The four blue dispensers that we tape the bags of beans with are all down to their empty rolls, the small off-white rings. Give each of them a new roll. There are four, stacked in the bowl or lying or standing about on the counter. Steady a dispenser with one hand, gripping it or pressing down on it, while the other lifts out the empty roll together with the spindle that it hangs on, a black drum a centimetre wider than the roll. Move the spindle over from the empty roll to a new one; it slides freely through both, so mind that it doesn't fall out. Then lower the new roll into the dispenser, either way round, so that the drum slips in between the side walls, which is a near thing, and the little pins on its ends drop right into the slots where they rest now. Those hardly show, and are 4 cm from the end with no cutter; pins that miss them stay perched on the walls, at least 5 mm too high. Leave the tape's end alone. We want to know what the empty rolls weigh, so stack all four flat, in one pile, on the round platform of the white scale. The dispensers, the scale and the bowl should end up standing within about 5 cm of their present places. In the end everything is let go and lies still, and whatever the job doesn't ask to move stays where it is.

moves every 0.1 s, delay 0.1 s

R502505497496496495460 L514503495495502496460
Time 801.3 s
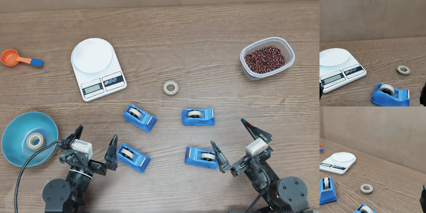C569 R534672300443499582581488557091 L453680302528510595596494472091

R504510495491491489460 L528506491489503492460
R501502493494491491472 L522498493493501493460
R494491488498485490490 L517489494494496491460
R493493486497482488495 L520485494492495488460
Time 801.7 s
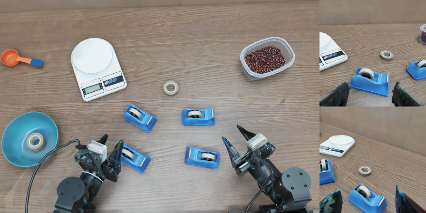C569 R537679300442514580580490559045 L463687299537522590593487465030

R497499487494482485500 L529487491489497486479
R496498486495479483500 L528488493488495485500
R495496487497478483500 L529486494489494483500
R496494489499477483500 L531486494488495482500
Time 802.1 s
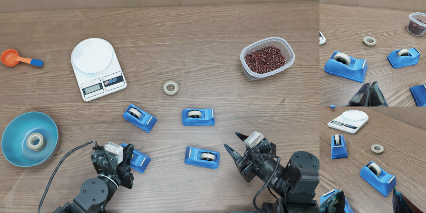C569 R539684296436537567570493571042 L475690294544533584590474464000

R497495491500477482500 L533487494487495481500
R498496494501478482500 L536487494486496480500
R498492499505483487500 L525484498491496484500
R500495500504485487500 L527486497491498484500
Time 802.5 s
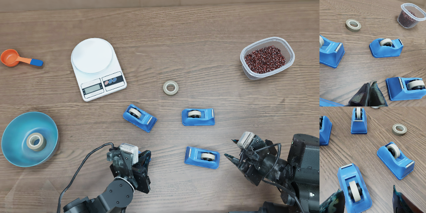C569 R538688292432555548554494584042 L486693291548542577586459469000

R502500498500485485500 L534486494490500483500
R502499500500488488500 L530486495492501486500
R502501501500487486500 L533489494490501485500
R502504500497486485500 L540489493488502483500
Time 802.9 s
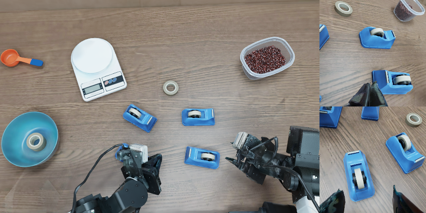C569 R539690290434566535542494591042 L493695289551546573582448475000

R501507500494485483500 L548493491486504482500
R502509501493485482500 L547498491485504483500
R502504502498489487500 L535494493489503486500
R501504505499491489500 L532495495490503487500
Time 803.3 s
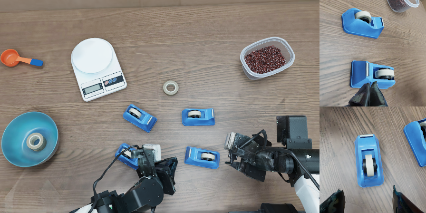C569 R539694289440578519529499596042 L503698287557549566576437481000

R498505505500492491500 L531494498492503487500
R496505505499492491500 L531497499492503489500
R498501506501495494500 L523494499495503491500
R497500509502497496500 L520493501497502492500
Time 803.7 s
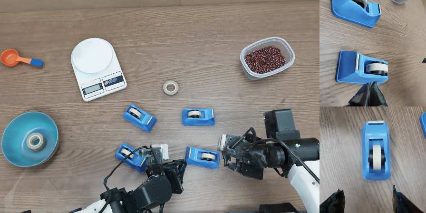C569 R538699287448585507520503598042 L510703286562551560570429487000

R495500510503498498500 L518493503499502493500
R493502509502498499500 L516496504499501495500
R493503506 L515495504499501495500
R494504504 L515494504500501495500
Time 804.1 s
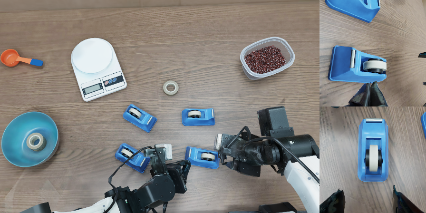C569 R537701289451587508517501599042 L513705286564551557568427488000

R494506501 L515494505500501495500
R494508499498500499500 L515495506500501496500
R495507499 L514493506501501496500
R497504499 L513489506501500495500
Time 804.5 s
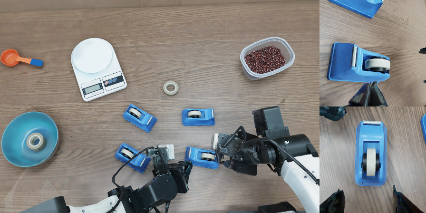C569 R536702290451587508516500599042 L514708286565551556567427489000

R498503499 L511486506501500495500
R498502500 L511485506501500495500
R498501500 L511485506502500495500
R498501500 L510485506502500495500
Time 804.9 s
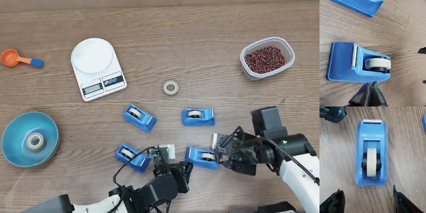C569 R536703290452587507516501599042 L515708286565551556567427489000

R498500500 L508489504501500496500
L504494502
L502496501
L501498501
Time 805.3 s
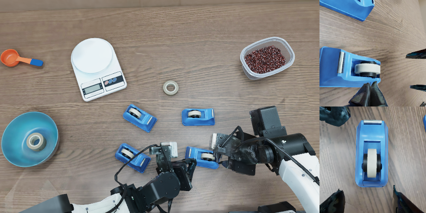C569 R535703290452587507516501599042 L517705288567548557565425488000

L501498501
hold
hold
hold
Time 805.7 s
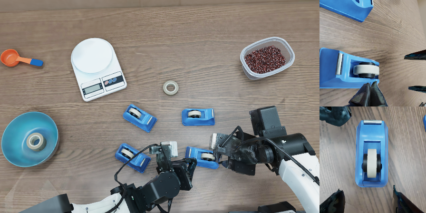C569 R535703290452587507516501599042 L517705288567548557564424488000

R494502501500500501510 L497507502
R490505502500501501510 L494515505500501501500
R488508501499502501505 L495522506499502503500
R488510501498503500500 L496526505498503505500
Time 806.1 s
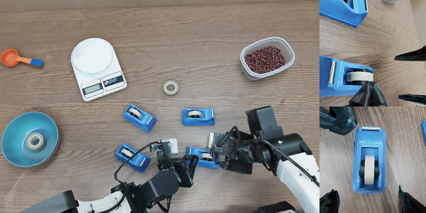C569 R533704291451587508515499599051 L518704291569544558561421488000

R490511501497503499500 L499525502499503506500
R493512500497503499500 L501522501500503505500
R496513500498503498500 L503518501500502504500
R497513500499503498500 L503515502501502503500
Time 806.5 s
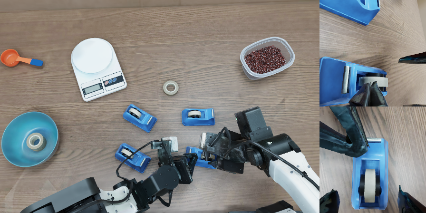C569 R529707292450586508516500599051 L518710292568546557562422489000

R499510500499502498500 L501510501501502503500
R500508499498502498500 L498512499501502504500
R500507500 L496512497500501504500
R500507501 L495514496500501505500
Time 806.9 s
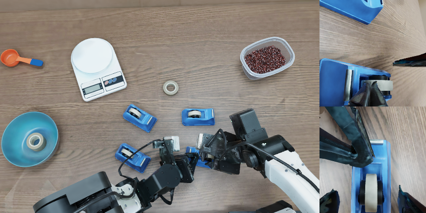C569 R527710292450586508517501599051 L519712293569546556562422488000

R500506500 L494513496500501504500
R500507500 L496509497501501503500
R499508500 L497508497501502503500
R500507500 L497507497500501504500
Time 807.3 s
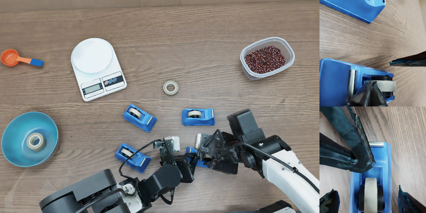C569 R526711292450586508517501599051 L520713293569546556561422488000

R501505500 L496508497500501504500
R502502500 L496507497500501504500
R502502500 L497505497501501503500
R502502500 L497505497501501503500
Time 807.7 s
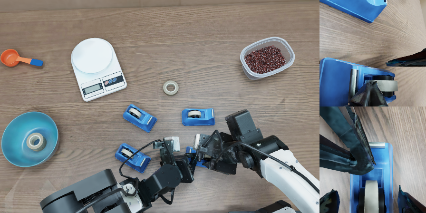C569 R526712292450587507517502598051 L519714293569546556562422488000

R502502500 L497506497501501503500
R502501501 L498505497500502503500
L497505497500501503500
L498504497
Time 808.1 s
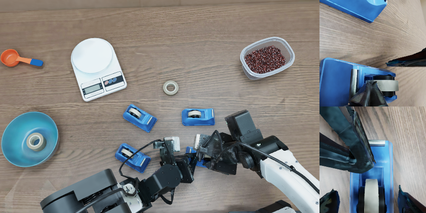C569 R526713292451587507518502598051 L519714293568547556563423488000

L498503498
L498503499
L498503499
L498503499
L498503499
L498503499
L498502499
L498502499
L498502499
L498502499
L498502499
L498502499
L498502499
L498502499
L498502499
L498502499
L498502499
L499502500
L499502500
R500499500500500500472 L499502500
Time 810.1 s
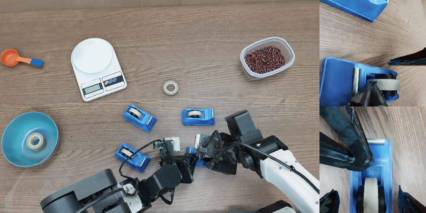C569 R526713292452587507518502598051 L519714293568547556563424487000

R500499500500500500472 L499502500
R500499500500500501487 L499502500
hold
hold
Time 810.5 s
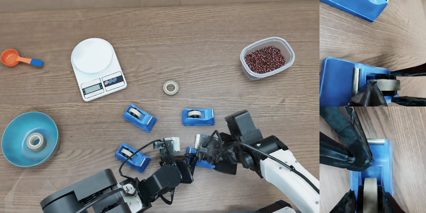C569 R526713292452587507518502598024 L519714293568547556563424487000

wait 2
R499500500
R500502501
R501505502500501500500
R501505502
R502504500
R502504499
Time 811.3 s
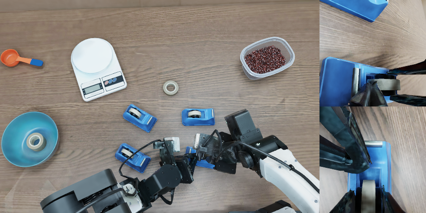C569 R526713292451587508518501598024 L519714293568547556563424487000

R502504499
R502504499
R502504499
R502504499
R502504498
R502502499
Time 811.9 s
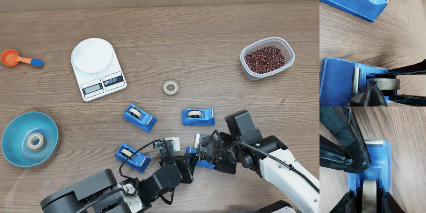C569 R526714292451587508518501598024 L519714293568547556563424487000

hold
hold
hold
R501501500500500500485
R501501500500500500485
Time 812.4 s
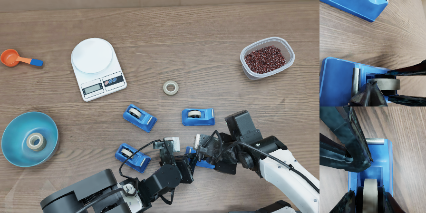C569 R526714292451587508518502598023 L519714293568547556563424487000

R501501500500500500488
R501501500500500500488
R500501500500500499488
hold
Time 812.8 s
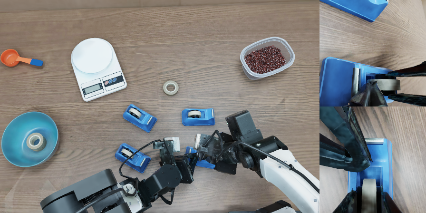C569 R526714292451587508519502598021 L519714293568547556563424487000

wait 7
R500494502503500501490
R499489505506500502490
R499485506508500503490
R498483506508500503490
R497481507509500504490
R496480508509499504490
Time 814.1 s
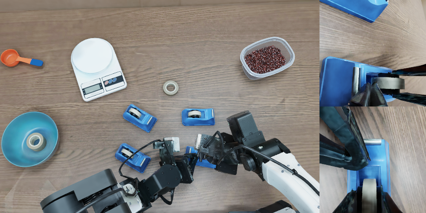C569 R526712293450586511519498598021 L519714293568547556563424487000

R496477508510499505490
R495475508511499505490
R495473509512499506490 L500501498
R495473508512499506490 L501501498
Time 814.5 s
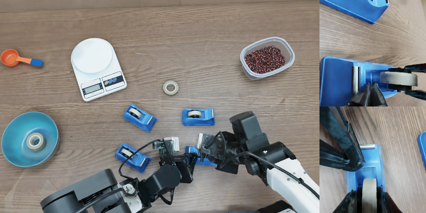C569 R526708294448584518519491598021 L519714293567547557564424487000

R495479505508499505490 L501501498
R495485504506499504490
R495489502503498503490
R495490502503499504490 L501501498
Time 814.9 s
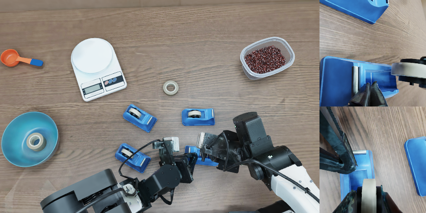C569 R526705295447582524520485597021 L519714293567547557564424487000

R495490502503499504490 L501501498
R495490502503498504490 L501501498
R496491501502498503490 L501501498
R496493500501498503490 L501501498
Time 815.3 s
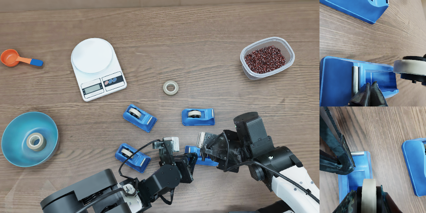C569 R526704296447581525520483597021 L519714293567547557564424487000

R496494500501498503490 L501501498
R497495501 L501501498
R498496501 L501501498
R499497502 L501501498
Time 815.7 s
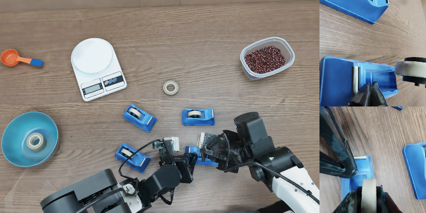C569 R525703295444580524519484597021 L519714293567547557564424487000

R500497502
R500498502 L501501498
R501499502 L501501498
L501501498
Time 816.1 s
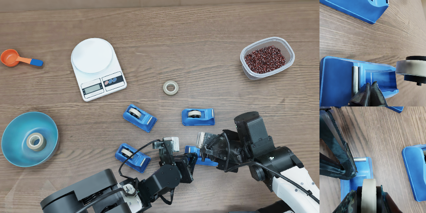C569 R525702296444579524519484597021 L519714293567547557564424487000

L501501498
L501501498
L501501498
R497491504501505506490 L498488494500501500500
R494482508501510513490 L495475490501501500500
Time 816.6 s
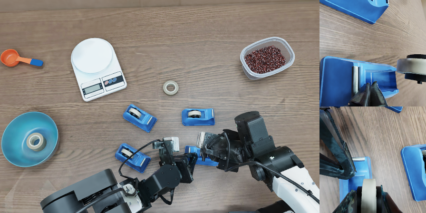C569 R525702296444579525519483597021 L518714293567547557564424488000

R491476512501513518490 L489464491501499495500
R489480511499515520490 L489455497502498489500
R487486510497515521490 L492447503502496483500
R487492508495515521490 L494443505501496479500
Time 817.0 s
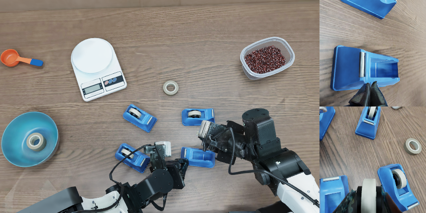C569 R521691304434563540533477591021 L511711289565552555567427491000

R487498507493515521490 L492444512499495475500
R487500508493515520490 L490446516498494474500
R488502509494516520490 L489449519497495473500
R489505513495517519490 L489450519497496472500
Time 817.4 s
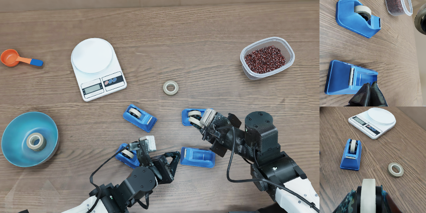C569 R516682310426542553549480585021 L504700293567542561554416498000

R491509515494518517490 L489452521497496473500
R492511517494519517490 L490452521497497473500
R494510519497519517490 L491450523498497472500
R495511520498520516490 L491450524499497472500
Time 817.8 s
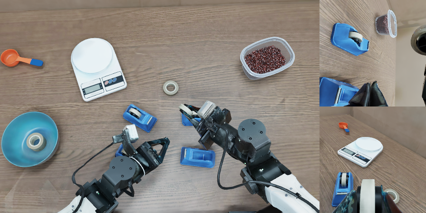C569 R509675316425519564562486577021 L497692301568531567534406508000

R496513521498520515490 L493452526499498473500
R496512522499520514490 L495455527499498475500
R502516515496516509490 L502461519500501481500
R502514515497516508490 L508458521503501482500
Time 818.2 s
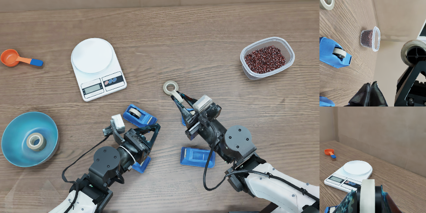C569 R505671322432501573573492568021 L491687308567521572515402515000

R500503516502515510490 L512454525506500483500
R498504516502514509490 L511455527506499485500
R501507511499511506490 L512459524506500488500
R503506506498508504490 L513460521507501489500
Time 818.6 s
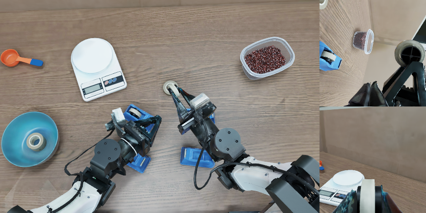C569 R503672327442492581581496558021 L492685314567517572503402520000

R503506502497505502490 L514461519508501491500
R502506501497503502490 L513462517509501492500
R501506500497503502490 L513462515510501492500
R501506499497502502490 L513462515509501492500
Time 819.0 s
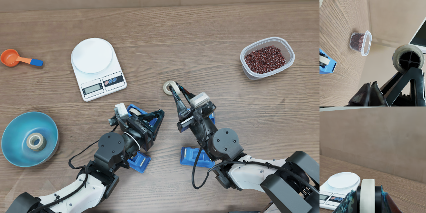C569 R504672328445491583583497555021 L494684317567516573500402522000

R501505499498502501490 L513463515509501493500
R501504500 L513462514509501493500
R501503499 L511463512509501493500
R500503499 L510463510510501493500
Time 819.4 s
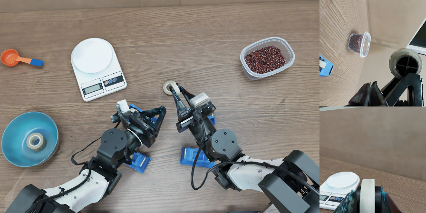C569 R504673328447491584584499554021 L495684319567516573500403522000

R500502499 L510463508510501493500
R500502499 L510463508510501493500
R500502499 L509463508509501494500
R500502499 L509464507509501494500
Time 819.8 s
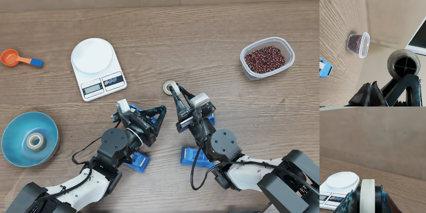C569 R504673328447491584585500553021 L496684320567515573499402521000

L507469505508501495500
R500502499 L504478502506501496500
L502485501504500497500
L501492500
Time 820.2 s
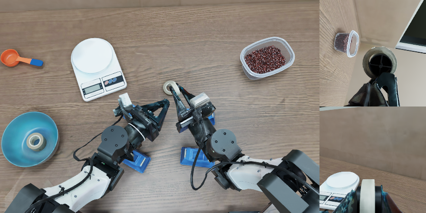C569 R504673328447491584585500553021 L498677322567508573495401516000

L501496500
L500497500
hold
hold
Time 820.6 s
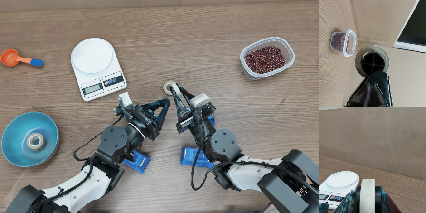C569 R504673328447492584585500553021 L498675322568506573494401514000

hold
hold
L500501500500500500540
L500501500500500500540
L500501500500501500540
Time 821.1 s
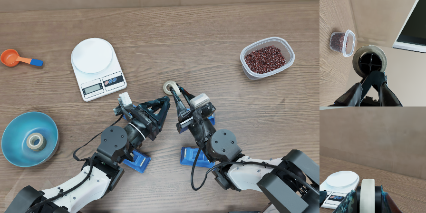C569 R504674328447492584585500553021 L498675322568506574494401514028

L500502500499501501527
L500502500499501501517
L500501501500500500505
hold
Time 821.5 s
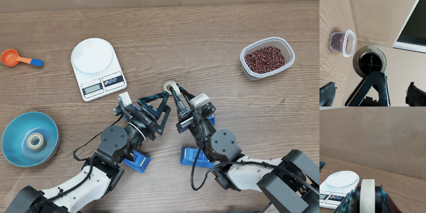C569 R504674328447492584585500553021 L498675322568506574494401514065

hold
L500503500
L500503505
L501503510
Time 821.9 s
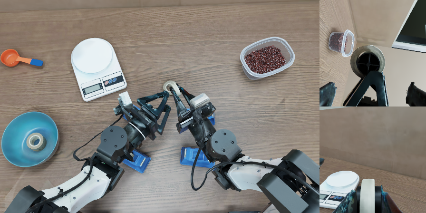C569 R504674328447492584585500553021 L498675322568505574493401513066

L504503513
L505503513
L503503509
L503503508
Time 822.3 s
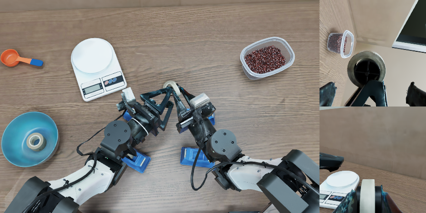C569 R504674328447492584585500553021 L500675325568505573493401513066

L504503507
L505503508
L505503507
L505503508
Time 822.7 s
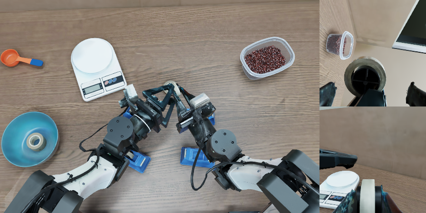C569 R504674328447492584585500553021 L501675327568505573493401513066

L505503508
L504504506
L502504503
L501504501
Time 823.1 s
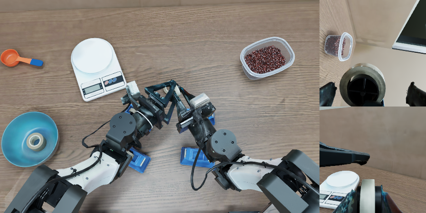C569 R504674328447492584585500553021 L503675329568505573493401513066

L501503500
L501503500
L501503501
L501503501
L501502500
hold
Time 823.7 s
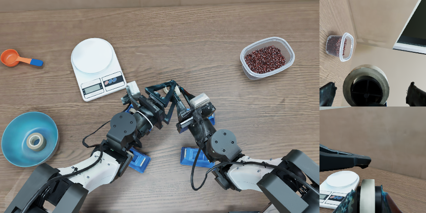C569 R504674328447492584585500553021 L503676330568506573494401514066

hold
hold
hold
L500500500499500501466
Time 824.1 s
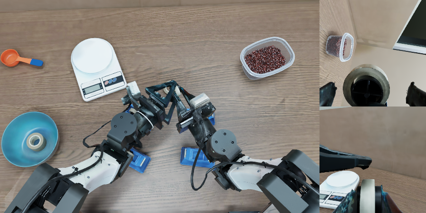C569 R504674328447492584585500553021 L503676330568506573494401514066

L500500500499500501466
L500500500500500500484
L500498500501500500493
L500498500500500500493
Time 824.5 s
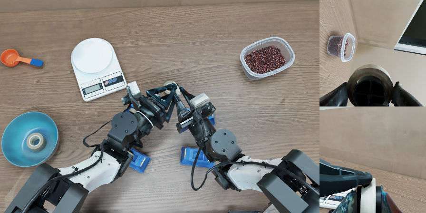C569 R504674328447492584585500553021 L503676330568507573494401515039

L500499500500500500493
hold
hold
L498498499
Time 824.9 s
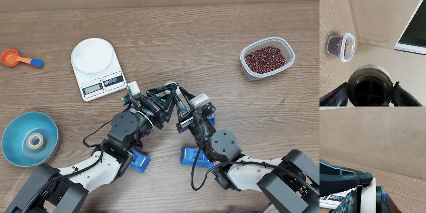C569 R504673328447492584585500553021 L503676330568507573494401514039

L496498499
L497498499
L497498499
L497498499
L497499499
L497498499
L497499499
L497499499
L498500498
L498501499
L498501499
L498501499
L498501499
L499501499
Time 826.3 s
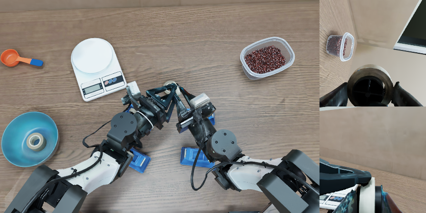C569 R504673328447491584585500553021 L503675329568506573494401514039

hold
hold
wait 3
R500501500499500500525
R500500500499500500525
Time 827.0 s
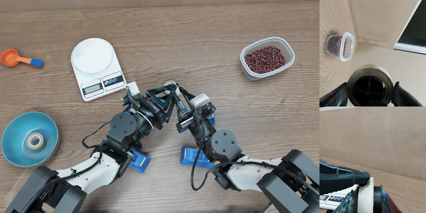C569 R504673328447492584585500553025 L503675329568506573494401514039

R500498500500500501516
R498497498 L502500500
R498497498 L502500500
R498497499 L502500500
R502497495500497500500 L502500500
R505497491500496500500
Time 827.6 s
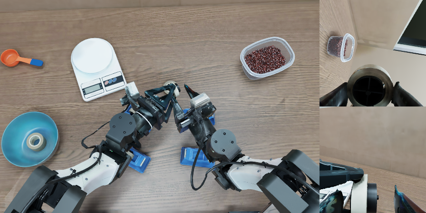C569 R504674328448493585585500552045 L502676329567506574494401514039

R508497491498493499500
R509496494496490498500
R511493498495487498500
R509491498494483499500
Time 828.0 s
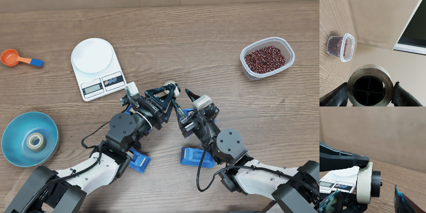C569 R506676326441500580580499559045 L502676329567506574494401514039

R506492497494480499500
R503489497494478500500
R501483498495477500500
R501480498496476500500
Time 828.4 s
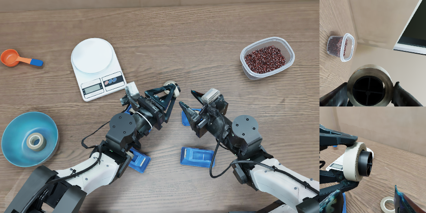C569 R510679325428514568569505572045 L502676329568506574494401514039

R499478498519479488500
R497479498541482475500
R497484499556485465500
R500486503564488460500
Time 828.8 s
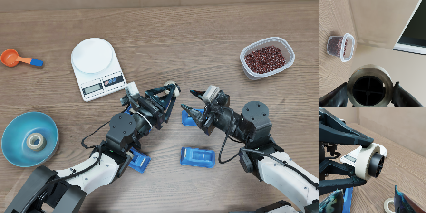C569 R510677323418517554553487584045 L502676329568506574494401514039

R502488506567490458500
R504490508569491457500
R505491508569492456500
R505493509569492456500
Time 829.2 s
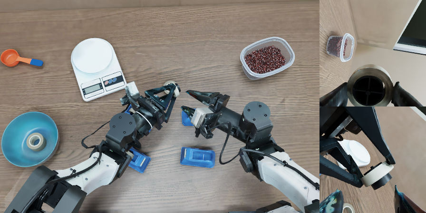C569 R509675322416515552524424560045 L502675329568506574494401514039

R501496514550495468500
R498497520532498480500
R498495520518500490500
R497492520511501496500
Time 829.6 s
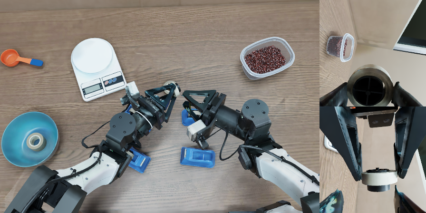C569 R509677324416517552494403522045 L502676329568506574494401514039

R498491520508502498500
R498493520505503499500
R499492517505503500500
R499492516504503500500
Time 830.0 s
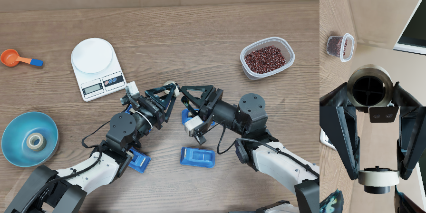C569 R507677328416516552491402517045 L502676329568506574494401514039

R498493517504503500500
R498493518504503500500
R497494518504503500500
R498493516504503500500
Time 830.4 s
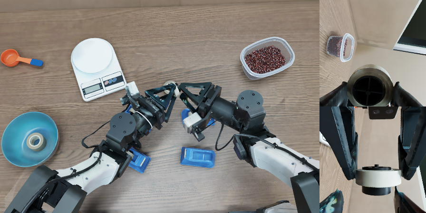C569 R506677330416516552492402517045 L502676329568506574494401514039

R499492514504503500500
R500492512504503500500
R500492511504503500500
R500492510503503500500
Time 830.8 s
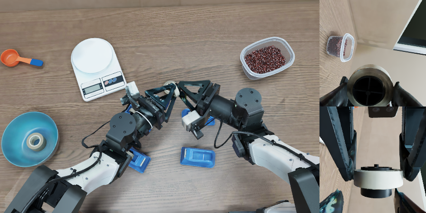C569 R506677331416516552492402517045 L502676329568506574494401514039

R500492510504503500500
R501494508503503500500
R501498505
R501499503
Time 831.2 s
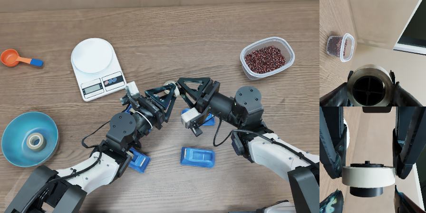C569 R506676333417514554492401514045 L502676329568506574494401514040

hold
hold
hold
hold
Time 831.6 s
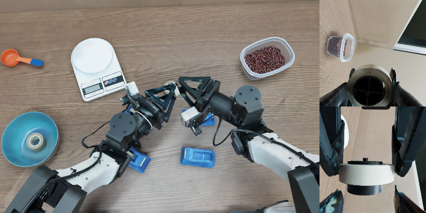C569 R506675334418514555492401514045 L502676329568506574494401514040

R499502501500500499491
R498504501499502499491
R496503499500501499495
R494502496499500500500
R495501495499499500500
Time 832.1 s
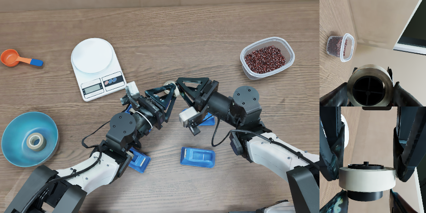C569 R505676333418515555491401513036 L502676329568506574494401514040

R497501496
R499501498
R500501498
R500501498
R500501498
R500501498
R500501498
R500501498
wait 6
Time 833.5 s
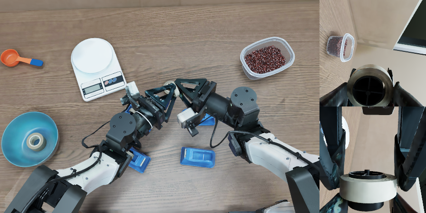C569 R504676333418515555491401513036 L502676329568506573494401514040

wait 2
R501500499500500500481
R501501499500500500481
R501501500500500500491
R500501500500500500492
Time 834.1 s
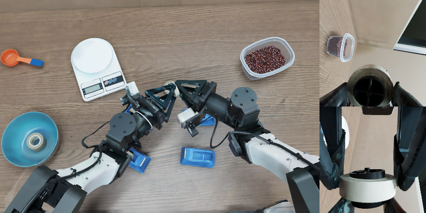C569 R504676333418515555491401513026 L502676329568506573494401514040

R500500500500500500492
R500500500500500500492
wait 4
L496500498
L493501496
L490504492499501501490
L485506489497501502490
L479507488497501504490
L475507488497502506490
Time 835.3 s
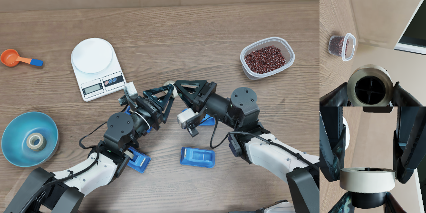C569 R504676333418515555491401514026 L500676329568508573495401516040

L471500496499503510490
L468491504502504513490
L470489507503508517490
L472486509505512519490
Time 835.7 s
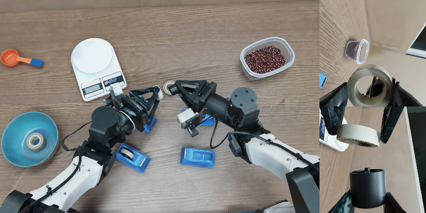C569 R504676333418515555491401514026 L490679329567522571505403525040

L478490507506512518490
L485493505507512515490
L488496505506511513490
L487501507503510513490
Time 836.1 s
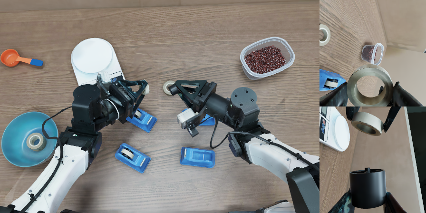C569 R504676333418515555491401514026 L481678333568536565523407527040

L481504512502510517490
L475503515502511521490
L471500521504512523490
L471499524506513524490
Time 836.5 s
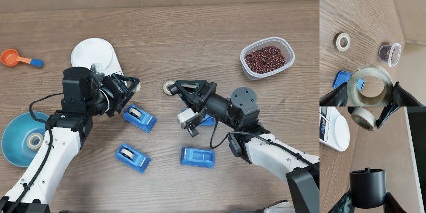C569 R504676333418515555491401514026 L476681335566550557538413532040

L471502525505514525490
L470504525504514526490
L467506527504513527490
L465507528504513528490
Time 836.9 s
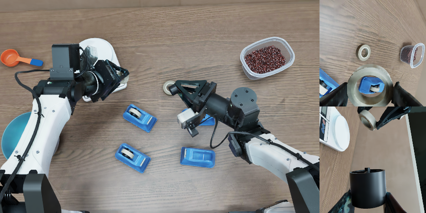C569 R504676333418515555491401514025 L466682343558568545562427529040

L464509528502512528490
L463511528501512528490
L462512528500511528490
L461513527500511529490
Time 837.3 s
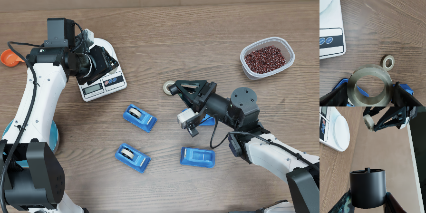C569 R504676333418515555491401514025 L457683351545582536581446522039

L462514526499511529490
L463515525498511529490
L464518524497511529490
L465520524496510528490
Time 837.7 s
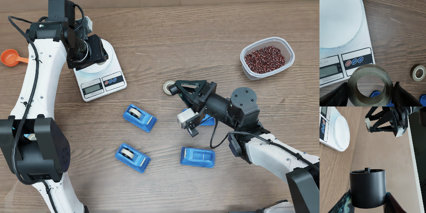C569 R504676333418515555491401514025 L447686360526592530594469513039

L470523520496509525490
L474523517497508521490
L480521510496506517490
L487519506497504512490
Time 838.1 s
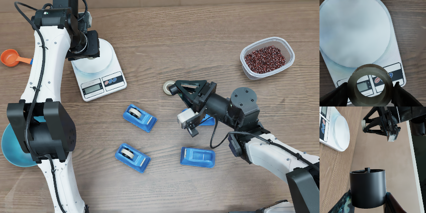C569 R504676333418515555491401514025 L439693367508596525599490507039

L492517504498503508490
L496516503499503506490
L498517501498502505490
L499519499496502504490
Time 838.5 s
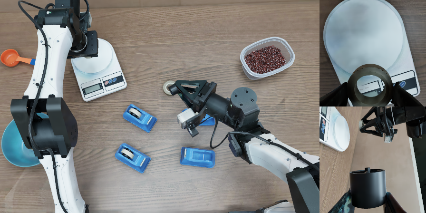C569 R504676333418515555491401514025 L436695370502597526600496505039

L500522497495502503490
L500523498496502503490
L500519498497502503490
L500517495496502503490
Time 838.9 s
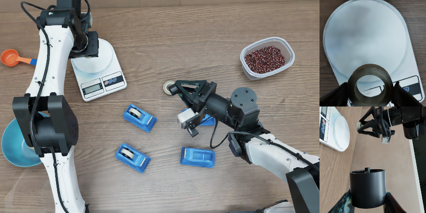C569 R504676333418515555491401514025 L436698372501596527600498504039

L501518492495502503490
L501517492495502503490
L501517491494501502490
L501516492494501502490
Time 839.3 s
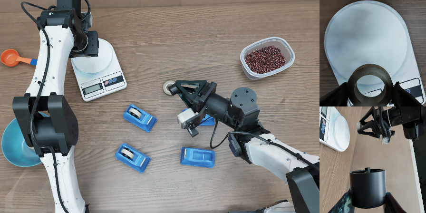C569 R504676333418515555491401514025 L436698372501596528600498504039

L502516492495501502490
L502514493495501502490
L501509495497501502490
L500504498
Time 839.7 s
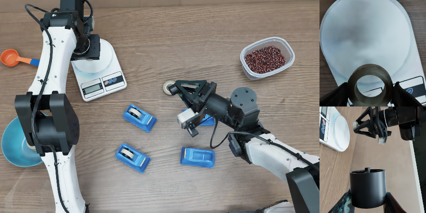C569 R504676333418515555491401514025 L436701370499597524600500503039

L499501498
hold
hold
hold
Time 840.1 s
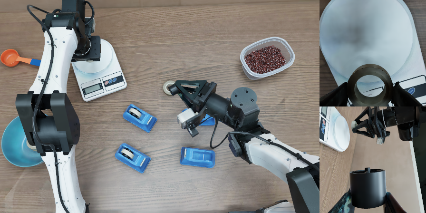C569 R504676333418515555491401514025 L436702370498597523600501503039

hold
L500511500
L500522500
L500520498
L500516500
L500512504
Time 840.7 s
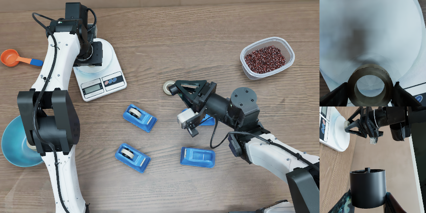C569 R504676333418515555491401514025 L436709369498598522600501503039

L500513505
L500514504501500500490
L500516503
L500515502
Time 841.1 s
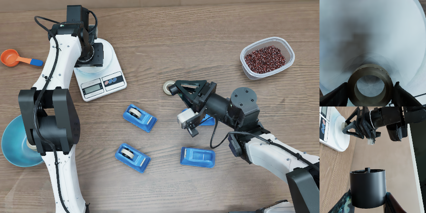C569 R504676333418515555491401514025 L436712371498597524600501503039

L500511501
L500506504501500500490
L500503507502500500490
L500502509503500500490
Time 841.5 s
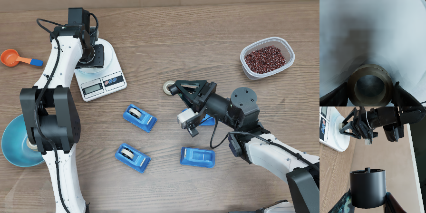C569 R504676333418515555491401514025 L436715371498597525600501503039

L500502507
L500501506
L500500504
L500500504
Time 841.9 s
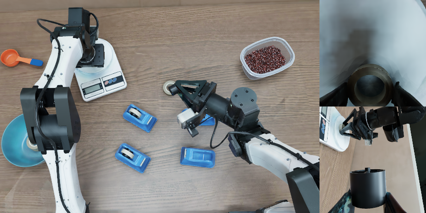C569 R504676333418515555491401514025 L436715372498597526600501503039

L500500504
L500500504
L500500504
L500499504
L501498504
L500498503
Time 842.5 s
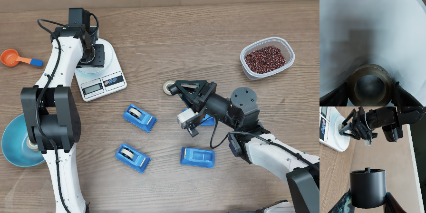C569 R504676333418515555491401514025 L436716373498597526600501503039

L500498503
L500498502
L500498502
L500498501
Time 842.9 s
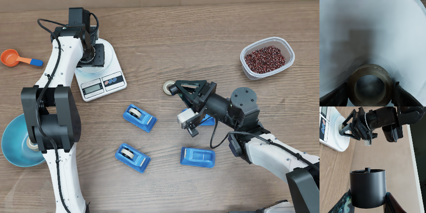C569 R504676333418515555491401514025 L436716373498596526600501503039

L500498501
L500498501
hold
hold
hold
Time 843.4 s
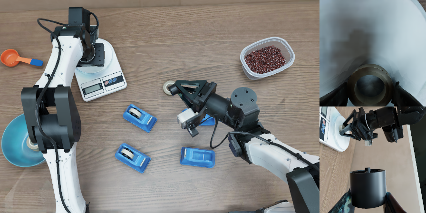C569 R504676333418515555491401514025 L436715373498596527600501503039

hold
L500486502503500500528
L500472504506500500528
L500458505508500500517
L500444507509500500500
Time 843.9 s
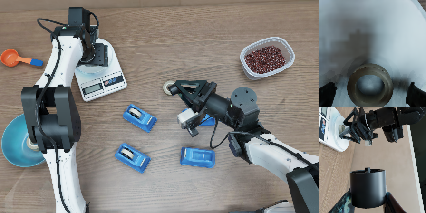C569 R504676333418515555491401514025 L436715373498596527600501503066

L492435503510498500500
L484433499510496500500
L481446482505494500500
L479460469501492500500
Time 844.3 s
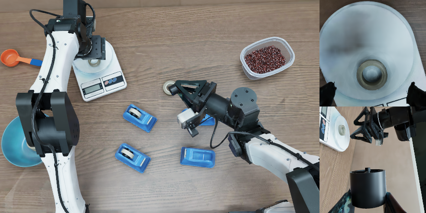C569 R504676333418515555491401514025 L436703374498595531600501503066

L480474470500492500500
L477481464500490499500
L475484460501488499500
L475483464502488499500
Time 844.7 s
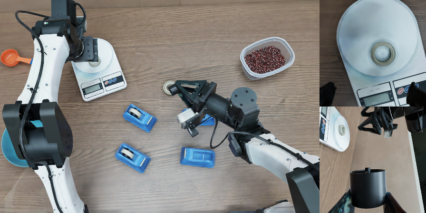C569 R504676333418515555491401514025 L431696366496595531600501508066

L475483463502488499500
L476489459501488499500
L476495453498488498500
L476497452498487499500
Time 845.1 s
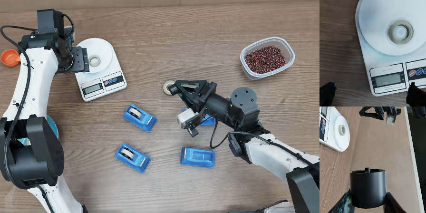C569 R504676333418515555491401514025 L425694355494595531599501516066

L476497452499487499500
L477497452499488499500
L477498452499488498500
L477499452499487498500
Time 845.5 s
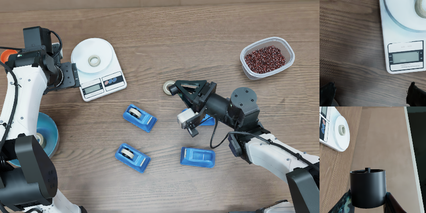C569 R504676333418515555491401514025 L419694342492596528597501525066

L479500452498488498500
L479500453499488498500
L480500452499488498500
L480500451499488498500
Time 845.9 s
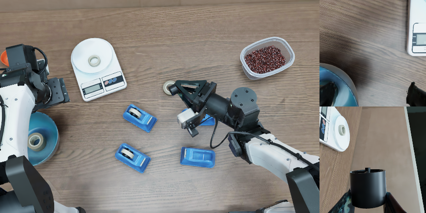C569 R504676333418515555491401514025 L413694329490596525594501535066

L487499464499491498500
L487502464499492498500
L485506459499491498500
L483508454499490498500
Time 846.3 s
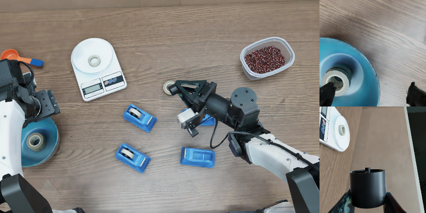C569 R504676333418515555491401514025 L407694318488597523590501544066

L484509458500491499500
L487511464500493499500
L490513468499495498500
L494511474499496498500
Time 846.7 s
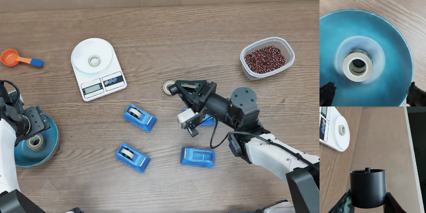C569 R504676333418515555491401514025 L401697307485597521585502553066

L498512481500498498500
L501513486
L502514488
L503513488500498497500
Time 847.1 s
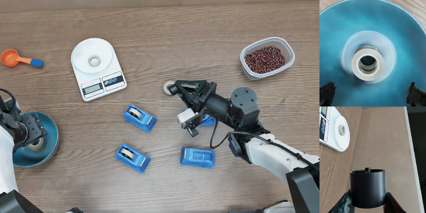C569 R504676333418515555491401514025 L398700304485597520584502554066

L502513488500498497500
L502513488500498497500
L503515488499498497500
L504514488499498497500
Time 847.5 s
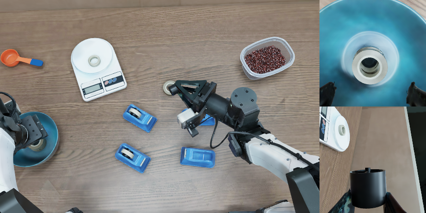C569 R504676333418515555491401514025 L397702304484596521584502555066

L504512488498498497500
L504510488498498496500
L504509489498498496500
L504509489498498497500
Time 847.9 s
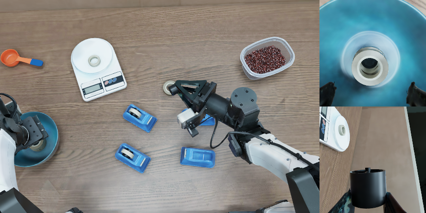C569 R504676333418515555491401514025 L397703304484596521583502555066

L504509489499499497500
L504507491499499497500
L502503495
hold
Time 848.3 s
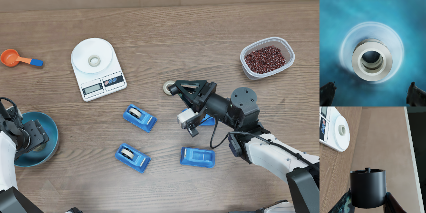C569 R504676333418515555491401514025 L398706301486597519583500556066

hold
hold
L500497500
L500497501
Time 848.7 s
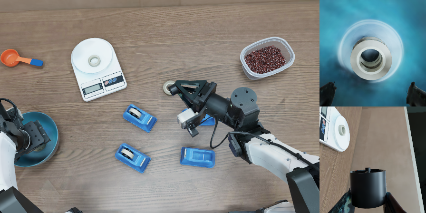C569 R504676333418515555491401514025 L399706301487597519583500556066

L500498501
hold
hold
L498508503499500500500
L497515504498500499500
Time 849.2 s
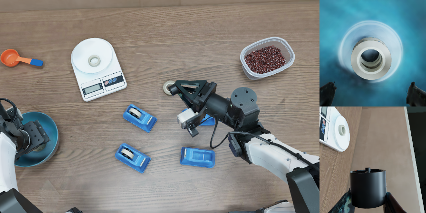C569 R504676333418515555491401514025 L398705301487597520583500556066

L497521504496500498500
L498524501495500497500
L499522501496500498500
L499518501497500499500
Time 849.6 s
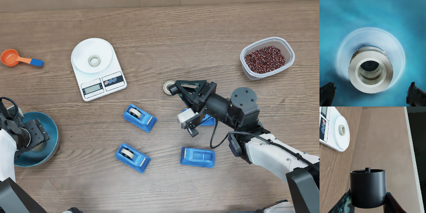C569 R504676333418515555491401514025 L397709303487597520583500556066

L500514499497500498500
L500514498497500498500
L500515499497500499500
L500516498497500498500
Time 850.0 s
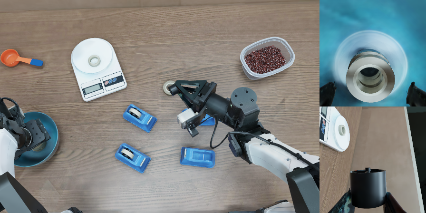C569 R504676333418515555491401514025 L396712304487597520583500556066

L500514498498500499500
L499511500500500500500
L500509499
L501508498
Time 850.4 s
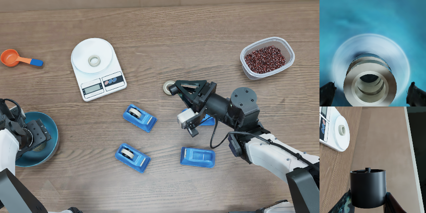C569 R504676333418515555491401514025 L396714305486597521583500556066

L501506498
L500506499
L500506498
L501506498
L501506498
L501505499
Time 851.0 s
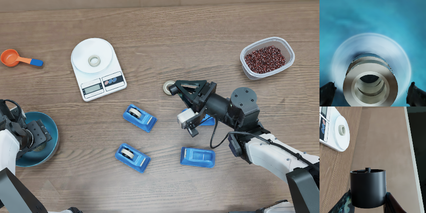C569 R504676333418515555491401514025 L396715304486597521583500556066

L500503500
L500501500
hold
hold
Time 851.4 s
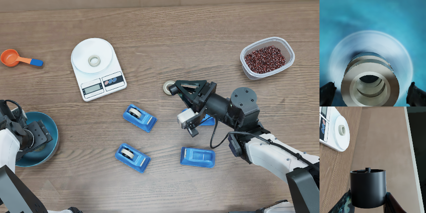C569 R504676333418515555491401514025 L396716304487597520583500556066

hold
L500499500500500500475
L500499500500500500475
L500499500500500500488
L500499500500500500492
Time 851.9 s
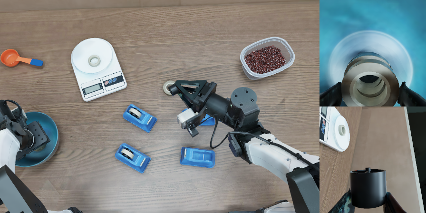C569 R504676333418515555491401514025 L396716304487597520583500556050

L500499500500500500492
L500499500500500500492
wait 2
L497479504502500502490
L495459508504500503490
L496446511507500503490
L496440516511500503490
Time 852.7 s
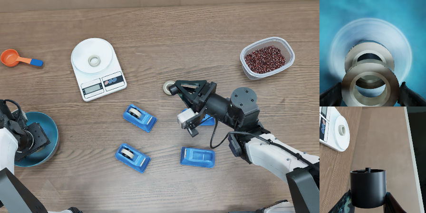C569 R504676333418515555491401514025 L398712302489598517583500556050

L509446514510501497490
L520452513510502491490
L530458515512503487490
L536462518514503485490
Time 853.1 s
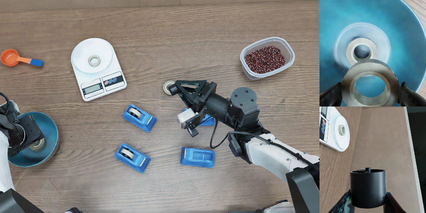C569 R504676333418515555491401514025 L400699303494598520583494555050

L531469517513502487490
L529478515510501488490
L529484511508501488490
L530487509507500487490
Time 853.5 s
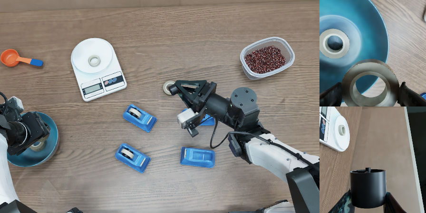C569 R504676333418515555491401514025 L410693305510595528582476552050

L531489506507500486490
L539488507507500482490
L548488507508501477490
L539490506506501482490
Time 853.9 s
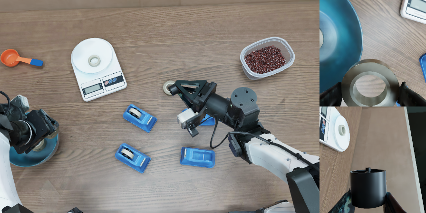C569 R504676333418515555491401514025 L418691307523591534578462550050

L541489507507500481490
L545487509509500479490
L552484510510501476490
L554482509510501474490
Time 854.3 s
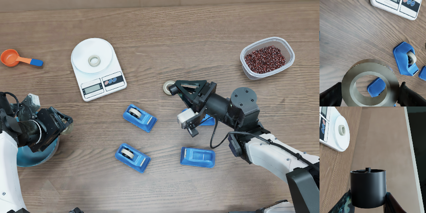C569 R504676333418515555491401514025 L429689309539583540569445546050

L544484505507501479490
L544484503506501478490
L547483504507501477490
L541485502505501480490
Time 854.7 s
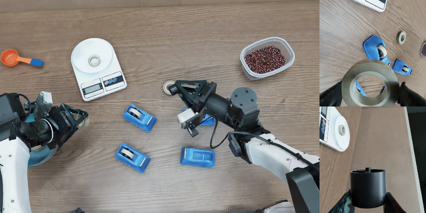C569 R504676333418515555491401514025 L441686313554569548558428539050

L543484500503502478490
L546484501504502477490
L541487498502502480490
L543487496499502478490
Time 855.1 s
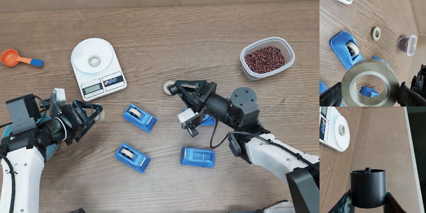C569 R504676333418515555491401514025 L452683316566554553546416529050

L545487498500502476490
L539490495498502479490
L540493493494502477490
L542492497496502476490
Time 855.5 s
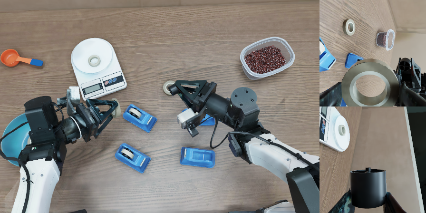C569 R504676333418515555491401514025 L463679318574536556531407519050

L536495494493502479490
L536502495488502479490
L539502501491502479490
L531504502490501483490
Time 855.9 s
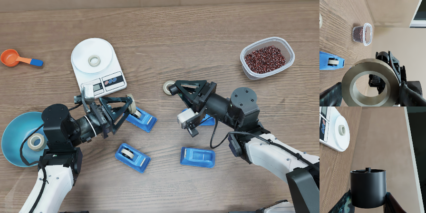C569 R504676333418515555491401514025 L476674319582515555514401507050

L526510505486499485490
L524504508491498488490
L525503509493499489490
L518504507493498492490
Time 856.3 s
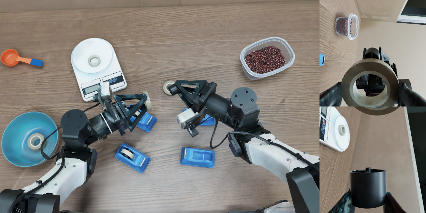C569 R504676333418515555491401514025 L485675321585505552500400509050

L515503508494498495490
L514499508496498496490
L514496509499498497490
L513493510500498497490
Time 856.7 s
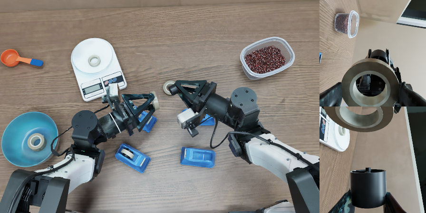C569 R504676333418515555491401514025 L489678322585505552496401515050

L512490511501498498490
L512489511502499498490
L512490511502499498490
L512492510
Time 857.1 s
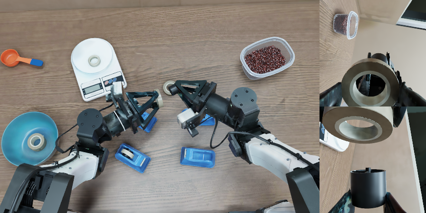C569 R504676333418515555491401514025 L492678324585504553495401515050

L510491508
L507490506502499498490
L506490505502500498490
L506490504502500498490
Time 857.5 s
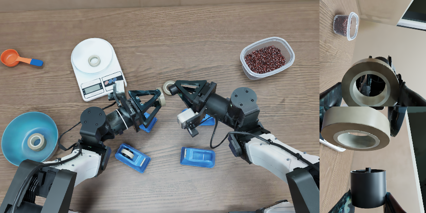C569 R504676333418515555491401514025 L493678325584505553496401516050

L506490504
L506490504
L505492504
L503496502
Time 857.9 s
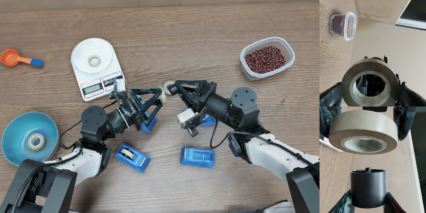C569 R504676333418515555491401514025 L494676326585503553495401514050

L501499501
hold
hold
hold
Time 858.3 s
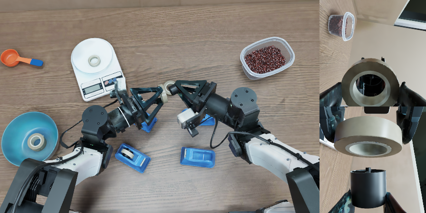C569 R504676333418515555491401514025 L494676326584502554494401514050

R497500498500499500490
R495500496500498500490
R492500494500497500490
R489500492500496500490
R489500492500496500490 L501500500
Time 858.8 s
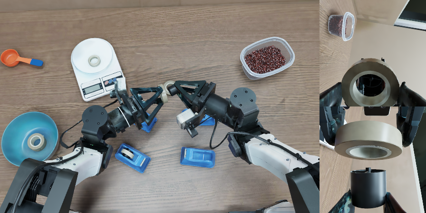C569 R503676332417515554491401514025 L494676326584502554494401514050

R489500492500496500490
R495500497500498500490 L503500498
R501500501500500500490 L504499497500501500490
R502500503 L505500496500502500490
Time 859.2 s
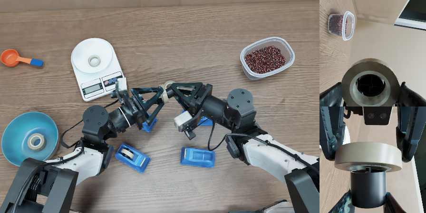C569 R501676331416515552491401513025 L495676326585502553494401514050

R502500502 L504499496
R498500499 L503501493
R495500496 L502502491499499500490
R494500497 L500501492500495499490
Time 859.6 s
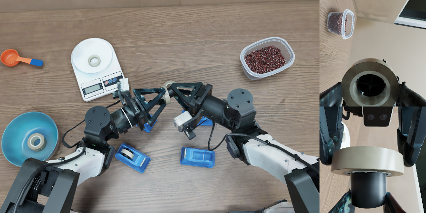C569 R501676331416515552491401513025 L496676325585502553494401514050

R494500498500502500490 L498501492500492499490
R494500498 L497502493500490499490
R496500499500504500490 L496501494500489499490
R497500499500504501490 L496504494498489500490
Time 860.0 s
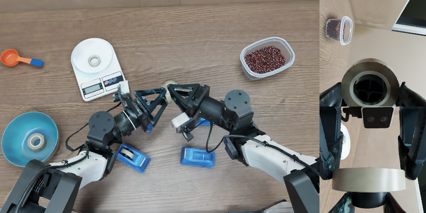C569 R499676329416515552490401513025 L497676326580501560492401512050

R497500499500503501490 L495507494496489501490
R498501498 L496505496497491501490
R498503497 L498505498498492501490
R497503496 L498503499499493501490
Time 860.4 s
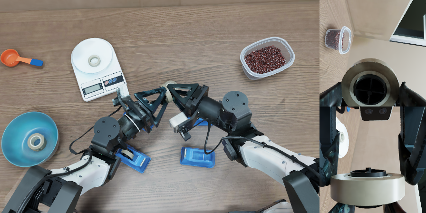C569 R499675330417514554491401512025 L497675326573501568491401511050

R497503496 L497504497499495501490
R496503495 L497503496499497501490
R496503494 L497504495
R496503494 L497503495
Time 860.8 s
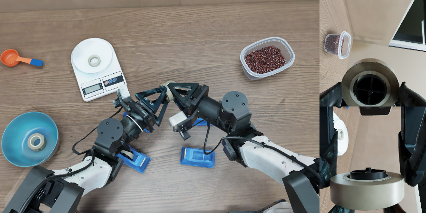C569 R499675331418514556491401512025 L497675327570501572491401511050

R496503494 L498504494
R497503494 L498503494
R497503494 L498504495
R498502496 L499502496
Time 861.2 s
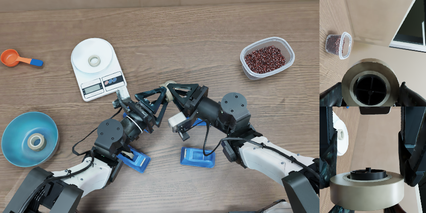C569 R498676330418514556491401513025 L496676326569502572491401511050

R499501497 L499501497
R499500498
hold
hold
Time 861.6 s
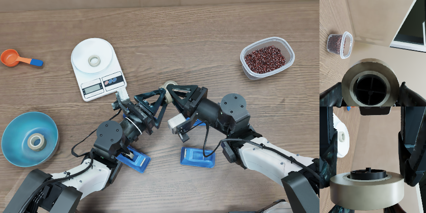C569 R498676329418515555491401513025 L496676326569502572491401512050

hold
R500500500500500500521
R500500500500500500521
R500500500500500500514
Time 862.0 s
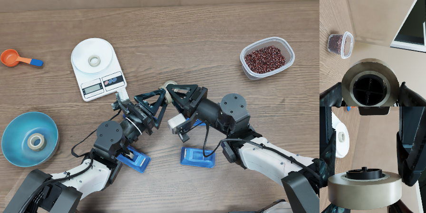C569 R498676329418515555491401513038 L496676326569503572491401512050

hold
L501498501
hold
R505500499500502500500
R509499498501504500500
R510498492504510501500
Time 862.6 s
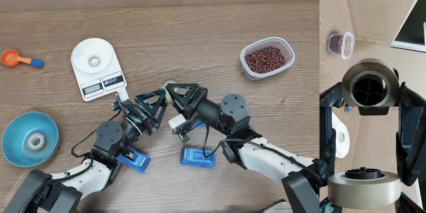C569 R498676329418515555491401513045 L496677325569503572492401512050

R508495489506516502500
R507495487507521503500
R505495485507523504500
R502496489505516503500
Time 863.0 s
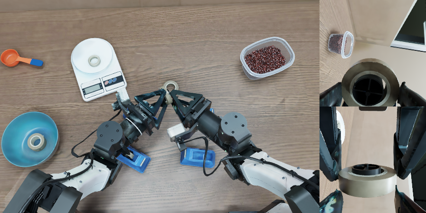C569 R500676323425509566495400507046 L496676325569503572492401512050

R511496499504520502500
R516496503505523502500
R516496502505524502500
R518498506504521501500
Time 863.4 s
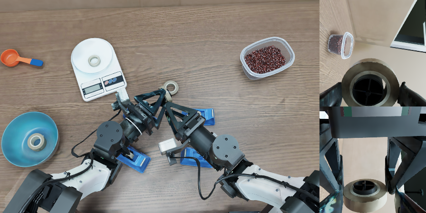C569 R497674316431502573499400502046 L496676326569503572492401512050

R518502511488517517500
R516504513474512534500
R512505511463508550500
R510505510458506558500
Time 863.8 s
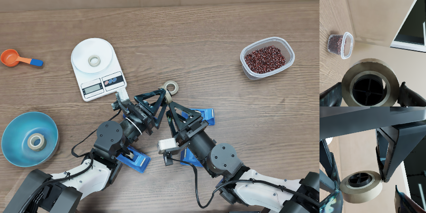C569 R499673316438499579512401508046 L496676326569503572492401512050

R509504509455505562500
R509504508454505564500
R508502508454505565500
R508498508455505566500
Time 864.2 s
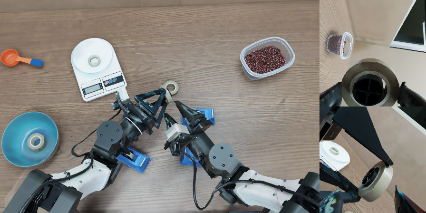C569 R500675316440501580565442550046 L496676326569502572491401511050

R506495511468505549500
R504493513482506531500
R503493514492506516500
R501494516497506508500
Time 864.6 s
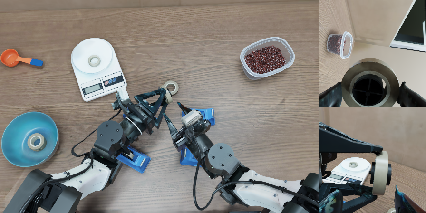C569 R500676316440501580580493560046 L496676326569502572491401511050

R500493518499506505500
R501493517500506503500
R503493515501506502500
R504494513501506502500
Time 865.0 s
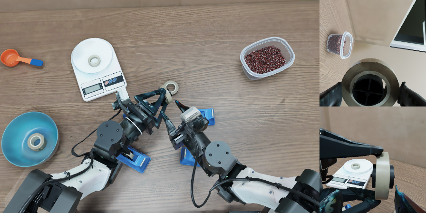C569 R498676318440501580580498560046 L496676326569502572491401511050

R504494512501506501500
R504494512502506501500
R504493512502506501500
R505495510501505501500
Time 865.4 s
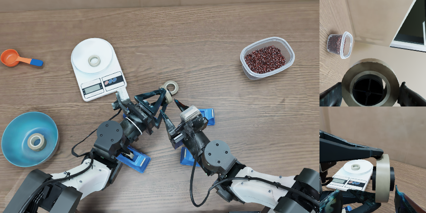C569 R498676318440501580580499560046 L496676326569502572491401511050

R505497507501504500500
R504499505500503500500
R503500503
R502500502
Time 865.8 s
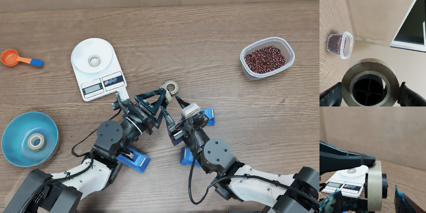C569 R499674320443499582582499557046 L496676326569502572491401512050

hold
hold
hold
hold
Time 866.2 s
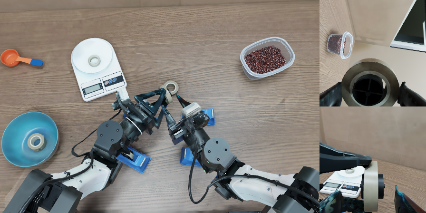C569 R499675321444499583583499556046 L496676326569502572491401512050

hold
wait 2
R498499502
R496499505
R496500505
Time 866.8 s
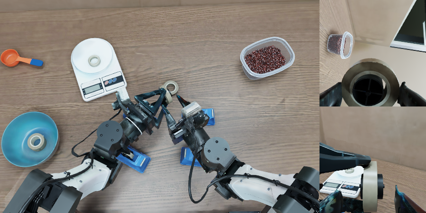C569 R499674321444499583583499556046 L496676326569502572491401512050

R496503505
R496504506
R496503505499500500500
R497502502
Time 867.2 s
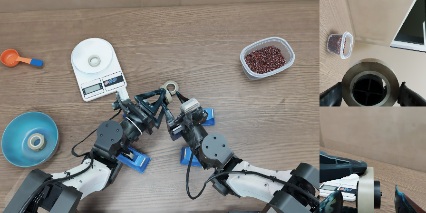C569 R499674324445499584584499555046 L496676326569502572491401512050

R498502500
R498503500
R498503500
R498503500
R498503499
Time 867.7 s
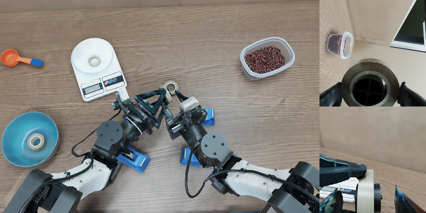C569 R498674324445499584584499555046 L496676326569502572491401512050

R499502499
R499502499
hold
hold
hold
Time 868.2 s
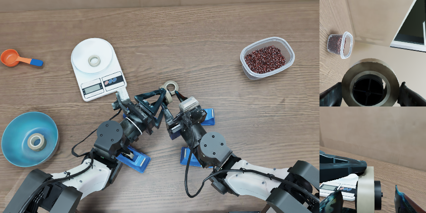C569 R498675324445500584584500555046 L496676326569502572491401512050

hold
R499499499500499500463
R500499499500500500463
R500499499501500500483
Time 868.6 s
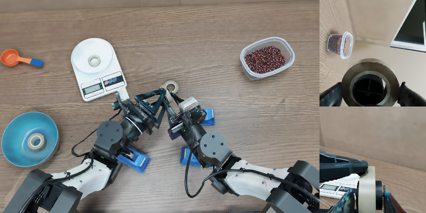C569 R498675324445500583583500555023 L496676326569502572491401512050

R500499500500500500488
R500500500500500500488
R500499500501500500488
hold
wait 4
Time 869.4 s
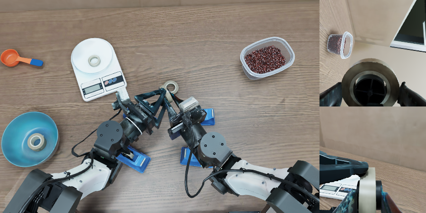C569 R498674324445499583583500555021 L496676326569502572491401512050

hold
hold
L500500500500500500523
L500500500500500500523
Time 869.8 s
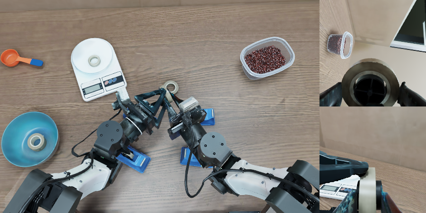C569 R498675324445499583583500555021 L496676326569502572491401512054

L500500500500500500514
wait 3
L491500494
L483500489500502500500
L479501483500502502500
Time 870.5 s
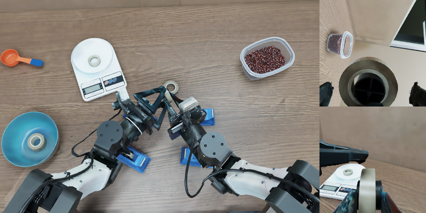C569 R498675324445499583583499555021 L496676325570502572491401511072

L476503480499501504500
R506502493497498499490 L481505481500501508500
R511503486495496497490 L483504484502500511500
R514501481491492494490 L484496493505497515500
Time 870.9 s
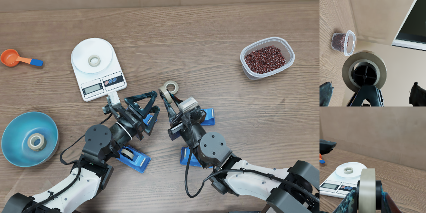C569 R498675324444500583583499556021 L491675322570505571493401513072

R512495481489489494490 L483487501509494519500
R508492481489486494490 L487486500510496521500
R504490482489485494490 L492485499512498523500
R500488486492486496490 L492491498511498520500
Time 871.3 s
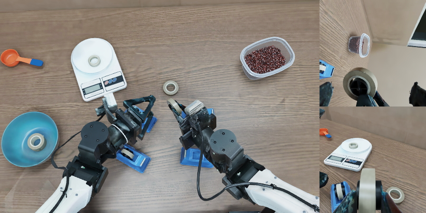C569 R504681317439525575577498564021 L487676319568520571513402515072

R498483489496487498490 L491494500510498517500
R498488489496489497490 L493495501508498515500
R500492489496490496490 L493496500507498515500
R501491491497491496490 L494494500507498514500
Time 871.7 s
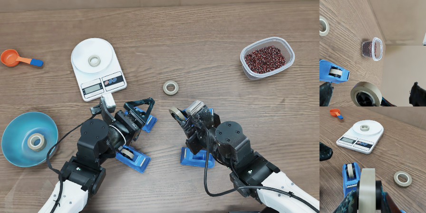C569 R506682313433538564569500572021 L485677318563530572530405513072

R501490492497491496490 L493494500507498514500
R502490492497491495490 L493495501506498514500
R502490491497491495490 L493495501506498514500
R504491488496489492490 L491494501507498517500
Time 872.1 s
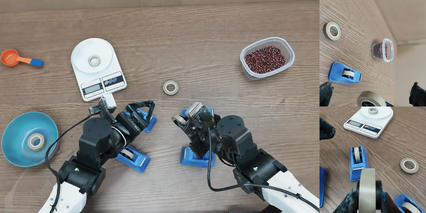C569 R507685309432550554563502577021 L484678317558538572543410513072

R506493485494487490490 L490492501508498520500
R508492484495485488490 L489490502508498523500
R507492484496483488490 L488490503509498524500
R507494485496483487490 L487490504509498525500
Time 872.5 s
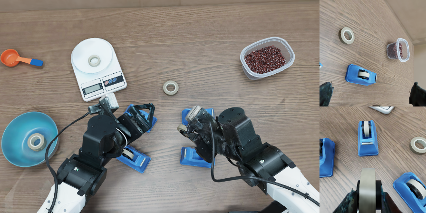C569 R512688303436567539555503584021 L482679315550548572559420512072

R507497485496483486490 L486492504509498526500
R508499485497482485490 L486492504509497526500
R508500485497482485490 L485493504508497526500
R509502486498482484490 L484495504507497527500
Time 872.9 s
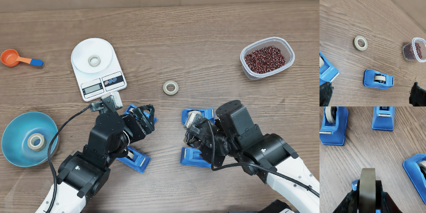C569 R516690297445581521540504591021 L480678315538556574577436509072

R510504487498483483490 L483496505507496527500
R512506490500484482490 L484496505507497527500
R512508491500484481490 L483496504506496527500
R513512494501485483490 L483495504506496526500
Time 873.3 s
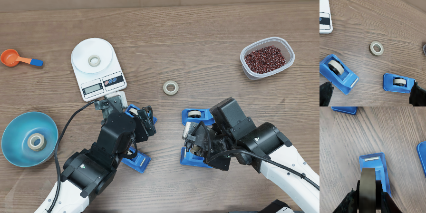C569 R520693291459591506526505597021 L478678315523561575590457507072

R512513498501488485490 L484494504506497524500
R510510499501491489490 L485494504505497520500
R508508501501493492490 L488495503504497514500
R506507503502496495490 L491495503503498509500
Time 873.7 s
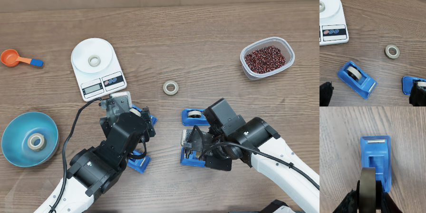C569 R523698290472596501515503599021 L475678315510563577597476507072

R505507503501497497490 L493496502503498506500
R505507504 L495496501502499504500
R506509502 L495497501502499504500
R507511501 L496497501501499503500
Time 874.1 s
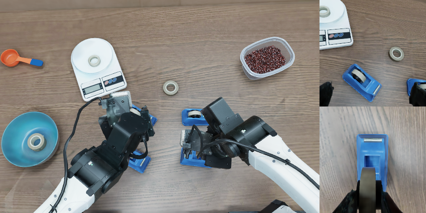C569 R523699292473596502512501599021 L474678316507562578598479507072

R508512500499500497490 L497498500
R507510498499500497490 L498498500
R506507498
R506505498
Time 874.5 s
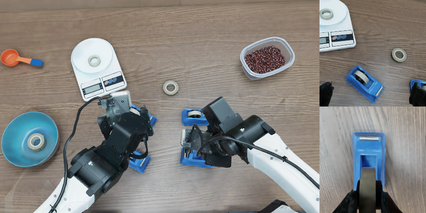C569 R524701293474596502511500599021 L473677316505561579598482508072

R506505497
R506505497
R506504497
R504503498
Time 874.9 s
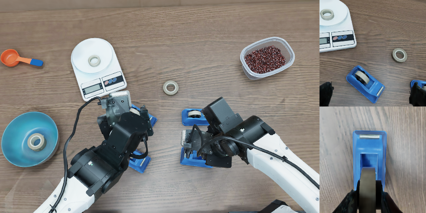C569 R524702293474597502511501599021 L473677316505561579598482508072

R503501499
R502501499
hold
hold
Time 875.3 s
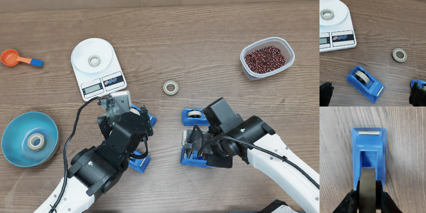C569 R525703293475597502511500599021 L473677316505561579598482508072

hold
R495499494
R491498490
R491497490
R490496490
R491495490
R492495492
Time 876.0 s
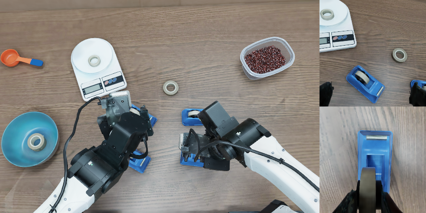C569 R523703291476597502510501599021 L473677316505561579598482508072

R496496495500503501490
R499497498500503501490
R500499500
R502500502
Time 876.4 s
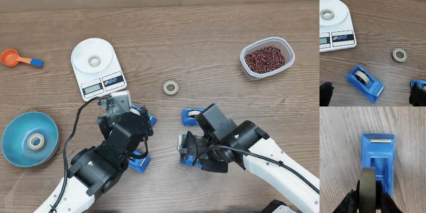C569 R522703289476597502511501599021 L473677316505561579598482508072

R502501503
R502501504
R500500503
R498499502
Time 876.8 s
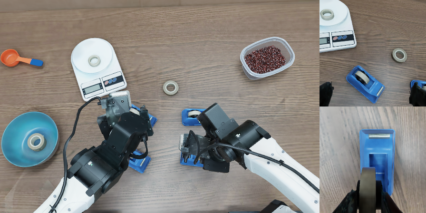C569 R524703290477597501513502599021 L473677316505561579598482508072

R497499501
R497499502
R497499501
R498499500
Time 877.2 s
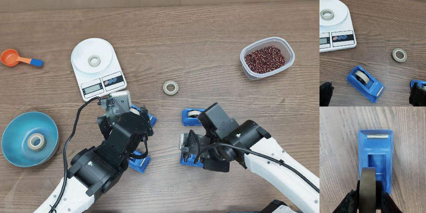C569 R523703290476597502513501599021 L473677316505561579598482508072

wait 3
R498501502501499503490
R498504504504499504490
R499506503504499504490
R500505500503500503490
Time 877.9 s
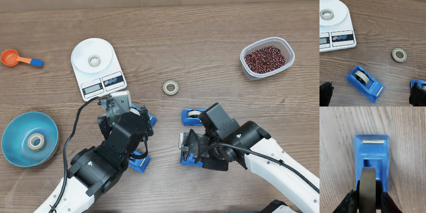C569 R522704292474596504512499599021 L473677316505561579598482508072

R500504500
R501504500
R501504501
R501504501
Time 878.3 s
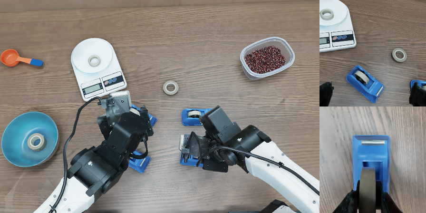C569 R522707292472596506512497599021 L473677316505561579598482508072

R500503500
R501502499
hold
hold
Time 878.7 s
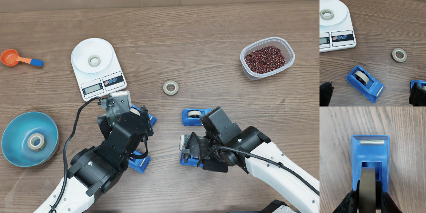C569 R522708292471596507512497599021 L473677316505561579598482508072

hold
R502501501
R503502501
R503501501
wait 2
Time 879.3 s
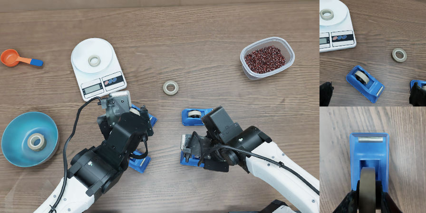C569 R523708292471596507512497599021 L473677316505561579598482508072

hold
hold
R501500500
R501500501
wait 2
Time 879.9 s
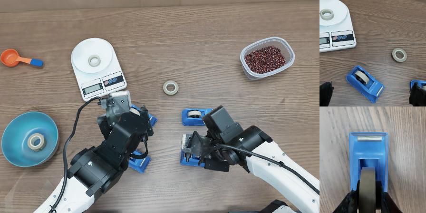C569 R523708292471595507512497599021 L473677316505561579598482508072

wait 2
R501503500499500499490
R501505499498500498490
R501507498497499498490
R500507499497499498490
R499506500498499498490
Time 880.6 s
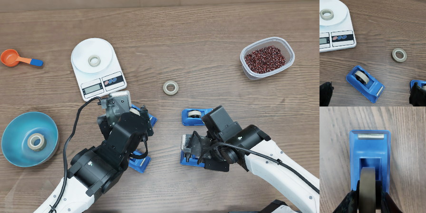C569 R524710292472596505512499599021 L473677316505561579598482508072

R498506501498500498490
R497503502
R497501502
R497500502
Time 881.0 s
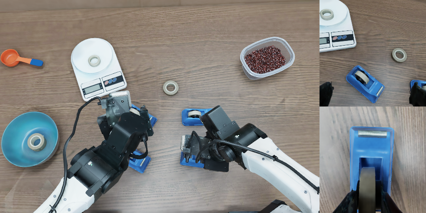C569 R524711292474596502511501599021 L473677316505561579598482508072

R497500502
R497500503
R498500503
R499500503
R499498503
R498497503
R499497503
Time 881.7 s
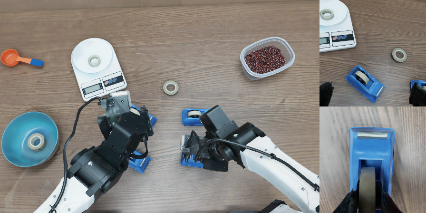C569 R524712292474597501512502599021 L473677316505561579598482508072

R498497503
R499498502
hold
hold
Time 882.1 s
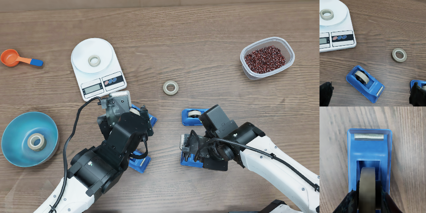C569 R524712292474597502512501599021 L473677316505561579598482508072

hold
R500501500500499499490
R500503499
R501505498498500498490
R502507498497500498490
R501506498
R501503498
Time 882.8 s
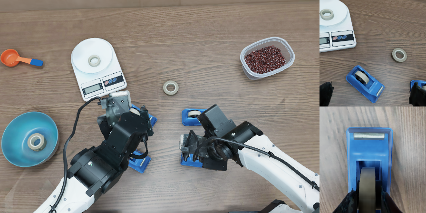C569 R524712292476597502512501599021 L473677316505561579598482508072

R500501498
R500501499
R501502498
R500502498
R501501498
R501501498
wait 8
R500502499
R500503499
R500504498498500499490
R500504498
R499503499
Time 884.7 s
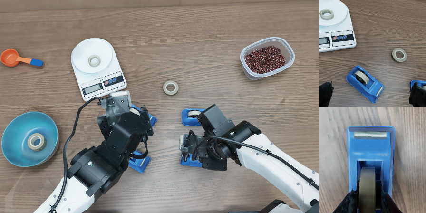C569 R524713292477597500512503599021 L473677316505561579598482508072

hold
hold
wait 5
R498491501504500503521 L500506487503505506460
R497481504508500505521 L500512473505509512460
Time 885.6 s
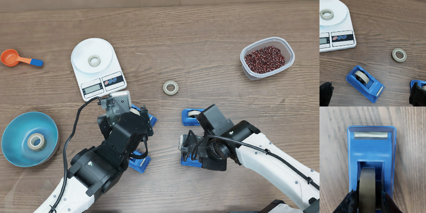C569 R524714292477597499512503599024 L473677316506561579598482507061

R497481504508500505515 L497515474504508513460
R500475501507500504500 L493522472504508517467
R503473497504501502500 L491528468504509521479
R501475500504501502500 L491525474503507519500
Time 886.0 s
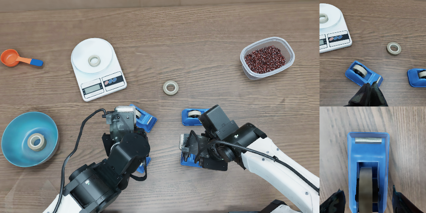C569 R524709291474597503511500599042 L476678307510557582599489495000

R492473507504502500500 L489524474505507520500
R487474508502504497500 L490526470506509521500
R490480509502504496500 L489524476505507518500
R483481509501507496500 L488522479506505518500
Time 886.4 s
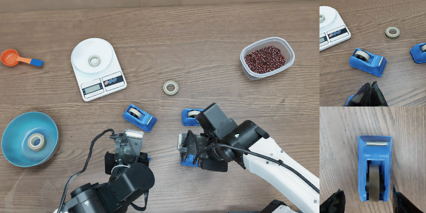C569 R521702291475597502512500599042 L476683296513555583598504482000

R476479508500509494500 L489524476507506520500
R474479508500509495500 L489524477506506518500
R471483510501511496500 L489521482507504515500
R468486508500512496500 L489520484508503513500
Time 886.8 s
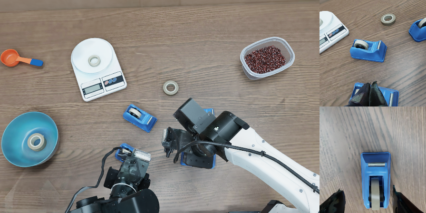C569 R512697291481598500516503599042 L476688288514553584593522471000

R462488507500512495500 L490524483508504514500
R472489507501511496500 L489519489507502511500
R472491508501511496500 L490519494507501509500
R469491508501511496500 L492521495507501509500
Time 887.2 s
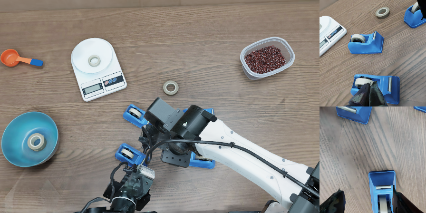C569 R501695291486599497524506597042 L476693282515550585588533465000

R461492508501511496500 L493525494506503510500
R471493507502510497500 L492520496505502508500
R470494507503511497500 L491520504505501506500
R468495507503511495500 L492522510505500505500
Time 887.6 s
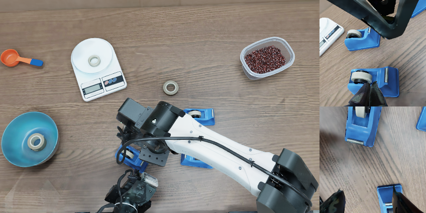C569 R489695291490599496531507595042 L477698279516549586584539463000

R460497507503511495500 L489528513505500510500
R472499507503509496500 L485524511504500514500
R476502508504509497500 L484518506502501515500
R478502508504508496500 L486513503501501512500
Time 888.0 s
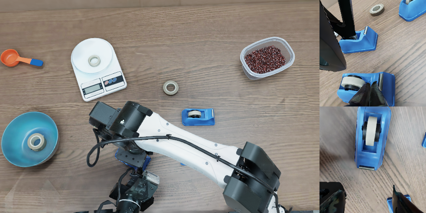C569 R477696291496600495539506592042 L478702282516546587585539464000

R476504507504508496500 L488511502501501509500
R482505506504506496500 L489511502501500507500
R490506507504505498500 L489510502501500506500
R495506508504504499500 L491507501501499505500
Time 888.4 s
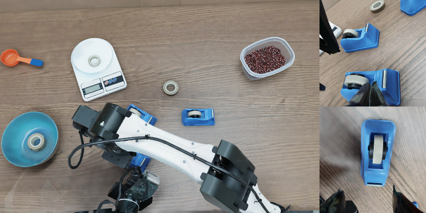C569 R470699291500600495545504589042 L477704283515546587582543463000

R497506508504503500500 L495504501500499503500
R496507508504502500500 L497502501
R497507507504501499500 L497501501
R499509506504501498500 L498501500
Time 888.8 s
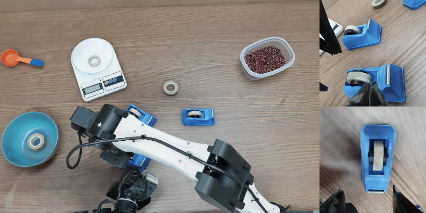C569 R469701291500600496547504588042 L475705283513547588581546464000

R498509506504501499500
R498508506504501499500
R501506505503501498500
R503505505503500498500
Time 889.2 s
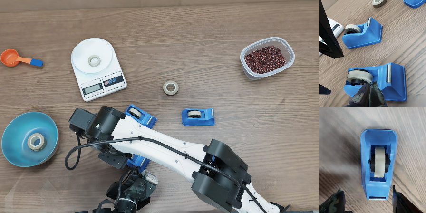C569 R467703292500600496548503588042 L475705283513547587581546464000

R502503506503500499500
R503502506503500499500
R503502505503500499500
R503502505503500499500
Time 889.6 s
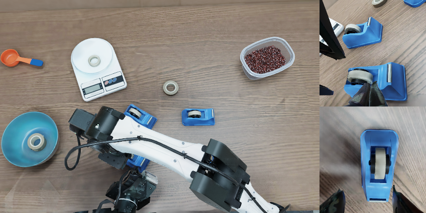C569 R467704292500600496548503588042 L475706283513547587581547464000

R503501504
R503500503
R502499503
R501499502
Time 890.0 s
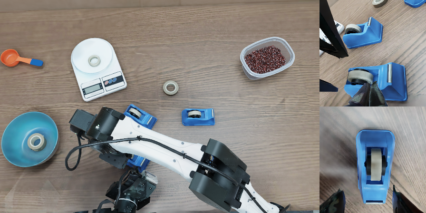C569 R468705293501600498548501588042 L475705283512547588581546464000

R500497501
R500497501
R500497501
R500497501
R499497500
R499498500
R499497500
R499498500
R499498500
R499498500
R499498500
R499498500
R499498500
R499498500
R499498500
R499501504500501500510 L500505503500501500500
R500504508500503501510 L499511506
R499508508500503501505 L496517508500502503500
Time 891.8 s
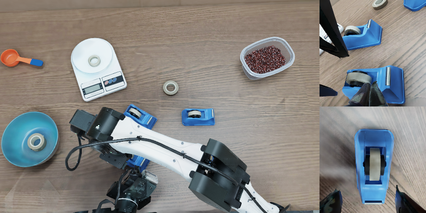C569 R468705293501600499548500588049 L476705284514545588583543465000

R500513507 L494521508499504507500
R503516504 L496520507498505508500
R505519501498502497500 L497519506498505509500
R506517500498502497500 L498516503497505508500
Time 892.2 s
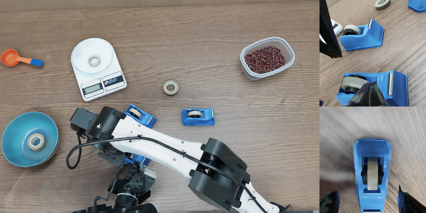C569 R466706294498600500548501588051 L475709287514543589585542466000

R506518500498502496500 L498515501497504507500
R506519500498502496500 L499514501498504505500
R505518501498502497500 L499512500498503505500
R506520500498502496500 L497513499498503505500
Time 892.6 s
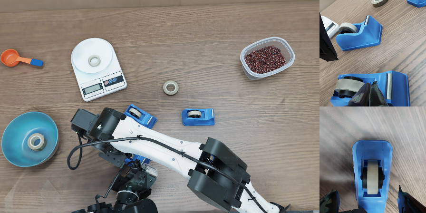C569 R466707295497600501548501588051 L475712289514544589583544465000

R507521500498502496500 L498513499498503503500
R506520500498502496500 L498511499498502503500
R507518500498502496500 L497509498498503503500
R506516500498502496500 L498509497497503502500
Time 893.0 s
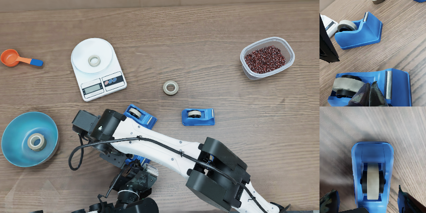C569 R466709295497600501548501588051 L475713289512544589582546466000

R507515500498502496500 L498508497497504502500
R506514500498502496500 L498508497497504502500
R506514500498502496500 L499507497497504501500
R506513501498501496500 L500506497498503500500
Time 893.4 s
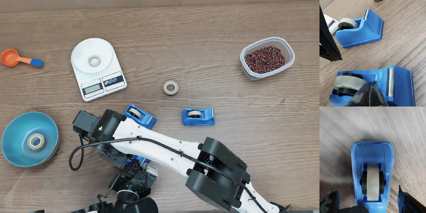C569 R466710294498600501549501587051 L474714289511544589581547466000

R505512500498501497500 L501505497498503500500
R504508500 L501505497498503500500
R502503499 L501505497498503500500
R500500500 L501505497498503500500
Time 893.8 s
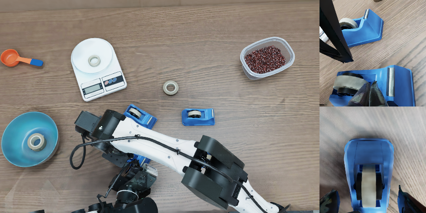C569 R468713295501600499550500587051 L474714289512544589581547466000

L501505497498503500500
L501505497498503500500
R499500500500500500472 L501504497498502500500
R499500500500500500472 L501504497498502500500
R499500500500500500487 L501504497498502500500
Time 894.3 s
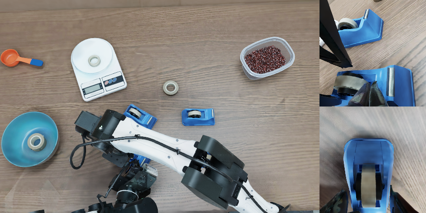C569 R468713295501600499550500587030 L474714289512544589581547466000

L501504497498502500500
L501504497
L501504497
L501504497
R499500500 L501504497
R499503500 L501504497
R500505500 L501504497
R500505500 L501504497
R502505499 L501504497
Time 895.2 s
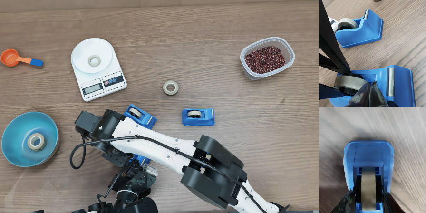C569 R467714295500600499550501587024 L474714289512544589581547466000

R502505498 L501504497
R502504498 L501504497
R502504498 L501504498
R502504498 L501504498
R502503499 L501504497
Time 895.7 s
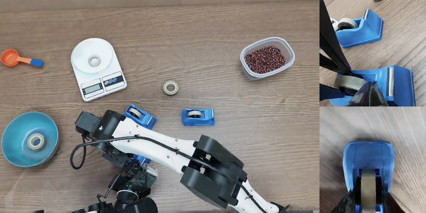C569 R467714295500600499550501587024 L474714289512544589581547466000

R502503499 L501504497
R502503499500500499485 L501504497
R502503499500500499485 L501504497
R502503499500500499488 L501504497
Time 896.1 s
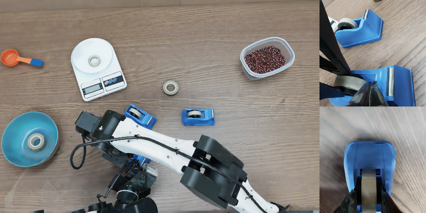C569 R467714295500600499550501587021 L474714289512544589581547466000

R502503499500500499488 L501504497
R502503499500500499488 L501504498
R502503499 L501504498
R502503499 L501504497
R502503499 L501504497
R502503499 L501504497
R502503499 L501504497
R502503499 L501504497
R502503499 L501504497
R502503499 L501504498
R500494500501500501490 L501504498
R499485501502500503490 L501504497
R498480501503500504490 L501504497
R497476501503500505490 L501504497
R497470502504500507490 L501504497
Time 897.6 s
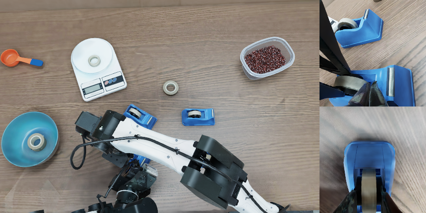C569 R467714295500600499550501587021 L474714289512544589581547466000

R495465503505500508490 L501504497
R494461503505499509490 L501504498
R494461503505500509490 L501504498
R495467503505500508490 L501504497
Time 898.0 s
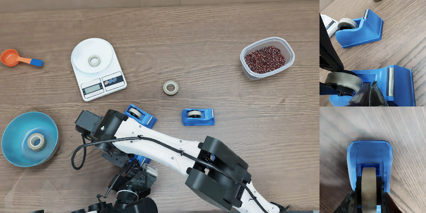C569 R467711295497600500550501587021 L474714289512544589581547466000

R496472502504500506490 L501504497
R497476502503499505490 L501504497
R497478502503499505490 L501504497
R497478502503499505490 L501504497
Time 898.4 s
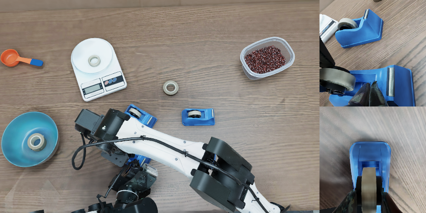C569 R467709295495600501550501587021 L474714289512544589581547466000

R497478502503500505490 L501504498
R497480502503500504490 L501504498
R498487501502500503490 L501504497
R499494501 L501504497
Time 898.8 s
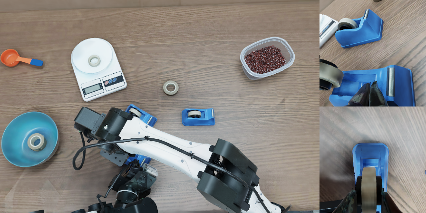C569 R466704295491600503550502587021 L474714289512544589581547466000

R500498501 L501504497
L501504497
L501504497
R498495505502501503490 L505490495499502498500
R496490510504503506490 L509476493501502496500
R496489512505503508490 L515467494503501492500
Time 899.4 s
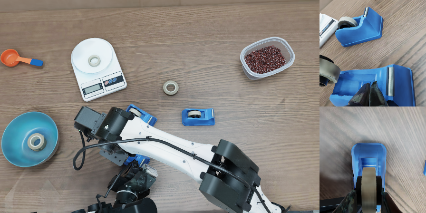C569 R465702296489599505550501587021 L473714288512547588579550463000

R501488514506505509490 L517460493504499486500
R505489516507506509490 L514453493504497483500
R508489518507507509490 L512453493501495477500
R511489519507507510490 L513453496499494473500
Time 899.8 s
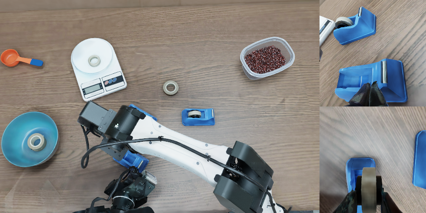C569 R464697301477596513553501585021 L473710283516551584576548456000

R514491519507508510490 L511459503497492470500
R516492518508508510490 L507464508496491470500
R517493517508507509490 L506467512496491472500
R518494516508507509490 L508468513495493473500
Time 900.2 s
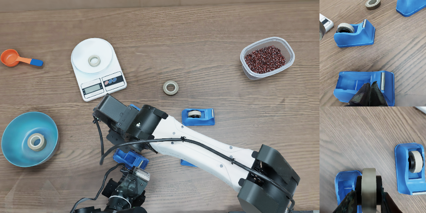C569 R466692307464590525559501581021 L475703283524552582588525459000

R519494517508507509490 L509471513495494474500
R520495516508507509490 L510473512494495474500
R521496516508507509490 L511471513494496474500
R522497515508507508490 L512469513494496473500
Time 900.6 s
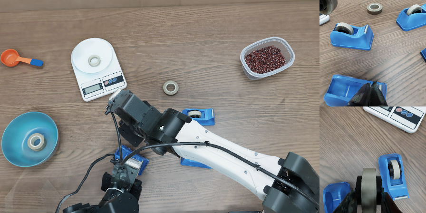C569 R471687313454580538564500577021 L475700286531553579593500464000

R522498514508507508490 L513467514494497472500
R522498514508507508490 L514464514494497471500
R523499513508506508490 L514463515494497471500
R523499513508506507490 L514462515495497471500
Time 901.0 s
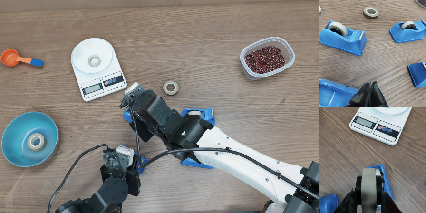C569 R477683318447569550569501572021 L477697290540552575592474469000

R524500512509506507490 L513464516494497472500
R523501512509506507490 L513466516494496472500
R525502511509506506490 L513465516494496472500
R525502510509506506490 L512466517493496472500
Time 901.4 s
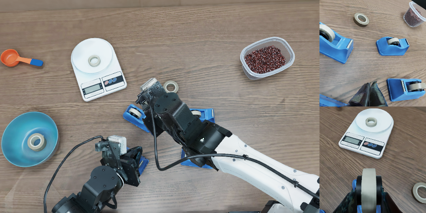C569 R484679323443555561574502567021 L479693294550546573583449476000

R525502509510506505490 L510466518493495472500
R525502509510506505490 L510466518493495472500
R526504508510506505490 L510466519493495472500
R527505507510506504490 L510467519493495472500
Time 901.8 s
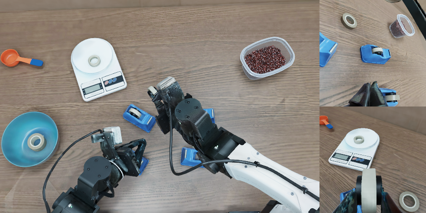C569 R491676326442539572578502562021 L482688299559539571567428484000

R527506503510505504490 L509469520492495473500
R527506502510505504490 L508471520492494473500
R526507498510506504490 L508472521491494473500
R526508496510506503490 L507473521491494473500
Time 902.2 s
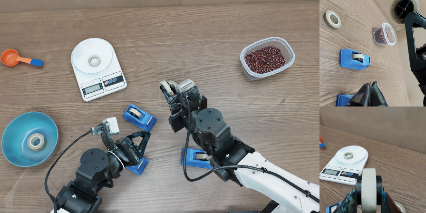C569 R499673328444521580582502557021 L485684303566529570547412492000

R518511496505504500490 L507476521490493473500
R511512499501503497490 L507477522490493473500
R505510500500501497490 L507480523489493474500
R504508501 L508482523489493475500
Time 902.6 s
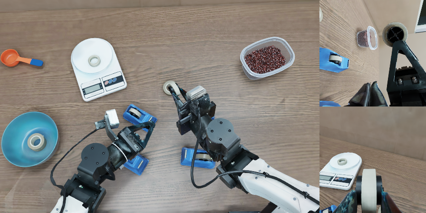C569 R504674327446514583584502554021 L488680308569519570526403500000

R503508500 L510482525490493477500
R503509500 L511482526492493480500
R502508500 L509481524495493485500
R501506501 L509480522498494489500
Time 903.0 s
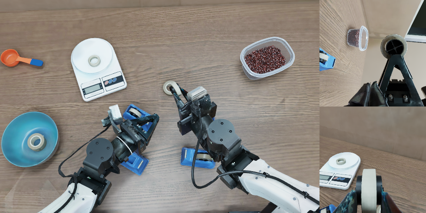C569 R505674327447514584584500554021 L491681313570513570504401513000

R499505500 L509479521501494492500
R499505500 L509479521503495493500
R499504500 L508480520503495494500
R499503500 L508481519503494495500
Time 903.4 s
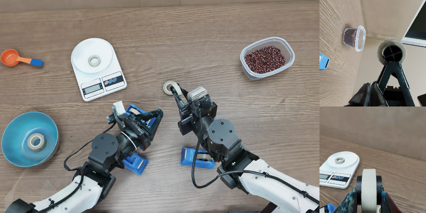C569 R505675327447514584584500554021 L494681316571511570499401517000

L508480519503494495500
L508479519504494495500
L506479518504494496500
L504480515504495496500
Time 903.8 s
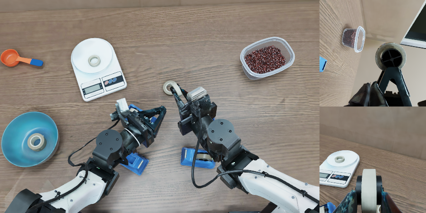C569 R505675327447515584584500554021 L496681318570511570498402518000

L503480514504495496500
L502482513504495496500
L502481513504495496500
L502481512504495496500
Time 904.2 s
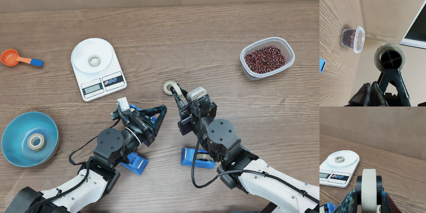C569 R505675327447515584584500554021 L496680319570511570498401517000

L501485510503496497500
L500491506502497498500
L500496503
hold
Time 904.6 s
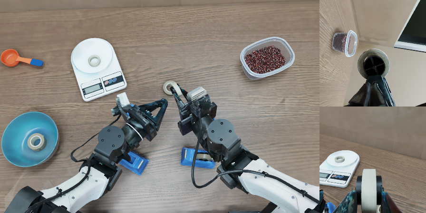C569 R505675327447515584584500554021 L496676322568507573495401514000

hold
hold
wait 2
L500500500500500500540
L500500500500500500540
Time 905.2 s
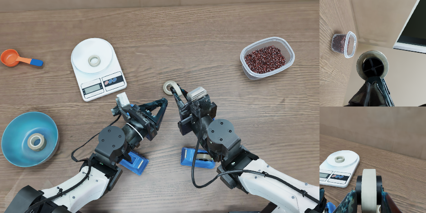C569 R505675327447515584584500554021 L496676322567506574494401514008

L500500500500500500540
L500500500500500500527
L500500500500500500517
L500500500500500500505
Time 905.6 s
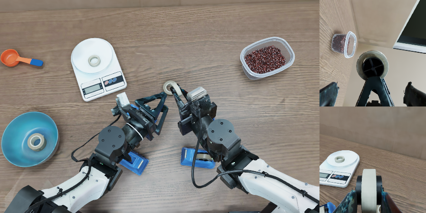C569 R505675327447515584584500554021 L496676322567506574494401514063

hold
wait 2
L504499504
L508499508
L511499511
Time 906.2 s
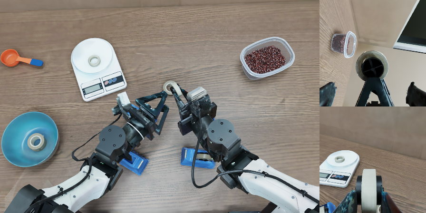C569 R505675327447515584584500554021 L497676323567506574494401514066

L510500511
L506500507
L504500506
L504500506
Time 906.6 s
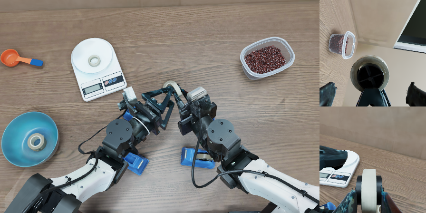C569 R505675327447515584584500554021 L501676326568506573494401514066

L505500507
L505501507
L505501507
L505501507
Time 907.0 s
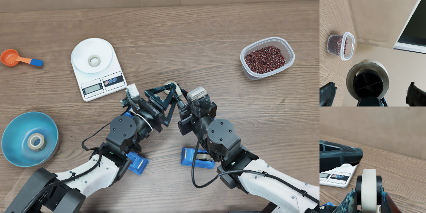C569 R505675327447515584584500554021 L502675328568506573494401513066

L503501505
L501501503
hold
hold
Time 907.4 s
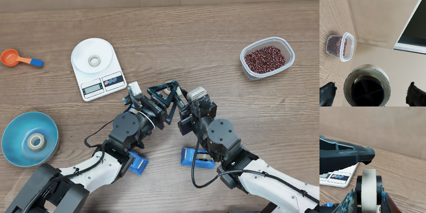C569 R505675327447515584584500554021 L504676329568506573494401513066

hold
hold
L500500500500500500466
L500500500500500500466
L500500500500500500484
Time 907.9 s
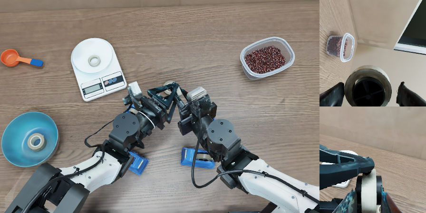C569 R505675327447515584584500554021 L504676330567506574494401514044

L500500500500500500493
L500500500500500500493
L500500500500500500493
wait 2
L498500500
L496500499
L496500499
L496500499
L496500499
L496500499
L498500498
L498500498
L498500498
L498500498
L498501498
L498501498
L498501499
hold
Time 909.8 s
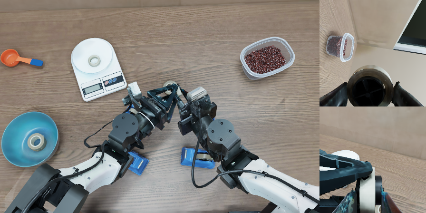C569 R505675327447515584584500554021 L503676329567506574494401513040

hold
hold
hold
R500500500500500500525
R500500500500500500525
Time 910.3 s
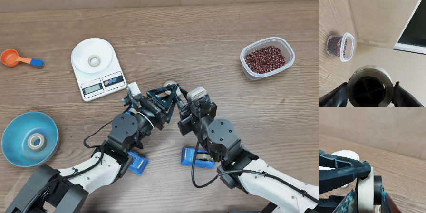C569 R505675327447515584584500554025 L503676329567506574494401513040

R500500500500500500516
hold
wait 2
R502500496499498500500
R505500491499496501500
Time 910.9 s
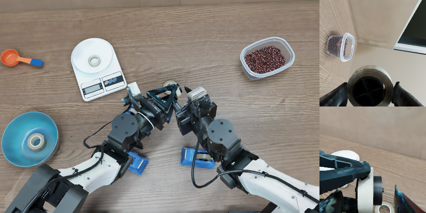C569 R505675327447515584584500554045 L503676329567506574494401514040

R508496491500490502500
R511496492500484503500
R510502492498478502500
R505506489497473502500
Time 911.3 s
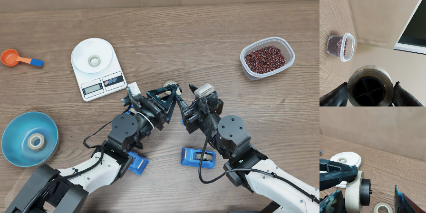C569 R508673328441514579580502560045 L503676329568506573494401514040

R504505488498471501500
R506504490498471501500 L498500502
R503504491516476486500 L498500503
R493498488536477473500
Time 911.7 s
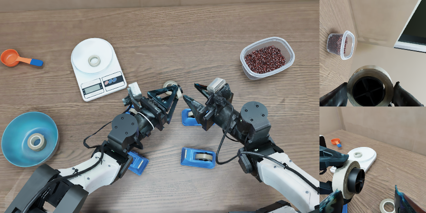C569 R513675328424515564565506576045 L504676329568506573494401514040

R491496489552481463500
R496495494561484459500
R499497497564487457500
R500498498566488455500
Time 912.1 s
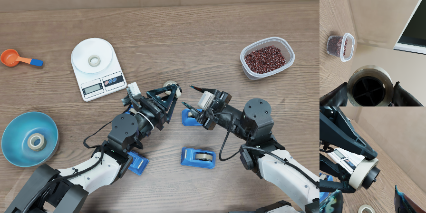C569 R511675325418515555546461579045 L503676329567506574494401514040

R501500499566489455500
R501500499567489455500
R498501505549492467500
R494502510531495480500
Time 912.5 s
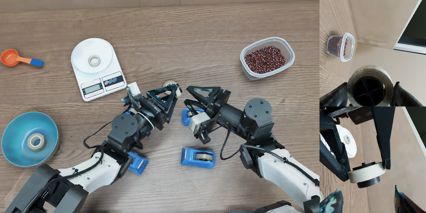C569 R510675325418515555505406534045 L503676329567506574494401514040

R495500510516497490500
R494499510509498495500
R494498510506499497500
R494500510504499499500
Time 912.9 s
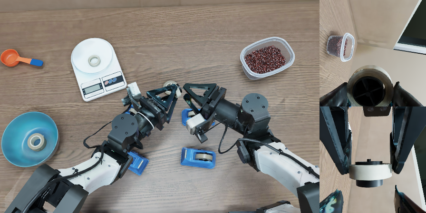C569 R509676329418516555493402517045 L503676329567506574494401514040

R496499506503499499500
R496499505
R495498506
R494500507
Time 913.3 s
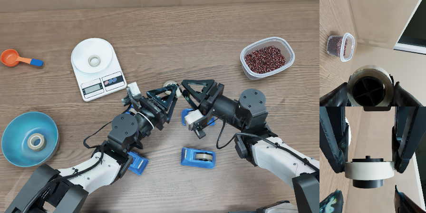C569 R508676332418515555492402515045 L503676329567506574494401514040

R494501507
R494500505
R495499503
R496498501
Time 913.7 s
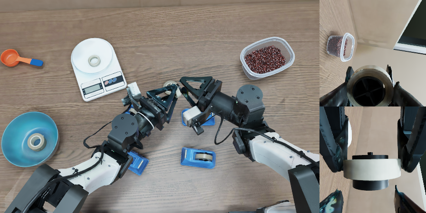C569 R507677334418516555492402516045 L503676329567506574494401514040

R497497500
R497497500
R497497500
R497497500
R498498500
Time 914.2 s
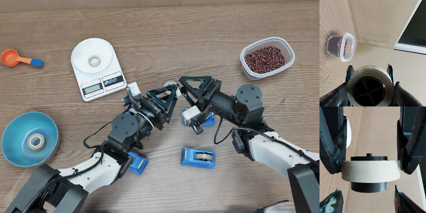C569 R507677334418516555492402516045 L503676329567506574494401514040

hold
hold
hold
hold
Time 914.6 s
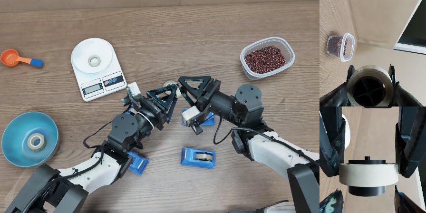C569 R506676334417515554491401514045 L503676329567506574494401514040

R500500497500501500491
R500499494501503500491
R497499493501502500495
R497501493500501500500
R498502492
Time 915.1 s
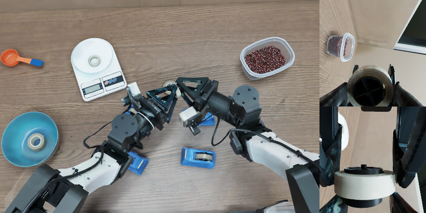C569 R505676334417514555491401513036 L503676329567506574494401514040

R500502493
R501503494
R502503494
R502503493
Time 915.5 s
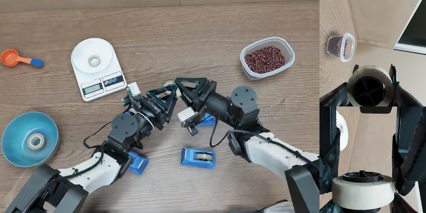C569 R504675334418514555491401512036 L503676329567506574494401514040

R502503493
R502503493
R502502494
R501500496
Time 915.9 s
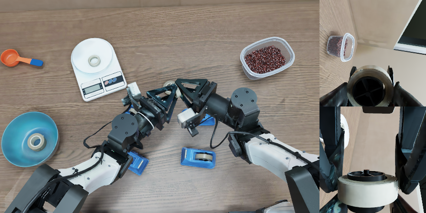C569 R504676333418514556491401513036 L503676329567506574494401514040

R500500497
R500500498
hold
hold
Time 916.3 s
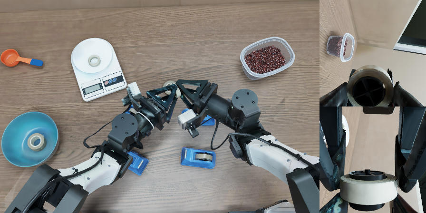C569 R505676332419514556491401513036 L503676329567506574494401514040

hold
R499500499499498501480
R499500499499498500480
R499501499499498500491
R499500499499498500492
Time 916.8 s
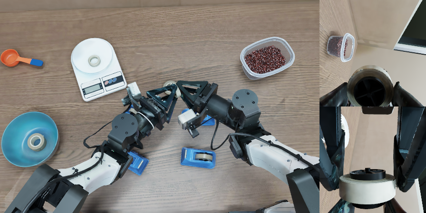C569 R505676332419514556492401513025 L503676329567506574494401514040

R499500499499498500492
R499500499500499500492
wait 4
L496500498
L493500495
L489503492499501501490
L485505490498501501490
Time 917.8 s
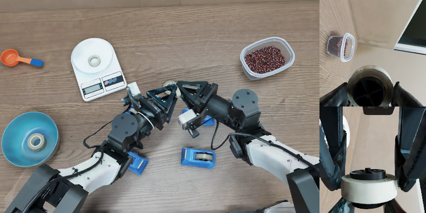C569 R505676332418515556491401514025 L503676329568506573494401514040

L478507488497501504490
R501500503 L473508489496501506490
R502500504 L467499497499502510490
R503500504 L464491506502502513490
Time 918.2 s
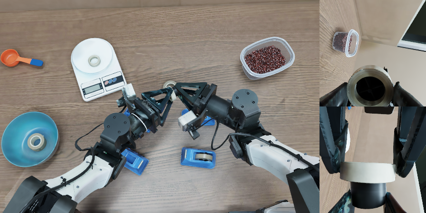C569 R504676331417514553491401514025 L499676326571512570498402518040

R503500504 L461493513502503518490
R503500504 L469489510503510520490
R503500504 L477491506504512518490
R502500503 L484494504506512515490
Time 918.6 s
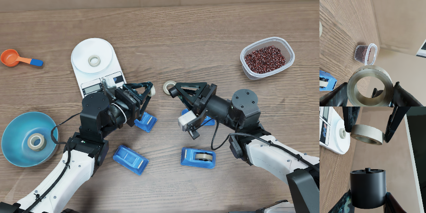C569 R504676331417515553491401514025 L486678331566530569514405528040

R502500503 L489498503505511513490
R501500502 L487503505503510513490
L481505510501510517490
L475504513501511520490
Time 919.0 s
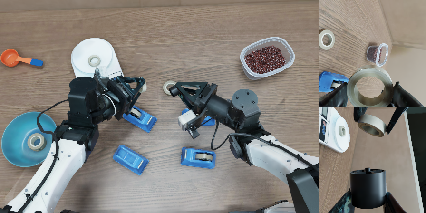C569 R504676332418514555492401513025 L479678334567542562531409528040

L472500518503512523490
L471500521504514524490
L471503523503514525490
L470505524503514525490
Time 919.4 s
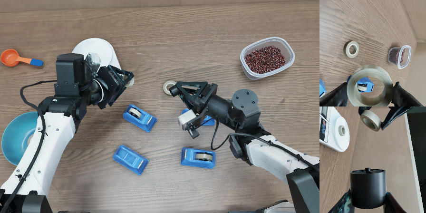C569 R504676332418514555492401513025 L470679339561560552552421531040

L468506525503513526490
L466507526502513527490
L465509526501512527490
L464511526500512527490
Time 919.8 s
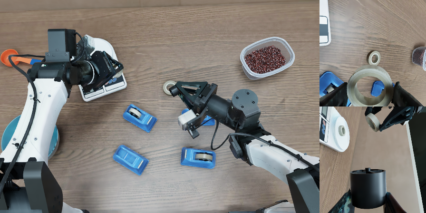C569 R504676332418514555492401513025 L461680347551575542573437525040

L463512525499511528490
L462513526498511528490
L462514525498511528490
L462515525497511528490
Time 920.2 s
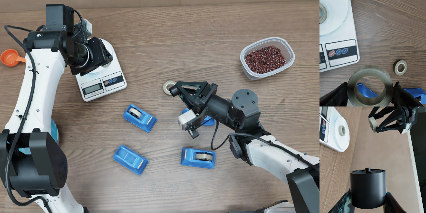C569 R504676332418514555492401513025 L452682356534588534589458518040

L463518523496510528490
L465520523495510528490
L469524519495509525490
L474525515496508521490
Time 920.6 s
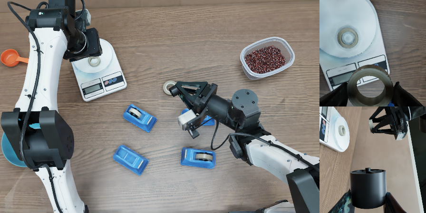C569 R504676332418514555492401513025 L443685365514595528598482510040

L480523509496506516490
L486520505496504511490
L492519502497503507490
L495518500497502505490
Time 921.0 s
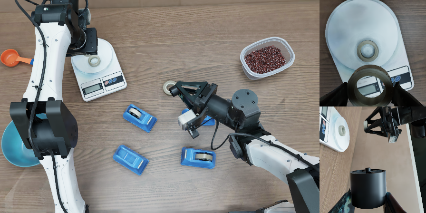C569 R504676332418514555492401513025 L437691369503597526600496505040

L497518500497501504490
L498522497495501503490
L498524497495501503490
L499524497495502503490
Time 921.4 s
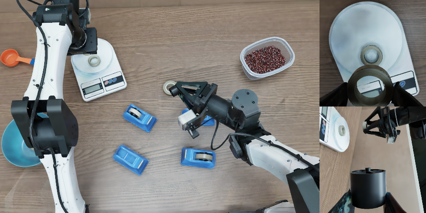C569 R504676332418514555492401513025 L436692371500596527600498505040

L499523495495502502490
L500522493494501502490
L500522491493501502490
L500521491493501502490
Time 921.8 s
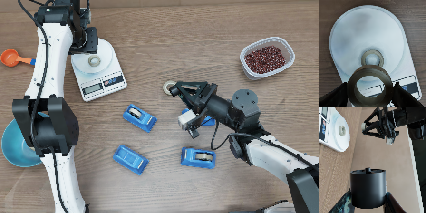C569 R504676332418515555492401513025 L436693372500596528600499504040

L500520491494501502490
L501518491494501502490
L501517491494501501490
L501513493495501501490
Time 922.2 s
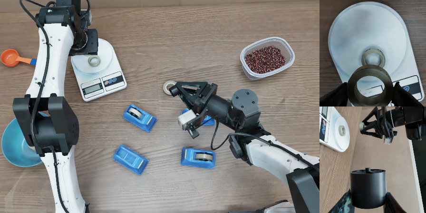C569 R504676332418515555492401513025 L435695372499596527600500504040

L502511494496501501490
L502507496
L502503498
hold
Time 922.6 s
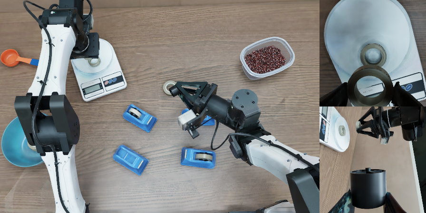C569 R504676332418515555492401513025 L436698370498597523600501503040

hold
hold
L499509502501500500490
L500516505
L500516504
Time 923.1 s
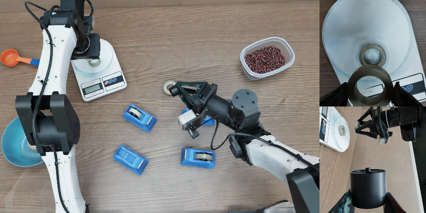C569 R504676332418515555492401513025 L436701370498597523600501503040

L500513505502500500490
L500512505
L500510504
L500508504502500500490
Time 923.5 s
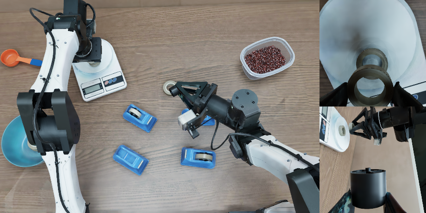C569 R504676332418515555492401513025 L436706371498597524600501503040

L500508505
L500508504
L500507505
L500508504
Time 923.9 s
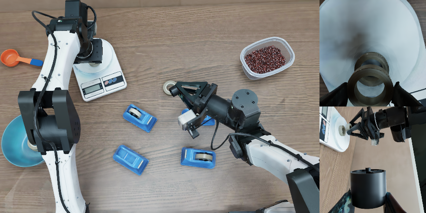C569 R504676332418515555492401513025 L436708372498597525600501503040

L500506503
L500503502
L500500503
L500499503
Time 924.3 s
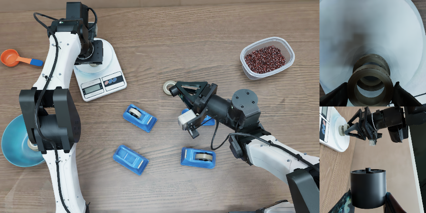C569 R504676332418514555492401513025 L436710372498597524600501503040

L500499503
L500499503
L500499502
hold
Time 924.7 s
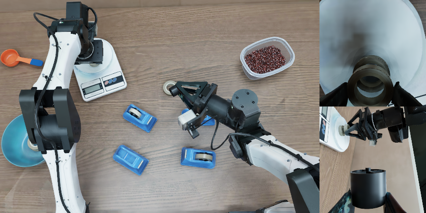C569 R504676332418514555492401513025 L436710372498597525600501503040

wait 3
L500502501
L500504501
L500506501
L500508501
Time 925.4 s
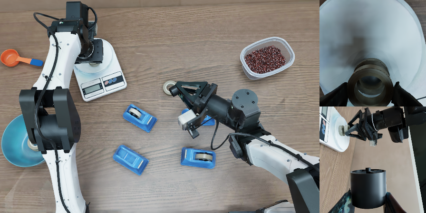C569 R504676332418514555492401513025 L436710373498597526600501503040

L500507500
L500504500
L500502500
hold
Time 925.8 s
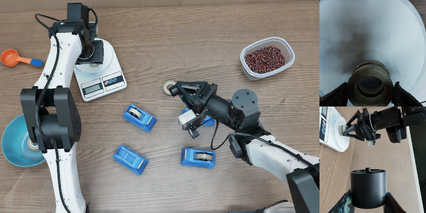C569 R504676332418514555492401513025 L436712373498597526600501503040

hold
L500488502503500500528
L500474504506500500528
L501459504508500500517
L500446505509500500500
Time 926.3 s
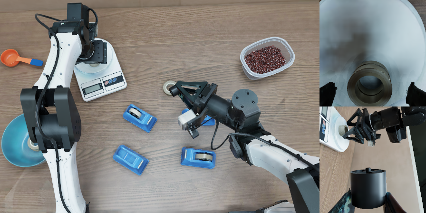C569 R504676332418514555492401513025 L436712374498597526600501503066

L492435501510498500500
L484427502512496501500
L481434490510494500500
L479445478507492500500
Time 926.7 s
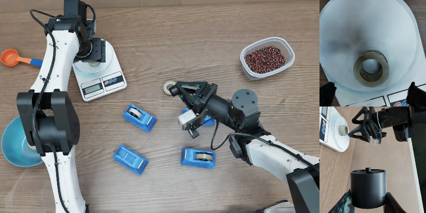C569 R504676332418514555492401513025 L436706371498597525600501503066

L480460476504492500500
L477470472503490500500
L475474468505488500500
L475473472506488499500
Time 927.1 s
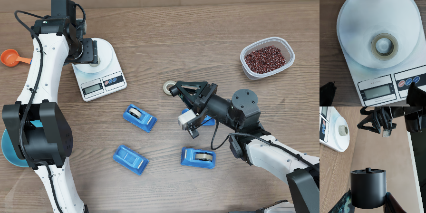C569 R504676332418514555492401513025 L431697363496596527600502508066

L475472470506488499500
L476477467505488499500
L477484461503488499500
L476486461503487500500
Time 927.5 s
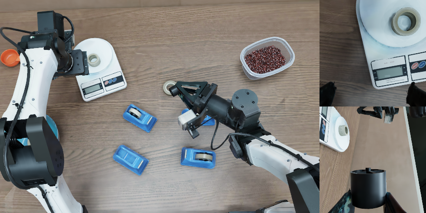C569 R504676332418514555492401513025 L425695352494596527599501517066

L475486461503487500500
L476487461503487500500
L476487461503487499500
L476489461502487499500
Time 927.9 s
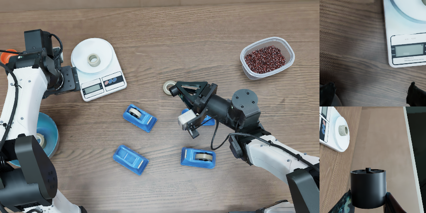C569 R504676332418514555492401513025 L419696339492597524597502526066

L477490463503488499500
L477490463503488499500
L477489462504488499500
L477488462504488499500
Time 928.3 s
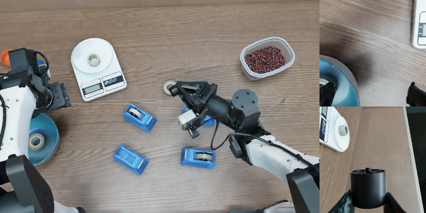C569 R504676332418514555492401513025 L413697325490597520593502536066

L477491462504489500500
L478494462504489500500
L479496464503490500500
L481499468503492500500
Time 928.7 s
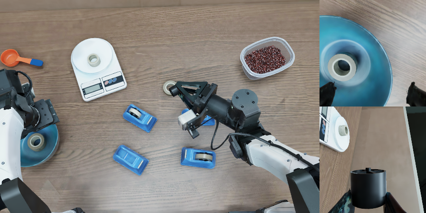C569 R504676332418514555492401513025 L406698312488598518588502548066

L483501474504493500500
L487502478503495500500
L490500483503496500500
L493501491504498500500
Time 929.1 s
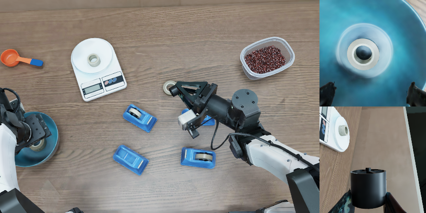C569 R504676332418514555492401513025 L401701303487598516584502555066

L495502495505498500500
L497502497504499500500
L498501497503498500500
L497501498504498500500
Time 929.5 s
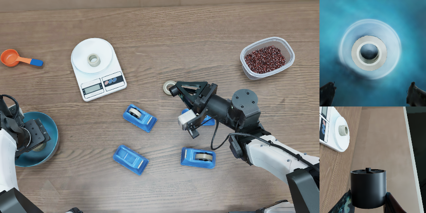C569 R504676332418514555492401513025 L399704301486598517583502555066

L497502498503498499500
L497502497503498499500
L497502498503498499500
L498501498
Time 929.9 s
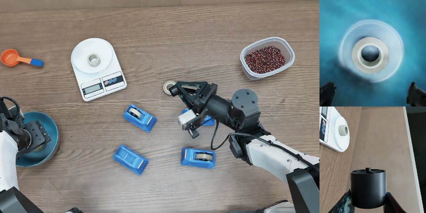C569 R504676332418514555492401513025 L399706301486597518583502556066

L499499498
L499497499
L499497499
L498497499
L498497499
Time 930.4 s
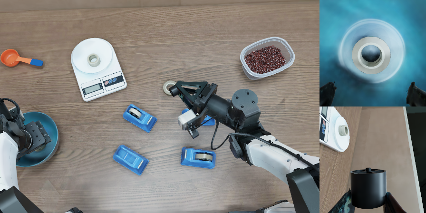C569 R504676332418514555492401513025 L399707300486597518583502556066

L499497500
L500497500
L500497500
L500497500
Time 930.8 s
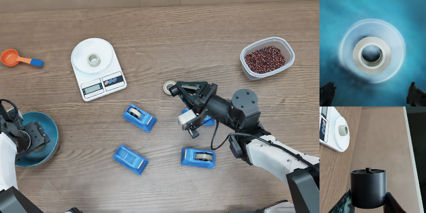C569 R504676332418514555492401513025 L398707300487597519582500557066

L500498500
L500498500
hold
hold
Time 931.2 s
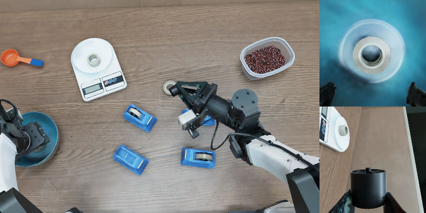C569 R504676332418514555492401513025 L398706300487597519582500557066

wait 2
L498510503499500500500
L496519505498500499500
L496524504496500498500
L498526502495500497500
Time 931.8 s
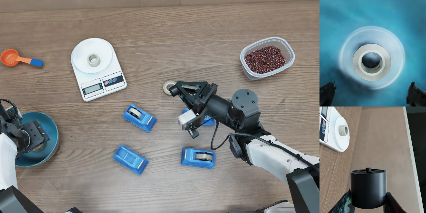C569 R504676332418514555492401513025 L397708302486597521582500557066

L498522502496500498500
L498519502497500499500
L499516500497500499500
L500515499497500499500
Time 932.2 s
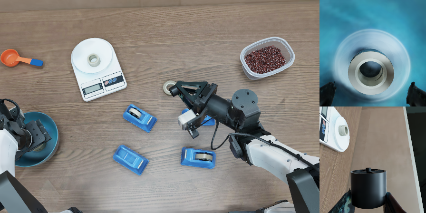C569 R504676332418514555492401513025 L396713303487597520582500557066

L499515499497500499500
L500516499497500499500
L500515498497500498500
L499512499498500499500
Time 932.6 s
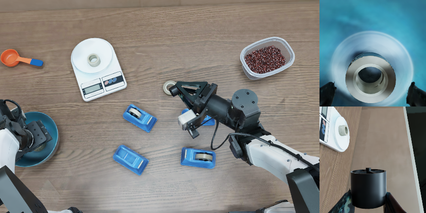C569 R504676332418514555492401513025 L396715304487597520582500557066

L498510501500500500500
L499509501
L501508499
L501507498
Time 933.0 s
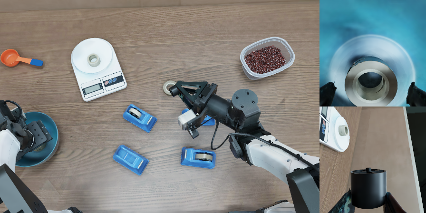C569 R504676332418514555492401513025 L395717305485597521582500557066

L501507498
L501507498
L501507499
L501506499
L500504499
hold
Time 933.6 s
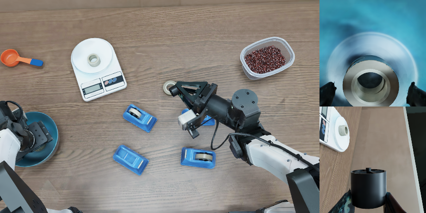C569 R504676332418514555492401513025 L395718304487597520582500557066

hold
hold
hold
L500501500
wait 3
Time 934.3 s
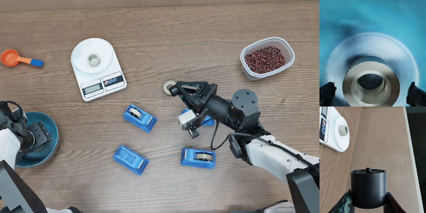C569 R504676332418514555492401513025 L395718304487597520582500557066

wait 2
L499500500500500500475
L500500500500500500475
L500500500500501501488
L500500500500501501493
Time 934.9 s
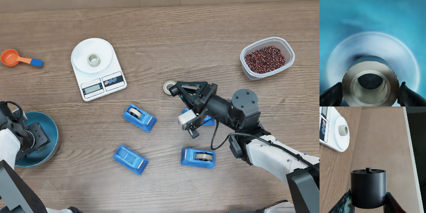C569 R504676332418514555492401513025 L395719304487597519582500557050

L500500500500500501493
L500500500500500500492
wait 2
L497482504502500502490
L495464508504500503490
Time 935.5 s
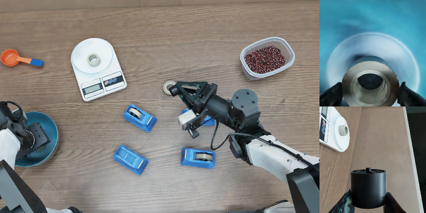C569 R504676332418514555492401513025 L395719304487597520582500557050

L495450509505500503490
L492439515509500505490
L498439516510501501490
L507443513510501497490
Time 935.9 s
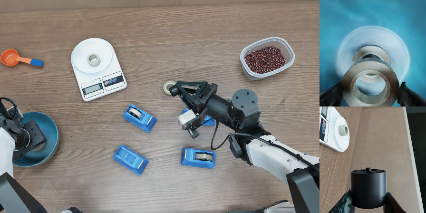C569 R504676332418514555492401513025 L397709302488598518582499557050

L520449516512502491490
L530451518513503487490
L538460518514503483490
L543467519515502480490
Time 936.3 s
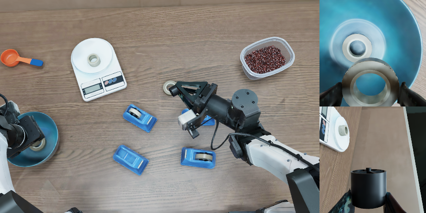C569 R504676332418514555492401513025 L403698303500598522583488555050

L548475516513501477490
L551480513511500476490
L540484510509500481490
L541484510509500480490
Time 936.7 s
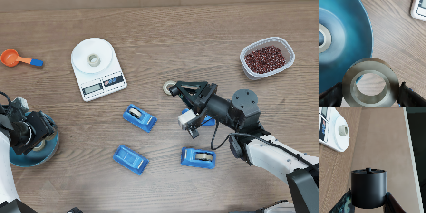C569 R504676332418514555492401513025 L415694306520593531579466552050

L544483511510500478490
L551480511511501476490
L554477511512501475490
L542478508509500480490
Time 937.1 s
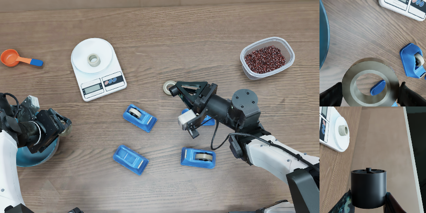C569 R504676332418514555492401513025 L427692309537585538571448548050

L542478507508500480490
L545478507509501478490
L539481505507501481490
L541480503506501479490
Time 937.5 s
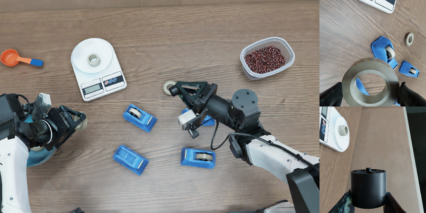C569 R504676332418514555492401513025 L438688311551573545561432542050

L544479505507501478490
L539481502505501481490
L541480500503501478490
L544480501504501477490
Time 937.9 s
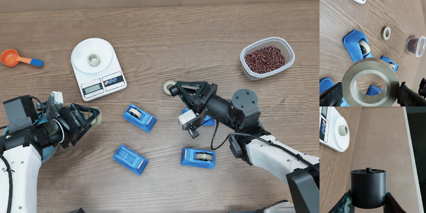C569 R504676332418514555492401513025 L449686314562560551550420534050

L538482498501502480490
L540483496499502477490
L543482500501502476490
L537485495497502479490
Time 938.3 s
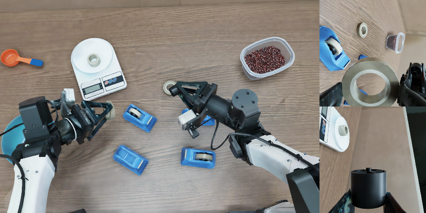C569 R504676332418514555492401513025 L460682317571543556537410523050

L538488493493503478490
L540487499497502477490
L534491497495503481490
L534500497489502480490
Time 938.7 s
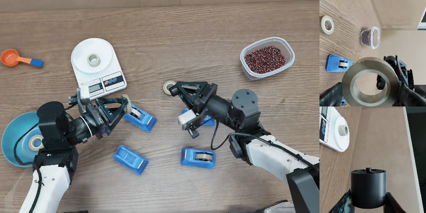C569 R504676332418514555492401513025 L472677319579523556521403511050

L536498504493501480490
L528500504491500484490
L524506507487499487490
L522500510492498489490
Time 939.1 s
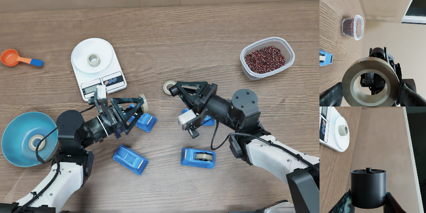C569 R504676332418514555492401513025 L482676319584509553505401510050

L524498511495499490490
L517499510495498492490
L514497511496498495490
L513495511498498497490
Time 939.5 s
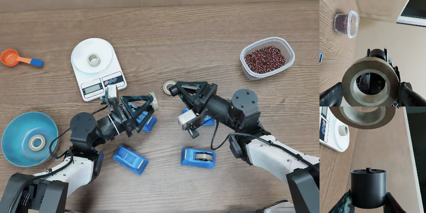C569 R504676332418514555492401513025 L488677321585504553497401513050

L513492512
L513488513501499497490
L512485514502499497490
L512486513503499497490
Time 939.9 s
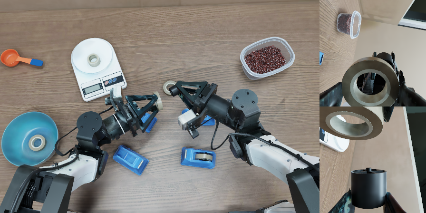C569 R504676332418514555492401513025 L491679322584505553496401516050

L512486513503500497490
L511487512502500498490
L509486510502500498490
L508486508502500498490
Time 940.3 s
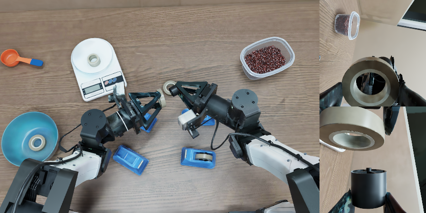C569 R504676332418514555492401513025 L493679324584505553495401516050

L507488507
L506488507
L506488507
L506488507
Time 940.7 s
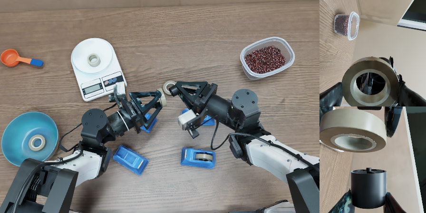C569 R504676332418514555492401513025 L493678325584504554495401515050

L505491505
L503495503
L501498501
hold
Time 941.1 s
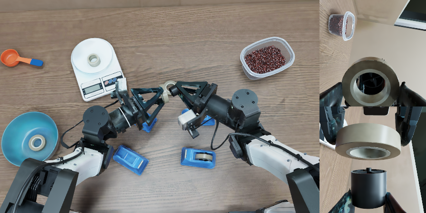C569 R504676332418514555492401513025 L495676326584503554494401514050

hold
hold
R497500498500499500490 L501499500
R495500496499498500490 L502499499
R492500494500497500490 L502499498
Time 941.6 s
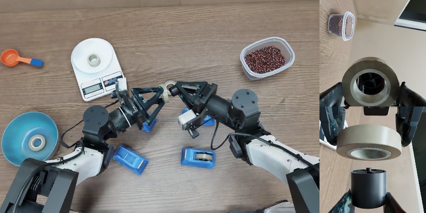C569 R504676332418514555492401513025 L495676326584503554494401515050

R490500493500496500490 L502499498
R491500494500497500490 L502499498501501500490
R493500496 L503499497
R498500499 L504499496501502500490
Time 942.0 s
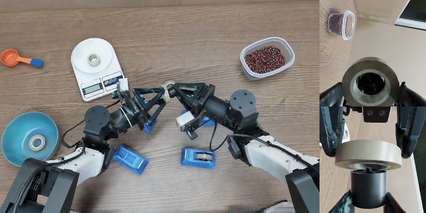C569 R503676331417514553491401513025 L496676326585503553494401515050

R502500502500501500490 L505499495
R502500502 L504500493
R500500500 L504500491
R496500498 L501500491500497500490
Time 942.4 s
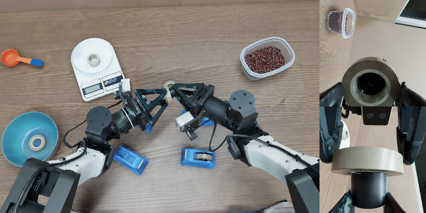C569 R502676330417514553491401513025 L497676325585503553494401515050

R494500496 L499500491500493500490
R493500496 L497501491500489500490
R493500496499502500490 L496501492500488500490
R495500497 L496504493499488501490
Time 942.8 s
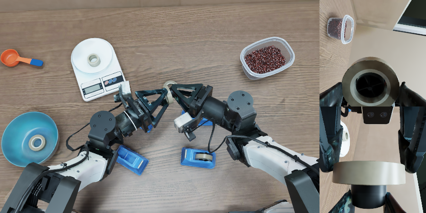C569 R501676330416515553491401513025 L497676325580503560493401514050

R496500497 L496507493498489502490
R497500497 L497505495499491501490
R497499496 L498503497500492501490
R498499496 L499502498500493501490
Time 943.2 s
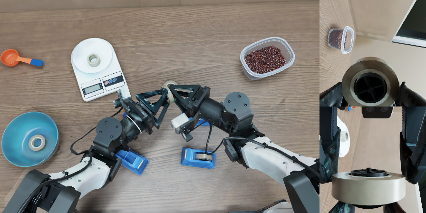C569 R500676330417515554491401513025 L497676325572504569492401513050

R498499495 L498501498500495501490
R498499495 L497501496
R497499494 L497500496
R497499494 L498500495
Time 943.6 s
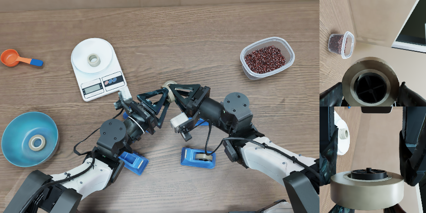C569 R500676330418515556491401513025 L498676326569504572492401513050

R498499494 L498500495
R498499494 L499500494
R498500495 L499501495
R498502496 L499503495
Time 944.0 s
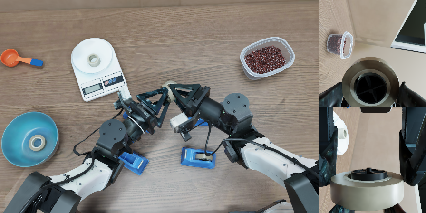C569 R500675330418514556491401513025 L497675326569504573492401513050

R499503497 L499504497
R500502498 L500503498
hold
hold
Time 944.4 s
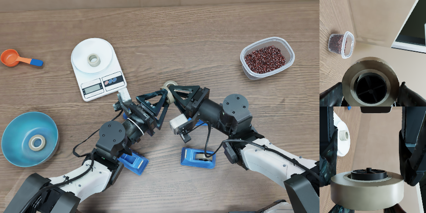C569 R499676329418515555491401514025 L497676325569504573492401513050

hold
hold
R500499499501499500521
R500499500501500500521
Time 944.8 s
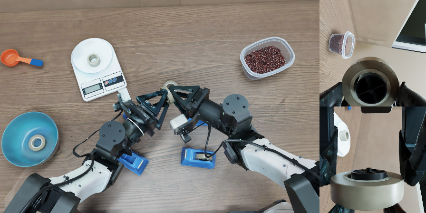C569 R499676329418515555491401514028 L497676325569504573493401513050

R500499500501500500514
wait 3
R504498500501502500500
R509498499501503500500
R509498493501509499500
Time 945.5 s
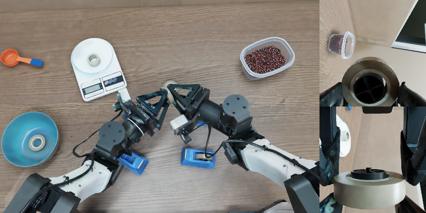C569 R500676328418515555491401514045 L497676325568504573493401513050

R508498489501513499500
R507498487501520498500
R505500485500523497500
R503500490499517498500
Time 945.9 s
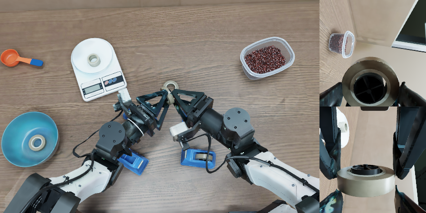C569 R502675325425515564491401512046 L497676325569504572493401513050

R502499489499515500500 L499499502
R511502497499520499500 L499499502
R514504498499522498500 L499499502
R516503504499519498500 L499499502
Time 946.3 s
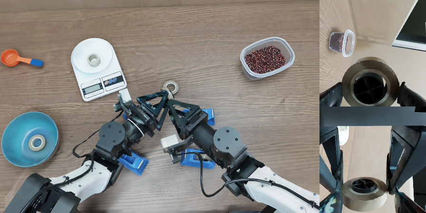C569 R499674317432515572491401512046 L498676324570504572493401513050

R516504508485518516500 L499499502
R514505509472517535500 L499499501
R510505507462517550500
R508505505457517557500
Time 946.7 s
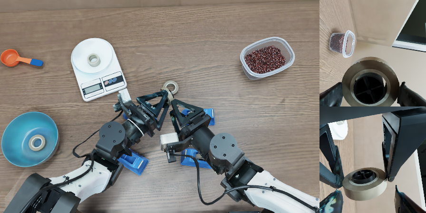C569 R501673317439515578510404526046 L497676324569505572493401513050

R507505505455516561500
R507502506455517564500
R507500506455517565500
R506500505454516565500
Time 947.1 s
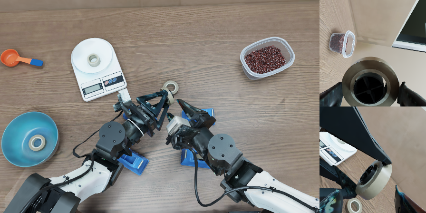C569 R502675317440516579561445557046 L497676325569505572493401513050

R504500508467513547500
R502498511480510530500
R501498513490507515500
R499498515495506508500
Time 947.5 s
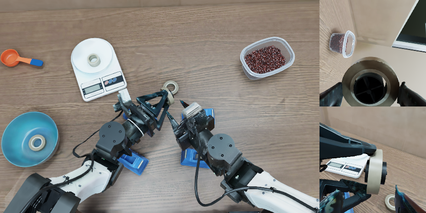C569 R502676317441517579579495561046 L497676325569505572493401513050

R497494516499505504500
R498493515500505503500
R500493513501505502500
R502494512501505502500
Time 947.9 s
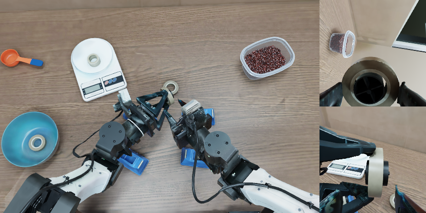C569 R501677318441517579580501560046 L497676325569505572493401513050

R502494511501504501500
R502494511500504501500
R503494511500505501500
R503496509500504500500
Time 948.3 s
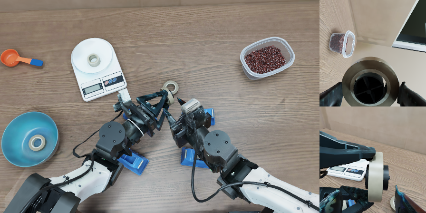C569 R500676319441516579580501560046 L497676325569505572493401513050

R504501506500503499500
R504502504
R503501502
hold
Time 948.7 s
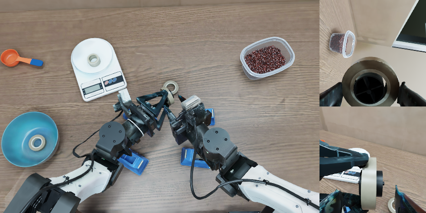C569 R501675321442516580581501558046 L497676325569505572493401513050

hold
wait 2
R499500503500501501500
R498501505499502501500
R497502507
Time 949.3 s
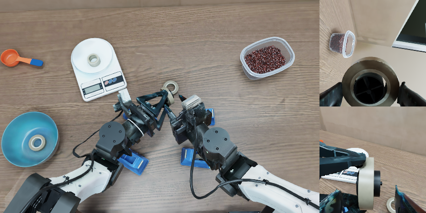C569 R501676321444516581582501557046 L497676325569505572493401513050

R496500507499502503500
R497500505499501503500
R498498503
R499496501
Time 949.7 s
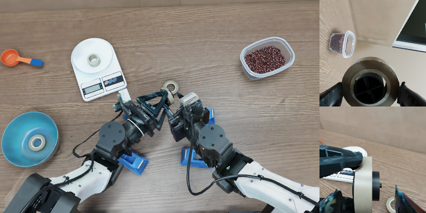C569 R500677323445518582583502556046 L497676325569505572493401513050

R499496501
R499497501
R499497500
hold
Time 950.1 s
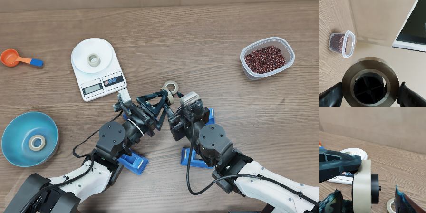C569 R500676323445517582583503555046 L497676325569504572493401513050

hold
hold
R497499498501499500500
R494498496501498500500
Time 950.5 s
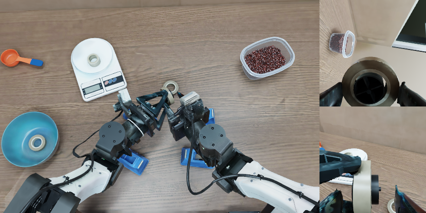C569 R500676323445516582583504555046 L497676325569504572493401513050

R494499496
R496500497
R496500497
R496501497
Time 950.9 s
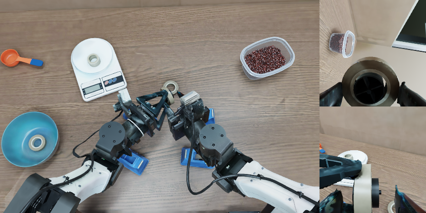C569 R500675324445515582583504555046 L497676325569504572493401513050

R496501497
R496501496
R497501497
R498501498
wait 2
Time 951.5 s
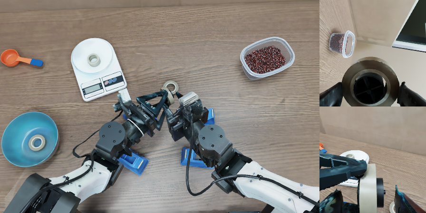C569 R499675323444515582583504556046 L497676325569504572493401513050

hold
hold
R500501500500499499463
R500501500500499499463
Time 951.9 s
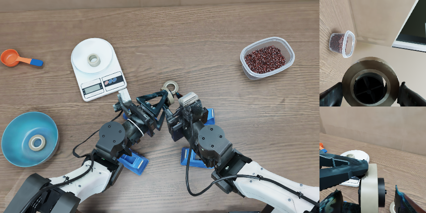C569 R499675323444515581583504556036 L497676325569504572493401513050

R500501500500499499483
R500500500500499499488
R500500500500499499488
R501500500500499500488
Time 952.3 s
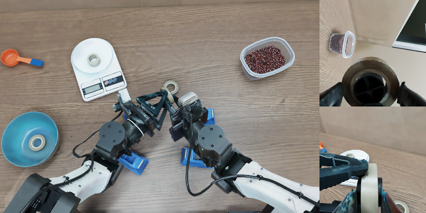C569 R499675323444515581583503556021 L497676325569505572493401513050

hold
hold
hold
hold
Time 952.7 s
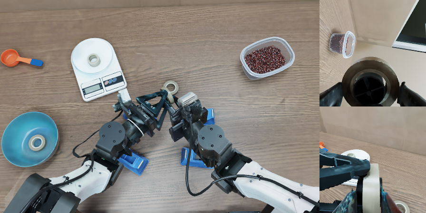C569 R498675323443516581582503557021 L497676325569505572493401513050

hold
hold
hold
L500499501500500500523
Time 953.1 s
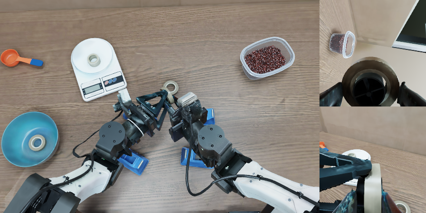C569 R498675323443516581582503557021 L497676325569505572493401513050

L500499501500500500523
L501499500500500500514
hold
hold
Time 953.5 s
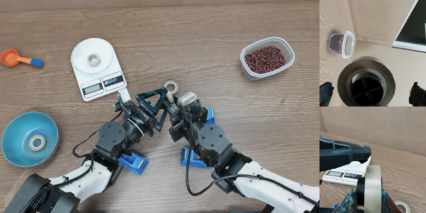C569 R498675323443516581582503557021 L497676325569504572493401513071

hold
L492501495
L484500490500502500500
L479502484500502501500
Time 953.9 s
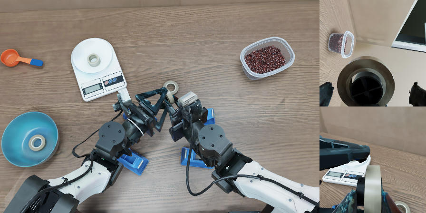C569 R498675323443515581582503557021 L497674324569503572492401512071

R501502499 L477510480498502504500
R497505496497500497490 L476508482499502508500
R493506493494498495490 L476506485501502512500
R486503487491495494490 L475497491504503517500
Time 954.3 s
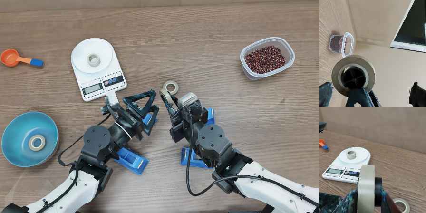C569 R499678322443520580582503557021 L489672321568505573495401512071

R477493484490493494490 L475491495507504520500
R471485482491492495490 L476486499510504523500
R469483482491492496490 L477485500511505525500
R469490481489492495490 L476494500509505527500
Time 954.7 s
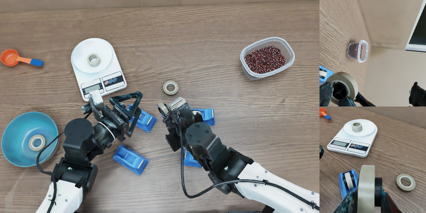C569 R496684316444542571578499562021 L479672320565521573514402515071

R469495482488492494490 L474497501509505528500
R468494482488492494490 L474497503509506528500
R467494481488491493490 L474497504509506528500
R467495479488491493490 L473494506509506528500
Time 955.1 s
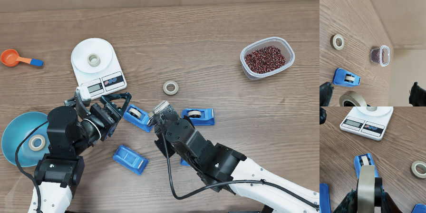C569 R490685309446560559573498568021 L469672319559538571540410515071

R466496480488491493490 L472493507509506529500
R466500480488491492490 L471493509509505529500
R467502479488492491490 L470495511508505529500
R467503479488492490490 L468497511507504530500
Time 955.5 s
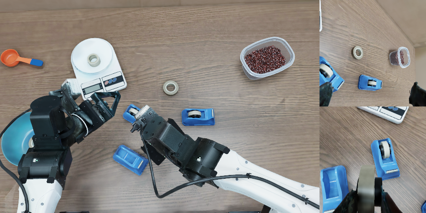C569 R483687303451575545566498575021 L461669320550549571563423509071

R467503479488492490490 L467497511506504530500
R467505479489492490490 L466497511506503530500
R467507479489491490490 L465498512505503530500
R468509480489491489490 L464499511504502530500
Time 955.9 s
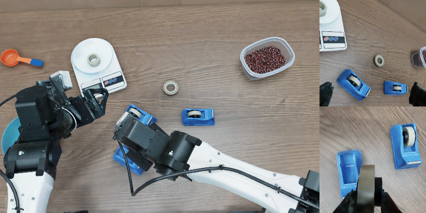C569 R477690296462588530560498580021 L452666322537558572582442504071

R469512482489491488490 L464500511503502530500
R473515486491492490490 L465499510503502529500
R477516489493493493490 L467500510502502526500
R482514492495494495490 L472502508501501522500
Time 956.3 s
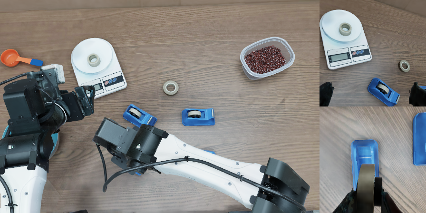C569 R471694292475595517554499584021 L442663324522563574594466501071

R486512496497495497490 L481505506499501515500
R488511498498495499490 L488507503498500509500
R490510499499496499490 L492506503498500505500
R491510501499497500490 L494506503498500503500
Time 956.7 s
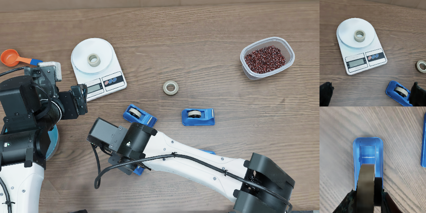C569 R470698292478597513552500585021 L438663325514565575598480499071

R491511502 L495506503
R491511502 L495506503
R494514502 L496505502
R496514501499498498490 L498502501
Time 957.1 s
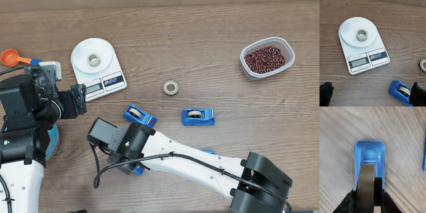C569 R468699292477596513551500586021 L437664326513566574598482499071

R497513501498498498490
R498512500498499498490
R498510500
R497509499
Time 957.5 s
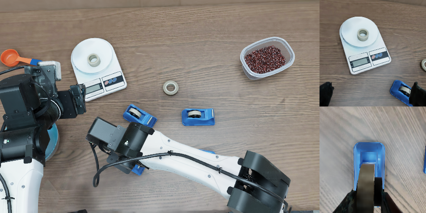C569 R468700292477596513550500586021 L436664326513566574598482499071

R497509499
R497507500
R497503500
R497499501
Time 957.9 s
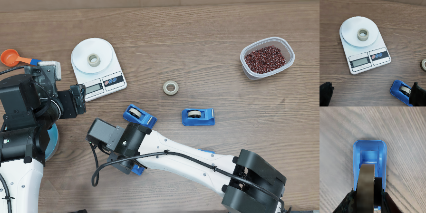C569 R468703292479597511550501587021 L436664326513566574598482499071

R497498501
R497498501
R498498501
R498498501
R498498501
R498498501
hold
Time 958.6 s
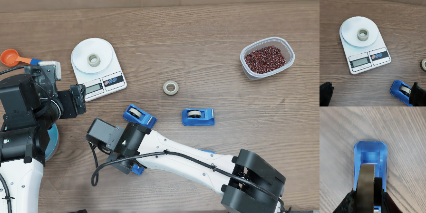C569 R467703292478597511550501587021 L436664326513566574598482499071

hold
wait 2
R497498495501500499490
R493497491
R494497491
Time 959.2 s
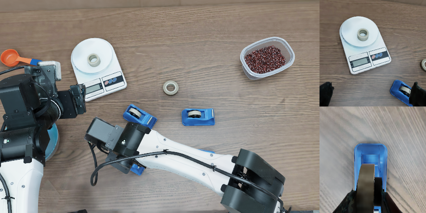C569 R466702293478597512550501587021 L436664326513566574598482499071

R496498488
R497499489
R499500494500503498490
R501502498500503498490
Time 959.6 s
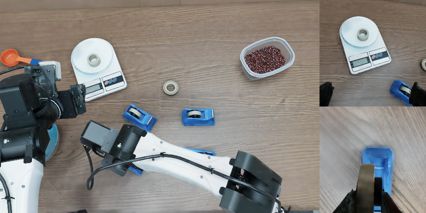C569 R464701291477597511549501587021 L436664326513566574598482499071

R504504501500503498490
R505506503
R506506505
R505506503
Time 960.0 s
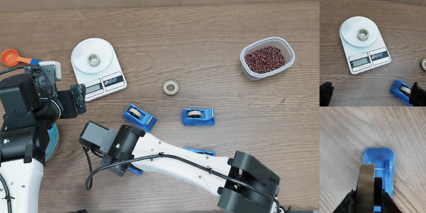C569 R464701290477597511549502587021 L436664326513566574598482499071

R505505503
R505505502
R505504502
R505504501
R505504501
R505504501
R505504501
R505504501
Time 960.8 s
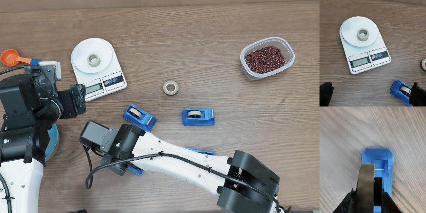C569 R464702291477597511550501587021 L436664326513566574598482499071

R504503500
R502502500
hold
hold
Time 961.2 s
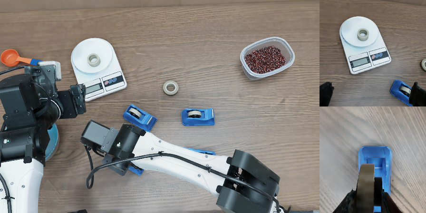C569 R465703291479597512550501586021 L436664326513566574598482499071

hold
R500502502500500501490
R500504505501500503490
R501505506
R502504505501499502490
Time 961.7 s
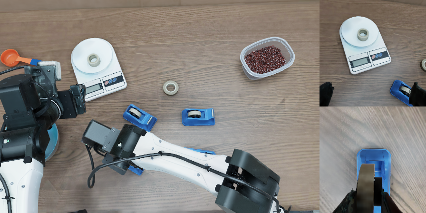C569 R465704293478597513551501586021 L436664326513566574598482499071

R499503503
R499503501
R500501500
R500502500
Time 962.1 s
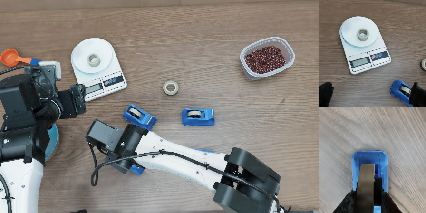C569 R465707294476596514552501585021 L436664326513566574598482499071

R500504501
R499502500
hold
hold
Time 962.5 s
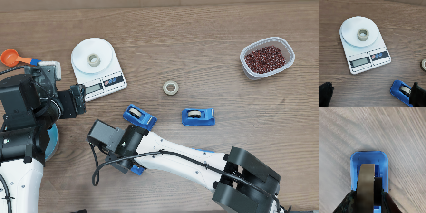C569 R465708294476596514552501585021 L436664326513566574598482499071

hold
R499500498
R498501496
R498500496
R498500496
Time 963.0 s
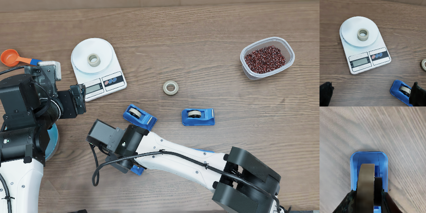C569 R465708294476596514551501586021 L436664326513566574598482499071

R498500496
R498500496
R498500496
R499500497
hold
R499500498
hold
hold
hold
R499500498
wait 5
R500502500
R501505500500500499490
R501507500
R501509499499500498490
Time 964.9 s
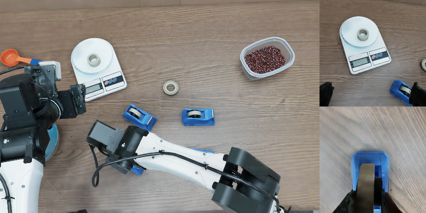C569 R465708294476596514551501586021 L436664326513566574598482499071

R502509499
R501509499499500498490
R501507499
R501507500499500498490
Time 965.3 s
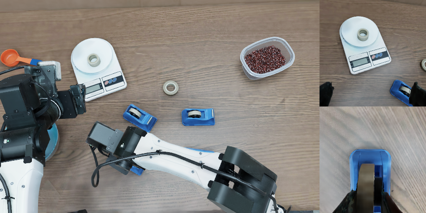C569 R465711293478597513551500586021 L436664326513566574598482499071

R501507500
R501508500
R501508500
R501508500
R501508500
R501508500
R501508500
R501508500
R501508500
R502508500
R500499500500500500490
R498489501501500502490
R499487503501500503490
R499484504502501503490
R500487504501501502490
R500490504
R500493503500501501490
R501496503
R502499503500501500490
R502499504
R502499504
R502499503
R502499503
R502499503
R501499502
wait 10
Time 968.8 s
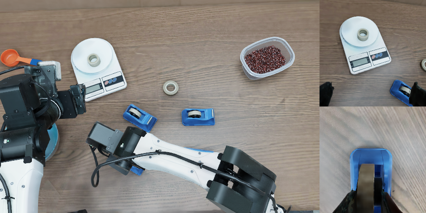C569 R465711293478597512551501586021 L436664326513566574598482499071

R499497502
R499496502
R499497502
R499497502
R499497502
R499497501
R499497501
R499497501
R499497501
R499497500
R499498500500500500490
R499500500
R500501500
R500503500499500499490
R500503500
R500503500
R500503499
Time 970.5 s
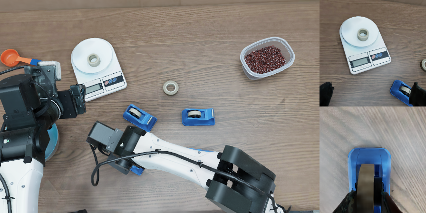C569 R466711293479597512551501586021 L436664326513566574598482499071

R500504499
R500504499
R500504499
R500504499
R500504499
R500504499
R500502499
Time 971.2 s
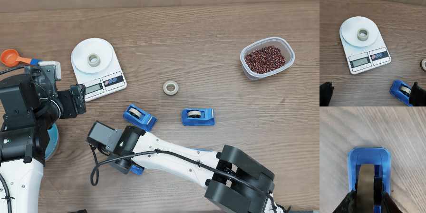C569 R466712293479597512551501586021 L436664326513566574598482499071

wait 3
R500501500
R500502500
R500504500
R500505500500500499490
R500504500
R499502500
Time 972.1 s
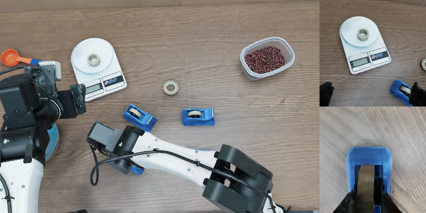C569 R466713293480597511551500586021 L436664326513566574598482499071

R499500500
hold
hold
R498489501501500503521 L500500500500500500460
R496478502503500506521 L500501500500500500460
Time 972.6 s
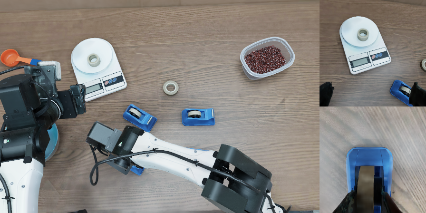C569 R466713293481597511551500586024 L436664326513566574598482499061

R495469502503500507514 L501503490503502506460
R495460502504500508500 L502506480505504512468
R498451508504501510500 L507513471507506519479
R502447513504501511500 L511520470508506524500
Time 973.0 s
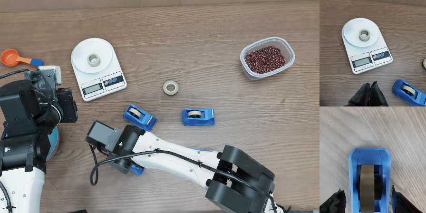C569 R465710294478597512551501586041 L436664322510564576599487498000

R516456518501501509500 L516527472507506526500
R528466518499501507500 L516532473506504527500
R531474522498499507500 L514532477505501526500
R532481523498497506500 L512531481505498525500
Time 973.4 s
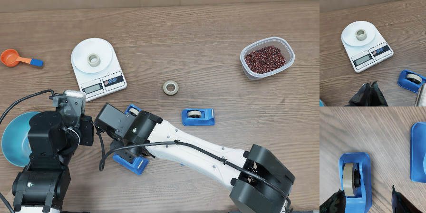C569 R470698301471595515555504584041 L446669314506557582599510487000

R527486519498496504500 L506527485504496522500
R518493522498495501500 L505527486504494522500
R510496526499494499500 L508527487505493522500
R502497530500495499500 L507526488504492520500
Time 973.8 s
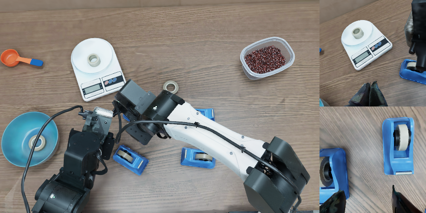C569 R478696311470595513556507583041 L454676309499552585593531483000

R499506530501495495500 L507526489505490520500
R499513528501495492500 L511528489506489521500
R498512525502496492500 L509525490506490519500
R495516517502496494500 L509523492507489518500
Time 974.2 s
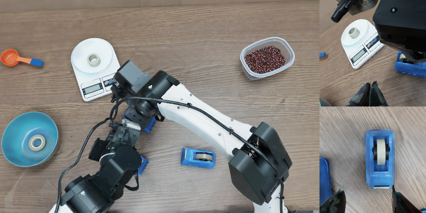C569 R477698321474596511553505585041 L463685306488549586585550483000

R492519511502497496500 L513520494508489517500
R490520506501497497500 L517517496507490516500
R492513504502497498500 L524507504509490512500
R495505503502498499500 L531502510510491510500
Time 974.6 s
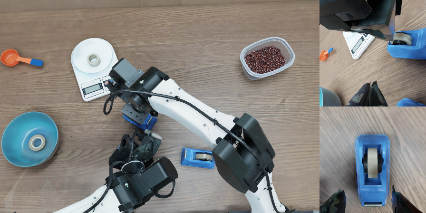C569 R475704324479597510552503585041 L469696303472546584571569486000

R496498502503498500500 L530503510509492509500
R496497502503498500500 L526504513508493507500
R497498501502498500500 L523503516508494505500
R497498501502498500500 L519503516506495505500
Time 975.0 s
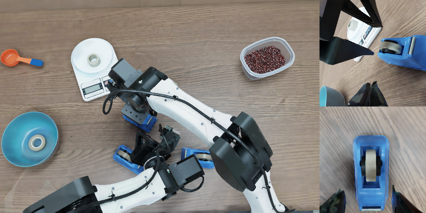C569 R475705325479597510552502585041 L478701307459541582561578492000

R497499500 L513501513505496505500
R497499499 L507502511505498503500
R498500498 L502502511505498502500
L498502511504499503500
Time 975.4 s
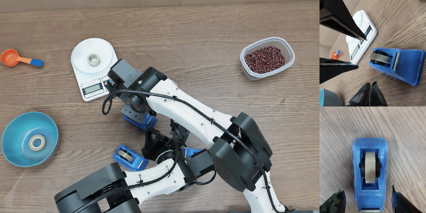C569 R475705325479597512551501586041 L483703311455539581559580494000

L498502510503499504500
L497501509502500506500
L497502508502500506500
L498502509502500506500
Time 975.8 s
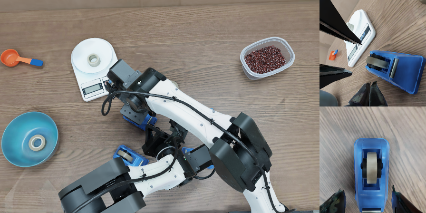C569 R474705325479597512551501586041 L483705313454538580561579496000

L497501507502500506500
L497499505502501506500
L498497503503501505500
L497497502502501506500
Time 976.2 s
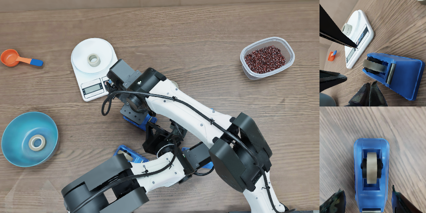C569 R474705325479597512551501586041 L484707316454538580560580496000

L496497501502500505500
L496497501502500505500
L496498501502500504500
L497499500501500503500
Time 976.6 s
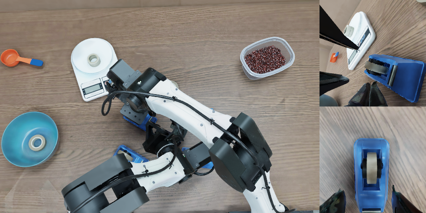C569 R474705325479597512551501586041 L483706316454536581558581497000

L497500500
L498501499
L498501499
L499502499
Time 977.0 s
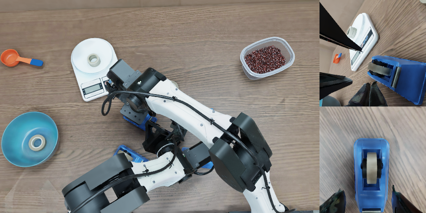C569 R474705325479597512551501586041 L483705316453535581557582498000

L499502499
L499502499
L499501499
hold
L499501499
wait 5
R499504502500500500511 L497506504
R498508503500501500511 L495511508499501499500
R499516501499501499505 L493514511
R502522499497501497500 L493513510496502504500
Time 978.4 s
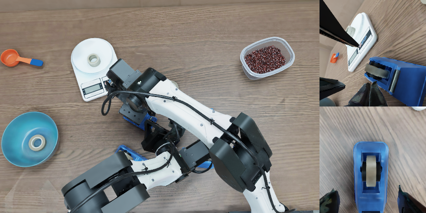C569 R473704326477597513551500586051 L482707318454534582560580500000

R505523496496501496500 L496510506496502505500
R505523496497501497500 L497510505496502504500
R503520498498501498500 L498510505498502502500
R503516498498501498500 L498509504498502502500
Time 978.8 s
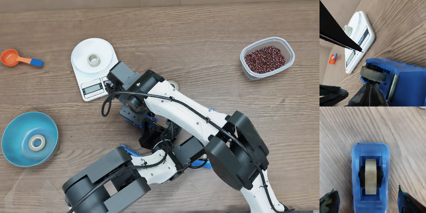C569 R473708326478597512551500586051 L480710320454535582558581499000

R503516497498501497500 L499509501497501503500
R502517497498501497500 L501509501498501502500
R503517497498501497500 L502508501
R501515499498501498500 L502504501
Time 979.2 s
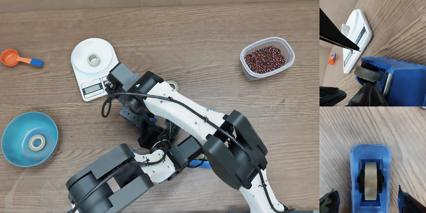C569 R473710326478597513550500586051 L479713321453535581556583497000

R500512501499501499500 L501503501
R499510502 L501503501
R500509501 L501503501
R501508500 L501502501
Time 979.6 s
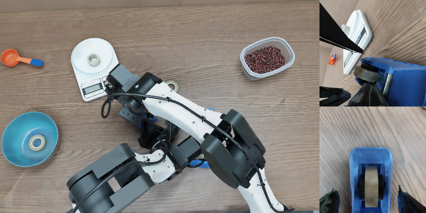C569 R472712327478597513550500586051 L479713321453534582556583498000

R500506501 L501502500
R501505501 L501502500
R500505501 L501502500
R500504501 L501502500
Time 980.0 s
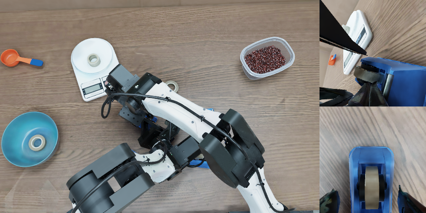C569 R472713326479597512550500586051 L479713321453534582556583497000

L501502500
R499499501 L501502500
R499498501 L501502500
R499498502 L501502500
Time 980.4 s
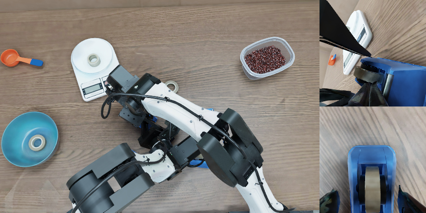C569 R472714326479597511551501586051 L479713321454534582556583497000

R499498501 L501502500
L501502500
hold
hold
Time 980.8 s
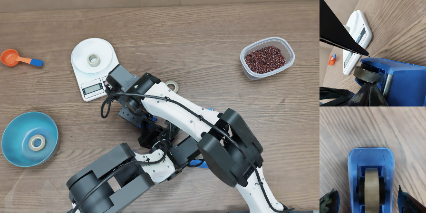C569 R472714327479597512551501586051 L479713321454534582556583497000

R501500500500500500472
R501500500500500500472
R501500500500500500487
hold
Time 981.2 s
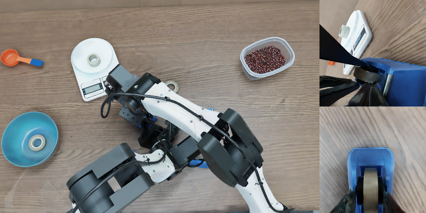C569 R472714327479597512551500586024 L479713321454534582556583497000

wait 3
R501501500
R502503501
R504505502
R504505501
R504506499
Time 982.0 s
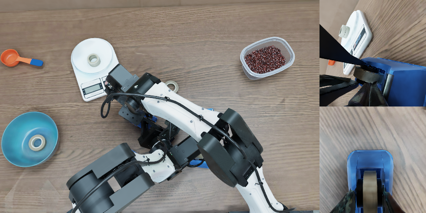C569 R472713327478597513551500586024 L479713321454534582556583497000

R505506498
R504506498
R505506498
R504505498
R504504499
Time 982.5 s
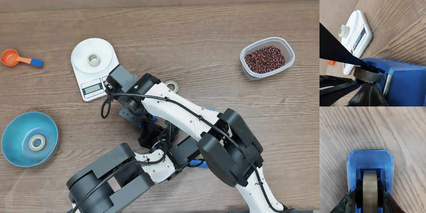C569 R472714327478597513551500586024 L479713321454534582556583497000

R504504499
R504504499499500499485
R504504499499500499485
R504504499499500499488
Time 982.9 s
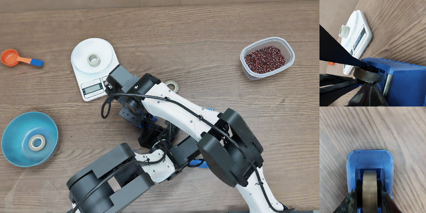C569 R472714327478597513551500586021 L479713321454534582556583497000

R504504499499500499488
R504504499499500499488
R504504499
R504503499
R504504499
R504504499
R504504499
R504504499
R504504499
R504504499
R502494500500500500490
R501484501502500502490
R500480502503500503490
R500476502503500504490
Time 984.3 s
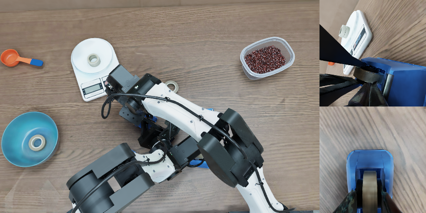C569 R472714327478597513551500586021 L479713321454534582556583497000

R499470503504500505490
R498464504505500506490
R498462504506500506490
R497462504506500506490
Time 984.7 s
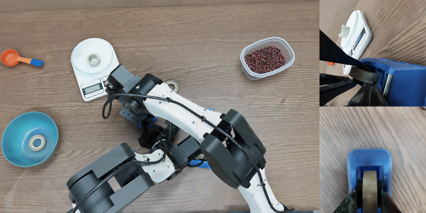C569 R472712327477596514551500586021 L479713321454534582556583497000

R498468504504500505490
R498474504504500504490
R498477503503500504490
R498477503503500504490
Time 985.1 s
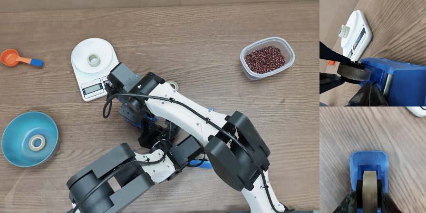C569 R472709327475596516551499586021 L479713321454534582556583497000

R499477503503500504490
R498477503503500504490
R499480503503500503490
R499486502
R498493502
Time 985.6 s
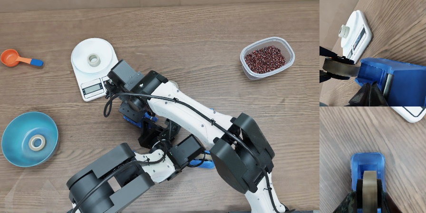C569 R472704328473595518551499586021 L479713321454534582556583497000

R498497502
R497497502
R497498502
R498499502
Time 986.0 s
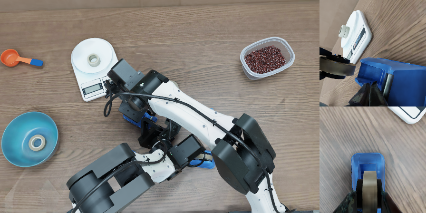C569 R472703328472594518551498586021 L479713321454534582556583497000

hold
hold
R500502500
R500503500
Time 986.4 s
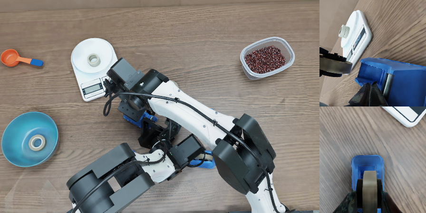C569 R471702328472594519551498586021 L479713321454534582556583497000

R500503499
R501503499
R501503499
R501503499
R501503499
R501503499
R501503499
R501503500
R503488503503503506490 L510480497503501499500
R506474507507506512490 L519459494506502498500
R512461508510508517490 L524455492506502491500
R514448509512510520490 L530450492509501482500
R516448507512510520490 L522456491509499477500
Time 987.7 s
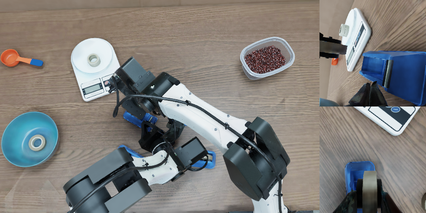C569 R473697332462588529555496583021 L481710318454538580552585490000

R519454505511510519490 L516463491509498476500
R523462502510510517490 L508470495509496473500
R526465502510511517490 L502476499508494472500
R528466500511511517490 L499480498506494472500
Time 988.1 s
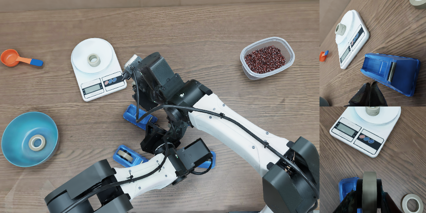C569 R479681335448572547564496577021 L484705315461547580570571492000

R531467499512511517490 L498482497504495474500
R535472497512510516490 L499481498504495474500
R537477496512510516490 L500481498504495474500
R538486492512510515490 L499480498504495474500
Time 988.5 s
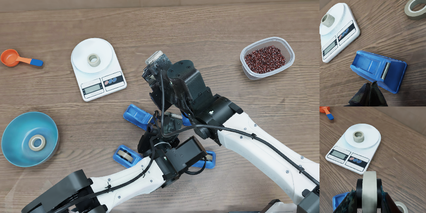C569 R488669336441551563571497570021 L485703313472556578586551494000

R538494488512510514490 L499478498504495474500
R533507484513510514490 L499477498504495473500
R529516482513511514490 L500477498504495473500
R522532480511511512490 L499477498503495473500
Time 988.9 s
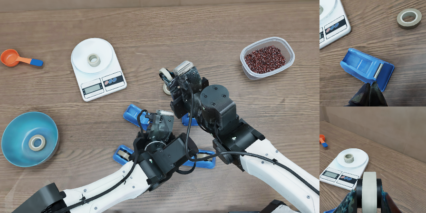C569 R499665333439524576577497563021 L485700312486562577597526497000

R516542480510511511490 L499478498503495473500
R508536486504508506490 L499478498503495473500
R505535493495506500490 L499479498502495473500
R504515498496504500490 L499479498502495473500
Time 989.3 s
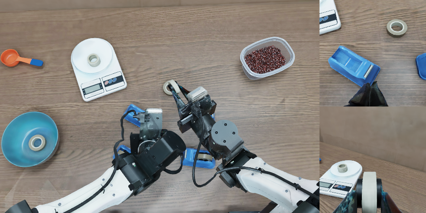C569 R504673328444506583583498556021 L486696312501565576600499500000

R501504498498503502490 L500479498502495473500
R500505497 L500479498501495473500
R499505497 L500480498501495474500
R500505498 L500480498501495473500
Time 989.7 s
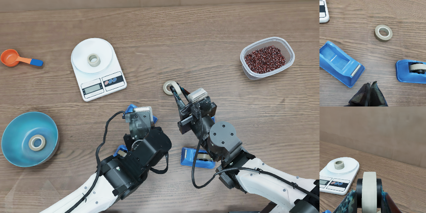C569 R505674328446507584584498554021 L487693311515564576597475502000

R500504499 L500480497501496473500
R500504499 L499481497501496473500
R499503499 L499481497500496473500
L499481498500495473500
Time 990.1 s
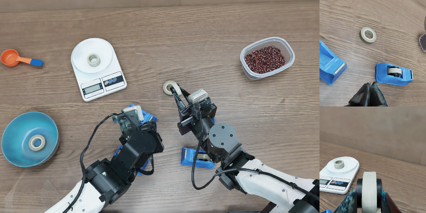C569 R505675327447508584585500553021 L488689311531557576584446505000

L500481498499495473500
L500481498499495473500
L500481498499496473500
L500482498499496473500
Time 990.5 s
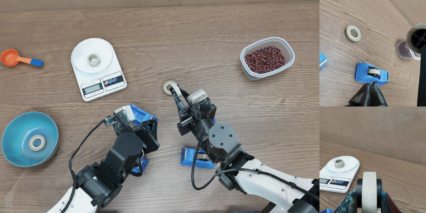C569 R505675327447508584585500553021 L489685311543547577567426508000

L500482498499496473500
L500483499498496473500
L499484500498495473500
L499485501498495473500
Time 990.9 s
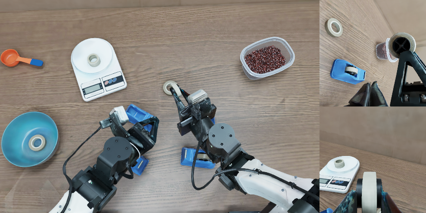C569 R505675327447508584585500553021 L490681311553534578543410509000

L500487502497495474500
L501491504495496475500
L501493506495496475500
L504495509495496477500
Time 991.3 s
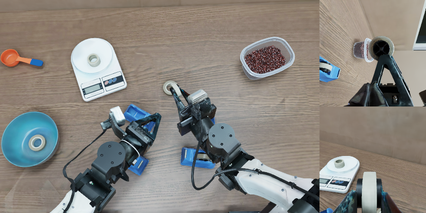C569 R505675327447508584585500553021 L492676312559518578517402509000

L506497511495496481500
L503499509496496487500
L502498508497496492500
L502495509499496494500
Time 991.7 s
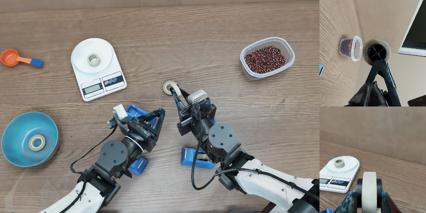C569 R505675327447508584585500553021 L495677315561511579500401513000

L503492510500496495500
L503487511502496496500
L504482512503496495500
L505478514505496495500
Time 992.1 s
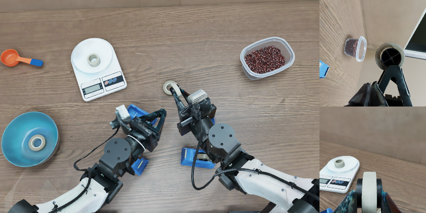C569 R504675327447508584585500553021 L496681317561514578499402518000

L505478514505496495500
L503480512504496496500
L502479510504496496500
L501478508504496496500
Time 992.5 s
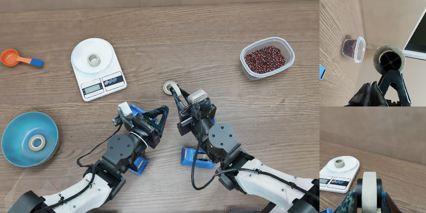C569 R504675327447508584585500553021 L497681319561513578499402517000

L501479507504496496500
L500480507504496496500
L499481507504496496500
L499484505503496497500
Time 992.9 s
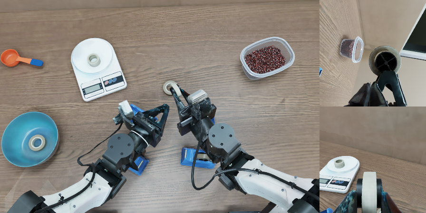C569 R504675327447508584585500553021 L497679320560512579497401516000

L499488503503497497500
L500490501502498498500
L501493500
L501495499
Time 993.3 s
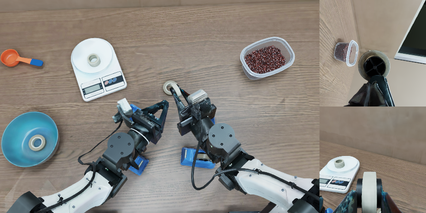C569 R504675327447508584585500553021 L497676321558509581495401514000

hold
L501502499
L501502499
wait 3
L500501500500501500540
L500502500500501500540
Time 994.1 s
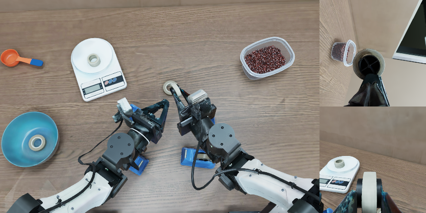C569 R504675327447508584585500553021 L497675321558508581494401513008

L500502500500500500540
L500502500500500500527
L500502500500500500517
L500503500499500501505
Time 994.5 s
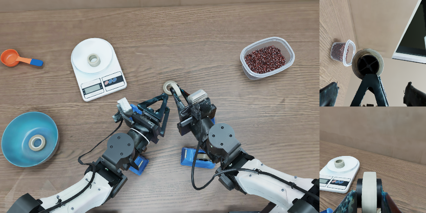C569 R504675327447508584585500553021 L497675321558507581494401513063

L499504500
L499503500
L500502500
L503502504
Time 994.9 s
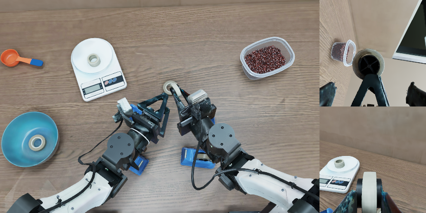C569 R504675327447508584585500553021 L497675321558508581494401513066

L507502509
L510501513
L511496514
L507494510
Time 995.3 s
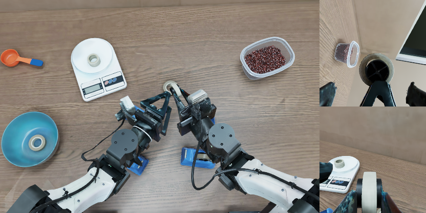C569 R504675327447508584585500553021 L499678323558510581496401515066

L507495508
L506495508
L507495509
L507495509
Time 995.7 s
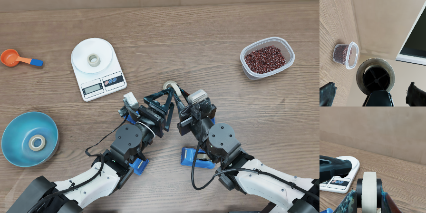C569 R504675327447508584585500553021 L501678326558510581496401515066

L507494509
L507495509
L506495507
L504495504
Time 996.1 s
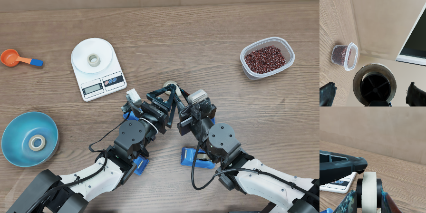C569 R504675327447508584585500553021 L502678328558510581495401515066

L502495503
L502494502
L502495502
L502495502
L502496502
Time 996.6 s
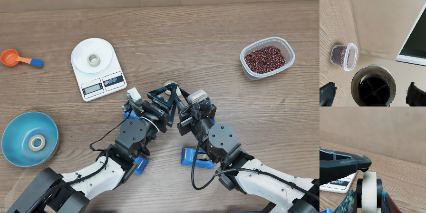C569 R504675327447508584585500553021 L503677329558509581495401515066

L501498501
hold
hold
hold
L500500500501500500466
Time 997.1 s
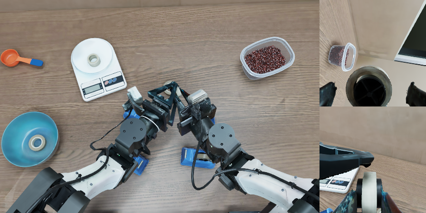C569 R504675327447508584585500553021 L503677329558509581495401514066

L500500500501500500466
L500501500500500500484
L500500499500500500493
L500500499500500500493
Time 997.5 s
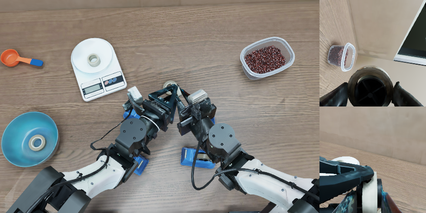C569 R504675327447508584585500553021 L503677329558508581494401514040

L500500499500500500493
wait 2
L498500499
L496500498
L496500498
L496500499
L496500499
L496500499
L496500499
L495500499
L496500498
L497500498
L497501498
L498502498
L498501499
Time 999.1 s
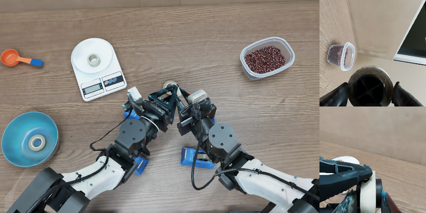C569 R504675327447508584585500553021 L503676329558508581494401513040

hold
hold
hold
hold
R500500500500500500525
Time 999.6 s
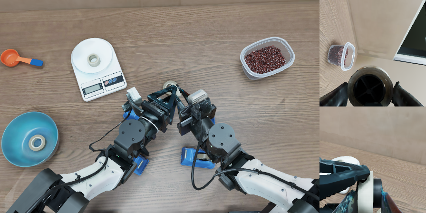C569 R504675327447508584585500553021 L503676329558508581494401514040

R500499500500500500525
R500499500500500500516
R500499500
hold
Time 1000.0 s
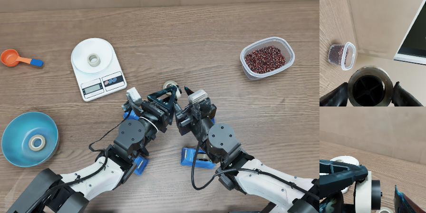C569 R505675327447508585585500553045 L503677329558508581494401514040

hold
R504498497500498500500
R508497493500496500500
R509496492499489500500
R512497493498484501500
R510499494497478501500
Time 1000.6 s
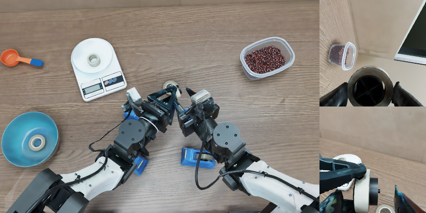C569 R507675326443510582582501557045 L503677329558508581494401514040

R505500492497473500500
R504500491496471500500
R505498493497471500500 L498499502
R497490492518474487500 L499499502
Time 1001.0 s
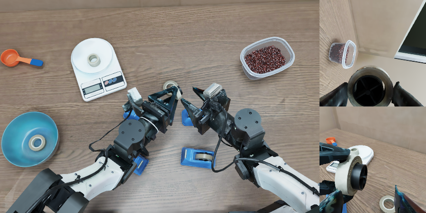C569 R512677327428516567569507572045 L503677328559508580495401514040

R492490492538477474500
R493494493552482463500
R498495498560486459500
R500493501565488457500
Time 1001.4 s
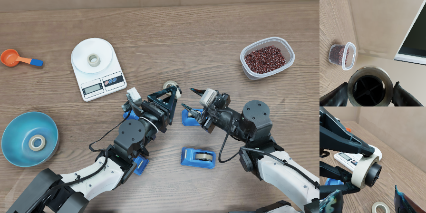C569 R510676324418516555549469582045 L503677329558508581495401514040

R501494503567488456500
R502496503567489456500
R503495504568489456500
R499496509550492468500
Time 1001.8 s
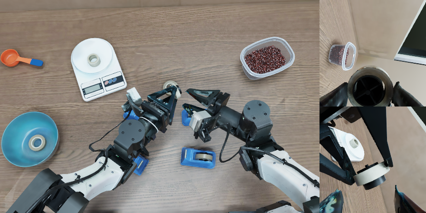C569 R510676324417516554514413548045 L503677329558508581495401514040

R495497514532496480500
R496496513518498491500
R496495514510500496500
R496496514506500498500
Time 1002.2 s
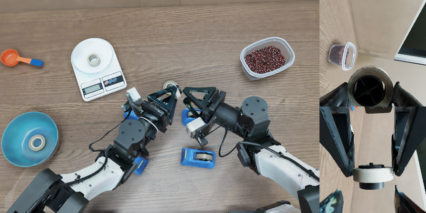C569 R509677327417516554492402518045 L503677329558508581495401514040

R495496515505501499500
R497495511504501500500
R496496509503501500500
R496495510503501500500
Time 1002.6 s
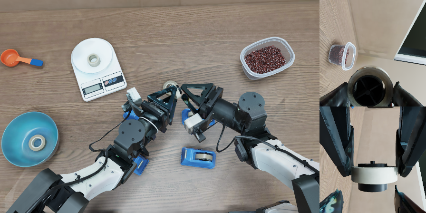C569 R508678329417516554491402516045 L503677329558508581495401514040

R495495511503501500500
R495496512503501500500
R496496511503501500500
R498495508503501500500
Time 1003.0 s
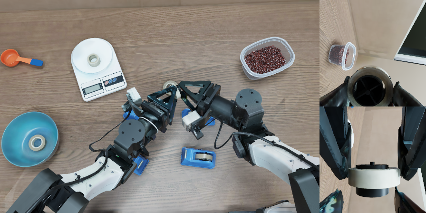C569 R506678331417517553491402517045 L503677329558508581495401514040

R499494506504501500500
R499494505504501500500
R499495505503501500500
R499495505
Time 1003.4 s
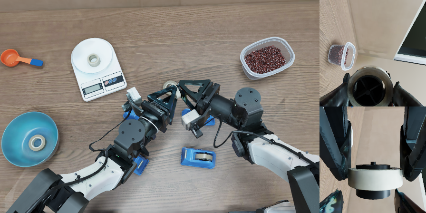C569 R506678332417516554491402516045 L503676329558508581494401514040

R499496504
R500498502
hold
hold
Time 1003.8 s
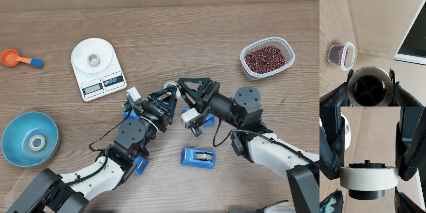C569 R506677333417515554491401514045 L503676329558508581494401514040

hold
R499500500500501500491
R499500499500502500491
R497500497500501500495
R497501495500499500500
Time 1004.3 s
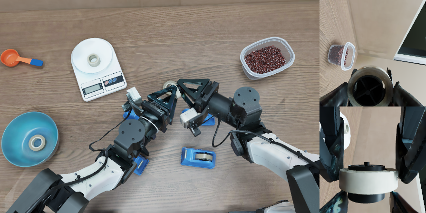C569 R505677333418515555491401514037 L503676329558508581494401514040

R497501495
R499501496
R499502496
R500502496
R500502496
R500502496
R500502497
R500502497
R500502497
R501502497
R501501498
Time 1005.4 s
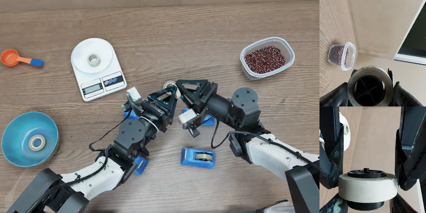C569 R505677332418515555491401513036 L503676329558508581494401514040

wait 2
R500498500
R500498500
R500498500
hold
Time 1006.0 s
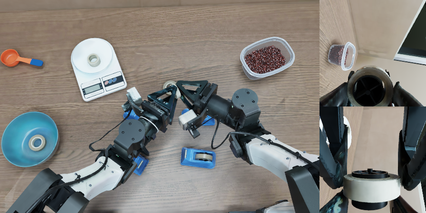C569 R505677332418515555491401514036 L503676329558508581494401514040

hold
hold
hold
R500500500500500501480
R500500500500500501480
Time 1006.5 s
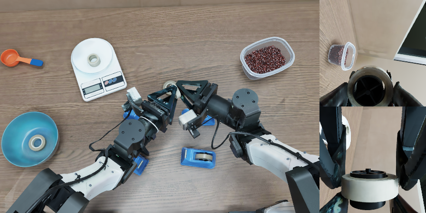C569 R505677332418515555491401513031 L503676329558508581494401514040

R500501500499500500491
R500502500499500500492
R500502500499500500492
R500502500499500500492
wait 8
L496501498
L493502495
L489505492498501501490
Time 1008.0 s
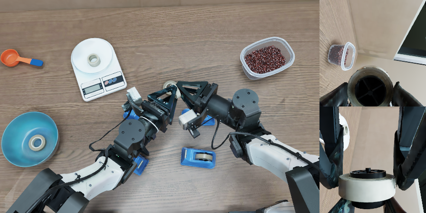C569 R505676332418514555491401513025 L503676329558508581494401514040

L484509490497500502490
L478509488496501505490
L475509488496502507490
L471498495499504510490
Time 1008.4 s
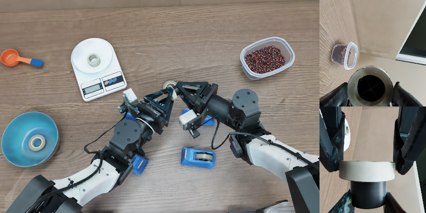C569 R505677332418515555491401513025 L499677327559511580496401516040

L469490502501505512490
L471489504502509516490
L474486507503512518490
L480489506503513517490
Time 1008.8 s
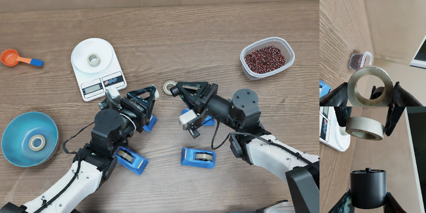C569 R505677332418515555491401513025 L487679330556526578511404525040

L487491504504513515490
L490494503503512513490
L489496504503511512490
L483496509502511516490
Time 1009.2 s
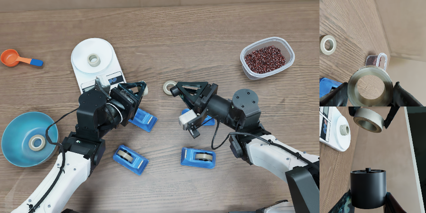C569 R505677332418515555491401513025 L480679332558538572528408526040

L477498512501512520490
L474496517502513522490
L474495520503514523490
L474496521503514524490
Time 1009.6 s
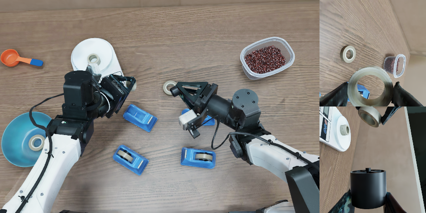C569 R505677332418515555491401514025 L471680336555554564547417530040

L472498522502514525490
L471498523502514525490
L469500525502513526490
L468502525502512527490
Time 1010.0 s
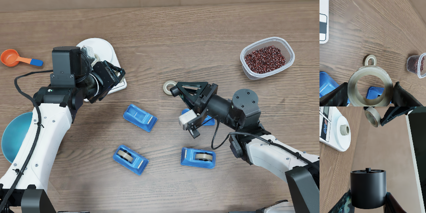C569 R505677332418515555491401514025 L463680343548570553568432527040

L466503525501512527490
L464505525500511527490
L463506526499511528490
L463507525498511528490
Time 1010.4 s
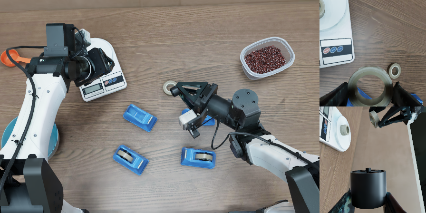C569 R505677332418515555491401514025 L455681350537580547584450521040

L463508525498511528490
L465510524498510527490
L467513523497510527490
L471517520497509524490
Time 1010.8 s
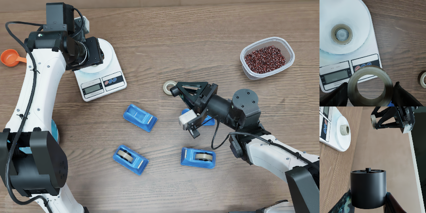C569 R505677332418515555491401513025 L445683359517590540597476511040

L476519517497507520490
L481517511497505516490
L487515508497503511490
L492514505498502507490
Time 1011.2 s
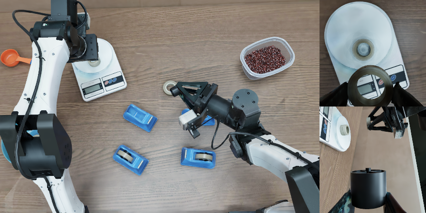C569 R505677332418515555491401513025 L438689365504593537600494505040

L494513503498502505490
L496512503498501504490
L497513503498501503490
L497512504
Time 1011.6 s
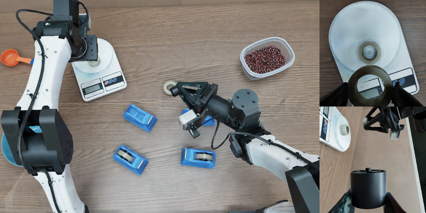C569 R505677332418515555491401513025 L437692367500594535600498503040

L498511504
L498510503
L498508501
L498507499
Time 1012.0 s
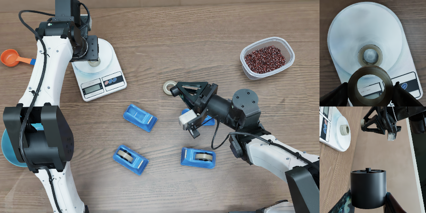C569 R505677332418515555491401513025 L437694368500593536600499503040

L498506499
L498506498
L498506498
L499506498
L499506498
L499505498
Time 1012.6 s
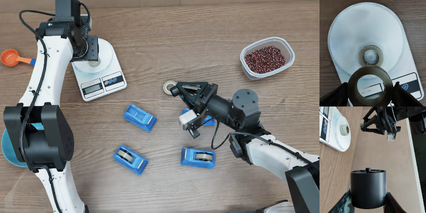C569 R505677332418515555491401513025 L436695368499593536600500503040

L499503498
L500503498
L500503498
L500502498
L500502498
L500503498
L500502499
L500502499
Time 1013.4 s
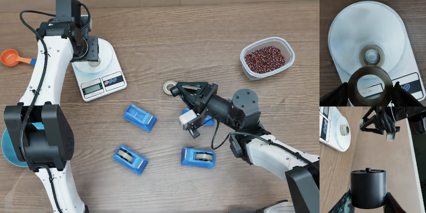C569 R505677332418515555491401513025 L436695368499594535600500503040

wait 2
L501512500
L501521501
L501525500498500501490
L501518499
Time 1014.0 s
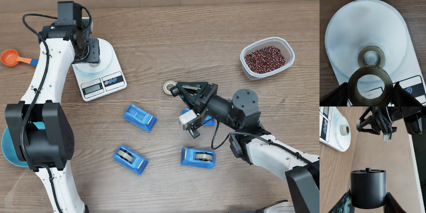C569 R505677332418515555491401513025 L436699369499594535600500503040

L501513502
L501509504502500501490
L502510505
L502510503
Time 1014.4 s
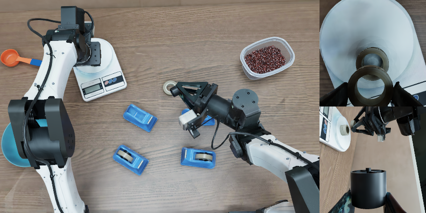C569 R505677332418515555491401513025 L436704369498594535600501503040

L503506502
L503503504501500500490
L503500507502500500490
L503501509503500500490
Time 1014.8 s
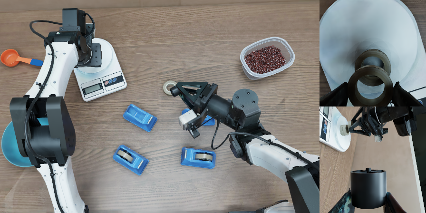C569 R505677332418515555491401513025 L435707370498594535600501503040

L503500510503500500490
L503498508
L503496506
L503494506
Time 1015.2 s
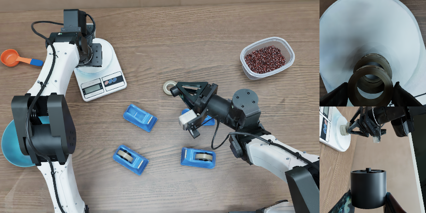C569 R505677332418515555491401513025 L435709371498593536600501503040

L503493506
L503493506
L503493506
L503493505
L502494505
L501496503
L500497502
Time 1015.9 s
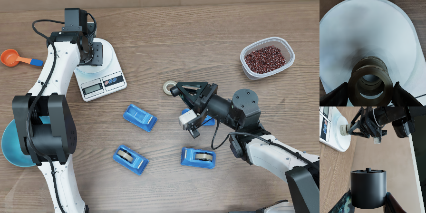C569 R505677332418515555491401513025 L436708372498593537600502503040

L500498501
hold
hold
hold
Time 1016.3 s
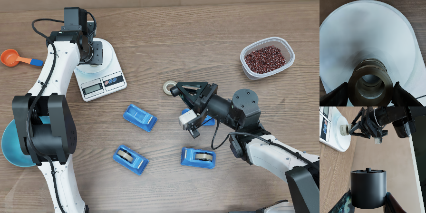C569 R505677332418515555491401513025 L436707373498593538600502503040

hold
L500502500
L500504501
L500506502
L500508502
L500508501
L500505501
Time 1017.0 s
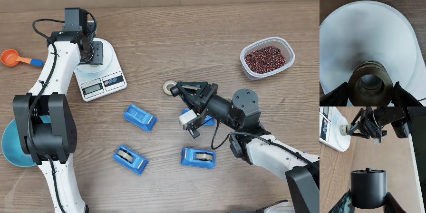C569 R505677332418515555491401513025 L436708373498592538600501503040

L500502501
hold
L500502500
L500502500
L500502500
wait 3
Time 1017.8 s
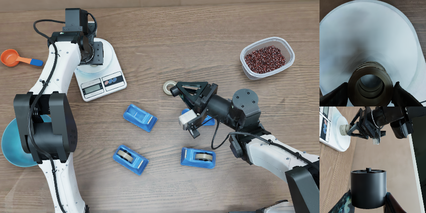C569 R505677332418515555491401513025 L436709373498593538600501503040

hold
L500487501503501500528
L500473503506501500528
L500459504508501500517
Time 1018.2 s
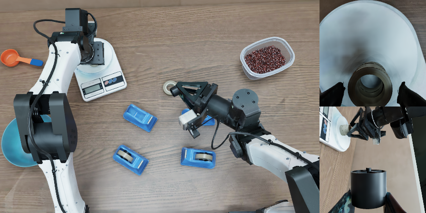C569 R505677332418515555491401513025 L436709374498592538600501503058

L500445505509500500500
L492436501509498500500
L484432496510496500500
L480447481505494500500
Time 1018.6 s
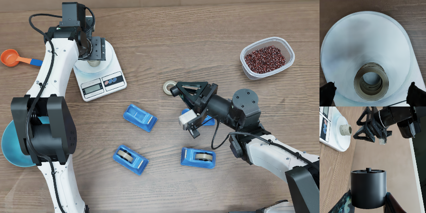C569 R505677332418515555491401513025 L436701374497591541600501503066

L478463467501493499500
L479476469499493499500
L478486462497492499500
L477490458497491499500
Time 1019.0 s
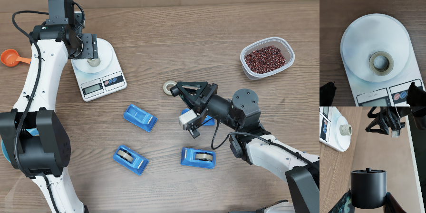C569 R505677332418515555491401513025 L432691368496591542600501508066

L476490454497490499500
L474489454498489499500
L474492453499489499500
L476497456498490499500
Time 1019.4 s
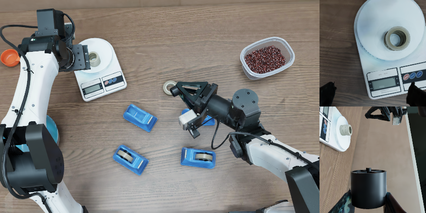C569 R505677332418515555491401513025 L427690356494592538599500516066

L476500456498490499500
L477501455497490499500
L477502451496489499500
L477502451497489498500
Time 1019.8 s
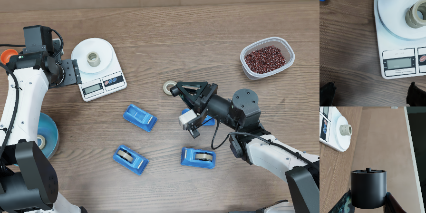C569 R505677332418515555491401513025 L421691344491594534597500525066

L477503450497489498500
L479504452497490498500
L480503453497491498500
L481504452497491498500
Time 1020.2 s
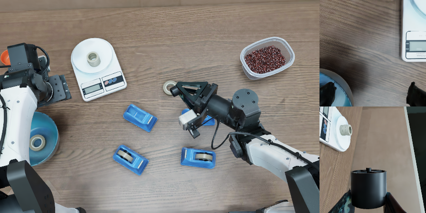C569 R505677332418515555491401513025 L414693331489595530594500535066

L480504450497491498500
L488503463497494498500
L488505463497494498500
L487508459497494498500
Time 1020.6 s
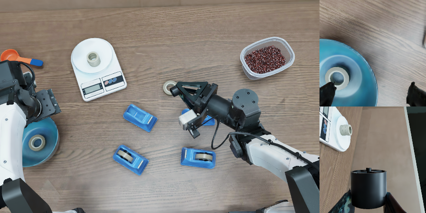C569 R505677332418515555491401513025 L408693320487596526589500545066

L483510453496493498500
L485512457497494498500
L488514463498496498500
L491515468498497498500
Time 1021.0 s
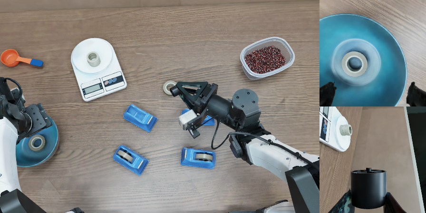C569 R505677332418515555491401513025 L402696309485597522585501553066

L495511475
L499512482500500498500
L501513487
L502513488
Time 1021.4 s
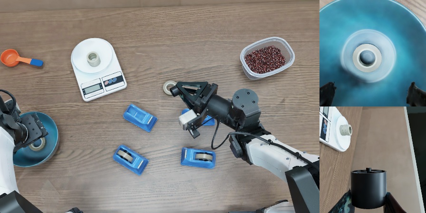C569 R505677332418515555491401513025 L398700304485597520583501556066

L503513488499500498500
L503513488
L502514488
L502515487498500497500
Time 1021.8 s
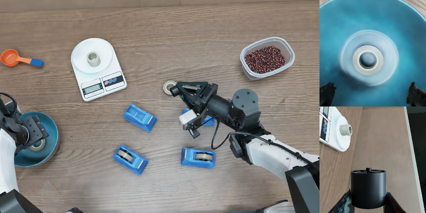C569 R505677332418515555491401513025 L398702304484596521583501556066

L503515487498500497500
L504513488498500497500
L505511488498501497500
L504509489498501497500
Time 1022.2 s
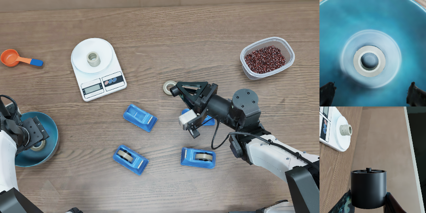C569 R505677332418515555491401513025 L397704303484596521582501557066

L504509489498501497500
L504509489498501497500
L504509489498501497500
L504506492
L503502496
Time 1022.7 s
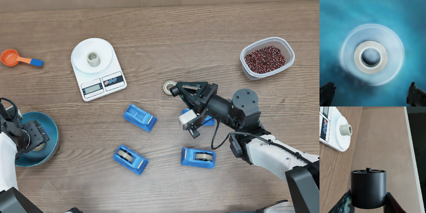C569 R505677332418515555491401513025 L398706301486597520582500557066

L502500498
hold
hold
hold
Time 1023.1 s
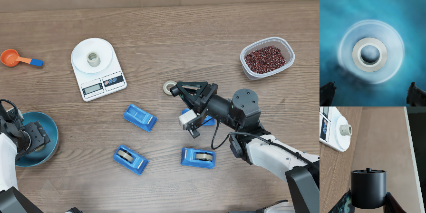C569 R505677332418515555491401513025 L398707301487597520583500556066

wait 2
L498510501499499500500
L496522502498499499500
L496521502497499499500
L497525501496499498500
L495523504
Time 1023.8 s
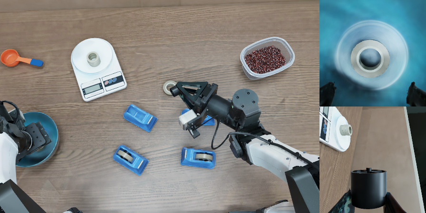C569 R505677332418515555491401513025 L398711301487597519583500556066

L496520503
L497519500497500499500
L497517501
L497518501
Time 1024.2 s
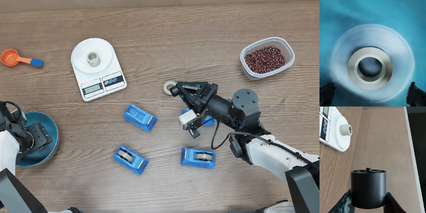C569 R505677332418515555491401513025 L396716303487597519583500556066

L498515500
L498513500
L498513500
L499515500
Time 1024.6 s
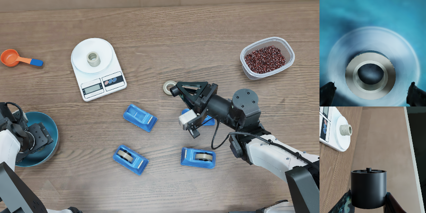C569 R505677332418515555491401513025 L396718303487597519583500556066

L499513501499500500500
L497510502501500501500
L498507502
L499507500
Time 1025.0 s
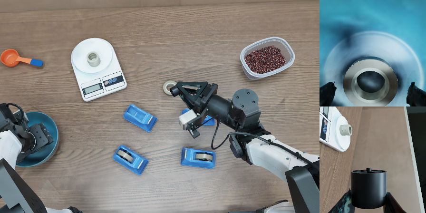C569 R505677332418515555491401513025 L395720304486597520583500556066

L500506500
L500505500
L500505500
L500505500
L500505500
L500504500
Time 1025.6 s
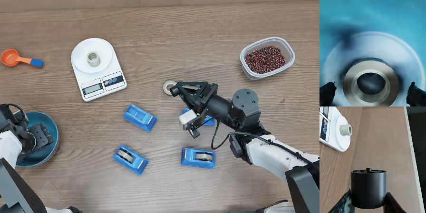C569 R505677332418515555491401513025 L395721304486597520583500556066

L500502500
hold
hold
hold
L500500500499500500475
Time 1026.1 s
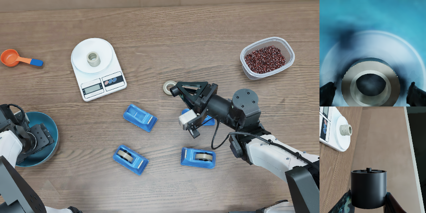C569 R505677332418515555491401513025 L395722304487597520583500556066

L500500500499500500475
L499500501500500500488
L499499501500500500492
L499499501500500500492
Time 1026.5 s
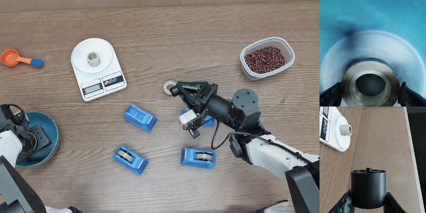C569 R505677332418515555491401513025 L395722304487597520583500556051

L499499501500500500492
L499499501
L499499501
L496481505502500502490
L493461510504500503490
L492448512506500504490
L491439515509500506490
L498439511510500503490
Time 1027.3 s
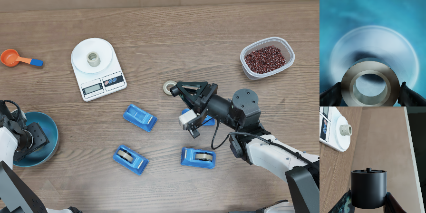C569 R505677332418515555491401513025 L396715303489598517583500556051

L505443508509500499490
L517447511511502494490
L526451515513503490490
L536461515514502484490
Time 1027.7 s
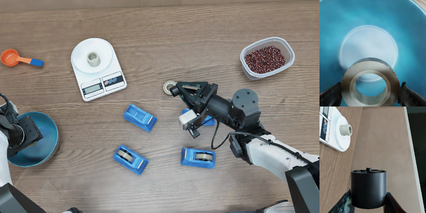C569 R505677332418515555491401513025 L399701303493598519583495555051

L543469515514501480490
L534477514512501485490
L537481513512501484490
L542484510511500481490
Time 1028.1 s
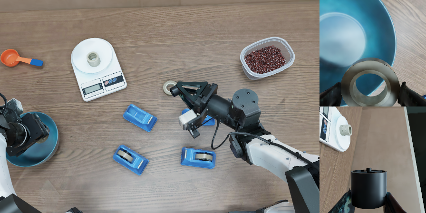C569 R505677332418515555491401513025 L408696304509596525582478554051

L538486507509500483490
L543487508509500481490
L548487509510500478490
L540488506508500482490
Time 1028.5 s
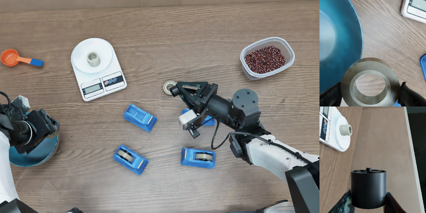C569 R505677332418515555491401513025 L418693307525591533576460551051

L541485506509500481490
L545483507510501480490
L541485505509501482490
L544484505509501481490
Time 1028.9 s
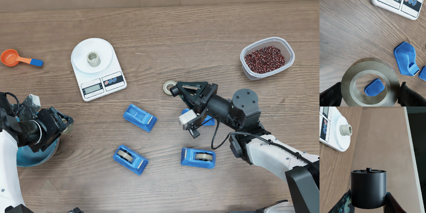C569 R505677332418515555491401513025 L427691309538584538570447548051

L547483505509500479490
L542484502507500481490
L544483501507500479490
L547483502507501477490
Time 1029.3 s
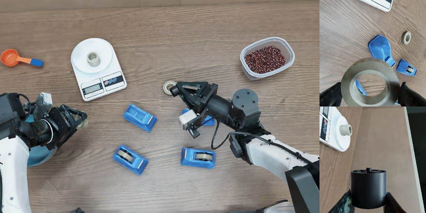C569 R505677332418515555491401513025 L439688312552572546560431541051

L542485499505501479490
L544484497504501477490
L547483498505502476490
L541485495502502479490
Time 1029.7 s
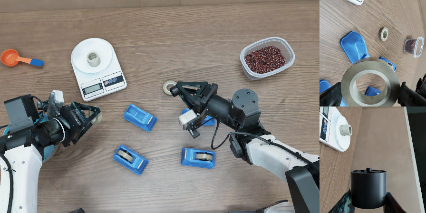C569 R505677332418515555491401513025 L450685315563558552549419532051

L542486493500502477490
L545486496501502476490
L539489492498503478490
L540492490494503476490
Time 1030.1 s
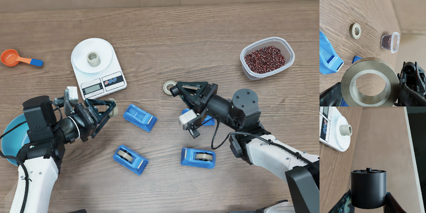C569 R505677332418515555491401513025 L462681318573540556535409521051

L543491493497502476490
L537495491494503479490
L535503492488502479490
L536503499491501479490
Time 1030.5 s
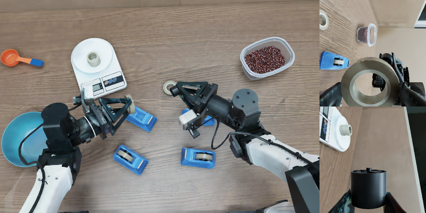C569 R505677332418515555491401513025 L474677319581520556517402510051

L530504499491501483490
L525509501487499486490
L523504504492499489490
L524501506495499490490
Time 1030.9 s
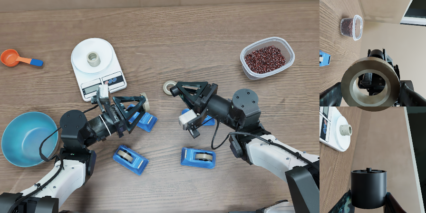C569 R505677332418515555491401513025 L483676320584508553503401510051

L517502504495498492490
L514499505496498494490
L512496506497498496490
L512495506498499497490
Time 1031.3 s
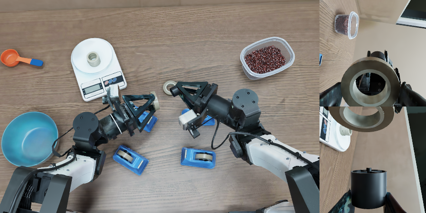C569 R505677332418515555491401513025 L490679322585504553496401514051

L512490507
L511489507502500498490
L511489507502500498490
L511490506502500498490
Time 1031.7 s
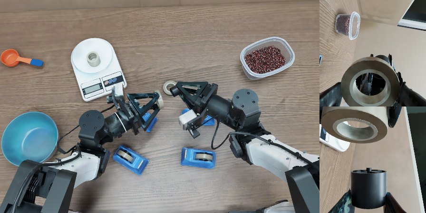C569 R505677332418515555491401513025 L492679324584505554496401516051

L511490506502500498490
L509490504502500498490
L506489503502500497490
L505489501502500497490
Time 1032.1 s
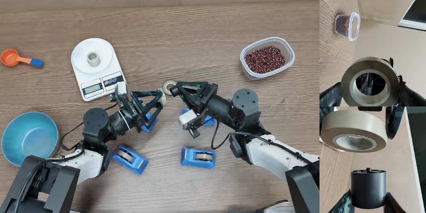C569 R505677332418515555491401513025 L494680325584505554496401516051

L505489501502501498490
L505489501502501498490
L505489500502501498490
L504491500
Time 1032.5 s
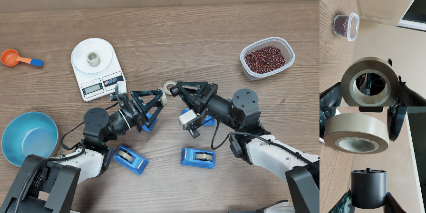C569 R505677332418515555491401513025 L494679325584504554495401515051

L502493500
L501493500
L500495500
L500495500
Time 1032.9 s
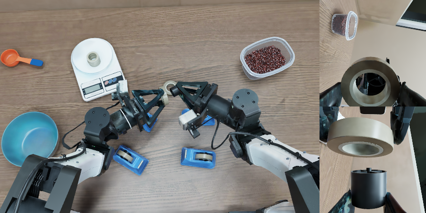C569 R505677332418515555491401513025 L495678325584504553494401516051

L500495500
L500496499
L500497499
hold
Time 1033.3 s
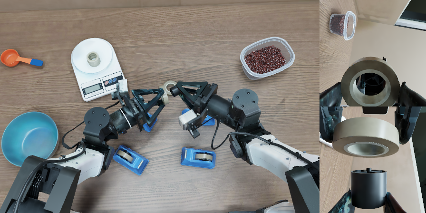C569 R505677332418515555491401513025 L495677325584502553494401514051

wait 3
R497500498
R494500496500498500490
R492500494
R491500493500497500490
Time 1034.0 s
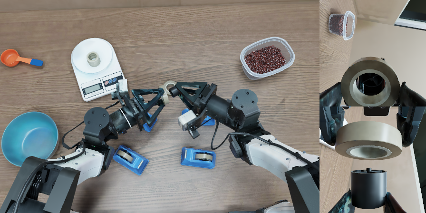C569 R504677331417515554491401513025 L495677325584502553494401514051

R491500493
R491500494500497500490 L500502500
R496500498500499500490 L502502498
R501500502 L504502497500501500490
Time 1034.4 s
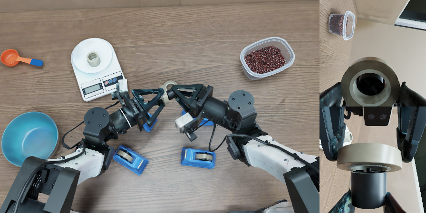C569 R501677330416515552491401513025 L495677325584502553494401514051

R503500503500501500490 L505502496500502500490
R504500504 L505502495
R500500500 L505502491
R496500497 L503502488
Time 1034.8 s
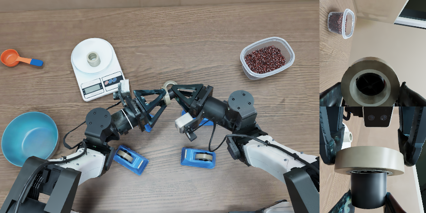C569 R501677330416515552491401513025 L497676325585502553494401514051

R495500497 L499503491499495500490
R496501498500503500490 L499504493499492501490
R496501498499504500490 L499506495498491501490
R496502498499505500490 L499508496498490501490
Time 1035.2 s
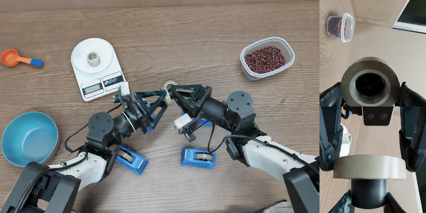C569 R500676329415514551491401512025 L497676324581502559493401513051

R498502498499504500490 L499510495497490502490
R499503498498504500490 L498511495497491503490
R500502498498503500490 L499509497498492502490
R501502498498503500490 L500507500499493502490
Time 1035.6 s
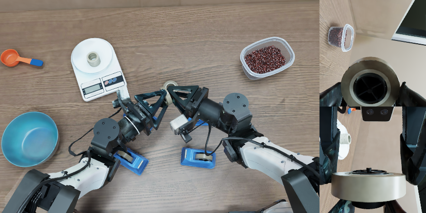C569 R498676329416514553491401512025 L497676325574503567492401513051

R501502497498503500490 L501506501499494502490
R500502496 L500506500499496502490
R500502496 L500506499
R500501495 L500505498
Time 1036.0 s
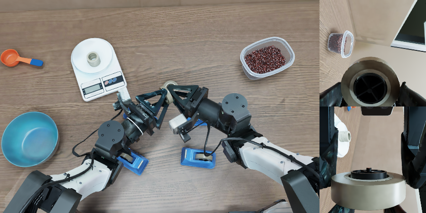C569 R499676329417514555491401512025 L497676325569503572492401512051

R500502495 L500505498
R500502495 L500505497
R500502496 L500505497
R500502496 L500505498
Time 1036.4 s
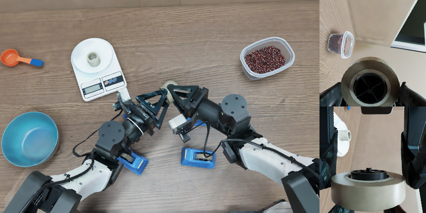C569 R499677329418515556491401513025 L497676325569504572492401513051

R500501497 L500505498
R499501497 L500505498
R499501498 L499505498
L499504498
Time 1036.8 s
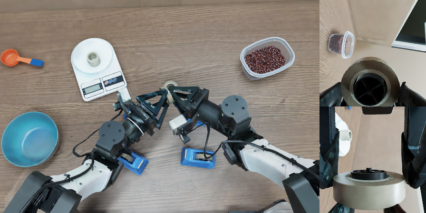C569 R499677329419515556491401514025 L497676325569504572493401512051

L500504499
L500502499
L500502499
L500502500
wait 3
R499499500501499500521
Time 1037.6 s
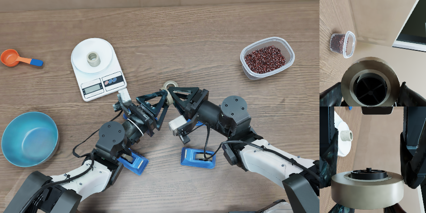C569 R499677328418515556491401514025 L497677325569504572493401513051

R499499500501499500521
R499499500501499500513
hold
hold
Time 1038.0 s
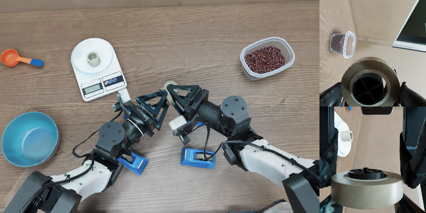C569 R499677328418515556491401514045 L497677325569504572493401513051

hold
R504499500501501500500
R509499499501503500500
R509498493501508499500
R509498487501514499500
R508497484501520498500
R507499483500524497500
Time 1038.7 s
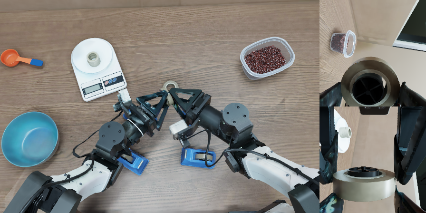C569 R501676325423515562491401512045 L497677324570505572493401513051

R505500487499517499500
R503499487499515500500 L499499502
R503498487499515500500 L499499502
R512499493499520500500 L499498502
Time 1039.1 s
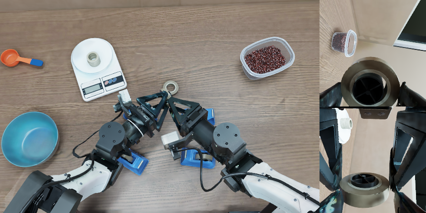C569 R499675318431516571490401512045 L497678324570505571494401514051

R519502503499520499500 L499497502
R520505509485520517500 L499497502
R519505510472520535500 L499497501
R516505507462519550500 L500497501
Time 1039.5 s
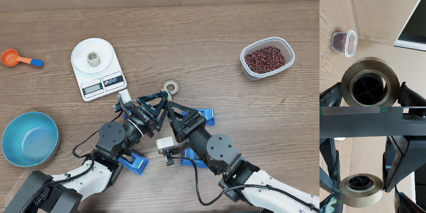C569 R499674316438515577499402518045 L497678324570505571494401514051

R514505506457518558500 L500497501
R512504506455518562500 L500497501
R512503505454518564500 L500497501
R511502505454518565500 L500497501
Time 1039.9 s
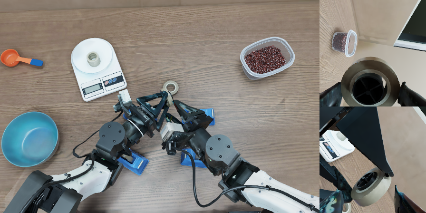C569 R500675317440515578543424548045 L497678324570506571494401514051

R511500505454519565500 L500497501
R509501509467516547500 L500497501
R507499512480512530500 L500497501
R506498514490510515500 L500497501
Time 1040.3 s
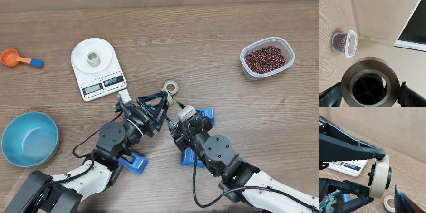C569 R500677316440517578578489562045 L497678324570506572494401514051

R505498515495508508500 L500497501
R503496517498507505500 L500497501
R503495516500507503500 L500497501
R506495514500507502500 L500498500
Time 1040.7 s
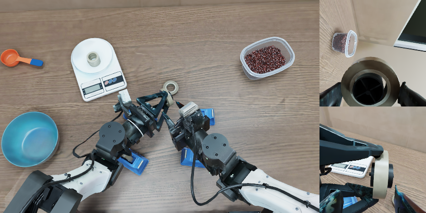C569 R499678317440517578579500561045 L497678324570505572494401514051

R508494513501507502500
R508493512501507502500
R508494512501507502500
R508495512500507501500
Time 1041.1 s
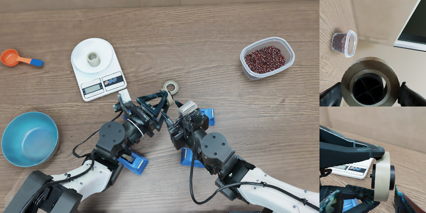C569 R499678318440517578579500561045 L497678324570505572494401514051

R507496510500506501500
R506497507500505500500
R505501504500503500500
R503502502
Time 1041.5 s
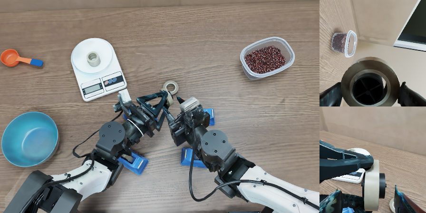C569 R500676320443515581582501558045 L497678324570505572494401514051

R501502501
hold
hold
hold
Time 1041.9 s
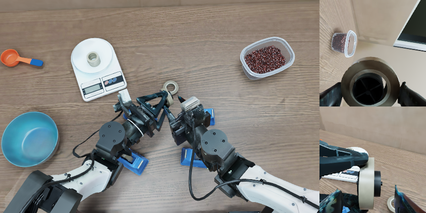C569 R501677321444516581583501556045 L497678324570505572494401513051

hold
hold
hold
hold
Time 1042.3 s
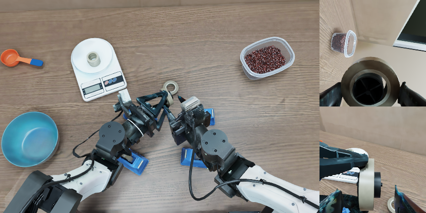C569 R500676321444515582583501556045 L497678324570505572493401513051

R499502502499501500500
R499503505499502500500
R499502505
R497498506
R496496507500502502500
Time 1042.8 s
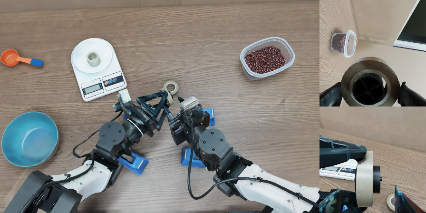C569 R500679321445517582583501556045 L497678324570505572493401513051

R496496507
R498496504
R499495503
R499495502
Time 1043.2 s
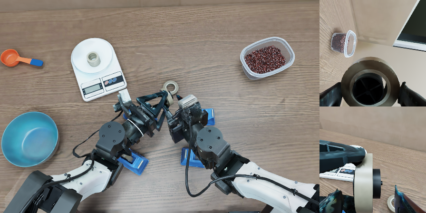C569 R500679323446518582584502555045 L497678324570505572493401513051

R499495502
R499495502
R499496501
R499498501
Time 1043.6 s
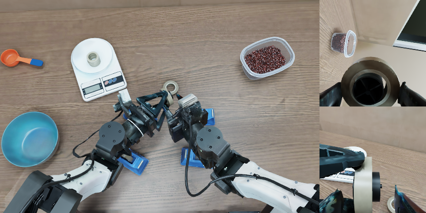C569 R499678323446517582584503554045 L497678324570505572493401513051

hold
hold
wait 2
R500500500500500500464
R500500500500500500464
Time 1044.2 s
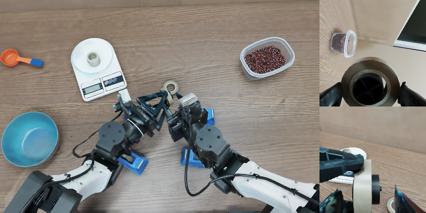C569 R499678323446516583584503554035 L497678324570505572493401513051

R500500499500500500483
R500500499500500500488
R500500499500500500488
R500500500500500500488
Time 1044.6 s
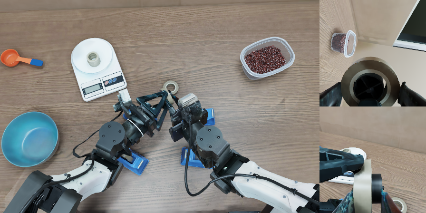C569 R499678323446516583584503554021 L497677324570505572493401513051

hold
hold
L501500501
L502501502
L502501502
L502501502
L502501502
L502501502
L502501502
L502501502
L502501502
L502501501
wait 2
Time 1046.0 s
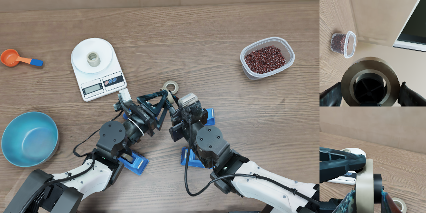C569 R499678323447516583584503554021 L497678325569505572493401513051

hold
hold
L500500499500500500522
L500500499500500500522
L500500499500500500514
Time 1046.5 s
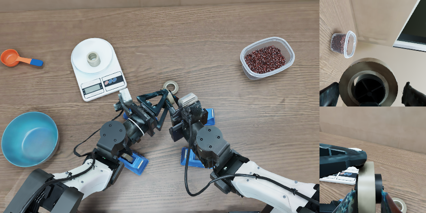C569 R499678323447516583584503554021 L498678325569505572493401513064

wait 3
L489504490499501501500
L479508479497502501500
L474509474497502503500
L474510475498502504500
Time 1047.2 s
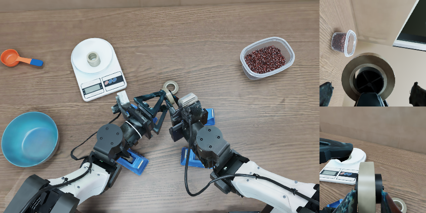C569 R499678323447516583584503554021 L495678322569505572494401514072

R496502497498497499490 L477509478500502507500
R493503495496494497490 L478511479501502511500
R489503498491491495490 L479504484506503516500
R485498500490490494490 L481496488510503519500
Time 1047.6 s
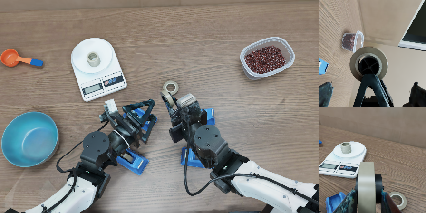C569 R499682323446524581583501555021 L488679317569512572500401516072

R484493505490490495490 L481497490511503522500
R484494506490491495490 L482495492513503524500
R485495507490491494490 L480494496514502525500
R485499507489491492490 L479495497514502526500
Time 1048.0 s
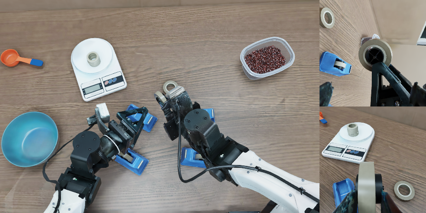C569 R495683324443541571579502561021 L481681313566525571523404514072

R485501508490491491490 L478497497514502527500
R485501509491491491490 L479498496514502527500
R485502508491490490490 L478498496514502527500
R485504506490489489490 L476498497513501528500
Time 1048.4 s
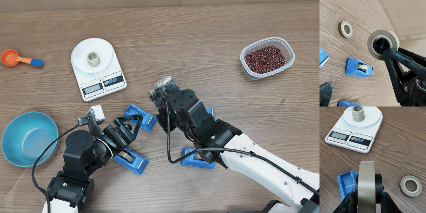C569 R491685326445558560575503566021 L476683310560537571547412507072

R485505506490489489490 L474498497512501528500
R485505506490489489490 L474497498512501528500
R484506505491488489490 L473497498512501528500
R482506503491488488490 L473498497512501528500
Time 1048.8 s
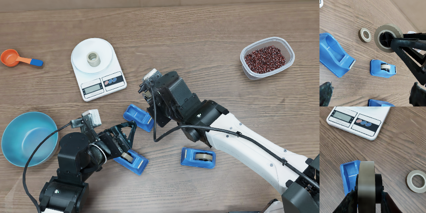C569 R486688328450574546569502572021 L469685307550548572569427500072

R483507503491488488490 L473499497512501528500
R483507503491488488490 L473500497511501528500
R485508504492488487490 L472501496510500528500
R485509503492488487490 L471502496509500529500
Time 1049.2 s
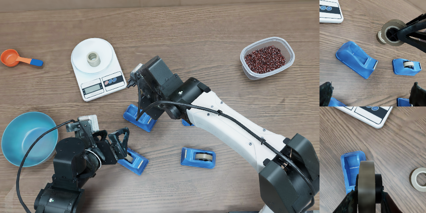C569 R483691330460586531564502577021 L463687304539554575585448493072

R484511501493487487490 L472502495509500529500
R483513498493487487490 L472503495508500529500
R484516496494488488490 L479503497506500521500
R486518496495490490490 L486503499503500513500
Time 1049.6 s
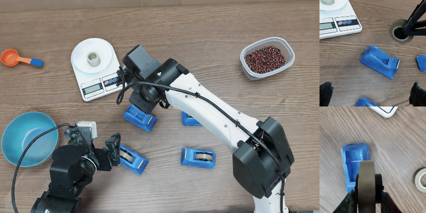C569 R480693330471594519557501582021 L457686302527555579595470489072

R490514497497492493490 L492505499501499507500
R493513497499494496490 L494505498499499504500
R494511496500495497490 L494505498499499503500
R494511495500496498490 L495505498
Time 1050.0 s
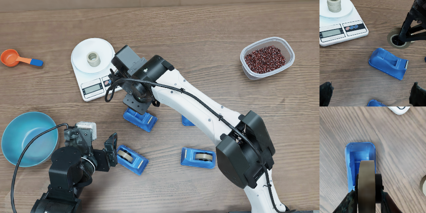C569 R476698330477596513552502585021 L454686302522555581597480487072

R494513495500496498490 L497504499
R494514496500497498490 L498504499
R496516495499497497490 L498505499
R497517494499497497490 L499505499
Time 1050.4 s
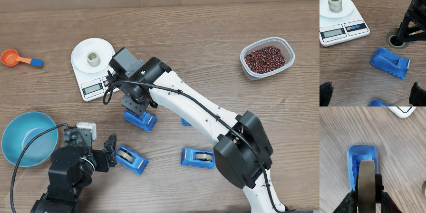C569 R475699329477596513551501586021 L453686302521555581598482487072

R498514495499497497490 L500504499
R499511495499498498490 L500504499
R500511494499498497490 L500504499
R500511494499498497490 L500503499
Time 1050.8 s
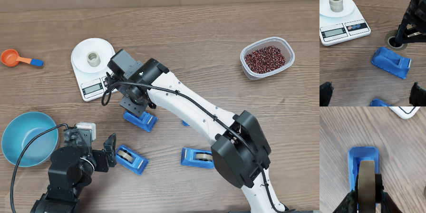C569 R474700329477596513551501586021 L453686302520555581598482488072

R501511494498498497490
R501511495498498498490
R502509497
R501505498
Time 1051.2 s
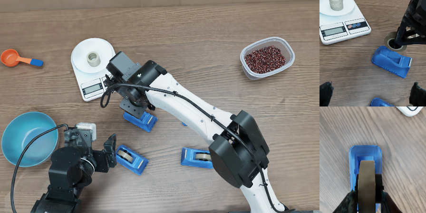C569 R474702328478597512550501587021 L453687302520555581598482488072

hold
hold
hold
R498501498501500501490
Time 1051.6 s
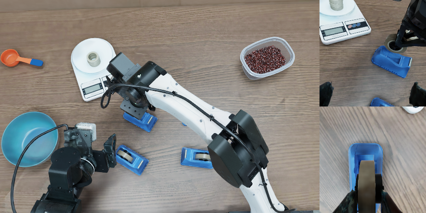C569 R474703328479597511549500587021 L453687302520555581598482488072

R496503498502500502490
R496504496
R497501497502500502490
R498499499
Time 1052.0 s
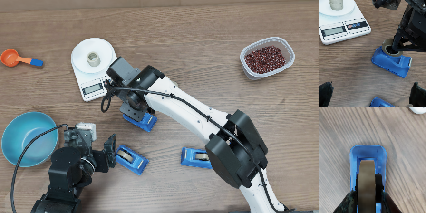C569 R473707327478597512548500588021 L453687302520555581598482488072

R499499499
R499495500
R499495500
R498496500
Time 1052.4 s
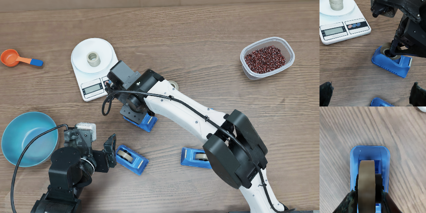C569 R473709327478597512548500588021 L453687302520555581598482488072

R499495500
R499493500
R499492501
R499492501
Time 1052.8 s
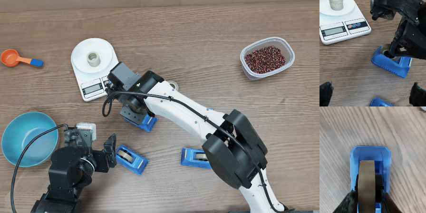C569 R473710327477597512548500588021 L453687302520556581598482488072

R499492501
R499492501
R499492501
R499492501
R499492501
R499492501
R499492501
R499493501
R499494501
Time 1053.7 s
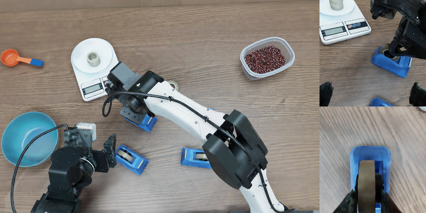C569 R473710327477597513548500588021 L453687302520556581598482488072

R500496501
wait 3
R501500502
R502500503
R502500503
R502500503
R502500503
R502500503
R501500502
hold
R500502501
R501505500499500500490
R501507500
R501509500498500499490
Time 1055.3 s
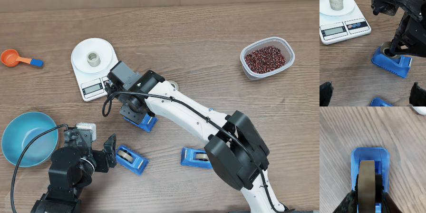C569 R472708327476596513548500588021 L453687302520556581598482488072

R503512499498500498490
R503514499498500497490
R504516499497500497490
R504518498497500497490
R504519498497500497490
R504521498496500496490
R504521498496500496490
R504520498496500496490
R504521498496500496490
R504521498496500496490
R503517498497500497490
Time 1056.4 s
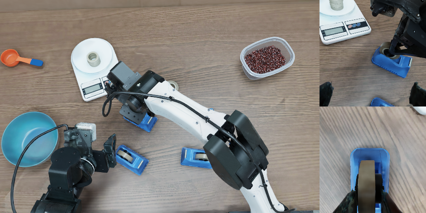C569 R472710327477596513548500588021 L453687302520556581598482488072

R503510499
R501503501
R501502501
hold
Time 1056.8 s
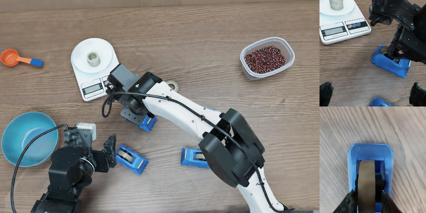C569 R473713326479597511548500587021 L453687302520556581598482488072

R500493501501500501521 L515503501502500504460
R499485502503500503521 L529505501504499507460
R498477503504500504514 L537507502505497510460
R498477503504500504500 L516507503503492508467
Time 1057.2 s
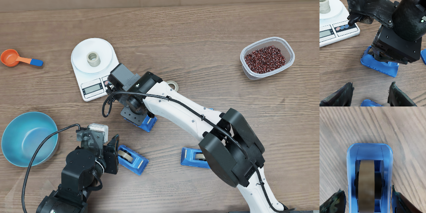C569 R473713327479597511549500587041 L462688301524554581597486480027

R497468503505500505500 L511505507504489509479
R496459504505500506500 L519502509507490509500
R495450505506500506500 L532503509507493510500
R493452507507500507500 L519498508506493507500
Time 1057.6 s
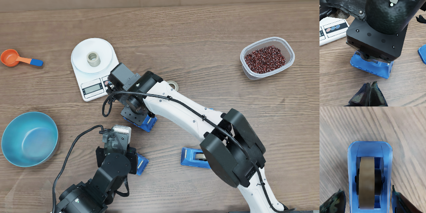C569 R474711326480597511549501587041 L472692302517555582598497482000

R497453508507500507500 L521490511508493506500
R503455507506500506500 L532482514510494505500
R507454507505500505500 L543485514509496507500
R504458507505500505500 L530487511508496504500
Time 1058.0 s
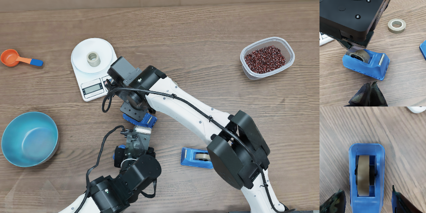C569 R474705328478597512549500587041 L480696304508555583598510484000

R506458504505497505500 L531486511508496503500
R510459501505495503500 L537487512507496505500
R514457499505493502500 L547490513507497507500
R508461500505494503500 L534489509507498504500
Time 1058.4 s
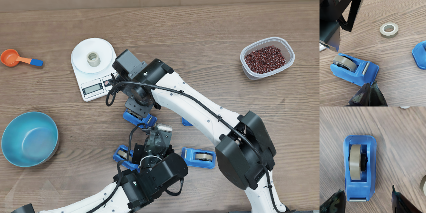C569 R479700328480597512547499588041 L490697307501552585597519487000

R515468498504493501500 L533491509506498504500
R525476495502491497500 L538491510506498505500
R535481492500489494500 L548494511505499507500
R527484493501491496500 L535493507505499504500
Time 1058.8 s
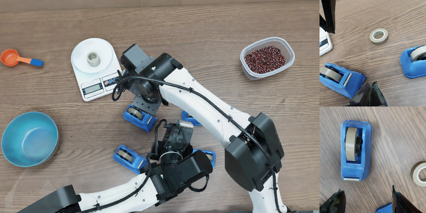C569 R483696328482598511542498591041 L499698310497550586596527488000

R525486494501489495500 L536493507505499504500
R526487494501487494500 L540494508504499505500
R531487495501486493500 L550496510504500507500
R523486497502489496500 L537495507504500504500
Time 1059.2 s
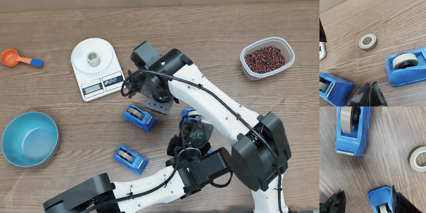C569 R493696327489599505532499595041 L511699313491549586592537488000

R525487496502488495500 L536497507504500503500
R528489495501486493500 L539500508503500505500
R530490495500486492500 L543503508503500505500
R533493497500484491500 L539510509503500504500
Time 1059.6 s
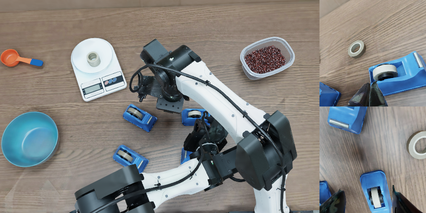C569 R501696327496600502520499598041 L521701316488549586589544488000

R534495497500483490500 L534514511504500502500
R527494497500486492500 L525510509503500501500
R524496498501487494500 L516504504503500500500
R522498498501488494500 L512495502504500499500
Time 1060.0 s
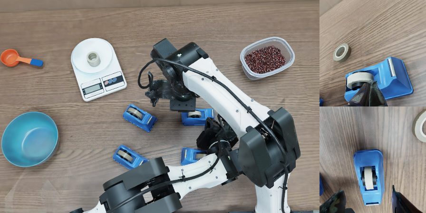C569 R510698327506600498507501600041 L529707319486549586587547488000

R522499498501490494500 L511493502504500499500
R516499499502492497500 L510494502503500499500
R510500499502495498500 L510495501503500499500
R506499499503496500500 L507497500
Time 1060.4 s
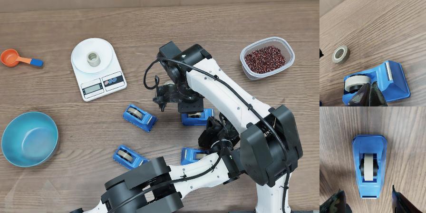C569 R516701326512599496498504600041 L530706320486548587588546489000

R505498499503497500500 L504499499
R505498498503498500500 L503500498
R505498499503499500500 L502499498
R504498499503499500500
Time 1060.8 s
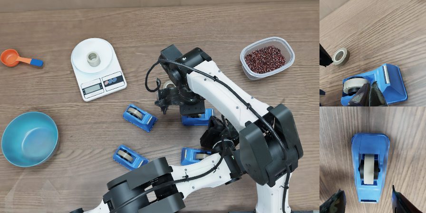C569 R517704326513599496496504600041 L531706320486546587588547489000

R504496500503499500500
R503494500503499501500
R503492500
R502492499
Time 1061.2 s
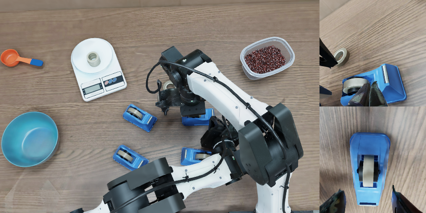C569 R518706326514599497495504600041 L531706320486546588588547489000

R502491499
R501491499
R501491500
R500493501
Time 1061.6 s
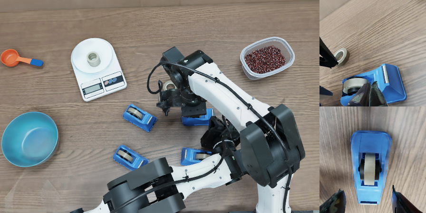C569 R518705326513599498495503600041 L531706320486546588588547489000

R500497500
hold
hold
hold
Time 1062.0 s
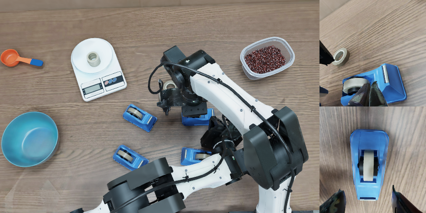C569 R518704326513599499495502600041 L531706320486546587588547489000

hold
R500507499499502500511 L497506505499502499500
R500515497498504499511 L494511510499504498500
R501517497497504499505 L489521511497504502500
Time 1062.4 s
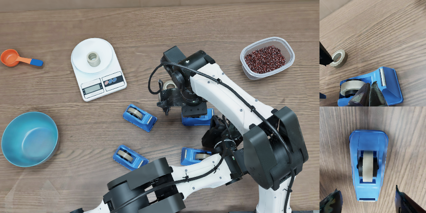C569 R518704326513599499495501600049 L533705321489545588590543489000

R501517497497504499500 L482527509495503508500
R501516497497503499500 L484522509496502508500
R502518497497503499500 L486523508496501507500
R502520497497503499500 L486526507496501507500
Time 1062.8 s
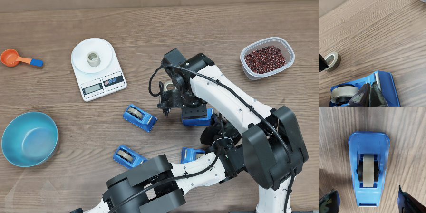C569 R518707326512599500495501600051 L533708323492546589590542487000

R503520497497503499500 L486526506496501506500
R503520497497503499500 L486525504497500506500
R503517497496503498500 L486522502497500506500
R502513497497503499500 L488516502498500506500
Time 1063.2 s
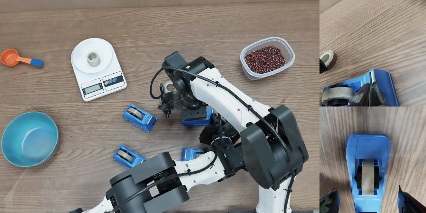C569 R519710326512599500496500600051 L533712324492546588590542486000

R502512498497503499500 L490513501498500506500
R502512498498503499500 L492511501498500506500
R501511499498503499500 L492510501498500506500
R501510498497502499500 L493510501498500505500
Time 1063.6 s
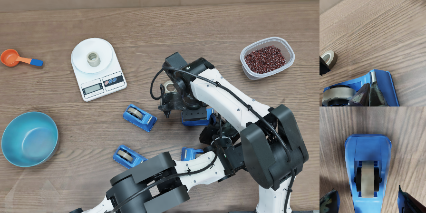C569 R519710326512599501496500600051 L533712324491546589589543487000

R501509498498502499500 L494510501498501505500
R501507499 L494510501498501504500
R501504499 L493510502498500505500
R500503500 L493510502498500504500
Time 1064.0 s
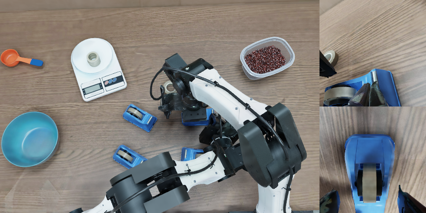C569 R519712325513599499498501600051 L532712324491546589589544487000

R500502500 L494510501499501504500
L495510501498501504500
L494510500498500503500
L494509500498500502500
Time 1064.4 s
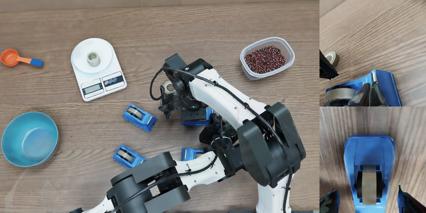C569 R519713325513599499498501600051 L532712324491545589588545486000

L495509500
R500500500500500500472 L495509500
R500500500500500500472 L495509500
R500500500500500500487 L495509500
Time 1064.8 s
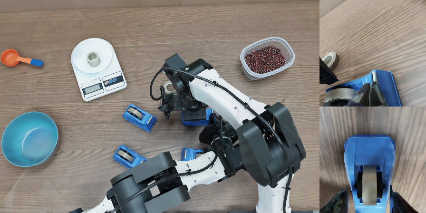C569 R519713325513599499498502600030 L532712324491545589588546486000

L495509500
L495509500
L495509500
R500501500 L495509500
R500502500 L495509500
R500505500 L495509500
R501507499 L495509500
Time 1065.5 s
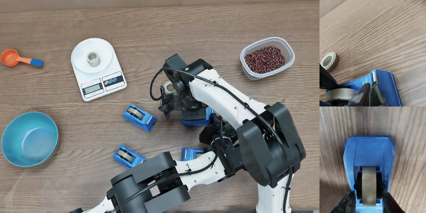C569 R519713326513599499498501600024 L532712324491545589588546486000

R501506499 L495509500
R501504499 L495509500
R501504499 L495509500
R501504499 L495509500
R501504499 L495509500
R501504499 L495509500
R501503499 L495509500
R501503499 L495509500
R501503499499500500485 L495509500
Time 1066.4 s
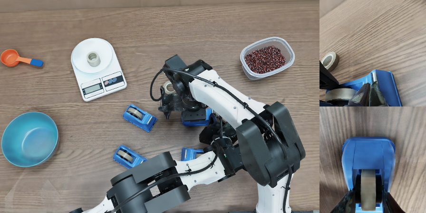C569 R519714326513599499498501600024 L532712324491545589588546486000

R501503499499500500485 L495509500
R501504499499500500488 L495509500
R501503499499500500488 L495509499
R501503499499500500488 L495509499
R501503500 L495509500
R501503500 L495509500
R501503499 L495509500
R501503500 L495509499
R501503500 L495509500
R501503500 L495509500
R501503499 L495509500
R501503500 L495509499
R500495501502500501490 L495509499
R499487503504500502490 L495509500
R499483504505500503490 L495509500
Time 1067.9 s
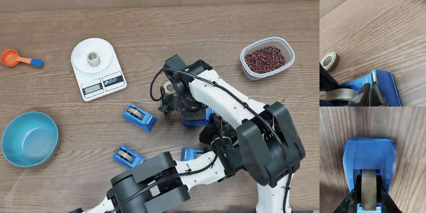C569 R519714325513599499498501600021 L532712324491545589588546486000

R498479505506500504490 L495509499
R497473505507500505490 L495509499
R496467506509499505490 L495509500
R496464506510499506490 L495509499
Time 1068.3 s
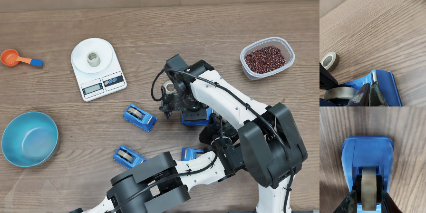C569 R519713326511599501499500600021 L532712324490545589588546486000

R496464506510499506490 L495509499
R496470505508499505490 L496509499
R496476505506499504490 L496509498
R497481504505499503490 L496509498
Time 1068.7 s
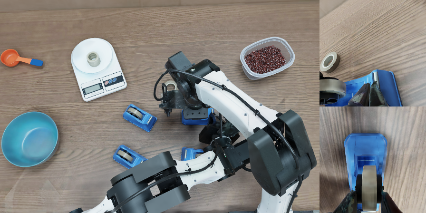C569 R519708326508600506499495600021 L532712325490544589588546487000

R497482504504499503490 L496509498
R497482504504499503490 L496509498
R497482504504499503490 L496509498
R497483504504499502490 L496509498
R498486503503499502490 L496509498
R497491503 L496509498
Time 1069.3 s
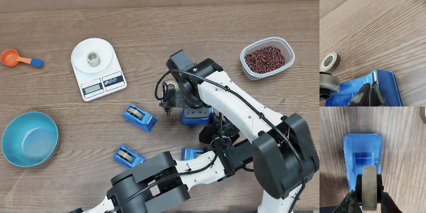C569 R519705327507599508499492600021 L532712325490544589588546487000

R498496502 L496509498
R499498501 L496509498
L496509498
L496509498
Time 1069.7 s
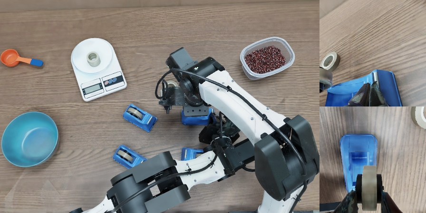C569 R518703328505599510498490599021 L532712325490544589588546487000

L496509498
L496509498
R499500501500502502490 L499496495499501500500
R497498502500504505490 L503484492500501499500
R496497503500505507490 L506471489501501498500
R494495503500506509490 L513457488503501494500
R492492505500508512490 L512454483503501488500
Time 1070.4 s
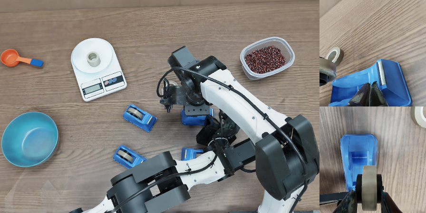C569 R518703328503600509500491600021 L529714323486547587584553485000

R489491507501510515490 L511452476502502483500
R488489508501512517490 L510447475502501475500
R487489506501512518490 L506450477502499470500
R487490504500512519490 L497458484501497468500
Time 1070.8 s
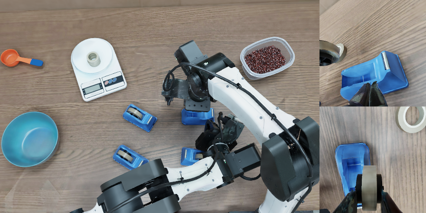C569 R516700331491599511510490599021 L529708317491550586587546482000

R488492501500512518490 L490464489500495466500
R490496497498512517490 L487469489498495467500
R490497496497512517490 L488470489497495467500
R490497496498512517490 L488470490497495467500
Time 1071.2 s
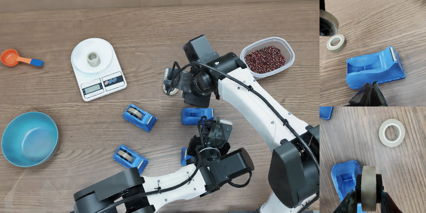C569 R513695335475595518522488597021 L524704312501554584596523484000

R490496496499512517490 L488470491497495466500
R490496495499512517490 L487469491498496466500
R490496495499512517490 L486467492498496466500
R491497494498512517490 L486466492497496466500
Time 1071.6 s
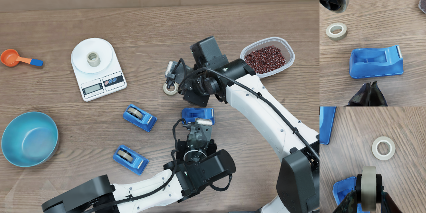C569 R510691336462589526534488593021 L518701309513555582599495488000

R491497493498512517490 L487466492497496466500
R490497492499511517490 L487467493497496466500
R489497491499511516490 L486468493497497466500
R490497490500511515490 L485469494497497466500
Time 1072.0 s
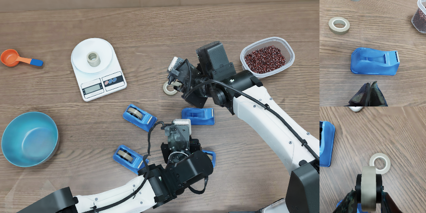C569 R507687337451579535545489588021 L511696307525553581594467492000

R491498490500511515490 L485469494497497466500
R491498489500511515490 L485469494497498467500
R490499488500511515490 L485469494496498467500
R490500487501510514490 L486469495496499467500
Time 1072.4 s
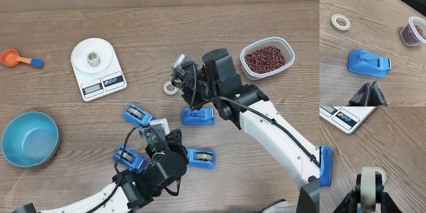C569 R506682338443567547557490582021 L504692306537548580581442498000

R492501487501511513490 L486470495497499466500
R494502487502512512490 L486470496497499467500
R496502488502512512490 L486471496496499467500
R499503487503512512490 L487470498496500467500
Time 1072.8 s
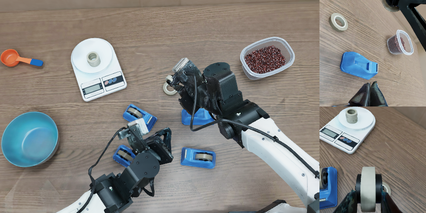C569 R503678335438553558565493576021 L497687305546539580561421503000

R501504487503513512490 L487470499497500467500
R502506486503513511490 L490471502497501467500
R503507486504513511490 L493472504496501468500
R506509487504513510490 L499476507496502469500
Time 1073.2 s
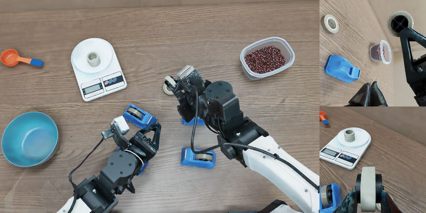C569 R502674332438538568573495569021 L491682308552527581536407509000

R508510486504514510490 L503476509496502469500
R510512487505514509490 L510483513496502473500
R510513488504513508490 L513488513496502477500
R510515491502511505490 L511489510496502483500
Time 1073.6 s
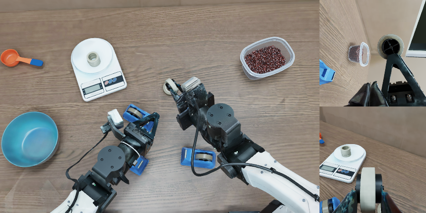C569 R502673328442522578580497560021 L491678313556514581509401511000

R508514494499508503490 L510485510498501487500
R506513496498505501490 L510477511502501489500
R504513496497503501490 L512473512504500490500
R502512495497502501490 L511470512506500491500
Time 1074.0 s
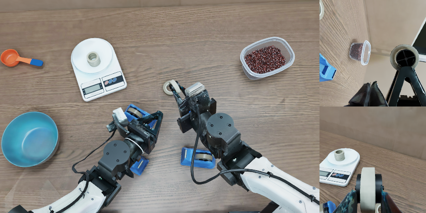C569 R504673328447519582584498555021 L493683316557517580503402519000

R501512495497501501490 L510469511506500491500
R501510496 L510470510506500492500
R500506498 L510469511506500491500
R500505499 L510469510506500492500
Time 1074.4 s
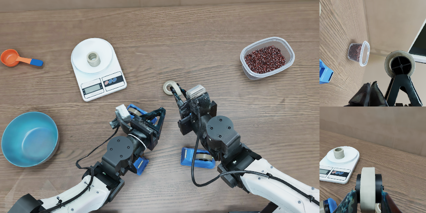C569 R505675327447519583584499554021 L495683318557516580501402519000

R499503499 L508469508506500492500
R499503499 L506469505506500492500
R499502500 L506470504506500493500
R500502500 L506470504506500493500
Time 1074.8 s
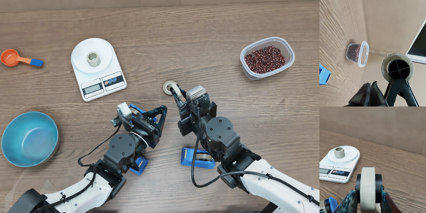C569 R505675326447520583584500554021 L496683320558516580501402519000

L506469504506500493500
L504474503506500494500
L502480501504500495500
L501489500502500497500
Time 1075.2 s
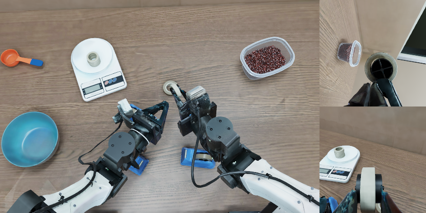C569 R505676326447520583584500554021 L497678321558510581496401515000

L500494499
hold
hold
hold
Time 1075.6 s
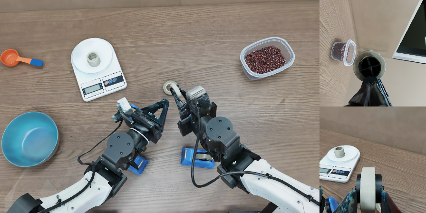C569 R505676326447520583584500554021 L497675321558508581494401514000

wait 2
L501501500500500501540
L501501500500500501540
L500501500500500500540
L500500500501500500527
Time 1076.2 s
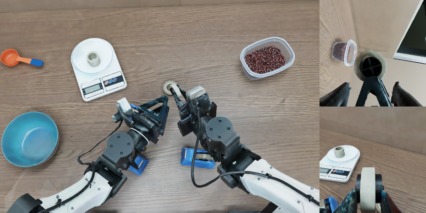C569 R505676326447520583584500554021 L497676321558508581494401514044

L501500500501500500517
L500501500500500500505
L500502500
L500502500
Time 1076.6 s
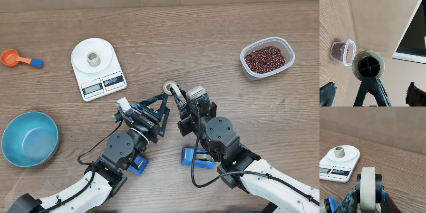C569 R505676326447520583584500554021 L497675321558507581494401514066

L500502500
L504503503
L509503507
L511503511
L511502512
L507501508
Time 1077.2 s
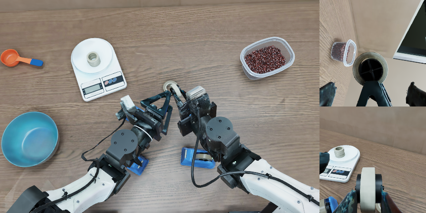C569 R505676326447520583584500554021 L499676323558508581494401514066

L506501507
L505501507
L506501508
L506502508
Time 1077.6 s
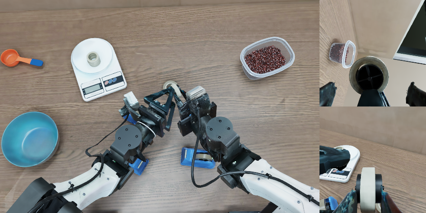C569 R505676326447520583584500554021 L501676326558508581494401514066

L506501508
L506502508
L505501506
L503501504
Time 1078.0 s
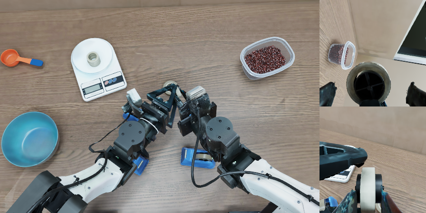C569 R505676326447520583584500554021 L503676328558508581494401514066

L502501502
L501502501
L501502501
L501502501
L501501501
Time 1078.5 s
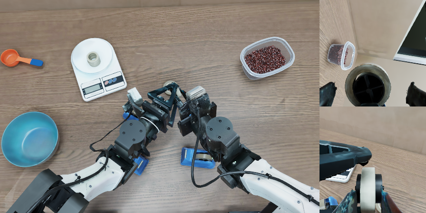C569 R505676326447520583584500554021 L503676328558508581494401514066

hold
hold
hold
hold
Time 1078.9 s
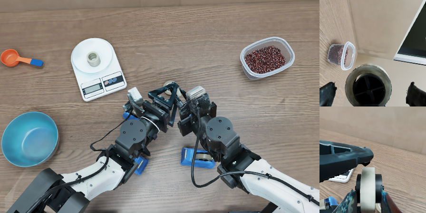C569 R505676326447520583584500554021 L503676329558508581494401514066

L500500500500500501466
L500500500500500500466
L500500500500500500484
L500501500500500501494
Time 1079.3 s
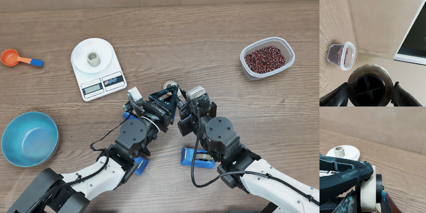C569 R505676326447520583584500554021 L503676329558508581494401514039

L500501500500500501494
L500501500500500500494
L500501500500500500504
hold
L498500500
L497500499
L497500499
L497500499
L497500499
L497500499
L497500499
L497500499
L498500499
L498500498
L498500498
L498500498
L499501499
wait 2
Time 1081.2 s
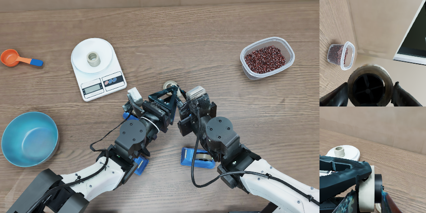C569 R505676326447520583584500554021 L503676328558508581494401514039

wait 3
R500500500500500500525
R500500500500500500525
R500500500500500500516
hold
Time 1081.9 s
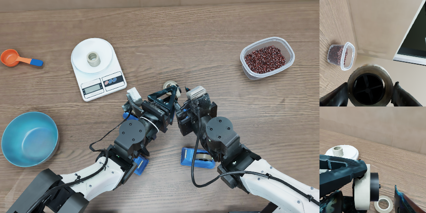C569 R505676327448520583585500553045 L503676329558508581494401514039

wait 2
R502498496500498501500
R506497493500496501500
R508496492501490502500
R510494494502485504500
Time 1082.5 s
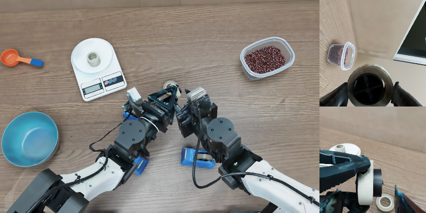C569 R505677326447521582584500555045 L503676329558508581494401514039

R508494496502479505500
R504492495502474505500
R500492492502470505500
R498494490502468505500
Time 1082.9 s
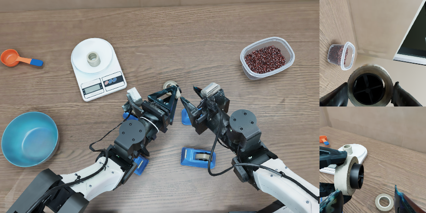C569 R512676327433518572574505567045 L503676329558508581494401514039

R494494490519472490500
R491490491538477475500
R491486494554481465500
R496488499562485460500
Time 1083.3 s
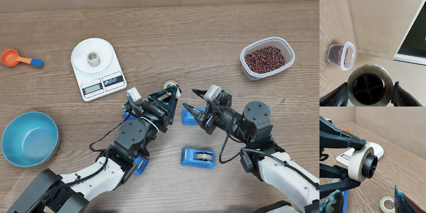C569 R512678325420517557557493582045 L503676329558508581494401514039

R499490503566487458500
R500491504567489457500
R501492504568490456500
R501492504568490456500
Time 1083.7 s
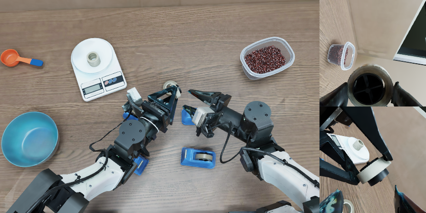C569 R510677323417516553524424560045 L503676329558508581494401514039

R498494510550493468500
R495496516532496481500
R495494515517498491500
R495491515510499496500
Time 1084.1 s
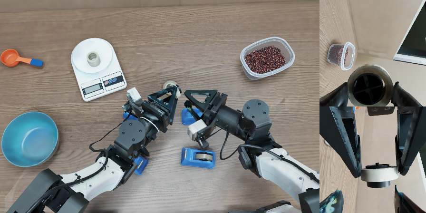C569 R510678325417517554494402521045 L503676329558508581494401514039

R495490515507500498500
R494492516505501500500
R496491512505501500500
R496491512504501500500
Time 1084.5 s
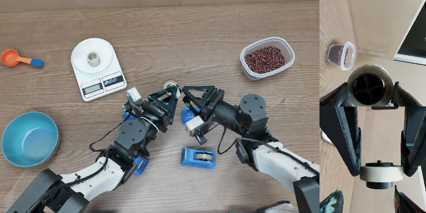C569 R509679328417517554491402517045 L503676329558508581494401514039

R495490513504501501500
R495491515504501501500
R495493514503501501500
R495491512504501501500
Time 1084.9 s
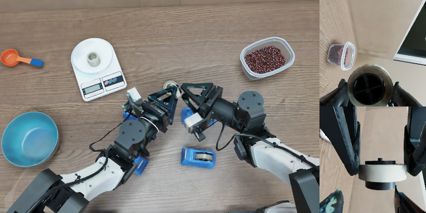C569 R508679330417517554491402517045 L503676329558508581494401514039

R496490509504501501500
R496490507503501501500
R497490507503501500500
R497490507503501500500
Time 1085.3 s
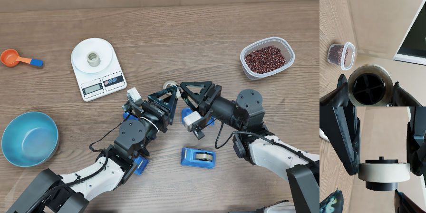C569 R507679331417517554491402516045 L503676329558508581494401514039

R497490506503501500500
R498494504
R499497503
R500498502
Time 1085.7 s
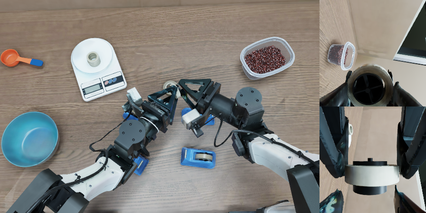C569 R506677333417515554491401514045 L503676329558508581494401514039

hold
hold
hold
hold
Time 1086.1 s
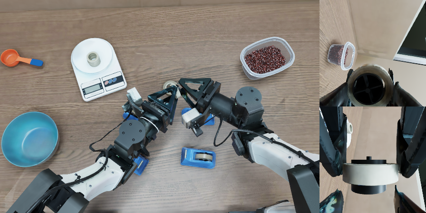C569 R507677333418515554491401514045 L503676329558508581494401514039

R499499500501501500491
R497500501501502500491
R496499499500501500495
R496499497
R496499496501499501500
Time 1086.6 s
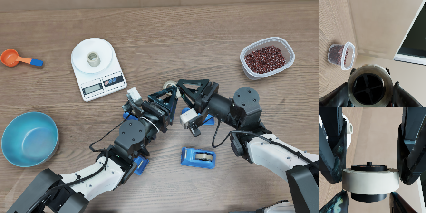C569 R505677333418516555491401514036 L503676329558508581494401514039

R497499497
R499499498
R500501498
hold
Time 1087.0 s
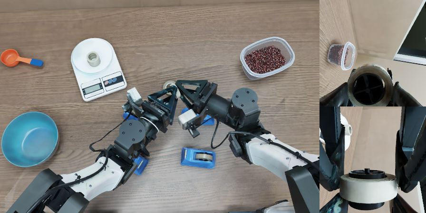C569 R504677332418515555491401513036 L503676329558508581494401514039

hold
hold
R500502498
R500503498
R500503498
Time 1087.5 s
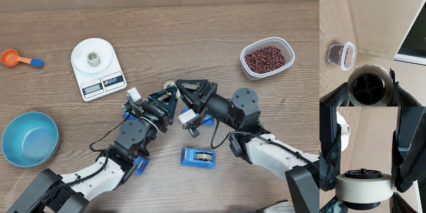C569 R504676332417514555491401512036 L503676329558508581494401514039

R500503498
R500504498
R501504498
R501503499
R500502500
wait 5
R500502500
R500503499
R500503499
R500502499
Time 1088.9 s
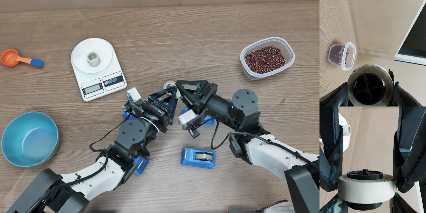C569 R504677332418514555491401513036 L503677329558508581494401514039

hold
hold
hold
hold
R499499500500500500481
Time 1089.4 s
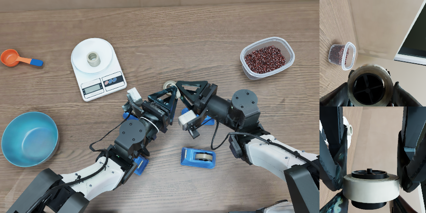C569 R504678332418515555491401513036 L503677329558508581494401514039

R499499500500500500481
R499499500500500500491
R500499500500500500492
R500499500500500500492
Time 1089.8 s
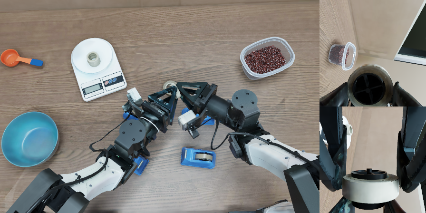C569 R504678332418515555491401513025 L503677329558508581494401514039

R500499500500500500492
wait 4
L496500498
L493501495500501501500
L489504492499501502500
L485507489498501502500
L479506489497501504500
R501498501 L475506490497502506500
R501497501 L473495496499504509500
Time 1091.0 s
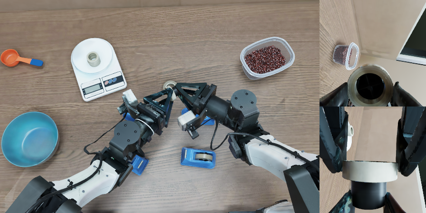C569 R504678332418515555491401514025 L499677327558511580497401516039

R501497501 L472488502501505511500
R501497501 L473489505501509516500
R501497501 L474488508501512519500
R501497501 L480491507501513517500
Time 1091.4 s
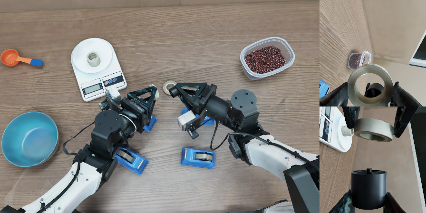C569 R504678332418515555491401514025 L487678329556526579511403524039

R501498501 L487493505503513514500
L491496504502512512500
L490500505500510512500
L483500510500510516500
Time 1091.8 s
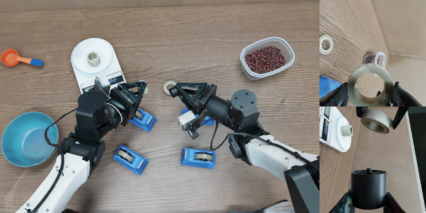C569 R504678332418515555491401514025 L480677332558537572528407525039

L477500514499511519500
L473498519500512522500
L474496521501513523500
L474497522502514524500
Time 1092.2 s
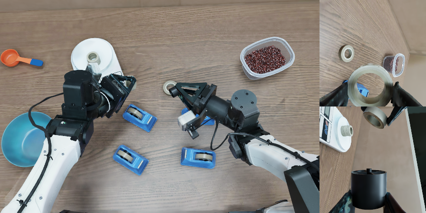C569 R504678332418515555491401514025 L472678336554554564548417529039

L472498523501514524500
L471500524501513524500
L470501525501513525500
L468504526500512526500
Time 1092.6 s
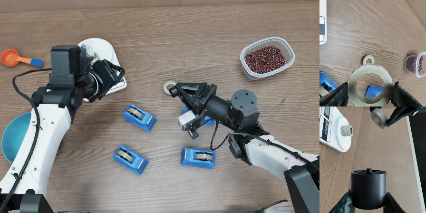C569 R504678332418515555491401514025 L463678343548569554569432526039

L466505527499511526500
L465506527499510527500
L464507526498510527500
L463509526497510527500
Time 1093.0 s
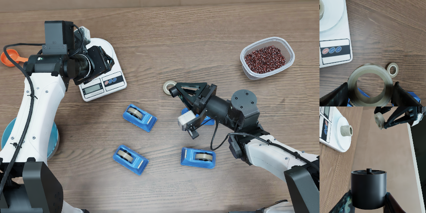C569 R504677332418515555491401514025 L454678351535581546586453519039

L462510526497509528500
L464513525496509527500
L467515524496509527500
L471519522496508524500
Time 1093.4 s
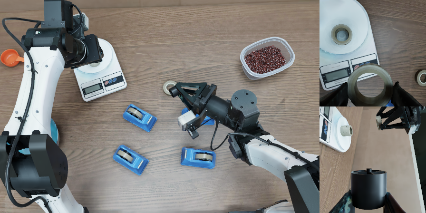C569 R504677332418515555491401513025 L445680359517590540597477510039

L475522518496506520500
L481521512495504515500
L487520508496503510500
L492518505497501507500
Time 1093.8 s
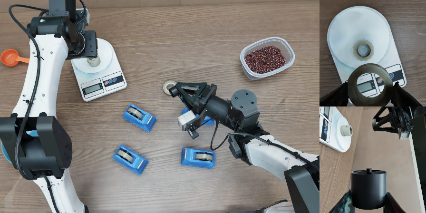C569 R504677332418515555491401513025 L439685365504593537600495504039

L495516504498501504500
L496516503498500503500
L496518502497500502500
L497521501496499502500
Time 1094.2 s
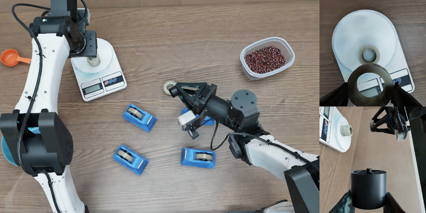C569 R504677332418515555491401513025 L437686368501592538600498502039

L497522500495499502500
L497521500495499502500
L497517499496499502500
L498513499497499501500
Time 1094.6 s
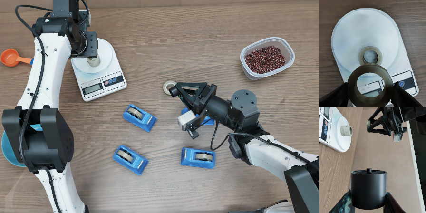C569 R504677332418515555491401513025 L437690368500593537600500502039

L498510499
L498510498
L499510498
L499510498
L499509498
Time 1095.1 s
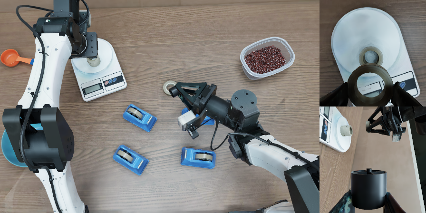C569 R504677332418515555491401513025 L437690369499593537600500502039

L499508498
L499505498
L499503498
L500502498
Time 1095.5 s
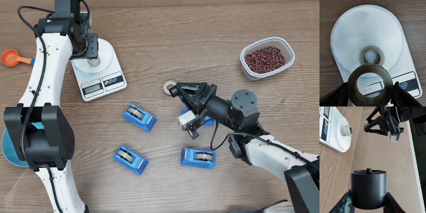C569 R504677332418515555491401513025 L436692369499594535600500502039

L500502498
L500502498
L500502498
L500502498
L500502498
L500502499
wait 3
L500512500
L501521500
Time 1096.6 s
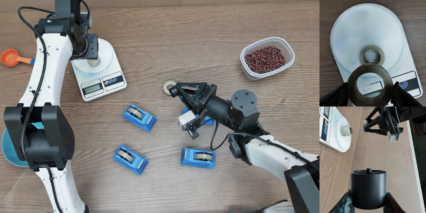C569 R504677332418515555491401513025 L436693368499594535600501502039

L500524500498500500500
L500515500
L500512503
L500510505502500501500
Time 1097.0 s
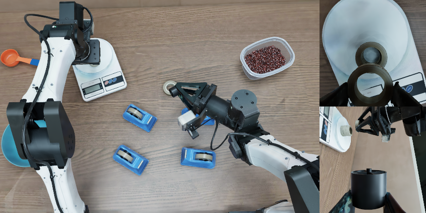C569 R504677332418515555491401513025 L436700368499595533600501502039

L500510506
L500511504
L501507503
L501504505502500500500
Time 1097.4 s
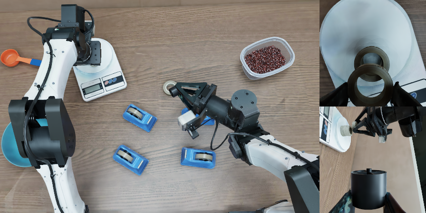C569 R504677332418515555491401513025 L436703369498594534600501503039

L501501508
L501501509503500500500
L501500510
L501497509503500500500
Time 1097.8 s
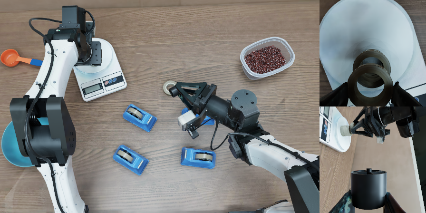C569 R504677332418515555491401513025 L436705370498594535600501503039

L501495507503500500500
L501492508504500500500
L501492507503500500500
L501493506
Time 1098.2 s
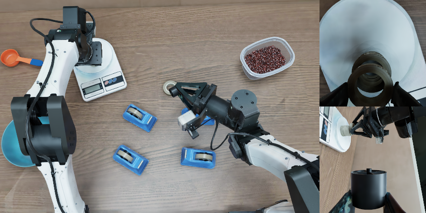C569 R504677332418515555491401513025 L436706371498594535600501503039

L501493506
L501493506
L501493506
L501494505
L501496503
L501498502
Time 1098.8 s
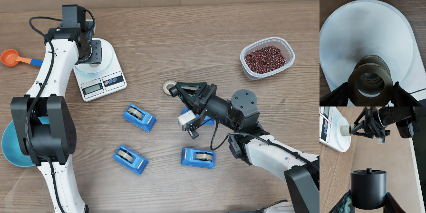C569 R504677332418515555491401513025 L436705372498593536600501503039

L501498501
hold
hold
hold
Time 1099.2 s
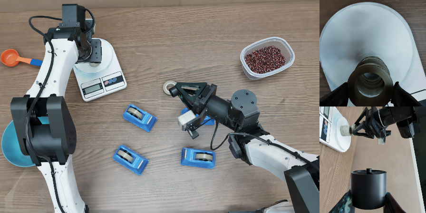C569 R504677332418515555491401513025 L436704372498593537600501503039

L501503500
L501504501
L501506502
L501508502
L500507501
L500504501
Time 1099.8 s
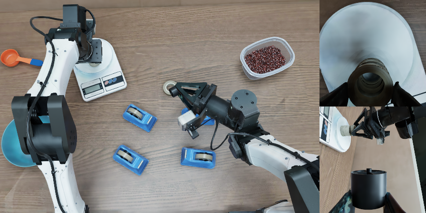C569 R504677332418515555491401513025 L436706373498593537600501503039

hold
hold
hold
R507506492 L501488501503501500534
R515512484 L501475502506501500534
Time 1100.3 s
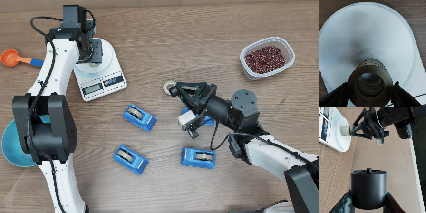C569 R504677332418514555491401513025 L436706373498593537600501503046

R521522475 L501460503507501500518
R524525470 L501446503509500500500
R522521469 L504437502510501500500
R521519469 L508435499510501500500
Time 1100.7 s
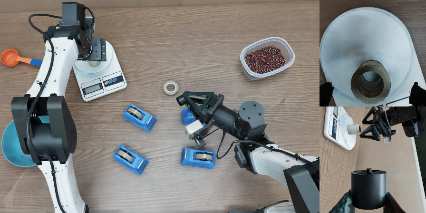C569 R510683326418514556492401513025 L436701374498592539600501503071

R514514477 L518443492507503500500
R508508485 L527452487504503500500
R503503490 L532470481501504500500
R503502492 L534482478499504500500
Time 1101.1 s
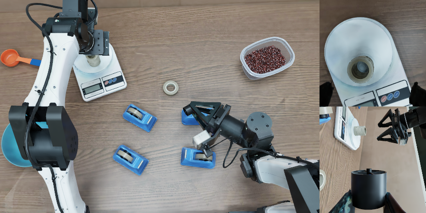C569 R514686322418514555492401514025 L442690372499591541600501499071

R503502492 L532492473497503500500
R503503492 L520497475496501500500
R503501494 L521501476496502501500
R502501497 L525501477497502501500
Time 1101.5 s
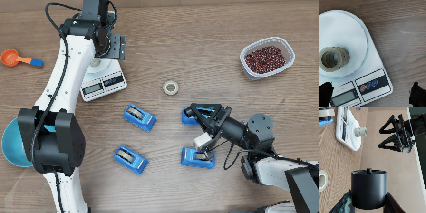C569 R514687320417515555492401514025 L454690367501593538600501494071

L533503474497503501500
L537502474497504500500
L535502476498503500500
L533502477498503500500
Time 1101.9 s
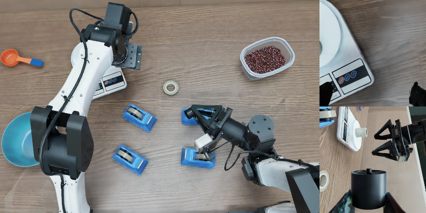C569 R515687320417515554491401514025 L466695362502594533599502489071

L520499482
L520501483499501500500
L522505482498501500500
L530509479497502501500
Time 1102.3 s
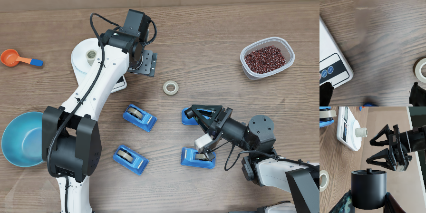C569 R515687320417515554491401514025 L475697358503595531599502485071

L523508482497502501500
L522513482496502501500
L523518482495502501500
L527522481495502501500
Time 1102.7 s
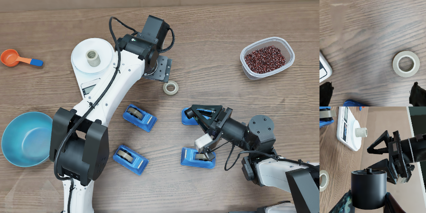C569 R515687320417515554491401514025 L485697354505595530598501481071

L529527481494503501500
L524527484495502501500
L517526487495501501500
L512521489495501501500
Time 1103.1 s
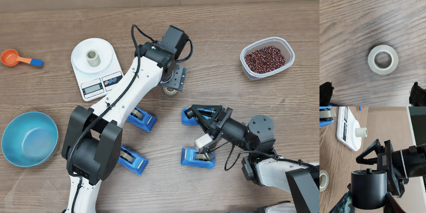C569 R515687320417515554491401514025 L497704350506596527597501476071

L506520491496500501500
L504518495497500501500
L502517496
L500517495497500501500
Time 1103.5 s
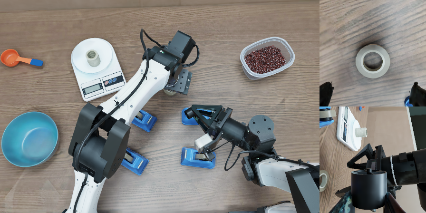C569 R515687320417515554491401514025 L500708349506597525597501476071

L500516495497500501500
L499516494497500501500
L499517493497501501500
L499517493496501501500
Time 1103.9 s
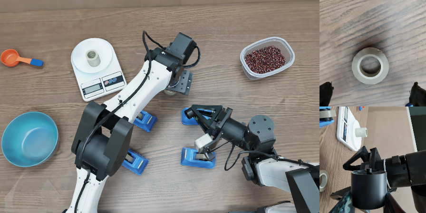C569 R515687320417515554491401513025 L501711350506596526597500476071

L497515491496501502500
L497514491496501502500
L497510491496500501500
L497509491496500501500
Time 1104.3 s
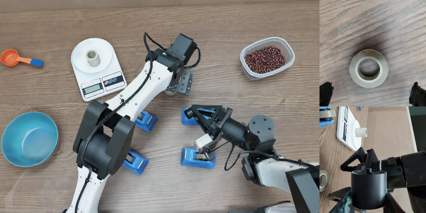C569 R515687320417515554491401513025 L501713350506597525597500476071

L497509491497500501500
L497509492497501501500
L497509492497500501500
L498504495
L499502497
L500501498
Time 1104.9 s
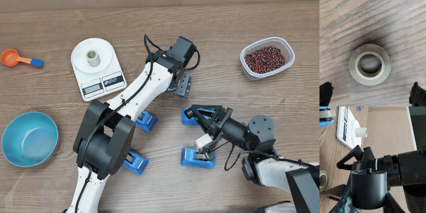C569 R515687320417515554491401513025 L501715348505597523597501476071

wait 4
L500506504
L499511507
L498514508
L497516507
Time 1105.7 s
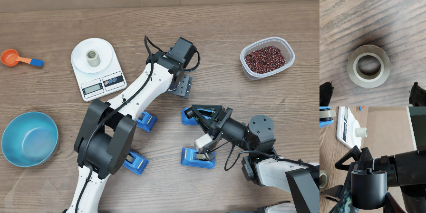C569 R515687320417515554491401513025 L501717349505597523597501476071

L497513507
L497511506
L497509505
L496510504
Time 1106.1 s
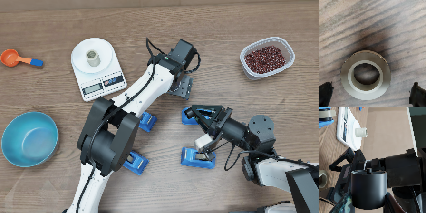C569 R515687320417515554491401513025 L502720350505597523597501476071

L497510505
L497511505
L496510504
L496506504
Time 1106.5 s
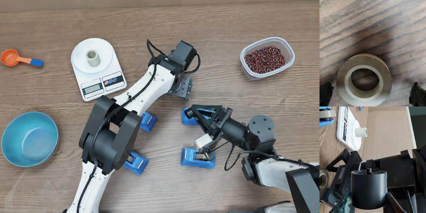C569 R515687320417515554491401513025 L502722350505597523597501476071

L496504504
L496503504
L496503504
L496503504
L496502504
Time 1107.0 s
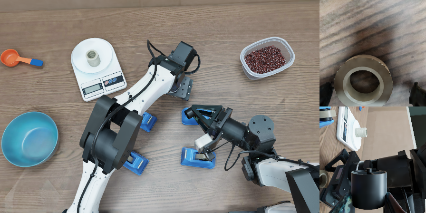C569 R515687320417515554491401513025 L502723350505597523597501476071

L496500504
L497499503
L498499503
hold
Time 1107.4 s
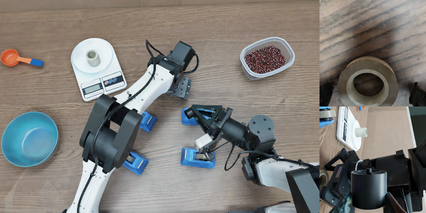C569 R515687320417515554491401513025 L501724351505597523597501475071

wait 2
L500498501
L499498502
L499498501
L499498501
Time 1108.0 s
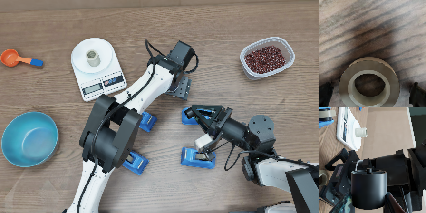C569 R515687320417515554491401513025 L501724351505597523597501475071

L500498501
L501498501
L500498501
L501498501
L500498501
L501498501
hold
L501498500
hold
L500498501
hold
hold
L501498501
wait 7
L499499500
hold
hold
hold
hold
L500499500500500500470
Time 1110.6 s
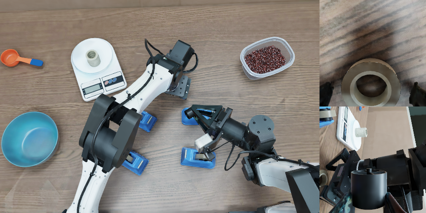C569 R515687320417515554491401513025 L500724351505597523597501475072

L500499500500500500470
L500499500500500500486
L500499500500500500493
L500499500500500500492
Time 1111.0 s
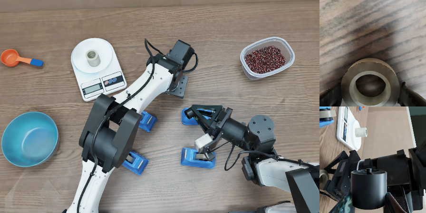C569 R515687320417515554491401513025 L500724351505597523597501475050

L500499501500500500492
hold
hold
L501486501501500499490
L502471502503500497490
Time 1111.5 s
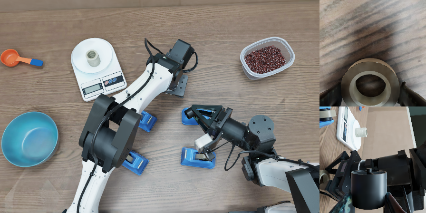C569 R515687320417515554491401513025 L500723351505597522597501475050

L503465504504500496490
L501463502504498492490
L500463499504497488490
L498463493503495483490
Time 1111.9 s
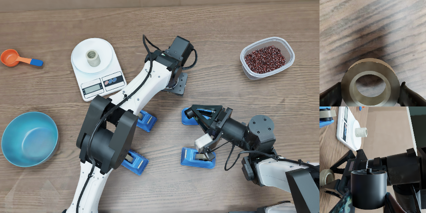C569 R515687320417515554491401513025 L500718352508597523597498476050

L495468486500494481490
L494475480497492478490
L495479478496492476490
L496481476494492475490
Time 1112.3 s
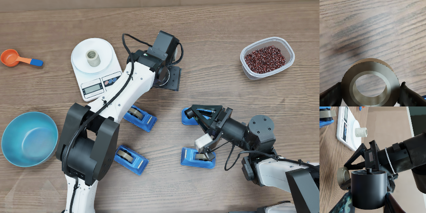C569 R515687320417515554491401513025 L498708351525593528596480481050

L497481474494492474490
L497481474494492473490
L497481473493492473490
R492491509 L497481473493493474490
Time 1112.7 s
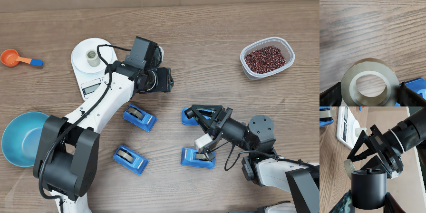C569 R515687320417515554491401513025 L495703346545584530589456490050

R484483519 L497481472493493474490
R484478521 L500485475494495480490
R480471524504500501490 L500487476494496482490
R477472525 L500488478495496482490
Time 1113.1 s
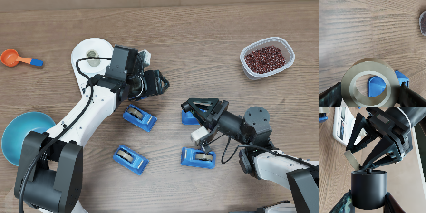C569 R512684324418516554490402515025 L493697342560573532578437497050

R474468529 L497488477495495482490
R481475522 L498491480495497486490
R488488512 L498488478494496483490
R493499504 L496486476495495479490
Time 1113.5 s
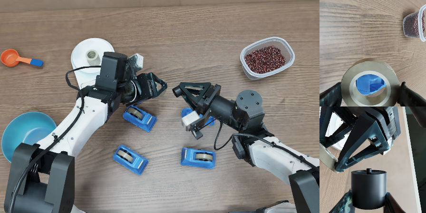C569 R506676331418514555491401511025 L492693339569563535567426501050

R493501503 L493484471494494475490
R493500502 L494483469492494474490
R493500502 L495484467490494473490
R495499502 L495485467489495473490
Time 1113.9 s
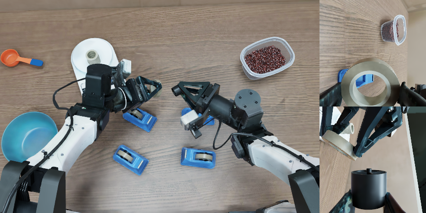C569 R506676332418515555490401512025 L489687335579544544548412501050

R497499502 L494487466488495472490
L494488467487495472490
L498491468485496473490
L502493472484496474490
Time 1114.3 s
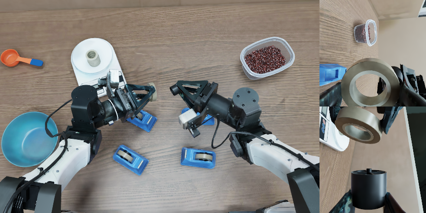C569 R505676332418515555491401513025 L487679328585519550522402501050

L507497480484496477490
L512500487484497480490
L516509494484498487490
L515515498485498493490
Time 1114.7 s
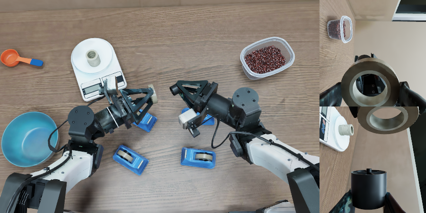C569 R505676332418515555491401513025 L489672324586501552499400503050

L512513500489498496490
L510509501494498497490
L510506502496499498490
L511504503497499499490
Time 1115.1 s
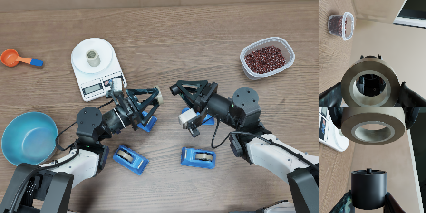C569 R505676332418515555491401513025 L492675325585502553495401512050

L511500503
L510500503
L508502502
L506503500
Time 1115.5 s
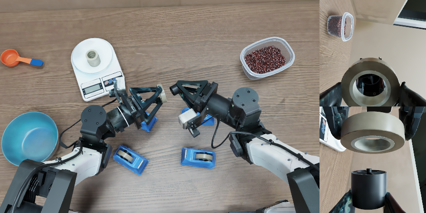C569 R505676332418515555491401513025 L494675326585502553495401512050

L505502499
L505502498
L505502498
L505501498
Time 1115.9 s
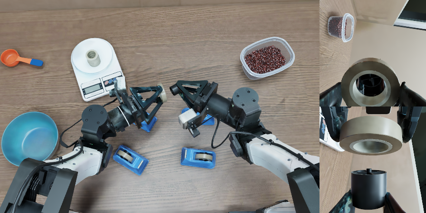C569 R505676332418515555491401513025 L494675327584502554495401512050

L504501499
L502501500
hold
hold
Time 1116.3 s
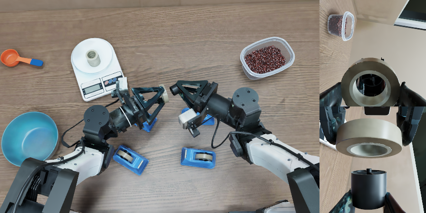C569 R505676332418515555491401513025 L495676326584502553494401514050

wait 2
R498500497500499500490 L501500499
R495500495500498500490
R493500493 L501500499
R493500493500497500490 L501500499
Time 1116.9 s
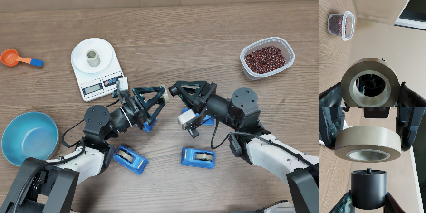C569 R504676332417515554491401513025 L496676326585502553494401514050

R493501494
R494500495500498500490 L501500498500501499490
R497500497 L502500497
R500500499 L504501496
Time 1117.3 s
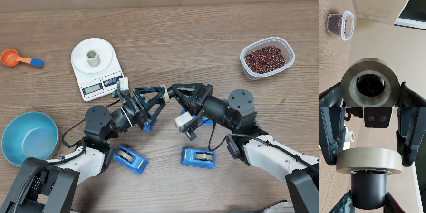C569 R501676330416515552491401513025 L496676326585502553494401514050

R503500501500500500490 L506501495500502500490
R505500502500501500490 L506501494500503500490
R501499498 L505503490499502501490
R498498494500499501490 L504505487498501501490
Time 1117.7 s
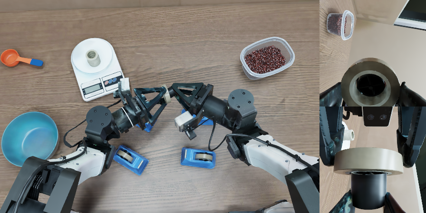C569 R502676331416515553491401513025 L497676326585502553493401514050

R498498494 L501504489
R498497494 L499504489499497502490
R498497495501502501490 L498505490499493502490
R498496495501503501490 L497505491499490503490
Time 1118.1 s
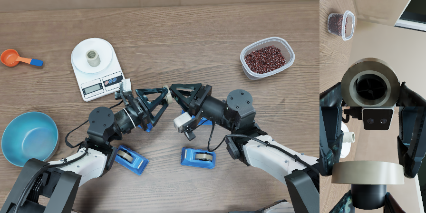C569 R501676330416515552490401514025 L498676326584503555494401515050

R499496495501504501490 L497506492499489503490
R500496495501503501490 L497505492500490503490
R501496495 L497506492500491503490
R500497495 L499505494500492503490
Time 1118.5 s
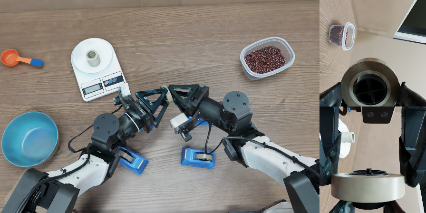C569 R499676330417516554490401514025 L497676326575505566493401515050

R500498495 L500503496501493503490
R499498494 L500501498502494503490
R499498494 L500501496502497503490
R499498493 L499501495502499502490
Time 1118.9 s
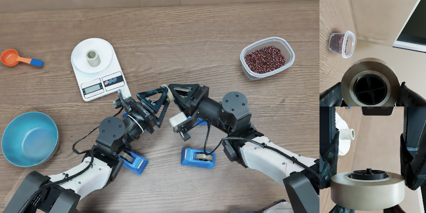C569 R499676330419516556490401514025 L497676327569505572493401514050

R499498493 L499501494
R499498492 L500501494
R499498492 L500501494
R499499493 L500501494
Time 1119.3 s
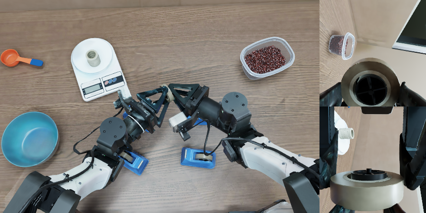C569 R499676330419515556491401513025 L497676327569505573493401514050

R498499493 L499501494
R498499494 L499501495
R498499496 L500501497
R499499497 L500501498
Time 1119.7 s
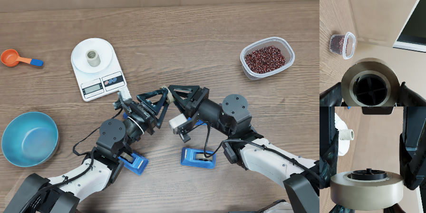C569 R499676329419515556491401513025 L497676326569505572494401513050

R499499498
R499498498
R499498499
R499499499
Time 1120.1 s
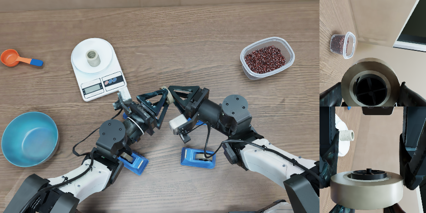C569 R499676329418515556491401513025 L497676325569505572494401513050

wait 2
R499499499500499500522
R499499499500499500522
R499499499500500500514
L501502500
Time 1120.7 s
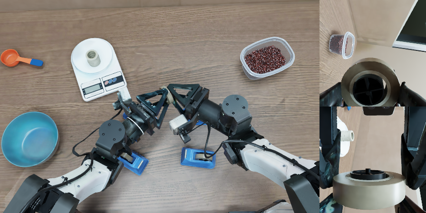C569 R499676329418515555491401513045 L497676325569505572494401512050

L501502500
L501502500
R504499499500502500500 L500502500
R509500499500503499500 L500502500
R509500493500509499500 L500502500
R508502489500514498500
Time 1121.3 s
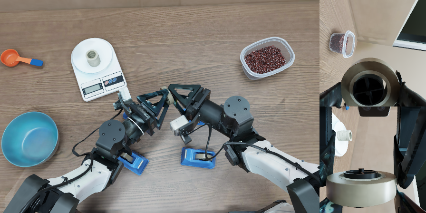C569 R500675328419514557492401512045 L498676325570505572495401512050

R508504486499520497500 L499500502
R506504484499522497500 L498500503
R503504489499516498500 L498498504
R501503489499514499500 L497497505500497500490
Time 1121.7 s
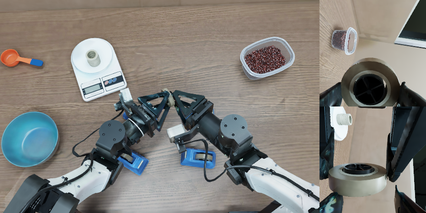C569 R503674323432515572491401512045 L498677324571506570495401514050

R500504488498513500500 L497497505500497500490
R501502486498513500500 L498495505501497499490
R502500493498510501500 L498493505502497499490
R516506509485517517500 L498493505502497499490
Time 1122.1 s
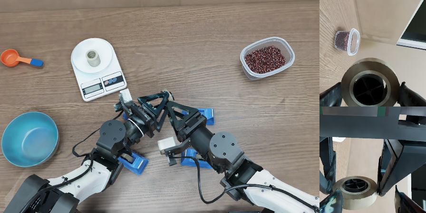C569 R499673316435515574491401511045 L498678324571508570496401515050

R519510514471519534500 L498493505502498499490
R517511513461520548500 L499493504502498499490
R516511512456520556500 L500493503502498499490
R515510511454520559500 L500493503
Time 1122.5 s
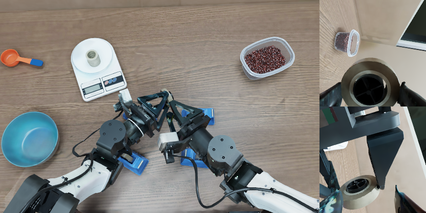C569 R499672315437514577524409535045 L497678324570508571496401515050

R515510512452520561500 L500493502
R514508512452520562500 L501494502
R514504512453520564500 L501495501
R512502515467518546500 L500497500
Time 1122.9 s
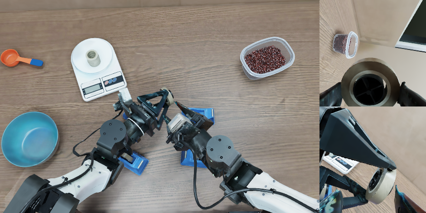C569 R500674315438516577568462563045 L497677325569507572495401514050

R511503517480514528500
R510504519490512513500
R508506521494511506500
R507505521497510502500
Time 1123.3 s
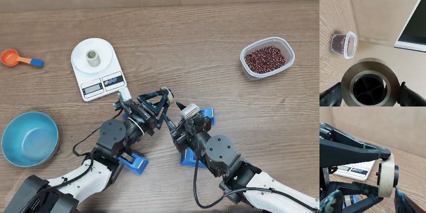C569 R499675315438515577577499563045 L497676325569506572495401513050

R507501521499509501500
R508499519500509501500
R509498518500509500500
R510498518500509500500
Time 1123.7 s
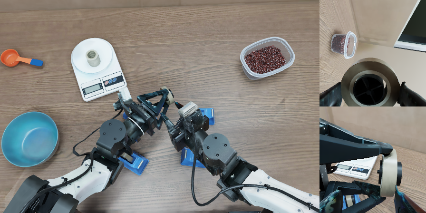C569 R498676316438516577578501563045 L497676325569506572495401513050

R511498518501509500500
R511500518500509499500
R510500514500508499500
R508499510501506500500
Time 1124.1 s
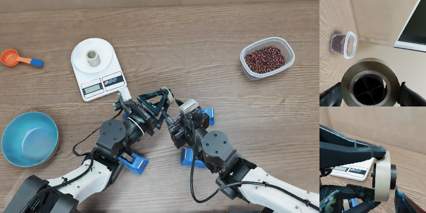C569 R499676319440516578580501561045 L497676325569506572495401513050

R506501506500504500500
R504502503
hold
hold
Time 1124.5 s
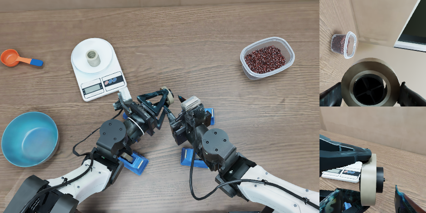C569 R501676321443516581582501557045 L497676325569506572495401513050

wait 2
R498500502
R497500505499501501500
R497499505
R497497506
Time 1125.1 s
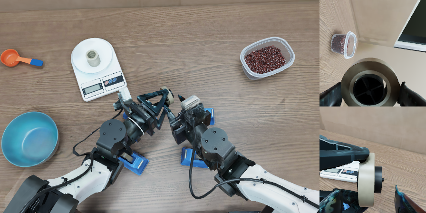C569 R500677321444516581583502556045 L497676325569506572495401513050

R497497507
R497499506
R497499503
R497499501
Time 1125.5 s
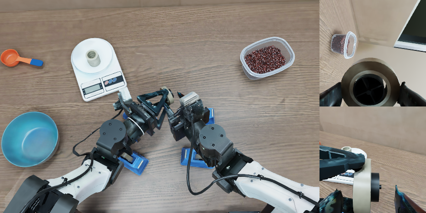C569 R500676323445517582583502555045 L497676325569506572495401513050

R498498500
R498498500
R498498500
R498498500
R498499500
hold
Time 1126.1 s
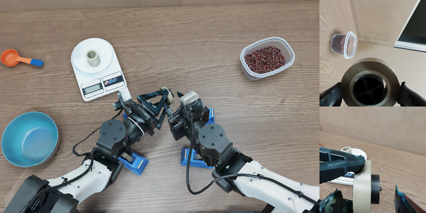C569 R500676324445516582583502555045 L497676325569506572495401513050

hold
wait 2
R500500500500500501463
R500500500500500501463
R500501499499500500483
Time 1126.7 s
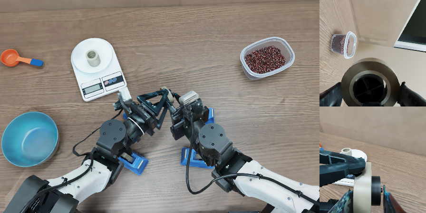C569 R500676324445516582583503556023 L497676325569506572495401513050

R500502500499500500488
R501501500500500500488
R501501500500500500488
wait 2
L501501501
L503501502
L503501502
L503501502
L503501502
L503502502
R500502499 L503502502
R500502499 L502502502
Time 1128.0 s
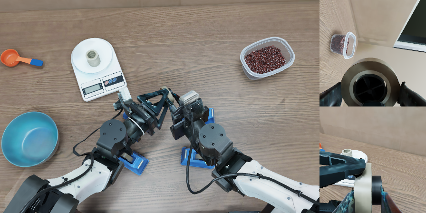C569 R500675324445515582583503556021 L497676325569506573495401513050

L502500501
L502499501
L502499501
L502499501
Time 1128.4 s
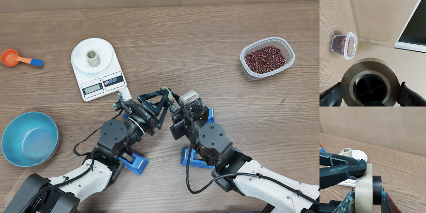C569 R500676324445515582583503555021 L498677326568506573495401513050

hold
hold
hold
L500499500501501500523
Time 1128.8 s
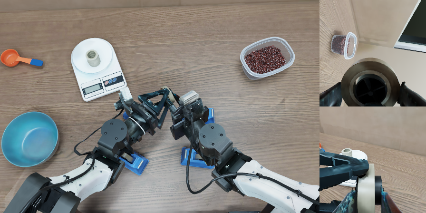C569 R500676324445515582583503555021 L498677326569506573495401513050

L500499500501501500523
L500499500500501500514
L499498501
L499498501
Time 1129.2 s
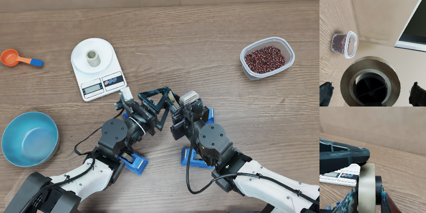C569 R500676324445516582583503555021 L498677326569507572495401514071

L498499501
L488503491499500500500
L478507480497501501500
L479509480497501501500
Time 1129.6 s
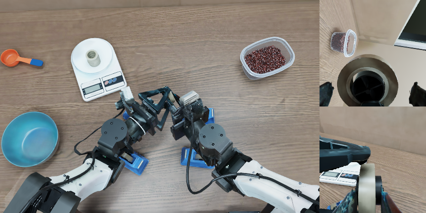C569 R500676324445516582583503555021 L498677325570506571495401514071

L480509480498501502500
L481511481499501503500
R503496499499499499490 L479511479501502507500
R505493498498497498490 L480511478503504510500
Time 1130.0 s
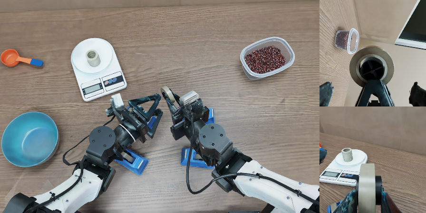C569 R500676324445516582583503555021 L492677320571508570496401515071

R507493499496493495490 L483512477507506515500
R508494501495490494490 L485513476509508518500
R504494503494487492490 L488513478512509521500
R499490504496484493490 L489512480514509522500
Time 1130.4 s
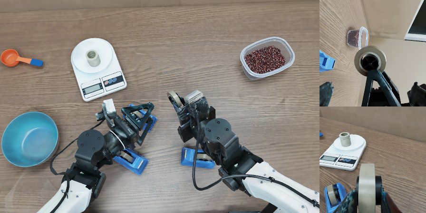C569 R505681323444530577581502558021 L487679314573515567510401512071

R497489505497483493490 L490508482516509523500
R497492505496482491490 L491504485518509523500
R498493504497482490490 L491503487519509524500
R498493506498481490490 L490503488519509524500
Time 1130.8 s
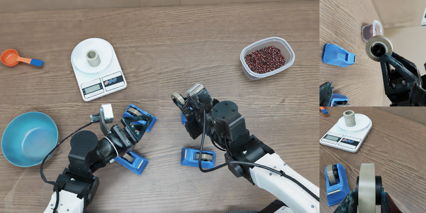C569 R507684324439545565574501568021 L484682308574526562532405502071

R499496505498481489490 L490501488520509524500
R500497505498481489490 L489499488520510524500
R500495505499482489490 L489500488520510524500
R501495506500482489490 L488500489520510524500
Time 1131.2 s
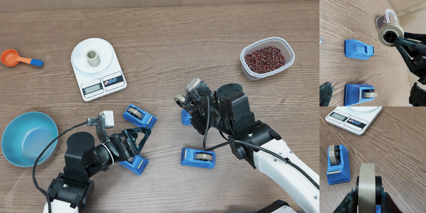C569 R510686324437559551563499578021 L481686303572538558553416489071

R502496507500482488490 L489501488520510524500
R503497508501482488490 L489501488519510524500
R503498508502482488490 L488502489519510524500
R504498508502482488490 L488503490519509524500
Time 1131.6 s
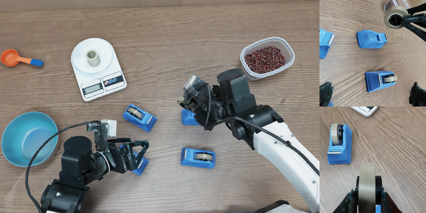C569 R512688324440570539552498585021 L479688297570546554566429474071

R504499508502482487490 L487504491519509525500
R505500509503482487490 L487505491518508525500
R504501509503482487490 L487505490518509525500
R505503509504482486490 L487506490517509525500
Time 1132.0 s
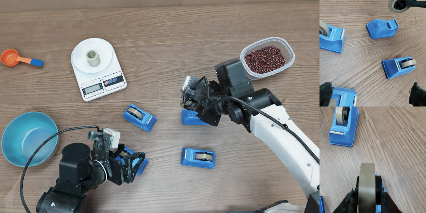C569 R514691324446581525535495594021 L475691291563555554577453458071

R505504510504483485490 L487506490517509526500
R507506510504484485490 L486508490516508526500
R506507509504484485490 L485507491517507526500
R506509508504484485490 L484507492516507526500
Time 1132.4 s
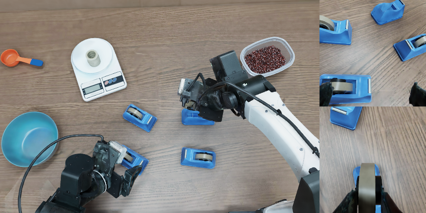C569 R517693325456588517519491598021 L472694285556562555580478444071

R505511507503486486490 L487506497512504519500
R502512505502487487490 L489503503508501512500
R500509504501490491490 L492502504505499507500
R499508504500493494490 L495502502503499505500
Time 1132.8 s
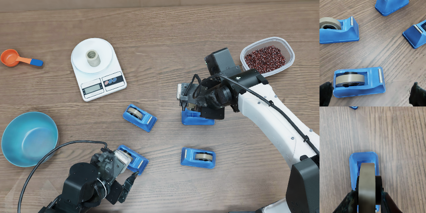C569 R519698326466593513506489599021 L470695283549565558579496439071

R498506504499495496490 L496501501502499503500
R497507503498496497490 L496501501502499503500
R496507503498496497490 L497501501
R496507502498497498490 L498502500
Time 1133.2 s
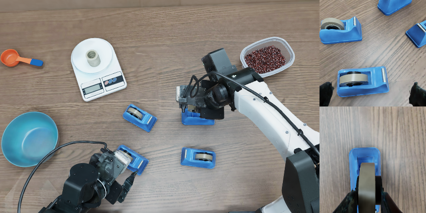C569 R520701326470595510503490599021 L469695284547565560579499439071

R496507502498497498490
R496504502499497498490
R496502502499497499490 L500502499
R496500503500497499490 L501502499
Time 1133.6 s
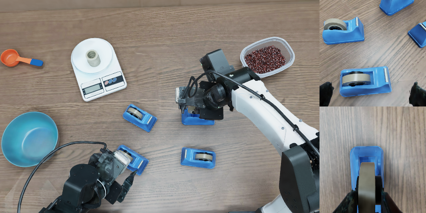C569 R520703325471595508503492600021 L469695284546565561580501439071

R496499503
R496499503
R496499503
R496500502
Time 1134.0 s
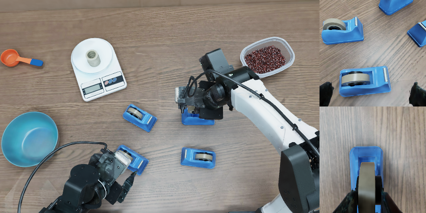C569 R520703326471595508502492600021 L469695284546565560579501439071

R498500501
hold
hold
hold
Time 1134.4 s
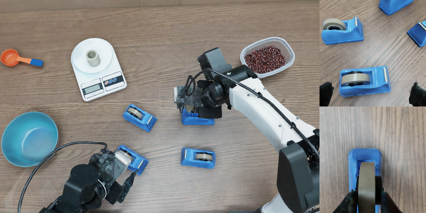C569 R519703326471595508500492600021 L469695284546565560579501439071

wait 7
R500503499
R500506498498500500490
R501510497497500499490
R501511497496500499490
R501508497497500499490
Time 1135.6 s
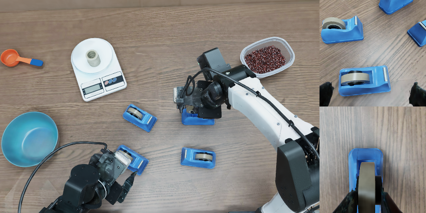C569 R519704326472596507500493600021 L469695283546566560579501439071

R500506498
R500506499498500500490
R500508498
R500509498497500499490
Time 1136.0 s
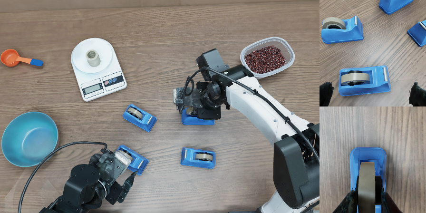C569 R519707326473596504500496600021 L469695283546566560579501439071

R500505498
R500502499
hold
hold
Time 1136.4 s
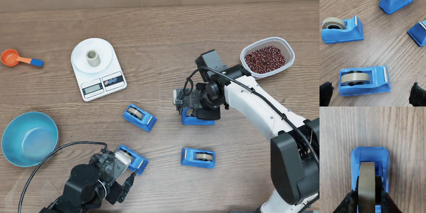C569 R519708326474596502500498600021 L469695283546566560579501439071

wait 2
R502500500
R504500501500501501490
R504500501
R503500501
R503500499
R503500500
R503500500
R503500500
R502500499
R502500499
R501500498
R501500498
R500500498
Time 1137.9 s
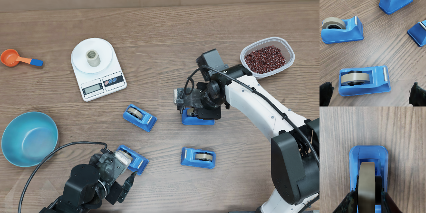C569 R520708326473596502500498600021 L469695283546566560579501439071

R500500498
hold
R501501498
hold
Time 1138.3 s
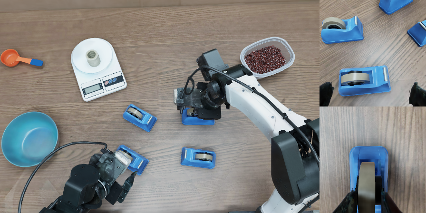C569 R520708326473596502500498600021 L469695283546566560579501439071

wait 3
R502499500
R503499501
R503499502
R502499502
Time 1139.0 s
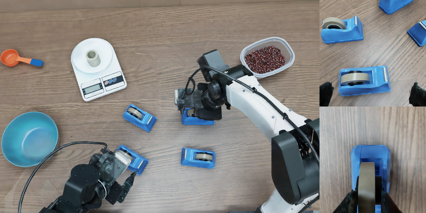C569 R520709326473596502500498600021 L469695283546566560579501439071

R500499502
hold
R500498501
R500498501
R500499502
R500498502
R500499502
R500499502
R500499502
hold
hold
R500499501
R500499501
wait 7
R501499502
R503499503
R502499503
R501499503
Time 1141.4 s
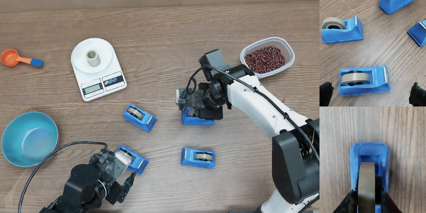C569 R521709326473596502500498600021 L469695283546566560579501439071

R499499502
R499499502
R499499502
R499499502
R499499502
hold
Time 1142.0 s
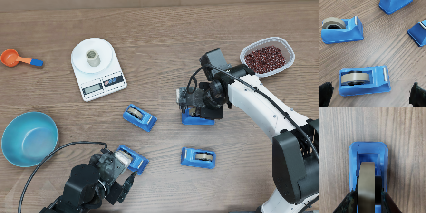C569 R521708326473596502500498600021 L469695283546566560579501439071

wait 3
R500503499499500499490
R501506498498500499490
R499507498
R497509497497499499490
R495509497497499498490
R494510497497500498490
R494511497496500498490
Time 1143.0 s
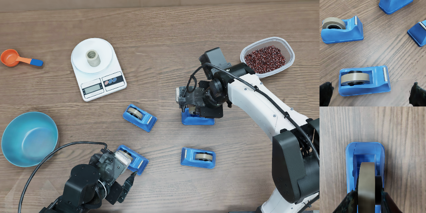C569 R521708327473596503500497600021 L469695283546566560579501439071

R492511496496500499490
R493511496496501499490
R494510495497501499490
R495509495497501499490
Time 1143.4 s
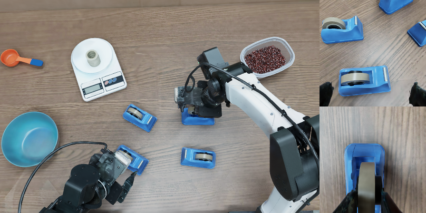C569 R521709327474597502500498600021 L469695283546566560579501439071

R495509495496501499490
R496509495496501499490
R496509495497501499490
R497509495497500499490
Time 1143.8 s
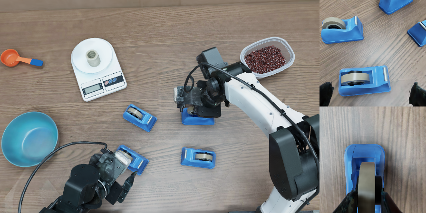C569 R520709328474597502500498600021 L469695283546566560579501439071

R497509494497500499490
R497508494497500500490
R498508494497500500490
R498508494497499500490
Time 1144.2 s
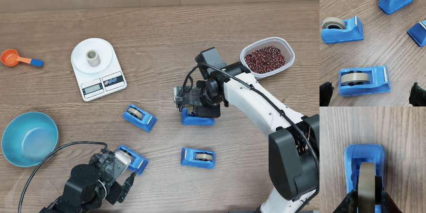C569 R520709328475597502501498600021 L469695283546566560579501439071

R498508494497499500490
R497496496500499502490
R496484498504499503490
R496479499505499504490
R496475500507499504490
R497471501508500505490
R498469501508500505490
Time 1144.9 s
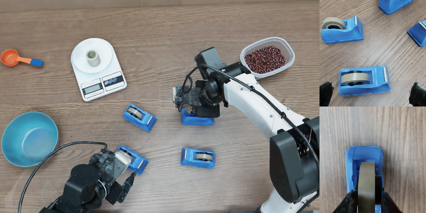C569 R519707328474597504501496600021 L469695283546566560579501439071

R498472500508500505490
R497476500507499505490
R497486498504499503490
R498494498502500502490
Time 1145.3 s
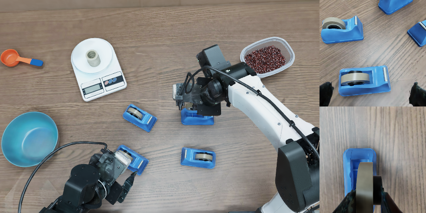C569 R519702328472596509501491600021 L469695283546566560579501439071

R499498497500500502490
R500501498
R500504497499500501490
R501507497498500500490
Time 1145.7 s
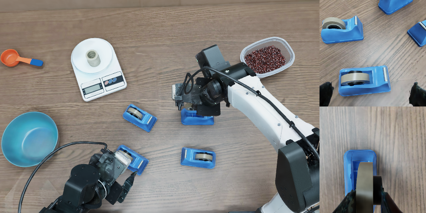C569 R518702328472595509500490600021 L469695283546566560579501439071

R501509496497500500490
R501507496
R501503497
R501501497
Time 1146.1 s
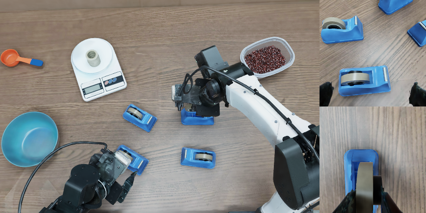C569 R518704328473596507500492600021 L469695283546566560579501439071

R501501497
R501501497
R501501497
R501501497
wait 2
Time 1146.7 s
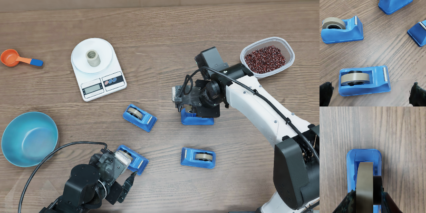C569 R518705327473596506500494600021 L469695283546566560579501439071

R500497501
R500497501
R500497501
R500497501
R500497501
R500498501
R500498501
R500498500
R500498500
R500498500
hold
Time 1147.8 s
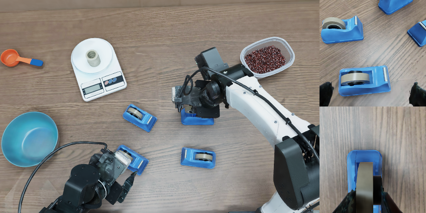C569 R518704327472596506500493600021 L469695283546566560579501439071

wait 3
R501502500499500500490
R501505499498500499490
R500508499
R500510498497500499490
R501512498496500498490
R501514498495500498490
R501514498496500498490
R501514498496500498490
R501513498496500498490
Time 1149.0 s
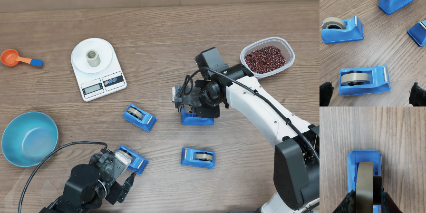C569 R518704327472596506500493600021 L469695283546566560579501439071

R501513498496500498490
R501513498496500498490
R501510499497500498490
R501505499
hold
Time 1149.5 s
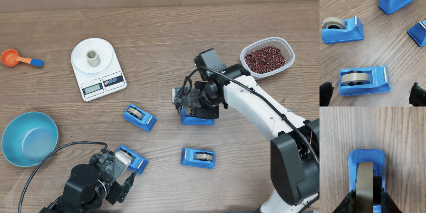C569 R518707326473596503500496600021 L469695283546566560579501439071

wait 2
R501503500499500499490
R501506500
R501508499497500499490
R501507499
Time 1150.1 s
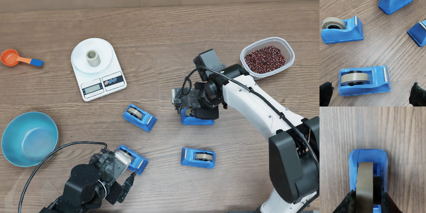C569 R518709326474596502500498600021 L469695283546566560579501439071

R501507499498500499490
R500506499498500499490
R501507499
R501507499498500499490
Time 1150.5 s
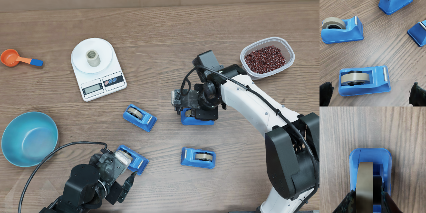C569 R519711326475597500500500600021 L469695283546566560579501439071

R501508498
R501510498497500499490
R501509498497500499490
R501509498497500499490
R500509498497500499490
R500509498497500499490
R500509498497500499490
R501509498497500499490
R501509498497500499490
R501509498497500499490
R500501499500500500490
R499492501502500501490
R499489502503500501490
R499486503504500502490
R500489502503500501490
R501493501502500501490
R501496501501500501490
R502498501500500500490
R502499500
R502499501
R502499501
R502499500
R502499500
R502499500
R502499500
R502499500
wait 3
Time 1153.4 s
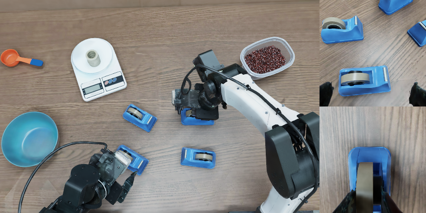C569 R519711326475597499500501600021 L469695283546566560579501439071

hold
R500502500499500500490
R500504499
R500505499498500499490
R501507498497500499490
R500507499
R500506500
R499504500
R499504500
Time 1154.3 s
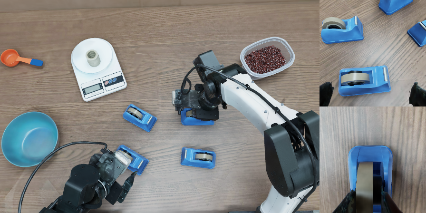C569 R519712326475597498500502600021 L469695283546566560579501439071

R499503500
R499503500
R499503500
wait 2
R499499501
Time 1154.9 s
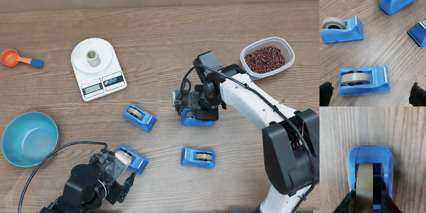C569 R519713325476597497500503600021 L469695283546566560579501439071

R499499501
R499499501
R499499501
R499499501
R499499501
R499499501
R499499501
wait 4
R499490502503500501521
R498480504506500503521
R498471505508500503514
R497463506509500504500
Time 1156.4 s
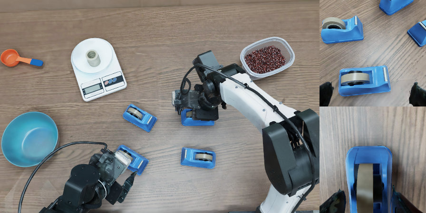C569 R519712326475597498500502600041 L469695283546566560579501439071

R498455504509500504500
R499452502508500503500
R502447495505500503500
R504443492504500502500
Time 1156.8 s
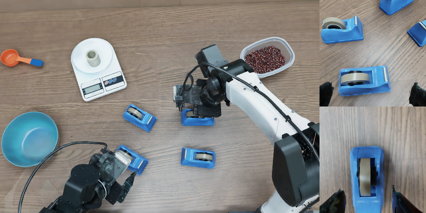C569 R519703326474596502500498600041 L469695283546566560579501439071

R506454489502500501500
R506468491502500501500
R507481490501500501500
R507486491500500501500
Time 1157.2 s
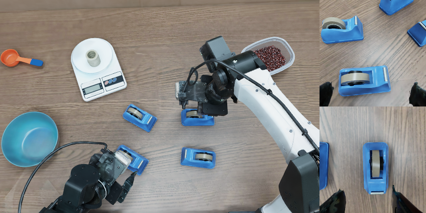C569 R521690322475597499500501600041 L469695283546566560579501439071

R506485492
R505484493502500501500
R505484493502500501500
R505484494502500501500
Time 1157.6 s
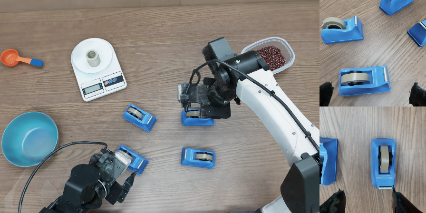C569 R522689319476597496501504600041 L469695283546566560579501439071

R505485495502500501500
R504486498503500501500
R503488499504500501500
R502489500504500502500
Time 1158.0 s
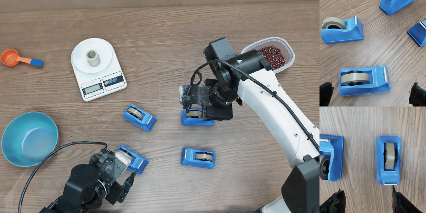C569 R523688317476597494501506600041 L469695283546566560579501439071

R502489500504500501500
R502489500504500501500
R502489500504500501500
R502491500503500501500
R502495500
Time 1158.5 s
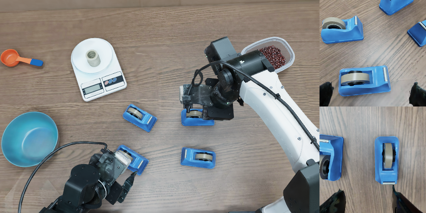C569 R523686317475597497501504600041 L469695283546566560579501439071

hold
hold
hold
hold
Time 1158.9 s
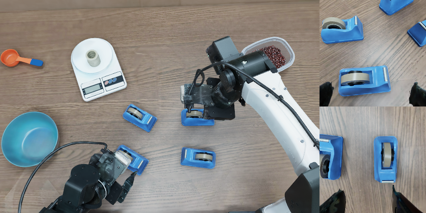C569 R524685317475597497500503600041 L469695283546566560579501439071

hold
hold
hold
hold
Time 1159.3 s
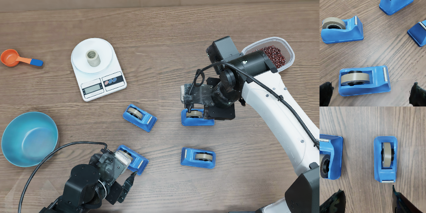C569 R524685317475597497500503600041 L469695283546566560579501439071

hold
hold
hold
hold
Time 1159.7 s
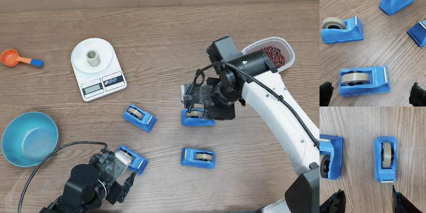C569 R524685317475597497500503600041 L469695283546566560579501439071

hold
hold
hold
hold
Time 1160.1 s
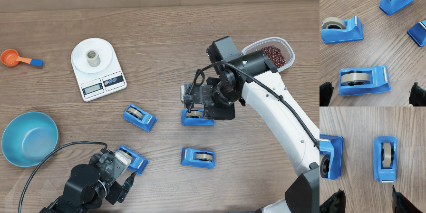C569 R524685317475597497500503600041 L469695283546566560579501439071

done
